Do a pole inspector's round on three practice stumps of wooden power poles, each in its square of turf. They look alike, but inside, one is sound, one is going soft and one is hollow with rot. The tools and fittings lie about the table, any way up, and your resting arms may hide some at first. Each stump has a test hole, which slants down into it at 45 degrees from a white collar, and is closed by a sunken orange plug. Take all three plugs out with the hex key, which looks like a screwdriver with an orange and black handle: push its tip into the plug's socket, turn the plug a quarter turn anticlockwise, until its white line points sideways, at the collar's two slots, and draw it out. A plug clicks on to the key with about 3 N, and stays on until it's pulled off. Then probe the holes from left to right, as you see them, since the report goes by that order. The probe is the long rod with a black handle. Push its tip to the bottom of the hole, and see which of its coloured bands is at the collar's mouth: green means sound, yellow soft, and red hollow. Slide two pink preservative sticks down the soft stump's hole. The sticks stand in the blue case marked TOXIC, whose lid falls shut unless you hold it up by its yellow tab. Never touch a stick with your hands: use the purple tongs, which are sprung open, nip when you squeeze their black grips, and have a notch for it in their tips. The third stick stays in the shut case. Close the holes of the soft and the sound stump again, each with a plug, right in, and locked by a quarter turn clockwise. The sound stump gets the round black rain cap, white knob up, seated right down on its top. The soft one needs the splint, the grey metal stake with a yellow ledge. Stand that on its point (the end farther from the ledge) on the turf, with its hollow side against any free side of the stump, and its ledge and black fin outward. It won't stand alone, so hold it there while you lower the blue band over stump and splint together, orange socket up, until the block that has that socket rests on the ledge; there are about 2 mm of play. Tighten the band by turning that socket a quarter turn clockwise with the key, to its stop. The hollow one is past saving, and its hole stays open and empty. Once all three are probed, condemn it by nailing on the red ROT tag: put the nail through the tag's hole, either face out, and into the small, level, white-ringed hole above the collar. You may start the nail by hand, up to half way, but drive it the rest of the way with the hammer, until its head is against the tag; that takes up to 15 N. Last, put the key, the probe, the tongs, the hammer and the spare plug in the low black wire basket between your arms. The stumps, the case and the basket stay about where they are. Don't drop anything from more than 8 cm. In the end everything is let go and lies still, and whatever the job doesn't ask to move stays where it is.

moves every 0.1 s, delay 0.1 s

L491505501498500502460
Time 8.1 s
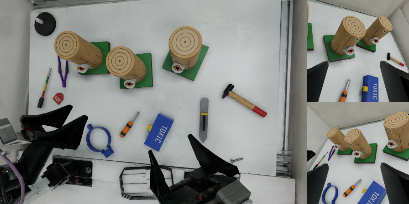C578 R491590229465505594584545530096 L424603246539517590583451474097

L483510501497501504460
L471517501494501506462
L462522499493503508488
L469521496493504508493
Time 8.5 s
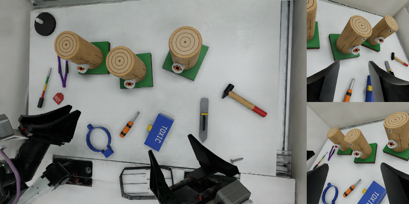C578 R491590229465505594584545529096 L418605247536521591585452478052

L472525494492506509500
L474528493491508510500
L471530494491509510500
L465530494491508511500
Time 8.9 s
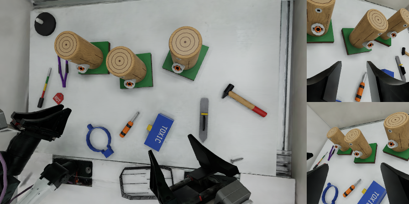C578 R491590229465505594584545529096 L406611248534531589588456481049

L468529492491510511500
L471527492491510510500
L471528492491511510500
L470529494490511510500
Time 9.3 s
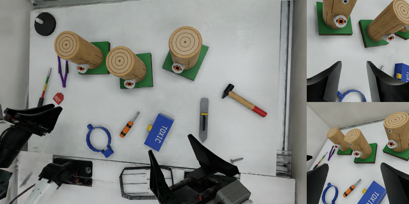C578 R491590229465505594584545529096 L393619249532541585591462484049

L471528495490511510500
L470526495491511510500
L470521496493511510500
L469515498494510510500
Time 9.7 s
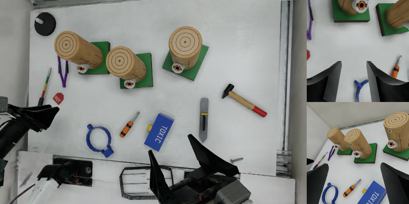C578 R491590229465505594584545529096 L381630248530555578594468486049

L467514500495510510500
L467514500495510510500
L467516499495510510500
L466516499494510510500
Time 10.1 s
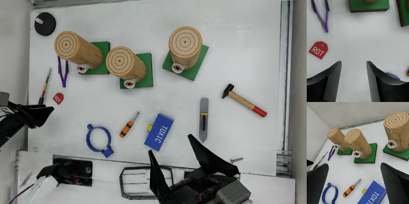C578 R491590229465505594584545529096 L369637248528564571596476485049

L465516500494510510500
L465515501494509509500
L464516501494509509500
L463517500494508509500
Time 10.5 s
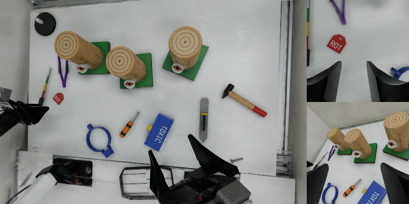C578 R491590229465505594584545529096 L357644248524573564597483483049

L463516500494508510500
L462517500494507510500
L460518500493507511500
L463516500493506510500
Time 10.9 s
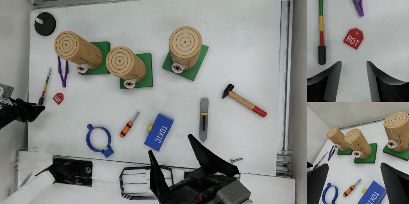C578 R491590229465505594584545529096 L346651248522579557597489479049

L465515499493505509500
L470512498494505508500
L473509498495504507500
L477507498496503506500
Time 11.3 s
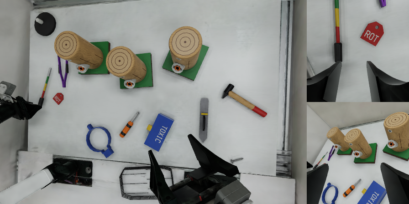C578 R491590229465505594584545529096 L336657249517584552597495476049

L481506498496503505500
L484504499497502504500
L486503499497502503500
L487503499498502503500
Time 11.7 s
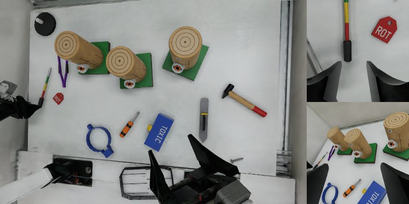C578 R491590229465505594584545529096 L332659249514586548597498474049

L487502499498502503500
L488502499498501502500
L488502500498501502500
L490500500
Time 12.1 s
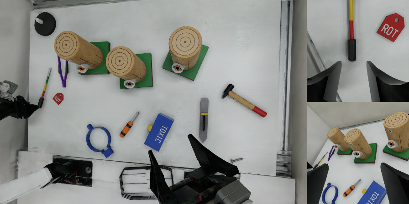C578 R491590229465505594584545529096 L329661249513587547596500473049

L493499500
L495498500
L496498500
L496498500
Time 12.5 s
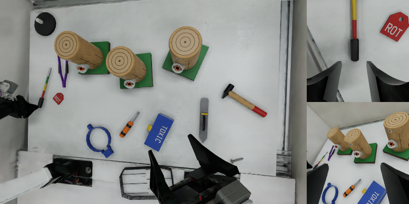C578 R491590229465505594584545529096 L328661249512588546596501473049

L496498500
L497498499
L499499498
L501500498
hold
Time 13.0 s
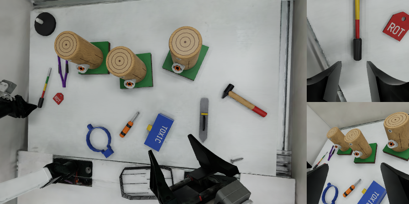C578 R491590229465505594584545529096 L327661249512588546596501473049

hold
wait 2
L501507503
L503514506500501500500
L503514505
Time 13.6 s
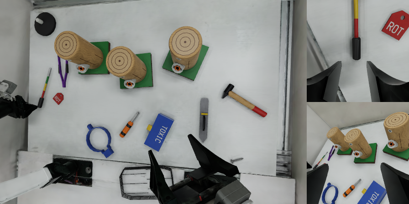C578 R491590229465505594584545529096 L327661249512588545596501473049

L504517506
L504517504
L505519504
L506517502
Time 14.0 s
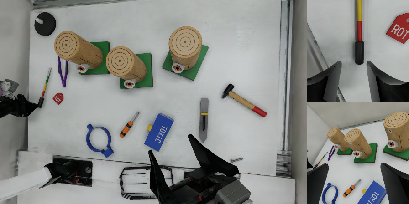C578 R491590229465505594584545529096 L326664250512588546596501473049

L507515502
L507513503
L508515503
L508516503500501500500
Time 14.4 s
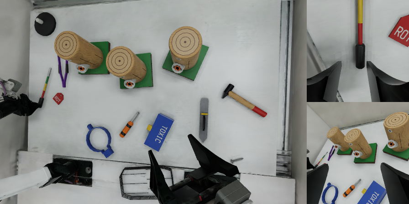C578 R491590229465505594584545529096 L326667251512588546596502472049

L509517501
L508513501
L507510501
L507507501
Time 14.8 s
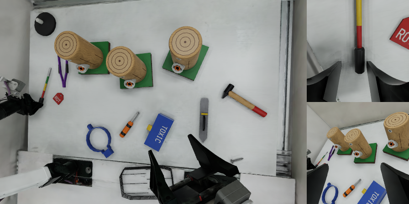C578 R491590229465505594584545529096 L326670251512588546596502471049

L507507500
L508507499
L507506499
L504504499
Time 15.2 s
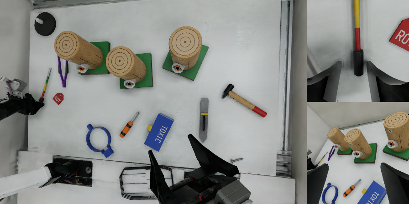C578 R491590229465505594584545529096 L327671251512588546596502471049

hold
hold
hold
hold
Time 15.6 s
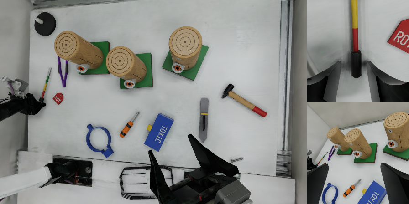C578 R491590229465505594584545529096 L328671251512588546596502471049

L500500499500500500460
L500500499500500500460
L500500499500500500463
L500499500500500500483
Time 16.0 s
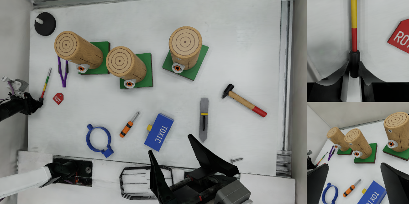C578 R491590229465505594584545529096 L328672251512588546596502472018

L500499500500500500483
L500499500500500500483
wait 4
L500493500
L500487500
L503475500500501500490
L506463499
L516452497501505501490
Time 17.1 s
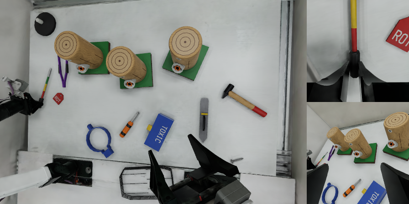C578 R491590229465505594584545529096 L328671250513589544596500471018

L524444496502508502490
L537443491502512502490
L546446486501515501490
L552450482500517501490
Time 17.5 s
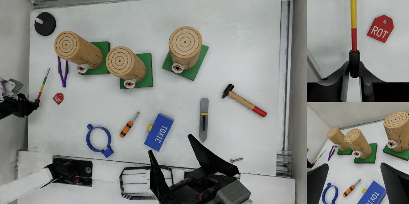C578 R491590229465505594584545529096 L336658249516589543594500465018

L555452480500518501490
L555453480501519501490
L555454480501518501490
L550458482501517501490
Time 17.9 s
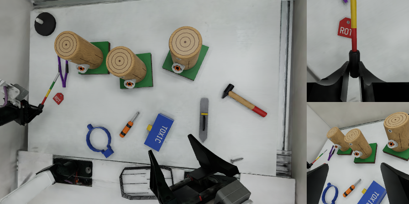C578 R491590229465505594584545529096 L353646243523589539586500449018

L546464483501514501490
L540469485500512501490
L539473486500510500490
L539472489501509500490
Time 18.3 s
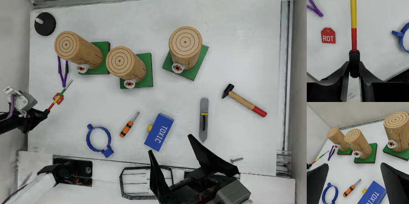C578 R491590229465505594584545529096 L368637238529589534576500435018

L539473490502508500490
L540475491502508500490
L541477493502507500490
L541479494503507500490
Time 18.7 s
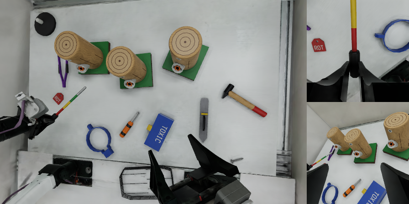C578 R491590229465505594584545529096 L381633235533590529567499426018

L542482497503506500490
L542484499503506499490
L541485502504505499490
L542489506504504498490
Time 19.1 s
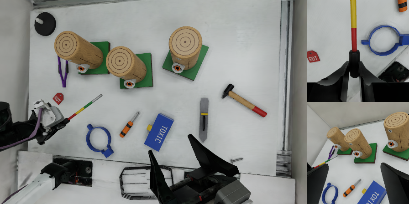C578 R491590229465505594584545529096 L394630231536590525558499418018

L544494510504504498490
L544496513504504498490
L545498516505504498490
L546499518505504497490
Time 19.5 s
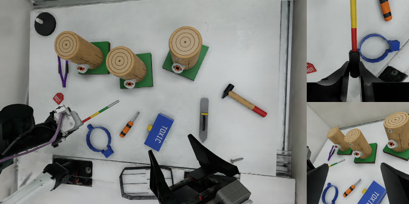C578 R491590229465505594584545529096 L407631230537591520550498414018

L546500518506504497490
L547502520506503496490
L548504521506503496490
L547504522506503495490
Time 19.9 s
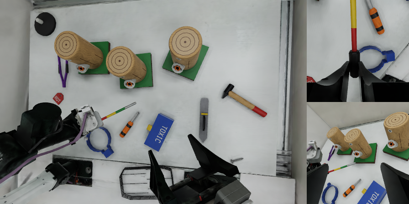C578 R491590229465505594584545529096 L420635231538591517544498410018

L547506523506503495490
L547507524507503495490
L547507524507503495490
L547508524507503495490
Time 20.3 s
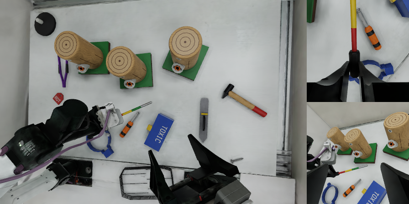C578 R491590229465505594584545529096 L432641233538591515540498408018

L547510525506503494490
L544509524506502494490
L543511525506502494490
L544512525506502494490
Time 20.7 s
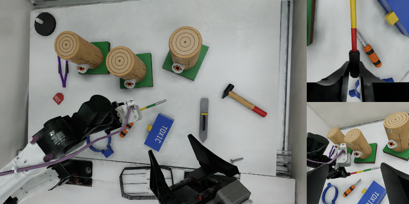C578 R491590229465505594584545529096 L443649237539591514536498407018

L539508523506502494490
L539511524506501495490
L539512524506501495490
L535508523506501495490
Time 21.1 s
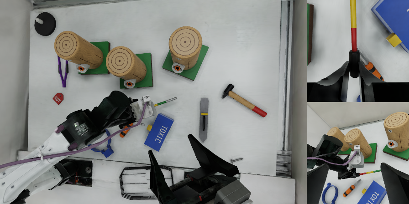C578 R491590229465505594584545529096 L452656240540591513534499406018

L533511521505501495490
L529510519505501495490
L527506518505501494490
L523507516505501495490
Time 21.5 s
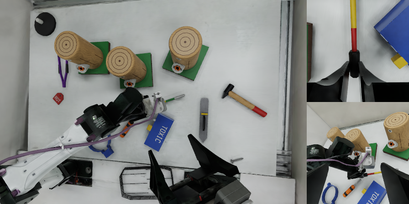C578 R491590229465505594584545529096 L458663243540591513533499405018

L519506513505500495490
L518505512505500495490
L515501511505500495490
L513502509504500496490
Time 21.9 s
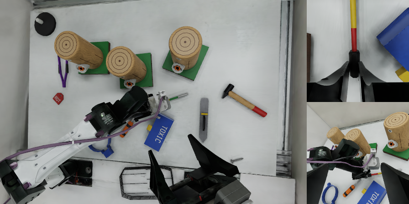C578 R491590229465505594584545529096 L461667245542590514532500405018

L510504508503500497490
L508507507503500497490
L507509505502500498490
L506509505502500498490
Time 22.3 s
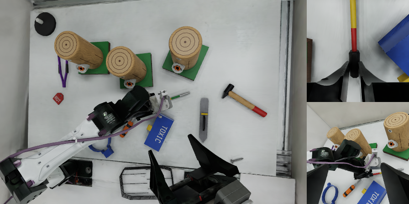C578 R491590229465505594584545529096 L463669246543589515532500405018

L506508504502500498490
L505506504502500498490
L504504504
L504503503
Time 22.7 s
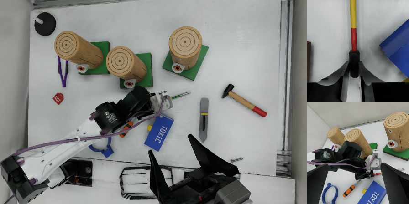C578 R491590229465505594584545529096 L463671246544589515532501405018

L504502503
L503502503
L504502503
L503502502
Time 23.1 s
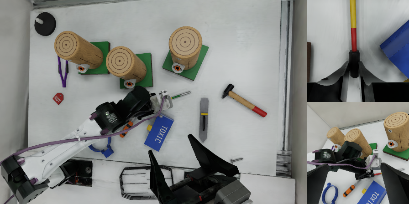C578 R491590229465505594584545529096 L464671247544588516532501405018

L502501502
hold
hold
hold
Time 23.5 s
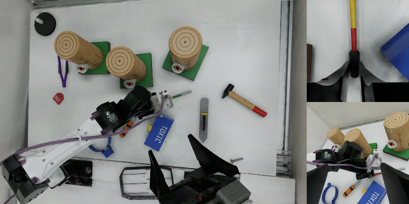C578 R491590229465505594584545529096 L464671247545588516532501405018

hold
R500500500500500500460 L500501499500500500522
R500500500500500500460 L500501499500500500522
R500500500500500500466 L500501499500500500520
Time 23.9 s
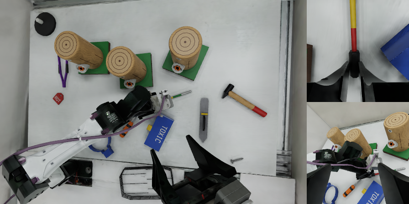C578 R491590229465505594584545529072 L464671247545588517532501405027

R500500500500500500494
hold
hold
hold
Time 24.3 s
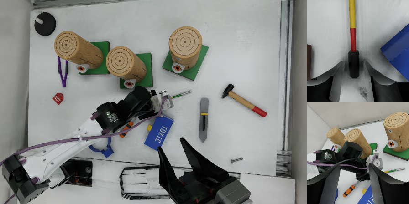C578 R491590229465505594584545529053 L464672247545588516532501405038

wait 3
R495503500497501499500 L497492501
R491507499494502499500 L495486501
R484514499488505498500 L492475500
R482517499484508497500 L489464499
R483519500482512497500 L482454497
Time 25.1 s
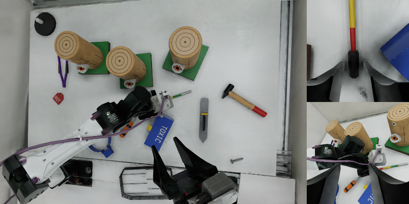C578 R485595229463513592585544528053 L464672247544588516532501405038

R485522501480515497500 L479444497501500498500
R486528501479517497500 L475438499502500495500
R486530500479518497500 L468440501503499493500
R494519500485515499500 L472456501502500494500
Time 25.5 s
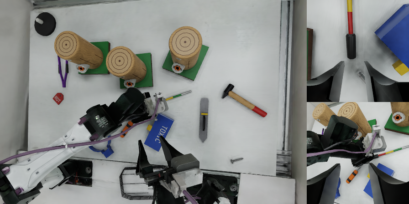C578 R475604229471535589589544512053 L459662244543589515533500406038

R495520499486514499500 L467465499500501495500
R494518498486514499500 L465469499499502495500
R493512499489512500500 L469474498499503496500
R489518498487511498500 L465468502501502495500
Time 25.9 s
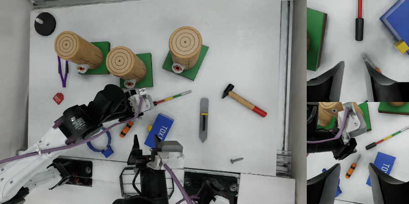C578 R470613229481551584591541495053 L450654246546587516536499407038

R490521497486511498500 L465464504502503493500
R490515497488510499500 L467467502501503493500
R487519497486509498500 L462467504502503492500
R487522496485509498500 L462467505502503492500
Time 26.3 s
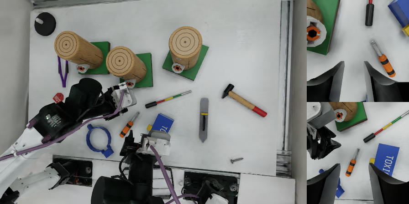C578 R465621229490562578591537482053 L441648249549585518538498408038

R487520496485509498500 L463469503502504492500
R485522495484509498500 L462467505503503491500
R486523494484508498500 L462467504504504490500
R486521494484508498500 L463468503505504490500
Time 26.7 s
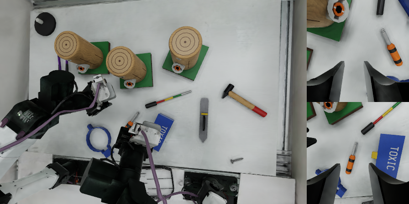C578 R459630229497573568590531470053 L429642253554582520540496408038

R486523494484508497500 L462467502506504489500
R485524494483508497500 L463468501507504489500
R486523494483508497500 L465469500507504489500
R487525494483508497500 L464468499509503489500
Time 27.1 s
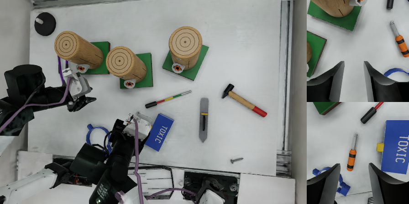C578 R452639229502583556589524461053 L417635258559577525542497409038

R489525495483509497500 L464467498510503488500
R490523495484509496500 L466467496511503488500
R490524495484508496500 L479473494509504490500
R491522495485508496500 L493480492506506493500
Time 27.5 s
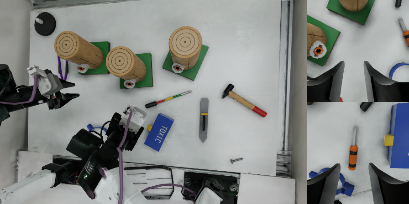C578 R446648228507591542586515452053 L405629261564569533546500411038

R494519495487507496500 L504486490504507495500
R498512496490506497500 L505489490502506496500
R501508496492505497500 L504489491502505497500
R502505496493505497500 L503490492502504497500
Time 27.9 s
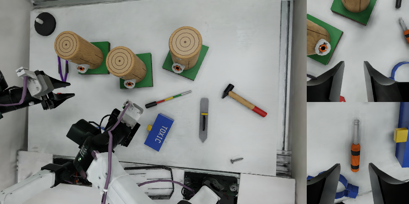C578 R442656227510595531584508447053 L403627261567567533544500410038

R502504498493504497500 L502490493503503497500
R502505498494504496500 L502490496503502498500
R504505498494504496500 L501493497
R504504498494504496500
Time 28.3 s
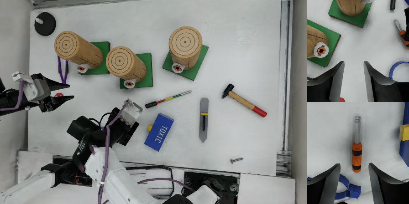C578 R440659227511596526583506444053 L404624259569564532541501409038

R504504498494503496500 L499503501
R505502498495503496500 L499503502
R506500498496503497500 L499503502
R508498498497503497500 L499503502
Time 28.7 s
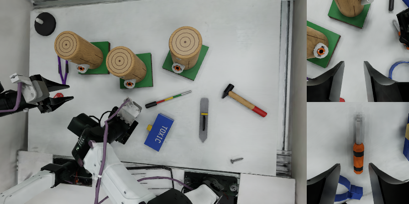C578 R438661227512597523582503443053 L404624258570564532540502409038

R508496499498502497500 L499503502
R509495499498502496500 L499503502
R509495499498502496500 L499503502
R509495499498502496500 L499502502
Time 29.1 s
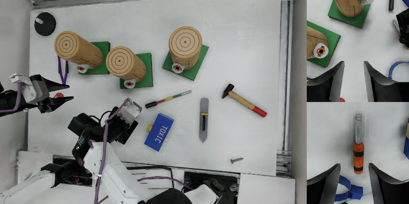C578 R438662227512597522582503443053 L404624258570564532540502409038

R508496499499502497500 L499502501
R507499499499501497500 L499502502
R505500499 L499502502
R502500500 L499502502
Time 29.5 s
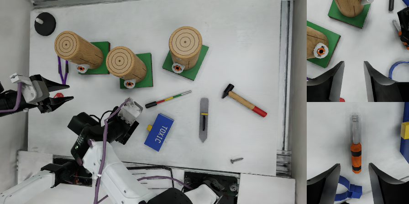C578 R440660227514597520581501441053 L404624258570564532540502409038

L499502501
L499501501
hold
hold
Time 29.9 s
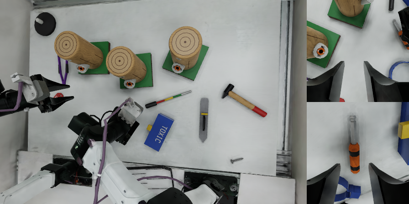C578 R440660226515597520581499441053 L404624259570564532540501409038

R500508502
R500515503500500501500
R502515502
R503520501
R503522499
R502522498
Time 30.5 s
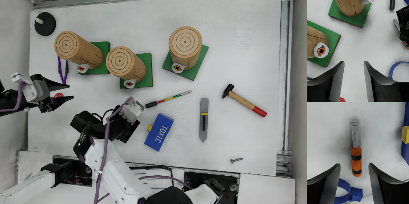C578 R440663228514597520580501440053 L404624259570564532541502409038

R502518498
R503516498
R503515498
R504516498
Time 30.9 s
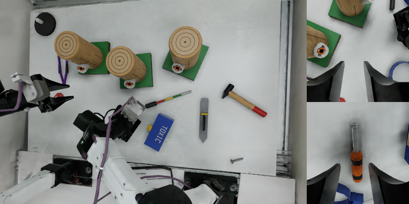C578 R440666228514597520580501440053 L404624259570564532541502409038

R504517498
R503518498
R504515497
R504512497
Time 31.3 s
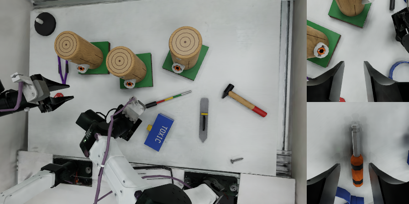C578 R440669228514597520580501440053 L404624259570564532541502409038

R504509497
R504508497
R504507496
R504506496
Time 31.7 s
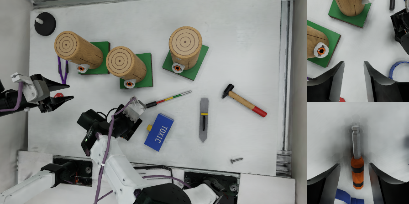C578 R440670228514597520580501440053 L404624259570564532541502409038

R502504498
R500502499
hold
hold
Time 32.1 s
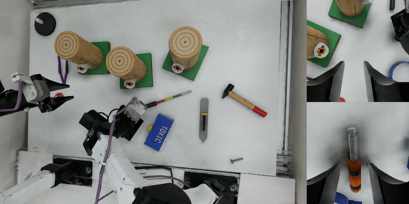C578 R441672228515597520581500441053 L404624259570564532541502409038

hold
hold
R500500499499501501460
R500500499499501501460
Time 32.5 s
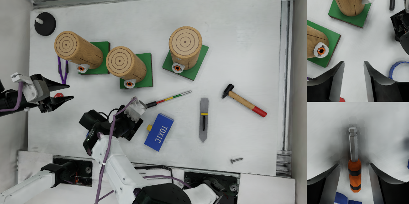C578 R441672228514597520581500441048 L404624259570564532541502409038

R501500499500501500460
R500499500500501500479
R500499500500501500480
R500499500500501500480
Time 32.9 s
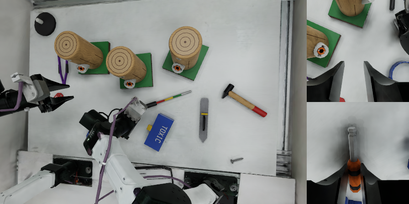C578 R441672228514597519581500441022 L404624259569564532541502409038

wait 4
R500493500 L503500490501500499514
R500487501 L506500481503499498514
R499478501 L510497467506498497510
R499469502500500502490 L513487460511498495500
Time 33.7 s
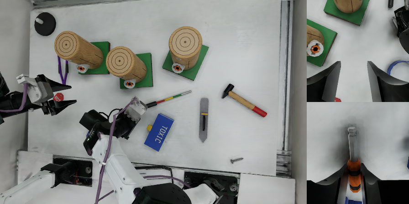C578 R441672227515597519580499441022 L404628255569565531542498409051

R496467504501500503490 L513480466513498495500
R496465505500501506490 L516480468513498495500
R496461504499502508490 L516485468511497495500
R495458505498503511490 L516491464510497495500
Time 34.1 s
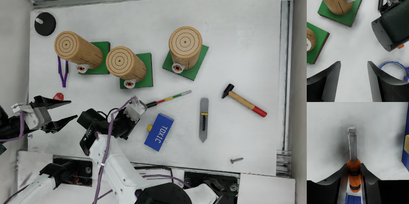C578 R442668227516597516580497440022 L407626243571559538544505410052

R493454506498504514490 L518490462511496494500
R491452506497504517490 L519487464512495494500
R491455505497504517490 L520487469512494494500
R490454505495505519490 L524487474512493493500
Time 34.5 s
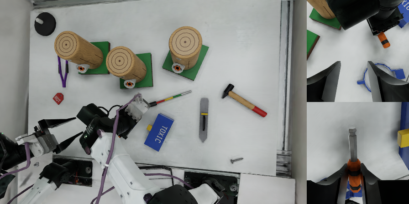C578 R442662229509599511576500435022 L412625229574552543545510411052

R489452505494506521490 L528488479512491492500
R489457503496504518490 L521489490509491493500
R489454504495505520490 L523487503509489493500
R488453503495505521490 L522484515509487493500
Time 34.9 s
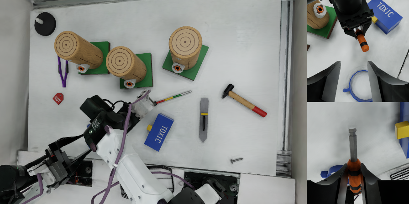C578 R442655230497600503571504430022 L421625217577545545544515411052

R488457503496505519490 L520486516509489494500
R489455504497505519490 L514486512507492494500
R489455503497505519490 L504487513506492495500
R488456503497505519490 L500486510505494495500
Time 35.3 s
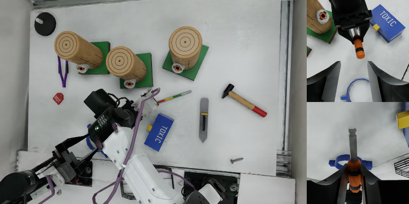C578 R442650231485599497565507425022 L426625219575542551549517415052

R490460503499504516490 L501486507505496496500
R490463503500503515490 L501487505504498496500
R490464502501502514490 L502488504504498496500
R490465502501502514490 L502489503504499497500
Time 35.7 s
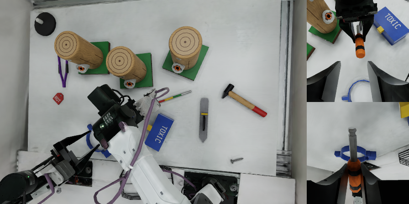C578 R441645232476597493560509421022 L426624221574540555553518417052

R491464504501502514490 L502491502503499497500
R491465504501502514490 L501494501
R491465504501502514490 L501496499
R491467503502502513490 L501499498
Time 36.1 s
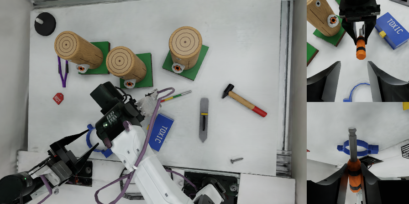C578 R441642232470595490557510419022 L426622222573536557555518418052

R491469502503501511490 L501500498
R491471502504500510490
R492474502505499509490
R492475503505499508490
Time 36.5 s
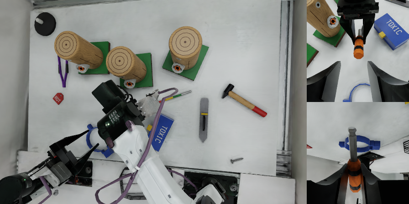C578 R440641232467594489555510417022 L427621222574536557554518418052

R493475503505499508490
R493477503505499507490
R494482503504500506490
R496491503503500503490
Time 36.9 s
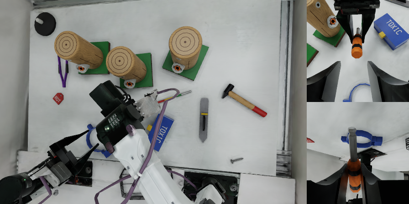C578 R439636232462592492555515418022 L427621222574536557554518418052

R498499502
R499504501
R500504501
R500504501
R500504500
R500504500
R500504500
R500504500
R500504500
R500504500
R500504500 L505501506
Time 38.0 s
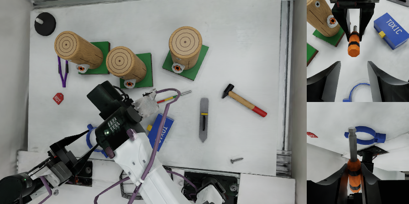C578 R438633233459591494554519418022 L427622221574536557554518418052

R500504500 L509502510502500500500
R500504500 L509502511
R501504501 L510498513503500498500
R501503501 L510497512504500498500
R501502500 L511497512504500498500
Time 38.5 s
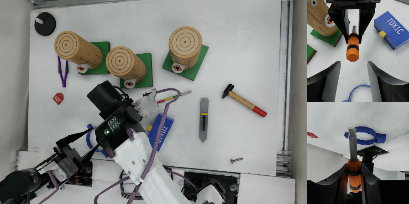C578 R438634233460591494554518418022 L429624223573538556554518418052

L509498509504501498500
L507498509503500498500
L507498508503501498500
L509500508503501499500
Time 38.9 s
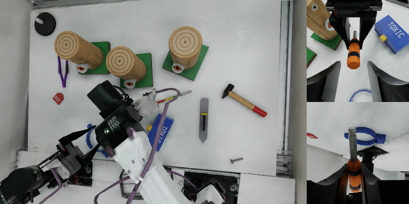C578 R438634233460591493554518418022 L431624225574537557554518418052

L510502508
L508500506503501499500
L505498505503501499500
L503497504503501499500
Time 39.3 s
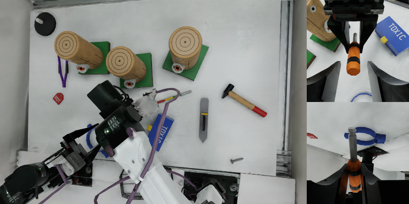C578 R438634233460591493554518418022 L433625227573537557554518418052

L503498503503501499500
L502498503
L502499503
L502500502
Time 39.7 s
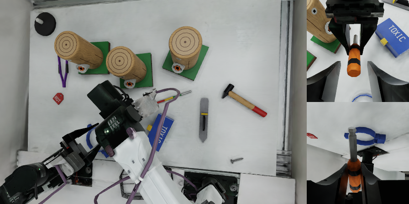C578 R438634233460591493554518418022 L434624227574536557554518418052

L501502501
L500504500
L499504500
L499503499
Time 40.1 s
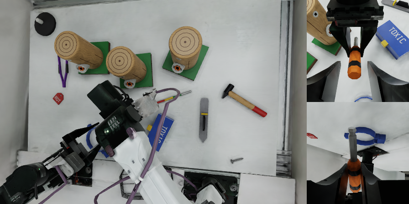C578 R438634233460591493554518418022 L434624227575534557554519418052

hold
hold
hold
hold
L500500500500499500460
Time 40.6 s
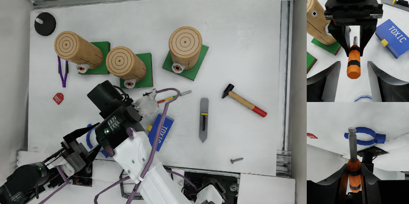C578 R438634233460591493554518418022 L434624227575535557553520418052

L500500500500500500460
L499500500500499500460
L500500500499500500479
L500500500499500500479
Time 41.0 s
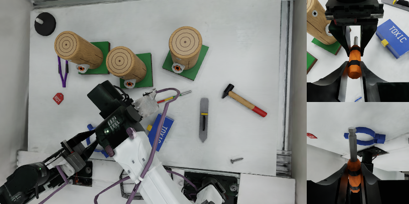C578 R438634233460591493555518418022 L434624227574535557554520418022

L500500500499500500479
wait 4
R500500500500500500522
R500500500500500500522
R500500500500500500521
hold
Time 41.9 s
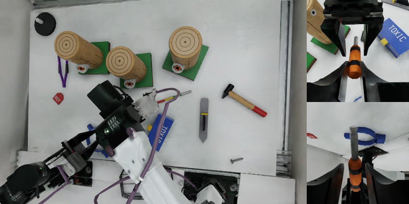C578 R438634233460591493554518418041 L434625227574536556553520417022

L500496501
L500495501
L500495501
L501495501
L500495501
R502495500 L501495501
R505490501 L500496501
R509481501 L501496501
R513473502 L500496501
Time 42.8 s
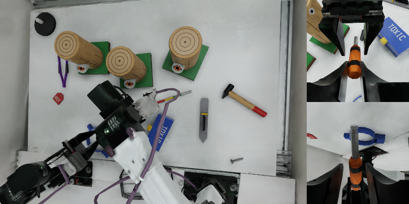C578 R439634232461592493554517418042 L434626227574536556553519417022

R520468503503501500500 L500496501
R527469502504501499500 L500497501
R538479497506502497500 L500498500
R545487495508503496500 L500498500
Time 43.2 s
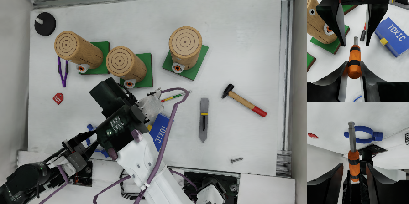C578 R444629233461592494553517417042 L434625227575536556553519417022

R540495495507503496500
R541504495507503495500 L505498504502500502490
R539509499508503495500 L510498506503501504490
R540513499508503494500 L513498508504502505490
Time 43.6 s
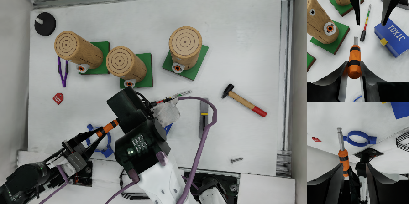C578 R456627231465594500549519415042 L435624227575536556553519417022

R542510501510504495500 L519502512505503509490
R542507502511504495500 L522504514506504513490
R540508502511504495500 L524503515507504514490
R542509502511504494500 L526502517509505515490
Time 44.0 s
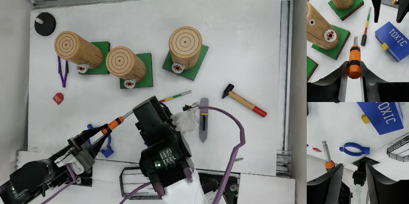C578 R469631228470595507545521413042 L441623230574538555550524417022

R543511502511503494500 L527503517509505517490
R542511502510503494500 L526504518509505518490
R543511502510503493500 L527505518509506519490
R543511502511503493500 L526509517509506521490
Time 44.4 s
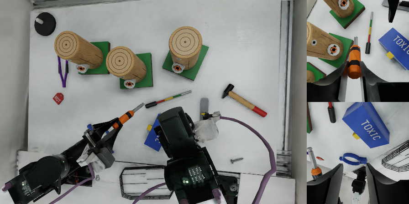C578 R482634226476596516541525412042 L451621235573541555542535417022

R542512502510503493500 L523511516508505521490
R544512501510503492500 L524512515508506522490
R544511502510503492500 L524513515508506523490
R542512502510502492500 L522512515508506522490
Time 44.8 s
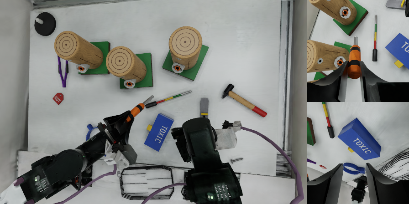C578 R494637224482595524536529412042 L460620241570546555533547418022

R544512501510502492500 L523513515508506523490
R544512501510502492500 L522515515507506524490
R543511501509501492500 L521514514507505524490
R543511501509501491500 L521515514507506523490
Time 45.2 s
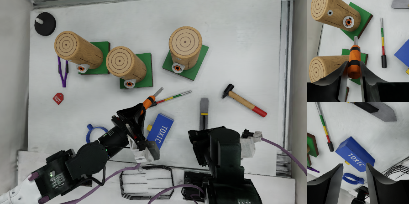C578 R508641222489594532531534411042 L470619247566551556522558421022

R544511501509500491500 L519517513506506524490
R542511501509500491500 L518517513506505523490
R528507503507498493500 L515517517505504522490
R513502505505495496500 L511519517504504520490
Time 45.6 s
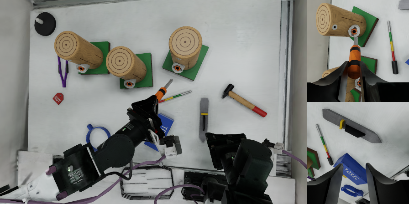C578 R521645220499592538527537411042 L480618252561555557510566425022

R503500507504494498500 L505519515503503518490
R501500506503495499500 L501519515502502515490
R500500506502496499500 L498519514501501513490
R500500505502497499500 L498518514500501511490
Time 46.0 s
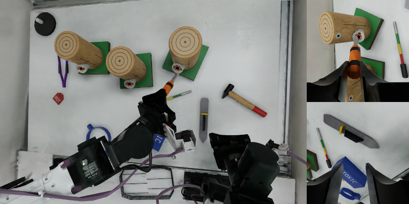C578 R523645220500592540531538413042 L485618256558557557502569428022

R500500505 L497518513499501510490
R500501503 L494520513499500509490
R500501502 L494521512499500509490
L495522510499501508490
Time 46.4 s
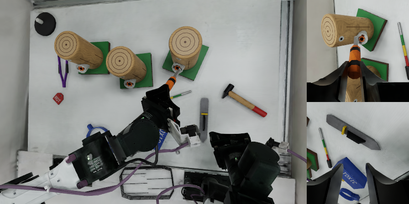C578 R523645221500591542533540414042 L486618260557558558501570429022

L497521510499501508490
L497520509498501507490
L497518508499501507490
L495517505498501507490
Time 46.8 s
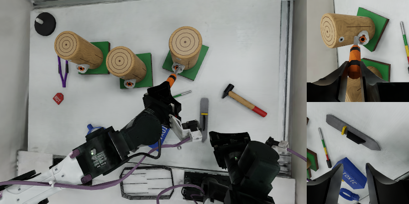C578 R523645221500591542533540414042 L487620262556558558500571429022

L494517503498501507490
L494517502498501507490
L494517502498501507490
L495517502498501506490
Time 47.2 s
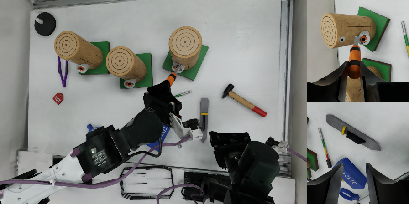C578 R523645221500591542533540414042 L487620262556559558500571429022

L496513501499501505490
L498506500
L499501499
hold
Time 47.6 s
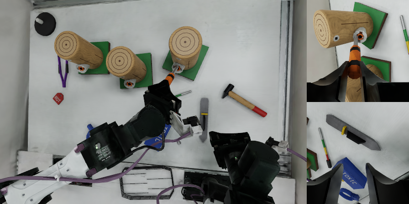C578 R523645221500591542533540414042 L485624263553562557495570429022

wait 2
L501500498
L501501497
L502501496
L502502495
L502502495
L501503496
L501502497
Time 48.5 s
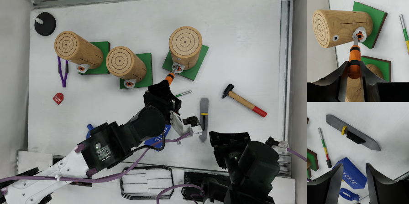C578 R523645221500591542533540414042 L485624263553563557495570428022

L501501497
L502499497
L502499497
L502499497
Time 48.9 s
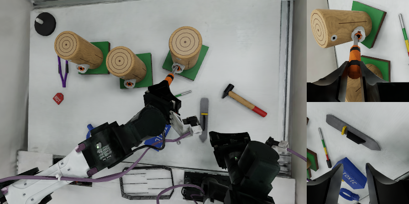C578 R523645221500591542533540414042 L485625263552563557494569428022

L502498497
L502496498
L502494498
L501494499
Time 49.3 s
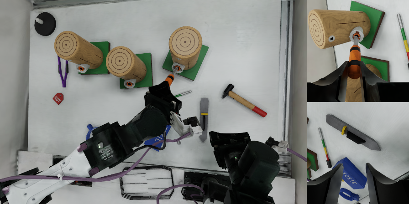C578 R523645221500591542533540414042 L485626262552564557494569428022

L500495500
L499495500
L499495500
L499496501
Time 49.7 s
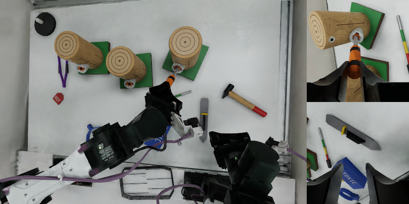C578 R523645221500591542533539414042 L486626262553563557495569428022

L498495502
L497495503
L497495503
L496494504
L496494504
L496494504
L497494504
L497493503
L498494502
L498494502
L498494502
L498495502
L499496502
L499498502
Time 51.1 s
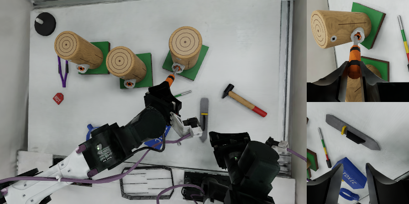C578 R523645221500591542533539414042 L485625262553563557495570428022

hold
hold
hold
hold
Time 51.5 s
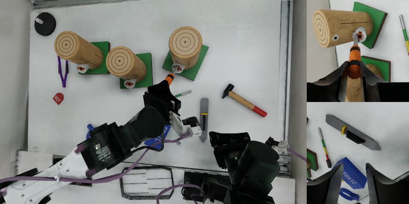C578 R523645221500591542533539414042 L485624263553562557495570429022

L501501499
L502501498
L503502497
L503502496
L503503496
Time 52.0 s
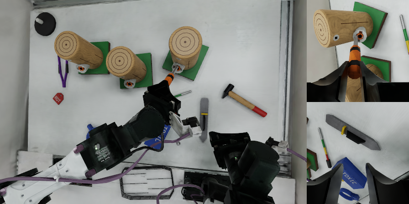C578 R523645221500591542533539414042 L485624263553562557495570429022

L503503496
L503503496
L503503496
L502503497
L502503498
L502503498
L502503498
L502503498
L502503498
L501503499
L501503500
L500503500
L500503501
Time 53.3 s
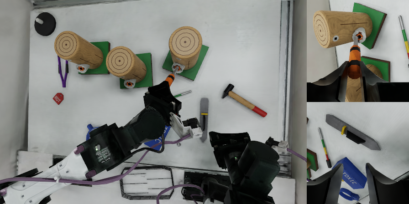C578 R523645221500591542533539414042 L486624262553562557495570429022

L500503501
L500503501
L500503501
L500503501
L500503501
L500502501
L500502501
L500505501499500501490
L501508501
L501511501498500502490
L501514501498500502490
L502516501498500503490
L501514501498500503490
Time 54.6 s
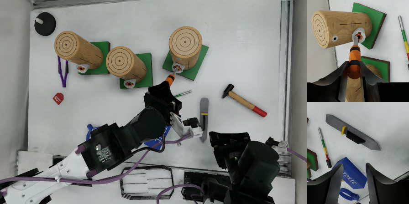C578 R523645221500591542533539414042 L486625262553563557495569428022

L501511501
L501508501
L501506501
L501504501
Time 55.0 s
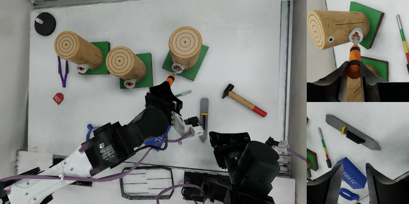C578 R523645221500591542533539414042 L486627262552564556494569428022

L500505501
L500504500
L500502500
hold
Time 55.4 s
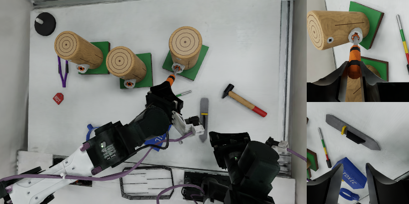C578 R523645221500591542533539414042 L486627263552564556494569427022

hold
L500502500
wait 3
L499502502
L499502505500499500490
L499505507500499499490
L501507508
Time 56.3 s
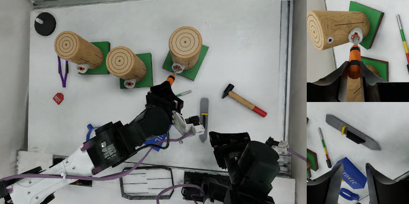C578 R523645221500591542533539414042 L486627263551564557494569428022

L501508509500498497490
L502509510500497495490
L501506509498492490490
L500504508496487486490
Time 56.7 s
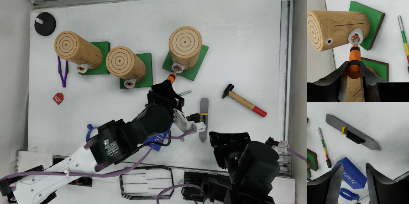C578 R523645221500591542533539414042 L487629264551564557496569427022

L500503507494484482490
L499501506493481480490
L499500505493480479490
L498500505493480479490
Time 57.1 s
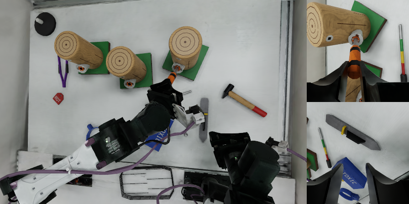C578 R523645221500591542533539414042 L487629265551560561515564424022

L499500503493480478490
L500500501493480478490
L500500501493480478490
L500500502492479478490
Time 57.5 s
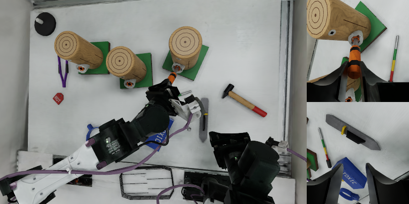C578 R523645221500591542533539414042 L487629265549556567539554426022

L499500502492479477490
L499500502492480477490
L499500501492480477490
L499500501492480477490
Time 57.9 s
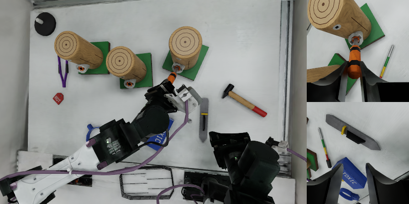C578 R523645221500591542533539414042 L487628266545553572562540432022

L498500501492480477490
L498500501492480477490
L498500501492480477490
L498500501492479477490
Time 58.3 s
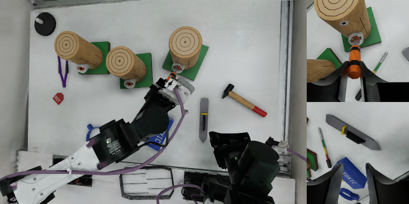C578 R523645221500591542533539414042 L487628266540551576579523443022

L498500501492479477490
L498501501492479477490
L498501500492480477490
L498501500492480478490
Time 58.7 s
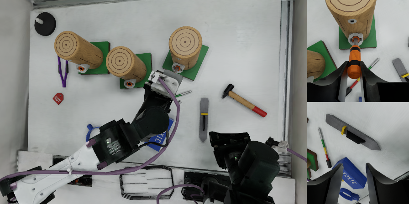C578 R523645221500591542533539414043 L486628267534550580591503459022

L498501500492480478490
L498501500492480478490
L498500500492481479490
L498500500493483481490
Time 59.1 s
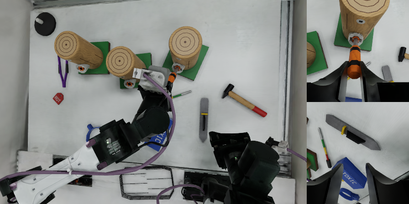C578 R523645221500591542533539414043 L486628267528550582596484477022

L499499498495489488490
L499497497498495494490
L498493494500501500490
L496489491502504503490
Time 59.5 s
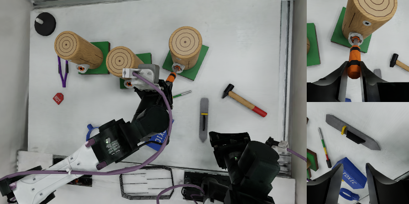C578 R523645221500591542533539414043 L485628267524551583595472489022

L494485487503506506490
L493480482503508508490
L490473476504510509490
L488467470504511510490
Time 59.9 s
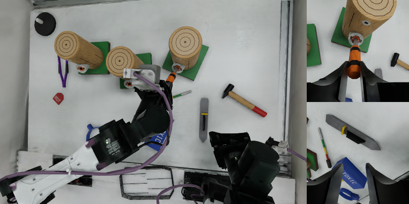C578 R523645221500591542533539414043 L485627267525551583596475487022

L488470473503509508490
L490476479503507506490
L491484487502505504490
L490489493502503503490
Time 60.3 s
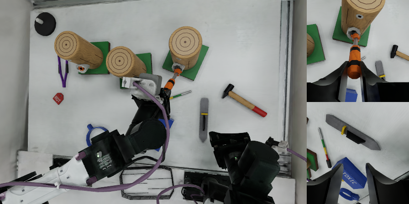C578 R523645221500591542533539414043 L485622261528551582596480480022

L490488494502502502490
L490486495503502502490
L492483496503501500490
L495484498
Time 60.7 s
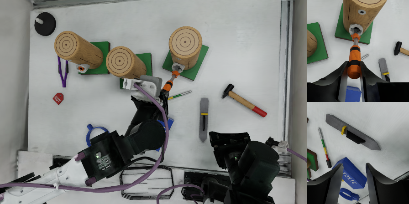C578 R523645221500591542533539414043 L483623260528552581596483478022

L498490499
hold
L502506501
L502507501
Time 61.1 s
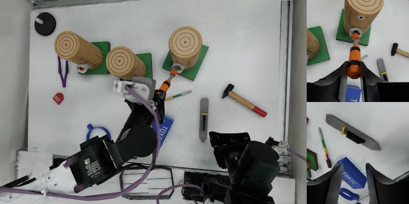C578 R523645221500591542533539414043 L482618259529549582596482477022

L502505501
L502505501
L501505502
L501505502
L501505502
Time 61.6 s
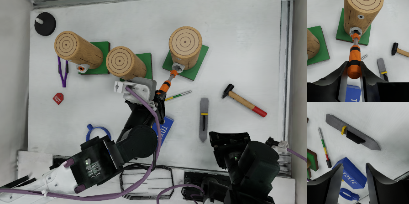C578 R523645221500591542533539414043 L482618259529549582596482477022

L501505502
L501505501
L501505501
L501505501
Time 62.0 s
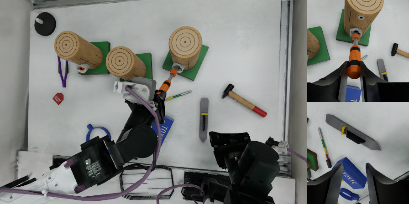C578 R523645221500591542533539414043 L482618259529549582596482477022

L501505500
L501503500
hold
hold
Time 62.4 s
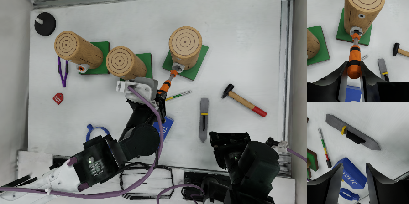C578 R523645221500591542533539414043 L482619259528550582596483477022

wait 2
R496497499501498503500 L494496496501502498490
R492493497503496505500 L487495492502505496490
R485487495505493509500 L478488481503509493490
R480482493507489511500 L472468473505514488490
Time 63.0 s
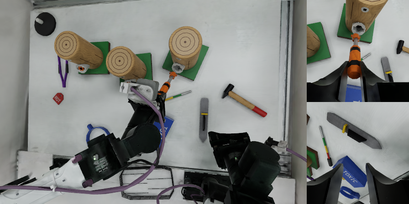C578 R522644221497590543533542415043 L480626258528552581596485477022

R483485493505490509500 L482450480507513485490
R480483493506488511500 L485441480509515481490
R478481493506487512500 L486448479509516482490
R479481494506488512500 L482469478507516487490
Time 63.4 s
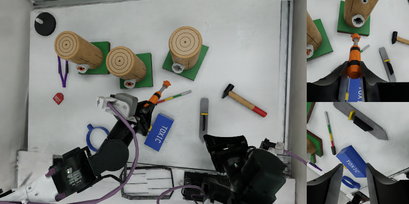C578 R517641220485587548534550420043 L473619250541546579591477466022

R476478493508486513500 L478469475507517487490
R474477492509485514500 L479462474508519485490
R477479493508487513500 L482465477507517486490
R474476492509485514500 L481461474508519484490
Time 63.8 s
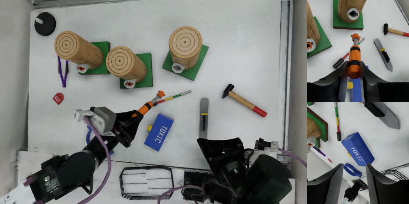C578 R512636218471581551536559427043 L464616242555540573584470454022

R472474491510484516500 L482462472509521483490
R477477493509486514500 L485472476508518487490
R474475491510485515500 L484470473508520486490
R470472490510483517500 L486466470509522485490
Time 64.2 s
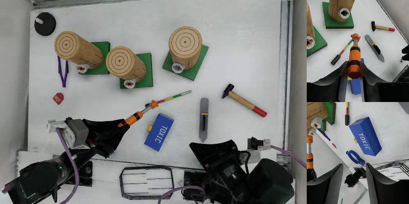C578 R506631217455573552535568436043 L457611236568530567573463442022

R466468489512481519500 L482470465510525484490
R464465488513481521500 L480468463511526483490
R463464487514480521500 L484468462512527482490
R463463486514480522500 L487470462512528482490
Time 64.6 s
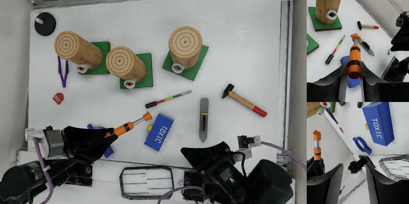C578 R498624215439560551532578447043 L450606228581518555557457430022

R464464487514480522500 L489474462512529482490
R465465488513480523500 L490475461512530482490
R466467488511481524500 L491475461512530482490
R467469488510481524500 L492474460511530482490
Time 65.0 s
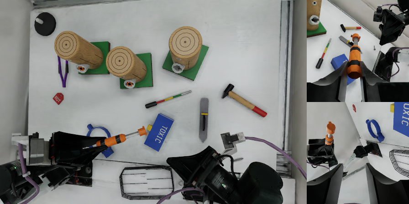C578 R488615212421541546526590464043 L445603222592502539536455418022

R477476492507486519500 L494476467510523486490
R479476493508487517500 L494477470509521488490
R482477494507488515500 L494479473509518489490
R481480493507488515500 L493483476508516490490
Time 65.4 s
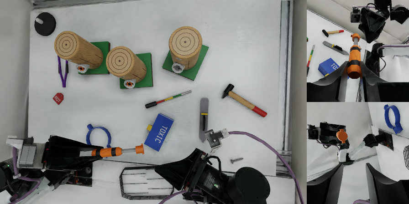C578 R480608210411524538514595474043 L443600215597488521514456411022

R486484494505490511500 L494489481506512493490
R489485496505492510500 L495491484504511495490
R490486496505493508500 L496494488503509496490
R490490495505492508500 L496496490502508497490
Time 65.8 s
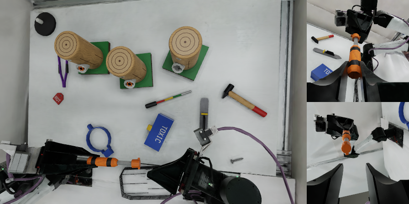C578 R476604208406513532506598480043 L442596211597480510502460408022

R491492495504493507500 L496499491502507498490
R492492496504494506500 L496498491502506498490
R492492496504494506500 L495498492502506498490
R491494496504494506500 L496500493501505499490
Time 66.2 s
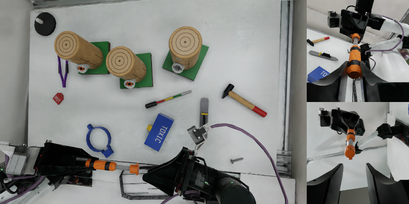C578 R473601208404506528501599483043 L441596209597477505496462408022

R493497497503495504500 L496501495501504499490
R496499498502497503500 L497501495501503500490
L497501496
R499503500 L497502497
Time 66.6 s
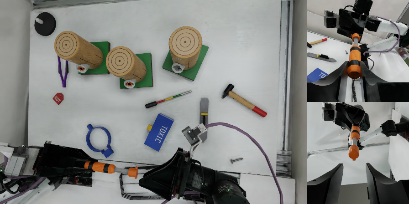C578 R472598206403501524498599487043 L441595208597475503493463407022

R499505500 L497502497
R499506500 L497502498
R499506500 L498501498
R499503500 L499500498
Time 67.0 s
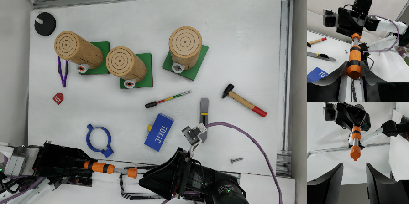C578 R472598206403500524497599487043 L441596208597476502492463408022

hold
hold
hold
hold
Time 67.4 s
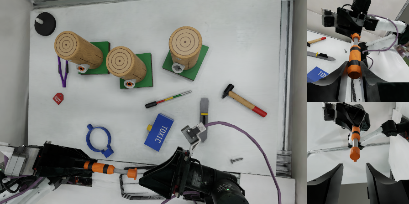C578 R471599207403500524497599487043 L440596208597476501492463408022

hold
hold
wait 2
R495500501
R490500501
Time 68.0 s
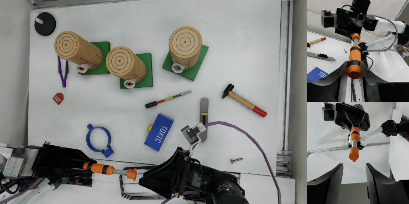C578 R471599206403500523497599487043 L440595207597476501492463407022

R487499502501500500500
R488498506
R490497509502504500500
R491496510503505501500
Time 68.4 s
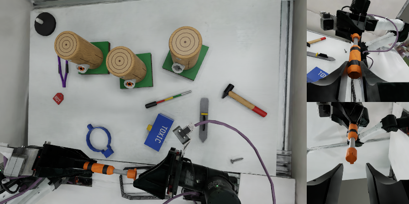C578 R467600205402501518498599485043 L440596207597476501492463408022

R492495510503504501500
R492494509504504501500
R494494509503504501500
R496493507503504501500
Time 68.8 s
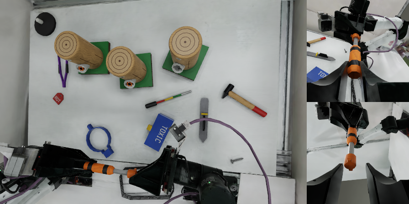C578 R465601206402501518499599485043 L440596207597476501492463408022

R499492507504505501500
R500491505504504501500
R500491505504504501500
R500491504504503501500
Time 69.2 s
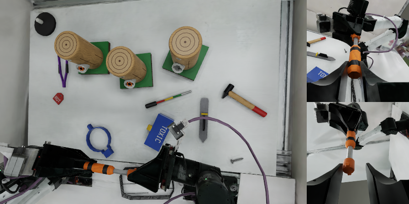C578 R464601207402502519499599484043 L440596207597476501492463408022

R500491503504503501500
R501492502504502501500
R501492500504501501500
R501493499503500501500
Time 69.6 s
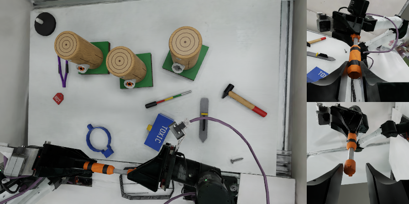C578 R464601208402502521498599485043 L440596208597476501492463408022

R500496500
hold
hold
hold
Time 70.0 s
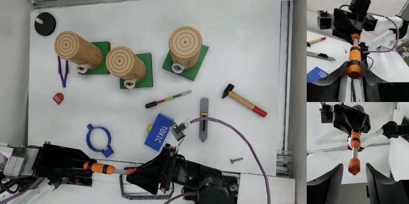C578 R464599208402500522498599488043 L440596208597476502492463408022

hold
hold
hold
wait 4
R500501499500500500460
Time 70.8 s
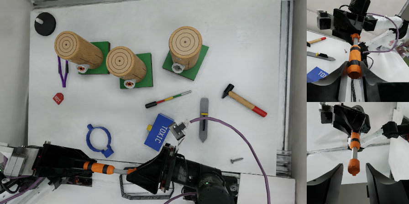C578 R464599208402500522498599487043 L440596208597476502492463408022

R500501499500500500460
R500501499500500500470
R500501499500500500482
R500501499500500500482
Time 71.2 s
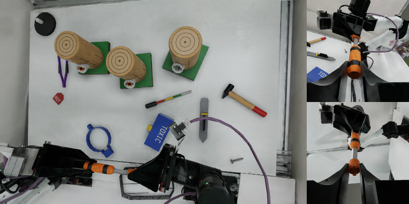C578 R464599208402500522498599488019 L440595208597476502492463408022

R500501499500500500482
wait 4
R504501500 L497501500
R507500501 L494501500
R512501501 L489501501
R516501500 L484502501
R518503497499499499490 L484503501501500504490
R518505493498498498490 L486504499502501506490
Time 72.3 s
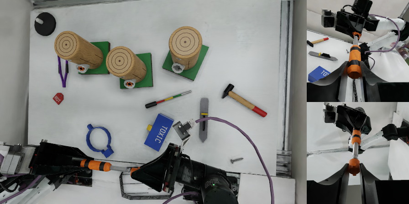C578 R467598209403499524497599490019 L437596210597476504495463407022

R515510490497497495490 L493505499504500511490
R513514489496496493490 L499507502507499515490
R509516487496496491490 L505509507509496519490
R508515486497496490490 L508512510510494522490
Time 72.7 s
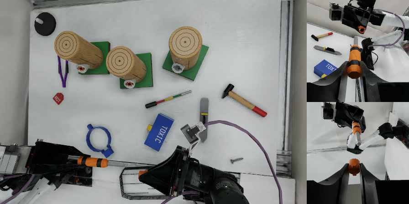C578 R471600207403503524501600491019 L435597211598483506500465406022

R506518481498496488490 L509518512509492524490
R506521478498496486490 L509521514509491526490
R504527474497496482490 L508523517510490526490
R502532472497496479490 L507524518510490527490
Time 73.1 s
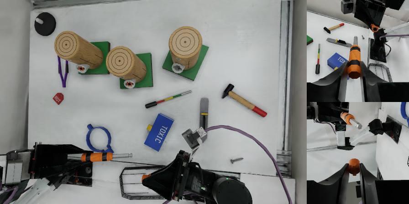C578 R472603203403513522512599494019 L438599213599501512512477404022

R499538470498497476490 L506524518510490527490
R496541468498497473490 L505520517511490526490
R495541470499498472490 L505515517512490525490
R494539475500501471490 L505513518513490525490
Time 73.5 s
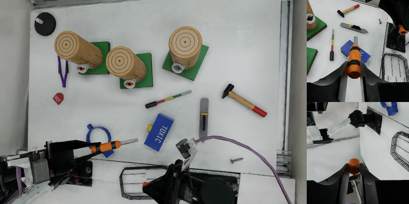C578 R470612193407533515533594497019 L441606218594524522525489404022

R493538481501503471490 L505511519514490524490
R492538485501506470490 L505509520514490524490
R492537489502509471490 L504508520514489523490
R491536493503511471490 L505505521514489523490
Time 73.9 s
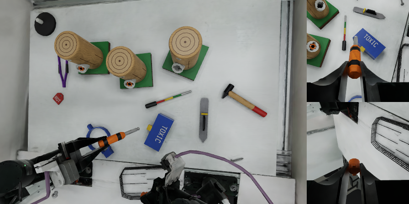C578 R467623181417555506556583506019 L444612222584543533534507406022

R490536496504512471490 L505504521514489522490
R489534497505513472490 L505503521514490522490
R489531496506512474490 L505503520513490522490
R489529494506510475490 L505502520513490522490
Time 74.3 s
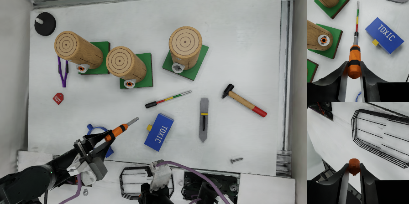C578 R462634173436576507576564510019 L446617226569556546538526411022

R489527493506509476490 L506501520513490521490
R488526493506508477490 L505502520513490521490
R486527490506507477490 L505502519513490521490
R485528489506506476490 L505501519513490522490
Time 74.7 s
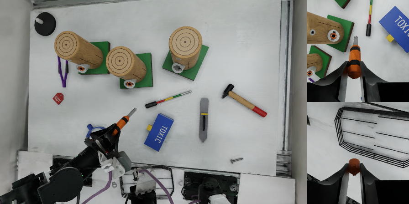C578 R457643168456589511590543512019 L448620231551564557537544418022

R481528488506504475490 L505500519513490521490
R479528488507504475490 L504500519513490520490
R488519495506504481490 L501497514510493514490
R491519496506504483490 L498496517508494512490
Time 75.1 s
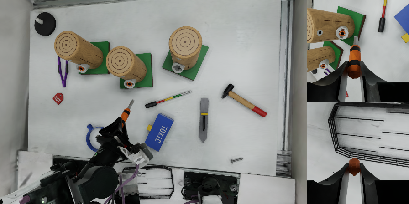C578 R447651162476596513597522515019 L451624236532566568533560427022

R493518498506503482490 L497494521507495510490
R491522499506503483490 L499493527506496507490
R494528499505502484490 L499496530504497505490
R506521504504503488490 L497496524503498503490
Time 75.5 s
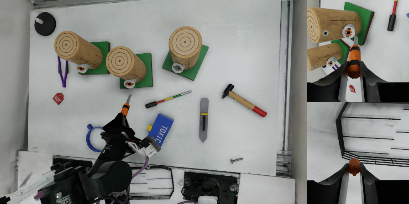C578 R440657159488598515598510516019 L451625240523565573529566431022

R509516506504503492490 L499494523503499500490
R508514505503503494490 L503494519503500499490
R507517505503503495490 L505495518503501498490
R509517506503503494490 L505496515
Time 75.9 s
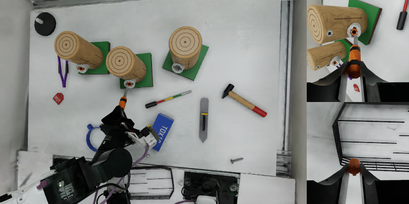C578 R439661159492598516599506516019 L449625246520564574528568433022

R511518506504503494490 L506496511
R514519507504503493490 L507497507
R515520507504503493490 L507498505
R515521507504503492490 L506498505
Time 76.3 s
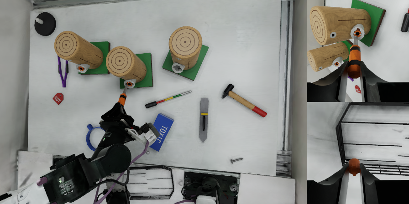C578 R438664158490598515598507516019 L449625248520563575528569434022

R514521507504503493490 L505498504
R514520507504503493490 L504497504
R515517507504503493490 L503496502
R515514507504503493490 L503496501
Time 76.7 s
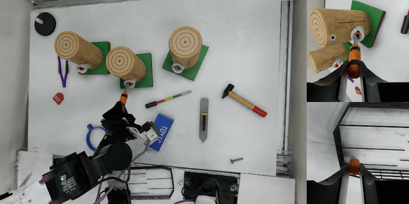C578 R438667158491598515599507516019 L450625249521563575528569433022

R515511507504503493490 L501498500
R516511507504503493490
R517511508504503492490
R517511507504503492490
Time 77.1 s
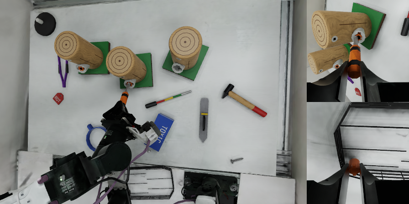C578 R438667158490598516598507516019 L450625249522563575529569434022

R515510507503503493490
R513507506503502494490
R509503504502501496490
R504500502
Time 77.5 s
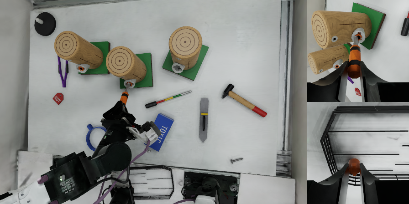C578 R441670159496598518599502514019 L450625249522563575529569434022

R502500502
R502500502
R502500501
R502500501
R502500501
hold
L499500500
L497501500
L498500500
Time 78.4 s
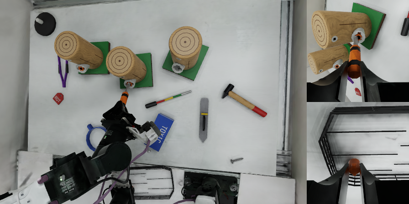C578 R441670160496598519599501513019 L450625249522563575529569434022

L498501500
L498501500
L498501500
L498501500
L498501499
L498501499
L498501499
L498501499
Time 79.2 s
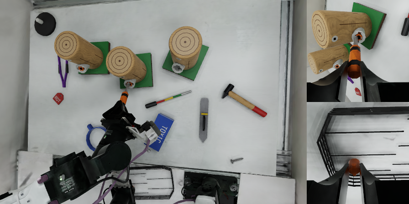C578 R442670160497598519599500513019 L450625249522563575529569434022

R498499499
R498500499
R497500499 L500497500
R497500499 L500497500
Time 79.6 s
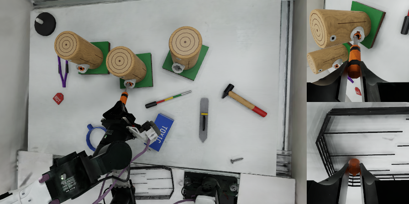C578 R442670160498598519599500513019 L450626249521563574528569433022

R497500499 L500497500
R497500499 L501500500500499500490
R497500499 L501503500
R497500499 L502506501499499501490
R497500499 L502507501
R498500499 L502507501
R498499499 L502507501
L502507501
L502507501
L502506501
L502506501
L502506501
L501504501
L501500500
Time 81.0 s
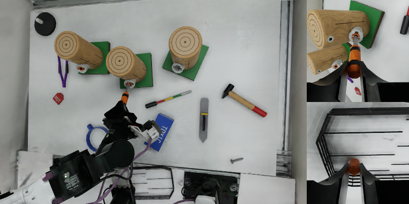C578 R442670160498598519599500514019 L450627249520564574527569433022

hold
hold
L500501501
L500503502
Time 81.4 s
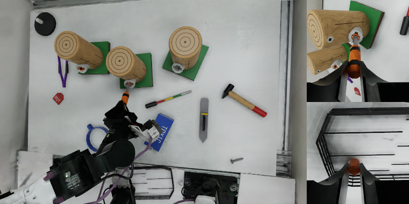C578 R442670160498598519599500514019 L450628249520564574528569433022

L499505504
L499507507501500499490
L499509508501499497490
L498510508501497496490
L499507506502492491490
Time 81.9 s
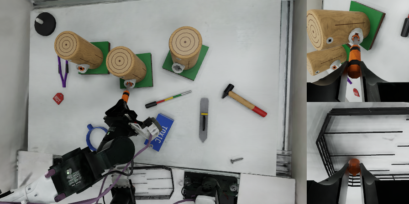C578 R442670160498598519599500514019 L450629251520564575530568434022

L498504505502488487490
L500503502502484483490
L500502500502483481490
L500502500503481480490
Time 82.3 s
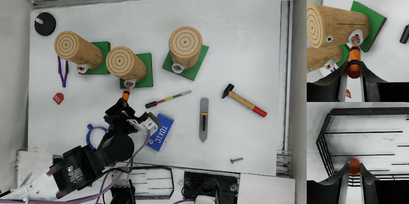C578 R442670160498598519599500514019 L450629252519561577544565438022

L500502500503481479490
L499501500503480478490
L499501500502480478490
L498501500502480477490
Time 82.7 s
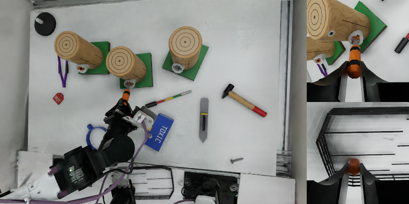C578 R442670160498598519599500514019 L450629252515557581565556449022

L498501500502480477490
L498501500502480477490
L498501500502480477490
L498501499502480477490
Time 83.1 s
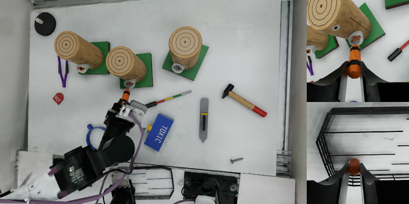C578 R442670160498598519599500514019 L450629252509553584583542464022

L498501499502480477490
L498501499502479477490
L498502499502479477490
L498501499502479478490
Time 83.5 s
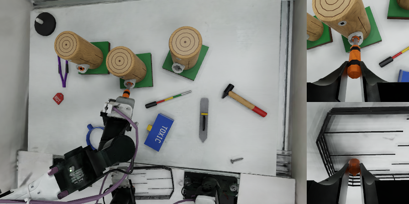C578 R442670160498598519599500514019 L449628253503551586595525482022

L498501499502480478490
L499501499502480479490
L499502499502480479490
L499502499501480479490
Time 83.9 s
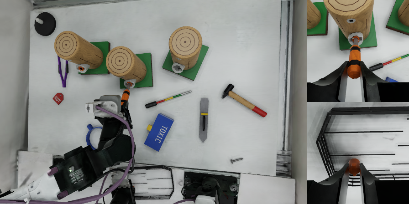C578 R442670160498598519599500514019 L449628253497549587600505501022

L499502498501480479490
L499502498501480479490
L499502498501480480490
L499502498501481481490
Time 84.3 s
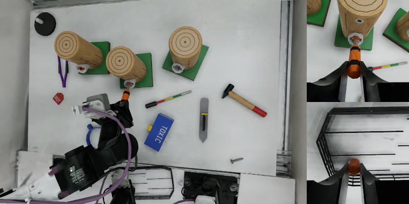C578 R442670160498598519599500514019 L448628253490550586597486520022

L499502497501483483490
L500500496501490489490
L501499495501496495490
L502495491500501501490
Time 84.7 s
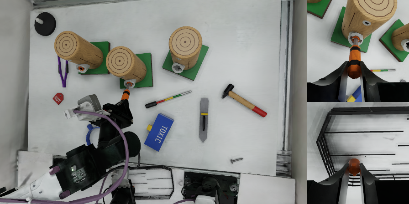C578 R442670160498598519599500514019 L448628253484551584590472534022

L502491488499505505490
L501486485499507508490
L502482480499509510490
L502477476499510511490
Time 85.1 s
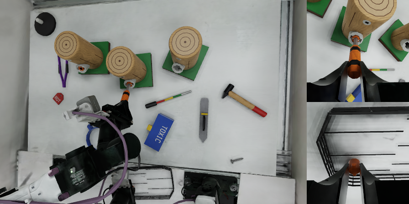C578 R442670160498598519599500514019 L448627252484552584590472534022

L502473472499511512490
L501478476499509509490
L498484483500507507490
L492490490500504507490
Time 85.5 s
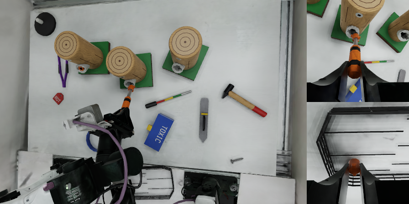C578 R442670160498598519599500514019 L451622246488551585593477527022

L490491493500503506490
L490491494500503506490
L491491494501503505490
L493490495501502504490
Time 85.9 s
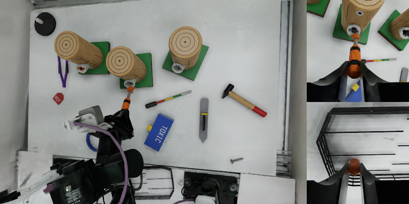C578 R442670160498598519599500514019 L450622245488552585595480526022

L494491496501501502490
L496494497
L498497499
hold
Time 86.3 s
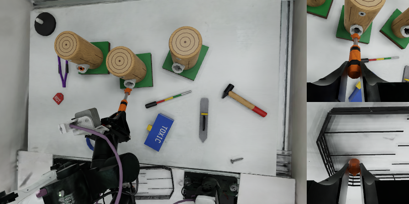C578 R442670160498598519599500514019 L448620244488552585595482524022

L501499501
L501499502
L502499502
L502499501
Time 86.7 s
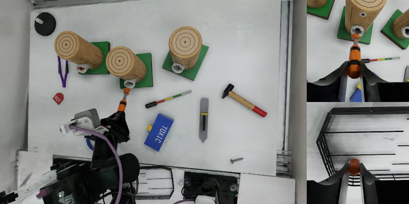C578 R442670160498598519599500514019 L448620244487551585596483524022

L502500501
L502500501
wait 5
R500500500500501500514
R500500500500500500514
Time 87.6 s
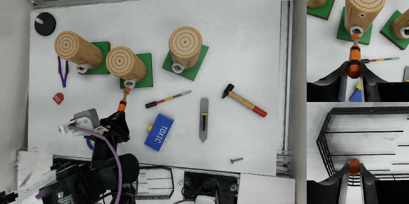C578 R442670160498598519599500514019 L448619244488551585595483524022

R500500500500500500513
hold
hold
hold
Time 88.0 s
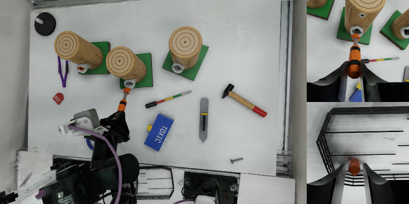C578 R442670160498598519599500513032 L448619244488551585595482524022

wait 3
R500493500
R500487499
R500475499499500501500
R503466499
R506460500498501503500 L497499496501503499490
R508456501497501506500 L493498492502506498490
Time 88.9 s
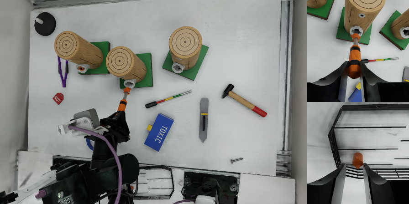C578 R440664160495598519599503513032 L448619244488550585595482524022

R513459501495502511500 L487495486504510496490
R514462500493502514500 L481489480505515494490
R516468500492502518500 L481480476507519490490
R516475500492502519500 L483478474508522488490
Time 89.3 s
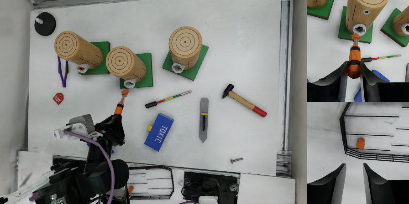C578 R441650159481597515598517513032 L444620241495548588596479517022

R513479503491502520500 L487481474508524489490
R508479504491502522500 L490485474508526490490
R505478507491501523500 L491487476509526491490
R504477508491501523500 L492487477509526491490
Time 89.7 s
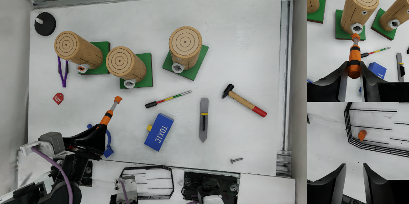C578 R446641161461592510592538509032 L436614234516540590594466498022

R503476511491500524500 L494486477510527490490
R503476513492499524500 L496486477510528490490
R503477517492498524500 L497487477510528491490
R502475519493497525500 L498488479510528491490
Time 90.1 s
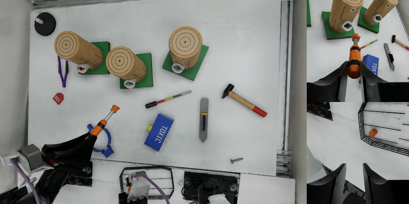C578 R449633166441580506580559501032 L430610227539529587587457476022

R501475522493496525500 L500488479511528491490
R502474524494494525500 L503489478511529492490
R501474525494493525500 L506489478512530492490
R501474525495491525500 L508488478512530492490
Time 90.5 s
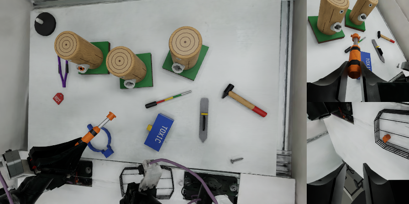C578 R452624177424565506564576492032 L426606223556518581576451458022

R499480514496490520500 L511491481510526494490
R499480514497489521500 L512491479510526494490
R500478516497489522500 L513489478511527493490
R501480517498490520500 L511491481511524493490
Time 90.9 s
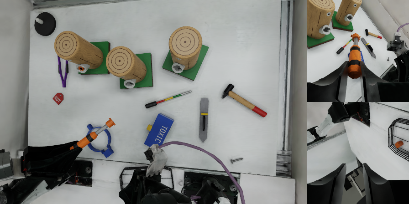C578 R453618186414550505549586487032 L425604220570509571565448444022

R501478522499491521500 L510488480512524493490
R501478522499489521500 L512486478513526492490
R501480522499490521500 L510487480512524493490
R503480527499491521500 L509488481512523492490
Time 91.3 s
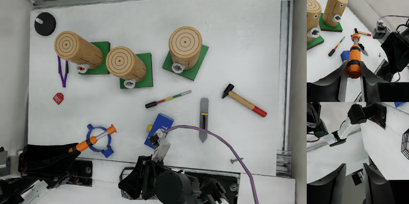C578 R455612197406535504534592483032 L425602219579501561553447433022

R503478525499490521500 L509487478512524492490
R504477526499491521500 L509487479511523492490
R504483516500492516500 L508490481509519495490
R504485510501492514500 L507491481509517496490
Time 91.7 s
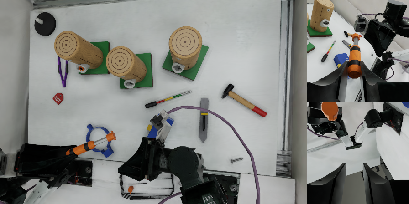C578 R456607209402519503518596479032 L425598217586491550539449423022

R504486508501493513500 L507496484507515497490
R505489511500494512500 L504499487506512497490
R505494512499495510500 L503501490505510498490
R504494508500495508500 L503501490505509498490
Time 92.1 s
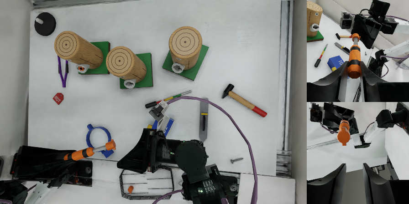C578 R456602214400508501508597479032 L426596214590486542530451418022

R504495505501495507500 L502501491504509499490
R504497504501496506500 L502503492504508499490
R505499504501497506500 L502504492503507499490
R504501503500497505500 L502505492503507500490
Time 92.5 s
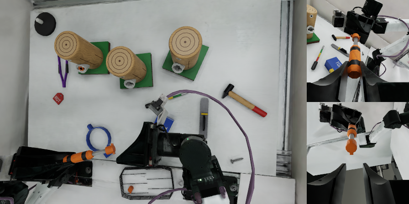C578 R457599217400502500502598479032 L426594213591483537526452416022

R504503500500497503500 L502503491504509498490
R503504498501497502500 L501502491505512497490
R503506497 L501502492504510498490
R503507497 L501500492504508499490
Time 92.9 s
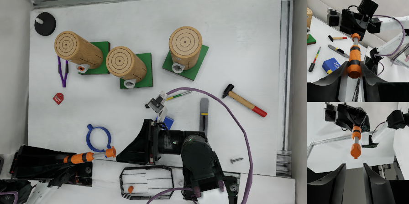C578 R457598218400499500499598479032 L427595213592481533520453414022

R503508498 L501499490504506499490
R503509498 L501500491504505500490
R503509498 L500502493503504500490
R502506498 L500504494502503501490
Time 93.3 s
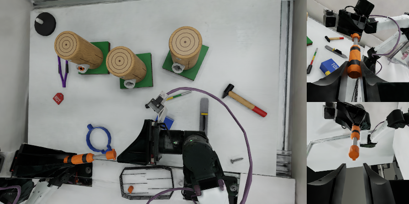C578 R457599218400498499499598479032 L427594212594479528516454413022

R501502499 L500504496
L500503498
L500501499
L499501500
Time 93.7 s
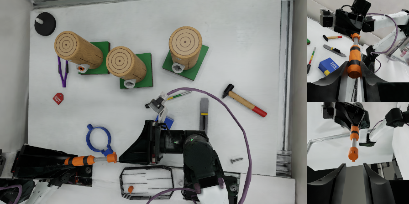C578 R458600217400498497499598480032 L427595211594479526514455412022

hold
hold
hold
hold
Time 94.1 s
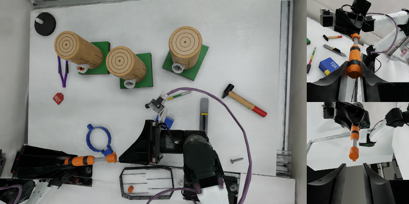C578 R458600217400498497499598480032 L427595211594479526514455412022

hold
R494500499
R489500497500499500500
R489500497
R487499498
R487497499
R486495500
R486495500503502501500
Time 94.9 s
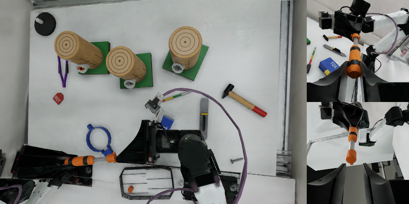C578 R455601216400499496500597478032 L427595211594479526514455412022

R486494501503502501500
R486493501504502501500
R487492501504501501500
R488492501504501501500
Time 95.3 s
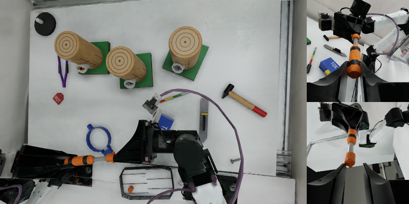C578 R453601217400499497500597477032 L427595211594479526515455412022

R489493500504500501500
R490493498504500501500
R490493498504500501500 L502501499
R490493498504500501500 L502501499
R490493498504500501500 L502501499
R490493498504500501500 L502501499
R490493498504500501500 L502501499
R490493498504500501500 L502501499
R490493498504500501500 L502501499
R490493498504500501500 L502501499
R490493498504500501500 L502501499
R490493498504500501500 L502501499
R490493498504500501468 L502501499
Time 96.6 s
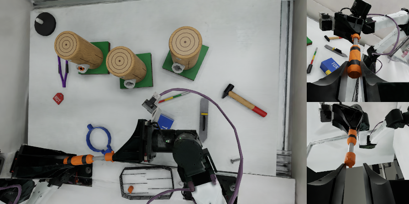C578 R453601217400499497499597477032 L426595211594479527516456412022

R490493498504500501468 L502501499
R490495498503500501478 L502499500
R490495498 L502499499
R491495499 L502498498
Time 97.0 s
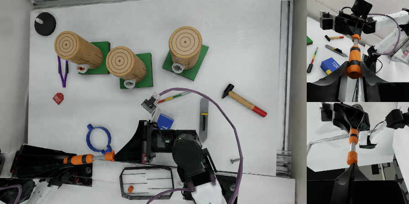C578 R453601217400498497499598479000 L426595212594479528516455412022

R491496499 L502498497
R491495499 L502498497
R491495499 L502498498
R491495499 L502498498
R491495499 L502498498
R491495499 L502498498
R491496499 L502498497
R491495499 L502498497
R491495499 L502498497
R491495499 L502499498
R491495499 L502499498
R491495499 L502498498
R491495499 L502498498
R491495499 L502498498
R495496500502502500540 L502498498
R499497501502502500540 L502498497
R501498502501503500540 L502498497
R505497503501503500512 L503501497
R508497503501503500509 L502501499
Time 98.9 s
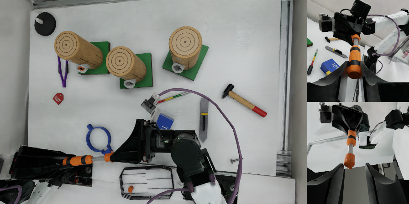C578 R452601217400499498500598478043 L426594211594478527516456411022

R510496502502504500500 L501500500
R512495502503505501500
R511495500503504501500
R508497499503503501500 L500498499
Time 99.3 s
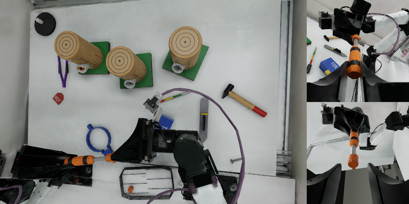C578 R454600218400499500499598478049 L427595211594479527515455412022

R505500499 L499497499
R504502499 L499497499
R504501499 L500497500
R504501499 L500498500
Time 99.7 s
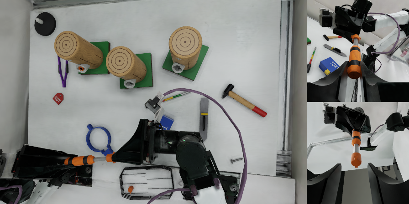C578 R454600218400499501498598479049 L427595211594479526515455412022

R504500499 L500497500
R503499499 L499497500
R502499500 L500498500
hold
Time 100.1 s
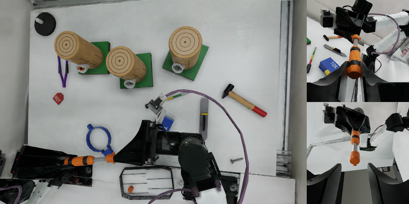C578 R455600218400498502498598480049 L427595211594479526515455412022

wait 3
R495500498
R491500497
R491500497
R490500496
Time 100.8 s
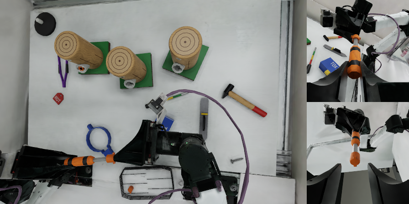C578 R455600218400498503498598481049 L427595211594479526515456412022

R489500496
R489500497499500500500
R488500497
R488500498499501501500
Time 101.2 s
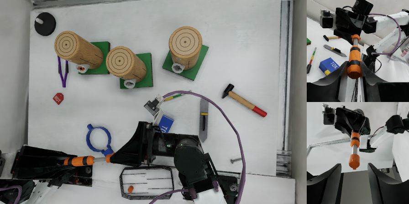C578 R453600217400498504498598481049 L427595211594479526515456412022

R489500498
R491500498
R494500499
R495501499
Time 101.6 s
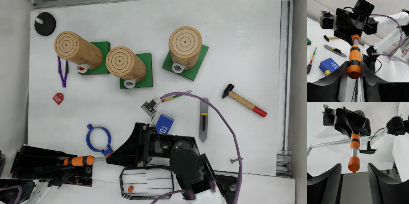C578 R451600217400498505497598482049 L427595211594479527515455412022

R496501499
R496501498
R496501498
R496501498
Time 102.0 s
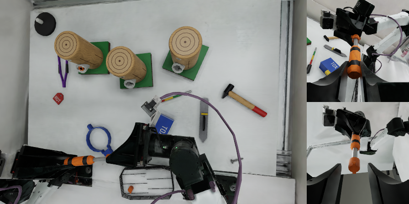C578 R450600217400498505497598482049 L427595211594479527515455412022

R497501500
hold
hold
hold
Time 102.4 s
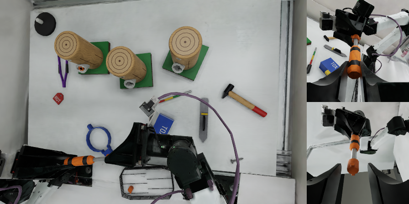C578 R450600217400498504497598480049 L427595211594479527515455412022

hold
hold
R500500500500500500460
R500500500500500500460
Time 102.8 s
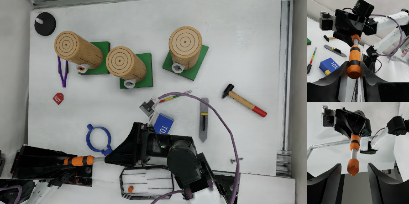C578 R450600217400498504497598480044 L427595211594479527515455412022

R500500500500500500461
R500500500500500500482
R500500500500500500482
R500500500500500500482
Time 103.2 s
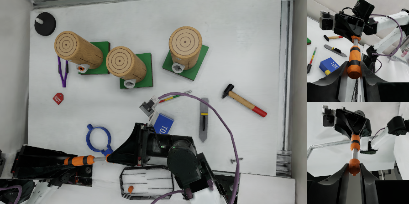C578 R450600217400498504497598480019 L427595211594479527515455412022

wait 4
R504500501 L496500500
R507501503 L493500500
R512501504 L488501499
R517502503500501500490 L485502498499500501490
R522503503501502499490 L482504499500500503490
R524504499502502499490 L482506498501500505490
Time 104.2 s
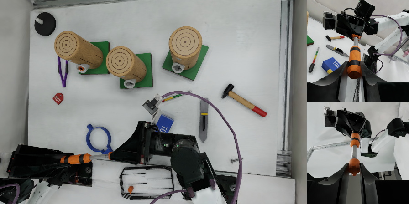C578 R452601219400498507496598480019 L424595212594479528517456412022

R526504496506504498490 L485510501502501511490
R527507495509506496490 L488514506503501516490
R529513496511509493490 L490515510505500521490
R530518497512512491490 L490519514507499524490
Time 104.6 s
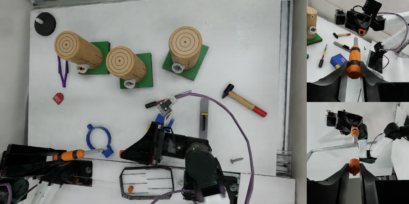C578 R459601219401498514496599485019 L419594214594485530523463410022

R532523497512514489490 L490527518505497526490
R533527497512515487490 L489534519504497526490
R534529499511515485490 L488535519504496527490
R534531501511516484490 L487534518505495527490
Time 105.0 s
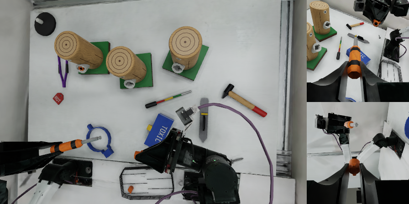C578 R469604218404504528504600499019 L417596220594503533533479408022

R534534501510515482490 L487532518506495527490
R535534500509514481490 L487530517507495527490
R535533498509513480490 L487527515508496527490
R535530497509512479490 L486523516509496527490
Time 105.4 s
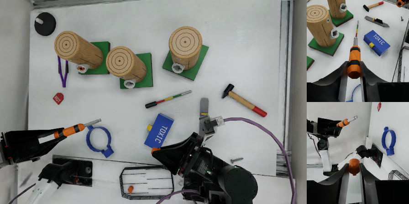C578 R479612220412514546520598508019 L413604228588524540543495410022

R535525495509510478490 L486521518509496527490
R535520495510509476490 L486520519509495527490
R535519494510507475490 L485519520509495526490
R534520493509506475490 L484518521510494526490
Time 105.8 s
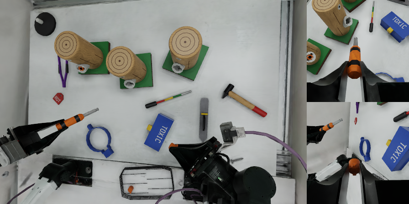C578 R491620221425528560541591510019 L411610234578541547545515412022

R534521492507504474490 L483516522510494526490
R534521492506503473490 L484515523511494526490
R534519492505501472490 L484513524511494526490
R535520493503501472490 L483512525511494526490
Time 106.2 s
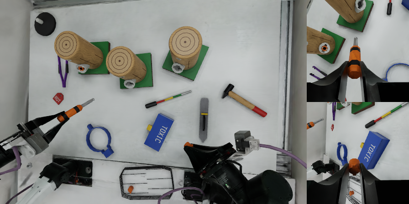C578 R502627220439542567563577510019 L407616240564554555543534416022

R536520493502499472490 L483510526512494525490
R537519494501498472490 L484507527513494525490
R538518494499497472490 L485505528513494524490
R538517495498496472490 L485505529513494523490
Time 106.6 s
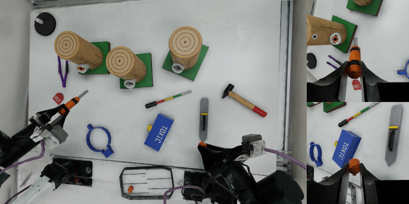C578 R513634219453556568581558508019 L403621247547563562535552422022

R539517495497494473490 L485506531511494520490
R540517496496493473490 L485505533510494516490
R541517496494492474490 L489504533507496511490
R542516497493490474490 L493503533506498506490
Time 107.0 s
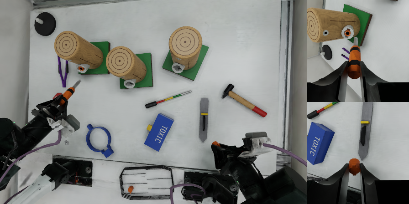C578 R524642218466571562593537508019 L400623255531564570527564428022

R543515497492489475490 L496503531504499503490
R545514499492488475490 L497499530505500500490
R546514500492486477490 L498494522505500499490
R547514501491485478490 L500491515505500498490
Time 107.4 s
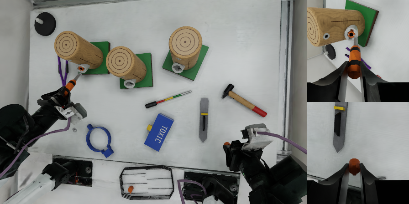C578 R535650216476584549597519514019 L399627262527566570524566429022

R548514501490483480490 L501490509505500497490
R548513501489482481490 L501490508504500497490
R547513501489481484490 L500492506503500498490
R546513501488480486490 L500493505503500498490
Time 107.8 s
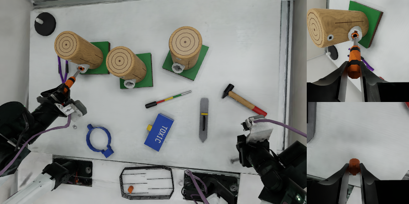C578 R547657215484593534596507528019 L399626264527564572524568430022

R542514500490482489490 L500494505502500498490
R536513500491483491490 L500496504
R525507499495488494490 L500498502
R517507500497491496490
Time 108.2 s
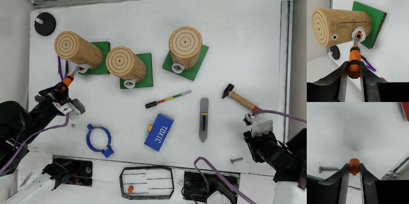C578 R558664215488597519590503543019 L398625265527562573525569432022

R512506501499494498490 L502502499
R510508501500496499490 L501502499
R506506499 L501502499
R503506498 L500502499
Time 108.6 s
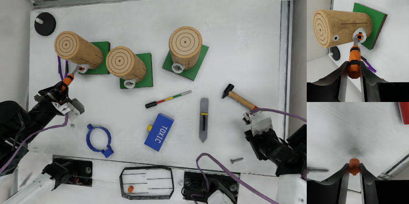C578 R561667216490598517587500548019 L399624265528562573525569432022

R500507496 L500502499
R498510494498500503490
R496512492498501503490
R496512492498501503490
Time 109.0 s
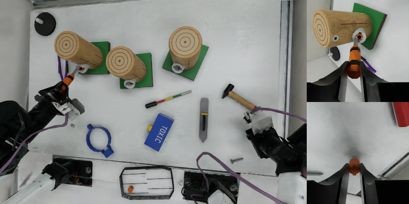C578 R563668217492598518587498549019 L399624265528562573525569432022

R496510492498501503490
R496507493498501503490
R496505494498501503490
R495503493498501504490
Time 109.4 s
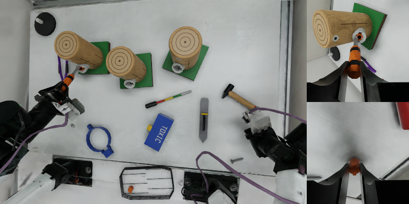C578 R563671217492598518587498549019 L399624265528562573525569432022

R495502493498501504490
R494502492498501504490
R494502492498501504490
R494501493498500504490
R494501493498500504490
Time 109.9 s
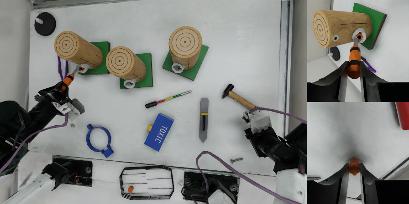C578 R563671216493598518587498549019 L399624265528562573525569432022

R494501494498500504490
R494501495498500503490
R495501495498500503490
R495501495498500502490
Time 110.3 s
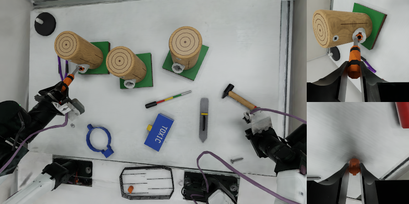C578 R563671216492598518587499549019 L399624265528562573525569432022

R495501495
R495501495
R495501495498500502490
R495501495498500502490
R495501495
R495501496
R495501496
R495501496
R496501496
R496501497
R497501498
hold
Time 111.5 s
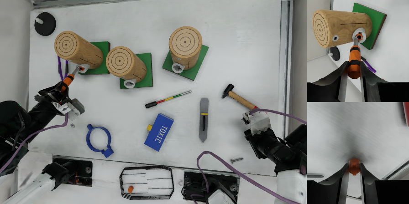C578 R562671215490598516587501549019 L399624265528562573525569432022

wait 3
L501501500
L502501499
L502500499500501500490
hold
L502500500
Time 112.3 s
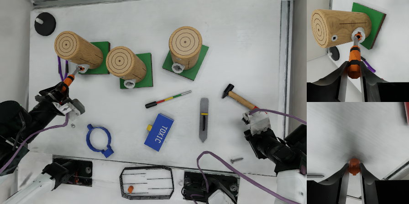C578 R562671215490598516587501549019 L399625265528563573525568432022

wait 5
L502500500
L502500500
L503500500
L502500500
hold
hold
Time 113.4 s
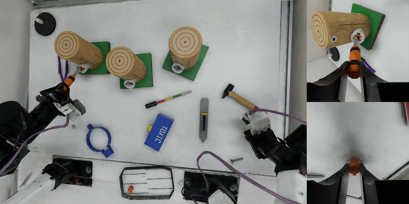C578 R562671215490598516587501549019 L399625265528563573525568431022

hold
L500500501
L499500501
L498500502
L498499502
L497499502
L498498502
L498498502
L498498502
L498498502
L499498501
L499498501
L499498501
L499498501
L499498501
L500498501
L500498501
L501498501
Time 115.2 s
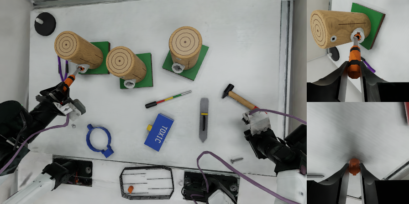C578 R562671215490598516587501549019 L399625265528563572524568431022

hold
L501498501
L501501501
L501504502499500500490
L501507502498500501490
L501509502497500501490
L501506501
L500503500
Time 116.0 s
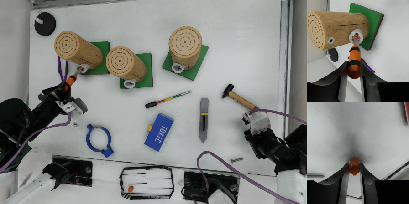C578 R562671215490598516587501549019 L399627266528564571524567430022

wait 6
L500502501
L499503502500500500490
L499506504501500499490
L499508506502500499490
L499510506503499497490
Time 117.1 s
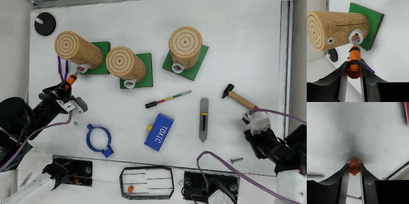C578 R562671215490598516587501549019 L399628266528564571524567430022

L499510507503497496490
L500507505502492491490
L502504504501488486490
L501502502501483482490
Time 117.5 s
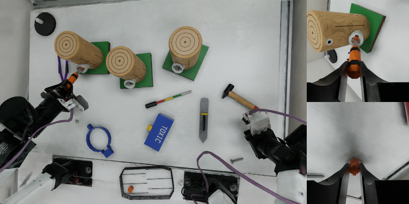C578 R562671215490598516587501549019 L399630268529562573528567432022

L501502502501481479490
L500502502501479478490
L500502503501478477490
L500502503501478477490
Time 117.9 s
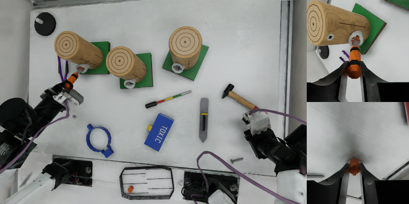C578 R562671215490598516587501549019 L399629268526558577549561438022

L500502502501477477490
L500502502501477477490
L499502502501477477490
L499502502502477477490
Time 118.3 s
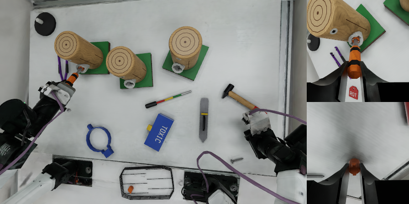C578 R562671215490598516587501549019 L399629268522554581571549449022

L499503502502477477490
L499503502502477477490
L498502502501477477490
L498503501501477477490
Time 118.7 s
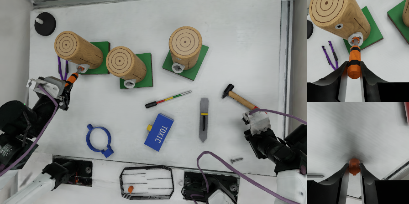C578 R562671215490598516587501549019 L399628269516551585587534464022

L498503501501477477490
L498503501502476477490
L498503501502476477490
L498503501502476477490
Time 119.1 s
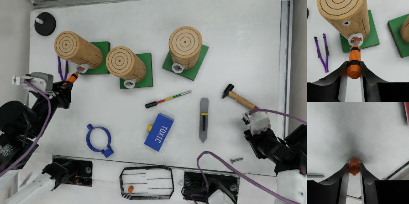C578 R562671215490598516587501549019 L398628269509549587597516481022

L498503500501477477490
L498503500501477477490
L498503500501477477490
L498503500501476477490
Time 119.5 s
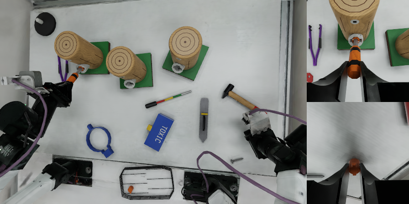C578 R562671215490598516587501549019 L398628269501548588600497500022

L498503500501476477490
L498503500501478479490
L499503499501480482490
L500501498500487488490
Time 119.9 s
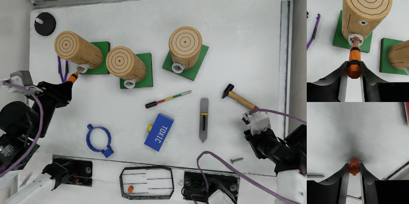C578 R562671215490598516587501549019 L397628269494549587596478519022

L500499497500492494490
L501495494500498500490
L502491490500502504490
L502486485500504507490
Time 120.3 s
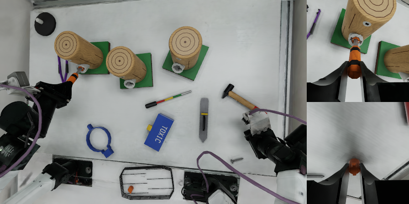C578 R562671215490598516587501549019 L397628269491549587592471525022

L502481481500506508490
L502476475500508509490
L501473472500508510490
L501479478500506508490
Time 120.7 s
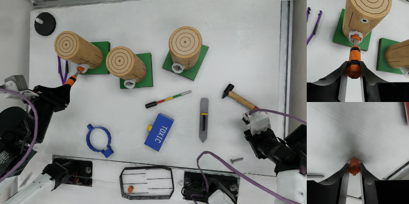C578 R562671215490598516587501549019 L397625265493549587595476521022

L500485485500504506490
L498491492500501504490
L497494495500500503490
L498492496
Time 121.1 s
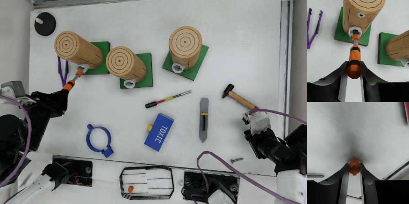C578 R562671215490598516587501549019 L398622262495549587597480517022

L499490497
L499490498
L499491498
L497494499
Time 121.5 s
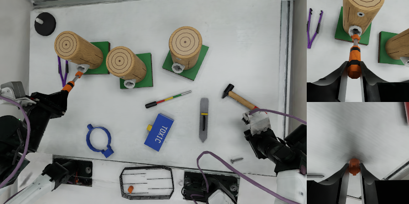C578 R562671215490598516587501549019 L398621261495549587597482516022

L498498500
hold
hold
hold
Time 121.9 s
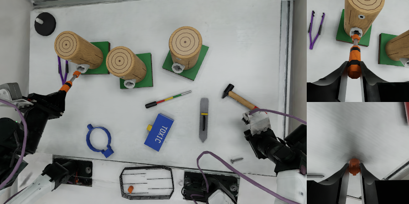C578 R562671215490598516587501549019 L397620261494548588597482516022

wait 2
R500501500500500500530
R500501500500500500530
R500501500500500500527
R500500500500500500500
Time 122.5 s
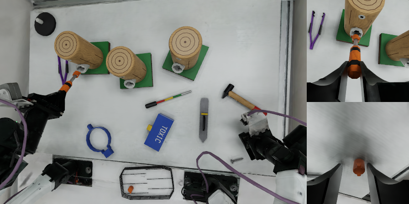C578 R560672213488598515587504549047 L397620261494548588597482517022

R500500500
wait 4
R500495500
R500490500
R500480501
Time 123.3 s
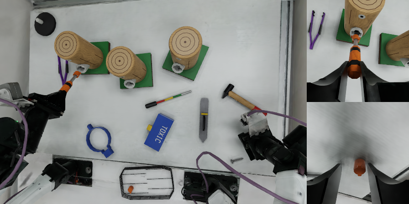C578 R560672213487598515587504549048 L397620261494548587597482517022

R500471502
R497462506501497498500
R498455514504495495500
R489455521505490492500
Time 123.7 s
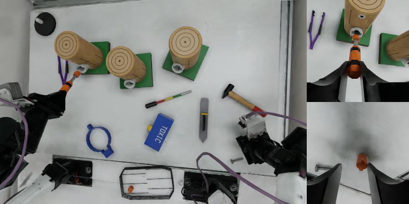C578 R556668210483598510587511548048 L397620261494548587597482517022

R478459522505487491500
R481468519504488492500
R480471519503488491500
R480472521504488490500
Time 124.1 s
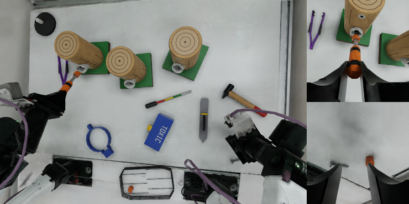C578 R547661214483598508580509560048 L397620261494548587597482517022

R478472524505487489500
R474470526506486489500
R473470526507487489500
R474471527507488489500
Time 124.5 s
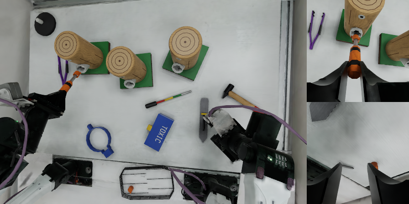C578 R537658216487599502569508572048 L397620261494548588597482517022

R471471527507488490500
R470471528507488490500
R471473528507488491500
R469475527506487491500
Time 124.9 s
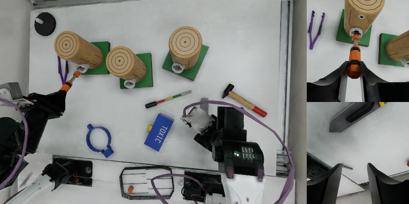C578 R526653221493600500555504583048 L397620261494548588597482517022

R467477527506487491500
R468477527506487492500
R465478528507487493500
R464479528507486493500
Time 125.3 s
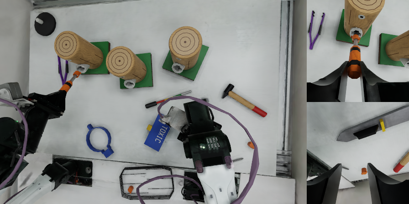C578 R514650225499600498541503591048 L397620261494548588597482517022

R465479527507487494500
R462481528507486494500
R460481528507485494500
R462483527507486495500
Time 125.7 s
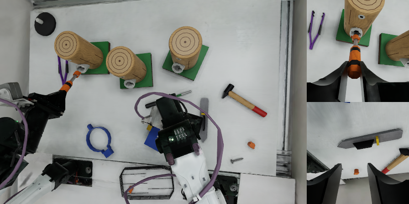C578 R503648229505600496526502596048 L397620261494548588597482516022

R460485527507485495500
R460487527506484495500
R462487526507485495500
R459490526506483496500
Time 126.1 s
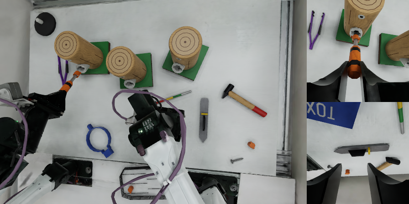C578 R491648233511599496512502599048 L397620261494548588597482516022

R458493526506482496500
R459493526506482496500
R458499526506481496500
R458502525506481496500
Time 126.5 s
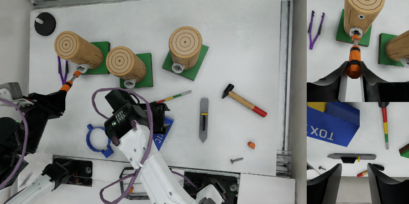C578 R479650238516599497497504600048 L397620261494548588597482516022

R462502524506482497500
R464505524507484498500
R469505522507486499500
R472504522507487499500
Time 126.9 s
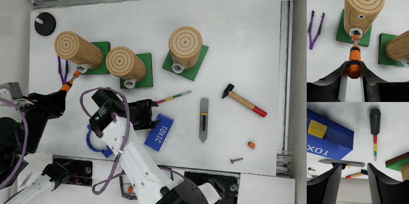C578 R470655241521598498483506598048 L397620261494548588597482516022

R475501521507489501500
R477500521508490502500
R479498520508492502500
R479497520509492503500
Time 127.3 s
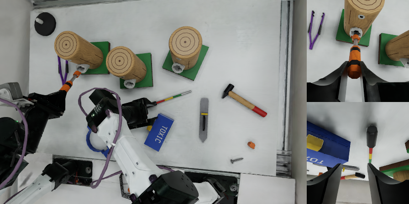C578 R467660242524597497476509597048 L397620261494548588597482516022

R479498520508493503500
R480498518508493503500
R480497518508494503500
R480497518508494503500
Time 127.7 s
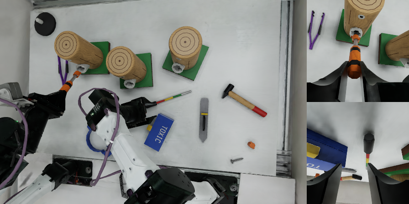C578 R465663243525597498473509596048 L397620261494548588597482516022

R480495519508494504500
R482493518508494504500
R484491518509495504500
R484490517508495504500
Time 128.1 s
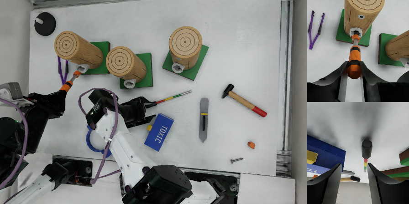C578 R464665243525597498472509595048 L397620261494548588597482516022

R485489517508496504500
R485489516508496503500
R485489516508496503500
R487491514507496503500
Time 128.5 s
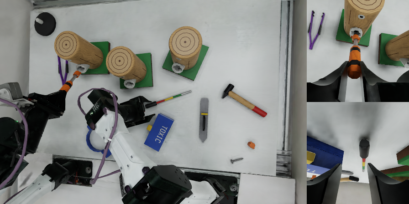C578 R463664245524597501471507595048 L397620261494548588597482516022

R493494508504497502500
R498498505
R500499502
hold
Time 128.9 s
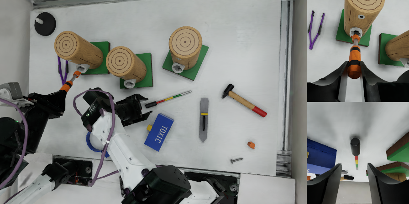C578 R460662247523597505467502594048 L397620261494548588597482516022

hold
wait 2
R502506501
R503513503501502500500
R504513502
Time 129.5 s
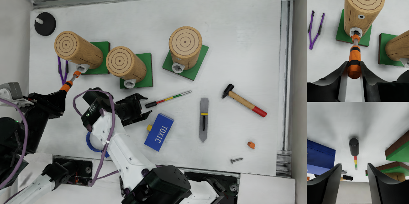C578 R460662248522597506467501594048 L397620261494548588597482516022

R506518500
R508520498
R508521498
R507518498
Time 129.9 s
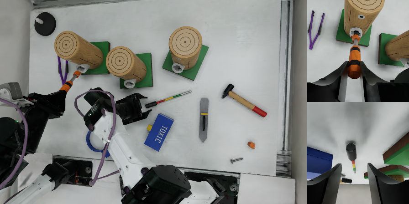C578 R459665248521598508467499594048 L397620261494548588597482516022

R507517499
R508518498498501498500
R509519498498501497500
R510520497498501497500
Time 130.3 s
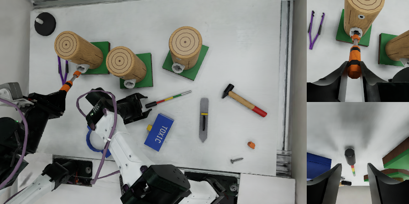C578 R459668249520598509467498594048 L397620261494548588597482516022

R509519498498502497500
R509516498498502497500
R509513498498501497500
R509511497498501497500
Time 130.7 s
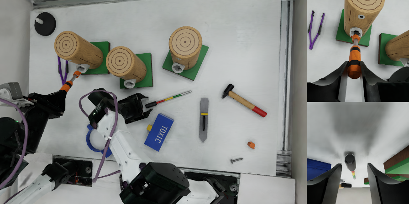C578 R459670249520598509467498594048 L397620261494548588597482516022

R510509497498501498500
R510509497498502497500
R510509497498502497500
R508506498498501498500
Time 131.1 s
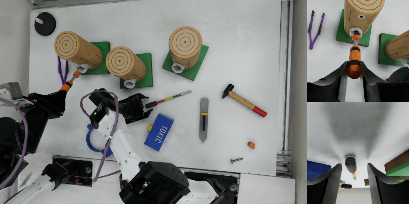C578 R459671248521597508467499594048 L397620261494548588597482516022

R507505498
R504503499
R501502499
hold
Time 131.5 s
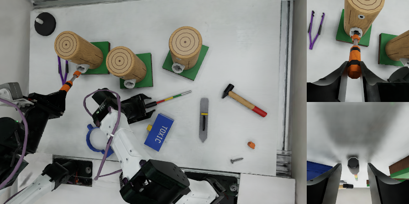C578 R461673248522597507468501595048 L397620261494548588597482516022

hold
hold
R499500500500500500460
R499500500500500500460
R499500500500500500463
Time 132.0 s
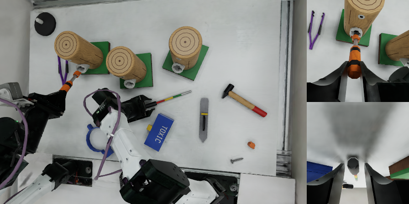C578 R461673248522597507468501595027 L397620261494548588597482516022

R499499500500500500484
R499499500500500500484
R499499500500500500484
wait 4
R500492500 L492498500
R500484501 L484497501498499500490
R500472501 L471493500
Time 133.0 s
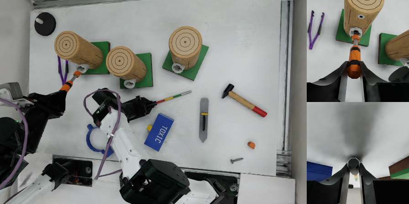C578 R461673248523597507468501595018 L397620261495548587597482516022

R500460501 L460489499497499500490
R500453499 L454485497
R500449496 L454481496499502500490
R501452495501500501490 L463480496500504500490
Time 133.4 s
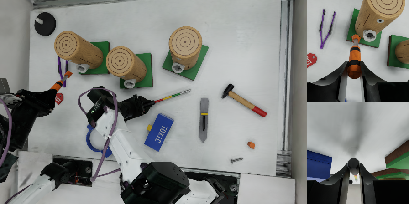C578 R460666249523597506468501595018 L385621262491552585596482521022

R497452492502500504490 L465483496501505500490
R494452490503500506490 L465486496501506501490
R490450489503499508490 L464488496501505501490
R480448485505499513490 L462490496503505501490
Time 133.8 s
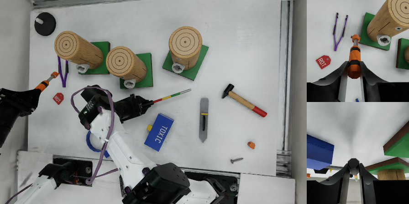C578 R460659249523597506468502595018 L371619262490554584596482523022

R473449481505498517490 L462492497504506501490
R471453478505499518490 L463493498505506501490
R466454477506498520490 L463496499506506502490
R463455478506499522490 L464501501506507503490
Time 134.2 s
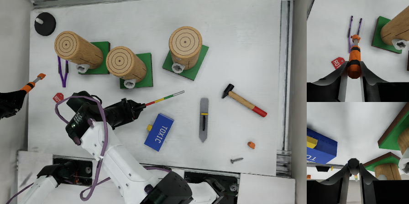C578 R454650245514598510466495594018 L357619261489553584595481524022

R463457479506499523490 L465506502506507503490
R458455481507499526490 L477505503504507502490
R455454482508499528490 L491502504504507502490
R459456484508499526490 L502497505504507501490
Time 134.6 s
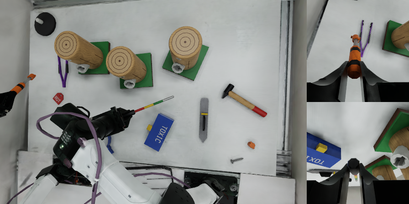C578 R445643239500599514465487593018 L346621261489551585596482523022

R457456483508498527490 L503496504503505501490
R456456483507498528490 L503497502502503501490
R462462486506499525490 L502498502502503501490
R461461486506498527490 L500498501
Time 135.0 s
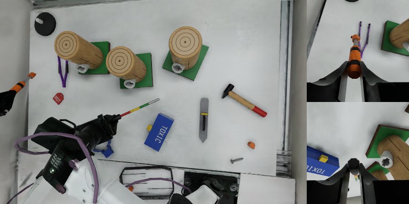C578 R434635236482596521466474590018 L346620262492549587596482519022

R459461486507498529490
R456459487508497532490
R453455487508497534490
R453453491509496536490 L498500499
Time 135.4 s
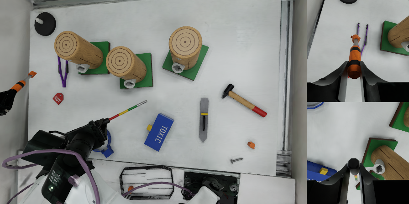C578 R425630232466591525470464588018 L347620262494548588597482516022

R454452494509496536490 L498500499
R456454497509496536490
R457453499509496536490
R458453502509496537490
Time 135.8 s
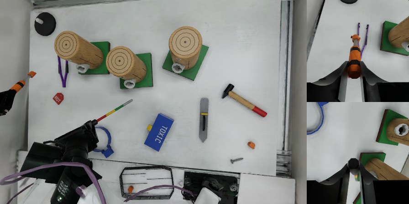C578 R416626232447579530476452585018 L347620262494548588597482516022

R460451505510496538490
R461449507511495540490
R463446510511495541490
R464443512512495542490
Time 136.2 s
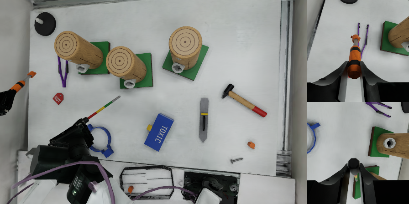C578 R408626233431565532485443581018 L347620262494548588597482517022

R466440514512495543490
R470439518513495543490
R473439519513495543490
R477442521512495539490
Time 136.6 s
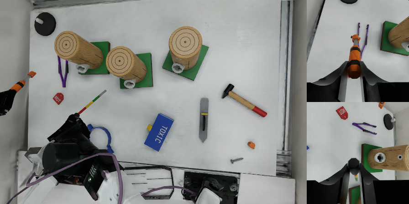C578 R400624237416543534498436576018 L347620262494548588597482517022

R480449522511495534490
R485460515508496525490
R491468513506496519490
R495472510505496514490
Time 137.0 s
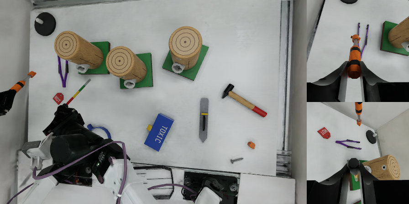C578 R396617244409521535512431572018 L347620262494548588597482517022

R496473511505496513490
R497475511504497511490
R497475510504498511490
R496472508505498511490
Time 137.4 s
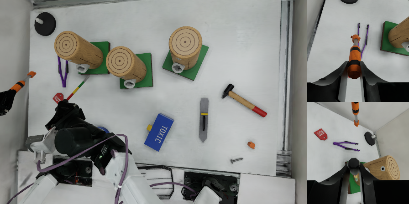C578 R396619248408519534513432572018 L347620262494548588597482517022

R495468508505498511490
R496468509505498511490
R496467509505498511490
R496466507505498511490
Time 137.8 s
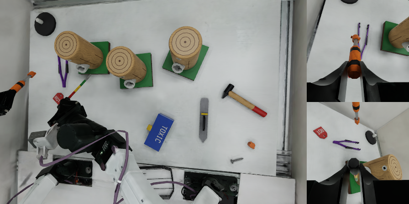C578 R396621250408519534513432572018 L347620262494548588597482517022

R496465504506498512490
R495464502506498512490
R495464502506498512490
R496465502505498511490
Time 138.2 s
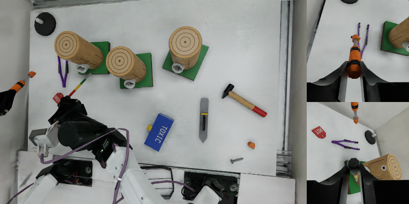C578 R396620251408518534513432572018 L347620262494548588597482517022

R496466502505498511490
R497468502505498510490
R498472502505499508490
R499479500504499506490
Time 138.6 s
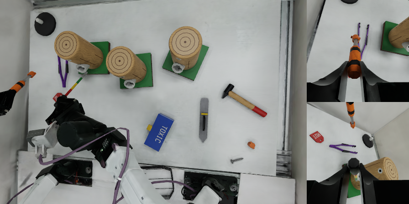C578 R395617251407514533515432572018 L347620262494548588597482517022

R498479500504499506490
R498480500505499505490
R498481499505499505490
R498482499505499504490
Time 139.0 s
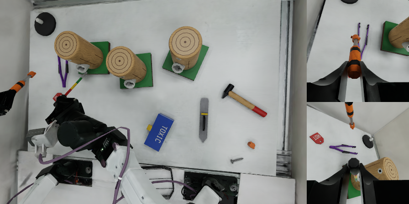C578 R395617251406513533516433572018 L347620262494548588597482517022

R499484500505500504490
R499484501504500503490
R500486501504501503490
R500487501504501503490
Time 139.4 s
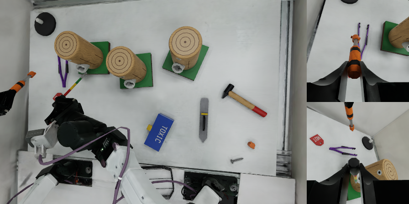C578 R395616251406512532516432572018 L347620262494548588597482517022

R500489501503501502490
R502499500
R504520499494501494490
R505531499492501491490
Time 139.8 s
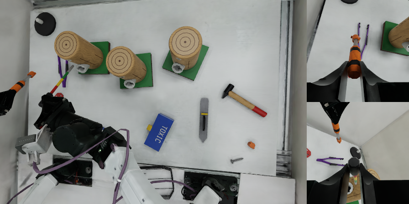C578 R393604252405498532523427564018 L347620262494548588597482517022

R504533499491501491490
R503533499492501491490
R503531498492501492490
R503526498493501493490
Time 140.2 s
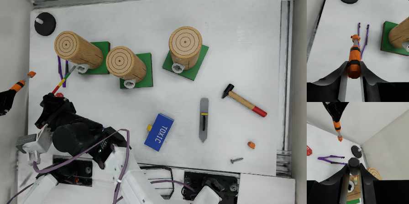C578 R394606252405502532521427565018 L347620262494548588597482517022

R502519499495500495490
R501509500497500498490
hold
hold
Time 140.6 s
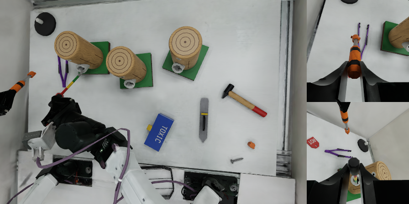C578 R395612252406508533518430569018 L347620262494548588597482517022

hold
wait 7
R497498499
R496498499
R495498499
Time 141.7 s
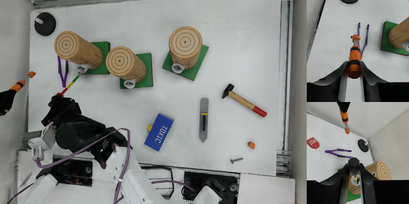C578 R395612251406508533518430569018 L347620262494548588597482517022

R494498500501499500490
R493497500
R491496500
R490496500502499501490
R489495501
R489496501
R489496500
R489497500
R490499500
R490499500
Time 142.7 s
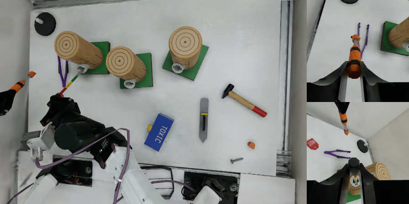C578 R394611252406507533519430569018 L347620262494548588597482517022

R490499500
R491500499
R495500499
hold
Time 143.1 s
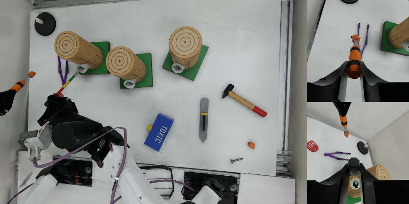C578 R392611252406507532518430569018 L347620262494548588597482517022

hold
hold
hold
hold
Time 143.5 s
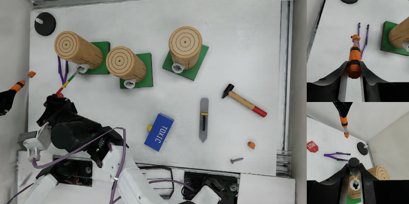C578 R392611252405507532518429569018 L347620262494548588597482517022

hold
R501500502
R502500504500501500490
R501502505
R501505506
R500507509500502499490
R500509510
R499508512500502499490
R500508512
R500507514500503499490
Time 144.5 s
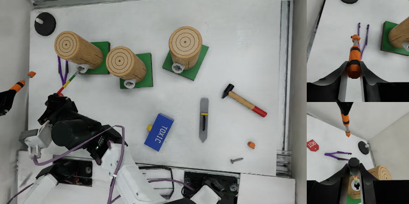C578 R390613252406508532517429569018 L347620262494548588597482517022

R501508515499503499490
R502508517499503499490
R503509518499503499490
R504511518499503499490
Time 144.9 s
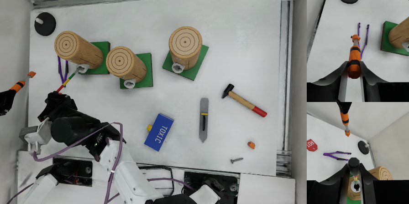C578 R389615255406508532517429569018 L347620262494548588597482517022

R504511517
R509513516500499501490
R512513516502497503490
R514511514502496504490
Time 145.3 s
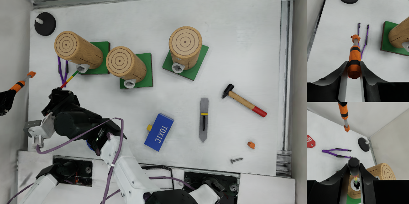C578 R390618258406509533518430569018 L347620262494548588597482517022

R514515511502495504490
R511515507502495503490
R509514507502496503490
R509513506502497502490
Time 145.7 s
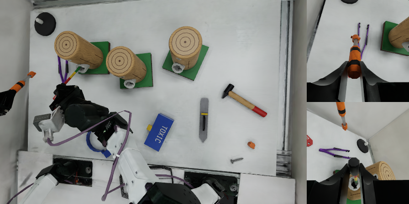C578 R392620261405506530517429569018 L347620262494548588597482517022

R508512506
R507512507
R506513508
R506512507
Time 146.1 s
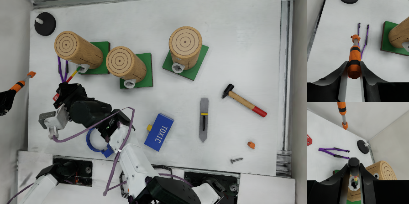C578 R393622263404504528517429568018 L347620262494548588597482517022

R506509506
R506507504
R506506503
R506506503
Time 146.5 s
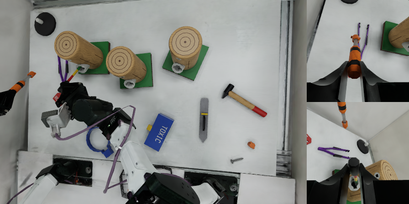C578 R393623263404504528517429568018 L347620262494548588597482517022

R506506503
R506506503
R505506503
R504505503
R503505502
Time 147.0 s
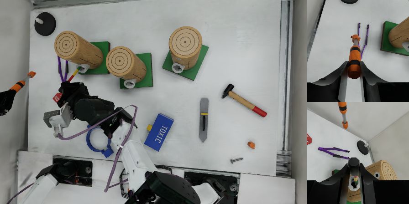C578 R394623263404503526517428568018 L347620262494548588597482517022

R502505503
R502505503
R502505503
R502505502
R502505502
R502504502
R501504502
R502504502
R502504502
R501504502
R501504502
R501504502
R501504502
R500498495499500499490
R498492488500499500490
R499486481
R500481474499499500490
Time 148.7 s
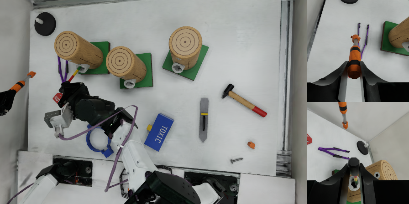C578 R394624263403502526516428567018 L347620262494548588597482517022

R500472468
R498462463
R496455457499497503490
R495452452500496504490
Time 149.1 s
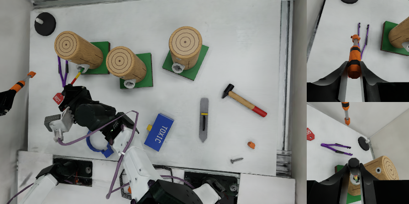C578 R396623260405506530516428568018 L347620262494548588597482517022

R500454448500495505490
R504458446500494505490
R516462450499494505490
R526465455499494505490
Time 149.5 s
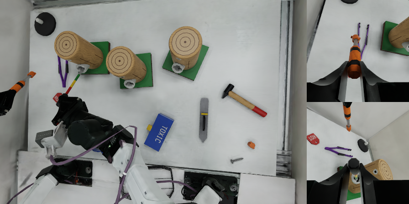C578 R398616250405507530516428567018 L347620262494548588597482517022

R525469463499494505490
R527464467501493507490
R529460469502492508490
R532462468501491508490
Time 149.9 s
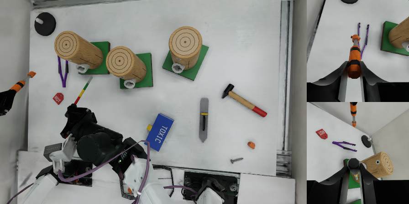C578 R408615243405510530514429569018 L347620262494548588597482517022

R536463469502491508490
R535464467502490508490
R533470466502489508490
R533476466502488507490
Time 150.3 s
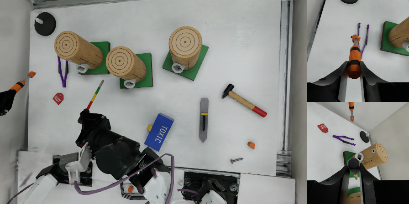C578 R421612239406509531516429569018 L347620262494548588597482517022

R533480466502488507490
R530482467501488506490
R531484467502488506490
R530485468502487506490
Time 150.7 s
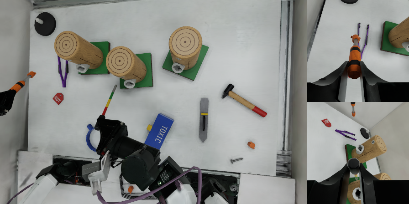C578 R434612235405509530516429569018 L347620262494548588597482517022

R527488469502487506490
R522489475502487505490
R515489480502487505490
R508489482502488504490
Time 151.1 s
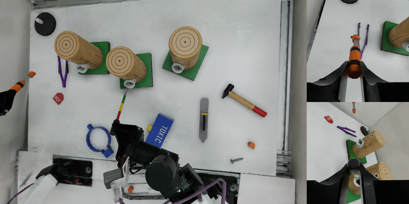C578 R446613232405507529516430569018 L347620262494548588597482517022

R500489487502488504490
R495487489502488505490
R493486493503489505490
R491485493503489505490
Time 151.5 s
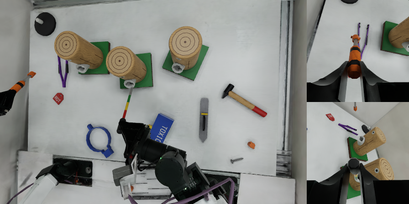C578 R449615233404508528515431571018 L347620262494548588597482517022

R490483493504490505490
R490483494504490505490
R490484497504492505490
R490485499504492505490
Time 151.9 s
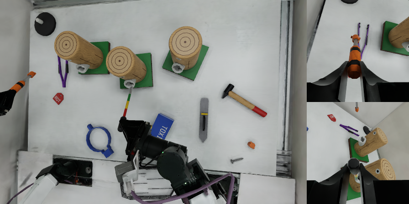C578 R449615234403507524513431571018 L347620262494548588597482517022

R491485500503494504490
R492486500503495504490
R493486500502496503490
R494486500502497503490
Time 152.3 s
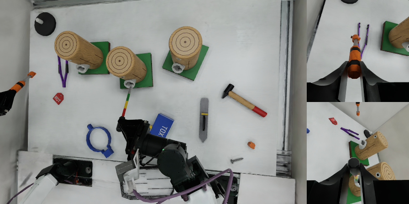C578 R448615234402506521511430571018 L347620262494548588597482517022

R494486500502497503490
R494486500502497503490
R494487500502497503490
R496488499503498502490
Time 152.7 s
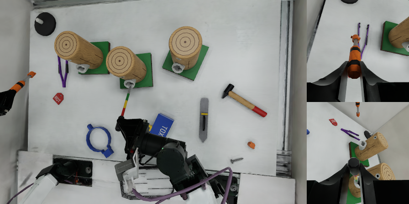C578 R447615234402505520511431571018 L347620262494548588597482517022

R497490497503498502490
R498490495503498502490
R498490495503498502490
R498491495503498502490
R499491495502498502490
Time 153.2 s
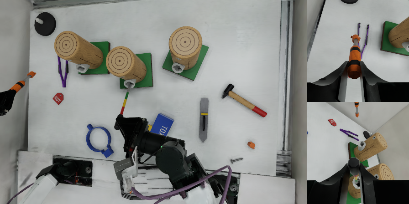C578 R447614235402505520511431571018 L347620262494548588597482517022

R499493496
R500495497
R500497498
R500499498
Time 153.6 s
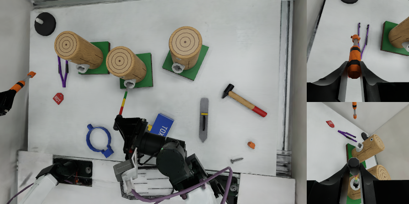C578 R447612235402503520512429569018 L347620262494548588597482517022

hold
hold
hold
hold
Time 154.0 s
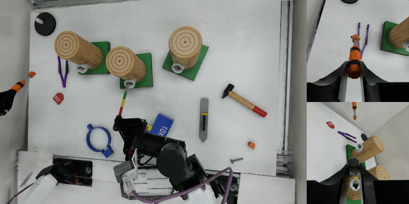C578 R447612235402502519512429569018 L347620262494548588597482517022

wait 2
R501501502500501500490
R501501503
R502503504500502499490
R501505505
R500507508499502499490
R499508511498502498490
R498510514497502498490
R498512517497503497490
R498515517496503497490
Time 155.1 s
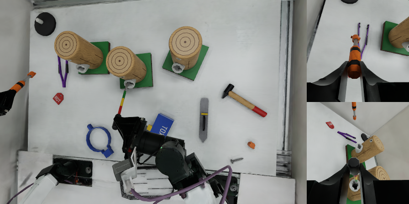C578 R446612236402503520512430570018 L347620262494548588597482517022

R498515516496503497490
R498515517496503497490
R498514517497503497490
R498517518498503497490
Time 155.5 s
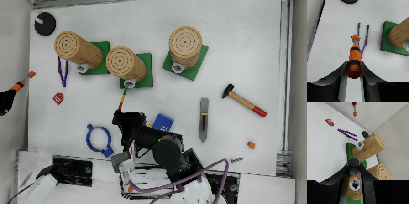C578 R445614239402505520512431572018 L347620262494548588597482517022

R499519519498502498490
R500525521500502498490
R501528523502501499490
R501528521504500500490
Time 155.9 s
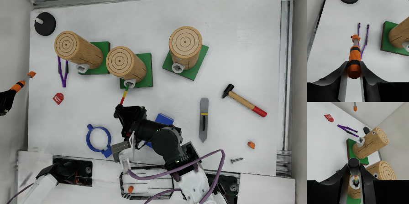C578 R445619244403507522512433574018 L347620262494548588597482517022

R501526519505500501490
R501521514505499501490
R501518511505499501490
R502517508504499500490
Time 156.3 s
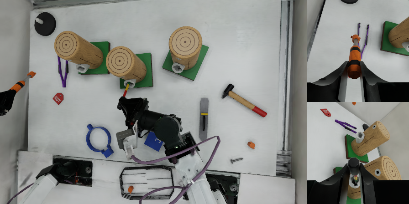C578 R445625250403506522513432572018 L347620262494548588597482517022

R502518507503500500490
R503518507
R502517507
R502517507
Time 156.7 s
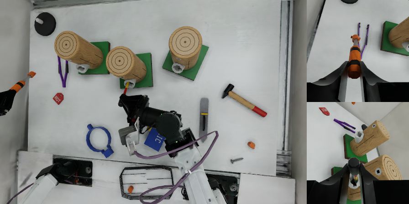C578 R445627252402504522513431571018 L347620262494548588597482517022

R502517508
R502515507
R503513506
R502509504
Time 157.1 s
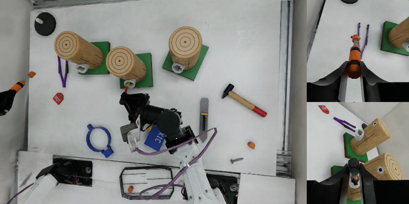C578 R445629253402504521513431571018 L347620262494548588597482517022

R502508503
R502509503
R502510503
R502509503
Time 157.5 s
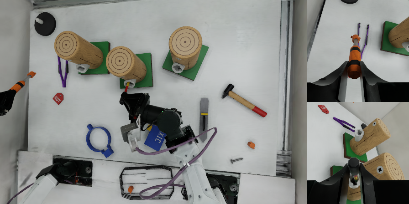C578 R445629254402503521513430570018 L347620262494548588597482517022

R502508502
R502507502
R502507502
R502507502
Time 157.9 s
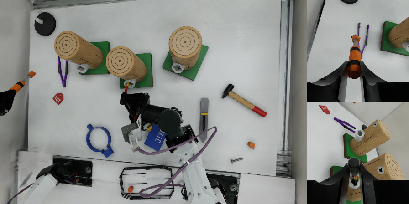C578 R445630253402503520512429570018 L347620262494548588597482517022

R502506503
R502506502
R502506502
R502506502
R502506502
R502506502
R502505502
R502505502
R502505502
R502505502
R502505502
R502505502
R502505502
R500499496500500499490
R498492489500499500490
R500486483
R501480477
R502472469
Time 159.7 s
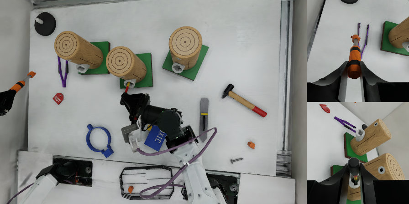C578 R445630253402505521512429569018 L347620262494548588597482517022

R500463463501497502490
R498458459502496503490
R497457458502495503490
R497458457501495503490
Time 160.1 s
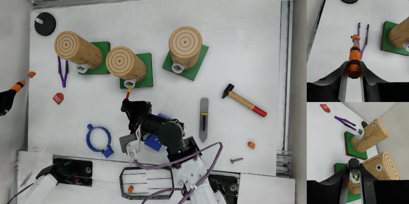C578 R447625247404507525513430570018 L347620262494548588597482517022

R497460457501494503490
R498463454501494503490
R500466453501494503490
R508469462501498502490
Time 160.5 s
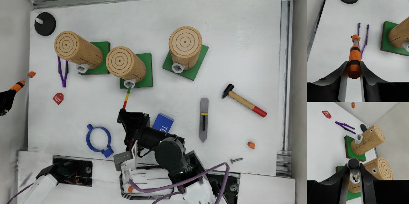C578 R448616239404508527514430570018 L347620262494548588597482517022

R515469470501501501490
R525474486500505500490
R530476497500507498490
R524477500501505499490
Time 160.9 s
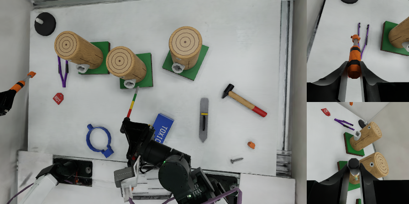C578 R456612235408512536518431570018 L347620262494548588597482517022

R525478506502506500490
R524476507505505501490
R522473507506504502490
R519472509508503503490
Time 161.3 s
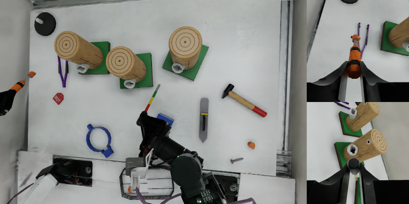C578 R466616240415521548523433571018 L347620262494548588597482517022

R512471507509500503490
R508470507510498504490
R502469507510495505490
R497468506509493506490
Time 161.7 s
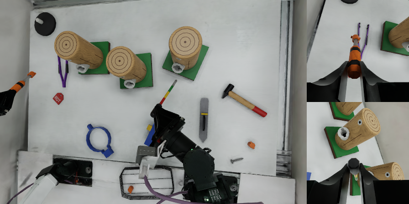C578 R475619246422525557528433568018 L347620262494548588597482517022

R492466504510490506490
R488461501511489507490
R486459499512488508490
R485459498512488508490
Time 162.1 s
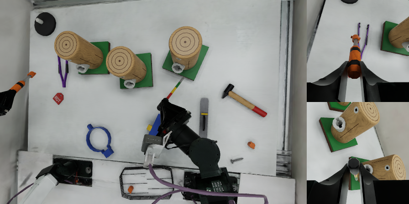C578 R479622250425528559530434569018 L347620262494548588597482517022

R485459498513488508490
R484459499513488508490
R484458499514487508490
R483457497514487508490
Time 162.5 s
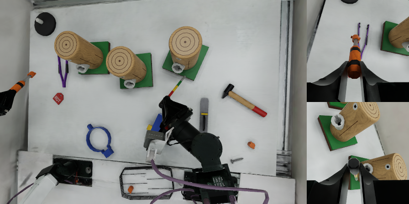C578 R480623252425529559530435570018 L347620262494548588597482517022

R482455495514488508490
R481454492514488508490
R481454492514488508490
R481454492513488508490
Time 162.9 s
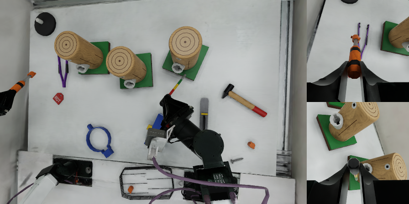C578 R480624253424528559530434569018 L347620262494548588597482517022

R481455492513488508490
R483458492512489508490
R486469491509491506490
R489475491508492505490
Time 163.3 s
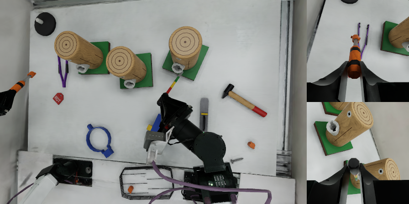C578 R479619253422524558530433568018 L347620262494548588597482517022

R490478494508493504490
R492481496508494503490
R494485499507496502490
R496488501507498501490
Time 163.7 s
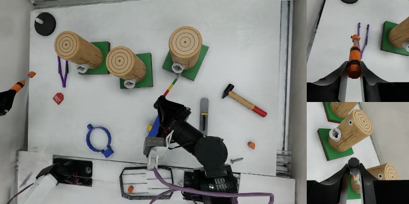C578 R477615251418519554529433568018 L347620262494548588597482517022

R499491503506500500490
R503508502497502498490
R505524501490503497490
R505528501488503497490
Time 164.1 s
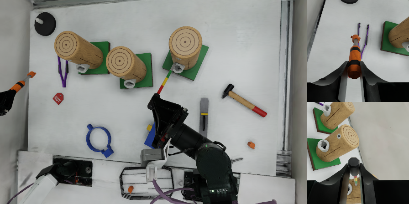C578 R475605251415509552528423557018 L347620262494548588597482517022

R505527501488503497490
R504525501489503497490
R504522501491503498490
R503516501493503498490
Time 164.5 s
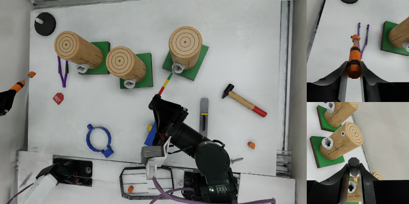C578 R475609251416513552527426561018 L347620262494548588597482517022

R503510500496502499490
R502507500
R500504499
R500503499
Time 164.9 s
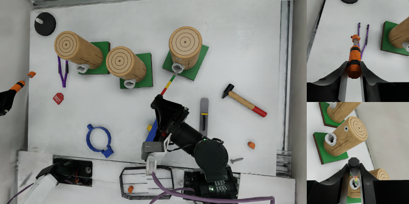C578 R476612251417516553527428564018 L347620262494548588597482517022

hold
hold
R500498500
R499497500
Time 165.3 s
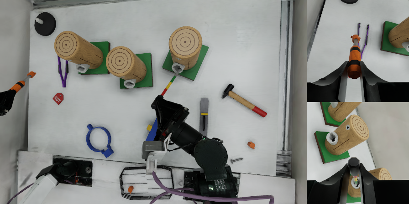C578 R476613251417517553527429565018 L347620262494548588597482517022

R499497500
R499497500
R500497501
R500497501
R500497501
R500498501
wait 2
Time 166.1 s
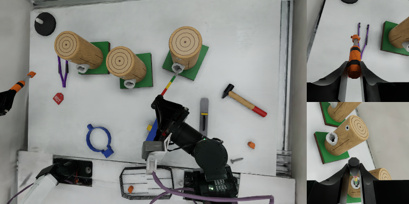C578 R476612251417516553527428564018 L347620262494548588597482517022

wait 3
R499500500
R498500500
R497500501500499500490
R496500501
R496499500
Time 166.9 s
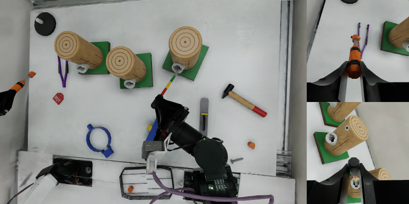C578 R476613252417516553527428564018 L347620262494548588597482517022

R495497500500498500490
R495496499
R494496500
R495494499
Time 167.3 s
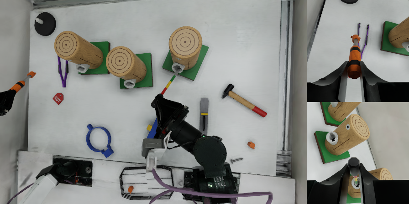C578 R476614252417517553527429565018 L347620262494548588597482517022

R495493499
R496492499
R496492499
R497492500
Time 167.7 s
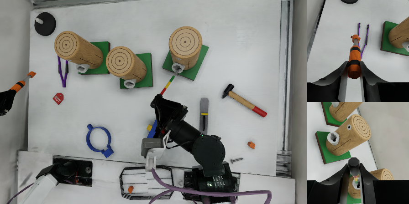C578 R475614252417518553526429566018 L347620262494548588597482517022

R498492501
R499494501
R499497500
hold
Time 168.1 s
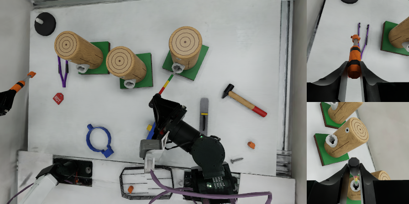C578 R474612252416516552526428565018 L347620262494548588597482517022

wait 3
R502501501
R503500503500501500490
R503502505
R503504507499502499490
R504506510498502499490
R504505513498502499490
R504505514498503499490
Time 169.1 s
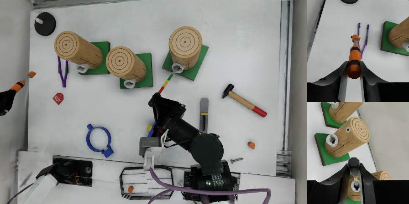C578 R474613253416518552526429566018 L347620262494548588597482517022

R505506514497503499490
R506507515497503499490
R506506515497503499490
R507507515497503499490
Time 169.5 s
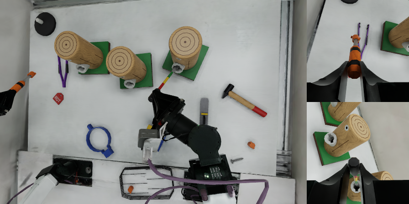C578 R473615257417520552526431568018 L347620262494548588597482517022

R507508515497503499490
R509510515498503500490
R510512515
R513516516501501501490
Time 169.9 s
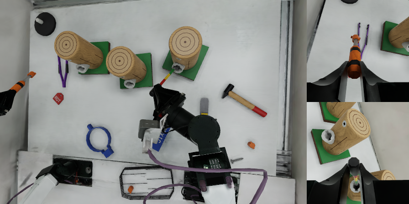C578 R474617260418522553527433569018 L347620262494548588597482517022

R514518517503499501490
R514521516505498502490
R513526513505496502490
R513527511507495502490
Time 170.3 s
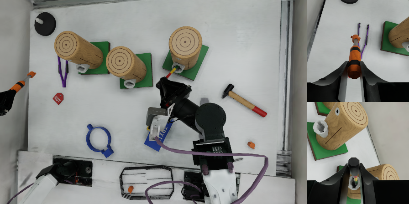C578 R478622267419522555529434569018 L347620262494548588597482517022

R513527510507495502490
R513525509508495502490
R511522506507495501490
R509517503507495501490
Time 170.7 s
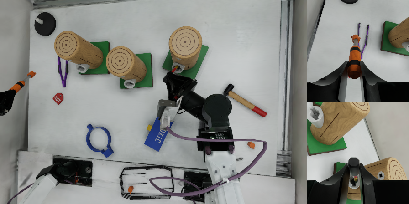C578 R482631272418519554529432568018 L347620262494548588597482517022

R508514501506495501490
R507513500505496501490
R507512500505496500490
R506510499504497500490
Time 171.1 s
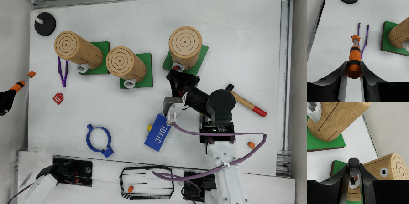C578 R484634274417516553529431566018 L347620262494548588597482517022

R506510499504497500490
R506510500503498500490
R506510501503498499490
R506509500
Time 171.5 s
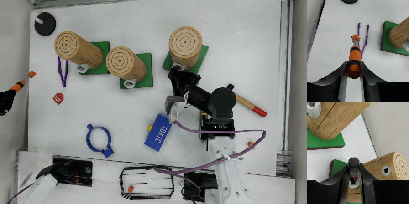C578 R485636275415514551528430565018 L347620262494548588597482517022

R506509500
R507508500
R507508501
R507508501
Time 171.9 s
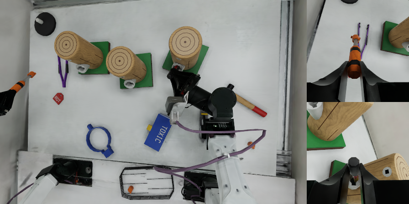C578 R484636275415514550527429565018 L347620262494548588597482517022

R507508501
R507507501
R506507501
R506506501500503499490
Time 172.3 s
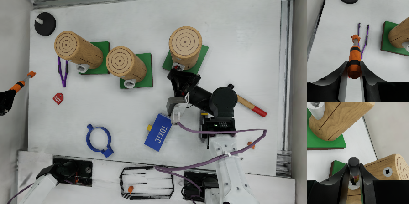C578 R484637275413513548525428565018 L347620262494548588597482517022

R505506502499503499490
R505506502499504499490
R505505502499504499490
R505505502499504499490
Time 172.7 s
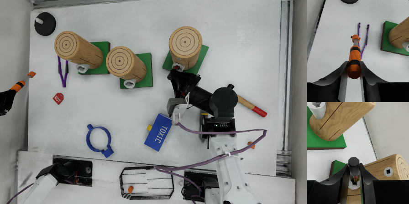C578 R484637274413513548525428564018 L347620262494548588597482517022

R505504503498503500490
R505504503498503500490
R504503503498503500490
R504503503498503500490
R504503503498503500490
R504503503498503500490
R504503503498503500490
R504503503498503500490
R504503503498503500490
R504503503498503500490
R499497497499501500490 L512500499
R494491492500499500490 L523501499500502499490
R493486487 L536501497
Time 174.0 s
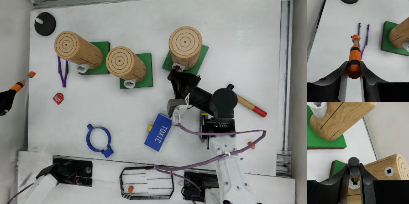C578 R484637274413513548525427564018 L347620262493548588597482517022

R491481482 L545502495
R490479481499499501490 L537504494498499497490
R484475476500495503490 L535505493498497497490
R481470473501493503490 L534507492497496496490
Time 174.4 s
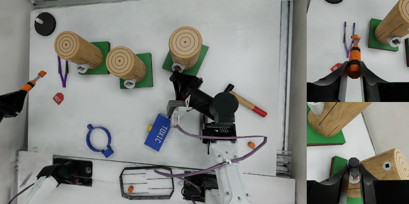C578 R487637273417515554527428564018 L361618261500546589598482510022

R478466471502492504490 L536509491496495496490
R477463468501491504490 L541507491497496496490
R476462466501491504490 L538506492497495497490
R476464467502490504490 L533507492497494497490
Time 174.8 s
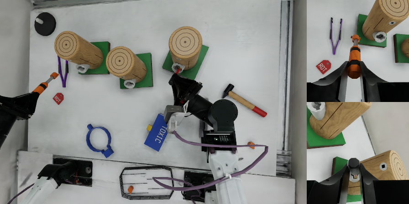C578 R486632269418516555529428563018 L375618259503547588598480508022

R476462466502490505490 L533507493497494498490
R475462465502490505490 L533506494498493498490
R476464467502490505490 L527505496498493498490
R475461464503489504490 L523505503498493498490
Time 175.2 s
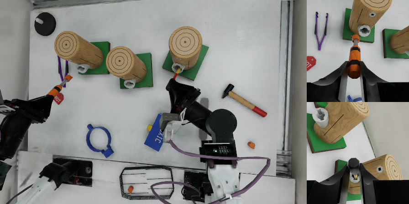C578 R484626264419516556530429564018 L389618257505548588597478506022

R474460462502489504490 L517505510498493499490
R472460458502489504490 L510503519499493499490
R470458455502489504490 L506498525501494499490
R469463451501489503490 L500496528503494499490
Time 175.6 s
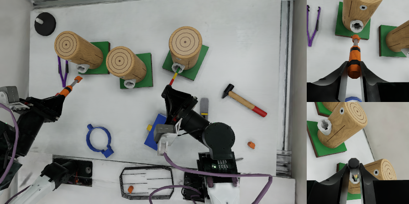C578 R481620258419515557530429563018 L395622258503552585597479509022

R468470448499489502490 L499496529504495499490
R466481444495489498490 L498494522504496499490
R466490442492490494490 L497492516504496499490
R467498441489492489490 L498489511504497499490
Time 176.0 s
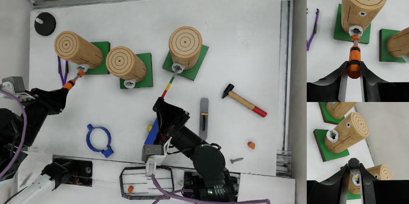C578 R475615248419518556528428563018 L396624263502553585597479511022

R469500443488493486490 L499489509504498499490
R472501444488495484490 L498491508504498499490
R475504445487496483490 L498492507503498499490
R477506446487498483490 L498493506502498499490
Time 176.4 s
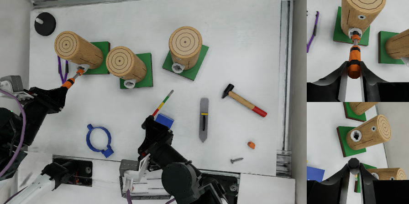C578 R467619235424539552514432572018 L396623264502551586597478511022

R478506447486499483490 L498495505
R479508449485500484490 L499498503
R480509450484501485490
R481508451484502487490 L499502499
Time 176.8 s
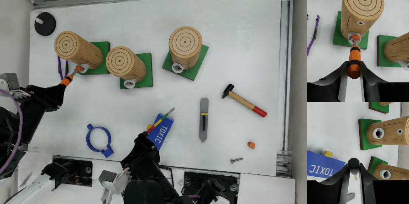C578 R461625222437562547499439579018 L396621266501549587597478511022

R481507451484502489490
R480507450484503490490
R480508449483503490490 L500502499
R480510447482503490490
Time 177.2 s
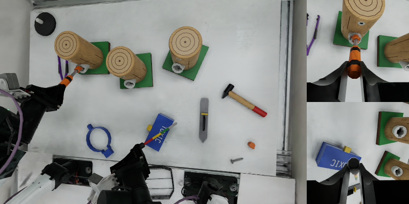C578 R456631212453578542490448585018 L396621266501549587597477512022

R480512446482503489490
R481514444481503488490 L500502499
R481515442480503488490 L500502499
R487508453483502493490
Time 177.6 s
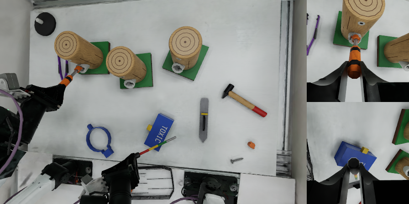C578 R450638202470589535486459590018 L396621266501549587597477512022

R488508451483503492490
R488509447482503491490
R486505451483501494490
R487511446481501492490
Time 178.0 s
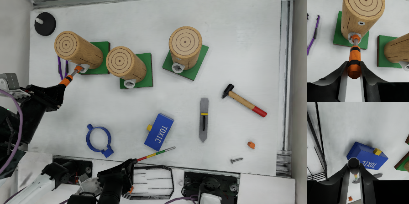C578 R446644196484594531485467593018 L396621266501549587597477512022

R490513443479502489490
R490506448481502493490
R489510443480502491490
R493512441479503489490
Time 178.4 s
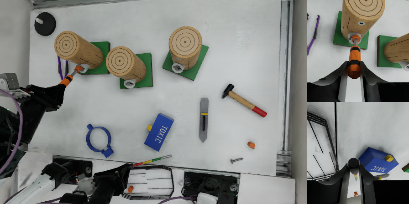C578 R442650189496597524484476596018 L396621266501549587597477512022

R490512438479504487490
R490517437478504486490
R497517442480503488490
R501514449482503491490
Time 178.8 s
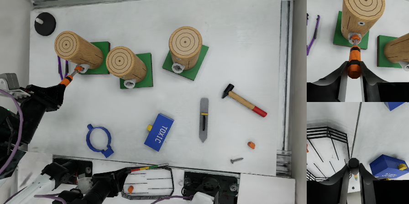C578 R437659181508598515484486598018 L396621266501549587597477512022

R503503457484503496490
R501502460485503499490
R499504461485503500490
R499507460485503501490
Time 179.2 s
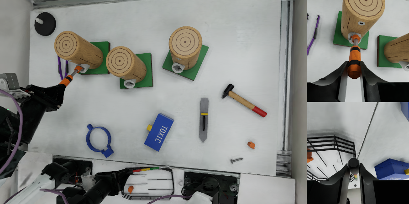C578 R438663179515598514484489598018 L396621266501549587597477512022

R499507460485504501490
R499509460485504501490
R499511460485504501490
R499513460485504501490
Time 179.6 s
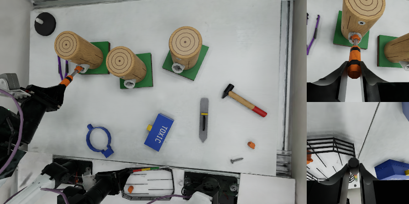C578 R438664179516598514483489598018 L395622266501550587597477512022

R499516460485504501490
R499519460485504501490
R499521460485504501490
R499521460485504501490
R499520460485503501490
R499520460485503501490
R499519460485503501490
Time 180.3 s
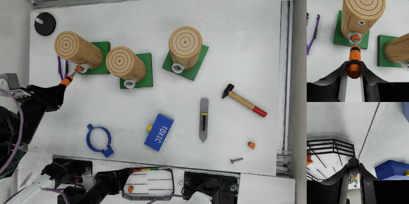C578 R438664179516598514484489598018 L395622266501550587597477512022

R500519460485503501490
R500518460485503501490
R500518460485503501490
R500518460485503500490
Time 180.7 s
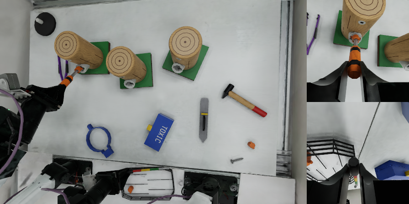C578 R438664179515598514484488598018 L395622266501550587597477512022

R500518460485503500490
R500518460485503500490
R500518460485503500490
R500518460485504500490
R500518460485504500490
R500500500500500500490
hold
R500501497
R500501491497500500490
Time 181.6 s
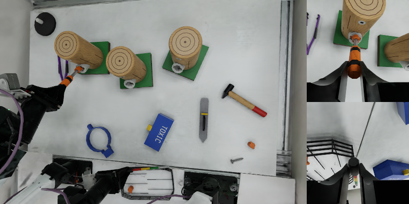C578 R438664181515597517483485597018 L395622266501550587597477512022

R501502486495500500490
R501502484493500500490
R501502482493500500490
R501502483493500500490
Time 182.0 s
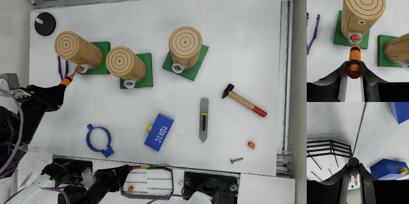C578 R438664183515597520483483597018 L395622266501550587597477512022

R501497484494500500490
R501493488495501500490
R501485486494501500490
R501477484493501500490
R502471474489503501490
R502466466486504501490
R504475457483506501490
R505483451482507502490
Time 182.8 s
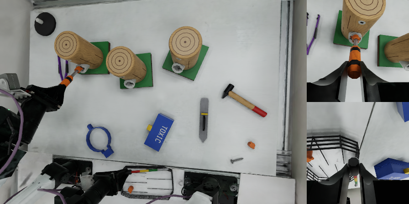C578 R437662178515598512485490598018 L395622266501550587597477512022

R505495456484506502490
R505502463486505502490
R504501474490504502490
R501502481492504503490
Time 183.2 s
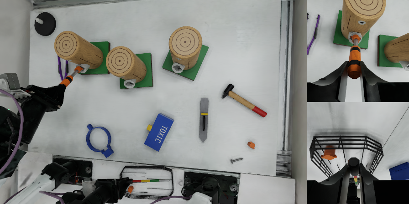C578 R439664169517599501489501599018 L395622266501550587597477512022

R498502485494503503490
R499504486495502503490
R500501488496501502490
R500501488496501502490
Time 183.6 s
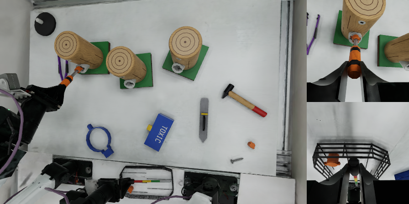C578 R438667168515599498491504600018 L395622266501550587597477512022

R500500488496501501490
R501502488496501501490
R502503488496501500490
R503504488497501500490
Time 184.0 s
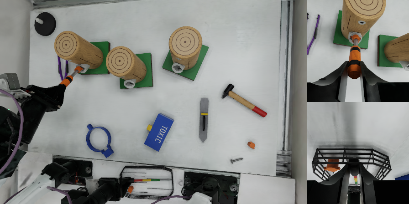C578 R438669168513599498491504600018 L395622266501550587597477512022

R502504488497501499490
R500502488497501500490
R499500489497501501490
R498499489497501501490
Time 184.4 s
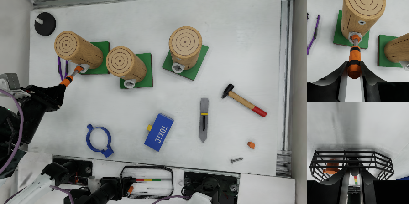C578 R439671167515599498491504600018 L395622266501550587597477512022

R498499489497501501490
R498499489497501501490
R498499489497501501490
R498499489497501501490
R498499489497501501490
R498499489497501501490
R498499489497501501490
R498499489497501501490
R498499489496501501490
R498499489497501501490
R498499489497501501514 L501497488
R498499489497501501514 L502495476
R498499489497501501513 L501494475
R499499489496501501500 L502491480
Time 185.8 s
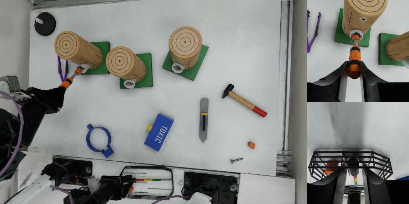C578 R439671168514599498491503600030 L395622263501550587597478512022

R501487488495501500500 L499495497
R502478488495500499500 L497501507
R503472487494500499500 L497502512
R501471489495500499500 L499501512
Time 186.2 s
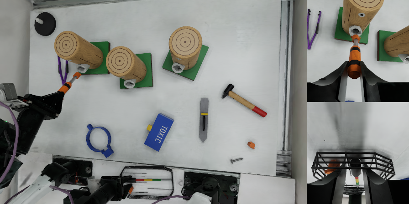C578 R438671166514599496491505599030 L395620260501550587597478512022

R501470494497500500500 L499497512
R501469497 L501493513503500498490
R501470499 L502492513504500498490
R501469499 L503492514504500498490
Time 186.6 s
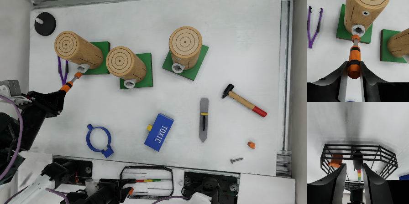C578 R439667165516599494491507599030 L394623261499552585597479514022

R500470500498501501500 L503492513504501498490
R500470500 L502493513503501498490
R500469500 L502493513503501499490
R500471501 L502493512503501499490
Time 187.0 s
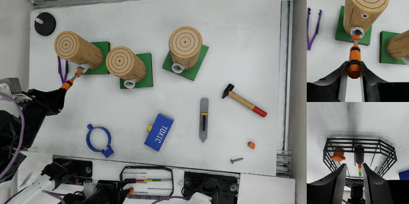C578 R438664165517598494491508599030 L395623263499551586597479514022

R501474501 L502492511503501499490
R501476501 L502490510504501499490
R500478501499501503500 L502490509504501499490
R499478501499501503500 L502491509503501499490
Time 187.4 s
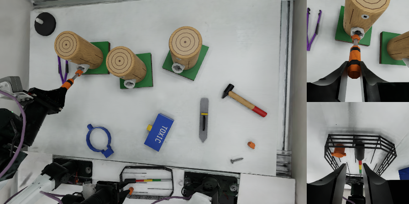C578 R439663164518598494492508599030 L395624264499551586597478514022

R499478501499501503500 L502491508503501499490
R499478501499501504500 L501492507
R499480501499501504500 L501492505
R500484500499501503500 L501492504
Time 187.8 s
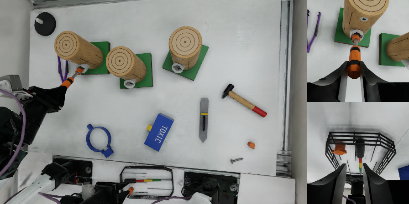C578 R439660164517598493492508599030 L395623265500550586597478513022

R499491500 L501496502
hold
R501504501
R501505501 L500502499
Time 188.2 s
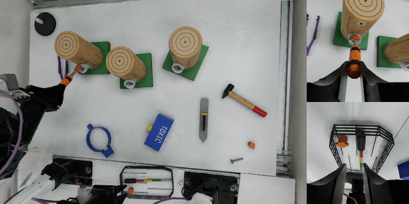C578 R438656164514599492492509599030 L395621266501548587597477512022

R500505501 L500502499
R500505501 L500502499
R501505501 L500502499
R501505501
R501504500
R502504500
R502504500
R502504500 L500502499
R502504500 L501502498
R502504500 L501502498
R502504500 L501502498
R501503500 L500502498
L499502498
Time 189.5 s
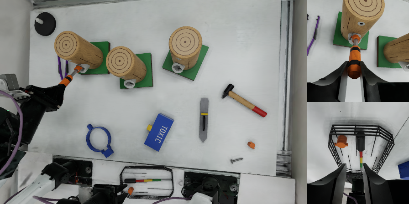C578 R439657164515599492492509599030 L395621266501549587597477512022

L499502498
L499502499
L499502499
L499502499
L500502499
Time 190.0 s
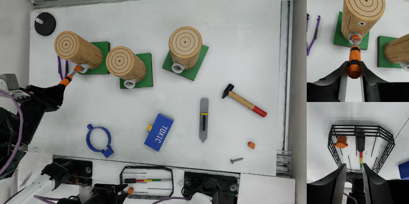C578 R439657164516598492492509599030 L395621266500549587597477513022

hold
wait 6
L502500499
L503500499500501500490
L503500499
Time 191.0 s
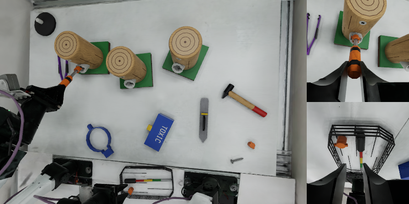C578 R439657164516598492492509599030 L395622266500549587597478513022

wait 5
L501503501499501500490
L501506501498500501490
L501508502
L501510502497500501490
L501509502497500501490
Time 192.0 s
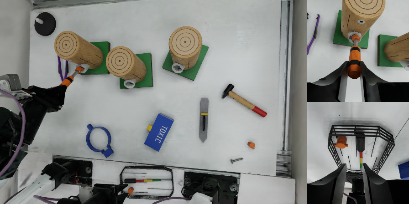C578 R439657164516598492492509599030 L396623266500550587597478512022

L500506502
L500504502
L500502502
L500502502
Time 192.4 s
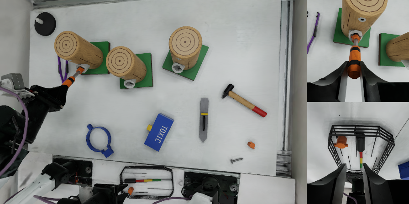C578 R439657164516598492492509599030 L396624266500551586597479512022

L500502502
L500501502
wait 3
L500498499500499499490
L500496497501498499490
L500494497502496497490
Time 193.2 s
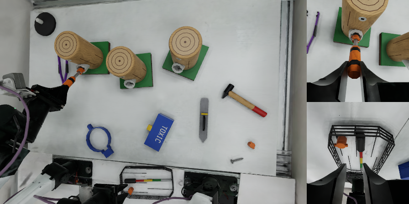C578 R439657164516598492492509599030 L396624266500552586597479513022

L500492497503493496490
L500491498504491495490
L500489498505490494490
L499489499505492495490
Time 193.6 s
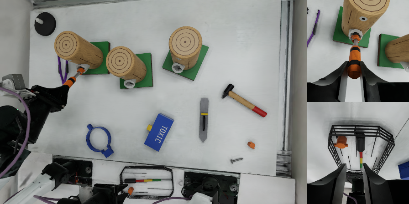C578 R439657164516598492492509599030 L397624265497551586596476517022

L498490499504494497490
L498491499504496498490
L498491499504498499490
L499491499503499499490
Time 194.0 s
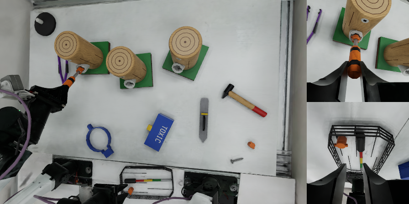C578 R439657164516598492492509599030 L396624266494550586594474522022

L499492499503499499490
L499492499503499499490
L500492499503499499490
L500493499
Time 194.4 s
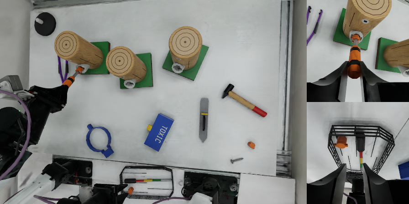C578 R439657164516598492492509599030 L396623265493549587594473523022

L500496500
hold
hold
hold
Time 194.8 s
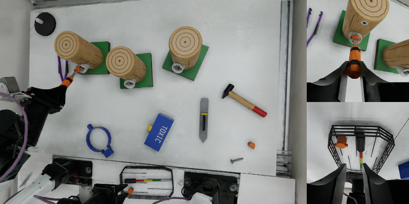C578 R439657164516598492492509599030 L396622265493548587593473523022

L499500502500503502490
L497500502500505504490
L497500502499507505490
L499500502499510506490
L499501501499508505490
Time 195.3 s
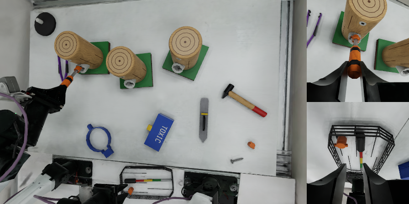C578 R439657164516598492492509599030 L396621265495547588594474520022

L499500501499506504490
L500500500499505503490
L500500500499504502490
L499500500500503502490
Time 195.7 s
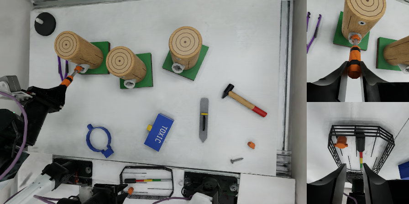C578 R439657164516598492492509599030 L396621266497548588596476517022

L499500500500503501490
hold
hold
hold
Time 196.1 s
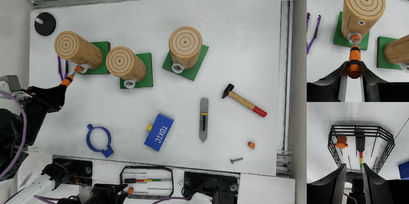C578 R439657164516598492492509599030 L396621266498548588596477514022

hold
hold
hold
hold
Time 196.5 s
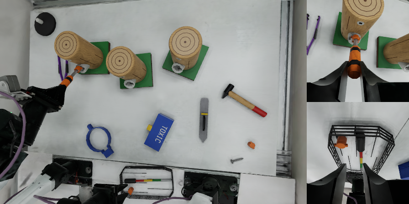C578 R439657164516598492492509599030 L396621266499548588596477513022

hold
L499504501498499501490
L500507502
L500509502497499501490
L501512503496499502490
L501512503496499502490
L501512503496499502490
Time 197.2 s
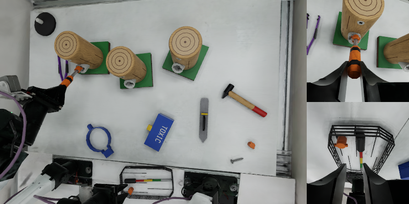C578 R439657164516598492492509599030 L396622266499548588597478513022

L500510502497499501490
L500508502497499501490
L500507502
L500505501
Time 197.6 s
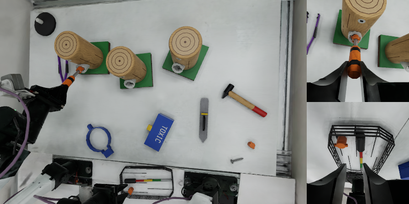C578 R439657164516598492492509599030 L396624266499550587597479514022

hold
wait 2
L502502502500500501490
L503504504
L503504504
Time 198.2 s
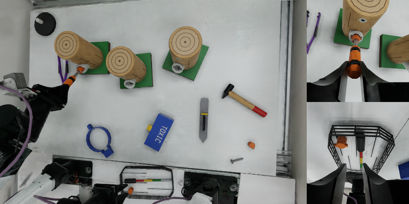C578 R439657164516598492492509599030 L396625267497550586597480515022

L502506505501499502490
L502506505
L502506504
L502507505502499502490
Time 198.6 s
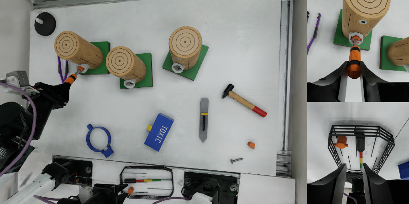C578 R439657164516598492492509599030 L397626268496550586597480516022

L503508505503499502490
L503507505502499502490
L502505503
L501502502
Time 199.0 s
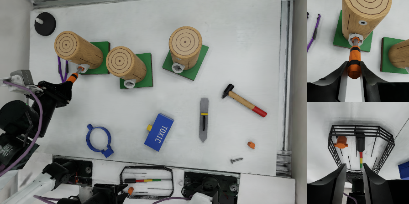C578 R439657164516598492492509599030 L397628269495549587597481516022

L501502501
L501502501
L501502501
L501502501
L501502501
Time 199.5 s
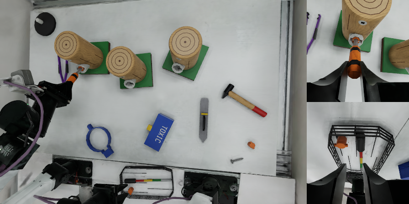C578 R439657164516598492492509599030 L397628269494549587597482517022

L500502501
L500502501
L500502501
L501502501
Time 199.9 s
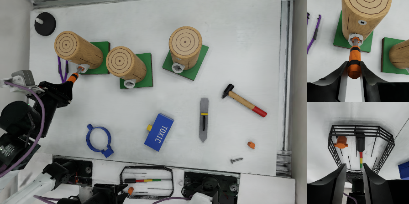C578 R439657164516598492492509599030 L397628269494549587597482517022

L501501501
L500502501
L499501502501502502490
L498501502500503504490
L499501502501508508490
L500501502500512512490
L501501502500516516490
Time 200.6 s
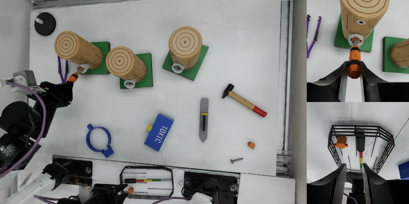C578 R439657164516598492492509599030 L398628269495548588598487513022

L501501502500519518490
L502501501500520519490
L502501501500521520490
L501501501500521520490
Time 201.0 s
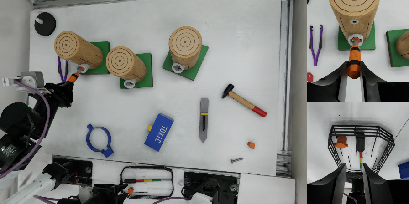C578 R439657164516598492492509599030 L398628269501547588600503497022

L502502501500522521490
L502502501500522520490
L502502501499522520490
L501502501499522520490
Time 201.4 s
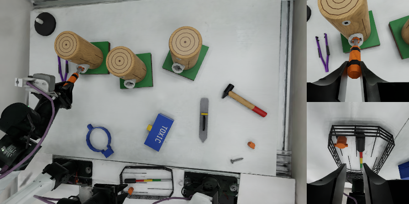C578 R439657164516598492492509599030 L399628269508548587595522479022

L500502501499522521490
L500502501499522521490
L500502501499522521490
L500502501499522521490
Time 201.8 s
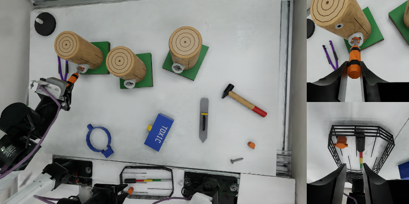C578 R439657164516598492492509599030 L399629269515550586584539463022

L500502501499522521490
L500501501499522521490
L500502501498522521490
L500502501498522521490
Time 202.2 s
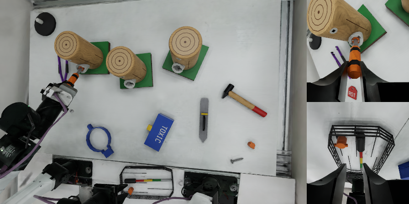C578 R439657164516598492492509599030 L399629268521552583567554449022

L500501501498522521490
L500502500498522521490
L499502500498522521490
L499502500498522521490
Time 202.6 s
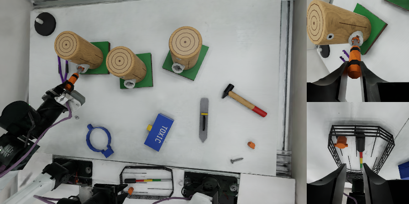C578 R439657164516598492492509599030 L400630267526557578545565438022

L499502500498521521490
L499501500498520520490
L499501500498519519490
L500500500498510509490
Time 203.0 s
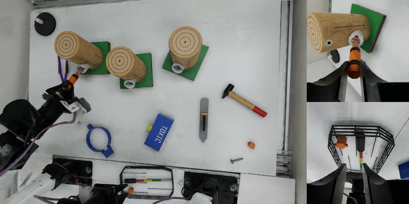C578 R439657164516598492492509599030 L400630267528562573520571433022

L501498500498501499490
L501498500498498495490
L501498501498498495490
L501498500498499496490
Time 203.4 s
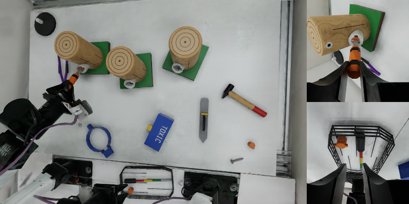C578 R439657164516598492492509599030 L399630267529563572513572432022

L501498500498499496490
L501498500498499496490
L501498500498499496490
L501498500498499497490
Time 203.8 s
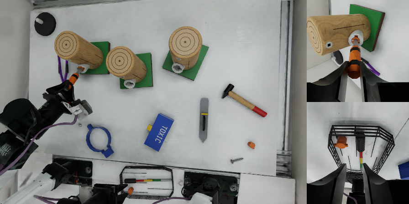C578 R439657164516598492492509599030 L399630267528563572515572432022

L501499500498500498490
hold
hold
hold
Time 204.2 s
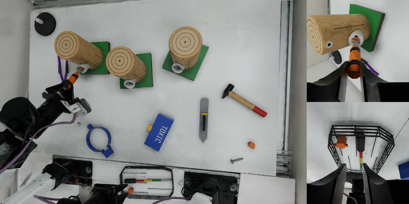C578 R439657164516598492492509599030 L399630267529563572517570431022

hold
hold
R502498509500502501514 L501500499500501500540
R504497519501504501514 L501500499500501500540
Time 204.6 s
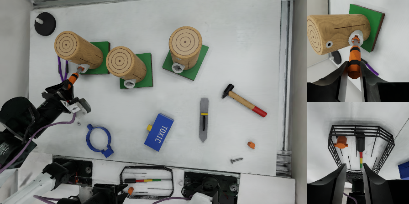C578 R439657164516598492492509599032 L399630267529563572517570431023

R509494532501508502511 L501499499500501500540
R514491542502510503500 L499499499500500500509
R516489537502508503500 L498498500501500501505
R516487537503507504500 L497496497
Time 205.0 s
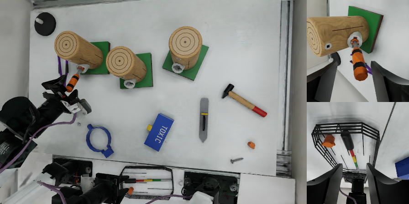C578 R440656173514599491502509600044 L400630267530564571517570430065

R515489538503506505500 L496493494
R518492541503507503500 L495491491
R520494546504508503500 L493486487
R519495548504508504500 L492480484502499500500
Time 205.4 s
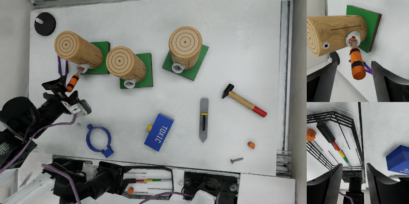C578 R444653184510599491512508599044 L400631266530565570516569429065

R519497545504507503500 L491478483
R519498544504507504500 L489479484502497499500
R518500545505508504500 L486481486502495498500
R517502539504506503500 L486485488501494497500
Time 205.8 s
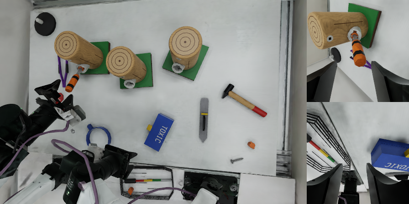C578 R449652198506600493523506597044 L398626262530564571517569430065

R517503540504507503500 L484486491501492495500
R516504541504507504500 L485487493501491493500
R515504534504505503500 L488489495501491493500
R515505535504505503500 L488489496502490491500
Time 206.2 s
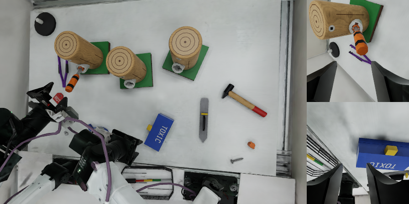C578 R453653210502600495533504594044 L394624260528563572523568431065

R515506536505505503500 L487488497502489489500
R516508538504506503500 L484488498502487487500
R517510540504507503500 L482488498502486486500
R513509528503504502500 L483490499503486485500
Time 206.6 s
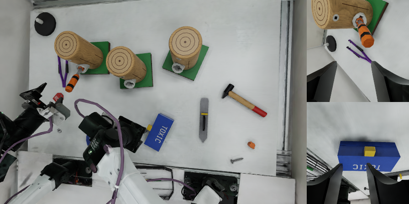C578 R457654221498600498541503591044 L389622260525562575536566434065

R507508514 L483492500503485484500
R504508503 L483494502503485484500
R503508499 L483498503503485483500
R504508499 L484503505503485483500
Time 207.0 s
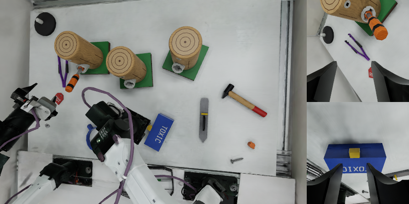C578 R459654227496600500544502590044 L383621261521558578554560441065

R504508498 L484507506503485483500
R504506498 L485510508503485483500
R502504499 L484511510503485483500
L484515513504485483500
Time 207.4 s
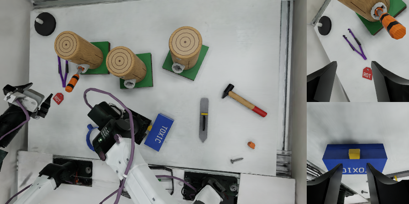C578 R460656227497600499543502590044 L377622263517555582570551451065

L485519516503485484500
L485525518502485484500
L485526521502485484500
L483529523503484483500
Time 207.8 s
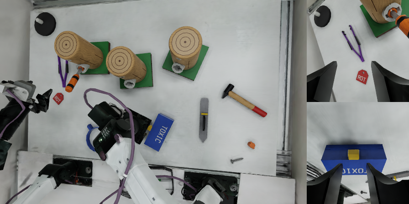C578 R460656227497600500543501590044 L372628267511554584583541462065

L482532525504483483500
L488523519505487487500
L488523520505488487500
L487522523506487487500
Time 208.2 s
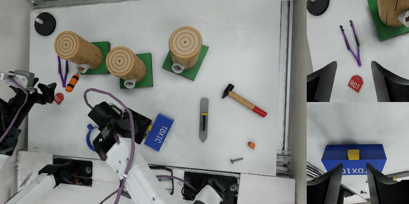C578 R460656227497600500543501590044 L367638273506554584593528475065

L486523523506487488500
L485531523504486487500
L486530521504487488500
L485525522505487488500
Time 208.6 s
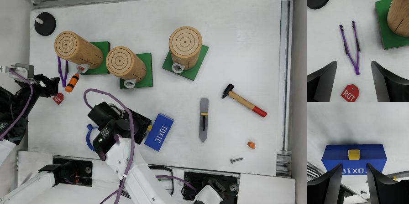C578 R460656227497600500543501590044 L364647279503553585597518486065

L487518516505489491500
L490513514505490493500
L491509512505492494500
L491511511504492495500
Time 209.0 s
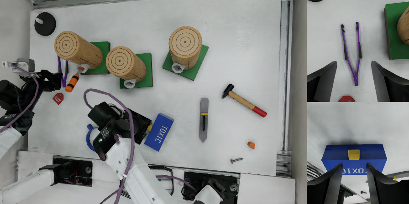C578 R460656227497600500543501590044 L361653284500552585599509495066

L490511509503492496500
L492508509503493497500
L493504509504494497500
L492503509504494498500
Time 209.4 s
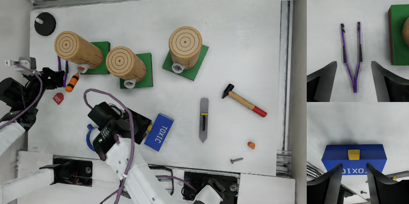C578 R460656227497600500543501590044 L360658286499552585600504499066

L491502509504494498500
L491501509504494498500
L492499508504495499500
L493496507504496500500
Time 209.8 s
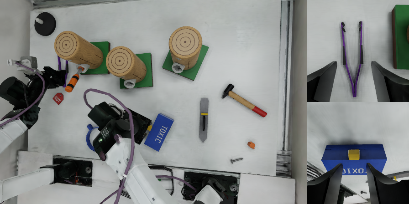C578 R460656227497600500543501590044 L359661287498553585600501502066

L494493507504496500500
L495492506504497501500
L495493506504497501500
L495493505504497501500
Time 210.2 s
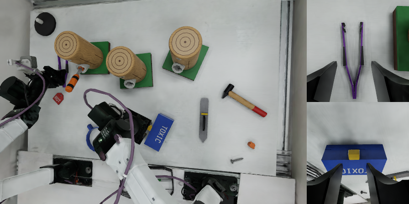C578 R460656227497600500543501590044 L359661288497552585600500503066

L495494504503497501500
L496497503
L498499501
hold
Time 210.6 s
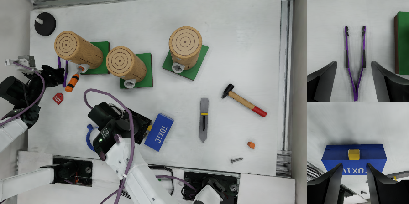C578 R460656227497600500543501590044 L358660289495550587600501505066

hold
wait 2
L502507503
L503514507500502500500
L503513506
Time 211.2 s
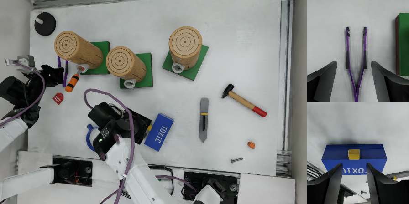C578 R460656227497600500543501590044 L357660290494550587600501506066

L503514506
L503509506
L503507508
L504506505
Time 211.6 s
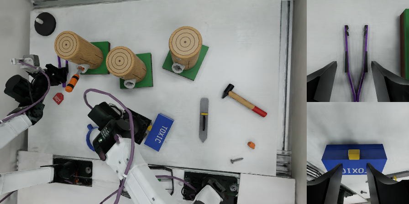C578 R460656227497600500543501590044 L357665291494550586600501506066

L504505505
L504503505
L504505506
L504507505
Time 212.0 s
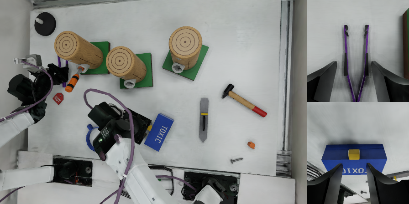C578 R460656227497600500543501590044 L357668292494550586600501506066

L505507505
L505504504
L505500504
L504499502
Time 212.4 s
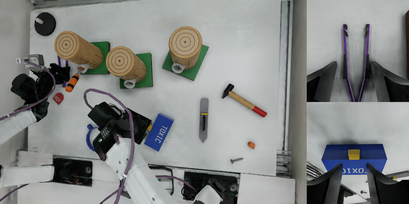C578 R460656227497600500543501590044 L357670293494550586600501506066

L504499501
L504500501
L505500500
L504500500
L503500500
L503501500
L502500500
L502500500
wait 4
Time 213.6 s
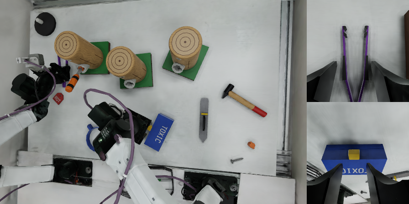C578 R460656227497600500543501590044 L357670294495549587600501506066

hold
L500501499499501500471
L500501499499501500471
L500501499499500500479
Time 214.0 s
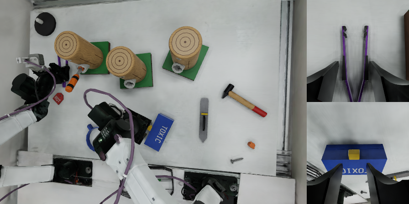C578 R460656227497600500543501590044 L357670294495549587600501506049

hold
hold
hold
hold
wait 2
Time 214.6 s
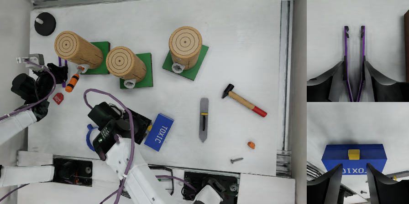C578 R460656227497600500543501590044 L357670294495550587600501506039

hold
R500505500
R500511500
R500511500
R497513501
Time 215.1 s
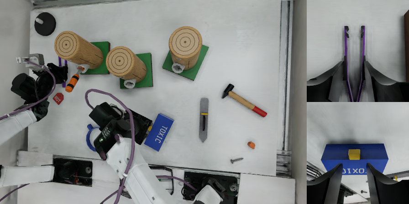C578 R461658226498600499543502590044 L357670294495550587600501506039

R494512503
R493513502
R493511502
R494512503
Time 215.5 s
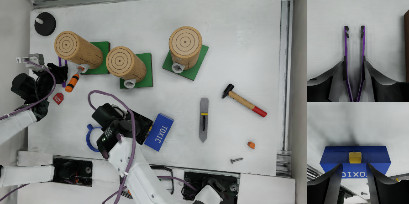C578 R461660226498600499542502591044 L357670294495550587600501506039

R495512503501501500500
R496514503
R496515503
R497513503
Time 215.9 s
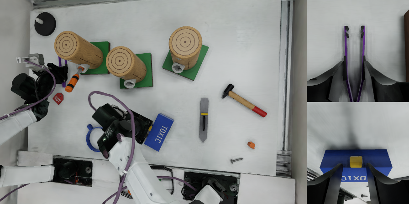C578 R461662226498600499542501591044 L357670294495550587600501506039

R497509503
R497506503
R497505503
R497505503
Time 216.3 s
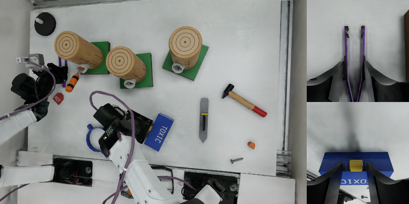C578 R461664226498600499542502591044 L357670294495550587600501506039

R497505503
R498504502
R499503502
hold
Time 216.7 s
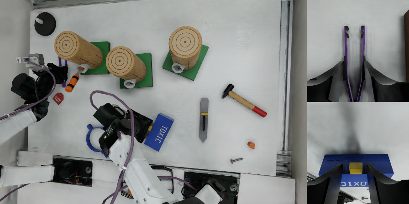C578 R460665226498600499543501590044 L357670294495550587600501506039

hold
hold
hold
hold
R501500499499500500460
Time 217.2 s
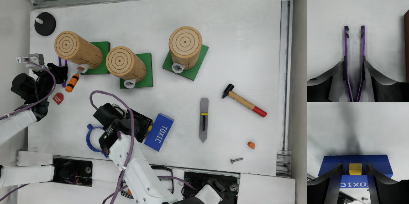C578 R460665226498600500543501590044 L357670294495550587600501506039

R501500500499500500460
R500500500499500500467
R500500499499500500480
R500500499499500500479
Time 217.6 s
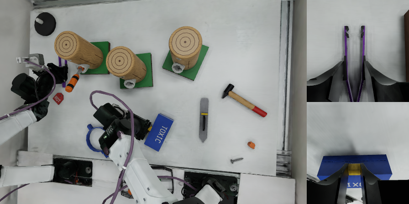C578 R460665227498600501543500590022 L357670294495550587600501506039

R500500499499500500479
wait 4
R501499501500500501490 L500489500
R501498502501501503490 L500478500
R501494502503501507490 L500467501
R500491501504500511490 L500456504
R500488501506500515490 L499458510506500501500
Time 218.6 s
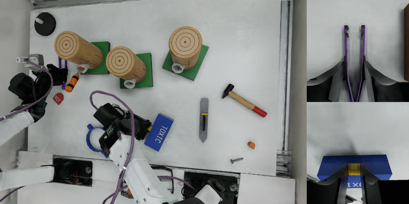C578 R460665227497600501543500590022 L358669291495555583600500506039

R500485501507501517490 L498465512508501501500
R500482500508501517490 L499476512507501501500
R500482500508500517490 L499482511506500501500
R500482500508500517490 L498480512508500501500
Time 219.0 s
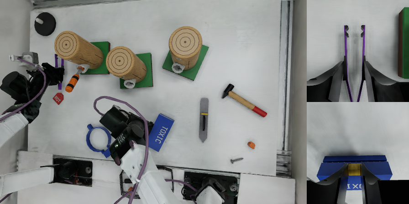C578 R460662227483598508544500590022 L358664290495556583600500506039

R500482500508499518490 L498478514509500502500
R501482500508499518490 L498478514509500502500
R501482500508499518490 L498479513508500501500
R502483499508499517490 L499483510507500501500
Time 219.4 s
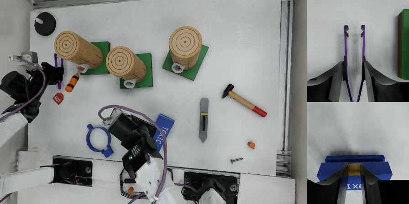C578 R460659226468594515544500590022 L358662292495554584600500506039

R503484499508499517490 L499489506504500501500
R503484499508499517490 L500496502
R504484499508499517490
R504485498507499517490 L501503498
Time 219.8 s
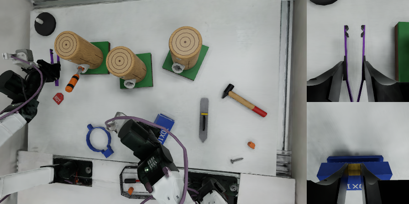C578 R461655226454586522544500590022 L357658294495549587600501506039

R504485498507499517490 L501503498
R505486498508499517490 L500503498
R505486498508500517490 L500503498
R506487498508500517490 L500503498
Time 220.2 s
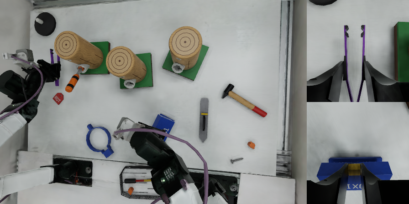C578 R463652225442577528544500590022 L358658294495549587600501506039

R506487498508500517490 L500503498
R506488498507500516490 L500503498
R506488498507500516490 L500503498
R506489498507500516490 L500503498
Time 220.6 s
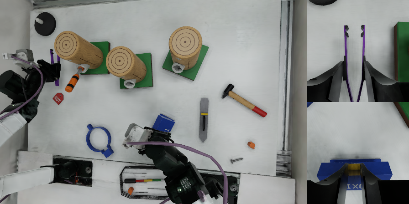C578 R465649224431565533544500590022 L358658294495549587600501506039

R506490498507500516490 L500503498
R505492499506500513490 L500503498
R505492499506500512490 L500503498
R505493499506500513490 L500502499
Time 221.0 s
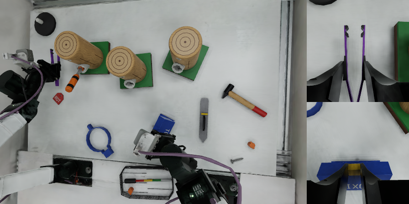C578 R466646223424553537543500590022 L358658294495549587600501506039

R505493499505500512490 L500502499
R503495499504500508490
R501497501502500505490
R500498501501501503490
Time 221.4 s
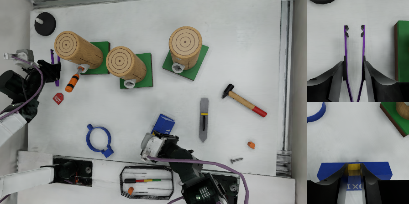C578 R468645223419545539543500590022 L358659294495550586600501505039

R500498501501501503490
R500498501502501503490
R500498501501501503490
R500498501
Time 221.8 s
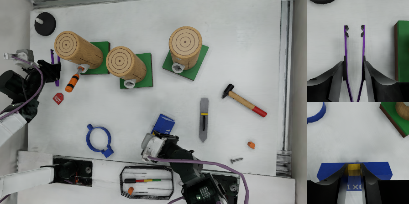C578 R468645223419544539543500590022 L358659294495550586600501505039

R500498501
R500498501
R500498501
R500498501
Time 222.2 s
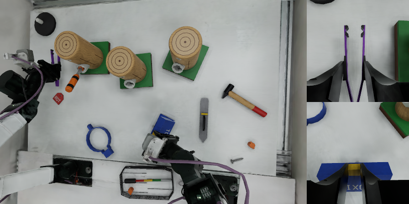C578 R468645223418543539543500590022 L358659294495550586600501505039

R500498501
hold
L500499493500503500500
L501497486500506500500
L504495473500512500500
L509492463500517500500
L510490456500521500500
L513490454499524500500
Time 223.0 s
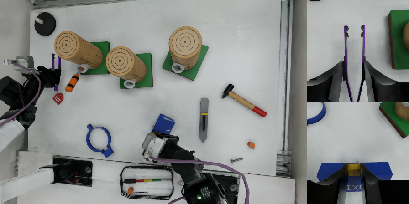C578 R468645223418542539544500590022 L359657287503550587600502496039

L513496465499520500500
L516499463497521499500
L518502459496522499500
L515505462496519498500
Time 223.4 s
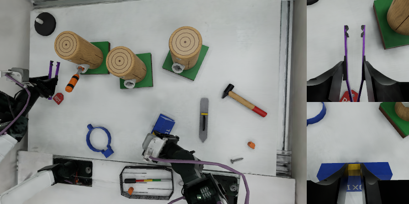C578 R468645223418542539544500590022 L361652277518548586597504478039

L516502458497521498500
L519501456497523498500
L518505460496520497500
L520503456495522497500
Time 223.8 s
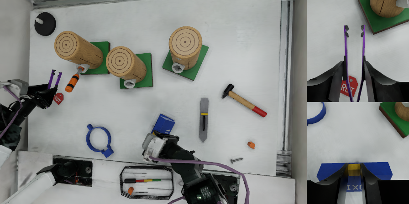C578 R468645223418542539544500590022 L363649267531549582592505462039

L523504453495524496500
L520506458494521496500
L522502455496522496500
L525498454496524496500
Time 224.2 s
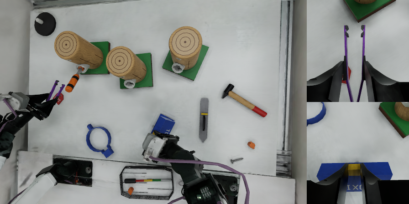C578 R468645223419542540544500590022 L365648256544551574584506447039

L521497461497521495500
L523492460498523495500
L526492457498525494500
L524493463498520493500
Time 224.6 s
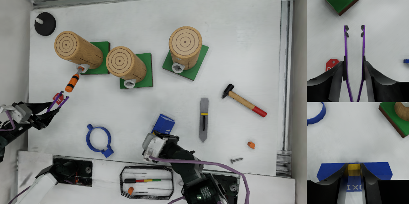C578 R468645223419542540544500590022 L368648245555554564573506432039

L528493459498522492500
L531493455497523492500
L535491451497527492500
L539491450496528491500
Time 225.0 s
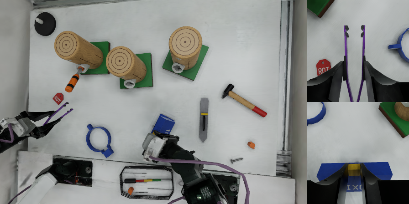C578 R468645223419542540544500590022 L372646235566555551557508418039

L542492451495529490500
L544492452495528490500
L545491455494527490500
L547493457494527491500
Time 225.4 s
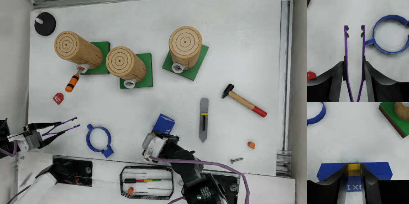C578 R468645223419542540544500590022 L380645223577555531532508406039

L549496460492526492500
L550500462492525494500
L551504467490523494500
L550507473490520495500
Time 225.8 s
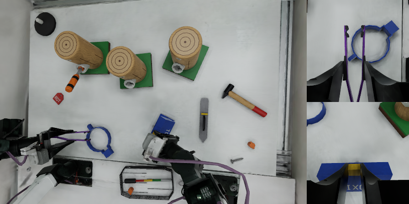C578 R468645223419542540544501590022 L393645215584554507501510401039

L538507483489512495500
L538508490489509495500
L540509495489508495500
L542510496488508495500
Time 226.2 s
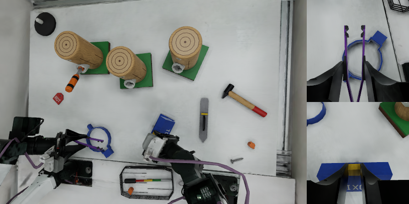C578 R468645223419542540544501590022 L405647211582556489479511403039

L545513499487508496500
L543515504487506496500
L541514505488505496500
L541514510489505497500
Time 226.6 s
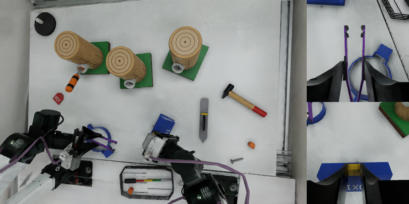C578 R468645223419542540544501590022 L417652211580555476466508406039

L542511515491504496500
L536507514492503496500
L534508515493502496500
L533509515492502497500
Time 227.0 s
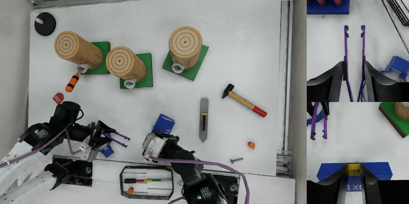C578 R468645223419542540544501590022 L428657215578555470460507409039

L526507510492502498500
L526508509492502498500
L523508505492501498500
L521507503491501499500
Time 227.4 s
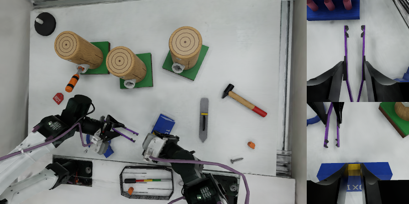C578 R468645223419542540544501590022 L436659220577554467457507410039

L521508499491501499500
L519506496491500499500
L518506494491500499500
L514505494491500500500
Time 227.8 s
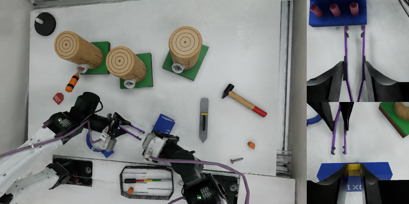C578 R468645223419543540544501590022 L442661222577553466455508411039

L511505493491499500500
L509504492491499500500
L509504490491499500500
L509506488491499501500
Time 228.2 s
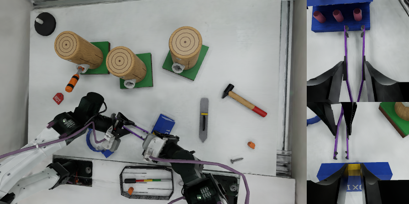C578 R468645223419543540544501590022 L446661222578553466455508411039

L509507488491499501500
L506508488491499502500
L502509489491499502500
L498511490491499503500
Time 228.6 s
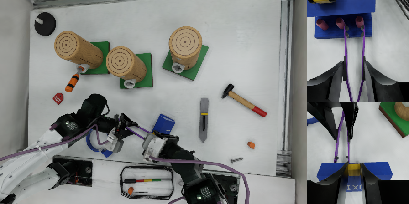C578 R468645223419543540544501590022 L449660221579551466455509411039

L496511490491499503500
L496512489490499504500
L496512489490499504500
L496511489491500503500
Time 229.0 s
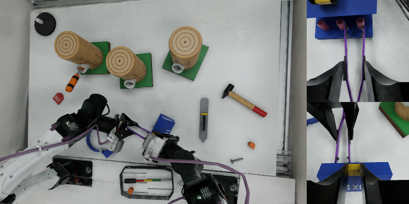C578 R468645223419543540544501590022 L449660221579551466456508411039

L496508490493500502500
L497503492495501501500
L499499494497501500500
L501497497
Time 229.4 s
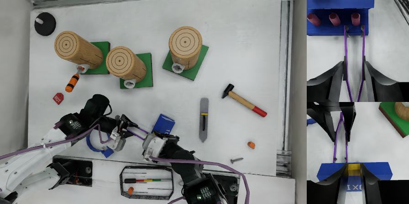C578 R468645223419543540544501590022 L448663219577552464457502410039

L502497499
L502497500
L502498501
L502498502
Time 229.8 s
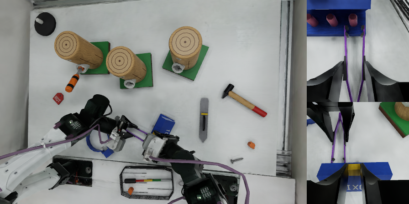C578 R468645223419543540544501590022 L448663218577551462456500410039

L502498502
L502498502
L502498502
L501498503
L501498503
L501498503
L501499502
hold
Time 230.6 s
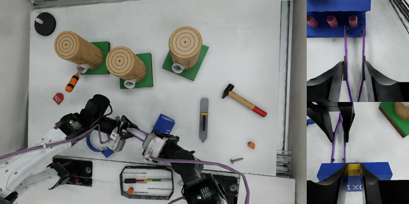C578 R468645223419543540544501590022 L448663218577551462456500410039

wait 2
L501500500
L503499500501500499500
L506499499502500498500
L509499499502500497500
L510500497
L508501495
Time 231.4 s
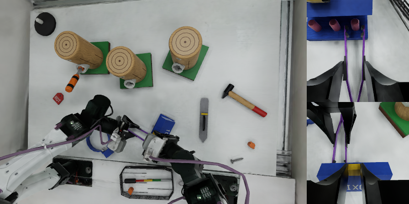C578 R468645223419543540544501590022 L450662219578550463455503411039

L507502494
L506504493
L505505493
L505506493
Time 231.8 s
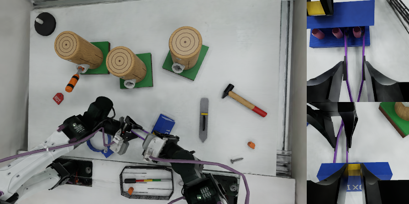C578 R468645223419543540544501590022 L454661218579549462454505411039

L501507494498498502500
L498508496498498503500
L496508497498498503500
L495508497499498503500
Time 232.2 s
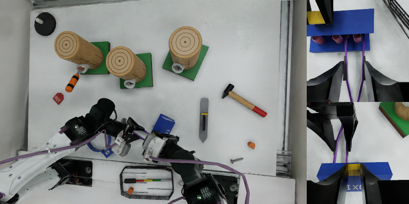C578 R468645223419543540544501590022 L456661217579548462454506411039

L496508498499498503500
L495508498499498503500
L496507498499498503500
L497506499
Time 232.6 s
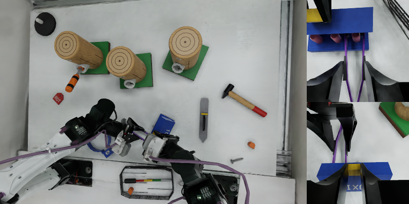C578 R468645223419543540544501590022 L455661216579548462455504411039

L498503500
hold
hold
hold
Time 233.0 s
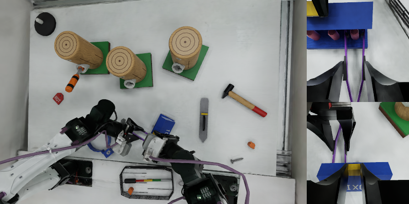C578 R468645223419543540544501590022 L454663216579549463456503410039

hold
hold
L501499500500500499481
L501499500500500500481
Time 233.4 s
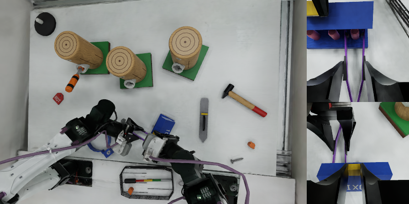C578 R468645223419543540544501590022 L454663216578550463456503410037

L501499500500500500485
L501498500500500499489
L501498500500500499489
L501498500500501499489
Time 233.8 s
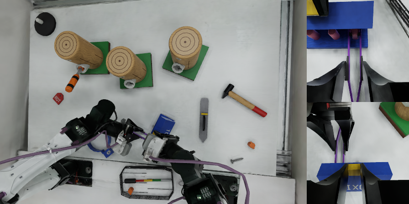C578 R468645223419543540544500590022 L454663216578550463456503410032

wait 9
L500498500
L500497500
L500494500
L500492500
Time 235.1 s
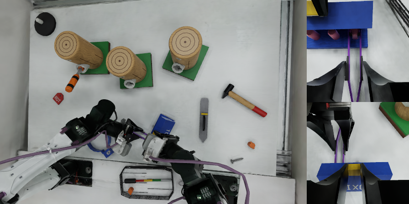C578 R468645223419543540544500590022 L454663216578550463456503410032

L498489503500499500490
L496487504
L489486507
L483486509
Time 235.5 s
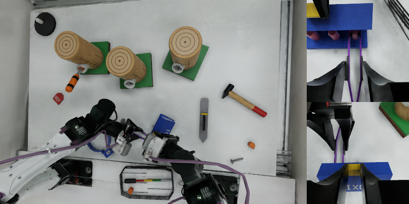C578 R468645223419543540544500590022 L454662216578550462455502411032

L475486512
L468489515501497499490
L467490517504496500490
L472489514506496499490
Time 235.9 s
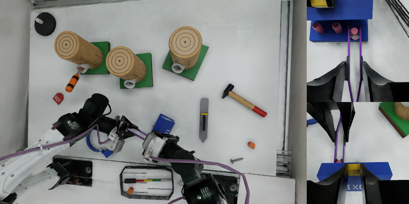C578 R468645223419542540544501590022 L448659220579549463456502410032

L480486512510496498490
L485485513512494498490
L486486515515491498490
L486489518517488499490
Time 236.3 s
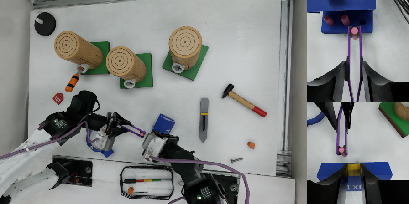C578 R468645223419542540544501590022 L444655224582549469459511409032

L485489524519485499490
L485488529520483499490
L485487533521481499490
L485486535522480499490
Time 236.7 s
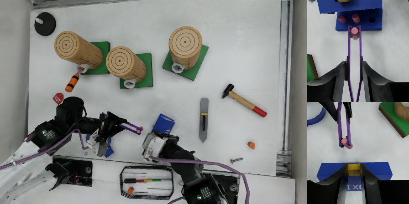C578 R468645223419542540544501590022 L442650228586548484467528410032

L484485536523479499490
L484484538523478498490
L484483538524478497490
L485481538524478496490
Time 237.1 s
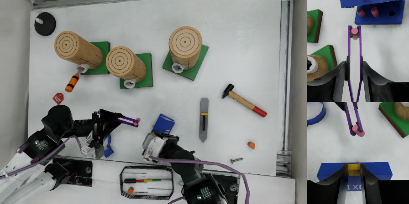C578 R468645223419542540544501590022 L440645234589546504479547414032

L484480538524478496490
L484478539523479496490
L484480542520480496490
L484483542517482496490
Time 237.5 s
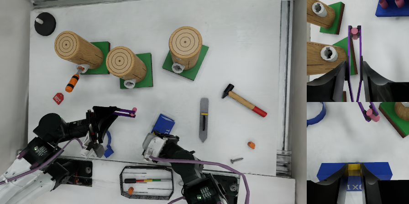C578 R468645223419542540544501590022 L438641241589540523491564423032

L484487536513484497490
L485495533508487498490
L487502530505489499490
L488504529503491500490
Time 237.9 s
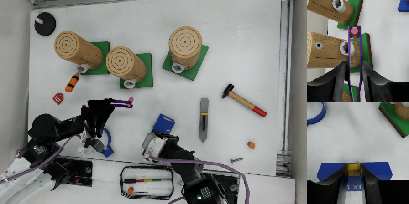C578 R468645223419542540544501590022 L437637249588534533499572430032

L489501526504492500490
L491495524505493499490
L494491524506494498490
L494492524506494498490
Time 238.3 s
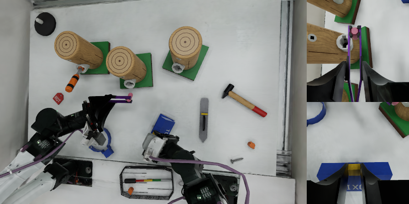C578 R468645223419542540544501590022 L435641252586536535500570429032

L494494524506495498490
L494494522506495499490
L495492519506495499490
L495490516506495499490
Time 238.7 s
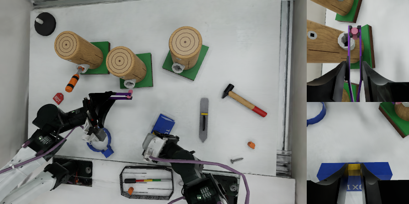C578 R468645223419542540544501590022 L435642255586536536501570429032

L495490515506495498490
L495490514505495498490
L495490514505495498490
L495492513504495499490
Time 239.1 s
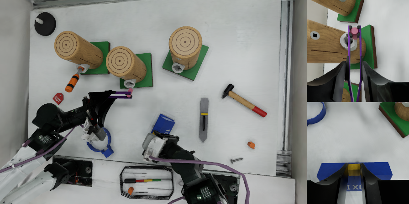C578 R468645223419542540544501590022 L435641256586534537501571430032

L496495510503496499490
L497498507502497500490
L497501504
L498502501
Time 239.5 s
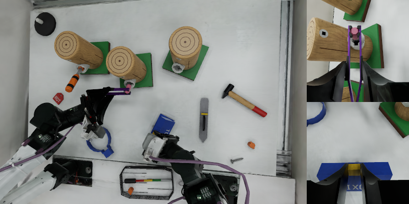C578 R468645223419542540544501590022 L434639259586532540504574433032

L498502500
L499502499
L500502498
L500502498
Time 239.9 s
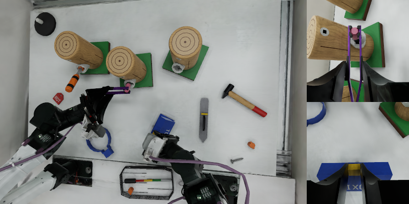C578 R468645223419542540544501590022 L434639260585532541505574433032

L500502498
L500502498
L500502498
L500502498
L500502498
L500502497
L500502496
L500502496
L500502496
L500502496
L500502496
L500502497
L500502497
L500501497
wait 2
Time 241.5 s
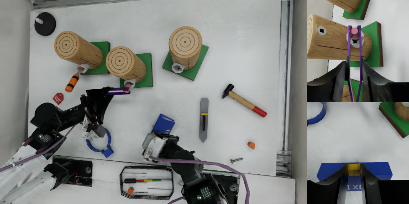C578 R468645223419542540544501590022 L434640259585533541504574432032

L500497501
L500498501
hold
hold
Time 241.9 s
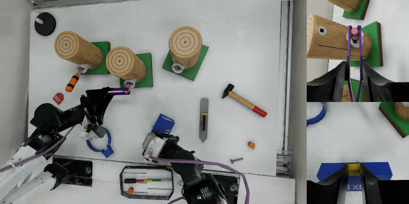C578 R468645223419542540544501590022 L434640259585533541505574432032

hold
L500499502
L500500504
L501500505499499500490
L501502506
L502503508
L501504510499499501490
L502505511
L502504513498499501490
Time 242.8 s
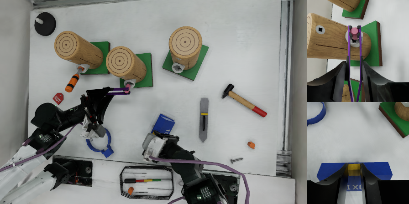C578 R468645223419542540544501590022 L433641259585533541505573432032

L501503513
L501504514
L500505513
L500504511
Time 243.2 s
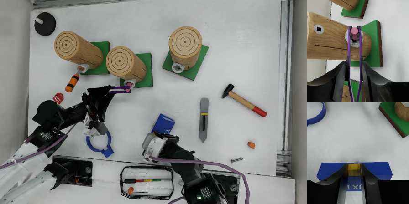C578 R468645223419542540544501590022 L434641261585534541504572431032

L500503509
L500501508
L500501508
L500501508
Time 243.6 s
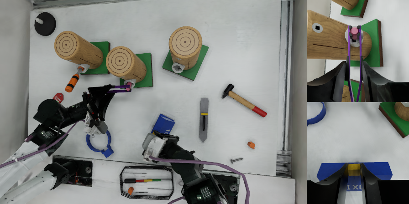C578 R468645223419542540544501590022 L434642261584535541504572431032

L501501507
L501499504
L502497502
L501497501
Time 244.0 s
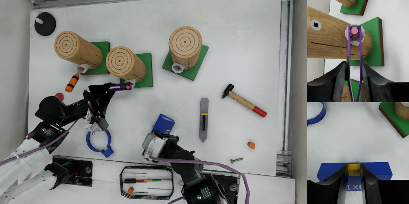C578 R468645223419542540544501590022 L434643263584535542505571430032

L501498500
hold
hold
hold
L501499499500500500514
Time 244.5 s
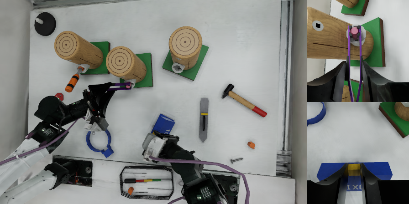C578 R468645223419542540544501590022 L434643263584535542505572430032

L500500499500500500509
L500500500500500500506
hold
hold
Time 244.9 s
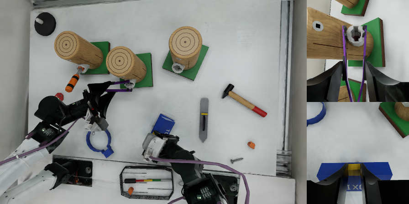C578 R468645223419542540544501590022 L434643263584535542505572430042

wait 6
L501497497
L503495494
L503493488
L503490482
L503490474498501500500
L504496467495502501500
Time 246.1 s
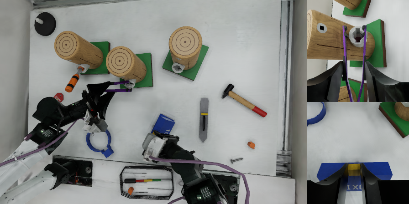C578 R468645223419542540544501590022 L434640262585533542505573432042

L505509464488504503500
L505519465483506505500
L507525467478508506500
L510523469476511506500
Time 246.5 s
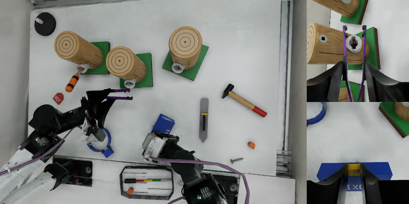C578 R468645223419542540544501590022 L436638255586536536501570428042

L514518471475513505500
L515520470474515505500
L514527466472516506500
L513529463472517506500
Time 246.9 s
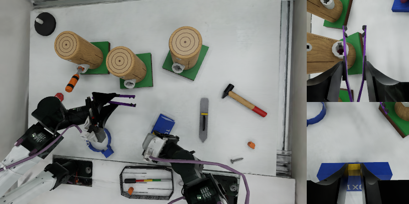C578 R468645223419542540544501590022 L439641251587544521491556417042

L513528463473517506500
L513526463474517506500
L512526463475517505500
L512526462475517505500
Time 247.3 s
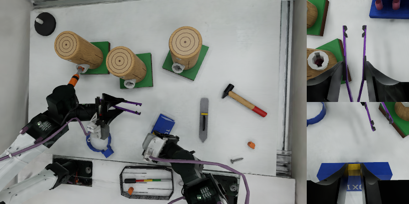C578 R468645223419542540544501590022 L443647245586551500478536409042

L510527463476516504500
L509528463477515504500
L509527464479514504500
L509525466481513503500
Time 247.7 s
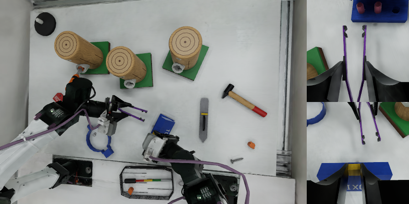C578 R468645223419542540544501590022 L446655240582553481466519408042

L507517470485510502500
L508512472488508501500
L509507474490506500500
L512505476491505500500
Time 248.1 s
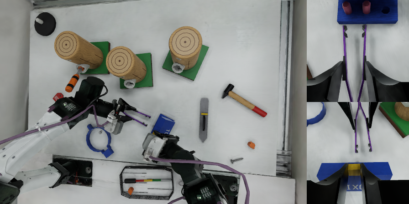C578 R468645223419542540544501590022 L448660236579553470459509409042

L509505479492504500500
L508504481492503500500
L508503482492502500500
L509504481492502501500
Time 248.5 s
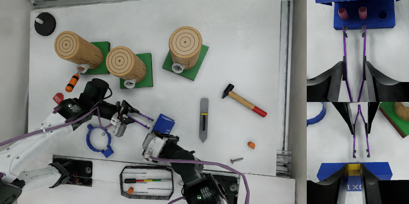C578 R468645223419542540544501590022 L450661234579553468457509410042

L510505480492502501500
L509506479492502501500
L505506481492501502500
L502507482491501502500
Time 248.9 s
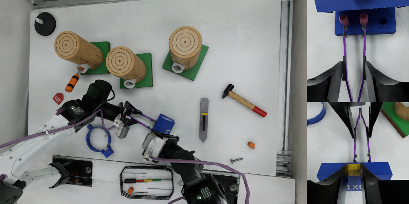C578 R468645223419542540544501590022 L454661233579552467456510411042

L499508482491501503500
L498508482491501503500
L497508482491501503500
L497508482492501503500
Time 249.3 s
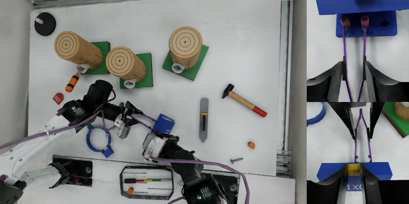C578 R468645223419542540544501590022 L454660233579551467457510410042

L497508483492501503500
L497507485493501502500
L497504491495501501500
L498502495
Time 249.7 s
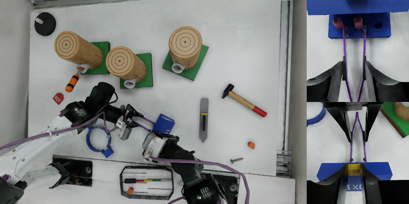C578 R468645223419542540544501590022 L454662229578551464456504410042

L499500498
hold
hold
hold
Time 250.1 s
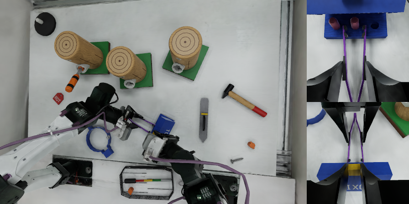C578 R468645223419542540544501590022 L454662228578551463456502410042

hold
L503500500
L507501498501501498500
L509500497
L511500497
L512499498
L512499499
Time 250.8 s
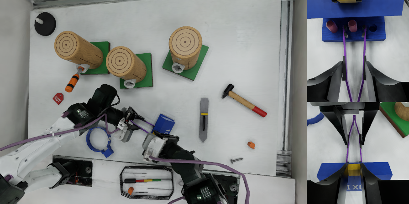C578 R468645223419542540544501590022 L455663226578550462454502411042

L511500499
L511500499
L508500501
L506500503
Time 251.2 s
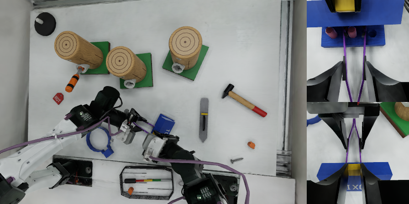C578 R468645223419542540544501590022 L458662225578549461454502411042

L504500504
L503501504
L503501504
L503501504
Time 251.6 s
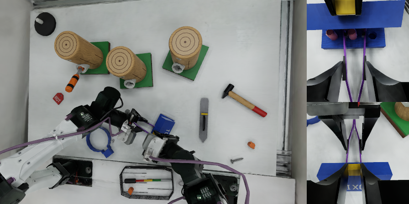C578 R468645223419542540544501590022 L458662225578549461454502411042

L502501503
L502501503
L501501502
L500501502
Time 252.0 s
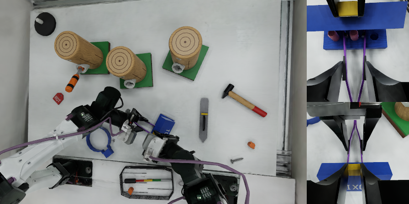C578 R468645223419542540544501590022 L459662225578549461454503411042

L499501502
L499501502
L499501502
hold
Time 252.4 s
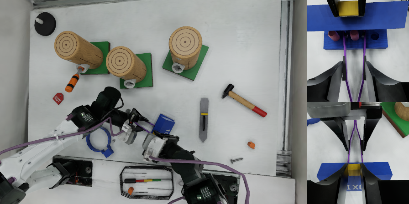C578 R468645223419542540544501590022 L459662225578549462455503411042

hold
hold
hold
L500499500500500500479
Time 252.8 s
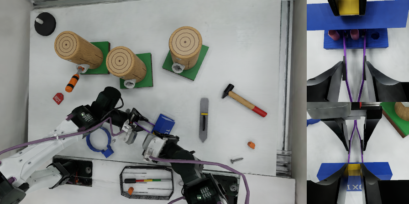C578 R468645223419542540544501590022 L459663226578550462455503411042

L500499500500500500479
L500499500500500500484
L500499500500500500489
L500499500500500500489
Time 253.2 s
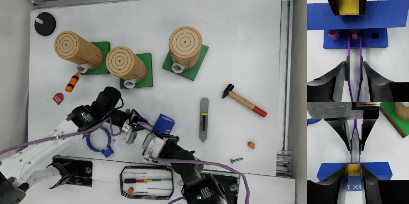C578 R468645223419543540544500590022 L459663226578550462455503411032

L500499500500500500489
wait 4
L500498500
L500497501
L500495500
L500492501
L497489503
L495486505
L488485508
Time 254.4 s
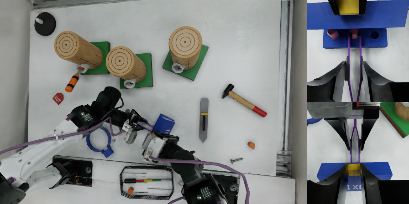C578 R468645223419543540544500590022 L459662225578550462455502411032

L483485510
L474485513502499498490
L468485516502498498490
R501503499 L467485517504496498490
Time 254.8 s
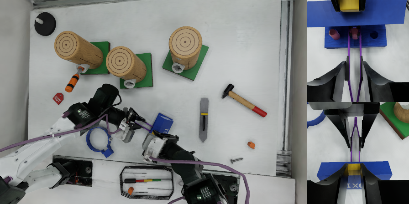C578 R467644223418541540544500590022 L456661227577550461454502411032

R502505498 L468483516507495498490
R503507497498500497490 L472481516511493499490
R503508497498500497490 L474480517515491499490
R503508496498500497490 L476480519518488499490
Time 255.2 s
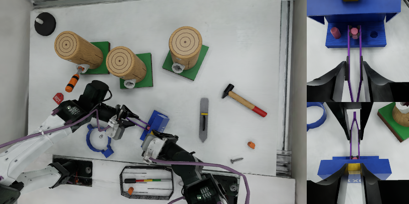C578 R467642224417539541544500590022 L450658231580549465457506410032

R503508496498500497490 L483480517520488497490
R503508496498499497490 L488479517522488496490
R503508497498500497490 L488476521523486495490
R502507497498499498490 L488474525525485494490
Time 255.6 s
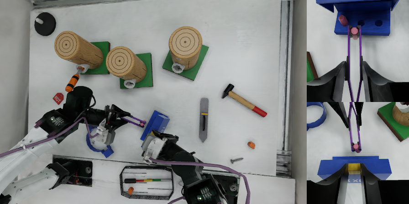C578 R467642224418540541544500590022 L444654233583553481466521408032

R502507497 L487472527526484494490
R502507497 L488471526526484493490
R502507497 L489470526526484493490
R502507498 L489470526526483493490
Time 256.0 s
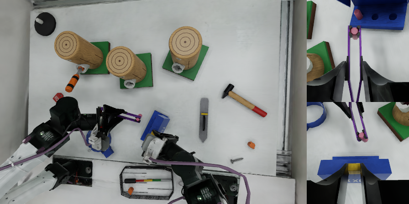C578 R467643224418540540544500590022 L441649237586551502477541411032

R502507498 L489469527526483493490
R502507498 L489469527526484493490
R502507498 L488468527526484493490
R502506498 L488470531523486493490
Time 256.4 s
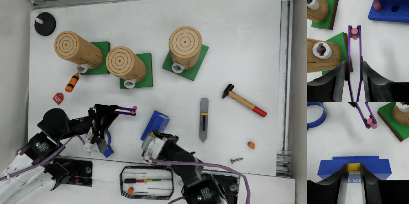C578 R467643224418540540544500590022 L437645242586545523491558419032

R501506498 L488472533521487494490
R501506498 L492475528516490494490
R501506498 L493481527512492495490
R501505498 L493487525509494497490
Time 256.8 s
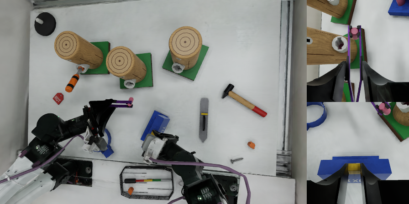C578 R467643224417540540543499590022 L436640248585538535499569428032

R501504498 L493491525507495497490
R501504498 L495491523507496498490
R501504498 L497486522508498497490
R501504498 L499483521509499497490
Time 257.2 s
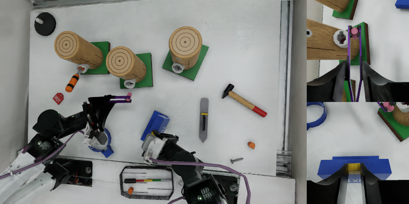C578 R467643224417540540543499590022 L434643252584539538501569427032

R501504498 L500481522509499496490
R501504498 L501482521509500496490
R501504498 L502483519509500496490
R501504498 L502482516509500497490
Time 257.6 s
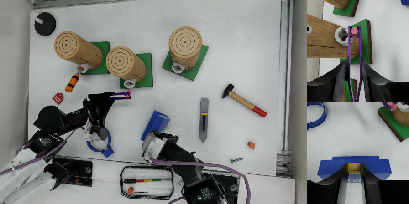C578 R467643224417540540543499590022 L433644255583539540503568427032

R501504498 L502480514509501497490
R501504498 L501479513509500497490
R501504498 L501479513509500496490
R501504498 L500480513509500497490
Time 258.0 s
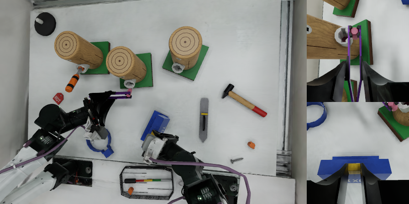C578 R467643224417540540543499590022 L434644256584539539502568427032

R501504498 L500480513509500497490
R501504498 L501481513509499497490
R501504498 L500482512508499497490
R501504498 L501491506505499499490
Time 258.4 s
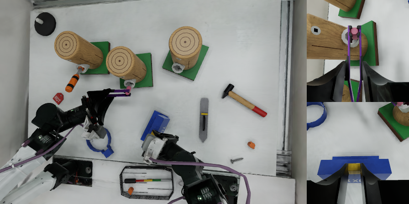C578 R467643224417540540543499590022 L434640258585534541504572431032

R501504498
R501504498 L500505498
R501504498 L499506497
R501504498 L500506497
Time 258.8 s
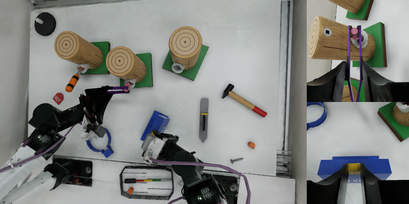C578 R467643224417540540543499590022 L434638260585531542505575434032

R501504498 L500506497
R501504498 L500506497
R501504498 L499505497
R501504498 L499505497
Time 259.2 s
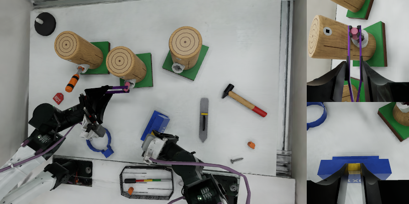C578 R467643224417540540543499590022 L434638260585531543505575435032

R501504498 L499505497
R501504498 L499505497
R501504498 L499504498
R501504498 L500503498
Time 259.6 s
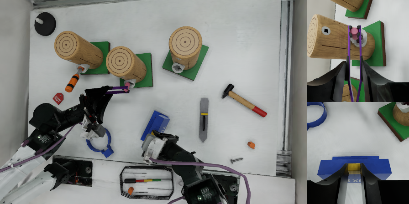C578 R467643224417540540543499590022 L434638260584532543505575434032

R501504498 L500503498
R501504498 L500502498
R501504498 L500502499
R501504498
R501504498
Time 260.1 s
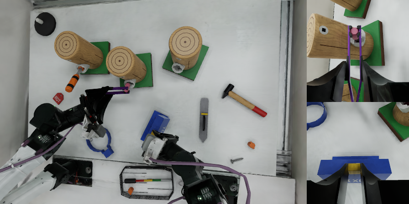C578 R467643224417540540543499590022 L433639259584533543505574433032

R501504498
R501504498
R501504498 L501500499
R501504498 L501499499
R501504498 L502499498
R501504498 L502498498500501499490
R501504498 L503498497
R501504498 L502498497
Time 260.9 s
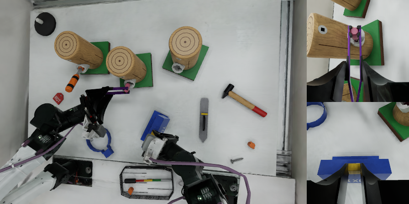C578 R467643224417540540543499590022 L433639259584533543505574433032

R501504498 L502497498
R501504498 L503496498
R501504498 L503496498
R501504498 L503496498
R501504498 L502496499
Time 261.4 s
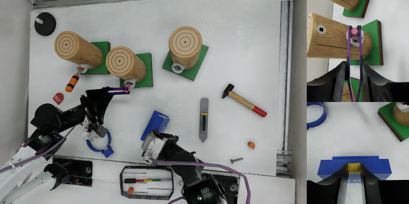C578 R467643224417540540543499590022 L433640259584534542504574433032

R501504498 L501496499
R501504498 L501496500
R501504498 L501496500
R501504498 L501496500
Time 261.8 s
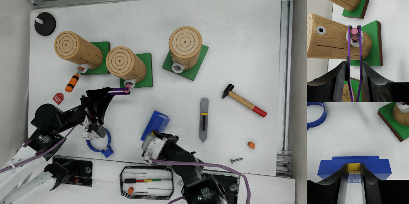C578 R467643224417540540543499590022 L434640259584534542504574432032

R501504498 L501496500
R501504498 L501497500
R500504498 L500497500
R500504498 L500497500
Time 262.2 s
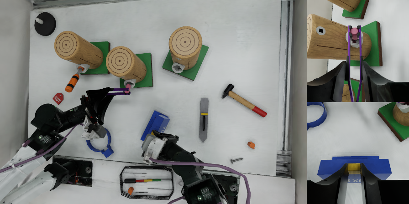C578 R467643224417540540543499590022 L434640259584533542504573432032

R501504498 L500497500
R501503499 L500498501
R501503499
R501504498
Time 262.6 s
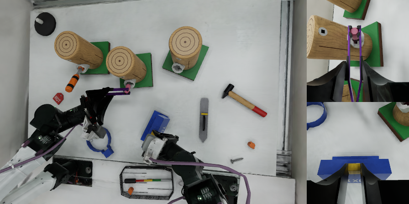C578 R467643224417540540543499590022 L434639259585533542505574433032

R501503498
R501503498
R501504498
R501504498 L499501502
R501504498 L499502503
R501504498 L499503505499499501490
R501504498 L499505506
R501504498 L499506508
R501504498 L499507510498499501490
R501504498 L499508511497498502490
R501504498 L499506512
R501504498 L499505512
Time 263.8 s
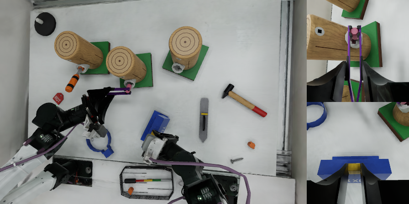C578 R467643224417540540543499590022 L434640259585534541504573432032

R501504498 L498507512498498501490
R501504498 L498509512497498502490
R501504498 L497506512498498501490
R501504498 L497506510
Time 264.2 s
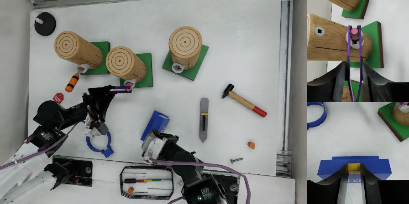C578 R467643224417540540543499590022 L435641261585534541504573432032

R501504498 L497505508
R501504498 L497504507
R501504498 L497504507
R501504498 L497503507
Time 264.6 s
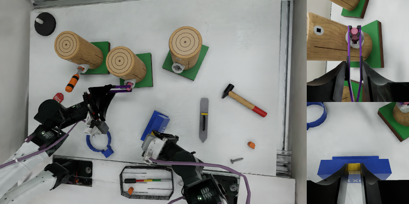C578 R467643224417540540543499590022 L435642261584534541504573431032

R501504498 L498503506
R501504498 L498502503
R501504498 L499502500
R501504498
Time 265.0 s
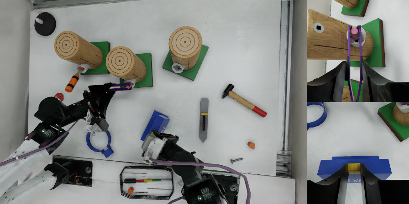C578 R467643224417540540543499590022 L434642263584535542505572431032

R501504498
R501504498
R501504498
R501504498
R501504498
R501504498
R501504498 L500500500500500500514
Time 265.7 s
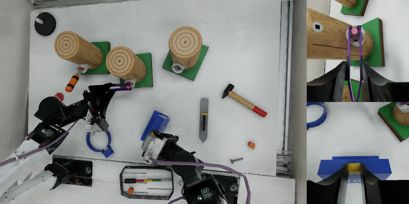C578 R467643224417540540543499590022 L434642263584536542504572430032

R501504498 L500500500500500500509
R501504498 L500500500500500500506
R501504498
R501504498
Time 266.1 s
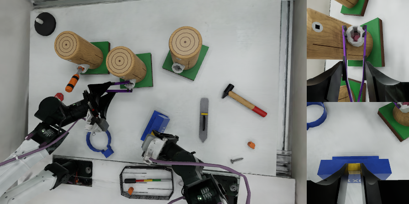C578 R467643224417540540543499590022 L434642263584536542504572430042

R501504498
R500504498
R501504498
R501504498
R501503499
R501504498
R500504498
R501503498
R501503498
R501503499
R501504498
R501504498
R501503498
R501504498
R501504498
R501504498 L501498497
R501504498 L503495493
R501504498 L503492487
R501504498 L504488481
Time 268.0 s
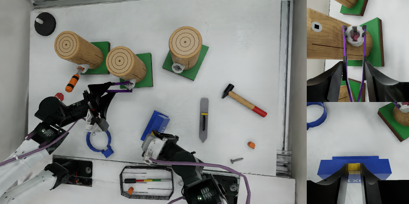C578 R467643224417540540543499590022 L434643263583536542504571430042

R501504498 L503486470499500499500
R501504498 L504489459497501499500
R500504498 L502498450492501500500
R501504498 L501503447488500500500
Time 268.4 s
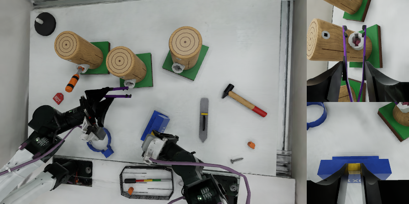C578 R467643224417540540543499590022 L435636256585534541505572431042

R501504498 L500506451486499501500
R500503499499500498490 L499509450484499501500
R498502499 L499511450483498501500
R497501500499500497490 L499513448482498502500
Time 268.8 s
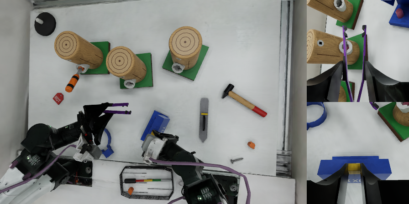C578 R467643224417540540543499590022 L436633242586535536505566425042

R496502502498500494490 L500513447482498502500
R494504503497500492490 L500514448482498502500
R493506503496500490490 L500516449482497502500
R493508503495501489490 L501519450482496503500
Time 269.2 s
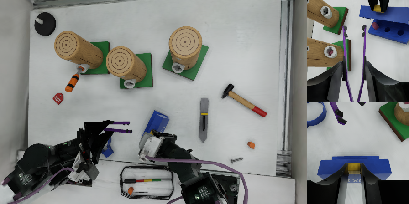C578 R466643224419544538542499591022 L438631226588538529503556417042

R494509503495501488490 L502519451482496503500
R495510503495502488490 L502519455483495504500
R496512502494502487490 L504520457484494504500
R497514502494502487490 L506521458484494504500
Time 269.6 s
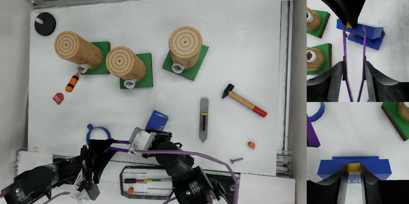C578 R463644225423553535541499591022 L441632210588543522501543410042

R498516502494502487490 L506520463486494503500
R498516502494502487490 L508521465487493502500
R499517501494502486490 L510522467488492502500
R502519500494503485490 L511521470489493502500
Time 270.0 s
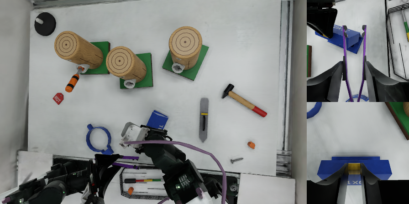C578 R460646227428562532541500591022 L444635196587547515500531405042

R503519500494503485490 L515522472490493501500
R504520500493503484490 L518520474490492500500
R504519500493503484490 L520519474491493498500
R505520500493504484490 L522519472491493498500
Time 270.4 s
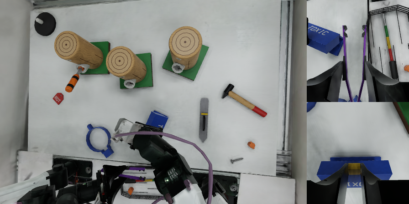C578 R458649227435571527539500592022 L448641185585552510499521402042

R507518500493505485490 L524518472492493497500
R507518500493506485490 L525517472492493496500
R507519500493506484490 L527518472492494496500
R507519501493507483490 L529516473492493494500
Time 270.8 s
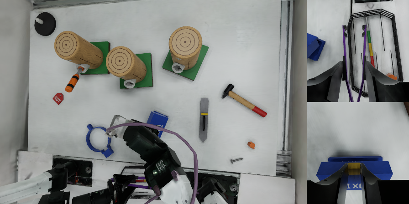C578 R457653227443579522537500593022 L454648174583556507500513401042

R507516501493507485490 L526512478493494494500
R506516501493507485490 L524511481494494493500
R504514502493507486490 L521509486495495492500
R500509504495507490490 L518504490496495492500
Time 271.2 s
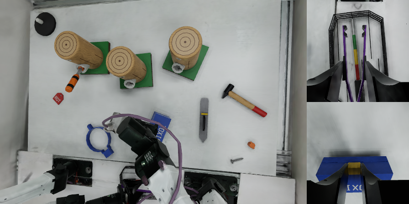C578 R458658227456588517536501593022 L460656166582557505502506400042

R501511503495508490490 L512508494498496493500
R502511502495508490490 L507509497499497494500
R503512502495508489490 L504512499500497495500
R504510502496508491490 L500513499501498497500
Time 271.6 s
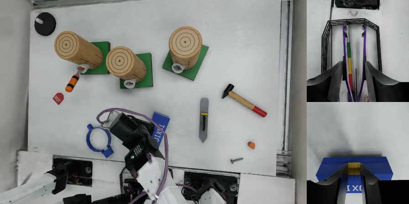C578 R457661227464593513535501594022 L464658164584554505504502400042

R505508501497509494490 L499511500501498498500
R506505501498509497490 L499509500501498497500
R504503501498509498490 L499511500501498498500
R500500503499508501490 L498514500
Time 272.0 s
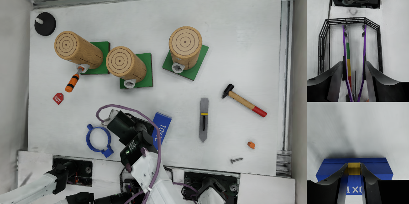C578 R459663226472595510535501594022 L464661164585553505505502400042

R495497505500508503490 L497514500
R492496506501508504490 L497512500
R492496506501508504490 L497508501502498498500
R492496506501508505490 L497506500502498498500
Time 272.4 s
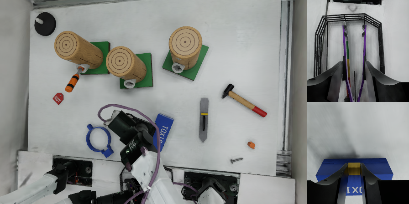C578 R461664226475596509536501593022 L464664164584554505505502400042

R492496506501508504490 L497504500
R492496505501508504490 L496504500
R492496506501508504490 L496505501
R492496506501508504490 L495505501
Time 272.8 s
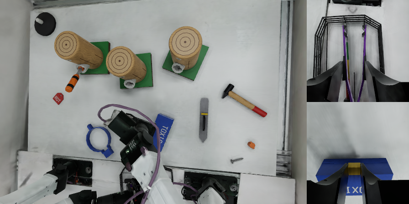C578 R461664226475596509536501593022 L465664164585552506505502400042

R492496505501508504490 L496505501
R492496506501508505490 L498502501
R492496505501507504490
R492496505501506505490
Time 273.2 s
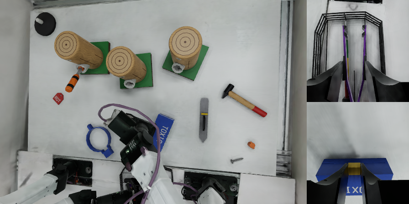C578 R461664226475596509538501593022 L464665164585552507506503400042

R492496505501505504490
R492496505501503504490
R492496505501501504490
R493496504501500504490
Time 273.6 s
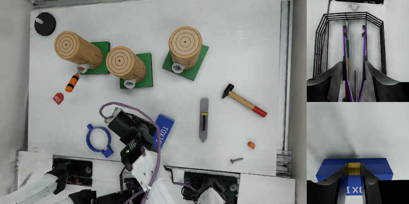C578 R461664226475596511543501590022 L464665164585552508507503400042

R493496504501499504490
R493496503501498504490
R493496503501498503490
R493497502501498503490
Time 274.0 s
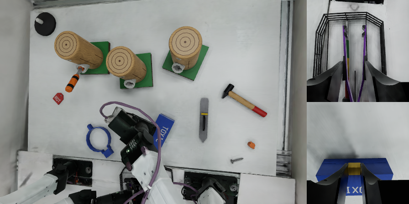C578 R461664226475596511544501590022 L464665164585552508507503400042

R493496502501498503490
R493497502501498503490
R494497502501498503490
R494497502501498503490
R494497502501498503490
R494497502501498503490
R494497502501498503490
R494497502501498503490
R494497502501498503490
R494497502501498503490
R494497502
R495497502
R495497502
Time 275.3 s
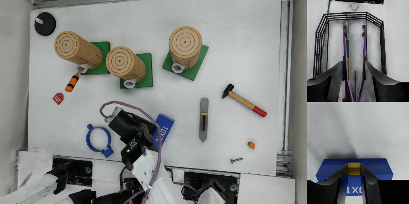C578 R460664226474596511543501590022 L464665164585552508507503400042

R497498501
hold
hold
R502499500
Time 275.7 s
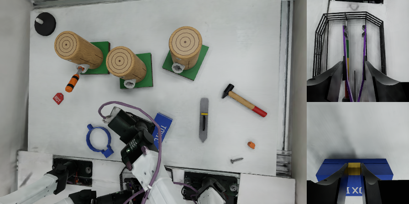C578 R459664227471595511542502591022 L464665164585552508507503400042

R503500500
R504500499
R504500499
R504500499
R504500499
R504500499500502498521 L500500500500500500514
R504500499500501498521 L500500500500500500514
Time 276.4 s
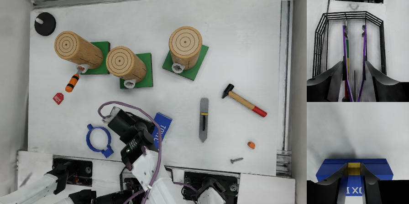C578 R458663227471595511542502591022 L464665164585552507507503400043

R504500500500501498520 L500500500500500500511
R506501500500502497500
R507502499500502496500
R507502498500501496500
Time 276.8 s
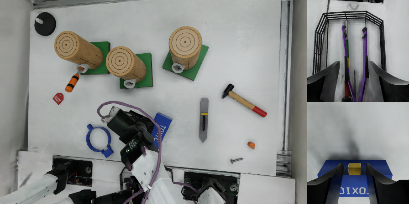C578 R457663228469594511541502591042 L464665164585552507507503400055

R507502499500501496500
R507502499500501497500
R506502499
R505496500 L500493500
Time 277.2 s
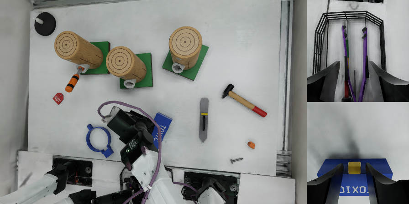C578 R458663227471595511542502591042 L464665164585552507507503400055

R504490500500499501500 L500486500
R508480498 L500475503
R512473496500499501500 L502460504500499498500
R522471496500501501500 L500449510500496496500
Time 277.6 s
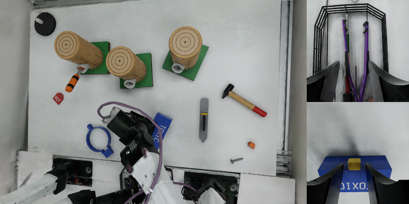C578 R459660227471595512543502590042 L461665165583556508506504400055

R530474496500503500500 L495448516501494497500
R538484494499504500500 L484460528503490500500
R543493492499504499500 L476472538505486502500
R541503490497503498500 L475480538505486503500
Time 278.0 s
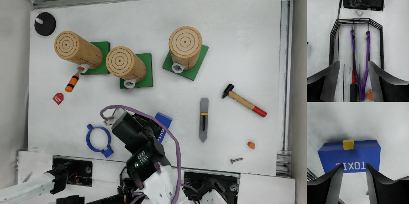C578 R467650228469593517548500588042 L460652168584553511510504401055

R543509487496503497500 L474482539505486503500
R542510488496503498500 L472483540506485503500
R542511488496503498500 L471484541506485503500
R543509488497504499500 L470483542507485503500
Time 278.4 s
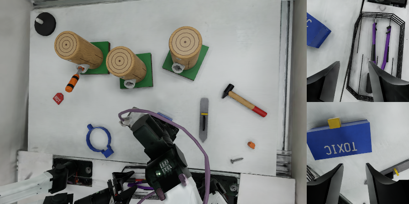C578 R480649226471594520555499584042 L453648178580555523522508403055

R543509488497503500500 L469484543507485503500
R542510487496503500500 L469485542507486504500
R543511487496503500500 L468485541508486504500
R543512486496503501500 L468484541508486504500
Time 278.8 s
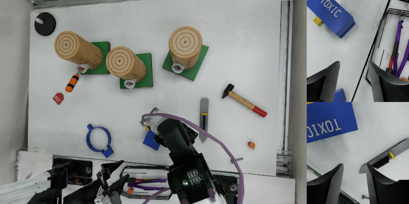C578 R494648225474593525562497578042 L445645190575556536536512407055

R543513485496502501500 L469483540508487504500
R543514485496502501500 L469482541508487504500
R541513486496501501500 L469480540508487504500
R540515486495501502500 L470478540509487503500
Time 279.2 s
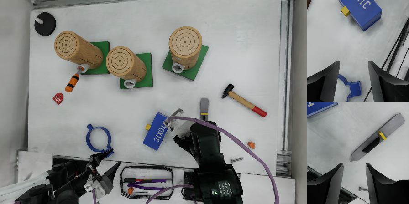C578 R509648223477593529570496571042 L436644202566557548547518414055

R540516485495500502500 L471475539509488502500
R539517485496500503500 L471474540509488502500
R537517486496499503500 L471474539509488502500
R536517487497499504500 L472474538509489502500
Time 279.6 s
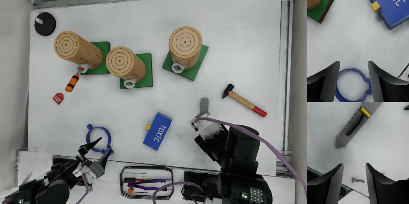C578 R525649221481593530577496563042 L427641214556556560559524423055

R535517488498499505500 L473474537508490502500
R534519489497499505500 L473474536508490502500
R533521489497499506500 L474473537508490502500
R532521491498498506500 L474473537509491502500
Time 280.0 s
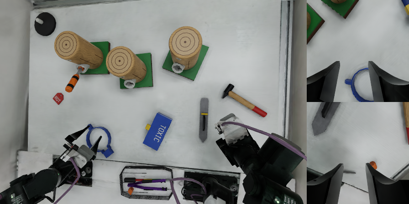C578 R540651218484593532583495556042 L418638225545555571568530433055

R530519493499499506500 L476474536508491502500
R529516497501499506500 L476474538509491503500
R529514501502499505500 L478472539509491502500
R528510504504499504500 L480471538510492501500
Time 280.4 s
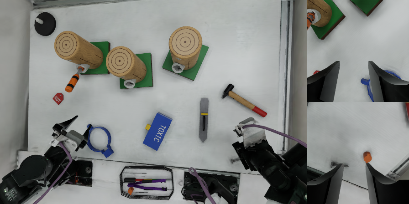C578 R551656213483594529586500551042 L408635235533554577575535444055

R529509506505499503500 L479470539510491501500
R527509506505500503500 L480470539511492501500
R522508507505499503500 L484471535510493501500
R512507507504498504500 L487473533510495500500
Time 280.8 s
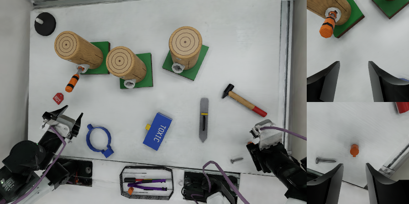C578 R561658212484594530588500547042 L401633246522552582579540454055

R503505508504497504500 L492475531509496500500
R498504507504497504500 L493476529509497499500
R497504507504497504500 L496478525509498499500
R497505506503497504500 L498479522508499499500
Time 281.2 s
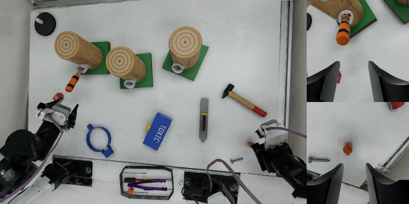C578 R563658212485594531588499547042 L397632253516551585581542459055

R497505506503498504500 L501480520508500499500
R497504505503498504500 L502482520507500499500
R498503503502499503500 L501482519507500499500
R498501502 L501481519507500498500
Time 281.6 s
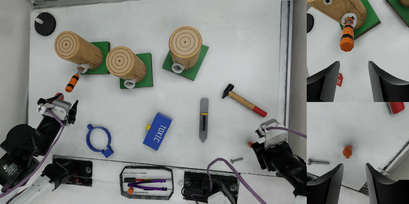C578 R563659213482593533587500549042 L397633256515550585581543461055

L501481519508500498500
L501480518508500498500
L502480515507500498500
L501480512507500499500
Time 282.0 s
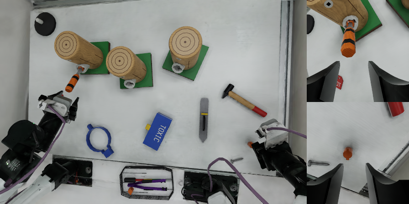C578 R563659214481592534587500549042 L397633258515549586582543461055

L501480510506500499500
L501479510506500499500
L501480510506500499500
L501482509506500499500
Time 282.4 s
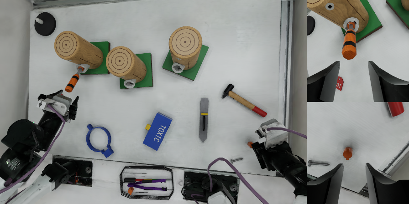C578 R563659214481592534587500549042 L397632259515548587582543462055

L500490505504500499500
L499497502
hold
hold
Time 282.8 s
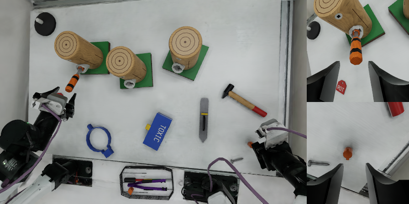C578 R563659214481592534587500549042 L397628262515544589582544464055

hold
hold
R495507497500503500500 L503503505500497497487
R490514496500506500500 L506506510500494494487
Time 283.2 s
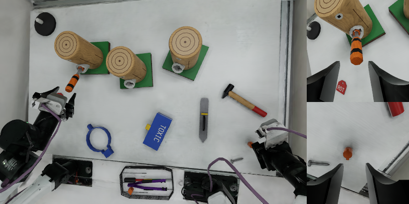C578 R563659214481592534587500549042 L397628262516544589582544464054

R489514495500506500500 L506506510500494495490
R489516496500505500500 L504506512500494495500
R493514499501503498500 L501501512501495495500
R495515500501503498500 L500499514502495495500
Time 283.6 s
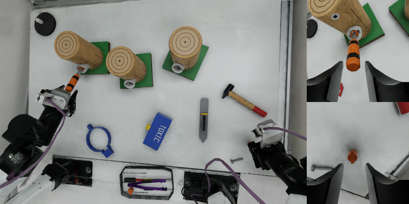C578 R560663212481592534590502545042 L398631264514545588584542465043

R495512499 L501499510502496496500
R497509501 L499498507501497497500
R498509501 L499497503501497497500
R496512500 L499497502501497497500
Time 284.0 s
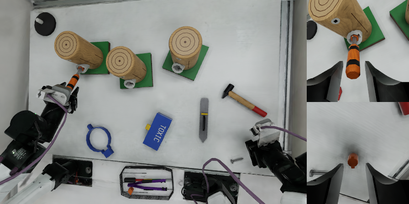C578 R560666213482592535590501543042 L399632267514544589585541467043

R495514499 L500499501500498498500
R495514499 L500499501500498498500
R495513499
R496511498
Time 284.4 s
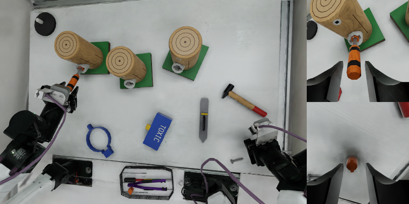C578 R560668214483592536591500543042 L399631267514543589586540468043

R496509497
R495507496
R495507496
R494507496
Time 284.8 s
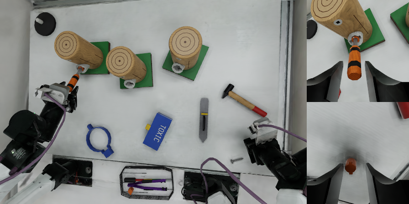C578 R560669214484592537591499542042 L399631267513543589587539469043

R495506496
R498503498
hold
hold
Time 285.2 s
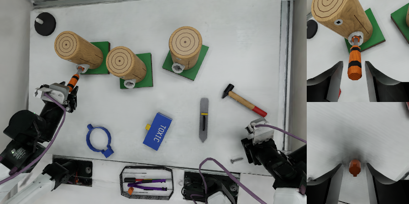C578 R558671213483592535591501542042 L399631267513543589587539469043

hold
hold
hold
R500500499500500500460 L500501500500500500460
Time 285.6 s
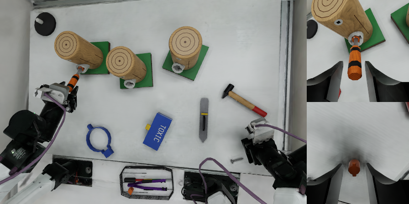C578 R559671213483592535591500542042 L399631267513543589587539469043

R500500500500500500460 L500501500500500500460
R500500500500500500471 L500501500500500500471
R500500499500500500482 L500501500500500500479
R500500500500500500482 L500501500500500500479
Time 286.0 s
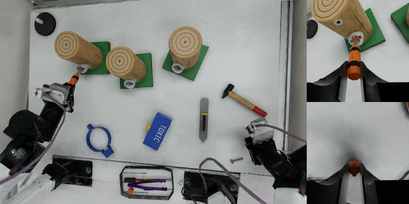C578 R559671213483592535591500542019 L399631267512543589587539469022

R500500500500500500482 L500500500500500500479
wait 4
R500493499 L500499500499500500490
R500486499 L499498501497500500490
R497475500499500501490 L499495501495500499490
R495464502 L499494501493501499490
R488456508498501503490 L498492499493501498490
R478455510495501506490 L498491498493501498490
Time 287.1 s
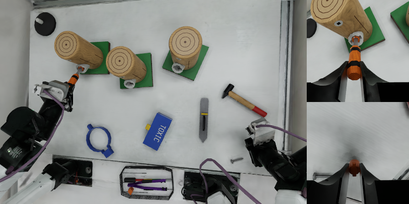C578 R557666213482592534590502543019 L399630268512547587586538467022

R476465507494502508490 L499492497495501498490
R470471504492504510490 L500491494497501498490
R465473504490505512490 L501491492
R462472506490505512490 L502490491499501498490
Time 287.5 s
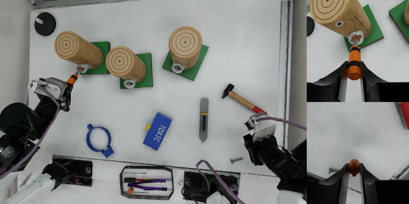C578 R551657217476593529590510543019 L399628268513551585586537465022

R461470510490505513490 L502488488
R459472509488506514490 L501486485
R458474509488507515490 L500484484
R455472510488507516490 L502483481500502496490
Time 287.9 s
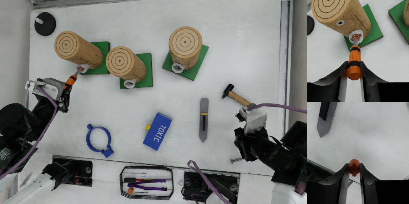C578 R539650221467592519588523541019 L398627266513552584586536464022

R454471510489507517490 L504481481502503494490
R455470511489507517490 L505480481502504493490
R454470511489507517490 L507481481503506490490
R454469511488506517490 L509484481503507488490
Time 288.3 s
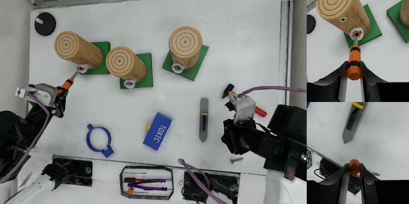C578 R529645224458590512586536535019 L398623263515550585587533465022

R454469511489506517490 L509487482503508486490
R454468511489506518490 L511490480503509485490
R453468510488506518490 L510494480503510484490
R454468511488506517490 L511495481503510483490
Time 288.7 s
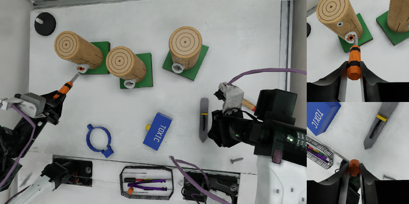C578 R517638228448585505582549529019 L400617258526545585588525460022

R453467512488506518490 L513492482504510482490
R453466511488506518490 L515489483505511481490
R454466511488506518490 L516488483505511482490
R453465511488506518490 L516488483505512481490
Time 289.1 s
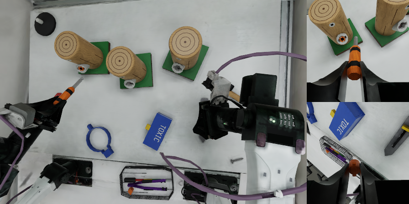C578 R505632232438578499576561521019 L402615253538538584588513454022

R453465512488505518490 L516487482506512481490
R455466511488505517490 L516488482506512482490
R455465512488505518490 L516487481506512481490
R455464512488505518490 L517485481506513480490
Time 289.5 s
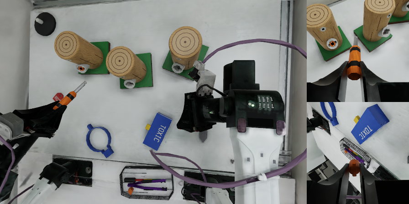C578 R492626236429570493569572512019 L405612249550528582585501448022

R460466511489505517490 L515486483506512482490
R459465512489505517490 L516485481506513482490
R458464512488505517490 L517484479507514481490
R463467512490504516490 L515486481506512483490
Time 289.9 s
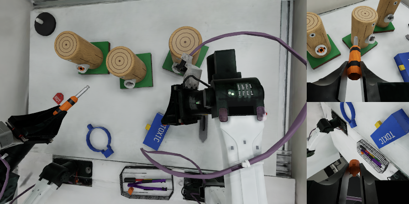C578 R481620239421560489560580502019 L408608245560515579580489441022

R461466514491504517490 L514486480506512482490
R460465515491504518490 L514485480506512482490
R462466515492504517490 L512487481506512483490
R459464516492503518490 L512486481506512484490
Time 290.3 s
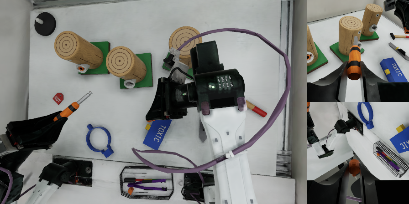C578 R471614242415550487552585492019 L411605241568502573572479434022

R458463517491503518490 L512485481507512484490
R459462518491503518490 L512486481506511484490
R458461518491503519490 L512487480506511484490
R460461518492503519490 L511486481506510486490
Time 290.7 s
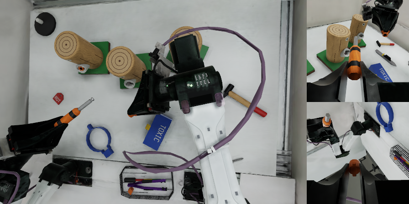C578 R459609246409540485542589482019 L414602237573488567562471427022

R464462517493502518490 L510487482506509487490
R471468513494501516490 L509490484505508490490
R482474508496500513490 L511491485504508490490
R491479504499499510490 L514492486504508490490
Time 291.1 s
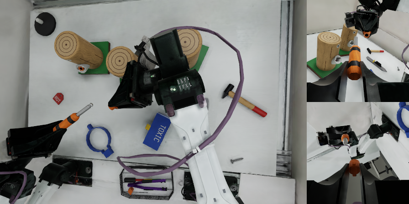C578 R449603251405528487530591473019 L416598234575477562555468423022

R497481500501498508490 L515495491503507492490
R499482497503497506490 L514499498501504494490
R500484496503497506490 L510500502501502496490
R501485495503497505490 L508503504
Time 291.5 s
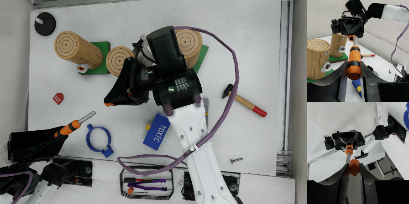C578 R447602253404524488527592470019 L420595231577469556546467418022

R501486496503497505490 L507502504
R501488496503498503490 L507500503
R501490497503499502490 L508500503
R500492499503500501490 L505500503
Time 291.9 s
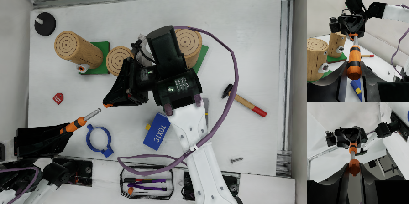C578 R447600252403521486525592471019 L423596233577470556545465418022

R500493499503500501490 L502498501
R500493500503500501490 L500496499502498500490
R500494500 L500496498503499500490
R500497500 L500496498
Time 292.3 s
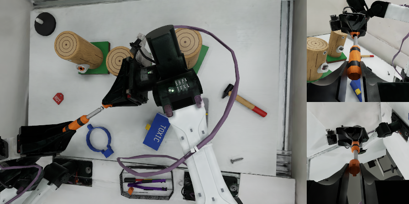C578 R447599252403520486524593472019 L424597234577470556545463419022

L500496498
R500502500 L499496498
R500503500 L500496498
R500503500 L500497498
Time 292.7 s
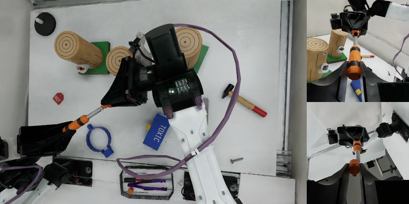C578 R447598252403520486523594474019 L424596234577470556546464419022

R500503500 L500498499
R500503500
R500503500
R500503500
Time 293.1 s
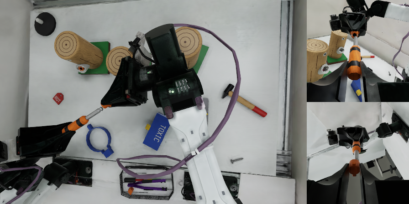C578 R447598252403520486523594474019 L424596233577469556546466418022

R500503500
R500503500
R500502500
R500502500
R501502500
R502502501
R502503500
R503502500
R503502500
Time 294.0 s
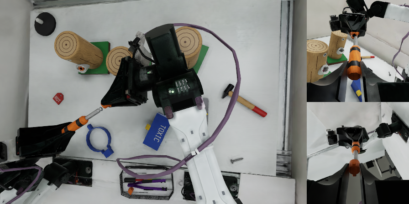C578 R447598252403520486523594475019 L424596233577469556546466418022

R503502500
R503502500
R503502500497501499490
R503502500497501499490
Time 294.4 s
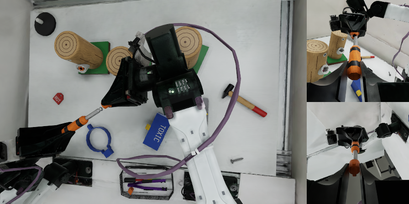C578 R447598252403520486523594475019 L424596233577469556546466418022

R502501500
hold
hold
hold
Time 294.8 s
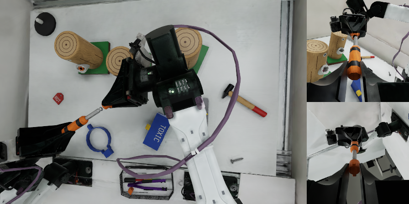C578 R448598251403521485524593473019 L424596233577469556546466418022

hold
R498500498
R496500496500499500490
R495499496
R494497496
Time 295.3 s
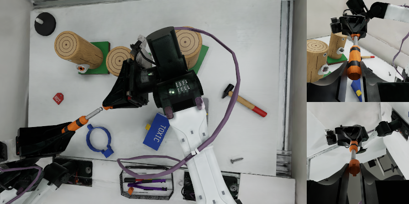C578 R448599251403521485524593471019 L424596233577469556546466418022

R492497494502498501490
R492497494502497501490
R492497495503497501490
R494497497503498501490
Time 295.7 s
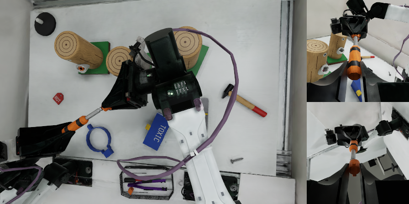C578 R447599250403521484525592471019 L424596233577469556546466418022

R495497498503499501490
R496497499503499501490
R495497499503499501490
R496497499
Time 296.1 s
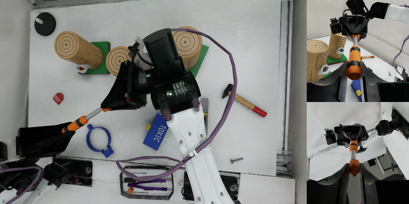C578 R447599249403521484525593471019 L424596233577469556546466418022

R497497499
R497498499
R497498499
R498498498
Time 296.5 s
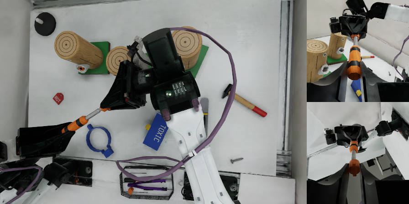C578 R446599250403520484524593473019 L424596233577469556546466418022

R498498498
R498499498
R498499498
R498499498
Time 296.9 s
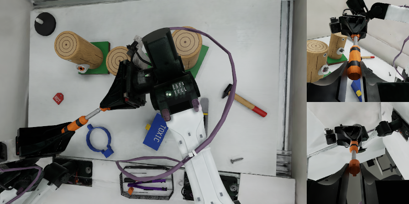C578 R446598250403520484524593473020 L424595233577468556546466418022

R499500498
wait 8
R498499499
R498499498
R498498498500499500490
R497497498
R497497498
R497497498
R497498498
R497497498
R497498498
R497497498
R497497498
R497498498
R497498498
R497497498
R498497498
R497497498
R497498498
R497497498501498500490
R496496497
R496495497
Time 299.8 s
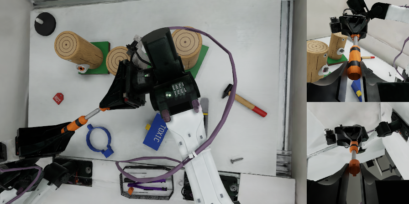C578 R446598250403521485524594474020 L424595233577468556546466418022

R496497497 L500503500
R496499497 L501504501
R497499498 L501504501
R497499498 L501504501
R497499498 L501504501
R496499498 L501504501
R497499498 L501504501
R497499498 L501504501
R497499498 L501504501
R497499498 L501504501
R497499498 L501504501
R496499498 L501504501
R496499498 L501504501
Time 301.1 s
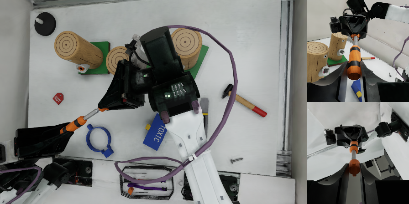C578 R446597250403521485525594475020 L424595233576467556546467418022

R497499498 L501504501
R498499499 L501504501
R500500500500499501490 L501504501
R501499501 L501504501
R501499502 L501504501
R502499503 L501504501
R502498504500500502490 L501504501
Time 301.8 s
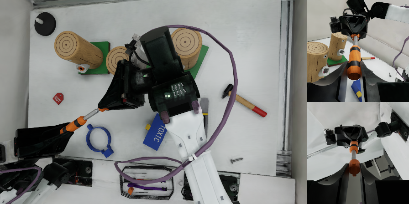C578 R446597250403522485525594476020 L424595233576467556546467417022

R502498504 L501504501
R502498505 L501505501
R503498505 L501505501
R503498505 L501503501
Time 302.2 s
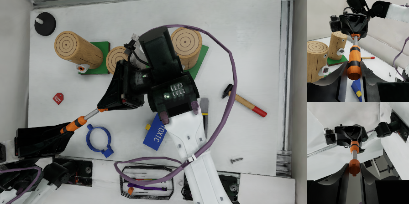C578 R445597249404522484525594477020 L424595233577468556546466418022

R507498509
R508498510 L499502501
R508498510 L499501501
R508498510 L499502501
R507498509 L500502501
R506498507 L500502501
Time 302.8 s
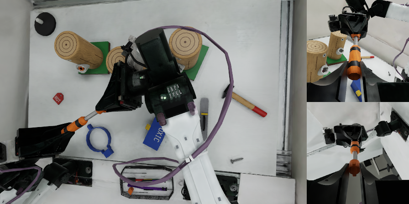C578 R444597248404522484525594477020 L424595233577468555545466417022

R504498506
R502499504
hold
R498504502 L499496499
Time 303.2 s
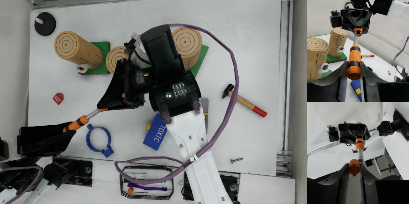C578 R446595249403519484522595476020 L424597234577471557546464419022

R498507503 L499492498504499498490
R498508503 L499492498504499498490
R498508503 L499492497504500498490
R498507503 L499493497503500499490
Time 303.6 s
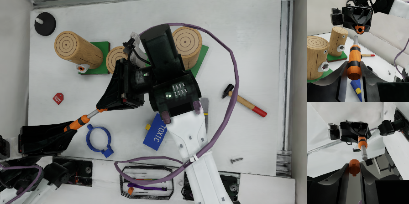C578 R446594249403518483522595477020 L424597234577471557546464419022

R499506502 L499495498
R499504502 L499497498
R499504502 L499497498
R499504501 L499497498
R500504502 L499497499
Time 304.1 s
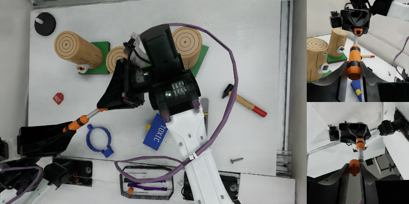C578 R446595250403518484522595476020 L424596234577470557546464419022

R500503501
hold
L501503501
R501499498 L501503501
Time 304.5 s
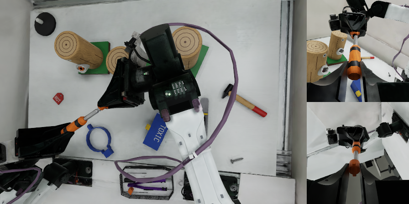C578 R446596251403520485523594476020 L424595233576468556546466418022

R501499498 L501503501
R501499498 L498501501500501501490
R500499498 L495499502500502501490
R500499498 L493498503500504502490
L491496504500506502490
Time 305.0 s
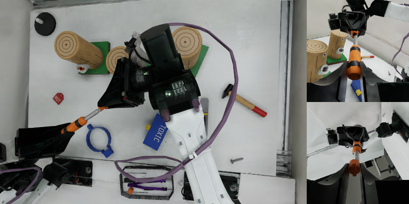C578 R446596251403520485523594476020 L423596233577469555546466418022

L495494501500507501490
L499490498501506500490
L502489495502505499490
L502489496502503499490
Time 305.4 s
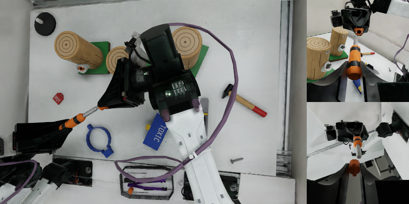C578 R446596251403520485523594476020 L421597235580472553544466416022

L500490498
L500491500
L499493500
L499496501
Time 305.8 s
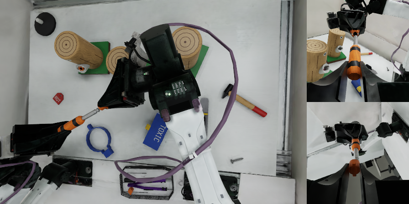C578 R446596251403520485523594476020 L422595234581470551541468415022

hold
hold
hold
hold
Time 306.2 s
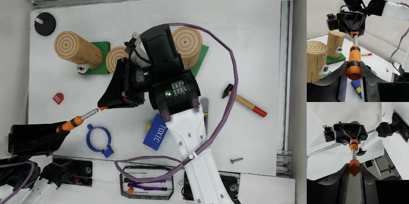C578 R446596250403520485523594476020 L422594234581470551541467415022

hold
R498500497
R496500495500499500490
R496500495
R494498493501498500490
R492498491501497500490
R492498491501497500490
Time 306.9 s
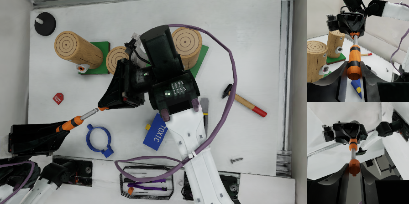C578 R446597250403520484524594475020 L422594234581470551541467415022

R494498493
R496498496
R497497497
R497497497
R497497497
R497497497
R497498497
R497497497
R497498497
R497498497
R498498498
R498498498
R498499498
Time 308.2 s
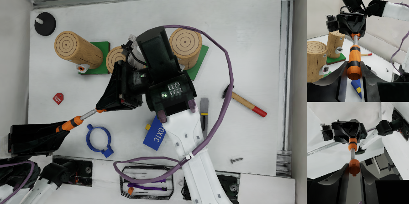C578 R445596249404520483524594476020 L422594234581470551541468415022

R498500498 L500502500
R498500498 L500503500
R498500498 L500503500
R498500498 L500503500
R499500498 L500503501
R499501498 L500503501
R499500498 L500503501
R499500498 L500503501
R499500498 L500503501
R499500498 L500503501
R500500500 L500503501
R502500501500501500490 L500503501
R503500502 L501503500
R503499504 L500503501
R503498504 L500503501
R503498505501502501490 L500503501
R503498507 L500503501
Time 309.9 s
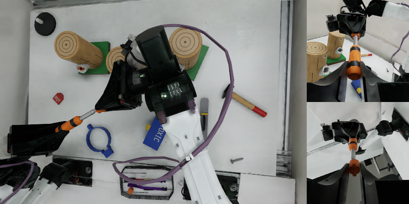C578 R444596249404520483524594477020 L422593234581469551541468415022

R503498507 L500503500
R504499507 L501502500
R506499508
R508499509
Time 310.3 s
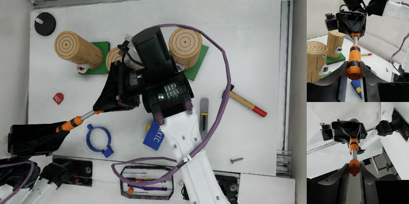C578 R443595248404521482524595478020 L422594234581470550541468415022

R509498510500503501490
R509498510500503501490
R509498510500503501490
R507498509
R506499508 L499501501
R505499506
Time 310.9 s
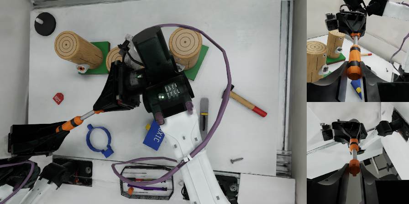C578 R444595249404520483524595478020 L422594234581470551541467415022

R502499503
L501498497
L502497495503503501490
L502497495503503501490
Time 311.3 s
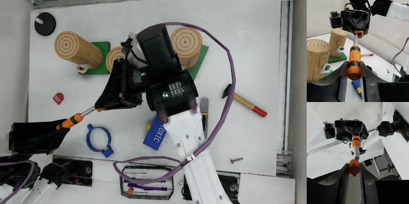C578 R445595250403519484523595477020 L421595235579471554543465417022

L502497495503503501490
L502497495503502500490
L501497496503502500490
L501498498
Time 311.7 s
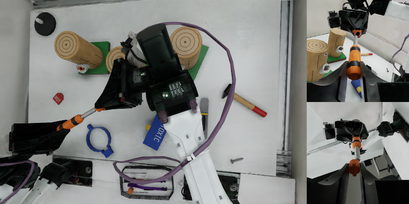C578 R445595250403519484523595478020 L422594235580471552542466416022

hold
hold
L500502501
L499502501
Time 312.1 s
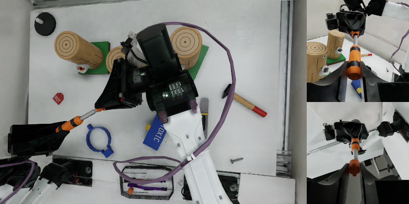C578 R445595250403519484522595478020 L422594234581469550541468414022

L499502501
L499502501
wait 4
R501502501
R501503502
R501503502499501499490
R501503502
R502504502
R502505502
R502505502
R502505502
R502504502
R502504502
R502504502
R502504501
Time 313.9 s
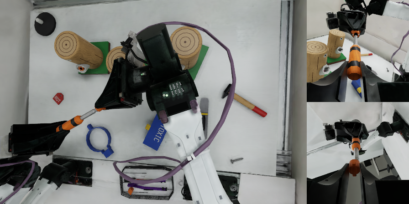C578 R445595250403519484523595478020 L422594234581470550541468415022

R501503501
R501502499
R500502499
hold
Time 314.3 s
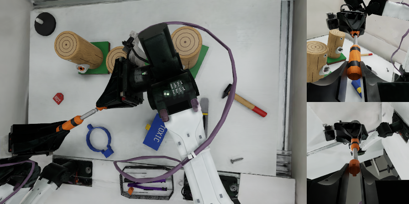C578 R445595250403520484523595478020 L422594234581470550541468415022

hold
R498501497
R496501495499499500490
R496501495
R494500493499498500490
R493500492499497500490
R493500492
R493500492
R494500493
R495500494
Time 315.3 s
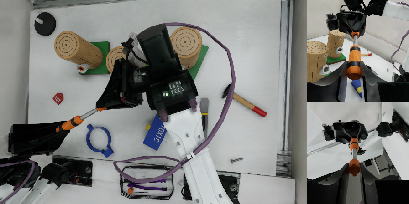C578 R445596250403520484523594477020 L422594234581470550541468415022

R495500494
R495500494
R496500495
R497500497
hold
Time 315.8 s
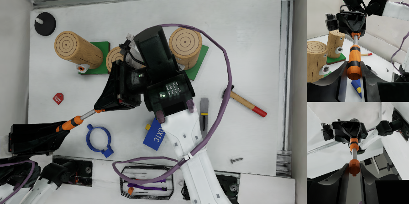C578 R444596249404520482524594477020 L422594234581470550541468415022

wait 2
L503500500
L506500500
L508499501499499500490
L509499503
L509498504
L509498504499498501490
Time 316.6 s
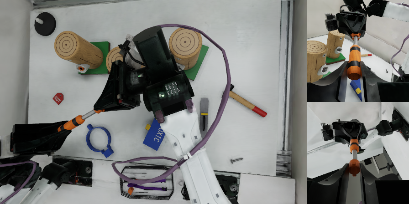C578 R443596249404520482524594477020 L423594234580470552541466416022

L510497503
R501498499 L510496503
R500498498 L509496503
R500498498 L507496502
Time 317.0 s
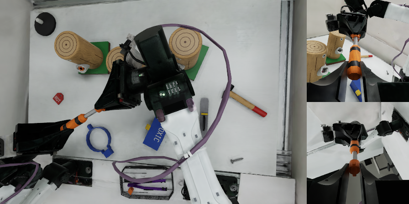C578 R444596249404520482524594477020 L424594235579470553543465417022

R499498497 L506496501
R499498497 L506496501
R499498497 L505496501
R499498497 L505496500
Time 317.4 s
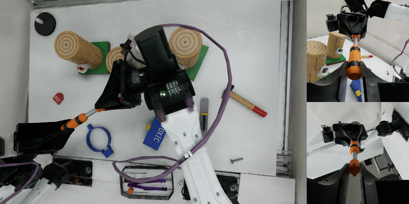C578 R444596249404520483524594476020 L425594235579470554543465417022

R499498497 L505497500
R499498497 L504497500
R498498496 L503498499
R498498496 L502498498
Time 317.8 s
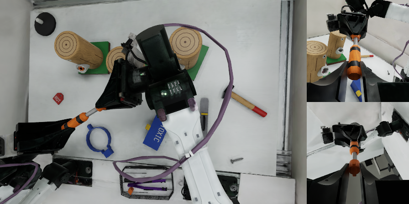C578 R444596250404520483524594476020 L425594236579471554544465417022

R498498496 L502498498
R498498496 L502498498
R498498495 L502498498
R498498496 L502498498
R498498496 L502498498
R498498496 L502498498
R498498496 L502498498
R498498496 L502498498
R498498496501499501522 L502498498
R498498496501499501522 L502498498
R498498496501499501520 L502498498
R501497499 L499495499
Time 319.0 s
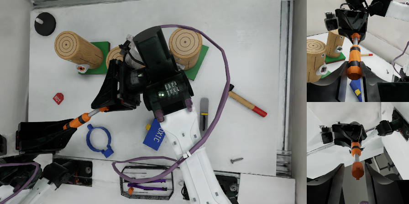C578 R443597248404520481524594476039 L426595236580473554543464417022

R505497504 L498492499504499499490
R506497504 L498492499504499499490
R505497503 L498493499503499499490
R505496502 L498493499503499499490
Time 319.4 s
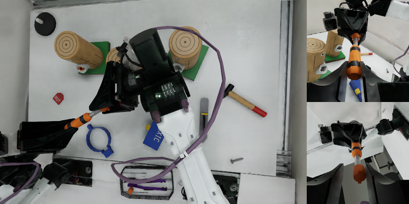C578 R442597248404520480524594476040 L427596236580474554543464417022

R504496502 L498493499503499499490
R510497505500502500500 L498494499503499499490
R515500509499502499500 L498496499
R523500510 L499497499
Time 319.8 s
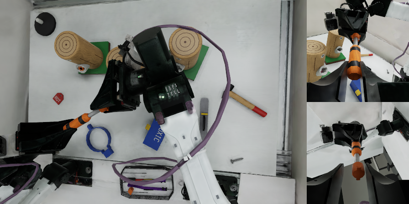C578 R444596249403519482523595477040 L427594235580472553543466417022

R528499508500502499500 L499500500
R532502503503502499500 L501505502497497501490
R535512498504503498500 L502510505494494503490
R538518492507505498500 L506513505492491506490
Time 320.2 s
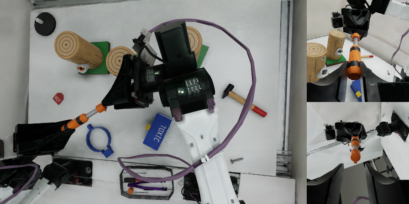C578 R453594251403520488522595479040 L426593235579470554544467417022

R540521487510507498500 L509517505489489509490
R533518485511506498500 L508518506489489509490
R531519489514506498500 L507523509488486511490
R530525495517507497500 L506528511486484512490
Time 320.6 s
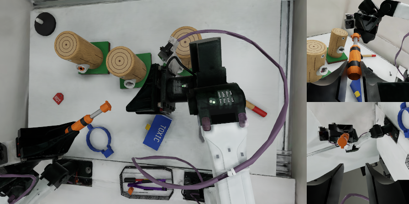C578 R466598247402522497522596483040 L430593234577476560551465421022

R528532499515508497500 L507528510487485512490
R528537504516509496500 L506527510487484513490
R526538508518509495500 L506529511486482514490
R522537510517508494500 L506528511487484513490
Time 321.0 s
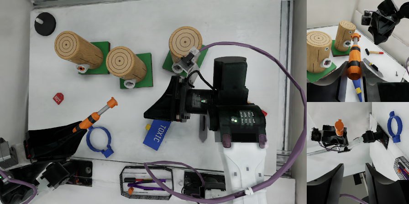C578 R475606244403522508521597492040 L433596235571488570562464431022

R521540514516509493500 L507530510486483514490
R520543518516509493500 L505530510486481515490
R516537517514508494500 L504526508488484513490
R515539520514508493500 L506527506488484514490
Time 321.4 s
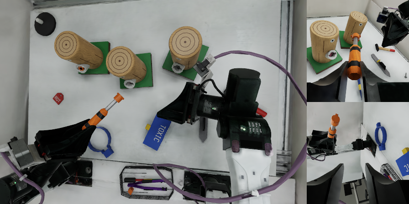C578 R482616245405523519524597501040 L437601236561503579575465443022

R514540522515508493500 L504529507487481515490
R511532519512507494500 L504525506489485512490
R512535521511508494500 L506526503488485512490
R512537524511508494500 L503527504487483512490
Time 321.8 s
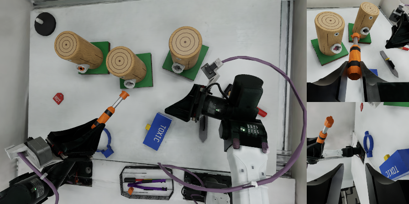C578 R485626248407524527527596510040 L441605238550516585585472456022

R510535522509507494500 L503522503489485510490
R511541524507508494500 L506524500488486510490
R512546527507509494500 L502528500488485511490
R512548526506510494500 L502526500488485511490
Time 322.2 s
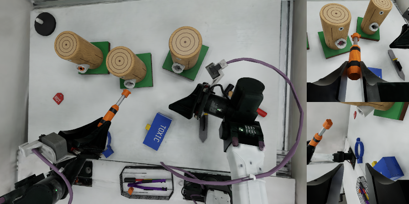C578 R488633252409523534531593519040 L444608239537526589592476469022

R510538521504508495500 L505528499487483513490
R506523518503506496500 L504531498486481515490
R504513515502504496500 L504531499485480517490
R503512511500504497500 L502534499485479518490
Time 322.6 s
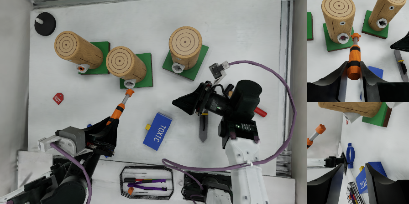C578 R490640255411523539534591522040 L449611240522537590597482483022

R503514509498504497500 L493533504487481517490
R503514508497504497500 L486530508489482516490
R502514506496503498500 L480525511492487513490
R501511504497502499500 L480518513495490510490
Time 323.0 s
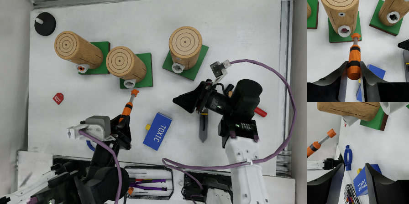C578 R491642256412524541536591522040 L454617242506549587600492498022

R501505502 L479515515497492508490
L484512512498494507490
L488512509498496506490
L490514508498498506490
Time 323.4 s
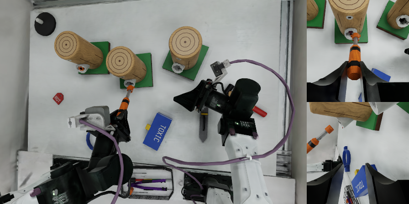C578 R491644257413526542537591519040 L451618246499551586600495504022

L490515509498498506490
L491516510498498506490
L492518509498499506490
L493518505497499506490
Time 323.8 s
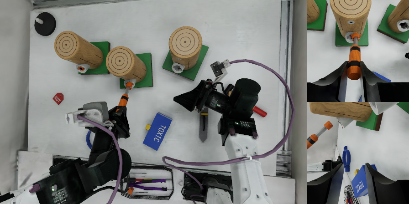C578 R491644257413526542537591520040 L451618249498550587600494505022

L493519503497499507490
L493521500496499507490
L493521500496500507490
L493520499496499507490
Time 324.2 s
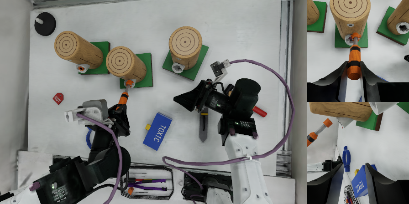C578 R491644257413526542537591520040 L451618250498549587600493505022

L492520499496499507490
L492519499496499507490
L492516498497499506490
L494508498498500504490
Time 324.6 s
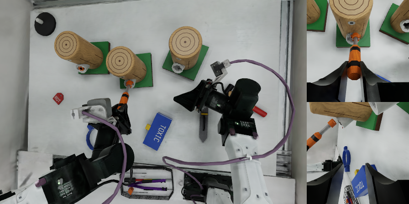C578 R491644257413526542537591519040 L450621250496550586600497506022

L497502498
hold
L500498500
L500498500
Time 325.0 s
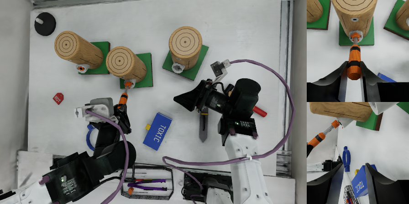C578 R491644257413526542537591520040 L449623250495551586600501506022

L500498500
L500498500
L500498500
L500498500
L500498500
L500498500
L500498500
L501498499
L502498499
L502498498
L503499498
L503499498
L503499498
L503499498
L503499498
L503499498
L502499499
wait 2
L502502500499500500490
L502505500
L503508500499500502490
L504510501
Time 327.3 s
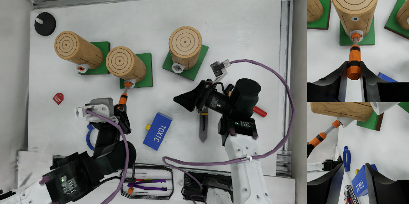C578 R491644257413526542537591520040 L449623250494552585600501506022

L504509501
L503508501
L503506501
L503505500
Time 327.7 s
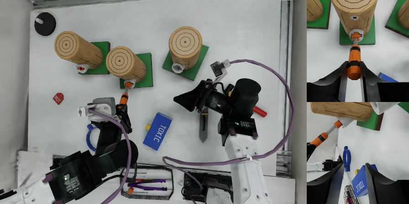C578 R491644257413526542537591520040 L449625250494552585600502506022

L503505500
L503504501
L503504501
L502503500
hold
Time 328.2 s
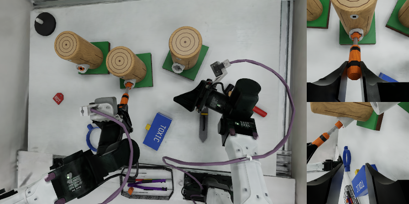C578 R491644257413526542537591520040 L449626250493552585600503506022

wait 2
L500500501
hold
L499500502
L499500503
L499500503
L499500504500499501490
L499500504
L499500504
L499499503
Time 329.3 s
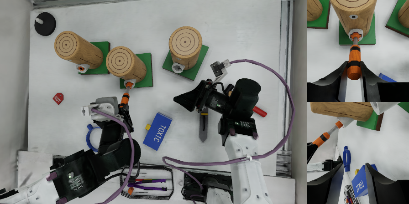C578 R491644257413526542537591520040 L449626250493552585600503506022

L499499503
L499499503
L500499502
hold
hold
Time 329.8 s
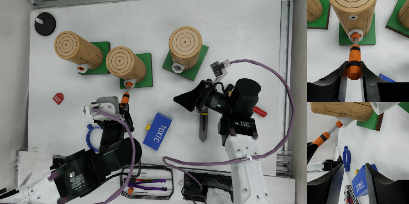C578 R491644257413526542537591520040 L450626250492552585600504507022

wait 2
L499502503
L498505505
L498505505
L498507506501501499490
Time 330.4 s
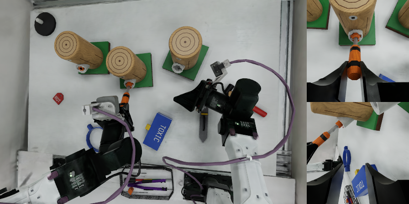C578 R491644257413526542537591520040 L450626251493552585600503507022

L498509507
L497509506
L497507506501501498490
L497507506
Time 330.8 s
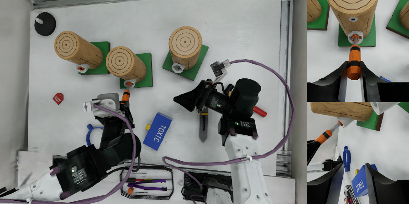C578 R491644257413526542537591520040 L449628253493552585600503507022

L497506505501502498490
L497504503
L497504502
L498504503
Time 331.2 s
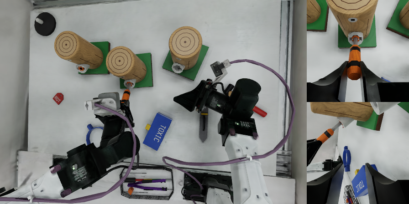C578 R491644257413526542537591520040 L449629253494551586600503505022

L498503503
L498503503
L498503503
L498503503
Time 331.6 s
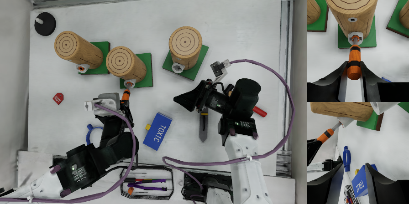C578 R491644257413526542537591520040 L449629253495551586600504504022

L498503503
L499503503
L499503503
L499503503
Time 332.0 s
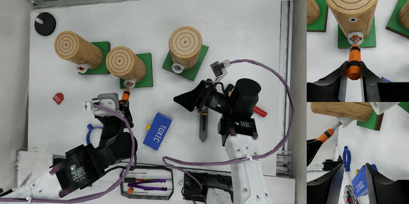C578 R491644257413526542537591520040 L449629253495551586600503504022

L499503503
L499503503
L500502502499502501490
L500502502499504503490
L501502502498508508490
L501503503498512512490
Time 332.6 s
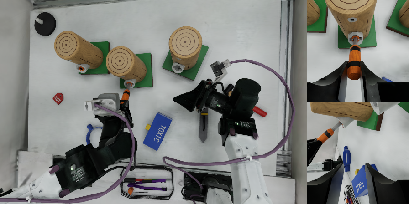C578 R491644257413526542537591520040 L449629253496551586600505502022

L501503503498515515490
L501503502498518517490
L502503502498519518490
L502503502498519519490
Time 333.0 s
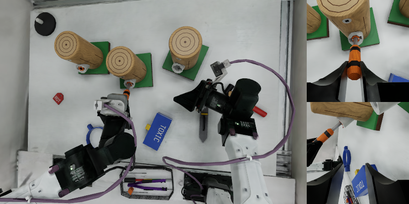C578 R491644257413526542537591520040 L449629253501552586598518488022

L502503502498520520490
L502503502498520520490
L502503501498520520490
L502503501498520520490
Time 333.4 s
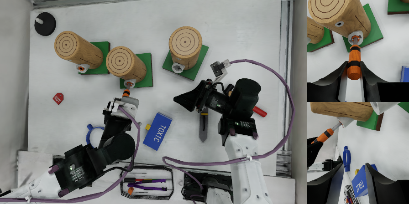C578 R491644257413526542537591520040 L449629253507553584589535471022

L501503501498520520490
L501503501498520520490
L503503500498521520490
L504503498498521520490
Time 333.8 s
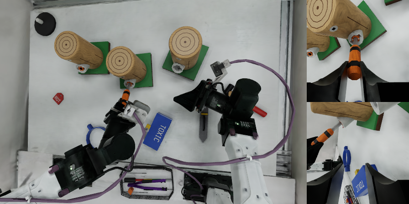C578 R491644257413526542537591520040 L450630253512556582574550455022

L504504498498522520490
L504504498498522520490
L503504498498522521490
L503504498498522521490
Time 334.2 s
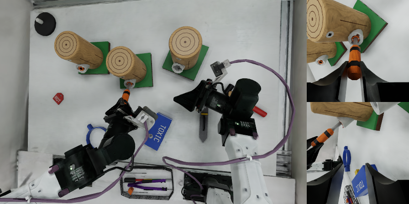C578 R491644257413526542537591520040 L450630252516559579555561443022

L503504498498522521490
L503504498498522521490
L503504498498522521490
L503503498498522521490
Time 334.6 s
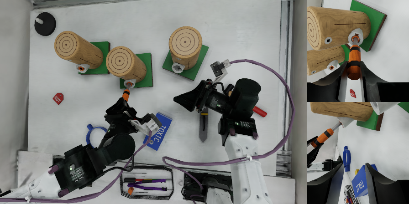C578 R491644257413526542537591520040 L450630252519563575531569434022

L503503498498521522490
L503503498498521522490
L503503498497520521490
L503503498497519520490
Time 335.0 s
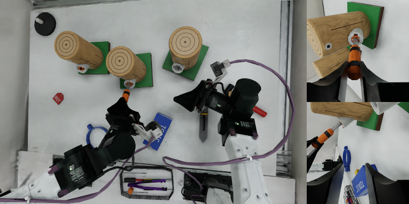C578 R491644257413526542537591520040 L449631251521567571506572431022

L503502498498510511490
L503501498499500501490
L503500499499497498490
L503500499499497498490
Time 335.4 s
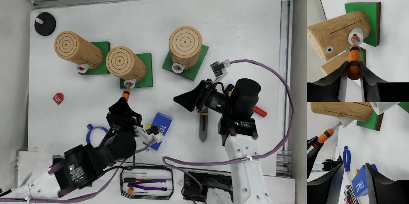C578 R491644257413526542537591520040 L449631251521569569494571430022

L503500499
L503500499
L503500499
L503500499
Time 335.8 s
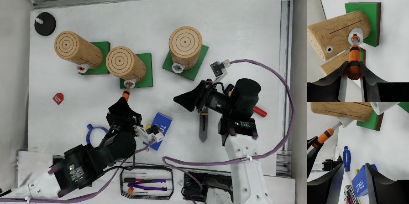C578 R491644257413526542537591520040 L449631251521569569495571430022

L503500499
L502501499
L502501498
L502501498
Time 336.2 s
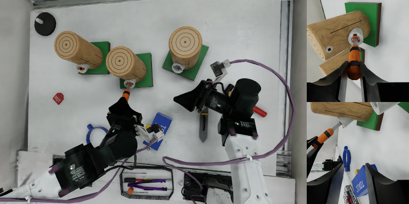C578 R491644257413526542537591520040 L449631252520569569497571430022

L502501498
L502501498
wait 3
R495500491501499498487 L500501500500501500521
R490501481503498496487 L500501500500501500521
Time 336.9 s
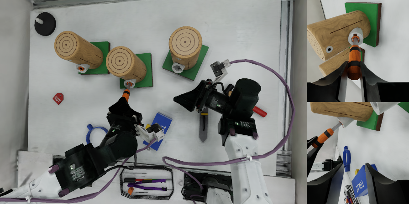C578 R491644257413526542537591520039 L449631252520569569497571429022

R485501468505498493490 L500501500500501500519
R482502461506498490500
R484503468505499490500 L499498500
R485506469504499489500 L497492494
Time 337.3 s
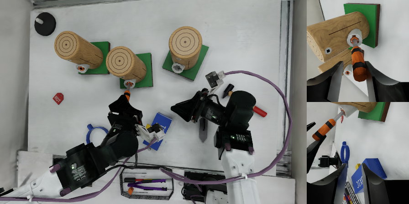C578 R487642248413528542540588526028 L450632251521570568497570429041

R486510468504500489500 L496487488
R485513464502500489500 L494484485
R484511461503500488500 L493477481
R484509463504501487500 L491470481
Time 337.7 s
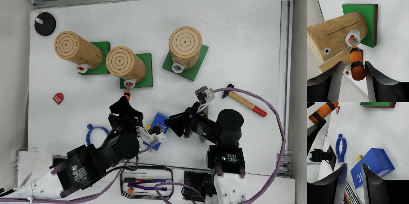C578 R482642237415532541547582533028 L450632250521571567495570428041

R486510465503501487500 L489464483502498498500
R486512463503502487500 L490457487503497497500
R487514464502503486500 L490453490503497497500
R488516466501503487500 L489455492502497498500
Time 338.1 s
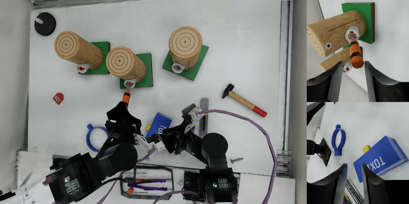C578 R476641224417537542554573543028 L450627246521571567494569428041

R487515467500505487500 L488453493502497499500
R488516469500506486500 L487452493502497500500
R489517471499507486500 L488454493
R489516473500508485500 L489468494
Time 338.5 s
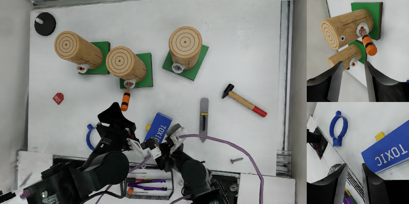C578 R469641211418541539557564552028 L450614245523570568498570429041

R488517477502511484500 L489485494500498503500
R489516481503511485500 L489498495499498505500
R485511486506512485500 L491500496499498504500
R482506492508514486500 L493498497500498503500
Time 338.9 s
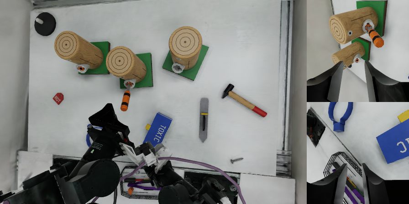C578 R462645197421551535561554558028 L449609244523570568498570429041

R479500496509514488500 L495497497
R471495497512512489500 L496497498
R466492501514512491500 L498497499
R465490504513511493500
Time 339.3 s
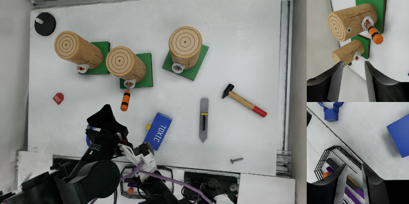C578 R456651189432563539570538560028 L448608244521570568497570429041

R459491507513509494500
R455491513513508495500
R454491513513506496500
R453493518512505496500
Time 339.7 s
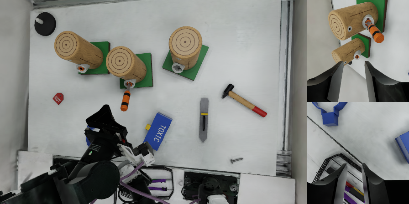C578 R446653189442567546576523561028 L447608244520570569497571429041

R454493524512503496500
R457493527512503497500
R458495533511503497500
R461497538511503497500
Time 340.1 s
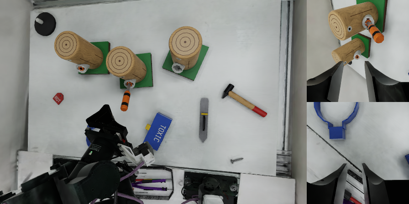C578 R434654193447569550576513563028 L447608244520570569497571429041

R465496537510503498500
R465497538509502499500
R468497536508501499500
R468497534506501500500
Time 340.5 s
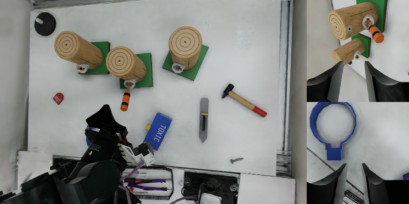C578 R426655203451568554577506563028 L447608244520570569497571429041

R475497524505500501500
R478497520504500501500
R480497517504500501500
R478497519504501501500
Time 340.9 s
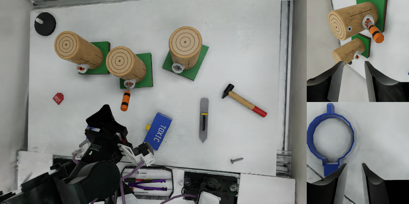C578 R422656210452568556577503564028 L447608244520570569497571429041

R480498518504501501500
R482498516503501501500
R484497514503501501500
R483497514503502502500
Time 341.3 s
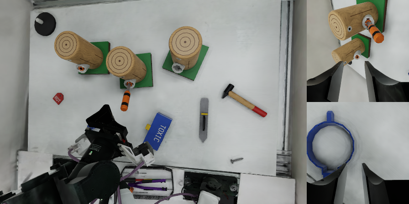C578 R419656213452568556577501564028 L447608244520570569497571429041

R484497514503502501500
R485499514503502501500
R487498512503502501500
R490498509502502501500
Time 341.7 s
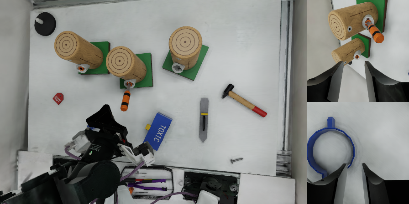C578 R416656216453568556577500564028 L447608244520570569497571429041

R490497507502502502500
R490497507502502502500
R491498507502502502500
R491498507502502502500
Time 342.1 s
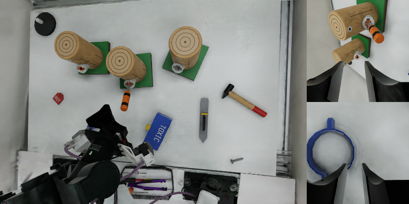C578 R416657216452568556576500565028 L447608244520570569498571429041

R492498506502502502500
R495498505502502501500
R497497504
R500497503
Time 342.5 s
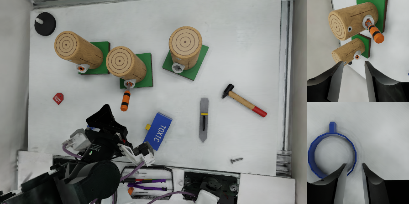C578 R414657217452567556577501564028 L447608244520570569498571429041

R501498502
R502500501
hold
hold
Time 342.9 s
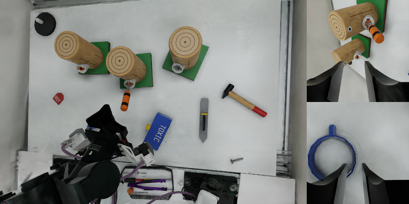C578 R414656218452566558577500563028 L447608244520570569498571429041

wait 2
R498508501
R496515503
R496515503
R497518504
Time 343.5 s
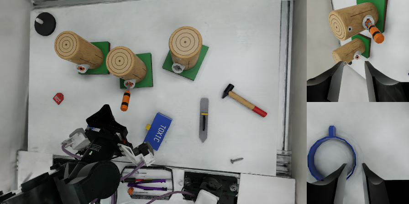C578 R413657218453566559578500563028 L447608244520570569498571429041

R497516504
R497515505
R499514503
R500513502
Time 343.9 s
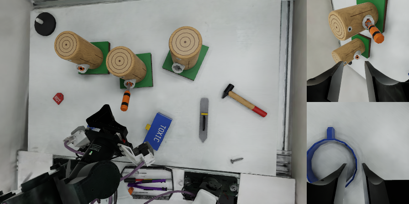C578 R412661219453565559578500563028 L447608244520570569498571429041

R501513501
R501514501
R502517502
R503518502500498498500
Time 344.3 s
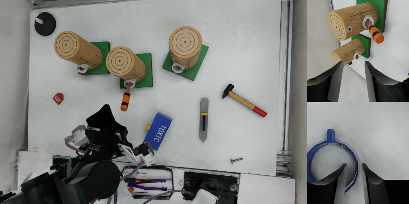C578 R410663220452565559578501562028 L447608244520570569498571429041

R503516501
R504513499
R506512498
R507511498499499497500
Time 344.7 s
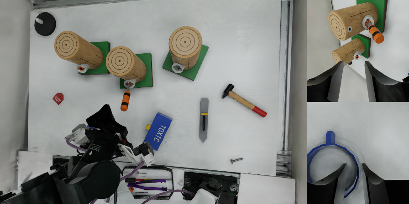C578 R409664221451564560578501562028 L447608244520570569498571429041

R508512498499499497500
R508512498499499497500
R507511498499499497500
R504507499
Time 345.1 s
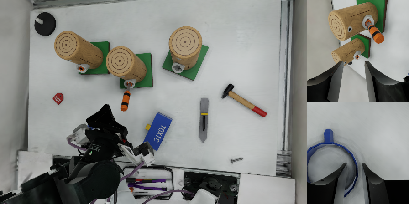C578 R410666221452564560578500563028 L447608244520570569497571429041

R501503499
hold
hold
hold
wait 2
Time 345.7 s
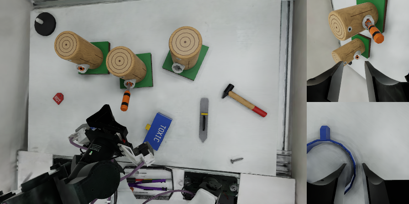C578 R411667221453565559578499563028 L447608244520570569497571429041

R500499499499499500473
R500499500500500500473
R500499500500500500483
hold
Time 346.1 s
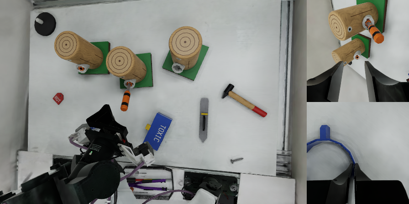C578 R411667220452566558577500563003 L447608244520570569497571429041

hold
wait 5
R500493500 L501500501499499497486
R500487500 L502500502498497493486
R502477497 L505500502496495488489
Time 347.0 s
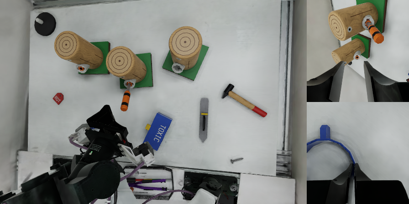C578 R411667220452566558577500563003 L448608244520570568497570429033

R504466494500499500498 L508499501494494483500
R514461488 L510498501492492478500
R519456483 L510496502491490475500
R526459479501500503498 L511494502491489473500
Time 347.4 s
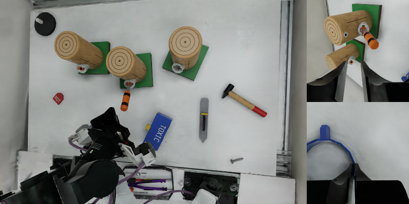C578 R414664219454568558577498564003 L450610243526571565507566425028

R534470472 L511492500491489472500
R530483476 L509490500493491476500
R532489478 L508489499493491475500
R533488480 L507488499493491474500
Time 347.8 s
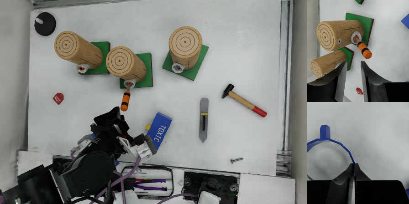C578 R423656213452567557576498565003 L455611243535571561524556421028

R528488484500502502498 L504489498494492478500
R530484483501502503498 L505487499494491476500
R530482484501502504498 L507487499493491475500
R540486483501502503498 L508488499492490472500
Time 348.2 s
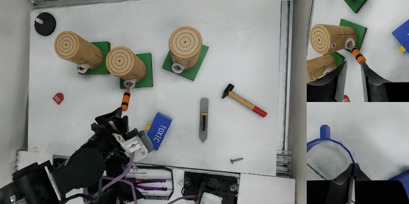C578 R432655207453568557576498565003 L457610243543569558538545419028

R544486483 L509487500491489471500
R532488489501502502498 L507486500494491476500
R533490491 L508484500494492476500
R536492492 L508485499494492475500
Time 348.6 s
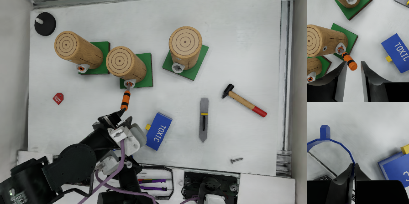C578 R443651203451566557575500566003 L460610242551565557551530420028

R536496492 L506486500494493478500
R539492494 L506485500494492476500
R540492497 L508482501494492475500
R537496498 L506484500495492477500
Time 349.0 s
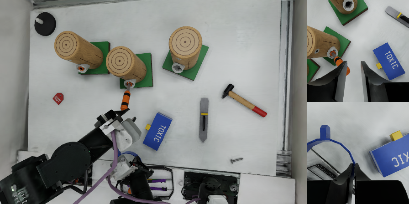C578 R453649200450566557575500566003 L463611242557560556559516421028

R541496500 L507482501494492476500
R543496503 L508481501494491474500
R537500503 L506482502495493477500
R540500506500500497498 L506482502494492476500
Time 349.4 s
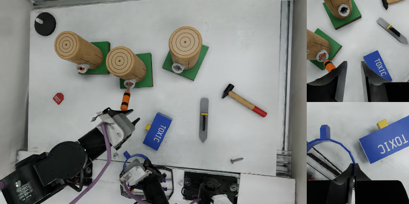C578 R464647200449564558576502565003 L466611242563555556566501425028

R541501507499498496498 L508480502494492475500
R537504506499497495498 L506481501495493477500
R538502507499496496498 L506481501495493476500
R536503508499494495498 L506479502495492475500
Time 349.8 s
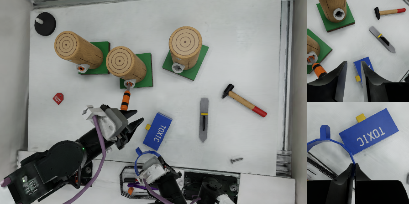C578 R475644203451563560578502562003 L468610241567549556569486429028

R534505508498494495498 L505479502496493477500
R534506511498492495498 L507478501495493476500
R530504510498489496498 L508478500495493475500
R526504511498488497498 L507479499495494476500
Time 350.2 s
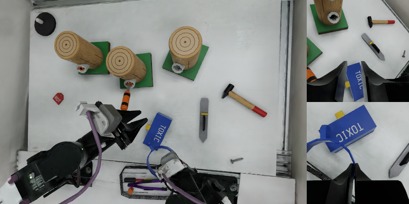C578 R489644209455563563581500558003 L471610241571542557570471435028

R522503512498485498498 L507478499495494476500
R516500513499482500498 L507476499495493476500
R512497516500482501498 L507476499496493476500
R511493521502482502498 L506477499496493476500
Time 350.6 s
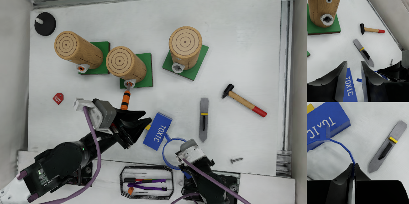C578 R502647216460568562583499555003 L474610242573534559568455442028

R509486526504482504498 L505477499496493476500
R510480531507483504498 L505477499496493476500
R512479537508485504498 L505475498496493475500
R513480539509486504498 L505475498495493475500
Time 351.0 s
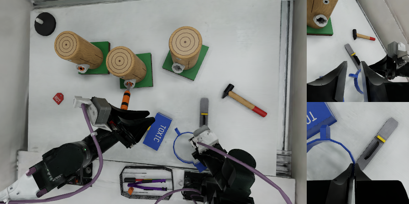C578 R511649222457572555580503560003 L476610242574527561563442449028

R514480541510488504498 L505476498495493476500
R507479532510490504498 L503477499497494480500
R505480529510490503498 L502480499498494482500
R504481526509491503498 L502483499498495484500
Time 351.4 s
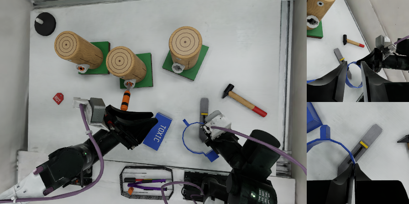C578 R517649231454571553577503564003 L478607242575518564555430456028

R506482526507493504498 L501486499497495486500
R506484524506494504498 L501488499497496487500
R502484521506495504498 L501490500498496489500
R500484518506495504498 L500494500498497490500
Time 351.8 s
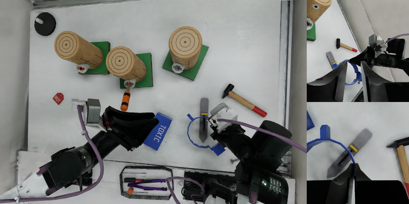C578 R522648237452571552575501566003 L479604242574512566550423459028

R499485516506496505498 L501496499498497492500
R499485515505496505498 L501498499498498493500
R498485513505496505498 L501499499498498494500
R495485511505496505498 L503500499496496489500
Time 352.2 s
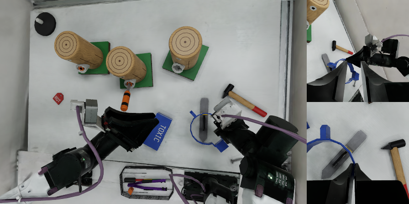C578 R524648240452570553574500567003 L480602242573509567546420461028

R494486508505496505498 L505501500494495485500
R493486506504497505498 L506502500494495485500
R493486506504497505498 L504501500495496488500
R493487506504497505498 L501497501497497491500
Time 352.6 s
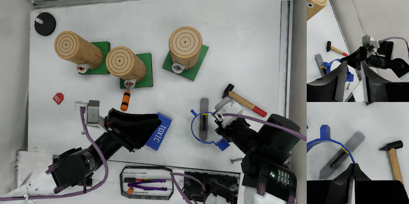C578 R524647241451570553573500568003 L481603241572506569540415466028

R493488505503497504498 L499495500499498493500
R494493503502498504498 L499497500499498495500
R496497500 L499500499499499497500
R497500498 L499502499
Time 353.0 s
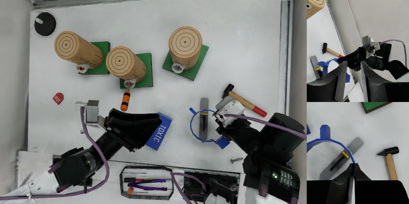C578 R523644243448566555572499569003 L482601242571503571536412468028

R499501498 L499502499
R500502498
R501502498
R501502498
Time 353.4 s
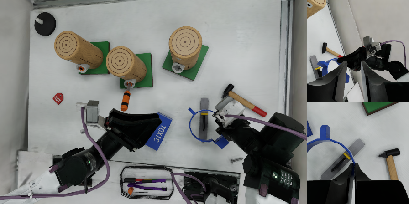C578 R522643243447565555572500570003 L481602242570503571535412469028

R501502498
R500502499
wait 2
R501499500498502502498
R502497500497504504498
R503495500494507509498
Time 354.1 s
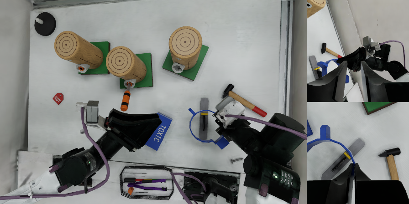C578 R522644242447565554572501569003 L481602242570502571534411469028

R503491500492510512498
R502488501491512516498
R501486500489514518498
R500485500488514520498
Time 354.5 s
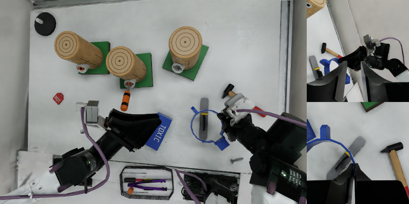C578 R525643242446564555578512562003 L481602242570502571534411469028

R499484499487515521498
R497484499487514521498
R496484498486514522498
R494483498486514522498
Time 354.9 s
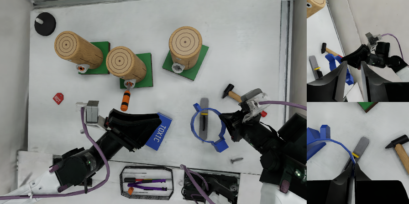C578 R526640242443561556582532548003 L481602242570502571534411469028

R494482498485514522498
R493481497485513522498
R492480498485513522498
R491480497484513523498
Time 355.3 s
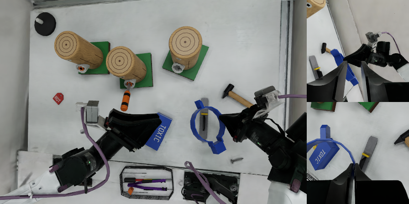C578 R526636242440557556579552532003 L481602242570502571534411469028

R490480497484513523498
R489479497484512523498
R488479497484512523498
R485478496483511523498
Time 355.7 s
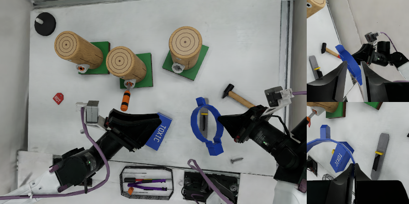C578 R524632241437553556571569514003 L481602242570502571534411469028

R483478496483511523498
R483477496482511522498
R482477496482511522498
R481475496482510522498
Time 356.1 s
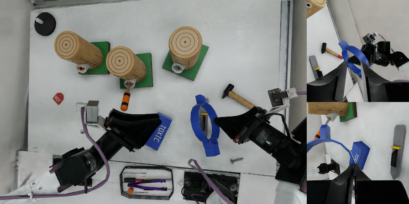C578 R521629240433550556557582495003 L481602242570503571535411469028

R480473495483510522498
R477472494483509522498
R474471493484509521498
R472471492483508521498
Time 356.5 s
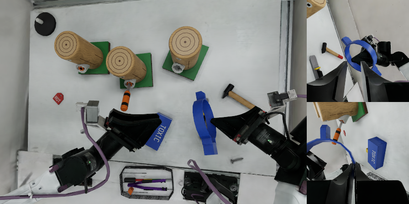C578 R517624240431546555538589474003 L481602242570503571535412469028

R471474491482508522498
R471478491481508522498
R472481491480508522498
R472480492481508521498
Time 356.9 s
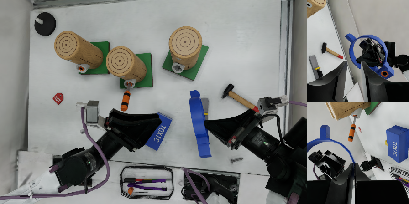C578 R510618238427542555519589458003 L481602242570503571535412469028

R472479493481507521498
R472480493481507521498
R472481493480507521498
R473482493480507520498
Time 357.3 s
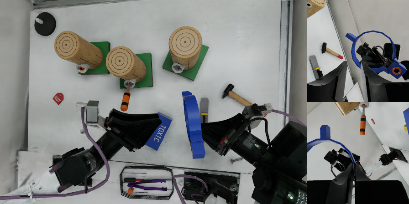C578 R503613236424538553500581442003 L481602242570503571535412469028

R474482494480506520498
R479484496484505516498
R484489498487504513498
R488492499490503510498
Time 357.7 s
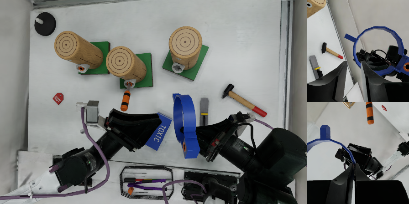C578 R496608234421534552483569429003 L481602242570503571535412469028

R489494499492503509498
R490495498494502507498
R492497498496501505498
R495498499
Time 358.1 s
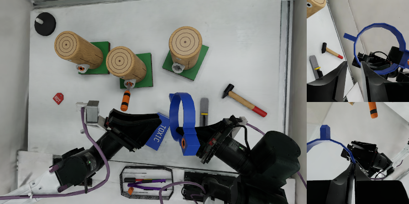C578 R493606234420532551475560424003 L481602242570503571535412469028

R496500500
R496501499
R496501498
R497502498
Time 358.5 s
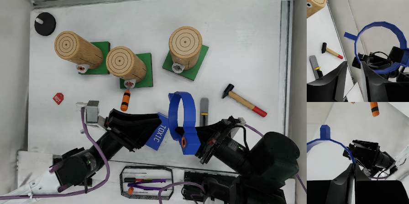C578 R493605235420531551473558423003 L481602242570503571535412469028

hold
hold
hold
hold
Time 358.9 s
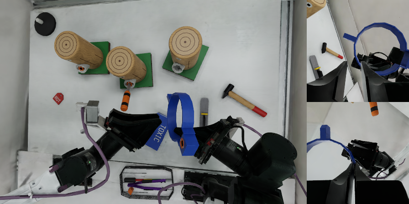C578 R492606234420530551474559424003 L481602242570503571535412469028

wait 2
L504500507
L508501513
L508500514
L512500516
L512500517
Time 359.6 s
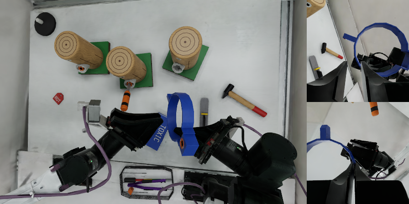C578 R492606234420530551474559424003 L483602242571503571535412469028

L512499518
L509499515
L509499514
L508498514
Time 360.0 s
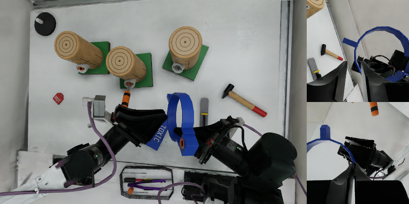C578 R492606234420530551474559424003 L485603245571503571535412469028

L509498516
L509499516
L508501514
L506501511
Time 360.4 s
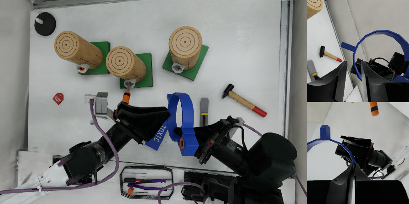C578 R492606234420530551474559424003 L487602246571503571534411469028

L505501510
L504500509
L504500509
L503500509
L503501509
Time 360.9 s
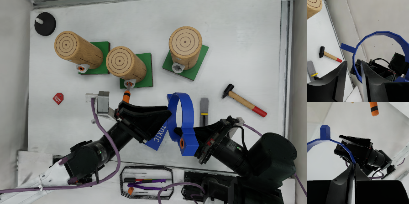C578 R492606234420530551474559424003 L488602247571502571534411469028

L502501508
L501502505
hold
hold
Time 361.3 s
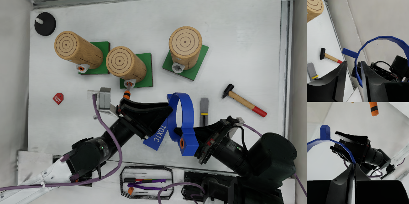C578 R492606234420530551474559424003 L488603249570503571535411469028

hold
hold
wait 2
L500499500499499500472
L500499500499499500472
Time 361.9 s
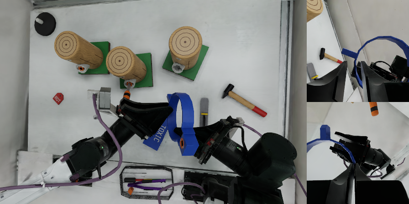C578 R492606234420530551474559424003 L488602249571503571535411469023

L500499500500499500483
hold
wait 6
R500499500501500500522
R500499500501500500522
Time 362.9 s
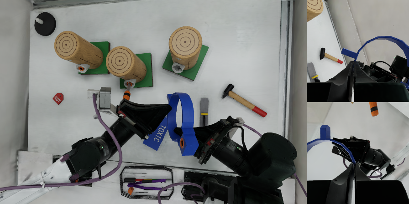C578 R492606234420530551474559424004 L488602249571503571535412469004

R500499500501500500519
hold
hold
hold
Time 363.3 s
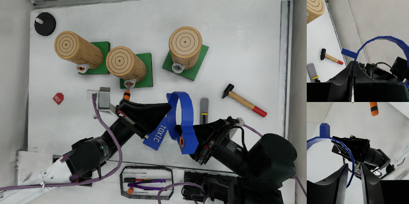C578 R492605234420530551474560424024 L488602250570503572535412470004

hold
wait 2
R506499498
R512497496499501500500
R519495491
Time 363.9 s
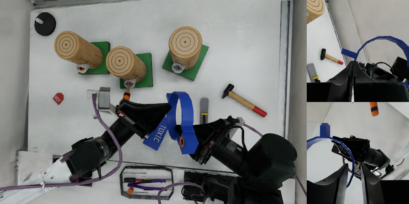C578 R492606234420530552474561425024 L488602250570503572535412470004

R524490487
R524489484500496498500 L493495501
R521491481501493497500 L486490502
R513501483501488493500 L476489501
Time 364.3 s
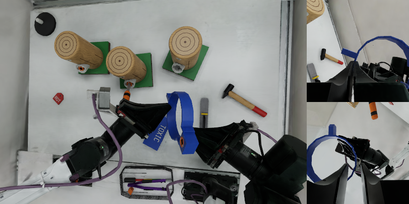C578 R500606233423534553474561425024 L488602250570503572535412470004

R507508484501485491500 L467488500
R502513486503482487500 L457495497
R502517490503481484500 L453503495
R503521492503481481500 L466506494
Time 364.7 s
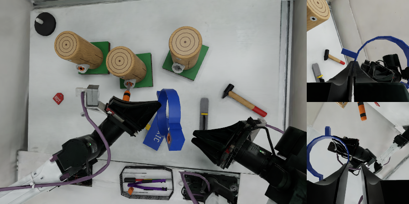C578 R504609230419540544490563423024 L480602251569504572536412470004

R504522494503480480500 L481503495
R505524495503481480500 L494494495501502498498
R506524497502481479500 L496492495502502498498
R507525497502482479500 L495493496
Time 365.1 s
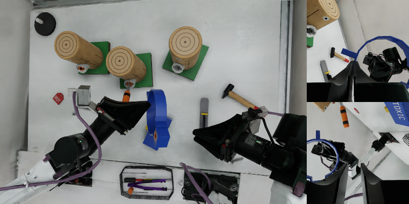C578 R505617230421553531515565426024 L474605251569505572537412471004

R508524498502482479500 L495493496
R509525499502482479500 L495493496
R511525501502482479500 L496493498
R512526502503482479500 L497495500
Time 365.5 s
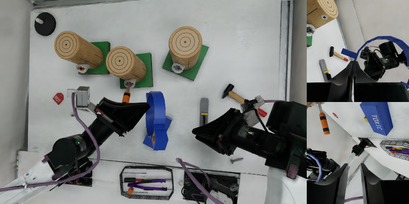C578 R506624230428567519539562432024 L474604250570504571536412470004

R512526502503482478500
R513525503503482478500 L499503501
R513525504504482478500 L500504501
R514525505504483478500 L500503500
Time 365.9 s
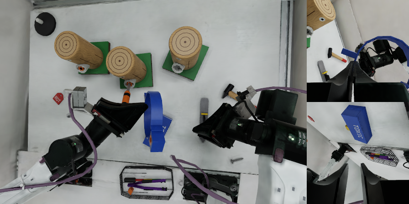C578 R507633230439579508562554442024 L473602250570503571535411469004

R515525505504483478500
R515525505503483478500
R515526505503483478500
R515527505503483478500
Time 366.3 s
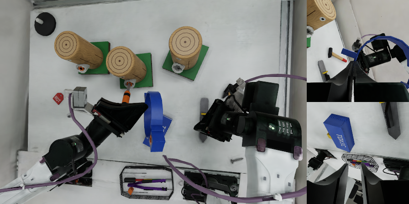C578 R510640231454589502579542457024 L473602250570503571535411469004

R515527505503483477500
R515528503502483477500
R516529501501484478500
R515523500499488483500
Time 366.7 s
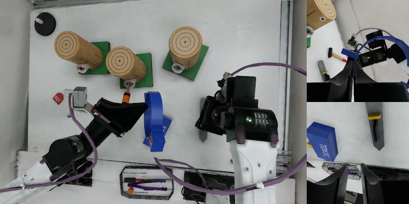C578 R511647233471596500592528474024 L473602250570503571535411469004

R515520500500490484500
R513517501500491485500
R511517499500491486500
R510513499499493488500
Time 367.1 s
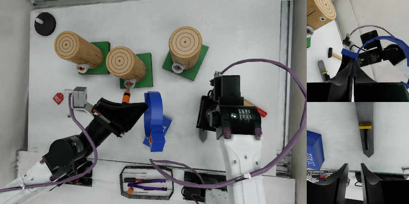C578 R513652234483599500597516484024 L473602250570503571535411469004

R511513499498494489500
R511512499498494489500
R510513498498493489500
R509513497498493489500
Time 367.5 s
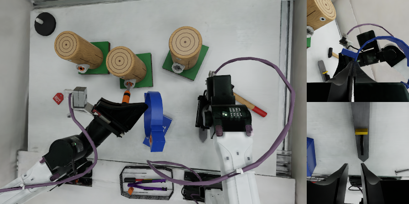C578 R514655234491600500599509491024 L473602250570503571535411469004

R509510497498495490500
R509507497498497492500
R509505497498498494500
R508504496497499495500
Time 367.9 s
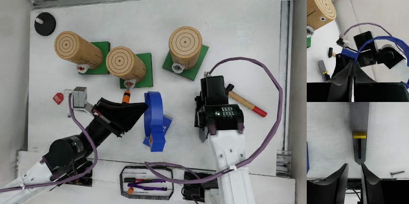C578 R515657235496600501600504496024 L473602250570503571535411469004

R507503496497499495500
R507503496497500496500
R506502496497500496500
R504501496497500498500
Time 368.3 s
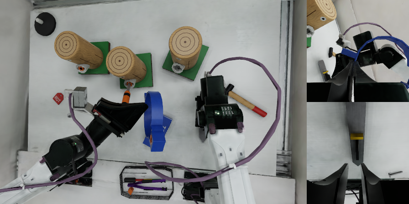C578 R516658235498600500600502496024 L473603250570503571535412469004

R502500496
R501499496
R500498498
hold
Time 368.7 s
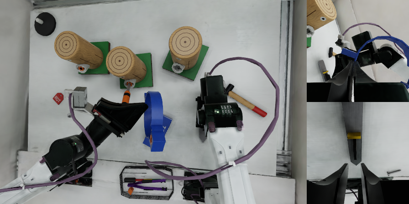C578 R516658234500600498600500496024 L473603250570503571535412469004

hold
hold
R499499502
R499499502
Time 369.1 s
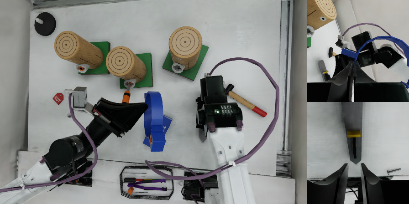C578 R517658233500600497600500496024 L473603250570503571535412469004

R499499502
R499499502
R499499502
R500499502
R501507501501500500512
R502514501502501500512
R502514500502501500509
R502519499
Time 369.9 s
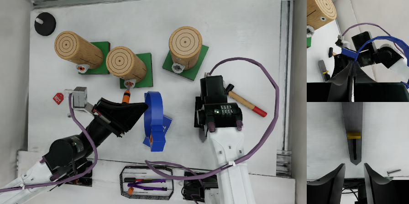C578 R517659233500600498600500496035 L473603250570503571535412469004

R501519499502500501500
R501520500
R501517499
R501514501
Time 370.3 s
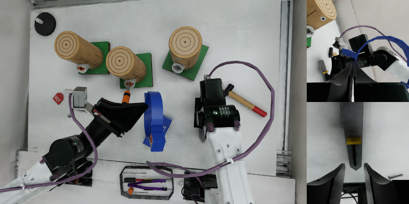C578 R517663233500600499600500497036 L473603250570503571535412469004

R501514501
R501516499501500501500
R501517497
R501516497
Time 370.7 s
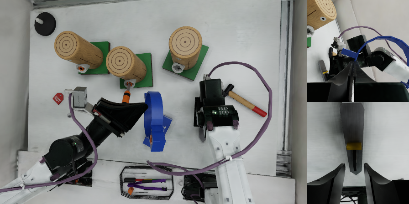C578 R517666234500600501600500497036 L473603250570503571535412469004

R501512499
R501510499
R501508498
R501507497
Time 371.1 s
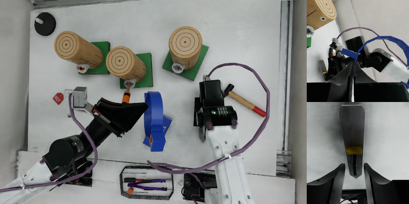C578 R517668234500600502600500497036 L473603250570503571535412469004

R501507496
R501507496
R501506496
R501504498
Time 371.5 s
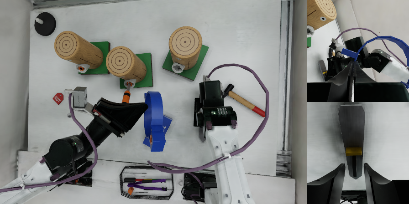C578 R517669233500600501600500497036 L473603250570503571535412469004

hold
hold
hold
hold
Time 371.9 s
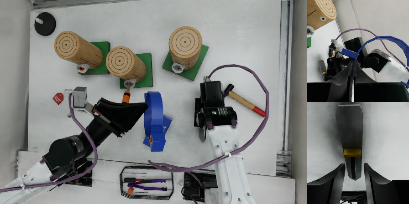C578 R517669233500600501600500497036 L473603250570503571535412469004

hold
R500499499500500500464
R500499499501500500464
R500499500501500500476
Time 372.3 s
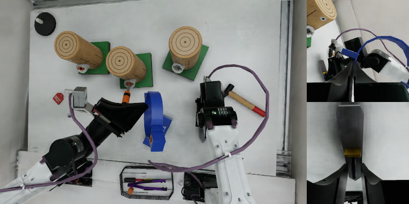C578 R517669233500600501600501497015 L473603250570503571535412469004

hold
R500499500501500500495
R500499500501500500495
hold
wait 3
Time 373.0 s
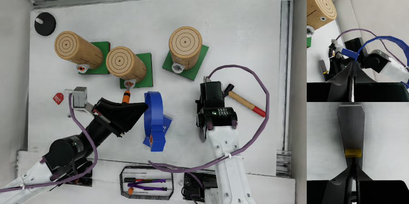C578 R517669233499600502600501497006 L473603250570503571535412469004

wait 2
R500493500
R500486500
R500475501501499500495
R500464503502499501495
R500458512507496504495
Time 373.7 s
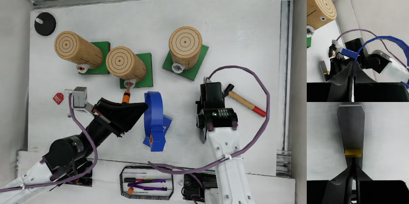C578 R517668232499600501600501497006 L473603250570503571535412469004

R499455520511494506495
R499461523515491509495
R498465525517489510495
R496469528520487512495
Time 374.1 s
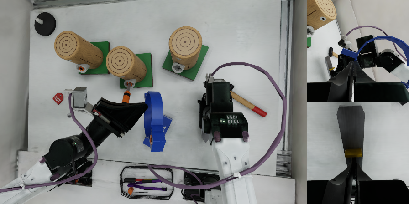C578 R518659235495599509600505501006 L473603250570503571535412469004

R494469533522485513495
R491470536525485513495
R489471537525484513495
R486471536526484514495
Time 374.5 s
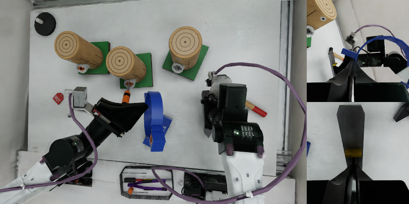C578 R518653241483596524598514513006 L473603250570503571535412469004

R484473534525484514495
R482475531525484514495
R480475529525484514495
R477475528525485514495
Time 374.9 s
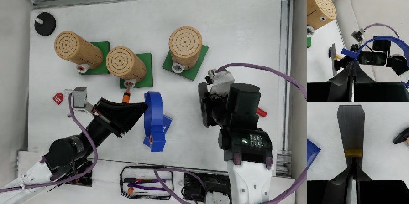C578 R515649248469587539594521528006 L473603250570503571535412469004

R476473529525485514495
R472473528526485514495
R470472527526484514495
R469473524526485513495
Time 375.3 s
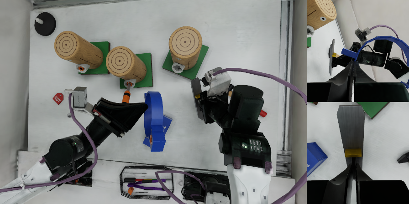C578 R510646252456576548587524542006 L473603250570503571535412469004

R467471524526485513495
R465470523526485513495
R462469522526484513495
R459469521526484514495
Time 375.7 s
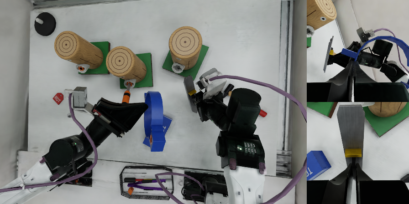C578 R504645256445563555581524554006 L473603250570503571535412469004

R458468519526485514495
R458468518526486515495
R458468517525486514495
R459468516524487514495
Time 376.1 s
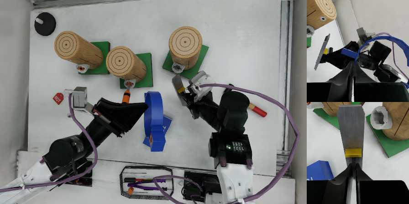C578 R495643259433548557572521566006 L473603250570503571535412469004

R461470515523487513495
R464474513520488512495
R466478511518489511495
R469478510517490510495 L492501500499499503498
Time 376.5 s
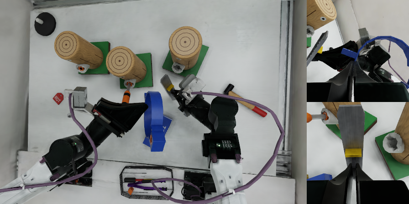C578 R486640261425532557564516575006 L473603250570503571535412469004

R470478509516491509495 L484501499499499507498
R473478508515492509495 L472502500499498513498
R474479507514492508495 L461499502499497517498
R475481505514492508495 L456497506499496521498
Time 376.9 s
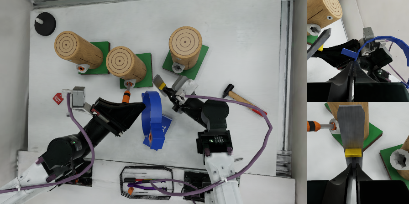C578 R479639263420522556559512580006 L469604250569509572542414471004

R475482505513492507495 L456500510498496525498
R476483504513492507495 L460503515497497527498
R476483504513493507495 L461506518496497529498
R477483504513493507495 L461508519495497530498
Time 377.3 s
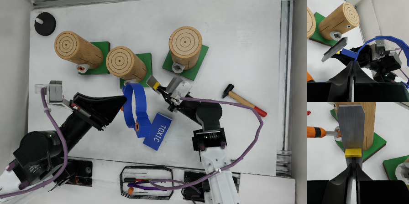C578 R474638264417515553555508583006 L457603256561522576559424474004

R477484504512493507495 L462509520495498530498
R478485507511494506495 L464513522494498531498
R479487509510494506495 L465520524493497532498
R481489514509495505495 L465523524492497533498
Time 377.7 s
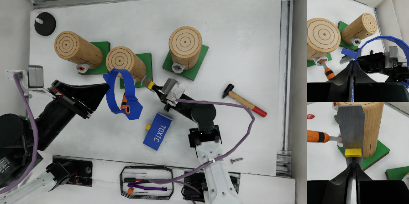C578 R470638264414509550551505586006 L447600264551535579577440477004

R482489519509496505495 L464521525492497532498
R483487524509497504495 L463517528493496532498
R482485526510497504495 L463514530494495531498
R484485523510498504495 L468514530494495530498
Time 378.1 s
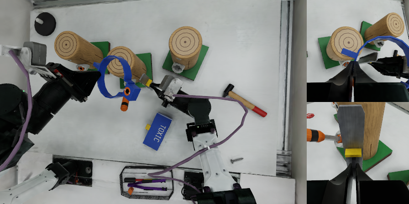C578 R467642268413508549549506587006 L439603273537550578591462482004

R485487519509498504495 L472513528494495527498
R487488516508498504495 L475513524494496523498
R488484514508498504495 L479512514495497517498
R489482514509499504495 L482510511496497514498
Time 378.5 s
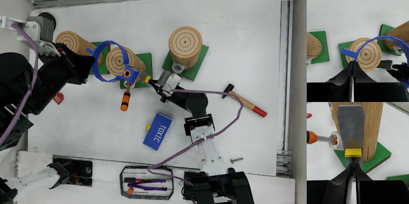C578 R466645271413508548549505587006 L435604283523558578597482485004

R489482513509499503495 L485507510497497512498
R489484512508499503495 L489503513498497510498
R489485512507498503495 L489505513498497510498
R488486512507498503495 L488507511497497509498
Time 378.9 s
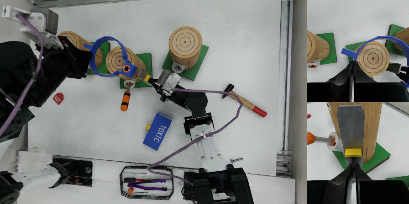C578 R466645271413507548549504587006 L433605287517560578598490486004

R488486512507498503495 L488507510497497509498
R488487511507498503495 L488505510497497508498
R488487511506498503495 L489505509497497508498
R489487510506498503495 L489505506498497507498
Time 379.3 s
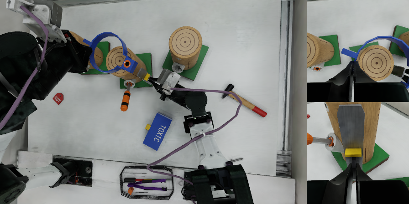C578 R466645272413506549549503587006 L432605290514561578599495487004

R489487509506498503495 L490506503497497506498
R489487508506498503495 L490506501497497505498
R489487508506498503495 L491505501498498504498
R489487508505498502495 L492506501498498503498
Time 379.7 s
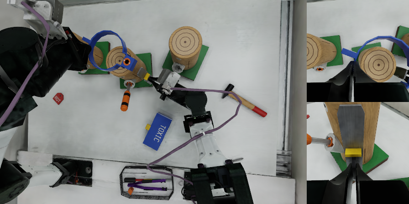C578 R465645273413505549549503587006 L432605291511562577599498487004

R490487507505498502495 L492506501498498503498
R491489503504499502495 L493506500498498503498
R494493500503499501495 L495505501499498502498
R499498500 L498503501
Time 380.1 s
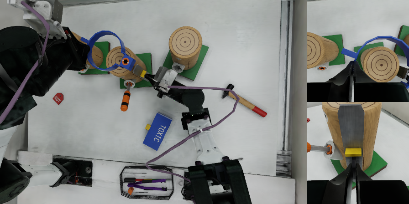C578 R462642275412502547547500588006 L430606291509563577599500489004

R505500503 L499501501
R506501503
R505501503
R504501502
R504501502
R504501502
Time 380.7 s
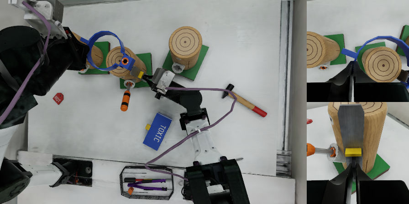C578 R461642274411501546546499589006 L430607291508563577599500489004

R503501501
hold
hold
hold
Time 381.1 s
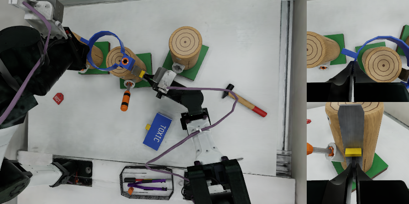C578 R462642275412501547547499588006 L430607291508564577599500489004

hold
hold
hold
hold
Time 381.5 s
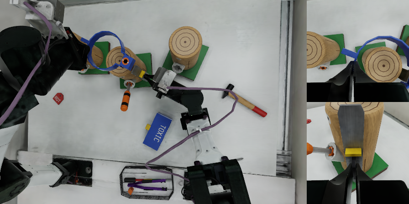C578 R462642275412501547547500588006 L430607291508564577599500489004

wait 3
R501500500500500501495 L505500496
R502500500501500502495 L509500494500501500498
R503500500 L512500493
R504500500 L511498493
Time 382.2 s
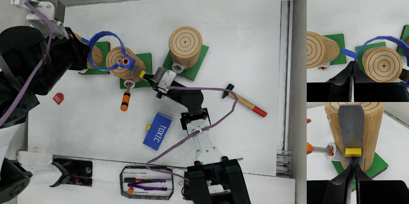C578 R462642275412501547547499588006 L430608291508564577599501490004

R503501500501500503495 L513497492500501500498
R502503499500500504495 L514497491
R501504498500500504495 L514497491
R501504497500500504495 L514497491
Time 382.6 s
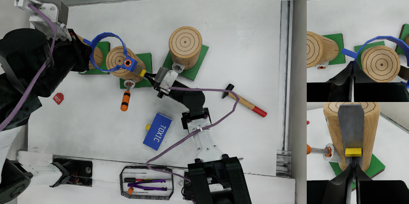C578 R463641276412499548548498588006 L431607290508563577599501488004

R502503497501500506495 L511497492
R503503497502500507495 L509497494
R503505496501500506495 L507497495
R503504495500499504495 L506497496
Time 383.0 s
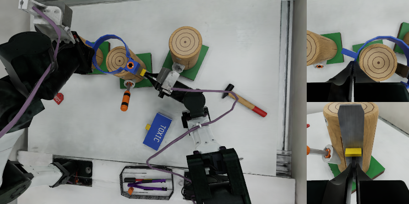C578 R463641276412494548548498588006 L433607289508564577599502488004

R502500495 L506497496
R501500496 L506497496
R501502496 L506498497
R501504496 L504500498
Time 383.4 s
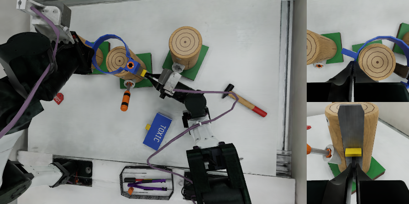C578 R463641276412491547547497588006 L434606289508563577599501488004

R501505497 L502503499
R501505499 L500504500
R501502500
hold
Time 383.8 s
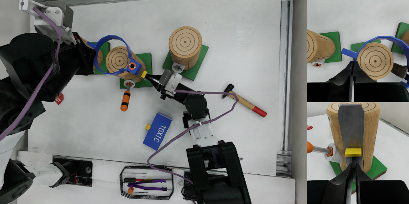C578 R463642275412491546547499588006 L435607288508564577599501489004

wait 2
R498501500 L497504502
R497501501 L496508503
R496501501 L495509503500500501498
R495501501 L498508501
R494502501500499500495 L501501500
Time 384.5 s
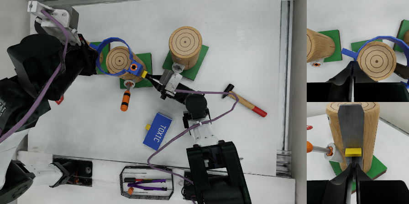C578 R464642275412491546547499588006 L435610288507565575599502489004

R494501502 L502499500
R493501503 L500500500
R492499503 L501500499
R490497504502498500495 L501498499
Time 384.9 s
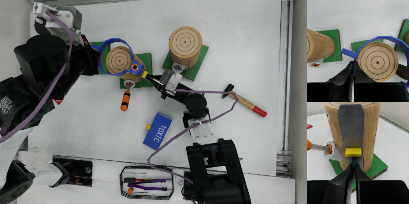C578 R464643275412492547547500588006 L435613288506566575599503489004

R489497504 L500494498503501498498
R489497504 L500489499504501498498
R490497503 L500489499503501498498
R491497503 L499488498503501498498
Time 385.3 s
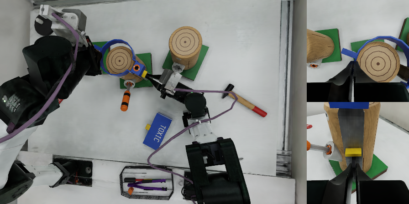C578 R463643275412492546546500589006 L435615289506566575599503489004

R491497503 L499487498503501498498
R492497502 L499488498503501498498
R496498502 L499489498503501498498
R499499502 L499491498
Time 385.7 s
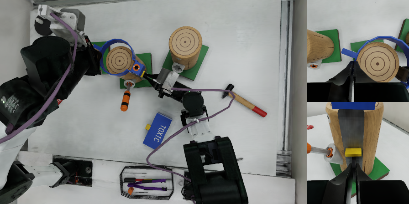C578 R461643275411491545545499589006 L435614288507565576599502489003

R501499502 L500495499
R501499502
L501504500
R501499501 L501505500
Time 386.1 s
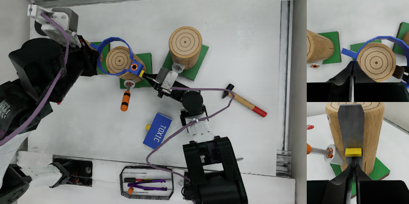C578 R461643276411492544545499589006 L435611288508563577599501489003

R501498501 L501505500
R501498501 L500505500
R501498501 L500505500
R501498501 L500505500
L500503500
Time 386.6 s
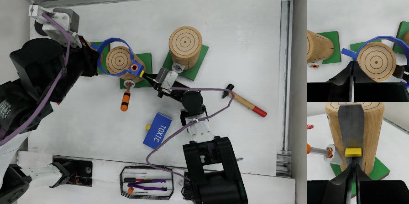C578 R461643276411492544545499589006 L435611288508563577599501488003

L500502501
L500502501
R500499501 L500502501
R499499501 L500502501
R498499502 L500502501
R498500502
R497501502 L500502501
R496502501
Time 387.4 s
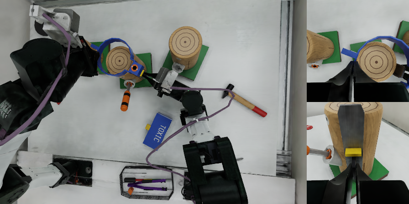C578 R461642276411491545545499589006 L435611288509563577599501488003

R495503501 L500502500
R495505501499499500495
R495505500
R495505500
R495505500
R495505500
R495505500
R495505500
R495505500
R496505500
R496504500
R496504500
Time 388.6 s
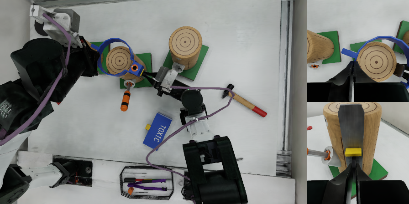C578 R460642277411491545545498589006 L435611288508563577599501488003

R496502500
R496502500
R497502500
R497502500
R497502499
R497502499
R497502500
R497502499
R497502499
R497502499
R497502500 L500501500
R497502500 L500502500
R497502500 L500504500500498500498
R497502500 L500506499500497500498
R497502500 L500507499500496500498
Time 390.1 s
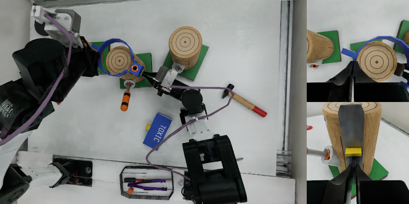C578 R460643277411491545545499589006 L435612288508564576599501488003

R497502500 L500506500500496500498
R497502499 L501504501501496499498
R497502500 L502503501502497499498
R497502500 L502504501502497499498
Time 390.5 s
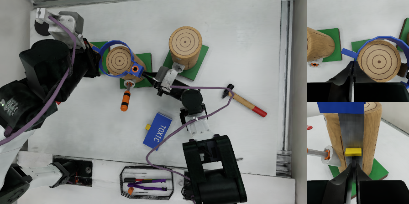C578 R460643277411491545545499589006 L434615287506565575599503490003

R497502500 L503503501502497498498
R497501500 L503501500502498498498
R497501500 L502501500502498498498
R497501500 L502501499
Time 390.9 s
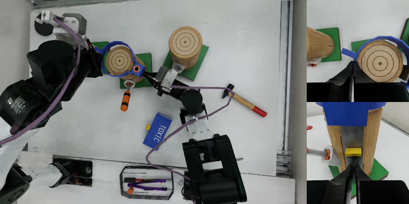C578 R460643277411491545545499589006 L434617288505566575600503491003

R497501500 L501500499
R497501500 L499498500503498499498
R497501500 L497497501503498498498
R497501500 L497494501503498498498
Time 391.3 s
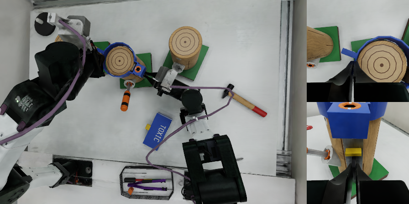C578 R460643277411491544545499589006 L434621288504566575600503491003

R497501500 L497492501503498498498
R497501500 L497490501504499498498
R497501500 L497492501504499498498
R497501500 L497493501504499498498
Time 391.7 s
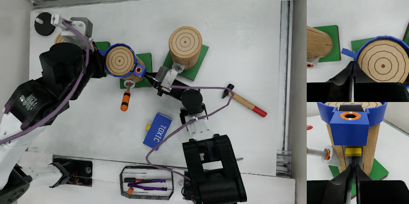C578 R460643277411491544545499589006 L434623288504566575600504491003

R497501500 L498494500503499498498
R497501500 L498496500503499498498
R497501500 L498496500502499498498
R497501500 L498496500
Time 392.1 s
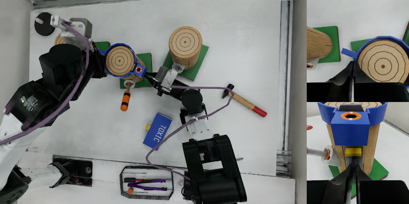C578 R460643277411491544545499589006 L434623288505565575600503492003

R497501500 L498496500
R497501500 L499496500
R497501500 L499496500
R497501500 L499496500
R497501500 L499496500
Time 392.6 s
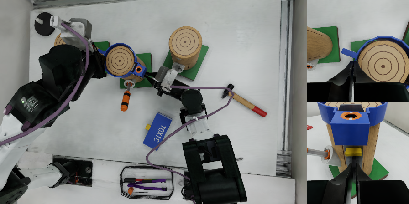C578 R460643277411491544545499589006 L434623288505565576600503492003

R497501500 L499497500
R497501500 L499497500
R497501500 L499497500
R497501500 L499497500
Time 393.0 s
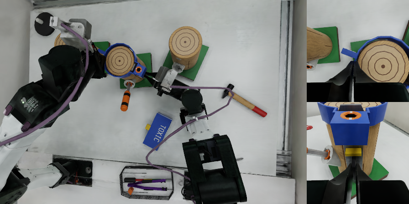C578 R460643277411491544545499589006 L434623288505565576600502492003

R497501500 L499497500
R497501500 L500497500
R497501500500500500523 L499497500
R497501500500500500523 L499497500
R497501499500500500521 L500497500
R499503497 L500497500
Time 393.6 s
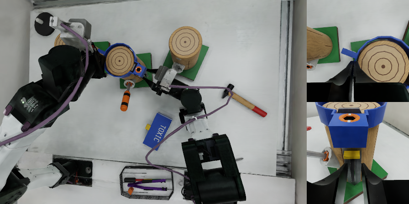C578 R460643278411491545546498589027 L434623288505565576600502492003

R499503496 L500497500
R499502496 L500497500
R499503496 L500497500
R499502496 L500497500
R499502496 L500497500
R504501497 L500497500
R510500497 L500498500
R513498493499500499500 L500497500
R517496491 L500497500
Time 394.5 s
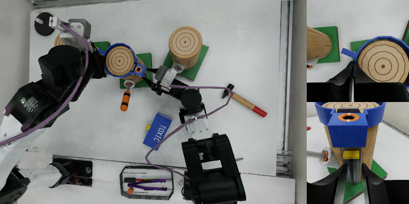C578 R460643278411491545546498589028 L434623288505565576600502492003

R522493485498500497500 L500497500
R525484483499501496500 L500497500
R527477482500501495500 L500498500
R527477483499502493500 L500498500
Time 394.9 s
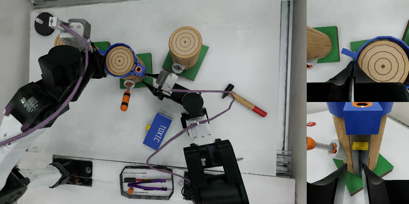C578 R462643273410494544544500590028 L434623288505565576600501493003

R524483485496501491500 L500498500
R521490487493501490500 L500498500
R519494490491501489500 L500498500
R518498493490502489500
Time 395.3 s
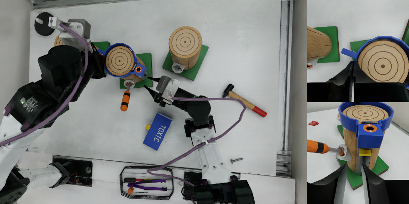C578 R465635268410500544544496590028 L434622288505565576600501492003

R515498495490501489500
R512493499491501489500
R511488502493501490500
R510486503494502490500
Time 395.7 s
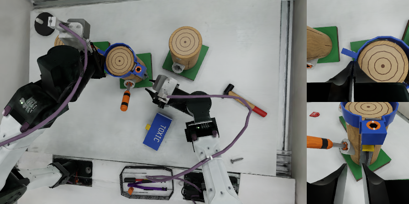C578 R466634266410512543543499590028 L434622288505565576600501492003

R511487503494502490500
R510488504493502490500
R509487504493502490500
R508487503494502491500
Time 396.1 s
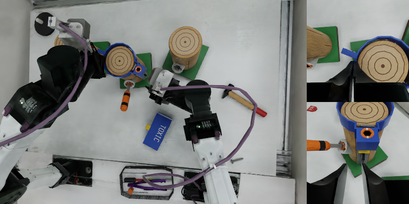C578 R467631269412522542543500590028 L434622288505565576600501492003

R507486502494502491500
R507486502495502491500
R507484503495502491500
R507485503495502491500
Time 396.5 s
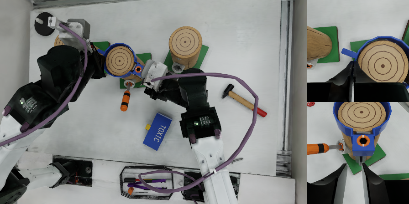C578 R466628270414531541543500590028 L434622288505565576600501492003

R508488503494502491500
R507491504493502491500
R507494504492502491500
R507497504491502491500
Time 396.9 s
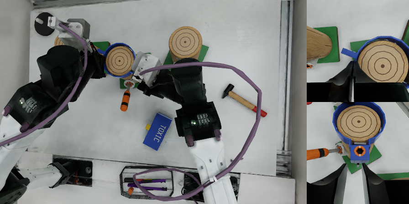C578 R465622272417538540543498590028 L434622288505565576600501492003

R507498503491502490500
R507495504492502491500
R507496502495501493500
R507496501497501496500
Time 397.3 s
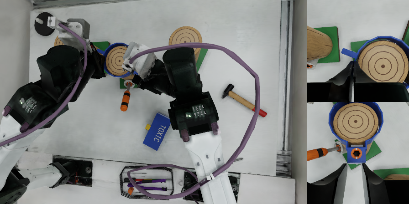C578 R465621274421548538544502590028 L434622288505564576600501493003

R507497500
R507497500
R507497501
R507496502
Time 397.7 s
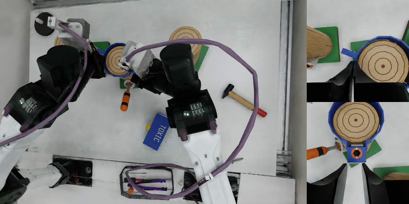C578 R465621274422550537543502590028 L434622288505564576600501493003

R506496502
R505497502
R504499501
R504500501
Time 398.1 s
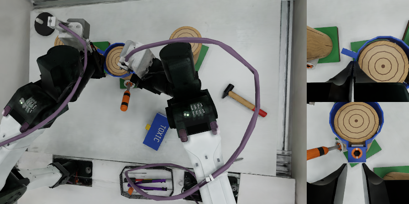C578 R465620274422550537543502590028 L434622288505564576600502493003

R503500501
R502499501
hold
hold
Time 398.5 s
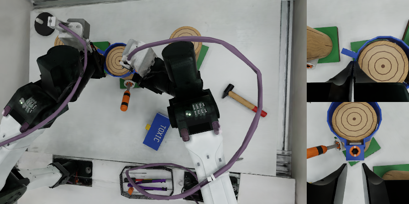C578 R466621274422551537544502590028 L434622288505564576600501493003

hold
R499499499500499501522
R499499499500499501522
R499499499500499500516
hold
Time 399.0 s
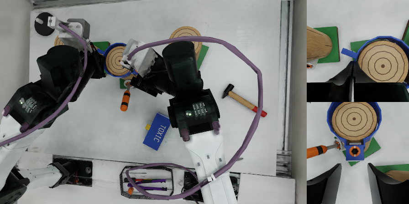C578 R466620274422551537544502590049 L434622288505564576600501492003

hold
hold
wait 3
R495503502
R491505504
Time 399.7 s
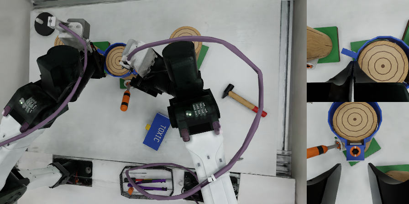C578 R466620274422551537544502590050 L434622288505564576600501492003

R491505504
R491504505
R489501505
R487499505
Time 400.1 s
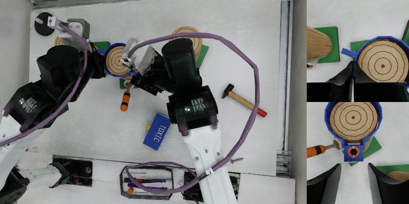C578 R466623275422552535543504590050 L434622288505564576600501492003

R487500506
R487501507
R488501508502502500500
R490500508503502500500
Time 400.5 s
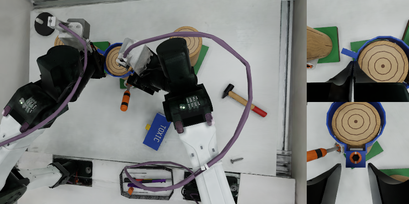C578 R463623275421551534542504591050 L434622288505564576600501492003

R493499507503503500500
R496498506503503500500
R497498505502503500500
R497499504502503500500
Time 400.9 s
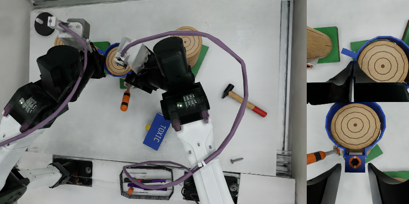C578 R462623276421551535542503591050 L434622288505564576600501492003

R497499503
R497499503
R498500501
hold
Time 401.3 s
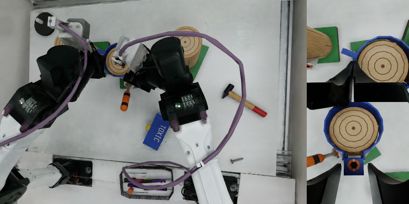C578 R461623277422550537543501590050 L434622288505564576600501492003

R501502499
R501503498
R501503497
R501503497
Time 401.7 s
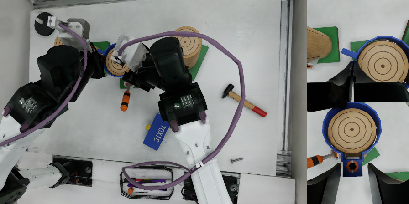C578 R461623278422550538544501590050 L434622288505564576600501492003

R501502497
R501500498
R501499498
R500498499
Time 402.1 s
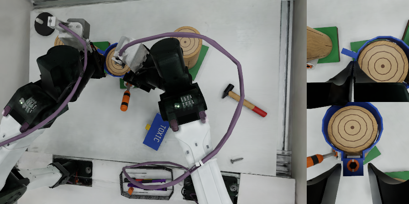C578 R461624277422550538544501590050 L434622288505564576600501492003

R500498499
R500497499
R500497499
R500497499500499500460
R500498499500499500460
R500498499500499500461
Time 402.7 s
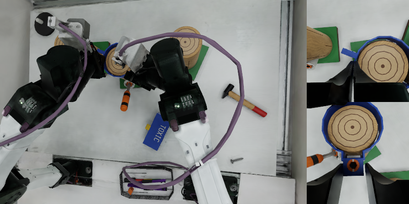C578 R461624277422551537544502590036 L434622288505564576600501492003

R500497500500500500468
R500497500500500500468
R501497500500500500468
R500497500
R500498500
R500497500
R500498500
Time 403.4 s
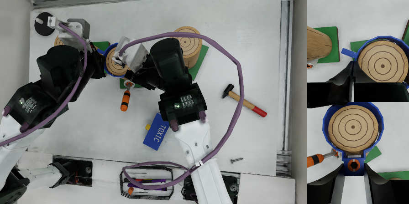C578 R461624277422551537544502590033 L434622288505564576600501492003

R500498500
R500498500
R500498500
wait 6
L499500500500500500514
L499500500500500500514
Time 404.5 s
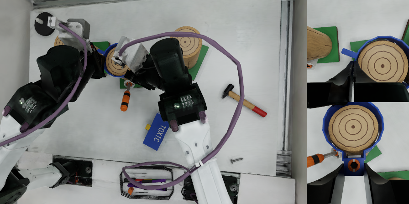C578 R461624277422551537544502590033 L434622288505565576600501492004

L500500500500500500512
L499501499
L498502499
L498502499
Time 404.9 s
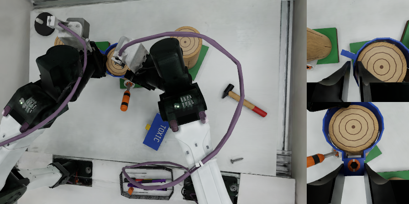C578 R461624277422551537544502590033 L435621288506564577600501492016

L498502499
L499502498
L499502499
L500500497
L502498495
R499501500501499499490 L502494493
R498502500 L502490493
R498506501 L499485492
R499509501 L498483490
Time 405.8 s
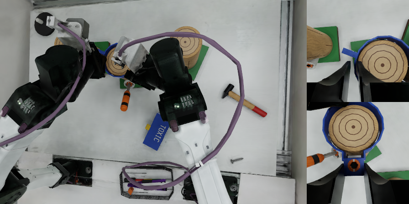C578 R461624277422551537544502590033 L434621288505565576600501492016

R499513501 L493481486
R499517501 L488478485
R498518501 L490481487
R499520501 L490484487
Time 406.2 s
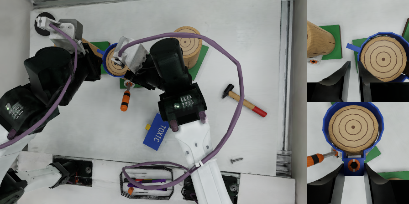C578 R461624277422551537544501590033 L432616285505565576600501492016

R499520501 L492490487
R499520501 L492496487
R499520501 L492498488
R499518501 L494501490
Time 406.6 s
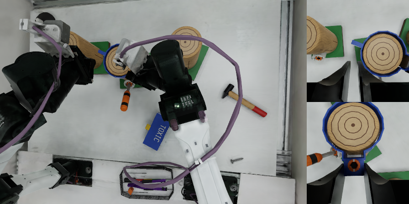C578 R461626277422551537544501590033 L430611283506563578600500492016

R499519501 L496505492497500502500
R499522501 L497508494497500502500
R499522500 L498509495497500502500
R499523500 L498508496
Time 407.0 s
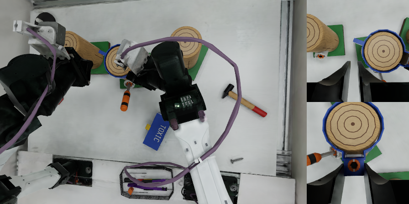C578 R461627277422551537544501590033 L429609281506563578600500492016

R499523501 L498508496
R499522501 L499507496
R499520501 L499505497
R499518501 L500502499
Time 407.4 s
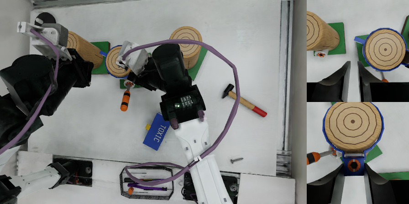C578 R461629277422550538544500590033 L429611281505564576600501492016

R499519501
R499517500
R499513501 L500498500
R499511501 L500498500
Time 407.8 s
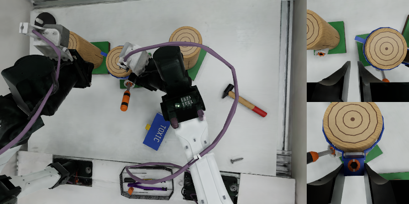C578 R461631277422550538543500590033 L428612280505565576600502492016

R499507500
R499504500
hold
hold
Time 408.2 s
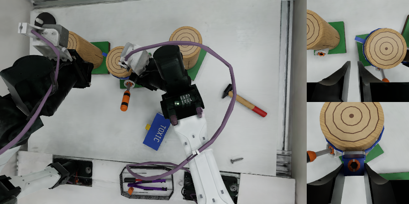C578 R461633277422551537543501590033 L428611280505565576600501492016

hold
R500501500500501499518 L501502498502499498500
R500501500500501499518 L501504494504499496500
R500501500500501499517 L501507490508497492500
L502504491513495489500
R509498500 L505502491517493485500
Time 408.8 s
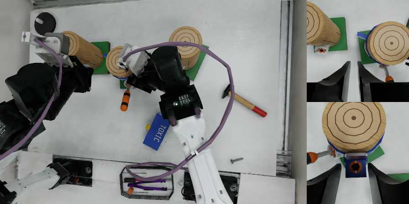C578 R460633277422551537543500590050 L426616276505564576600501493016

R514494500 L508499493520492482500
R519490496500501500500 L509500494522491480500
R523486491 L508500495523490479500
R524483487502499501500 L508499495523489478500
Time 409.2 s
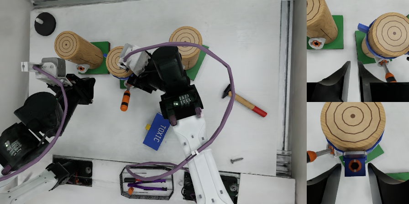C578 R461633277423552537543500590050 L425620270507553584599490498016

R521480482505496502500 L508497496523489477500
R514480478508493503500 L507495496523490477500
R509484477510491504500 L506495495523490478500
R507487479512490504500 L505495493522490478500
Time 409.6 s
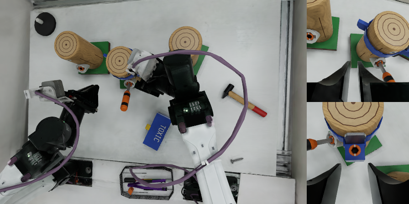C578 R466632273423551537542497591050 L425625265508537592597475502016

R505487482514490505500 L505495492522490478500
R504485484516490505500 L503495490522490477500
R503483485517490505500 L502496489523489476500
R502481485518490505500 L500496487523489476500
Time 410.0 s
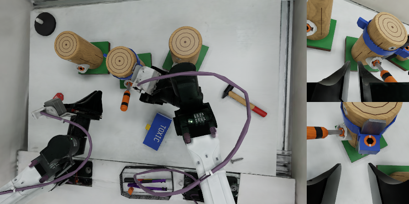C578 R467635267419548535535491593050 L425629261506520598592460503016

R502481486519490506500 L500496486524489475500
R502483485519490506500 L501495492518491480500
R501484485519490506500 L500494498512494486500
R499484485519489505500 L500487502508496491500
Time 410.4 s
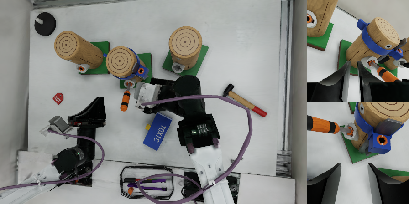C578 R467635262415541534527479594050 L425630256500503600583444502016

R496483485520489505500 L501491502505498495500
R495483486520489505500 L502501501
R495484486520489505500 L503505501
R495484487520489505500 L504508501
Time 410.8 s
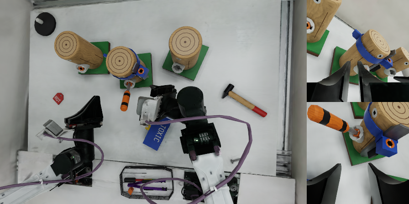C578 R467635258412535533520466592050 L424625257496496600577436500016

R494484487520488505500 L504509500498501503500
R492484487520488505500 L503506499
R491484487521488505500 L502503499
R489485486522488505500 L501502500
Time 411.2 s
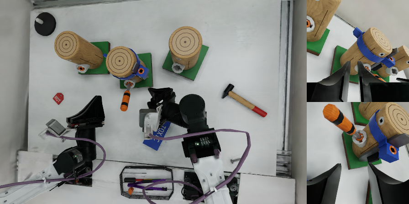C578 R466635255409529530514452587050 L425627257497497600578438501016

R488484485522488505500
R486484486523487506500
R486483487524487506500
R483485489522488505500
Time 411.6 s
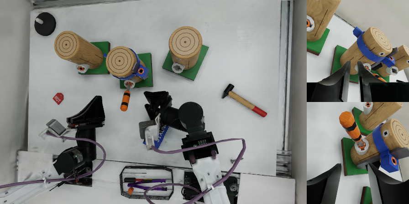C578 R462634252406521526507438578050 L425627257497497600579438501016

R481489491519490504500
R484494493513493503500
R487497496508495502500
R490498498504497502500
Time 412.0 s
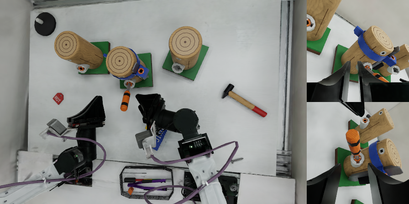C578 R457632250403515521503425566050 L425628257497498600579439501016

R490498500502498501500
R490499501
R490499502
R491498504501501500500
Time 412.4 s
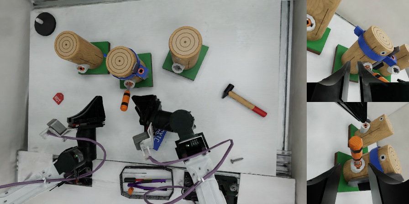C578 R454632249402513518501423564050 L425628257497498600579439501016

R493497505
R496495506
R498494506
R499494506
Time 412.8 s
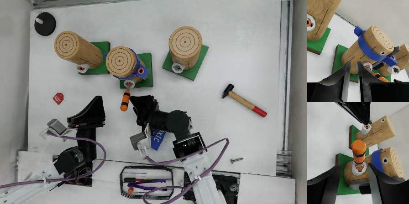C578 R452633248403514518501423564050 L425628257497498600579439501016

R499494506
R499494505
R499494505
R499495504
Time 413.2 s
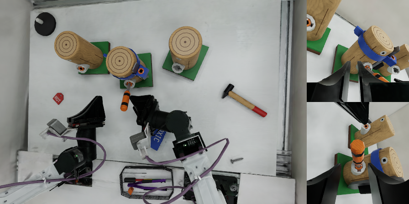C578 R452632249403513519501423563050 L425628257497498600579439501016

R499498502
hold
R500502500
R500502500
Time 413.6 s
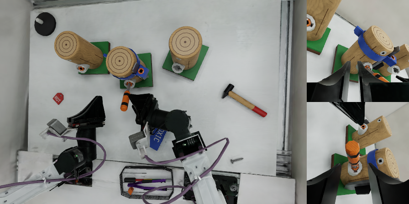C578 R452631250403513519502422562050 L425628257497498600579439501016

hold
hold
hold
hold
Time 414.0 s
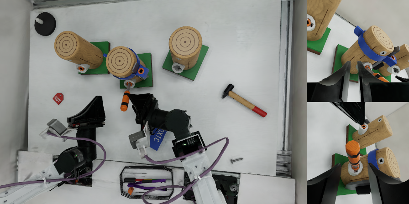C578 R452631250403513519502422563050 L425628257497498600579439501016

hold
hold
hold
R496500501501496496492
R492501501501493492492
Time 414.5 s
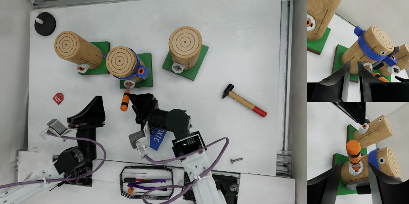C578 R452632250403513519502423564049 L425628257497498600579439501016

R489502501501492492494
R489506496501492493500
R491513492499492494500
R492512491499494495500
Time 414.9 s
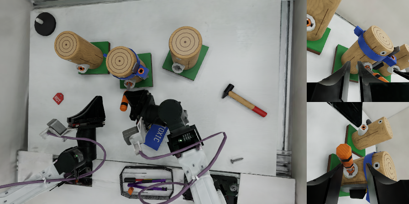C578 R449630253403519516495422562042 L425628257497498600579439501016

R491507494500495498500
R490503494501496499500
R491502496502497500500
R494500498502498500500
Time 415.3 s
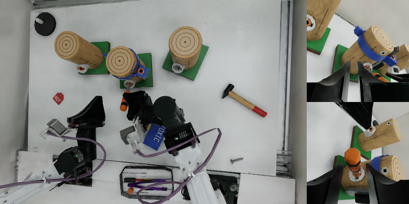C578 R446633251403523512490424564042 L425628257497498600579439501016

R497498500
R499497501
R499497500
hold
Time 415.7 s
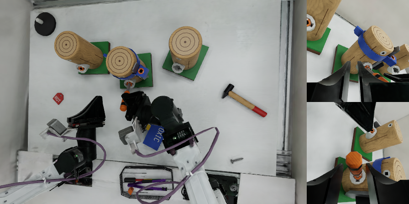C578 R445633251403523511489424564042 L425628257497498600579439501016

R500498500
hold
hold
R500499500501499500460
R500499500501499500460
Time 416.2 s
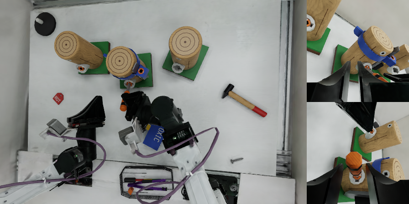C578 R445633251403523511489423563036 L425628257497498600579439501016

R500499500500500500471
R500500499500500500480
R500500499500499500480
R500500499500499500480
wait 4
R501499501498500500490
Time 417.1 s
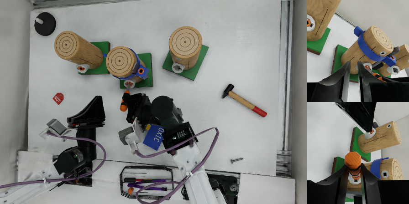C578 R445633251403523511489423562022 L425628257497498600579439501016

R502498502497501499490
R502495502495501499490
R502493502494501499490
R502491500493501499490
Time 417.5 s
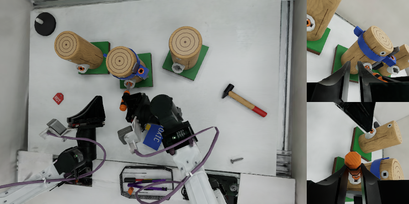C578 R445633252403524510488424564022 L425628257497498600579439501016

R502489498492500500490
R501487493493500500490
R501485489494499501490
R501482484496499501490
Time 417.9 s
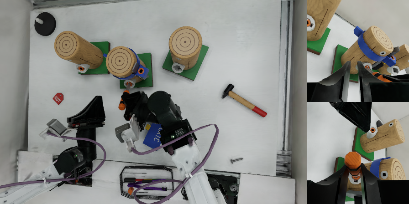C578 R445632252404526509487427568022 L425628257497498600579439501016

R503478481496500502490
R506474479496502502490
R509473478495503502490
R516474482492508503490
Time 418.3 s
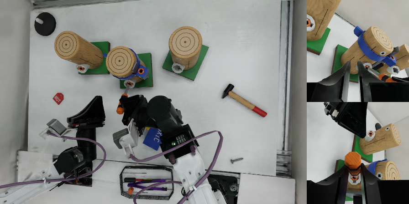C578 R445625248403524509488428568022 L425628257497498600579439501016

R523477487488513503490
R527481493484518503490
R529484499482521503490
R528488507480523504490
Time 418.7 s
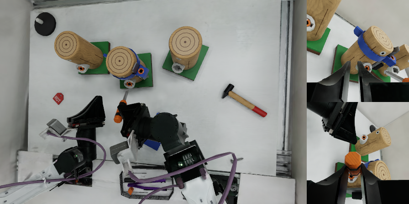C578 R449614244403520514496431572022 L425628257497498600579439501016

R527491512479525504490
R525493517479525505490
R523492519480525505490
R521488521483524506490
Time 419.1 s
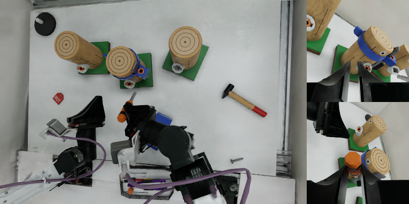C578 R455610245406520529513443581022 L425628257497498600579439501016

R519483522485524506490
R518478522488523507490
R518477521489522507490
R518478520490521507490
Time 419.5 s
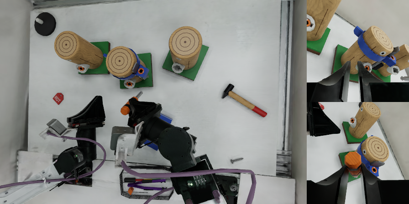C578 R458608250412522542529456585022 L425628257497498600579439501016

R519478520490521507490
R519478521490522507490
R519478522489522507490
R517479523488523507490
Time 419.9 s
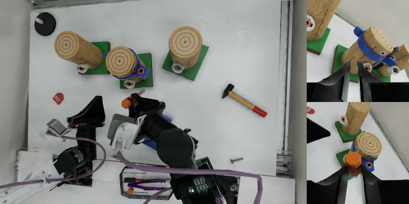C578 R461603254418522552543466583022 L425628257497498600579439501016

R515482525487523507490
R514487529486524507490
R513491532484525507490
R510494537484526507490
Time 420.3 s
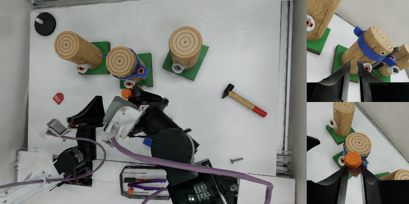C578 R464596260426524563559477577022 L425628257497498600579439501016

R508495540484526507490
R502499540487524507490
R496504536489521506490
R497504524493516505490
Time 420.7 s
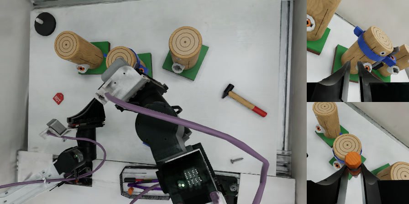C578 R465596271439531573574490567022 L425628257497498600579439501016

R494505519496512504490
R494503515499510504490
R493499514501508504490
R492500513502506504490
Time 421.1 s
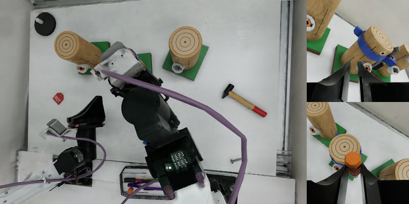C578 R463601275444537575579496561022 L425628257497498600579439501016

R494497513504506504490
R494494513505505504490
R494493512505505504490
R496496511505505504490
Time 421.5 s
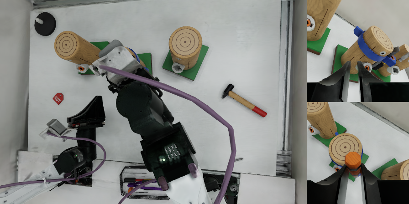C578 R461604276445538575580497560022 L425628257497498600579439501016

R497498510505505504490
R499499509505505504490
R499502508504504504490
R500504507503504503490
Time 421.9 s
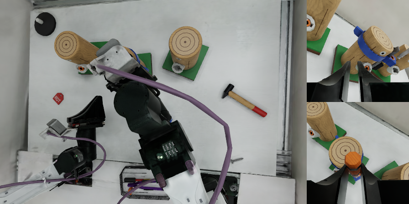C578 R459603277445536576580496560022 L425628257497498600579439501016

R501503506502504503490
R501502506502504503490
R501502505502504503490
R501503505502504502490
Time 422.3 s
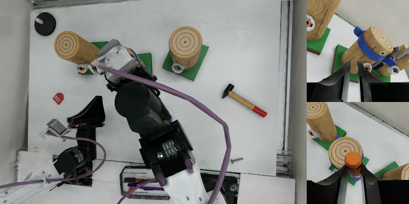C578 R459604277445535576580496559022 L425628257497498600579439501016

R501502505502504502490
R500498504502503502490
R500496503
R500498501
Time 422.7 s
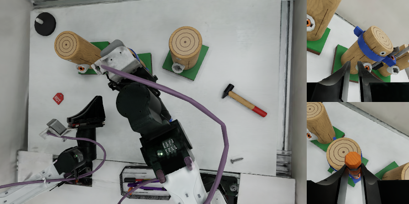C578 R460604279447533578582497557022 L425628257497498600579439501016

hold
R500502499
hold
hold
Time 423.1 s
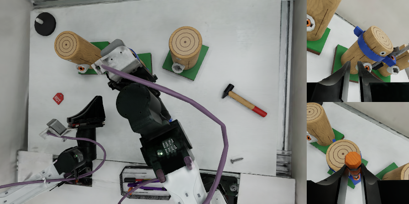C578 R460604279448532579583497556022 L425628257497498600579439501016

hold
R501501500
R502501501
R503502501
R504502502
R504502502499500499490
R504502502
R503503501
R503502501
R503502501
R502502501
R502502501
R502501501
R502500501
R501498501
R500497501
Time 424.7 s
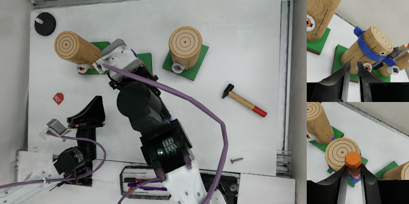C578 R460605279448534579583497556022 L425628257497498600579439501016

R499497500
R499497500
R500497500
R500497501
R499497501
R498498502
R498498502
R498498502
R498496501
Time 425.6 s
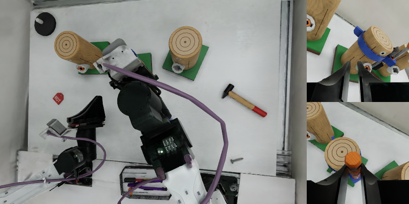C578 R460606279448534578583497556021 L425628257497498600579439501016

R498495501
R499495501
R499495501
R499497500
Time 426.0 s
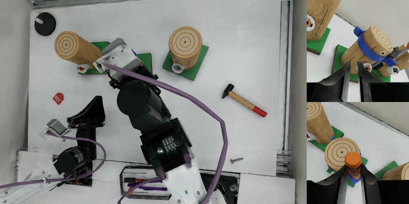C578 R460606279448534578583497556022 L425628257497498600579439501016

R499498500
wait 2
R499502501
R499504502499500500490
R499508503
R498511503498500499490
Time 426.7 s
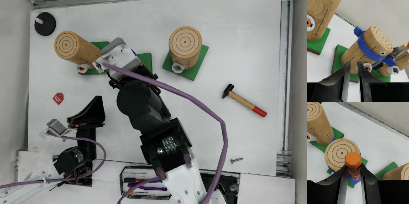C578 R460605280448533578583497556022 L425628257497498600579439501016

R498510502
R499507501
R500504501
R500504501
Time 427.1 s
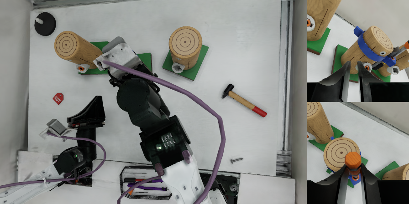C578 R460607280448535578583497556022 L425628257497498600579439501016

R499504500
R499504500
R499504501
R500504501
R500504501
R500504500
R500504500
R500504500
R500505500
R501505498
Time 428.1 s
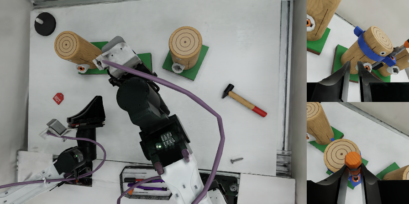C578 R459607281448533578583497556022 L425628257497498600579439501016

R502505497
R502505497
R502505497
R501504497
R501502498
R501500499
R502499498
R503498497
R503498495
R504497494499500499490
R505497492
R506496491
R506496491
R506497492
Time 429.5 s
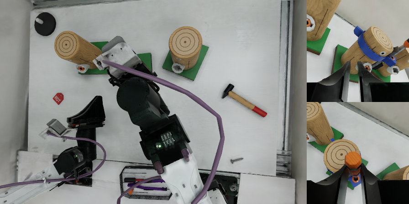C578 R459607281448533578583497556022 L425628257497498600579439501016

R505497492
R505497493
R505497493
R504496493
R504497494
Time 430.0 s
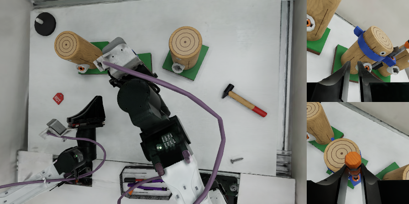C578 R460607280448534578583497556022 L425628257497498600579439501016

R503494497
R502496497
R501497499
R499497502
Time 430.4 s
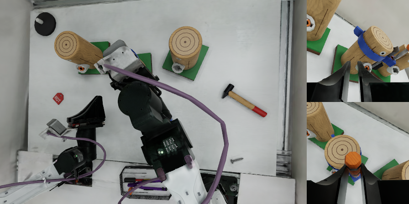C578 R461607278448536578582497557022 L425628257497498600579439501016

R499497503
R499497503
R499497503
R499497503
R499497503
R499497502
R499497502
R499497502
R499496501502500501490
R498495500
R497495501
R496495502
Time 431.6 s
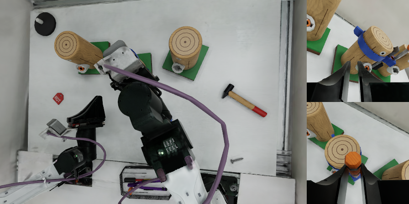C578 R461607278448535578582497557022 L425627257497498600579439501016

R496495503
R495494504502500502490
R496494504
R495494504
R496495503
R496496503
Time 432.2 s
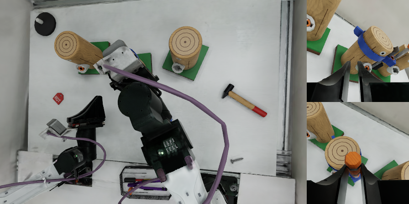C578 R460606278448534578582497557022 L425627257497498600579439501016

R496497503
R496497502
R496497502
R497498502
R499498502
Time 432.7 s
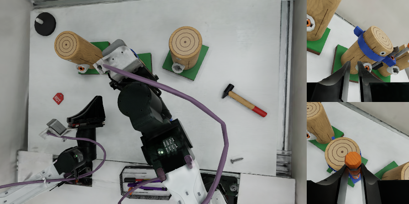C578 R460606279448534578582497557022 L425627257497498600579439501016

R500498501
hold
hold
hold
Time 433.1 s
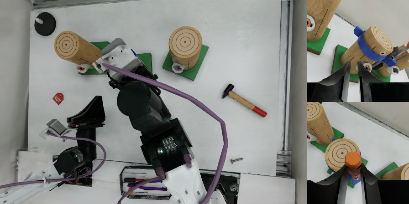C578 R460605279448533579583497556022 L425627257497498600579439501016

hold
hold
R501500500
R503500500
R503500500
R502500499
R502500498
R502500498
R502500498
R502500498
R501500498
R501501498
R501500498
R502501498
R502501498
R502501499
R502501499
R502501499
R501501498
R501501498
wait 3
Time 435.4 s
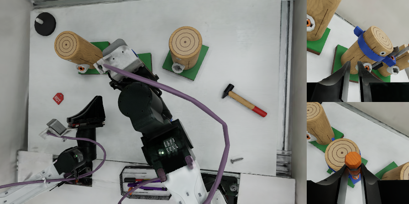C578 R460605279448533579583497556022 L425627257497498600579439501016

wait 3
R499504501499500499490
R498507502
R498509503498500498490
R498512504497500498490
R498513504497501498490
R497513504497500498490
R498513504497500498490
R497513504497500498490
R497513504497500498490
R497513504497500498490
R498512503497500498490
R498508502
R499502500
hold
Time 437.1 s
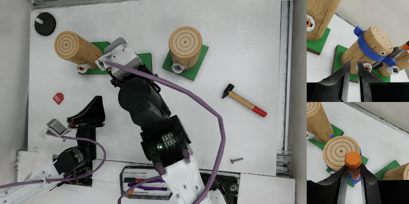C578 R460609280448536578583498556022 L425627257497498600579439501016

R500497500
R500497500
R500497500
R500498500
R500497500
R500498500
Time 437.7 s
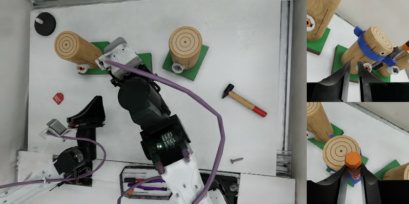C578 R460609280448536577583498556022 L425627257497498600579439501016

R500498500
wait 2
R500501499
R500503499
R500505498502500501490
R500507496504501502490
R500508496504501502490
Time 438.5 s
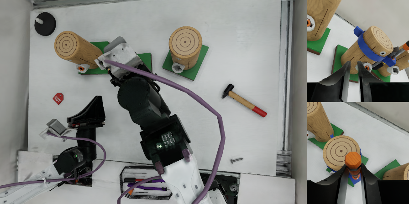C578 R460609280448536577583498556022 L425627257497498600579439501016

R501506496504507502490
R502501497505514502490
R502501497504521501490
R504501498504526502490
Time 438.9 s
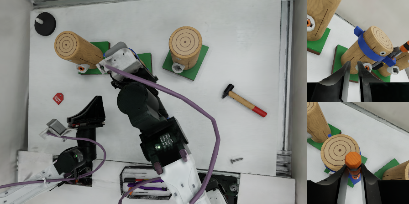C578 R460611280453535581586495552022 L425627257497498600579439501016

R504501499503528503490
R506502500502529503490
R506503501502530503490
R506504502501531503490
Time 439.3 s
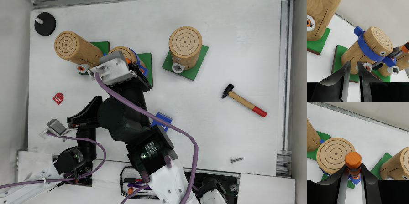C578 R460610279473532591595492530022 L425627257497498600579439501016

R506503502501531503490
R506503502501531503490
R507503501502531503490
R507503500502532503490
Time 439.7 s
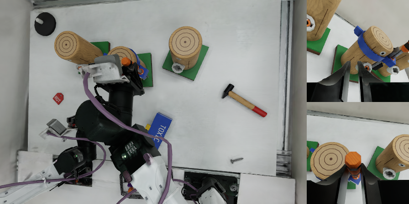C578 R460610279499531595599490505022 L425627257497498600579439501016

R507503500503532503490
R507503499503532503490
R507503498504531504490
R507503497504531504490
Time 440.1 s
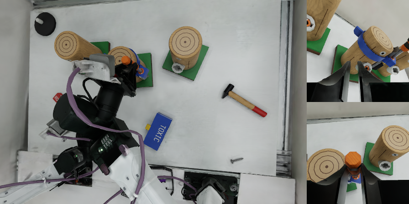C578 R461610280525530592597488477022 L425627257497498600579439501016

R507503495505531504490
R507503494505531503490
R507503493506523504490
R507504492507515504490
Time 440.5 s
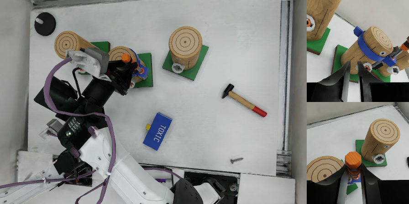C578 R462610281550530581587485453022 L425627257497498600579439501016

R506504491508508505490
R503503493505505503490
R501502495503503501490
R500502495503502500490
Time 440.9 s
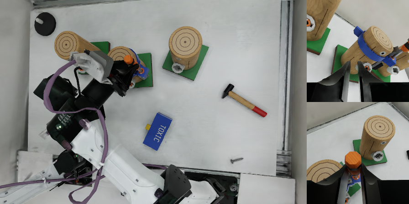C578 R463610279555529578583492444022 L425627257497498600579439501016

R499502496
R498502497
R498503498
R499504499
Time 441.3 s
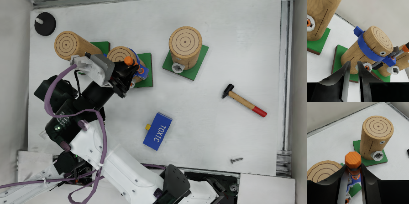C578 R463609279557527578582495443022 L425627257497498600579439501016

R499505500
R499505500
R500504500
R500502501
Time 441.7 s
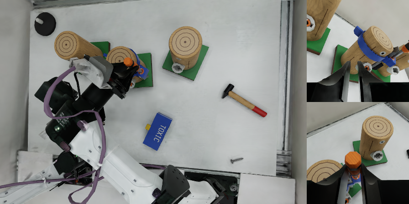C578 R463610278557526578582494443022 L425627257497498600579439501016

R500502501
hold
hold
R500501501499499500524
R500501501499500500524
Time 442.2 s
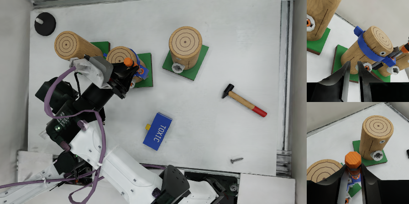C578 R463610278557526578582493443022 L425627257497498600579439501016

R500501501499500500522
R501498500
R501497500
R502496500
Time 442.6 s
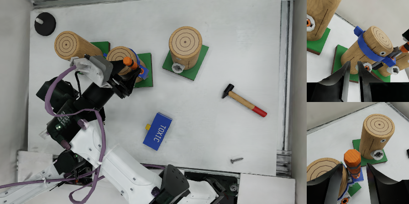C578 R462611278556527578582492443044 L425627257497498600579439501016

R502496500
R502498500
hold
R502498501501498501500
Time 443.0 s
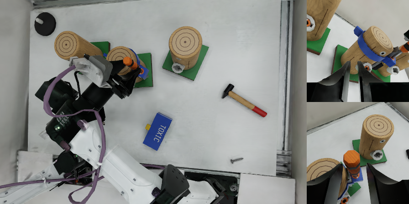C578 R463611278556527578582492443044 L425627257497498600579439501016

R503498502502497501500
R502498502502490501500
R500487502503484504500
R497477503505479507500
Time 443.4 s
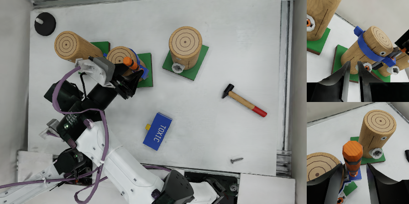C578 R463617277554528579584485448044 L425627257497498600579439501016

R493468508506476510500
R493472510506475508500
R492479511505474506500
R491485510504473505500
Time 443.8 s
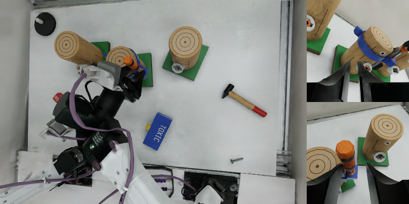C578 R464614276535530589593489466044 L425627257497498600579439501016

R490485508504472504500
R491482506504471505500
R491481505504471506500
R491480504504470506500
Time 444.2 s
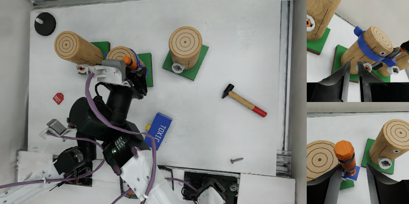C578 R463615278514533594599490489044 L425627257497498600579439501016

R490481503504470506500
R490483501505477505500
R490484500505484504500
R490485499505490504500
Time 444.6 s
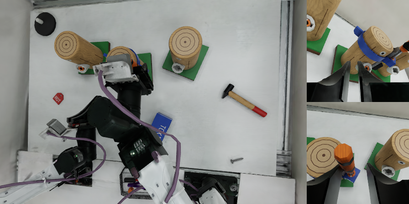C578 R463614279492534594599493511044 L425627257497498600579439501016

R493485499505494504500
R497485500505496504500
R498485500506497504500
R499486500505498504500
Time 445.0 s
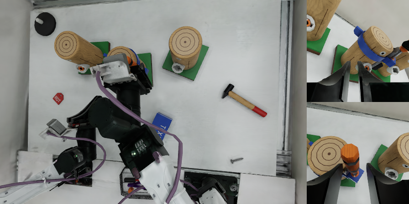C578 R461614279487534593598493516044 L425627257497498600579439501016

R500488501504499503500
R501491502503500502500
R501497502
R502501501
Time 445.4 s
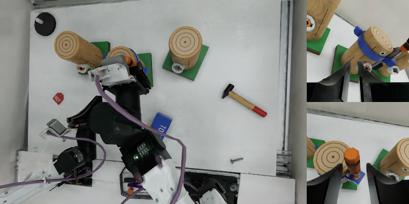C578 R461610279484529594598495518044 L425627257497498600579439501016

R501503500
R501504500
R501504500
R501504500
R501503500
R501503500
R501503500
R501502500
R501502500
hold
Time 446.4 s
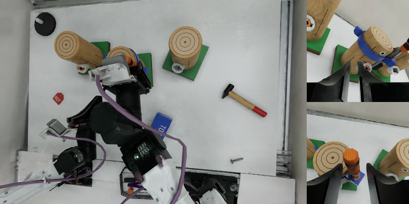C578 R461610279484529594598495518044 L425627257497498600579439501016

R501502500499500500460
R500502500499500500460
R500502499499500500468
R500502499499500500479
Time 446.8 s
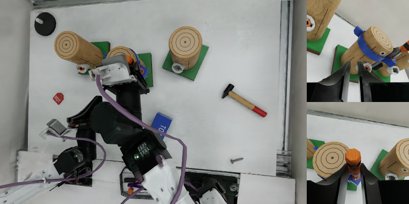C578 R461610279484529594598495518022 L425627257497498600579439501016

R500502499499500500479
R500502499499500500479
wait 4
R499501498501500500490
R497500497502499500490
R498501496503502501490
R499500495505504501490
R500501497504512500490
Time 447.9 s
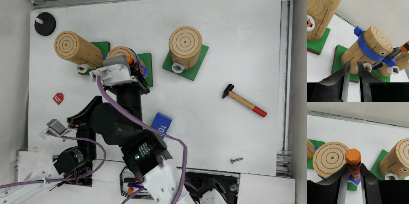C578 R461610279485528595598496517022 L425627257497498600579439501016

R500501497504518500490
R501501499503523499490
R501500501502526499490
R501500502502528499490
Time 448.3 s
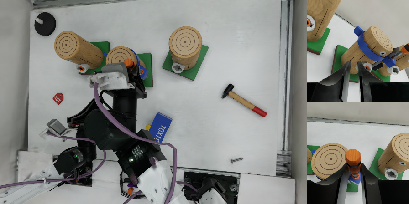C578 R461610277498525597600496504022 L425627257497498600579439501016

R502500502502529499490
R502500501502529499490
R502500500502529500490
R502500499502527500490
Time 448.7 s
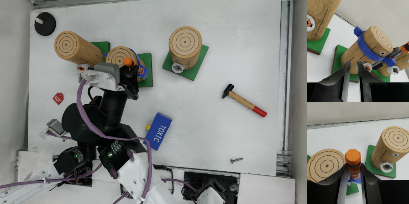C578 R462610278522524594597493479022 L425627257497498600579439501016

R502500498503525500490
R503500499503517501490
R505499499503510501490
R504498500503498501490
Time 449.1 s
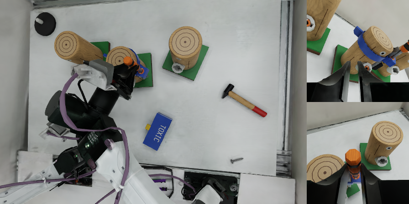C578 R462610278541524588591493460022 L425627257497498600579439501016

R501498500502489500490
R499498500502482500490
R497497501500479499490
R496497504499483497490
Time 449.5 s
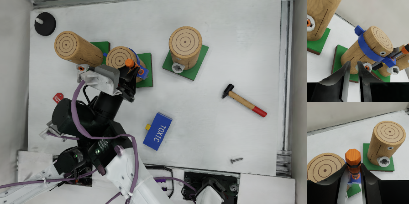C578 R463610277533523592594498467022 L425627257497498600579439501016

R496497504499488496490
R496497503500493496490
R497497501500496498490
R498497500501497499490
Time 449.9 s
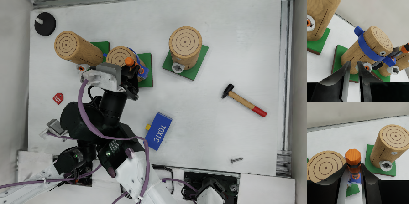C578 R462610278523523594597495477022 L425627257497498600579439501016

R498497500
R499497500
R499497500
R500497500
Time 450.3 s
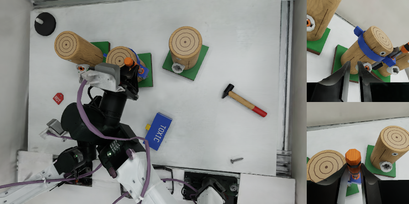C578 R462610278522523595598494479022 L425627257497498600579439501016

R500497500
R500497500
R500498500
R500498500
R500498500
R500498500
R499497500500501500490
R497496499499502500490
R497493499499503501490
R498491499499504501490
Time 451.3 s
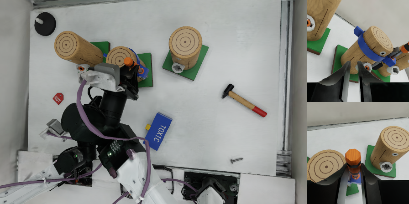C578 R462610278521523595598494480022 L425627257497498600579439501016

R499489501499504500490
R500490501499504499490
R499490501499504499490
R498491501499504498490
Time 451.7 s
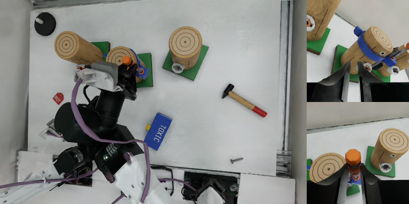C578 R462605278522524595597496478022 L425627257497498600579439501016

R498496502499503498490
R498501502498503498490
R498507502498502497490
R498507502498502497490
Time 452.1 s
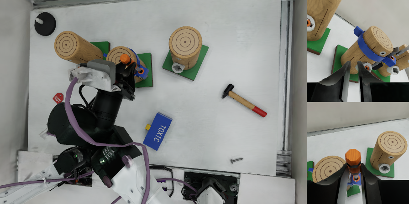C578 R462602278523524594597497477022 L425627257497498600579439501016

R497506502499502498490
R496506502499502498490
R497505502499502498490
R498504501
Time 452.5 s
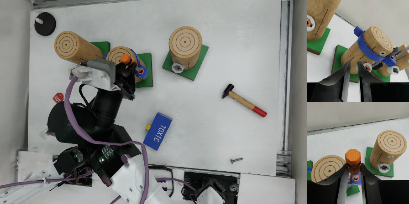C578 R462603278524524594597496476022 L425627257497498600579439501016

hold
hold
R499497499
R498497499
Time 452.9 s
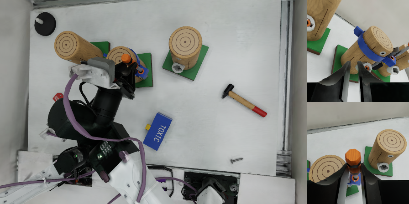C578 R462604279526525593597494475022 L425627257497498600579439501016

R498498499
hold
hold
hold
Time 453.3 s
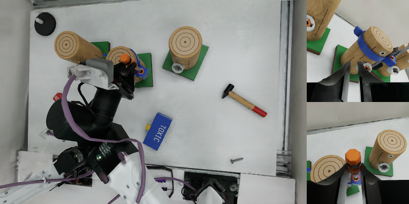C578 R462603278526524594597494475022 L425627257497498600579439501016

hold
R502497501 L493503500499502502540
R504494501 L486505501498504504540
R509489498 L477510500495508508537
R514484495 L470514499493511511510
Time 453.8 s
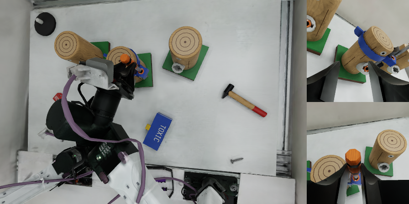C578 R462603278526524594597494475022 L423627257498498600579439500056

R522484486498498498490 L467520498491516515506
R530482477497496498490 L469527496489520518500
R532487465495492496490 L472532495488521520500
R530499457492488493490 L477534493487523521500
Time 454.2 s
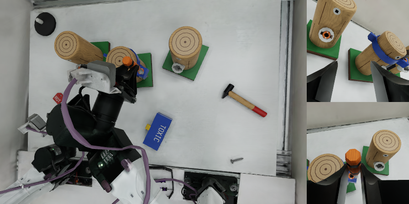C578 R465600275525525594597493476022 L408628258505502600584446497063

R522509462491487492490 L487532492488521518500
R517519463489486490490 L487532491488522517500
R512525461487483488490 L486531490488522517500
R510526463487484489490 L486528491490519515500
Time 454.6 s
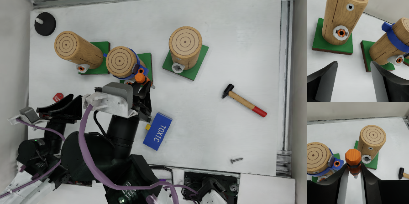C578 R474600262518530594598487486022 L398635258518514597591459489063

R511524460487483488490 L483526490490520515500
R511523458486482488490 L483525491490523516500
R508523465488484489490 L486519492492520513500
R507526463486483488490 L482514495493521513500
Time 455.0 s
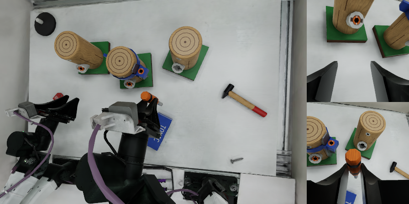C578 R476603253509537592598480499022 L389642257525525593593468483063

R506529461485482487490 L483512496494524514500
R505534456483479485490 L474515496492525516500
R505535453482478484490 L467517495492525517500
R504534454482478484490 L471518493491527517500
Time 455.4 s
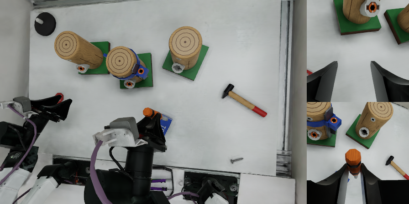C578 R477607242499547588595472516022 L378646257533537587594478473063

R502534455481478484490 L472519492491528517500
R501536455481478483490 L472521491491528516500
R501537455481478483490 L471522490491527515500
R502537455481479484490 L470522488490527514500
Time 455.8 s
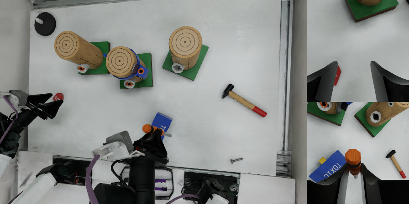C578 R475613231489560579586465538022 L365651257541551575590491457063

R502536455481479484490 L469522488490526514500
R503534455481479484490 L469521487490526514500
R502534455481479484490 L470521487490525513500
R502535455481480483490 L482516487493519508500
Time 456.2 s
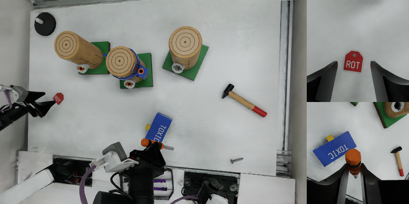C578 R473620219483572567573463558022 L352657257545565561580500441063

R502536456480480483490 L493511487495513504500
R502537455480480482490 L503506488496508501500
R503537455480480482490 L504503492497505499500
R503535454480480482490 L503502496498503499500
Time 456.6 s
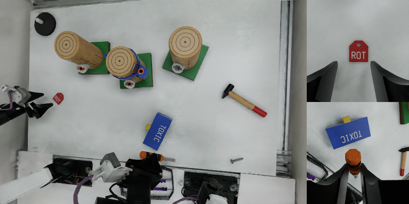C578 R471627208481583552556466575022 L348660254547570553573502431063

R503535454480481482490 L502501497499502498500
R503535455479481482490 L502501499
R503534455479482482490 L502501499
R502533455479482482490
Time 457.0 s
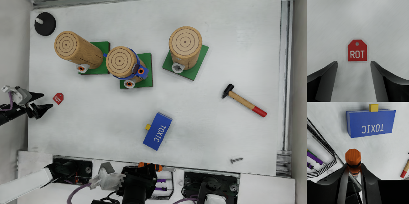C578 R468634197485592535538472588022 L348660254548571551571502430063

R500531455479482482490
R497529457478482482490
R494526459478483483490
R487523462478483484490
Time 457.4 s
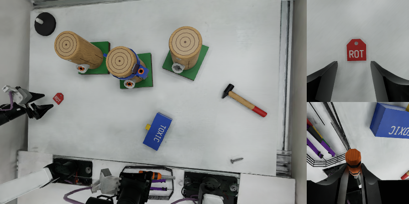C578 R465644186496598518520483597022 L348661253549571551571501430063

R483521464478484485490
R480520469478484485490
R478520472479485485490
R479518479480487486490
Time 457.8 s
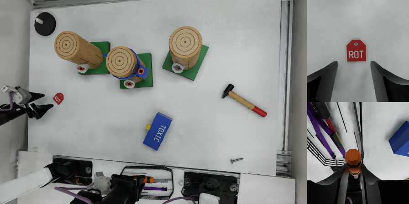C578 R456651179507600502505498600022 L349660253549570551571501430063

R480517483481489487490
R488517487484491488490
R495518489486493490490
R505518491489496492490
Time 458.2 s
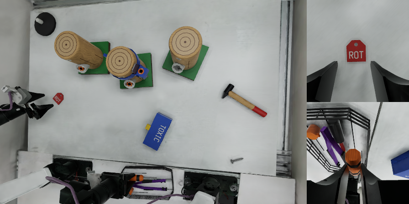C578 R446658176515598492496509600022 L349660253550570551571501430063

R509517492491497493490
R508515493492498495490
R509512494493499495490
R511513494493500495490
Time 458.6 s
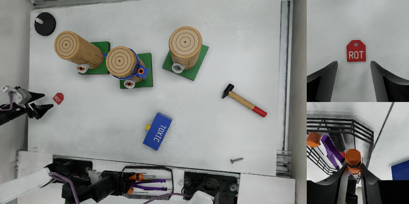C578 R444662175518598489493512599022 L349660253550570551571501430063

R513513494493500494490
R514514494493500494490
R515515494493500494490
R516516494494500494490
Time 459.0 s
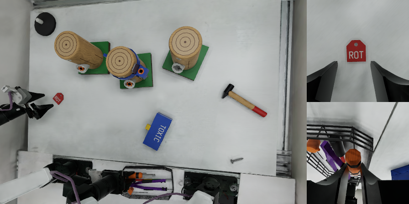C578 R444665175517598489493512599022 L349660253550570551571501430063

R516515494494500494490
R515512494494500494490
R514509494494500494490
R515507494494500493490
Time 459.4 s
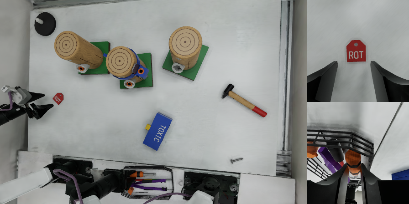C578 R444667175517598489493512599022 L349660253550570551571501430063

R516506494494500493490
R516506494494500493490
R516505495494500493490
R514504495494500494490
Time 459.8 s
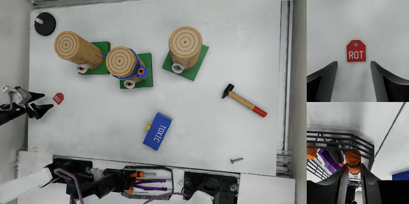C578 R444668175518598488493513599022 L349660253550570551571501430063

R510503497496500496490
R508502498497501496490
R507502498498501497490
R505501498
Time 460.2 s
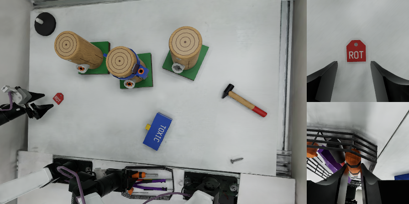C578 R446669174520597485493517598022 L349660253550570551571501430063

R503501499
hold
R498499503
R498499503
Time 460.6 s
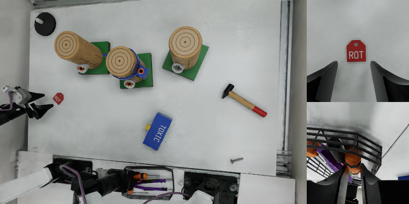C578 R448669173522596482494520598022 L349660253550570551571501430063

R498499503
R498499502
R498499502
R498499502
R498499502
R498499501
R498499502501500501514
R498499501501500501514
R498499502501500501513
R498499500
R498499499
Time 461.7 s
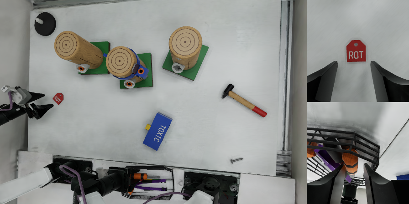C578 R448669174523596484493518598034 L349660253550570551571501430063

R498499499
R498499499
R498499499
R498499499
R500492499499500500500
R501486498
R502474500
R503464501499501500500
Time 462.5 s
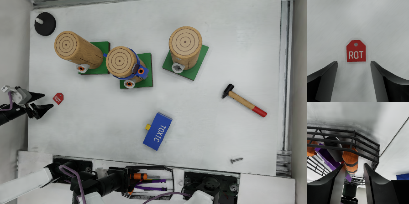C578 R448668174523596484493518598034 L349660253550570551571501430063

R507458508500505500500
R510456514501508501500
R516460525502514502500
R519466532504518503500
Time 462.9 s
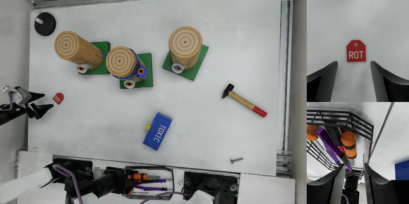C578 R448660177523596483499518598034 L349660253550570551571501430063

R523473536505521503500
R527480537506523503500
R532485535506524501500
R532488533507524501500
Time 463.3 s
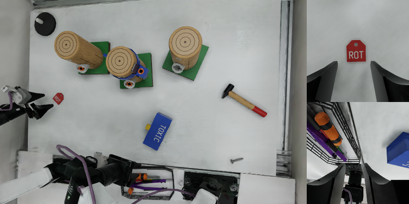C578 R454653188515597482520515597034 L349660253550570551571501430063

R531490532507524501500
R531491530508524502500
R532492529508524502500
R532493528508524502500
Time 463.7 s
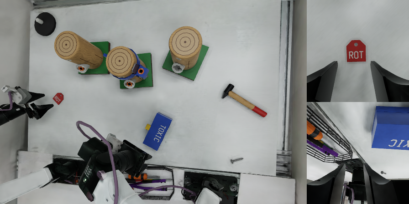C578 R464650199511598484545510589034 L349660253550570551571501430063

R533494526509524502500
R534495524509524502500
R535496521509524501500
R535496520509524501500
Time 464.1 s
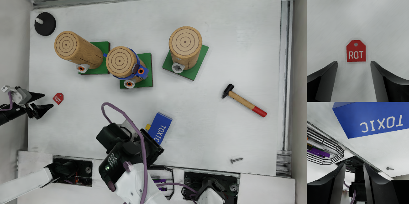C578 R475648207506599488566505575034 L349660253550570551571501430063

R535498518509524501500
R535499516509525501500
R536500513509525500500
R535500512509525500500
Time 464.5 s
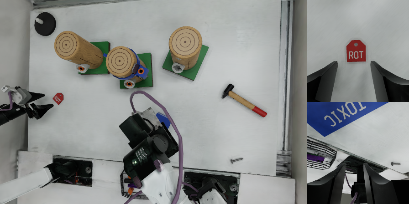C578 R486646212503600493584501555034 L349660253550570551571501430063

R535502510509524500500
R536503508509524499500
R536503506509524499500
R535504505510525498500
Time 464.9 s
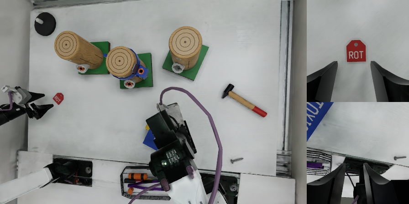C578 R497646214502600499595498531034 L349660253550570551571501430063

R534505504510525498500
R534506502509525498500
R533506501509525498500
R533507500509525497500
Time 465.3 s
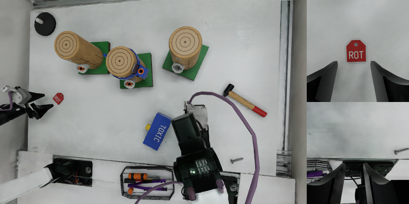C578 R508646214504600505600496505034 L349660253550570551571501430063

R532508498509524497500
R532508497509524497500
R531509495509525496500
R531509495509525496500
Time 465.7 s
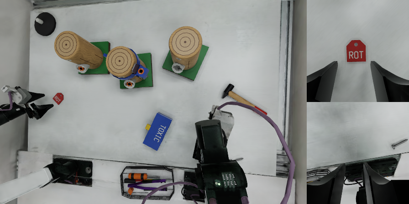C578 R517648211507599510598495479034 L349660253550570551571501430063

R529510494508525495500
R529511493508525495500
R528512492508525495500
R528512491508525495500
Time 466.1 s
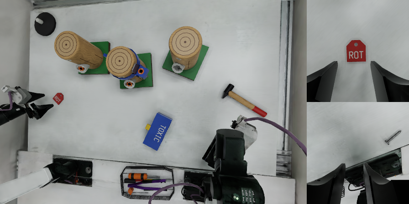C578 R526650208513598513589495454034 L349660253550570551571501430063

R527512490508525495500
R526512490508525494500
R524513490507524494500
R523512490507523494500
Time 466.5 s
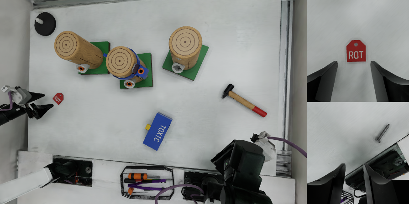C578 R533652203519597515573496432034 L349660253550570551571501430063

R522512491506522494500
R521512491506521494500
R519512492506518493500
R517511492505517494500
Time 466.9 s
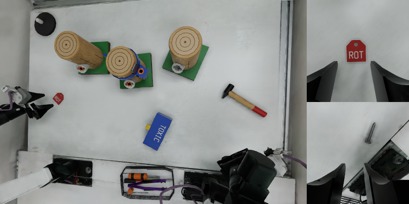C578 R537655198525596514556498417034 L349660253550570551571501430063

R513508496504512494500
R512507497503511495500
R512508497502509495500
R512509496502510495500
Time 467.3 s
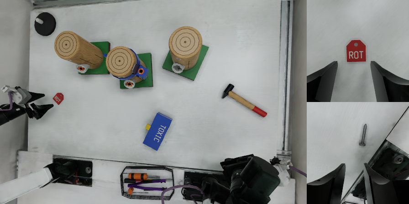C578 R540657196529595514545499411034 L349660253550570551571501430063

R512509495503510495500
R512508496503510495500
R512508495503510495500
R510506497502507495500
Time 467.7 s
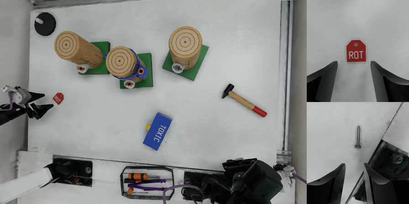C578 R541658194532594513536500407034 L349660253550570551571501430063

R508506499501504495500
R507504501501502496500
R507505501500501496500
R506504501500501496500
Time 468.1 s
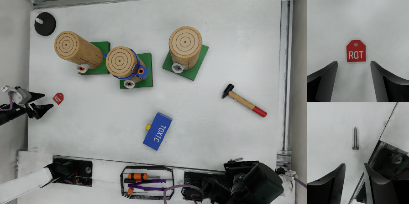C578 R542658193533593512532501405034 L349660253550570551571501430063

R506505501500501496500
R505504501500501497500
R504502502
R503500502
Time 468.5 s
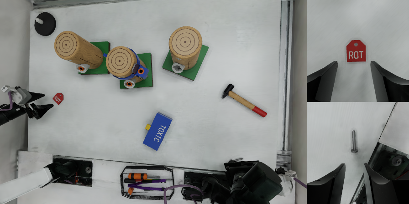C578 R543660193536593511531500405034 L349660253550570551571501430063

hold
hold
hold
hold
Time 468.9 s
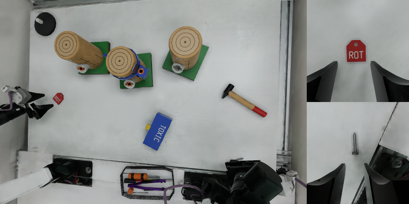C578 R544659194537592512531500405034 L349660253550570551571501430063

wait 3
R501507500 L503508502
R502514500500500499500 L505515503
R502513501 L506515503
R504513503 L507519503
R506511505503500498500 L507519503
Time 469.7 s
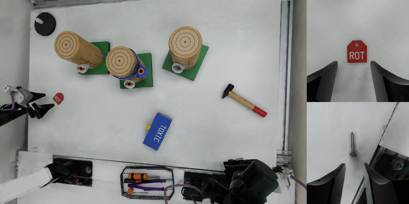C578 R544664193536593511530499405034 L349662254549570552572501431063

R506512505503500498500 L508520504
R505508504 L508517502
R504505505 L507515502
R504504505502499498500 L506513503
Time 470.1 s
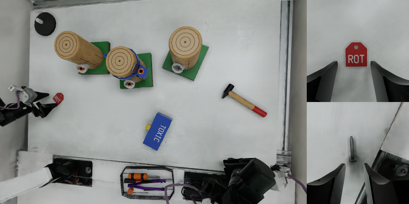C578 R544667193537592511530500404034 L350666255549570552572501431063

R504507504 L506515502
R504508503 L507516502
R504508503 L507517501
R504505503 L507513501
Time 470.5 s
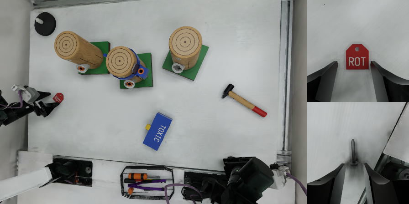C578 R545670193538592512530501404034 L350668256549570553572501431063

R503502503 L506510500
R503500503 L506508499
R503499502 L505507499
R502500501 L506507498
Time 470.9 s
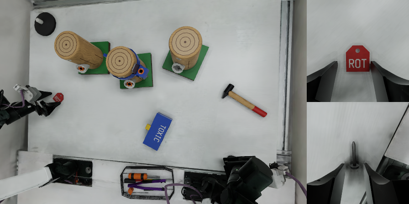C578 R545671194539591513530501405034 L350670256549569553572502431063

L506507498
L505507498
L503505499
L501502500
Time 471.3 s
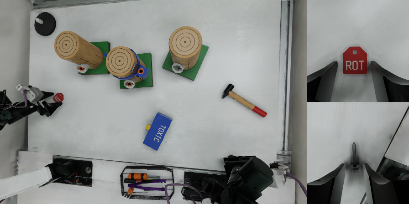C578 R546671194539591513530501405034 L351671256549570552572501430063

hold
hold
R500500500500500500466 L500501500500500500460
R500500500501500500466 L500501499500500500460
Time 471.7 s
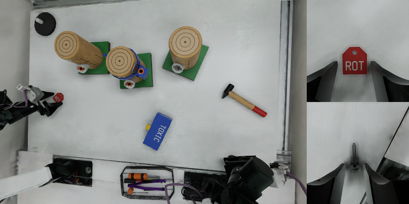C578 R546671194539591513530501405029 L352671256549570552572501431058

R500500500501500500477 L500501499500500501460
R500500500500500500487 L500501499500500501460
R499500500500500500487 L500501499500500501460
R498500500500500500487 L500501499500500501460
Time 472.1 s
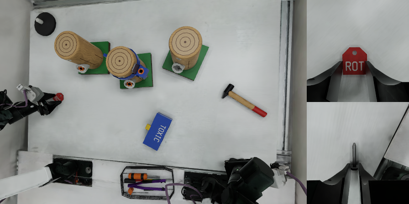C578 R546671194539591513530501405014 L352671256549570552572501431043

hold
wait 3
R500493500 L500494499
R501486500 L501487500500500500490
R500475500500499500490 L504476498499500499490
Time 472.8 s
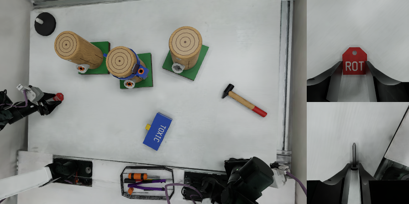C578 R546671194539591513530501405014 L352671256549570552572500431043

R500465502500498499490 L507465497498501499490
R500461506501495498490 L519457495496502497490
R498464507501493498490 L528453495495503496490
R497475503500494498490 L527460494496502496490
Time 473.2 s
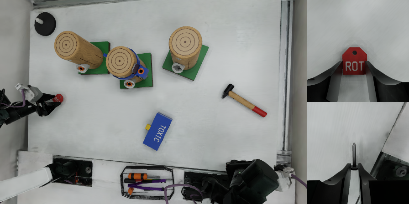C578 R545663195539591514532501405014 L355666254551571548571497429043

R496480502499494498490 L532468490493502494490
R497483504500493497490 L534472487491501493490
R497481506501492497490 L538472488491502492490
R498481508502491496490 L542469488491502492490
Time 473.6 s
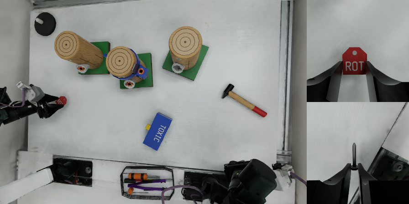C578 R543660195538591515539499408014 L365661251557573539567487427043

R497480509502491496490 L542468489491502492490
R497480509502490495490 L543468488491502492490
R496480509502490495490 L543468488491502491490
R496480508503490495490 L544468487490501491490
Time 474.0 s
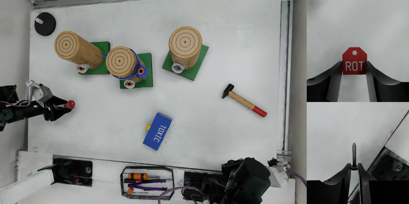C578 R541657197538590519549498413014 L378657246563573527562475425043

R495480508503491495490 L544468488490501490490
R494479508503491496490 L546467489491501490490
R493479508503490496490 L546466489491501489490
R493479508504491496490 L547465489491501488490
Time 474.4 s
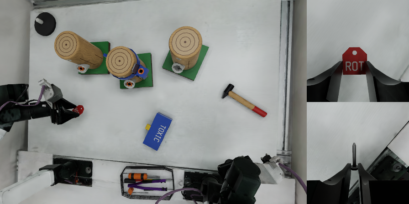C578 R539655199538589524559497419014 L391654241567573515557463427043

R491479507504490496490 L548463489491501487490
R490478507504490496490 L548463489491501487490
R490477507504490496490 L548464488490501487490
R489477507505490496490 L549464488490501486490
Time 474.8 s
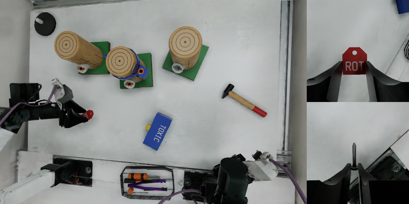C578 R535652201537588530569496428014 L404649236571570505552452429043

R488478506505490496490 L549464488490502486490
R487478505506490496490 L549465489490502486490
R486477504506490496490 L549465491490502486490
R485476504506490497490 L549466493489502486490
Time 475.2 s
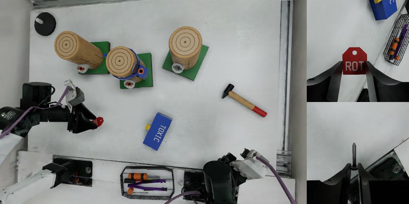C578 R530648202534586538579495439014 L417644230576565494546440434043

R484476504506490497490 L549467493489502486490
R483477502506490497490 L550468493488502486490
R482478501506489497490 L550468492488502486490
R482478501506489497490 L550467493489502486490
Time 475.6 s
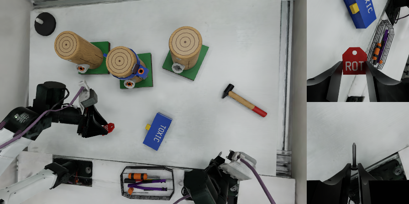C578 R523643203528584547589496454014 L431640226580558484539430440043

R482478500507490498490 L550466494489503485490
R482478500507491498490 L550465494489503485490
R481478499507490498490 L550464494489504485490
R481478499508491499490 L550464493489504485490
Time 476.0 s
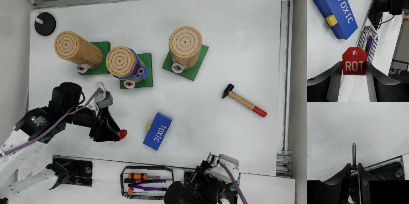C578 R515640202521581555595496470014 L444636221583550475532421449043

R480478499508490499490 L550463493489504485490
R480479499508491500490 L550463493489504485490
R479479498508490500490 L550462493489504485490
R478479498508490501490 L550461493489505485490
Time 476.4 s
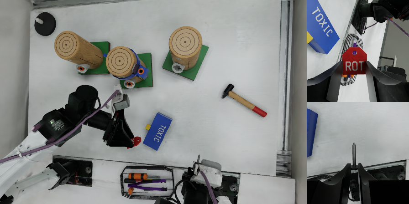C578 R507636201512579561599496485014 L458632216585541466525413458043

R477479497508489501490 L549460493490505485490
R473479496509487502490 L535464498493504487490
R468478495510484503490 L521468501497503489490
R463479495510482504490 L509472505500502491490
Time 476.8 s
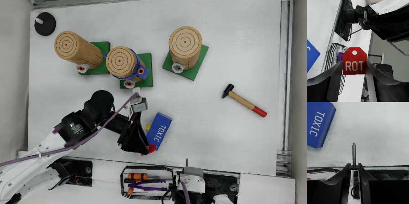C578 R498633198501575566600497502014 L470629213586531460518407468043

R461480497510482505490 L505475505502502492490
R470482501508487505490 L503478505502502492490
R470484506508488506490 L502479505502502493490
R471484510507489505490 L502482504503502494490
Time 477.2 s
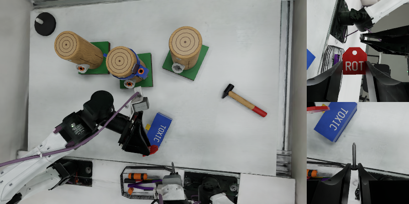C578 R489631196489572569598497519014 L472626213587527459515406470043

R474485511507490505490 L501488502502501496490
R478485514506492504490 L499494501
R483486516505495503490
R487487517505497503490 L498501500
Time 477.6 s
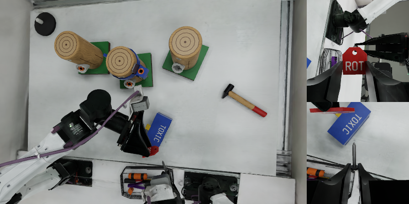C578 R482630198480569570596499528014 L473622213588524458510406468043

R490488512504497502490 L498501500
R491489510503497502490 L498501500
R493490510502498502490 L498501500
R493490511 L498501500
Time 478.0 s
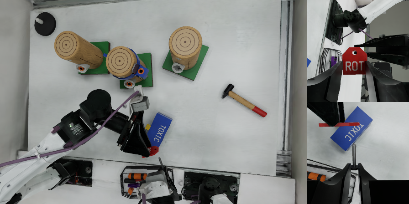C578 R480628202479567571595499530014 L473622213587524458510406468043

R493490511 L498501500
R492490509500498502490 L499501500
R493491506499498502490
R493491503499497503490
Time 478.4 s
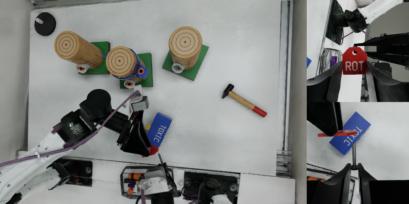C578 R480628204480566572596498529014 L472622213588524458510406468043

R493492501499498503490
R493491501500498503490
R494491501500499503490
R494491501500499503490
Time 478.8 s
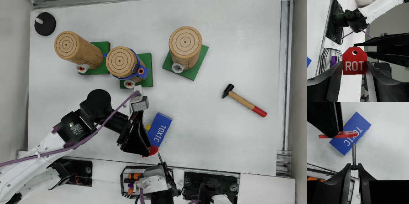C578 R480628204479567572595497530014 L472622213588524458510406468043

R494492501500499503490
R495493501500500503490
R497496501
R499498500
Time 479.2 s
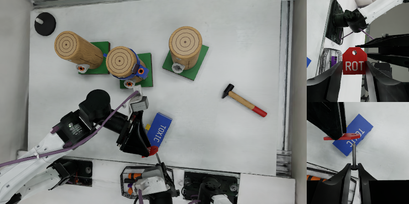C578 R478626205477566572595500531014 L472622213588524458510406468043

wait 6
L499500499
L498499498
L498499498
L498499499
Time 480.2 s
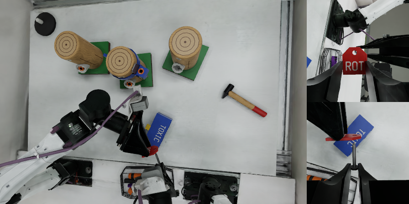C578 R478625205477566572595500531014 L472622213588524458511406468043

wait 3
L501500498
L502500496501501500490
L502500494501502499490
L503499492
L504499491501503499490
L504499491501503499490
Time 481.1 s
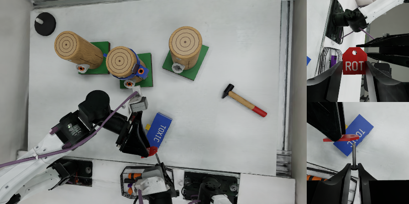C578 R478625205477566571595500531014 L472622213588524458511406468043

L505498491501503499490
L505498492501503499490
L504498494
L503498495
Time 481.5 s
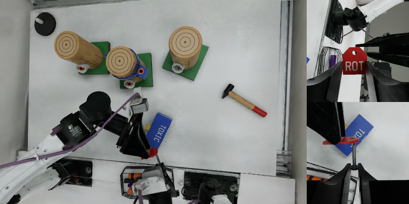C578 R478626205477566571595500531014 L472622212587524457511406468043

L503498495
L503498495
L503498496
L503498497
L502498499
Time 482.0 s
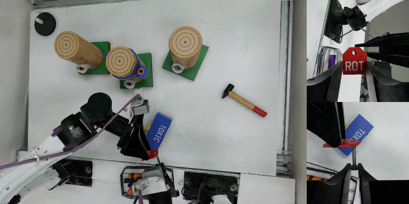C578 R478626205477566571595500531014 L472622211587524457511406468043

L502498499
L502498499
L501498500
L501498500
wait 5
L501501497
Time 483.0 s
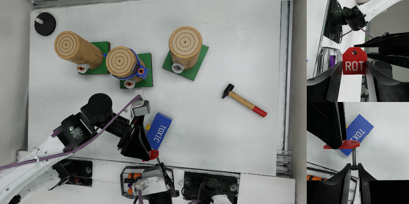C578 R478625205477566571595500531014 L473622210587524456510406467043

L502503494499502500490
L502503494
L503504492
L504505489499503501490
L504505488499504501490
L504506486498504501490
L504506484497505501490
L504506485497505502490
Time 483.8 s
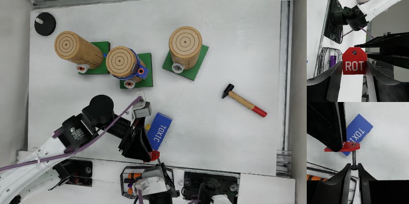C578 R478625205477566571595500531014 L474622209586525456510407466043

L502506488497504501490
L502506491497503501490
L501505493497503501490
L501505494497503501490
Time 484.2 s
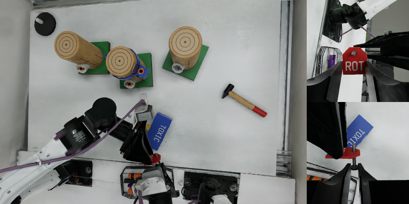C578 R478625205477566572595500530014 L474622207585526454510407466043

L501505494497503501490
L501505494497502501490
L501504496497502500490
R500502500 L500503498
R500502500 L499503499
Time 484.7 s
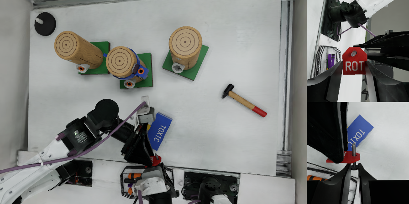C578 R478625205477566572595500530014 L474623205584525452509406466043

R501502500 L499502500
R501502500 L499502501
R501502500 L499502501
R501502500 L499502501
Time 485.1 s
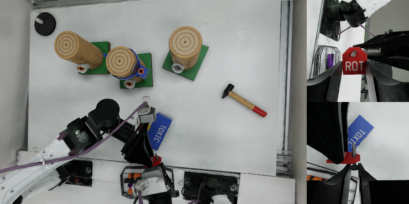C578 R478625205477566572595500530014 L474623205584525452509406467043

L499502501
hold
hold
hold
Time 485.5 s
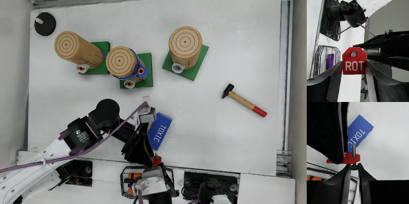C578 R478625205477566572595500530014 L474623205584524452509406468043

hold
L499501501500500501520
L500500500500500501520
L500500500500500501519
hold
L500502502
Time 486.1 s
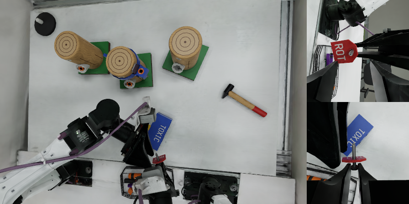C578 R478626205477566572595500530014 L474623205584524451508405468062

L501501502
L501501502
L502501502
L502500503
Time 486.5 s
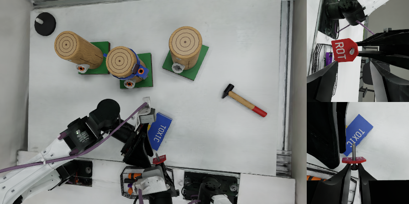C578 R478626205477566572595500530014 L474623204583524450509405470062

L492497510
L482494516502498499500
L472492513
L463491508
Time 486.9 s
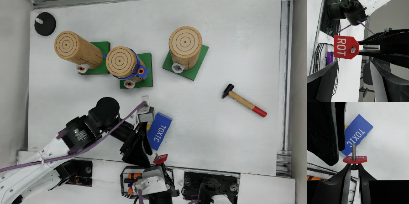C578 R478626205477566572595500530014 L472624207584526452511406469062

R500499507500502501490 L459489490501501497500
R501499514500505501490 L456486473501503496500
R500498515500505501490 L463488468501504496500
R498499520500505502490 L465490466500504497500
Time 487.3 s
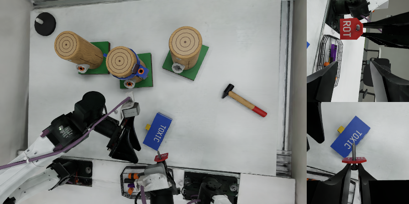C578 R480626207481566573596499526014 L462623207585527454513406469062

R496500525499506502490 L466495466500503497500
R495500528499507502490 L464499465499502498500
R494502534498508502490 L473497474499502498500
R492501538498509502490 L484494485500502497500
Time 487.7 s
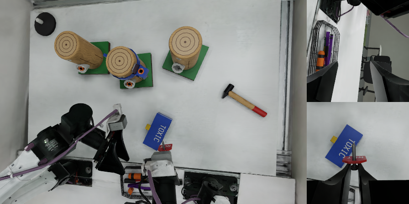C578 R483626215488566574599500516014 L453622199584527453512406468062

R492498535499508503490 L492497493499502497500
R490495538498508504490 L493500494498502498500
R489493540498509505490 L494500495498502498500
R490492538498508505490 L494500495498502498500
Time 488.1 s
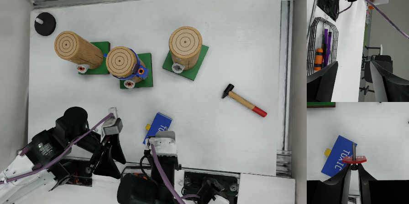C578 R484628226499569572600498503014 L451621197584526453511406467062

R491495540496509505490 L494500495
R491496540495510504490 L496499496
R492494534496508504490 L498498497
R492497536494509504490 L499497498
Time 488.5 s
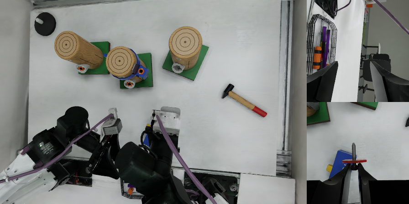C578 R485627238507573568600500490014 L450622197584525451510406469062

R495499536491510504490 L499497499
R495497529493509504490
R497501530490510504490
R498503526488511504490
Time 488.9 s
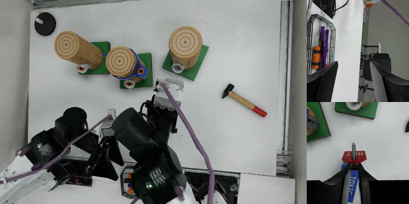C578 R486627250513577563598500480014 L450621196584524451508406468062

R498501533486512504490
R501503537485514504490
R503506530486511503490
R504506523488508503490
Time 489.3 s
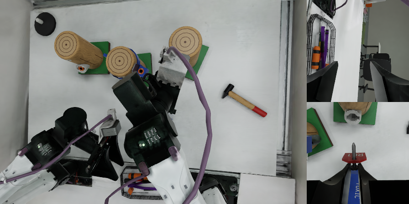C578 R486626263518583553595500468014 L450621196584524451509406468062

R503504512491505502490
R502503508494503502490
R501502508496502502490
R501502509497501502490
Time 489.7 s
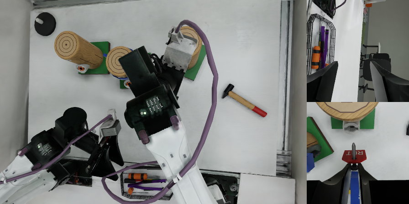C578 R489627269519587546593499463014 L449621196584524451509406468062

R501503510497501501490
R501503509
R500503508
R500503507
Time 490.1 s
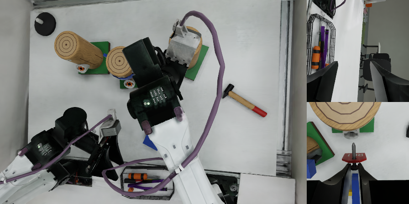C578 R490627272519587545592500461014 L449621196584524451509406468062

R501502508
R500502508
R499502505
R498503502
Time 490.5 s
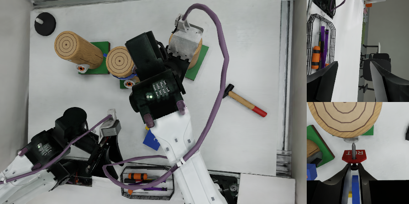C578 R491627274520587545592500461014 L449621196584524451509406468062

R497503500
R497503500
R497503500
R497503500
R497502500
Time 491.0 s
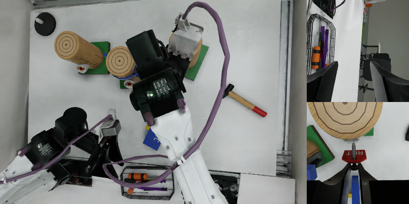C578 R491627274519588544592499461014 L449621196584524451509406468062

R498502500
hold
hold
hold
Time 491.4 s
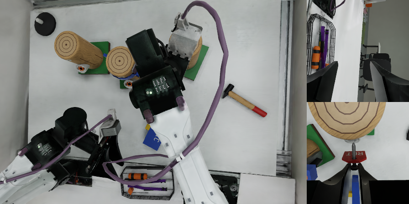C578 R491628274519588543592499461014 L450621196584524451509406468062

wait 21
R500499502
R499499504
R499499506501500501490
R499500507
R499503506
R499503508
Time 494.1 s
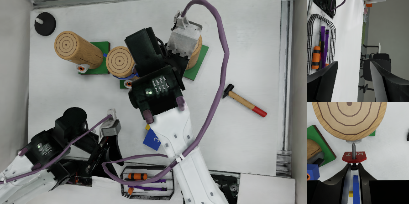C578 R490627275518588544592500462014 L450621196584524451509406468062

R500503508500501500490
R502502507
R503502505
R503501505
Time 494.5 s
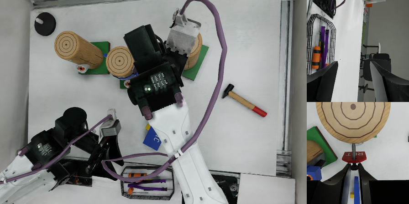C578 R490627277518588544592500462014 L450621196584524451509406468062

R503502505
R503501505
R503501505
R503502505
R503502505
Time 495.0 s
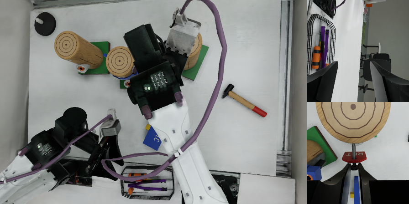C578 R490627277518588544592500462014 L450621196584524451509406468062

R503502505
R502501505
R502501505
R499498501
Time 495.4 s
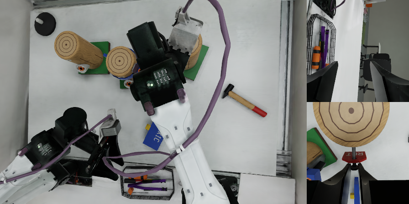C578 R491628278518588544592501461014 L450621196584524451509406468062

R499498499
R499498498
R499498498
R499498498
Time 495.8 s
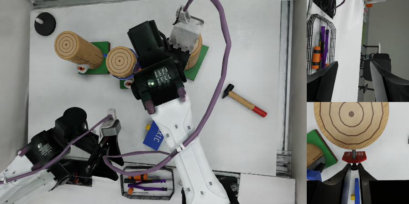C578 R491628279518588544592501460014 L450621196584524451509406468062

R499499498
R500499498
R501499498
R501499498
R501499498
R501499500501500500490
R501499502
R501499504501501500490
R501499505
R501499505
R501499505
R500499505
R500499505
R500499504
R500499503
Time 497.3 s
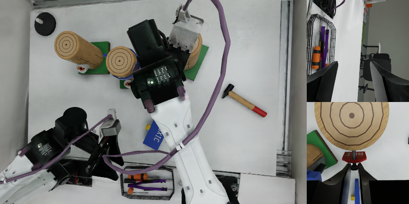C578 R491628279519588544592500460014 L450621196584524451509406468062

R499499502
R499499502
R499499502
R499499502
R499499502
R499499502
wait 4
R501499503501501501490
R502500504
R502500504
R502499504
R501499503
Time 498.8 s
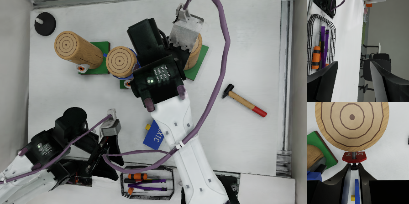C578 R491628280519588544592500460014 L450621196584524451509406468062

R501499503
R501500502
R501499502
R501499502
R501500502
hold
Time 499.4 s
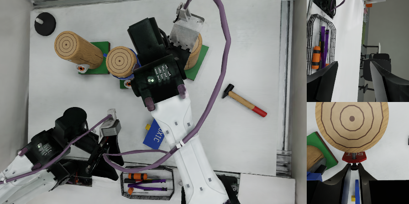C578 R491628280519588544591500460014 L450621196584524451509406468062

hold
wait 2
R500500500501500501521
R500499500501500501521
R500500499500500500519
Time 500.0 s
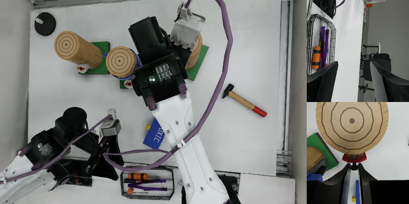C578 R491628282518587546591502459023 L450621196584524451509406468062

R501503492497500499500
R500504488496499498500
R501503489496499498500
R501503489496499498500
R502503490496500498500
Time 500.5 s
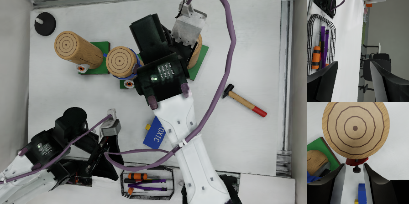C578 R491627283518586548591504459034 L450621196584524451509406468062

R502503491497500499500
R498501489497499499500
R493500487
R491496483500498500500
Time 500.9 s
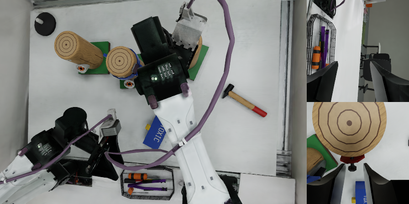C578 R492629281519588544591501459034 L450621196584524451509406468062

R489495479
R495496476502496500500
R501497478503494501500
R510501481504491501500
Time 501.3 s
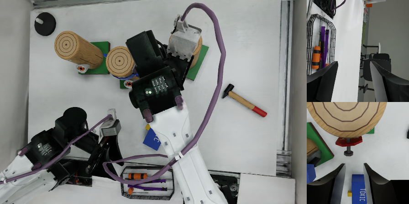C578 R491629272519589542592498462034 L450621196584524451509406468062

R515504486504488502500
R518507490505483502500
R519509493505480503500
R522512495504476503500
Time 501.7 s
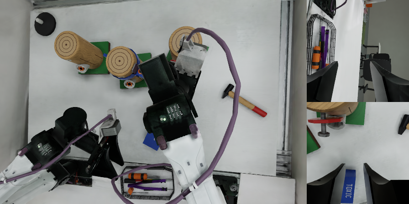C578 R497632262517589543596496471034 L450621196584524451509406468062

R521513498504473504500
R521514501505470504500
R521515503505468504500
R521515505505467504500
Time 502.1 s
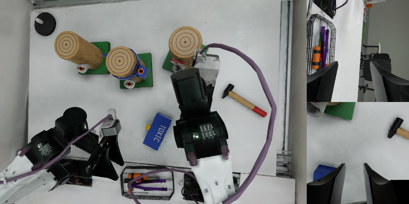C578 R508637256507590544599497489034 L450621196584524451509406468062

R521514506505466504500
R522515507505465503500
R522516506505464503500
R522516505506463503500
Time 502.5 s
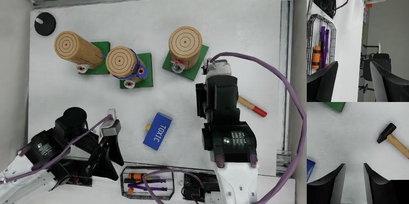C578 R518643253496590543599498514034 L450621196584524451509406468062

R522516505506463504500
R522516506506463504500
R522516507506463504500
R522520509505463504500
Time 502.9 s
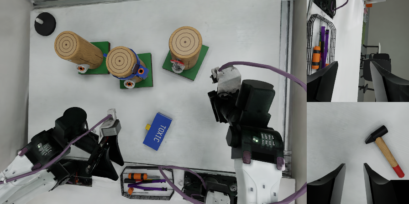C578 R529648251484590541592498540034 L450621196584524451509406468062

R521525508502464505500
R511520507501471505500
R508513512503474505500
R506505518505477505500
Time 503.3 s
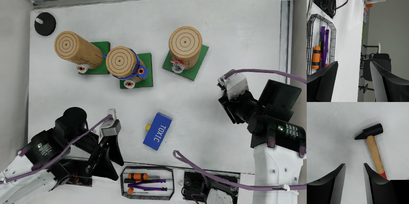C578 R538656250474591533579500562034 L450621196584524451509406468062

R508503521505479506500
R506505517504484506500
R502506514503486507500
R499504513502488507500
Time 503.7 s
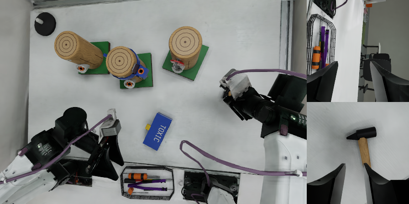C578 R542657252469590530568498574034 L450621196584524451509406468062

R500503515502489507500
R501503515502491507500
R500504513502491507500
R500504513502492507500
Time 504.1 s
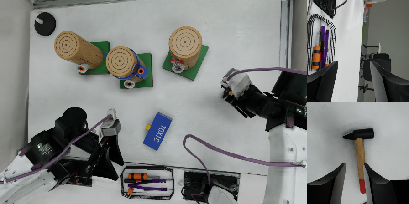C578 R544658254467590528561498579034 L450621196584524451509406468062

R499504513502493507500
R497503512502494507500
R495502510502496508500
R494501509502497508500
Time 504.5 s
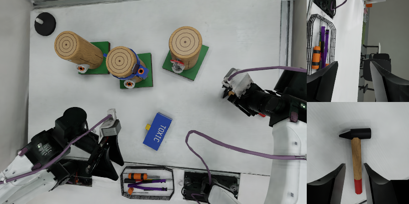C578 R545659255466590526557498582034 L450621196584524451509406468062

R494501509502498508500
R495501509501498508500
R495501509501499508500
R495501508501499507500
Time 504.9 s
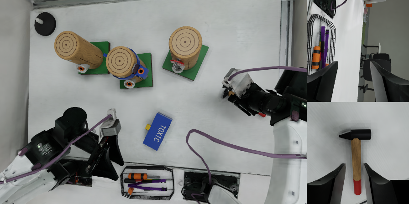C578 R545659256464590526556498583034 L450621196584524451509406468062

R494501504501499505500
R494499502501499503500
R497498502
R499499501
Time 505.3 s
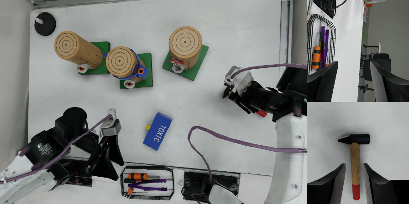C578 R544660257460588526555501583034 L450621196584524451509406468062

hold
hold
hold
R498508501500500500516
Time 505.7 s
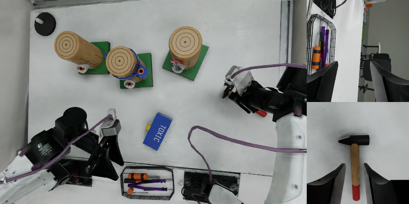C578 R544659258459587527555501583034 L450621196584524451509406468062

R495515502500499500516
R496515502500499500512
R496520501
R494522499
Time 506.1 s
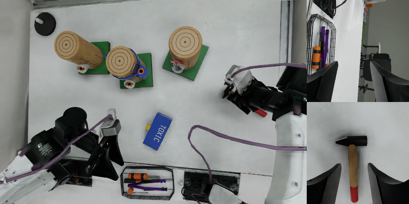C578 R544661259459587528555499583050 L450621196584524451509406468062

R493523499
R493519498
R493516499
R494515499
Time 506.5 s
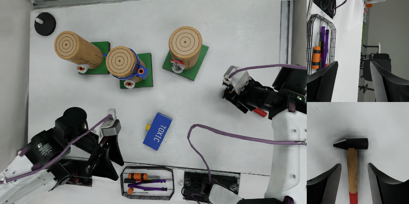C578 R544665259459587527555500584050 L450621196584524451509406468062

R493517498
R492519497
R492519496
R493515497
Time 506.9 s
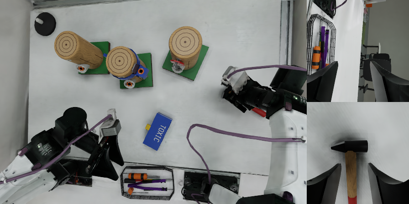C578 R544667260459587528554499584050 L450621196584524451509406468062

R494512497
R494510497
R494509496
R494509495
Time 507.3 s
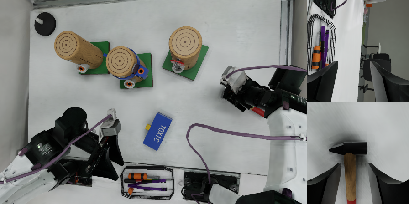C578 R544668260460587528554498584050 L450621196584524451509406468062

R494509494
R495508495
R497505497
hold
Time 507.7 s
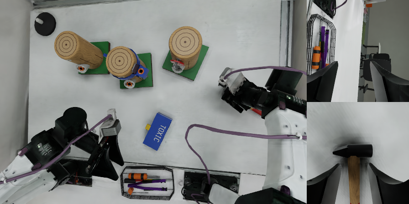C578 R542670259459587526555500584050 L450621196584524451509406468062

hold
hold
hold
hold
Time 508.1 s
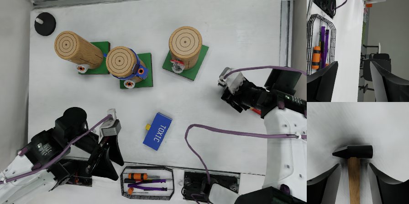C578 R542671259459587527555500584050 L450621196584524451509406468062

R500500499500500499460
R500500499500500499460
R501499500500500499461
R501498500500500499482
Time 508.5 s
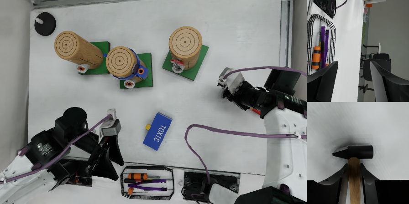C578 R542671259459587527555501584019 L450621196584524451509406468062

R501499500500500499482
R501499500500500499481
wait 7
R500493500 L494502507502497502491
R500487500 L487504515503495504491
R498478500500500501490 L477507525505491506493
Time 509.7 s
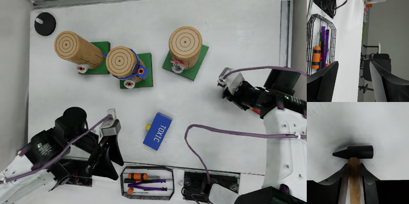C578 R542671259459587526555500584020 L449621197584525452510406468057

R495469500501500502490 L470509530507489508500
R496465502503500502490 L472511524506491508500
R489461505506499504490 L470513522506492510500
R481460505507498507490 L470513522506492511500
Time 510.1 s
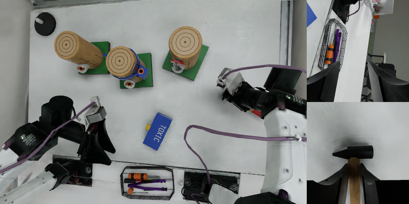C578 R540667257459588524555503584020 L442622207588531465518408464054

R475461505507498510490 L467514525507491511500
R466462505509497513490 L465514527507490511500
R460461506510497516490 L464515527507490512500
R455462506511497518490 L465514527507490512500
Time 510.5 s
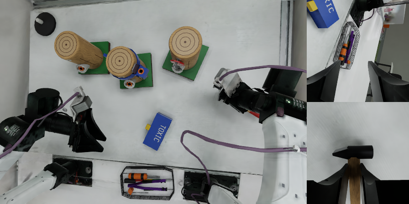C578 R535660257455585526553502585020 L433625217588541478530413460054

R451465502511496519490 L465514528507490512500
R450469499510496520490 L465513528507490512500
R451470500510496520490 L465513529506490511500
R452469503511497521490 L465513530506490511500
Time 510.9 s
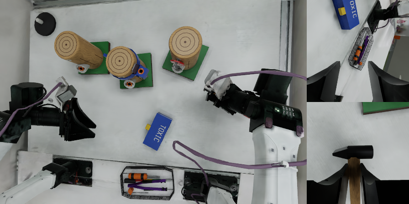C578 R522653257444578530549502587020 L423628228586550493543420459054

R453468505511497521490 L465513530507489511500
R454468505511496520490 L466512530507490511500
R455467505511496520490 L466511531507489512500
R456467505511496519490 L465510535508489512500
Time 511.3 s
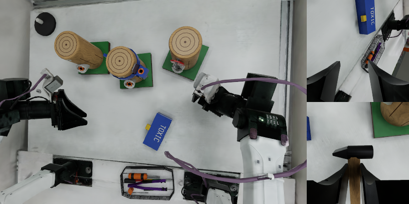C578 R510648256434568532547503588020 L413631238581558506556427460054

R458467504511496519490 L465511536509489512500
R459467505511496519490 L465511536509489511500
R461467505512496519490 L465511537509489511500
R462467505511496518490 L465511538509489511500
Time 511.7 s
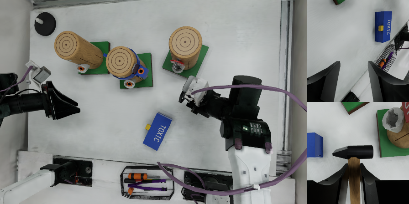C578 R499643256426558535544503590020 L403634248574564520567435463054

R465468507511496517490 L464510540510488512500
R469467510511495516490 L464509540510488512500
R472469511511495515490 L464508541510488511500
R482473513510496513490 L464507542509487511500
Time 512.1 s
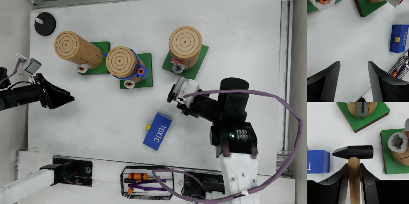C578 R490639257420547536543503590020 L394637259564569533576445466054

R489477515509497511490 L464507543509487511500
R495480516508497509490 L465507541509486510500
R499484518506497507490 L465506541509486510500
R502488521505497506490 L463505542509485510500
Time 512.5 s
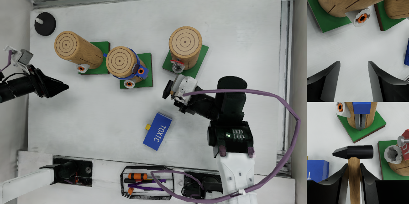C578 R487635260417541538543502590020 L384640270554571545584455471054

R503488522505497505490 L466503540508486509500
R503484519507497505490 L466503542509486510500
R503482515508497504490 L465503542509486510500
R502482512508497504490 L468502539509487509500
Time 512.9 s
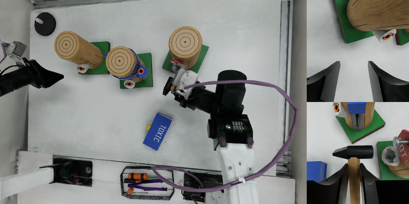C578 R487637263417541537542505590020 L376643280543572555590463478054

R501482511508497504490 L466501541509487509500
R501483511507497504490 L465501542509486509500
R501483511507497504490 L465499543510486509500
R501485510507497504490 L463500544510485509500
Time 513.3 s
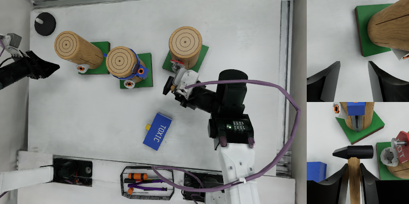C578 R487636263416539537542504591020 L368646291531571563595472485054

R500490506505498502490 L462500544510485509500
R499496502503498501490 L462498545511485509500
L462498546511485510500
L462497546511484510500
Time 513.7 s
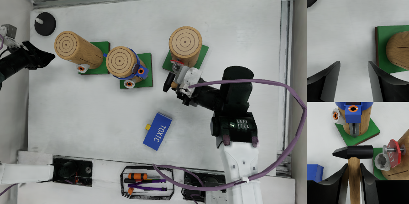C578 R488632265414535537540500592020 L359648302519569570598480494054

L462496547511484510500
L462496547511484509500
L462496547511485509500
L462496546511485509500
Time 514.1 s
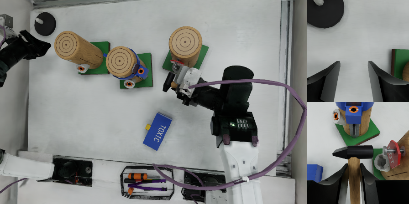C578 R487632266414535537539499592020 L351651315506565576599488503054

L464495547511485509500
L467494546511486508500
L471493544510487507500
L478492533509489506500
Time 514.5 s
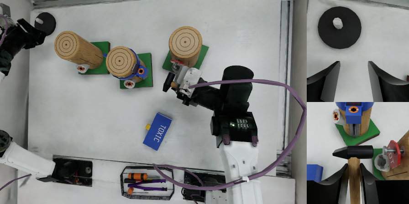C578 R487632266414535537539499592020 L343653328494559580599494512054

L482492527508490505500
L485492523507492504500
L487490524507492504500
L489491522506493503500
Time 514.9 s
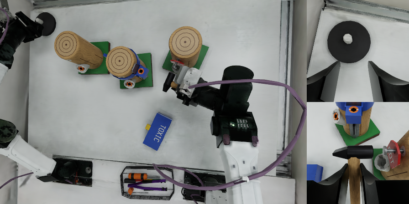C578 R487632266414535537539499592020 L338653336486555582598498518054

L491494518505494502500
L492495515504494502500
L494497512503495501500
L495498511503495501500
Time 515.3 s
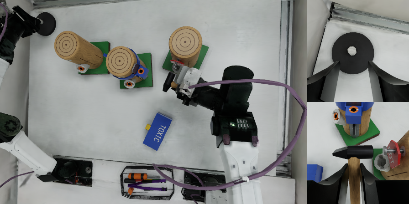C578 R487632266414535537539499592020 L335652341483552584598500520054

L495498511503495501500
L496498510503495501500
L497497507502495501500
L499497504502496500500
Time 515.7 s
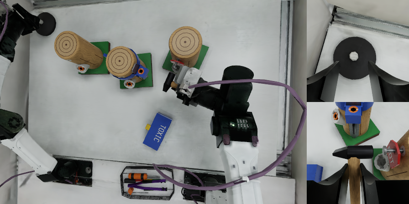C578 R488632266414535537540499592020 L334653343481551584598501522054

L499496503502496500500
L500496503502496500500
L500496504502497500500
L500496503502497500500
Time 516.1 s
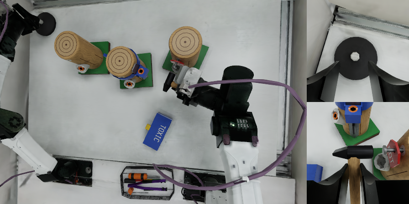C578 R488633266414535537540500592020 L333653343479551584597501524054

L499496503
L501499502
L501499502
L502499502
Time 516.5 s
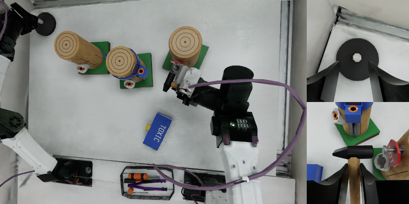C578 R488633266414536537540500592020 L332652344477550583596501527054

L502499502
L502499502
L502499502
L502499502
hold
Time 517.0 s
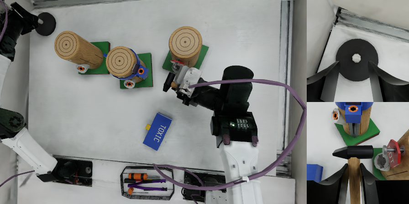C578 R488633266414536537540500592020 L332652344477550584596501526054

hold
hold
hold
R501500504500500498490
R502500507500499496490
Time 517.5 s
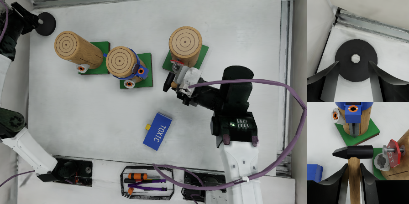C578 R488633266414536537540500592020 L333652344477549584596501526054

R503501510500499496490
R505504510
R505506507
R505506507
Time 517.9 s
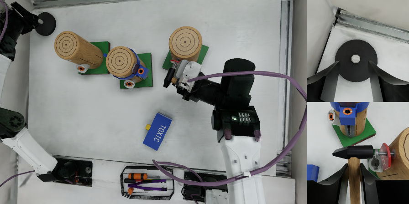C578 R488631269415538537539498592020 L333652344477549584596501526054

R509502512501502498490
R513499517504503497490
R518497524507505495490
R522496532510507494490
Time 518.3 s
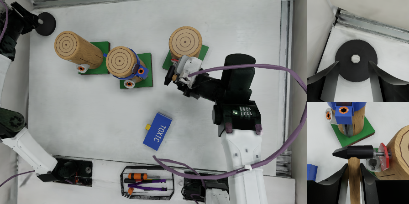C578 R489632271415539536539500592020 L333652344477549584596501526054

R527495539513509492490
R531494545516510491490
R532494544517511490490
R531494542517511490490
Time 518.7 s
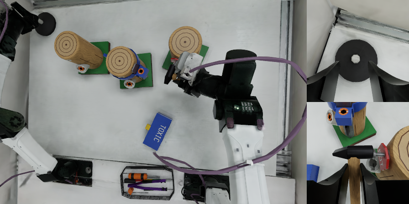C578 R490632273415538535538501592020 L333652344477549584596501526054

R524496532514509491490
R518497523511507493490
R515498519509505494490
R513498516508504495490
R511499514507503496490
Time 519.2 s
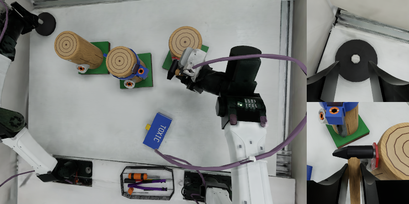C578 R491631275415539537540499592020 L333652344477549584596501526054

R509499511506503497490
R508500509505502497490
R506501507504502498490
R505501505503501499490
R504501504
R504501504
R504501504
R504501504
R504501504
R504501504
R504501504
R504501504
R504501504
R504501504
R503501504
R503501504
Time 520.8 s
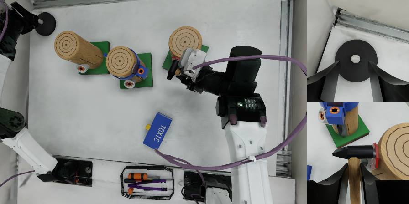C578 R491632275415538537539498592020 L333652344477549584596501526054

R503501503
R503500503
R503500503
R502500503
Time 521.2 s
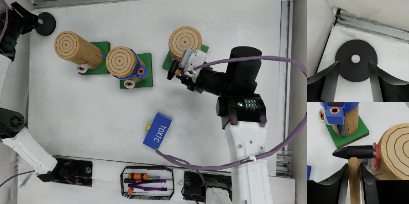C578 R491632275415537537539498592020 L333652344477549584596501526054

R502500503
R502500503
R502500503
R502500503
R502500503
R502500502
R502500502
R502500502 L500507502
R502500502 L500513505
R502500502 L500513505
R502500502 L499516507500499500500
R502500502 L499514507
R502500502 L499510508
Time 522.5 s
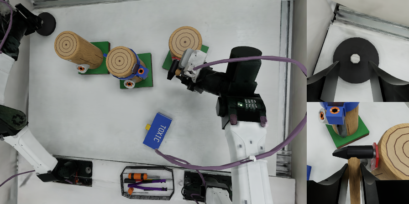C578 R491632275415537537539498592020 L333657345477551583596501526054

R502500502 L499505507
R502500502 L499504507
R502500502 L499502508503498501500
R502500502 L499504508503498501500
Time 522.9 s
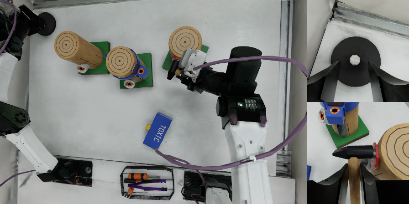C578 R491632275415537537539498592020 L332660346477552582596501526054

R502500502 L499505508502498500500
R502500502 L500506507
R502500502 L501504506
R502500502 L501502503
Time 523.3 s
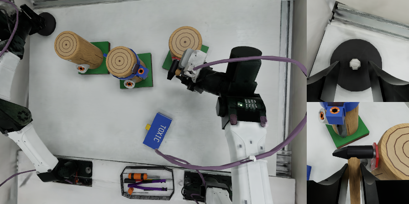C578 R491632275415537537539498592020 L332662347476551583596501527054

R502500502 L501500503
R502500502 L501499503
R502500502 L501499503
R502500502 L501500502
R502500502 L501500502
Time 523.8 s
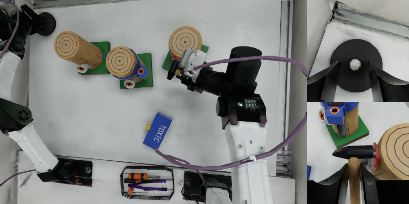C578 R491632275415538537539498592020 L332662348476551583596501527054

R502500502 L501499502
R502500502
R502500502
R502500502
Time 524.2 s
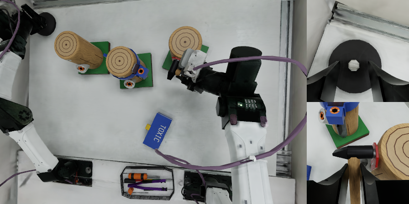C578 R491632275415538537539498592020 L332662348476551583596500528054

R502500502
R502500502
R502500502 L500499500500500501460
R502500502 L500500500500500501460
R502500502 L500500500500500500460
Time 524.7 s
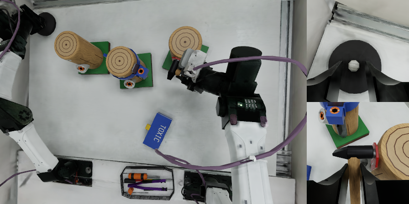C578 R491632275415538537539498592020 L332662348475550583596500528030

R502500502 L500500500500500500483
R502500502 L500500500500500500483
R502500502 L501500500500500500483
R502500502
R502500502
R502500502
R502500502
R502500502
R502500502
R502500502
R502500502
R502500502
R502500502
R502500502
R502500502
R502500502
R498501496500500499490 L500493499
R494501490499499500490 L500486500
R491503481 L502473498
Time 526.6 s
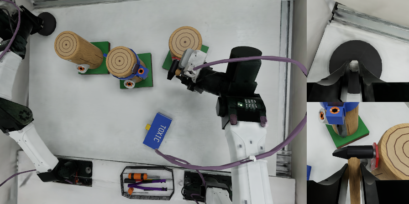C578 R491632275415537537539497592020 L332662348475550583596501528018

R488504472497498499490 L504460496500499499490
R482505460495496497490 L511451492499498499490
R475502449493493497490 L516444487499497498490
R470501444492490499490 L518441485499497499490
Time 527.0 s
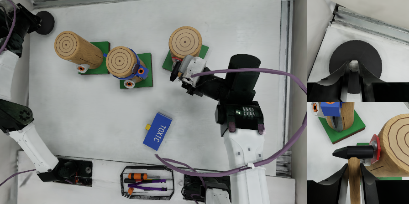C578 R493634273420542543543490590020 L333659348475552581596501529018

R464503436490487499490 L521431483501497499490
R463507431488486499490 L521423481503496499490
R469509439486487500490 L513433484504496499490
R470510436485487500490 L514436482503496499490
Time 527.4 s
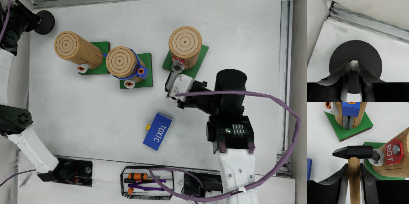C578 R488634265422546542539484591020 L340649344474555579595500531018

R471510435485487499490 L516442479501495499490
R468513427484486498490 L520446475499494498490
R471510435484487500490 L517451479500496499490
R474509436484488499490 L519443479501496499490
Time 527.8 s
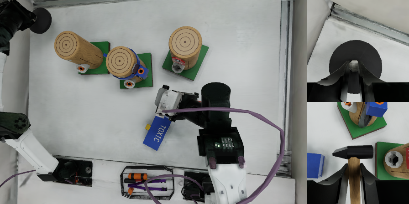C578 R483635255423552537532482593020 L345641341472557578594499534018

R476512435484488498490 L519438477502495500490
R473516427483487497490 L520435473502494500490
R472515423483487496490 L524435469502494500490
R474514425483488496490 L528435467502494499490
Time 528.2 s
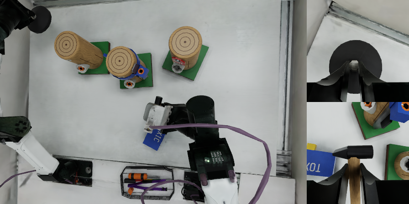C578 R478637246424556532526481595020 L352633337470558576593499537018

R477515426483489495490 L528437466502493499490
R479517427482489495490 L526441465502492500490
R481518425481490493490 L526448462501492500490
R482519425481490492490 L526453460500492501490
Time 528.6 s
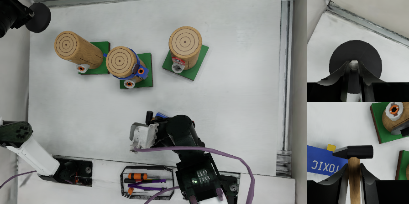C578 R471638234425561527517479596020 L363621332468557576592498540018

R484519427481491492490 L524455462500492501490
R487520426481491491490 L525456461502491501490
R489521426481492490490 L526460460502491501490
R491520429482492490490 L521470461501491502490
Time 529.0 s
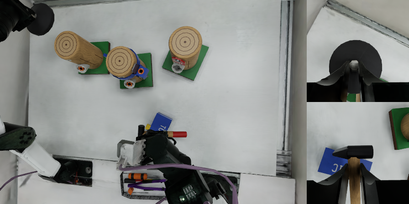C578 R464639222428566520508479598020 L374613325465557575590499544018

R493521429482492489490 L523475460501491502490
R495521430483493488490 L523481459501491503490
R497521433483493487490 L520483461501491503490
R498521431484493486490 L520483463503492503490
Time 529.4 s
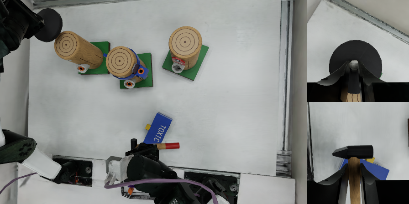C578 R457641210430571514500481598020 L385610317461556573588500548018

R500522432484493485490 L519483465504492503490
R501521435485494485490 L514486467504491503490
R501521435485494483490 L510486473505492503490
R500519436487494483490 L505489476505492503490
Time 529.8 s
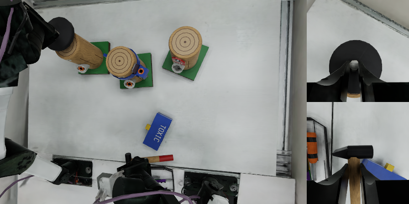C578 R452644196435576507493484598020 L395610309458554572587501550018

R499515436487493483490 L500493478504493503490
R498513436488493484490 L496494482504494502490
R499512438489494484490 L494495486505495501490
R502512444490494484490 L492494489505496501490
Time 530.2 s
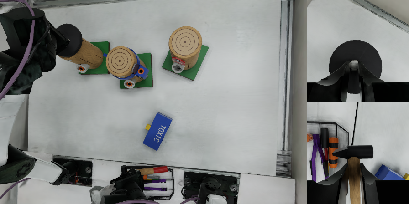C578 R446648183442581500484489598020 L399614305454553571585502553018

R506517450490495485490 L491491490504496501490
R509519457491496486490 L491491491502497501490
R513517465491497487490 L491491491501497501490
R513517470492497490490 L491491491
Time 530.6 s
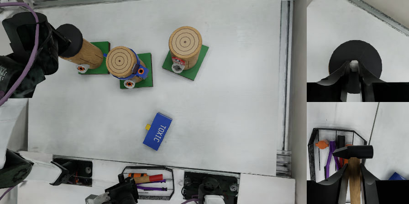C578 R442653174448585497480492598020 L399614305454551573584500554018

R513517475492498492490 L491491490
R513518476492497493490 L491491490
R517519476492497491490 L491492491
R521523476492496489490 L493492492
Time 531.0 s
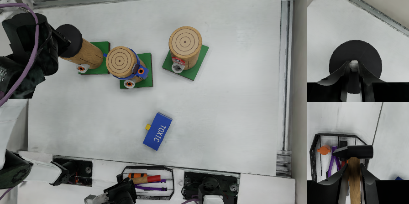C578 R440654173447585497481491598020 L398614304453550572584499555018

R522522476492496489490 L494493494
R522522476492496489490 L496497496
R523523476492496489490 L497501498
R523523476492496489490 L499504500
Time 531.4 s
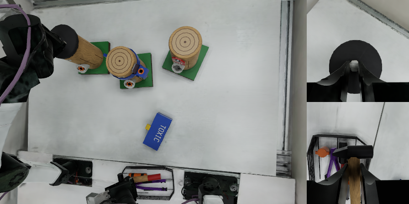C578 R440657173447585497481491598020 L397611303452549572583499556018

R523522476492496489490 L500504501
R523519476492496489490 L501503501
R522516476492496489490 L501502501
R523514477492496489490 L500502501
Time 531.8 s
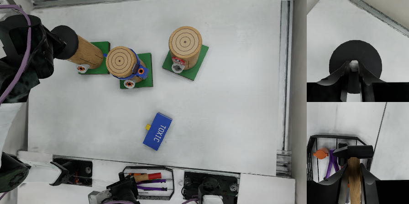C578 R440660173447585497481492598020 L397611302451549572583500556018

R523514477492496489490 L500502501
R524514477492496489490 L500502501
R524514477492496489490 L501502501
R524513479493496489490 L501502501
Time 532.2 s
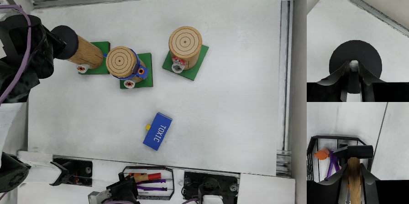C578 R440660172447585496481492598020 L397611302451549572583500556018

R521510484494497490490 L501502501
R517508490495498492490 L501502501
R513505495497499494490 L501502501
R508504498499499496490 L501502501
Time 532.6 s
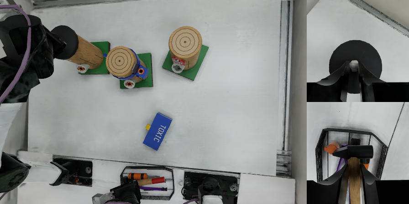C578 R444663167453588491478499598020 L397611302451550572583500556018

R504501500 L501502501
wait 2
L498502501
L496503501500499500490
L496504501
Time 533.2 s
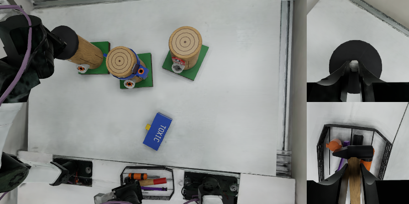C578 R445663167454588490478500598020 L397612302451550572583501556018

L498502502
L498501502
L498501502
L498500502
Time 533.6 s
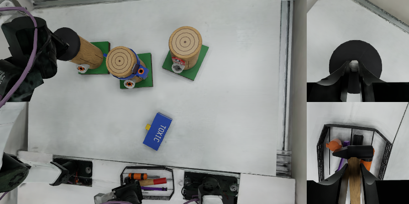C578 R445663167455588490478500598020 L397614302451550571583502556018

L498499502
L498498501
L497498501
L497498501
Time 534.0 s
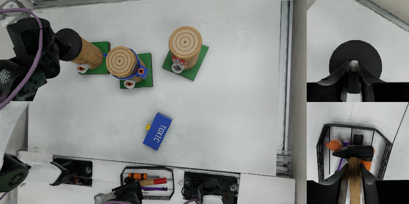C578 R445663167455589490478500597020 L397616303451550571583502556018

L497499500
L497502500
L497504500
L497506500
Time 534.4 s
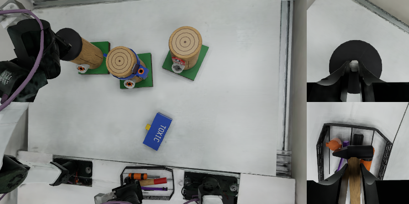C578 R445663167455589490477500597020 L397616303451550572583500556018

L498509500
L498509501
L498509501
L498509501
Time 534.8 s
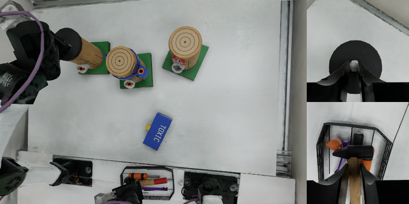C578 R445663167455589490477500597020 L397616303451549573583499556018

L498509501
L498509501
L498509501
L498509500497500500490
L498509500497500500490
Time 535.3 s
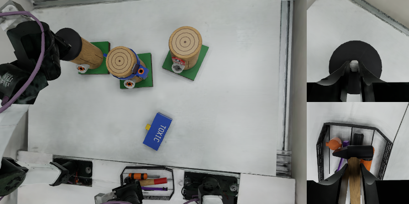C578 R445663167455589490477500597020 L396616303451548573583499556018

L498508500497500500490
L499508500497500500490
L498508500497500500490
L498508500
L499508500
L499508500
L499508500
L499507500
L499507500
L499507500
L499507500
L499507500
R499500500500501500514 L499507500497500500522
R499500500500501500514 L499507500497500500522
R499500500500500500513 L499507500497500500520
R498499500 L502499499
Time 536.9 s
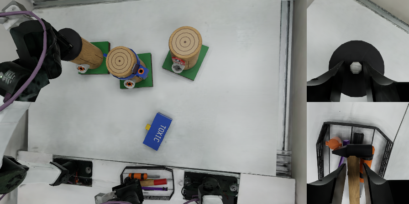C578 R446663167456589490477500597032 L395618303451550571582500557037

R497498499 L503498498
R497498500 L503498498
R498499500 L503498498
L503498498
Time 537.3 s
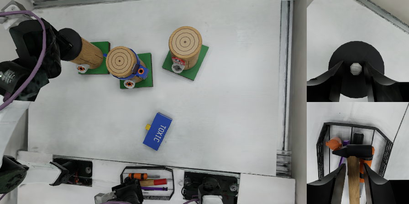C578 R445663167456589490477500597033 L395618303451550571582499557038

L503498498
R500485501 L507490494502501501500
R501470502500501501500 L511481491503501500500
R508459506 L512475484503500500500
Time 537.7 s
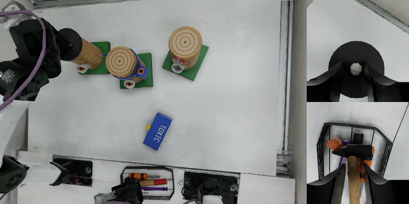C578 R445662167456589490477500597033 L395618303451550571582500557038

R516455510 L514468478503500500500
R532463517 L510466474505500500500
R542474523 L503461472508498499500
R544485523 L496458473510497498500
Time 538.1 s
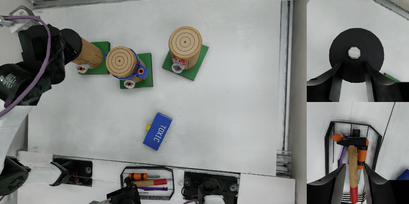C578 R447649169452587491479499598033 L400619297452554569584506554038

R547492521499498497500 L489454468512496498500
R550499519499497496500 L486453465513496497500
R551503518498496495500 L486458465512497498500
R543505512498496494500 L489462472512497498500
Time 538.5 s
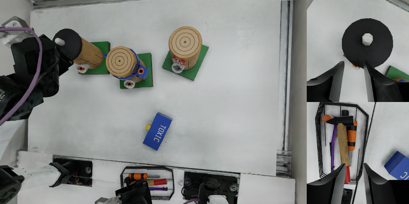C578 R458643177450587493482498598033 L398615288452555568584507554038

R529507504498495495500 L490466476512497498500
R519511497498495495500 L491470479511497498500
R514511495498496496500 L490472480511497498500
R511510496498497497500 L491470482512497498500
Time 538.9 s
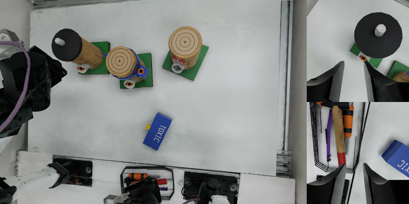C578 R464642179452587492480498598033 L395612280452555568584507554038

R510510497498498497500 L492470485512497498500
R510509497498498497500 L493471487512497498500
R509508497498499498500 L494472489512497498500
R505503499 L493474489511497498500
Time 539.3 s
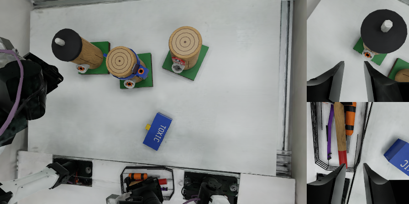C578 R466644179454588490478499598033 L394611276452555569584506554038

R502501499 L493473489511497498500
L494473490511497498500
L495474493512497498500
L496475495512497498500
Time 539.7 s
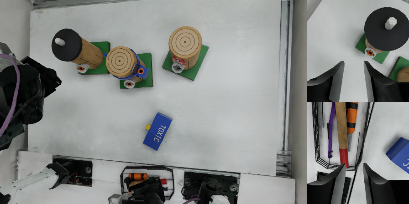C578 R467644178454588489478500598033 L393610274452555568584506554038

L496477497511497498500
L496476498512497498500
L496476498512497498500
L497477499511498498500
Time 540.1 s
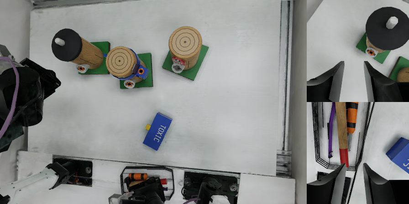C578 R467644178455588489478501598033 L392609273451554569583506555038

L498481502509498498500
L500491504505499499500
L501500504
L502503503
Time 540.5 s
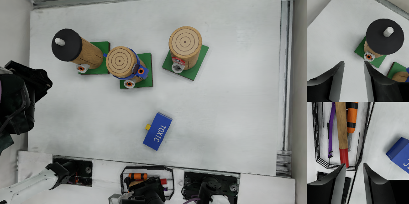C578 R467645178455588489478501598033 L391603272451548573582499557038

L502504502
L502505501
L502505501
L502505501
L501504501
L502504501
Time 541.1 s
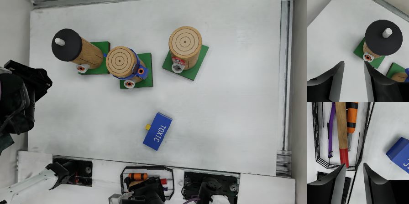C578 R467645178455588489478501598033 L391603273451548573582498557038

L501503500
hold
hold
hold
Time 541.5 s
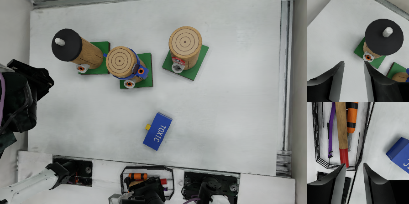C578 R467644178454588489478501598033 L391604273450548572582499557038

hold
hold
hold
hold
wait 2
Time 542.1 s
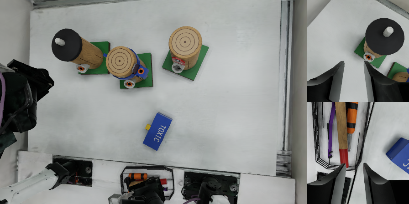C578 R467644178454588489478500598033 L391604273450548572582500557038

hold
hold
hold
hold
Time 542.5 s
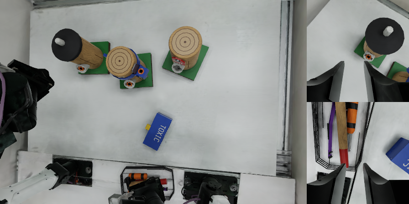C578 R467644178454588489478500598033 L391604273451549572582500557038

hold
hold
hold
hold
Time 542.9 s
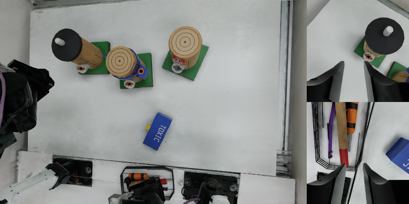C578 R467644178454588489478500598033 L392604273451549572582500557038

done
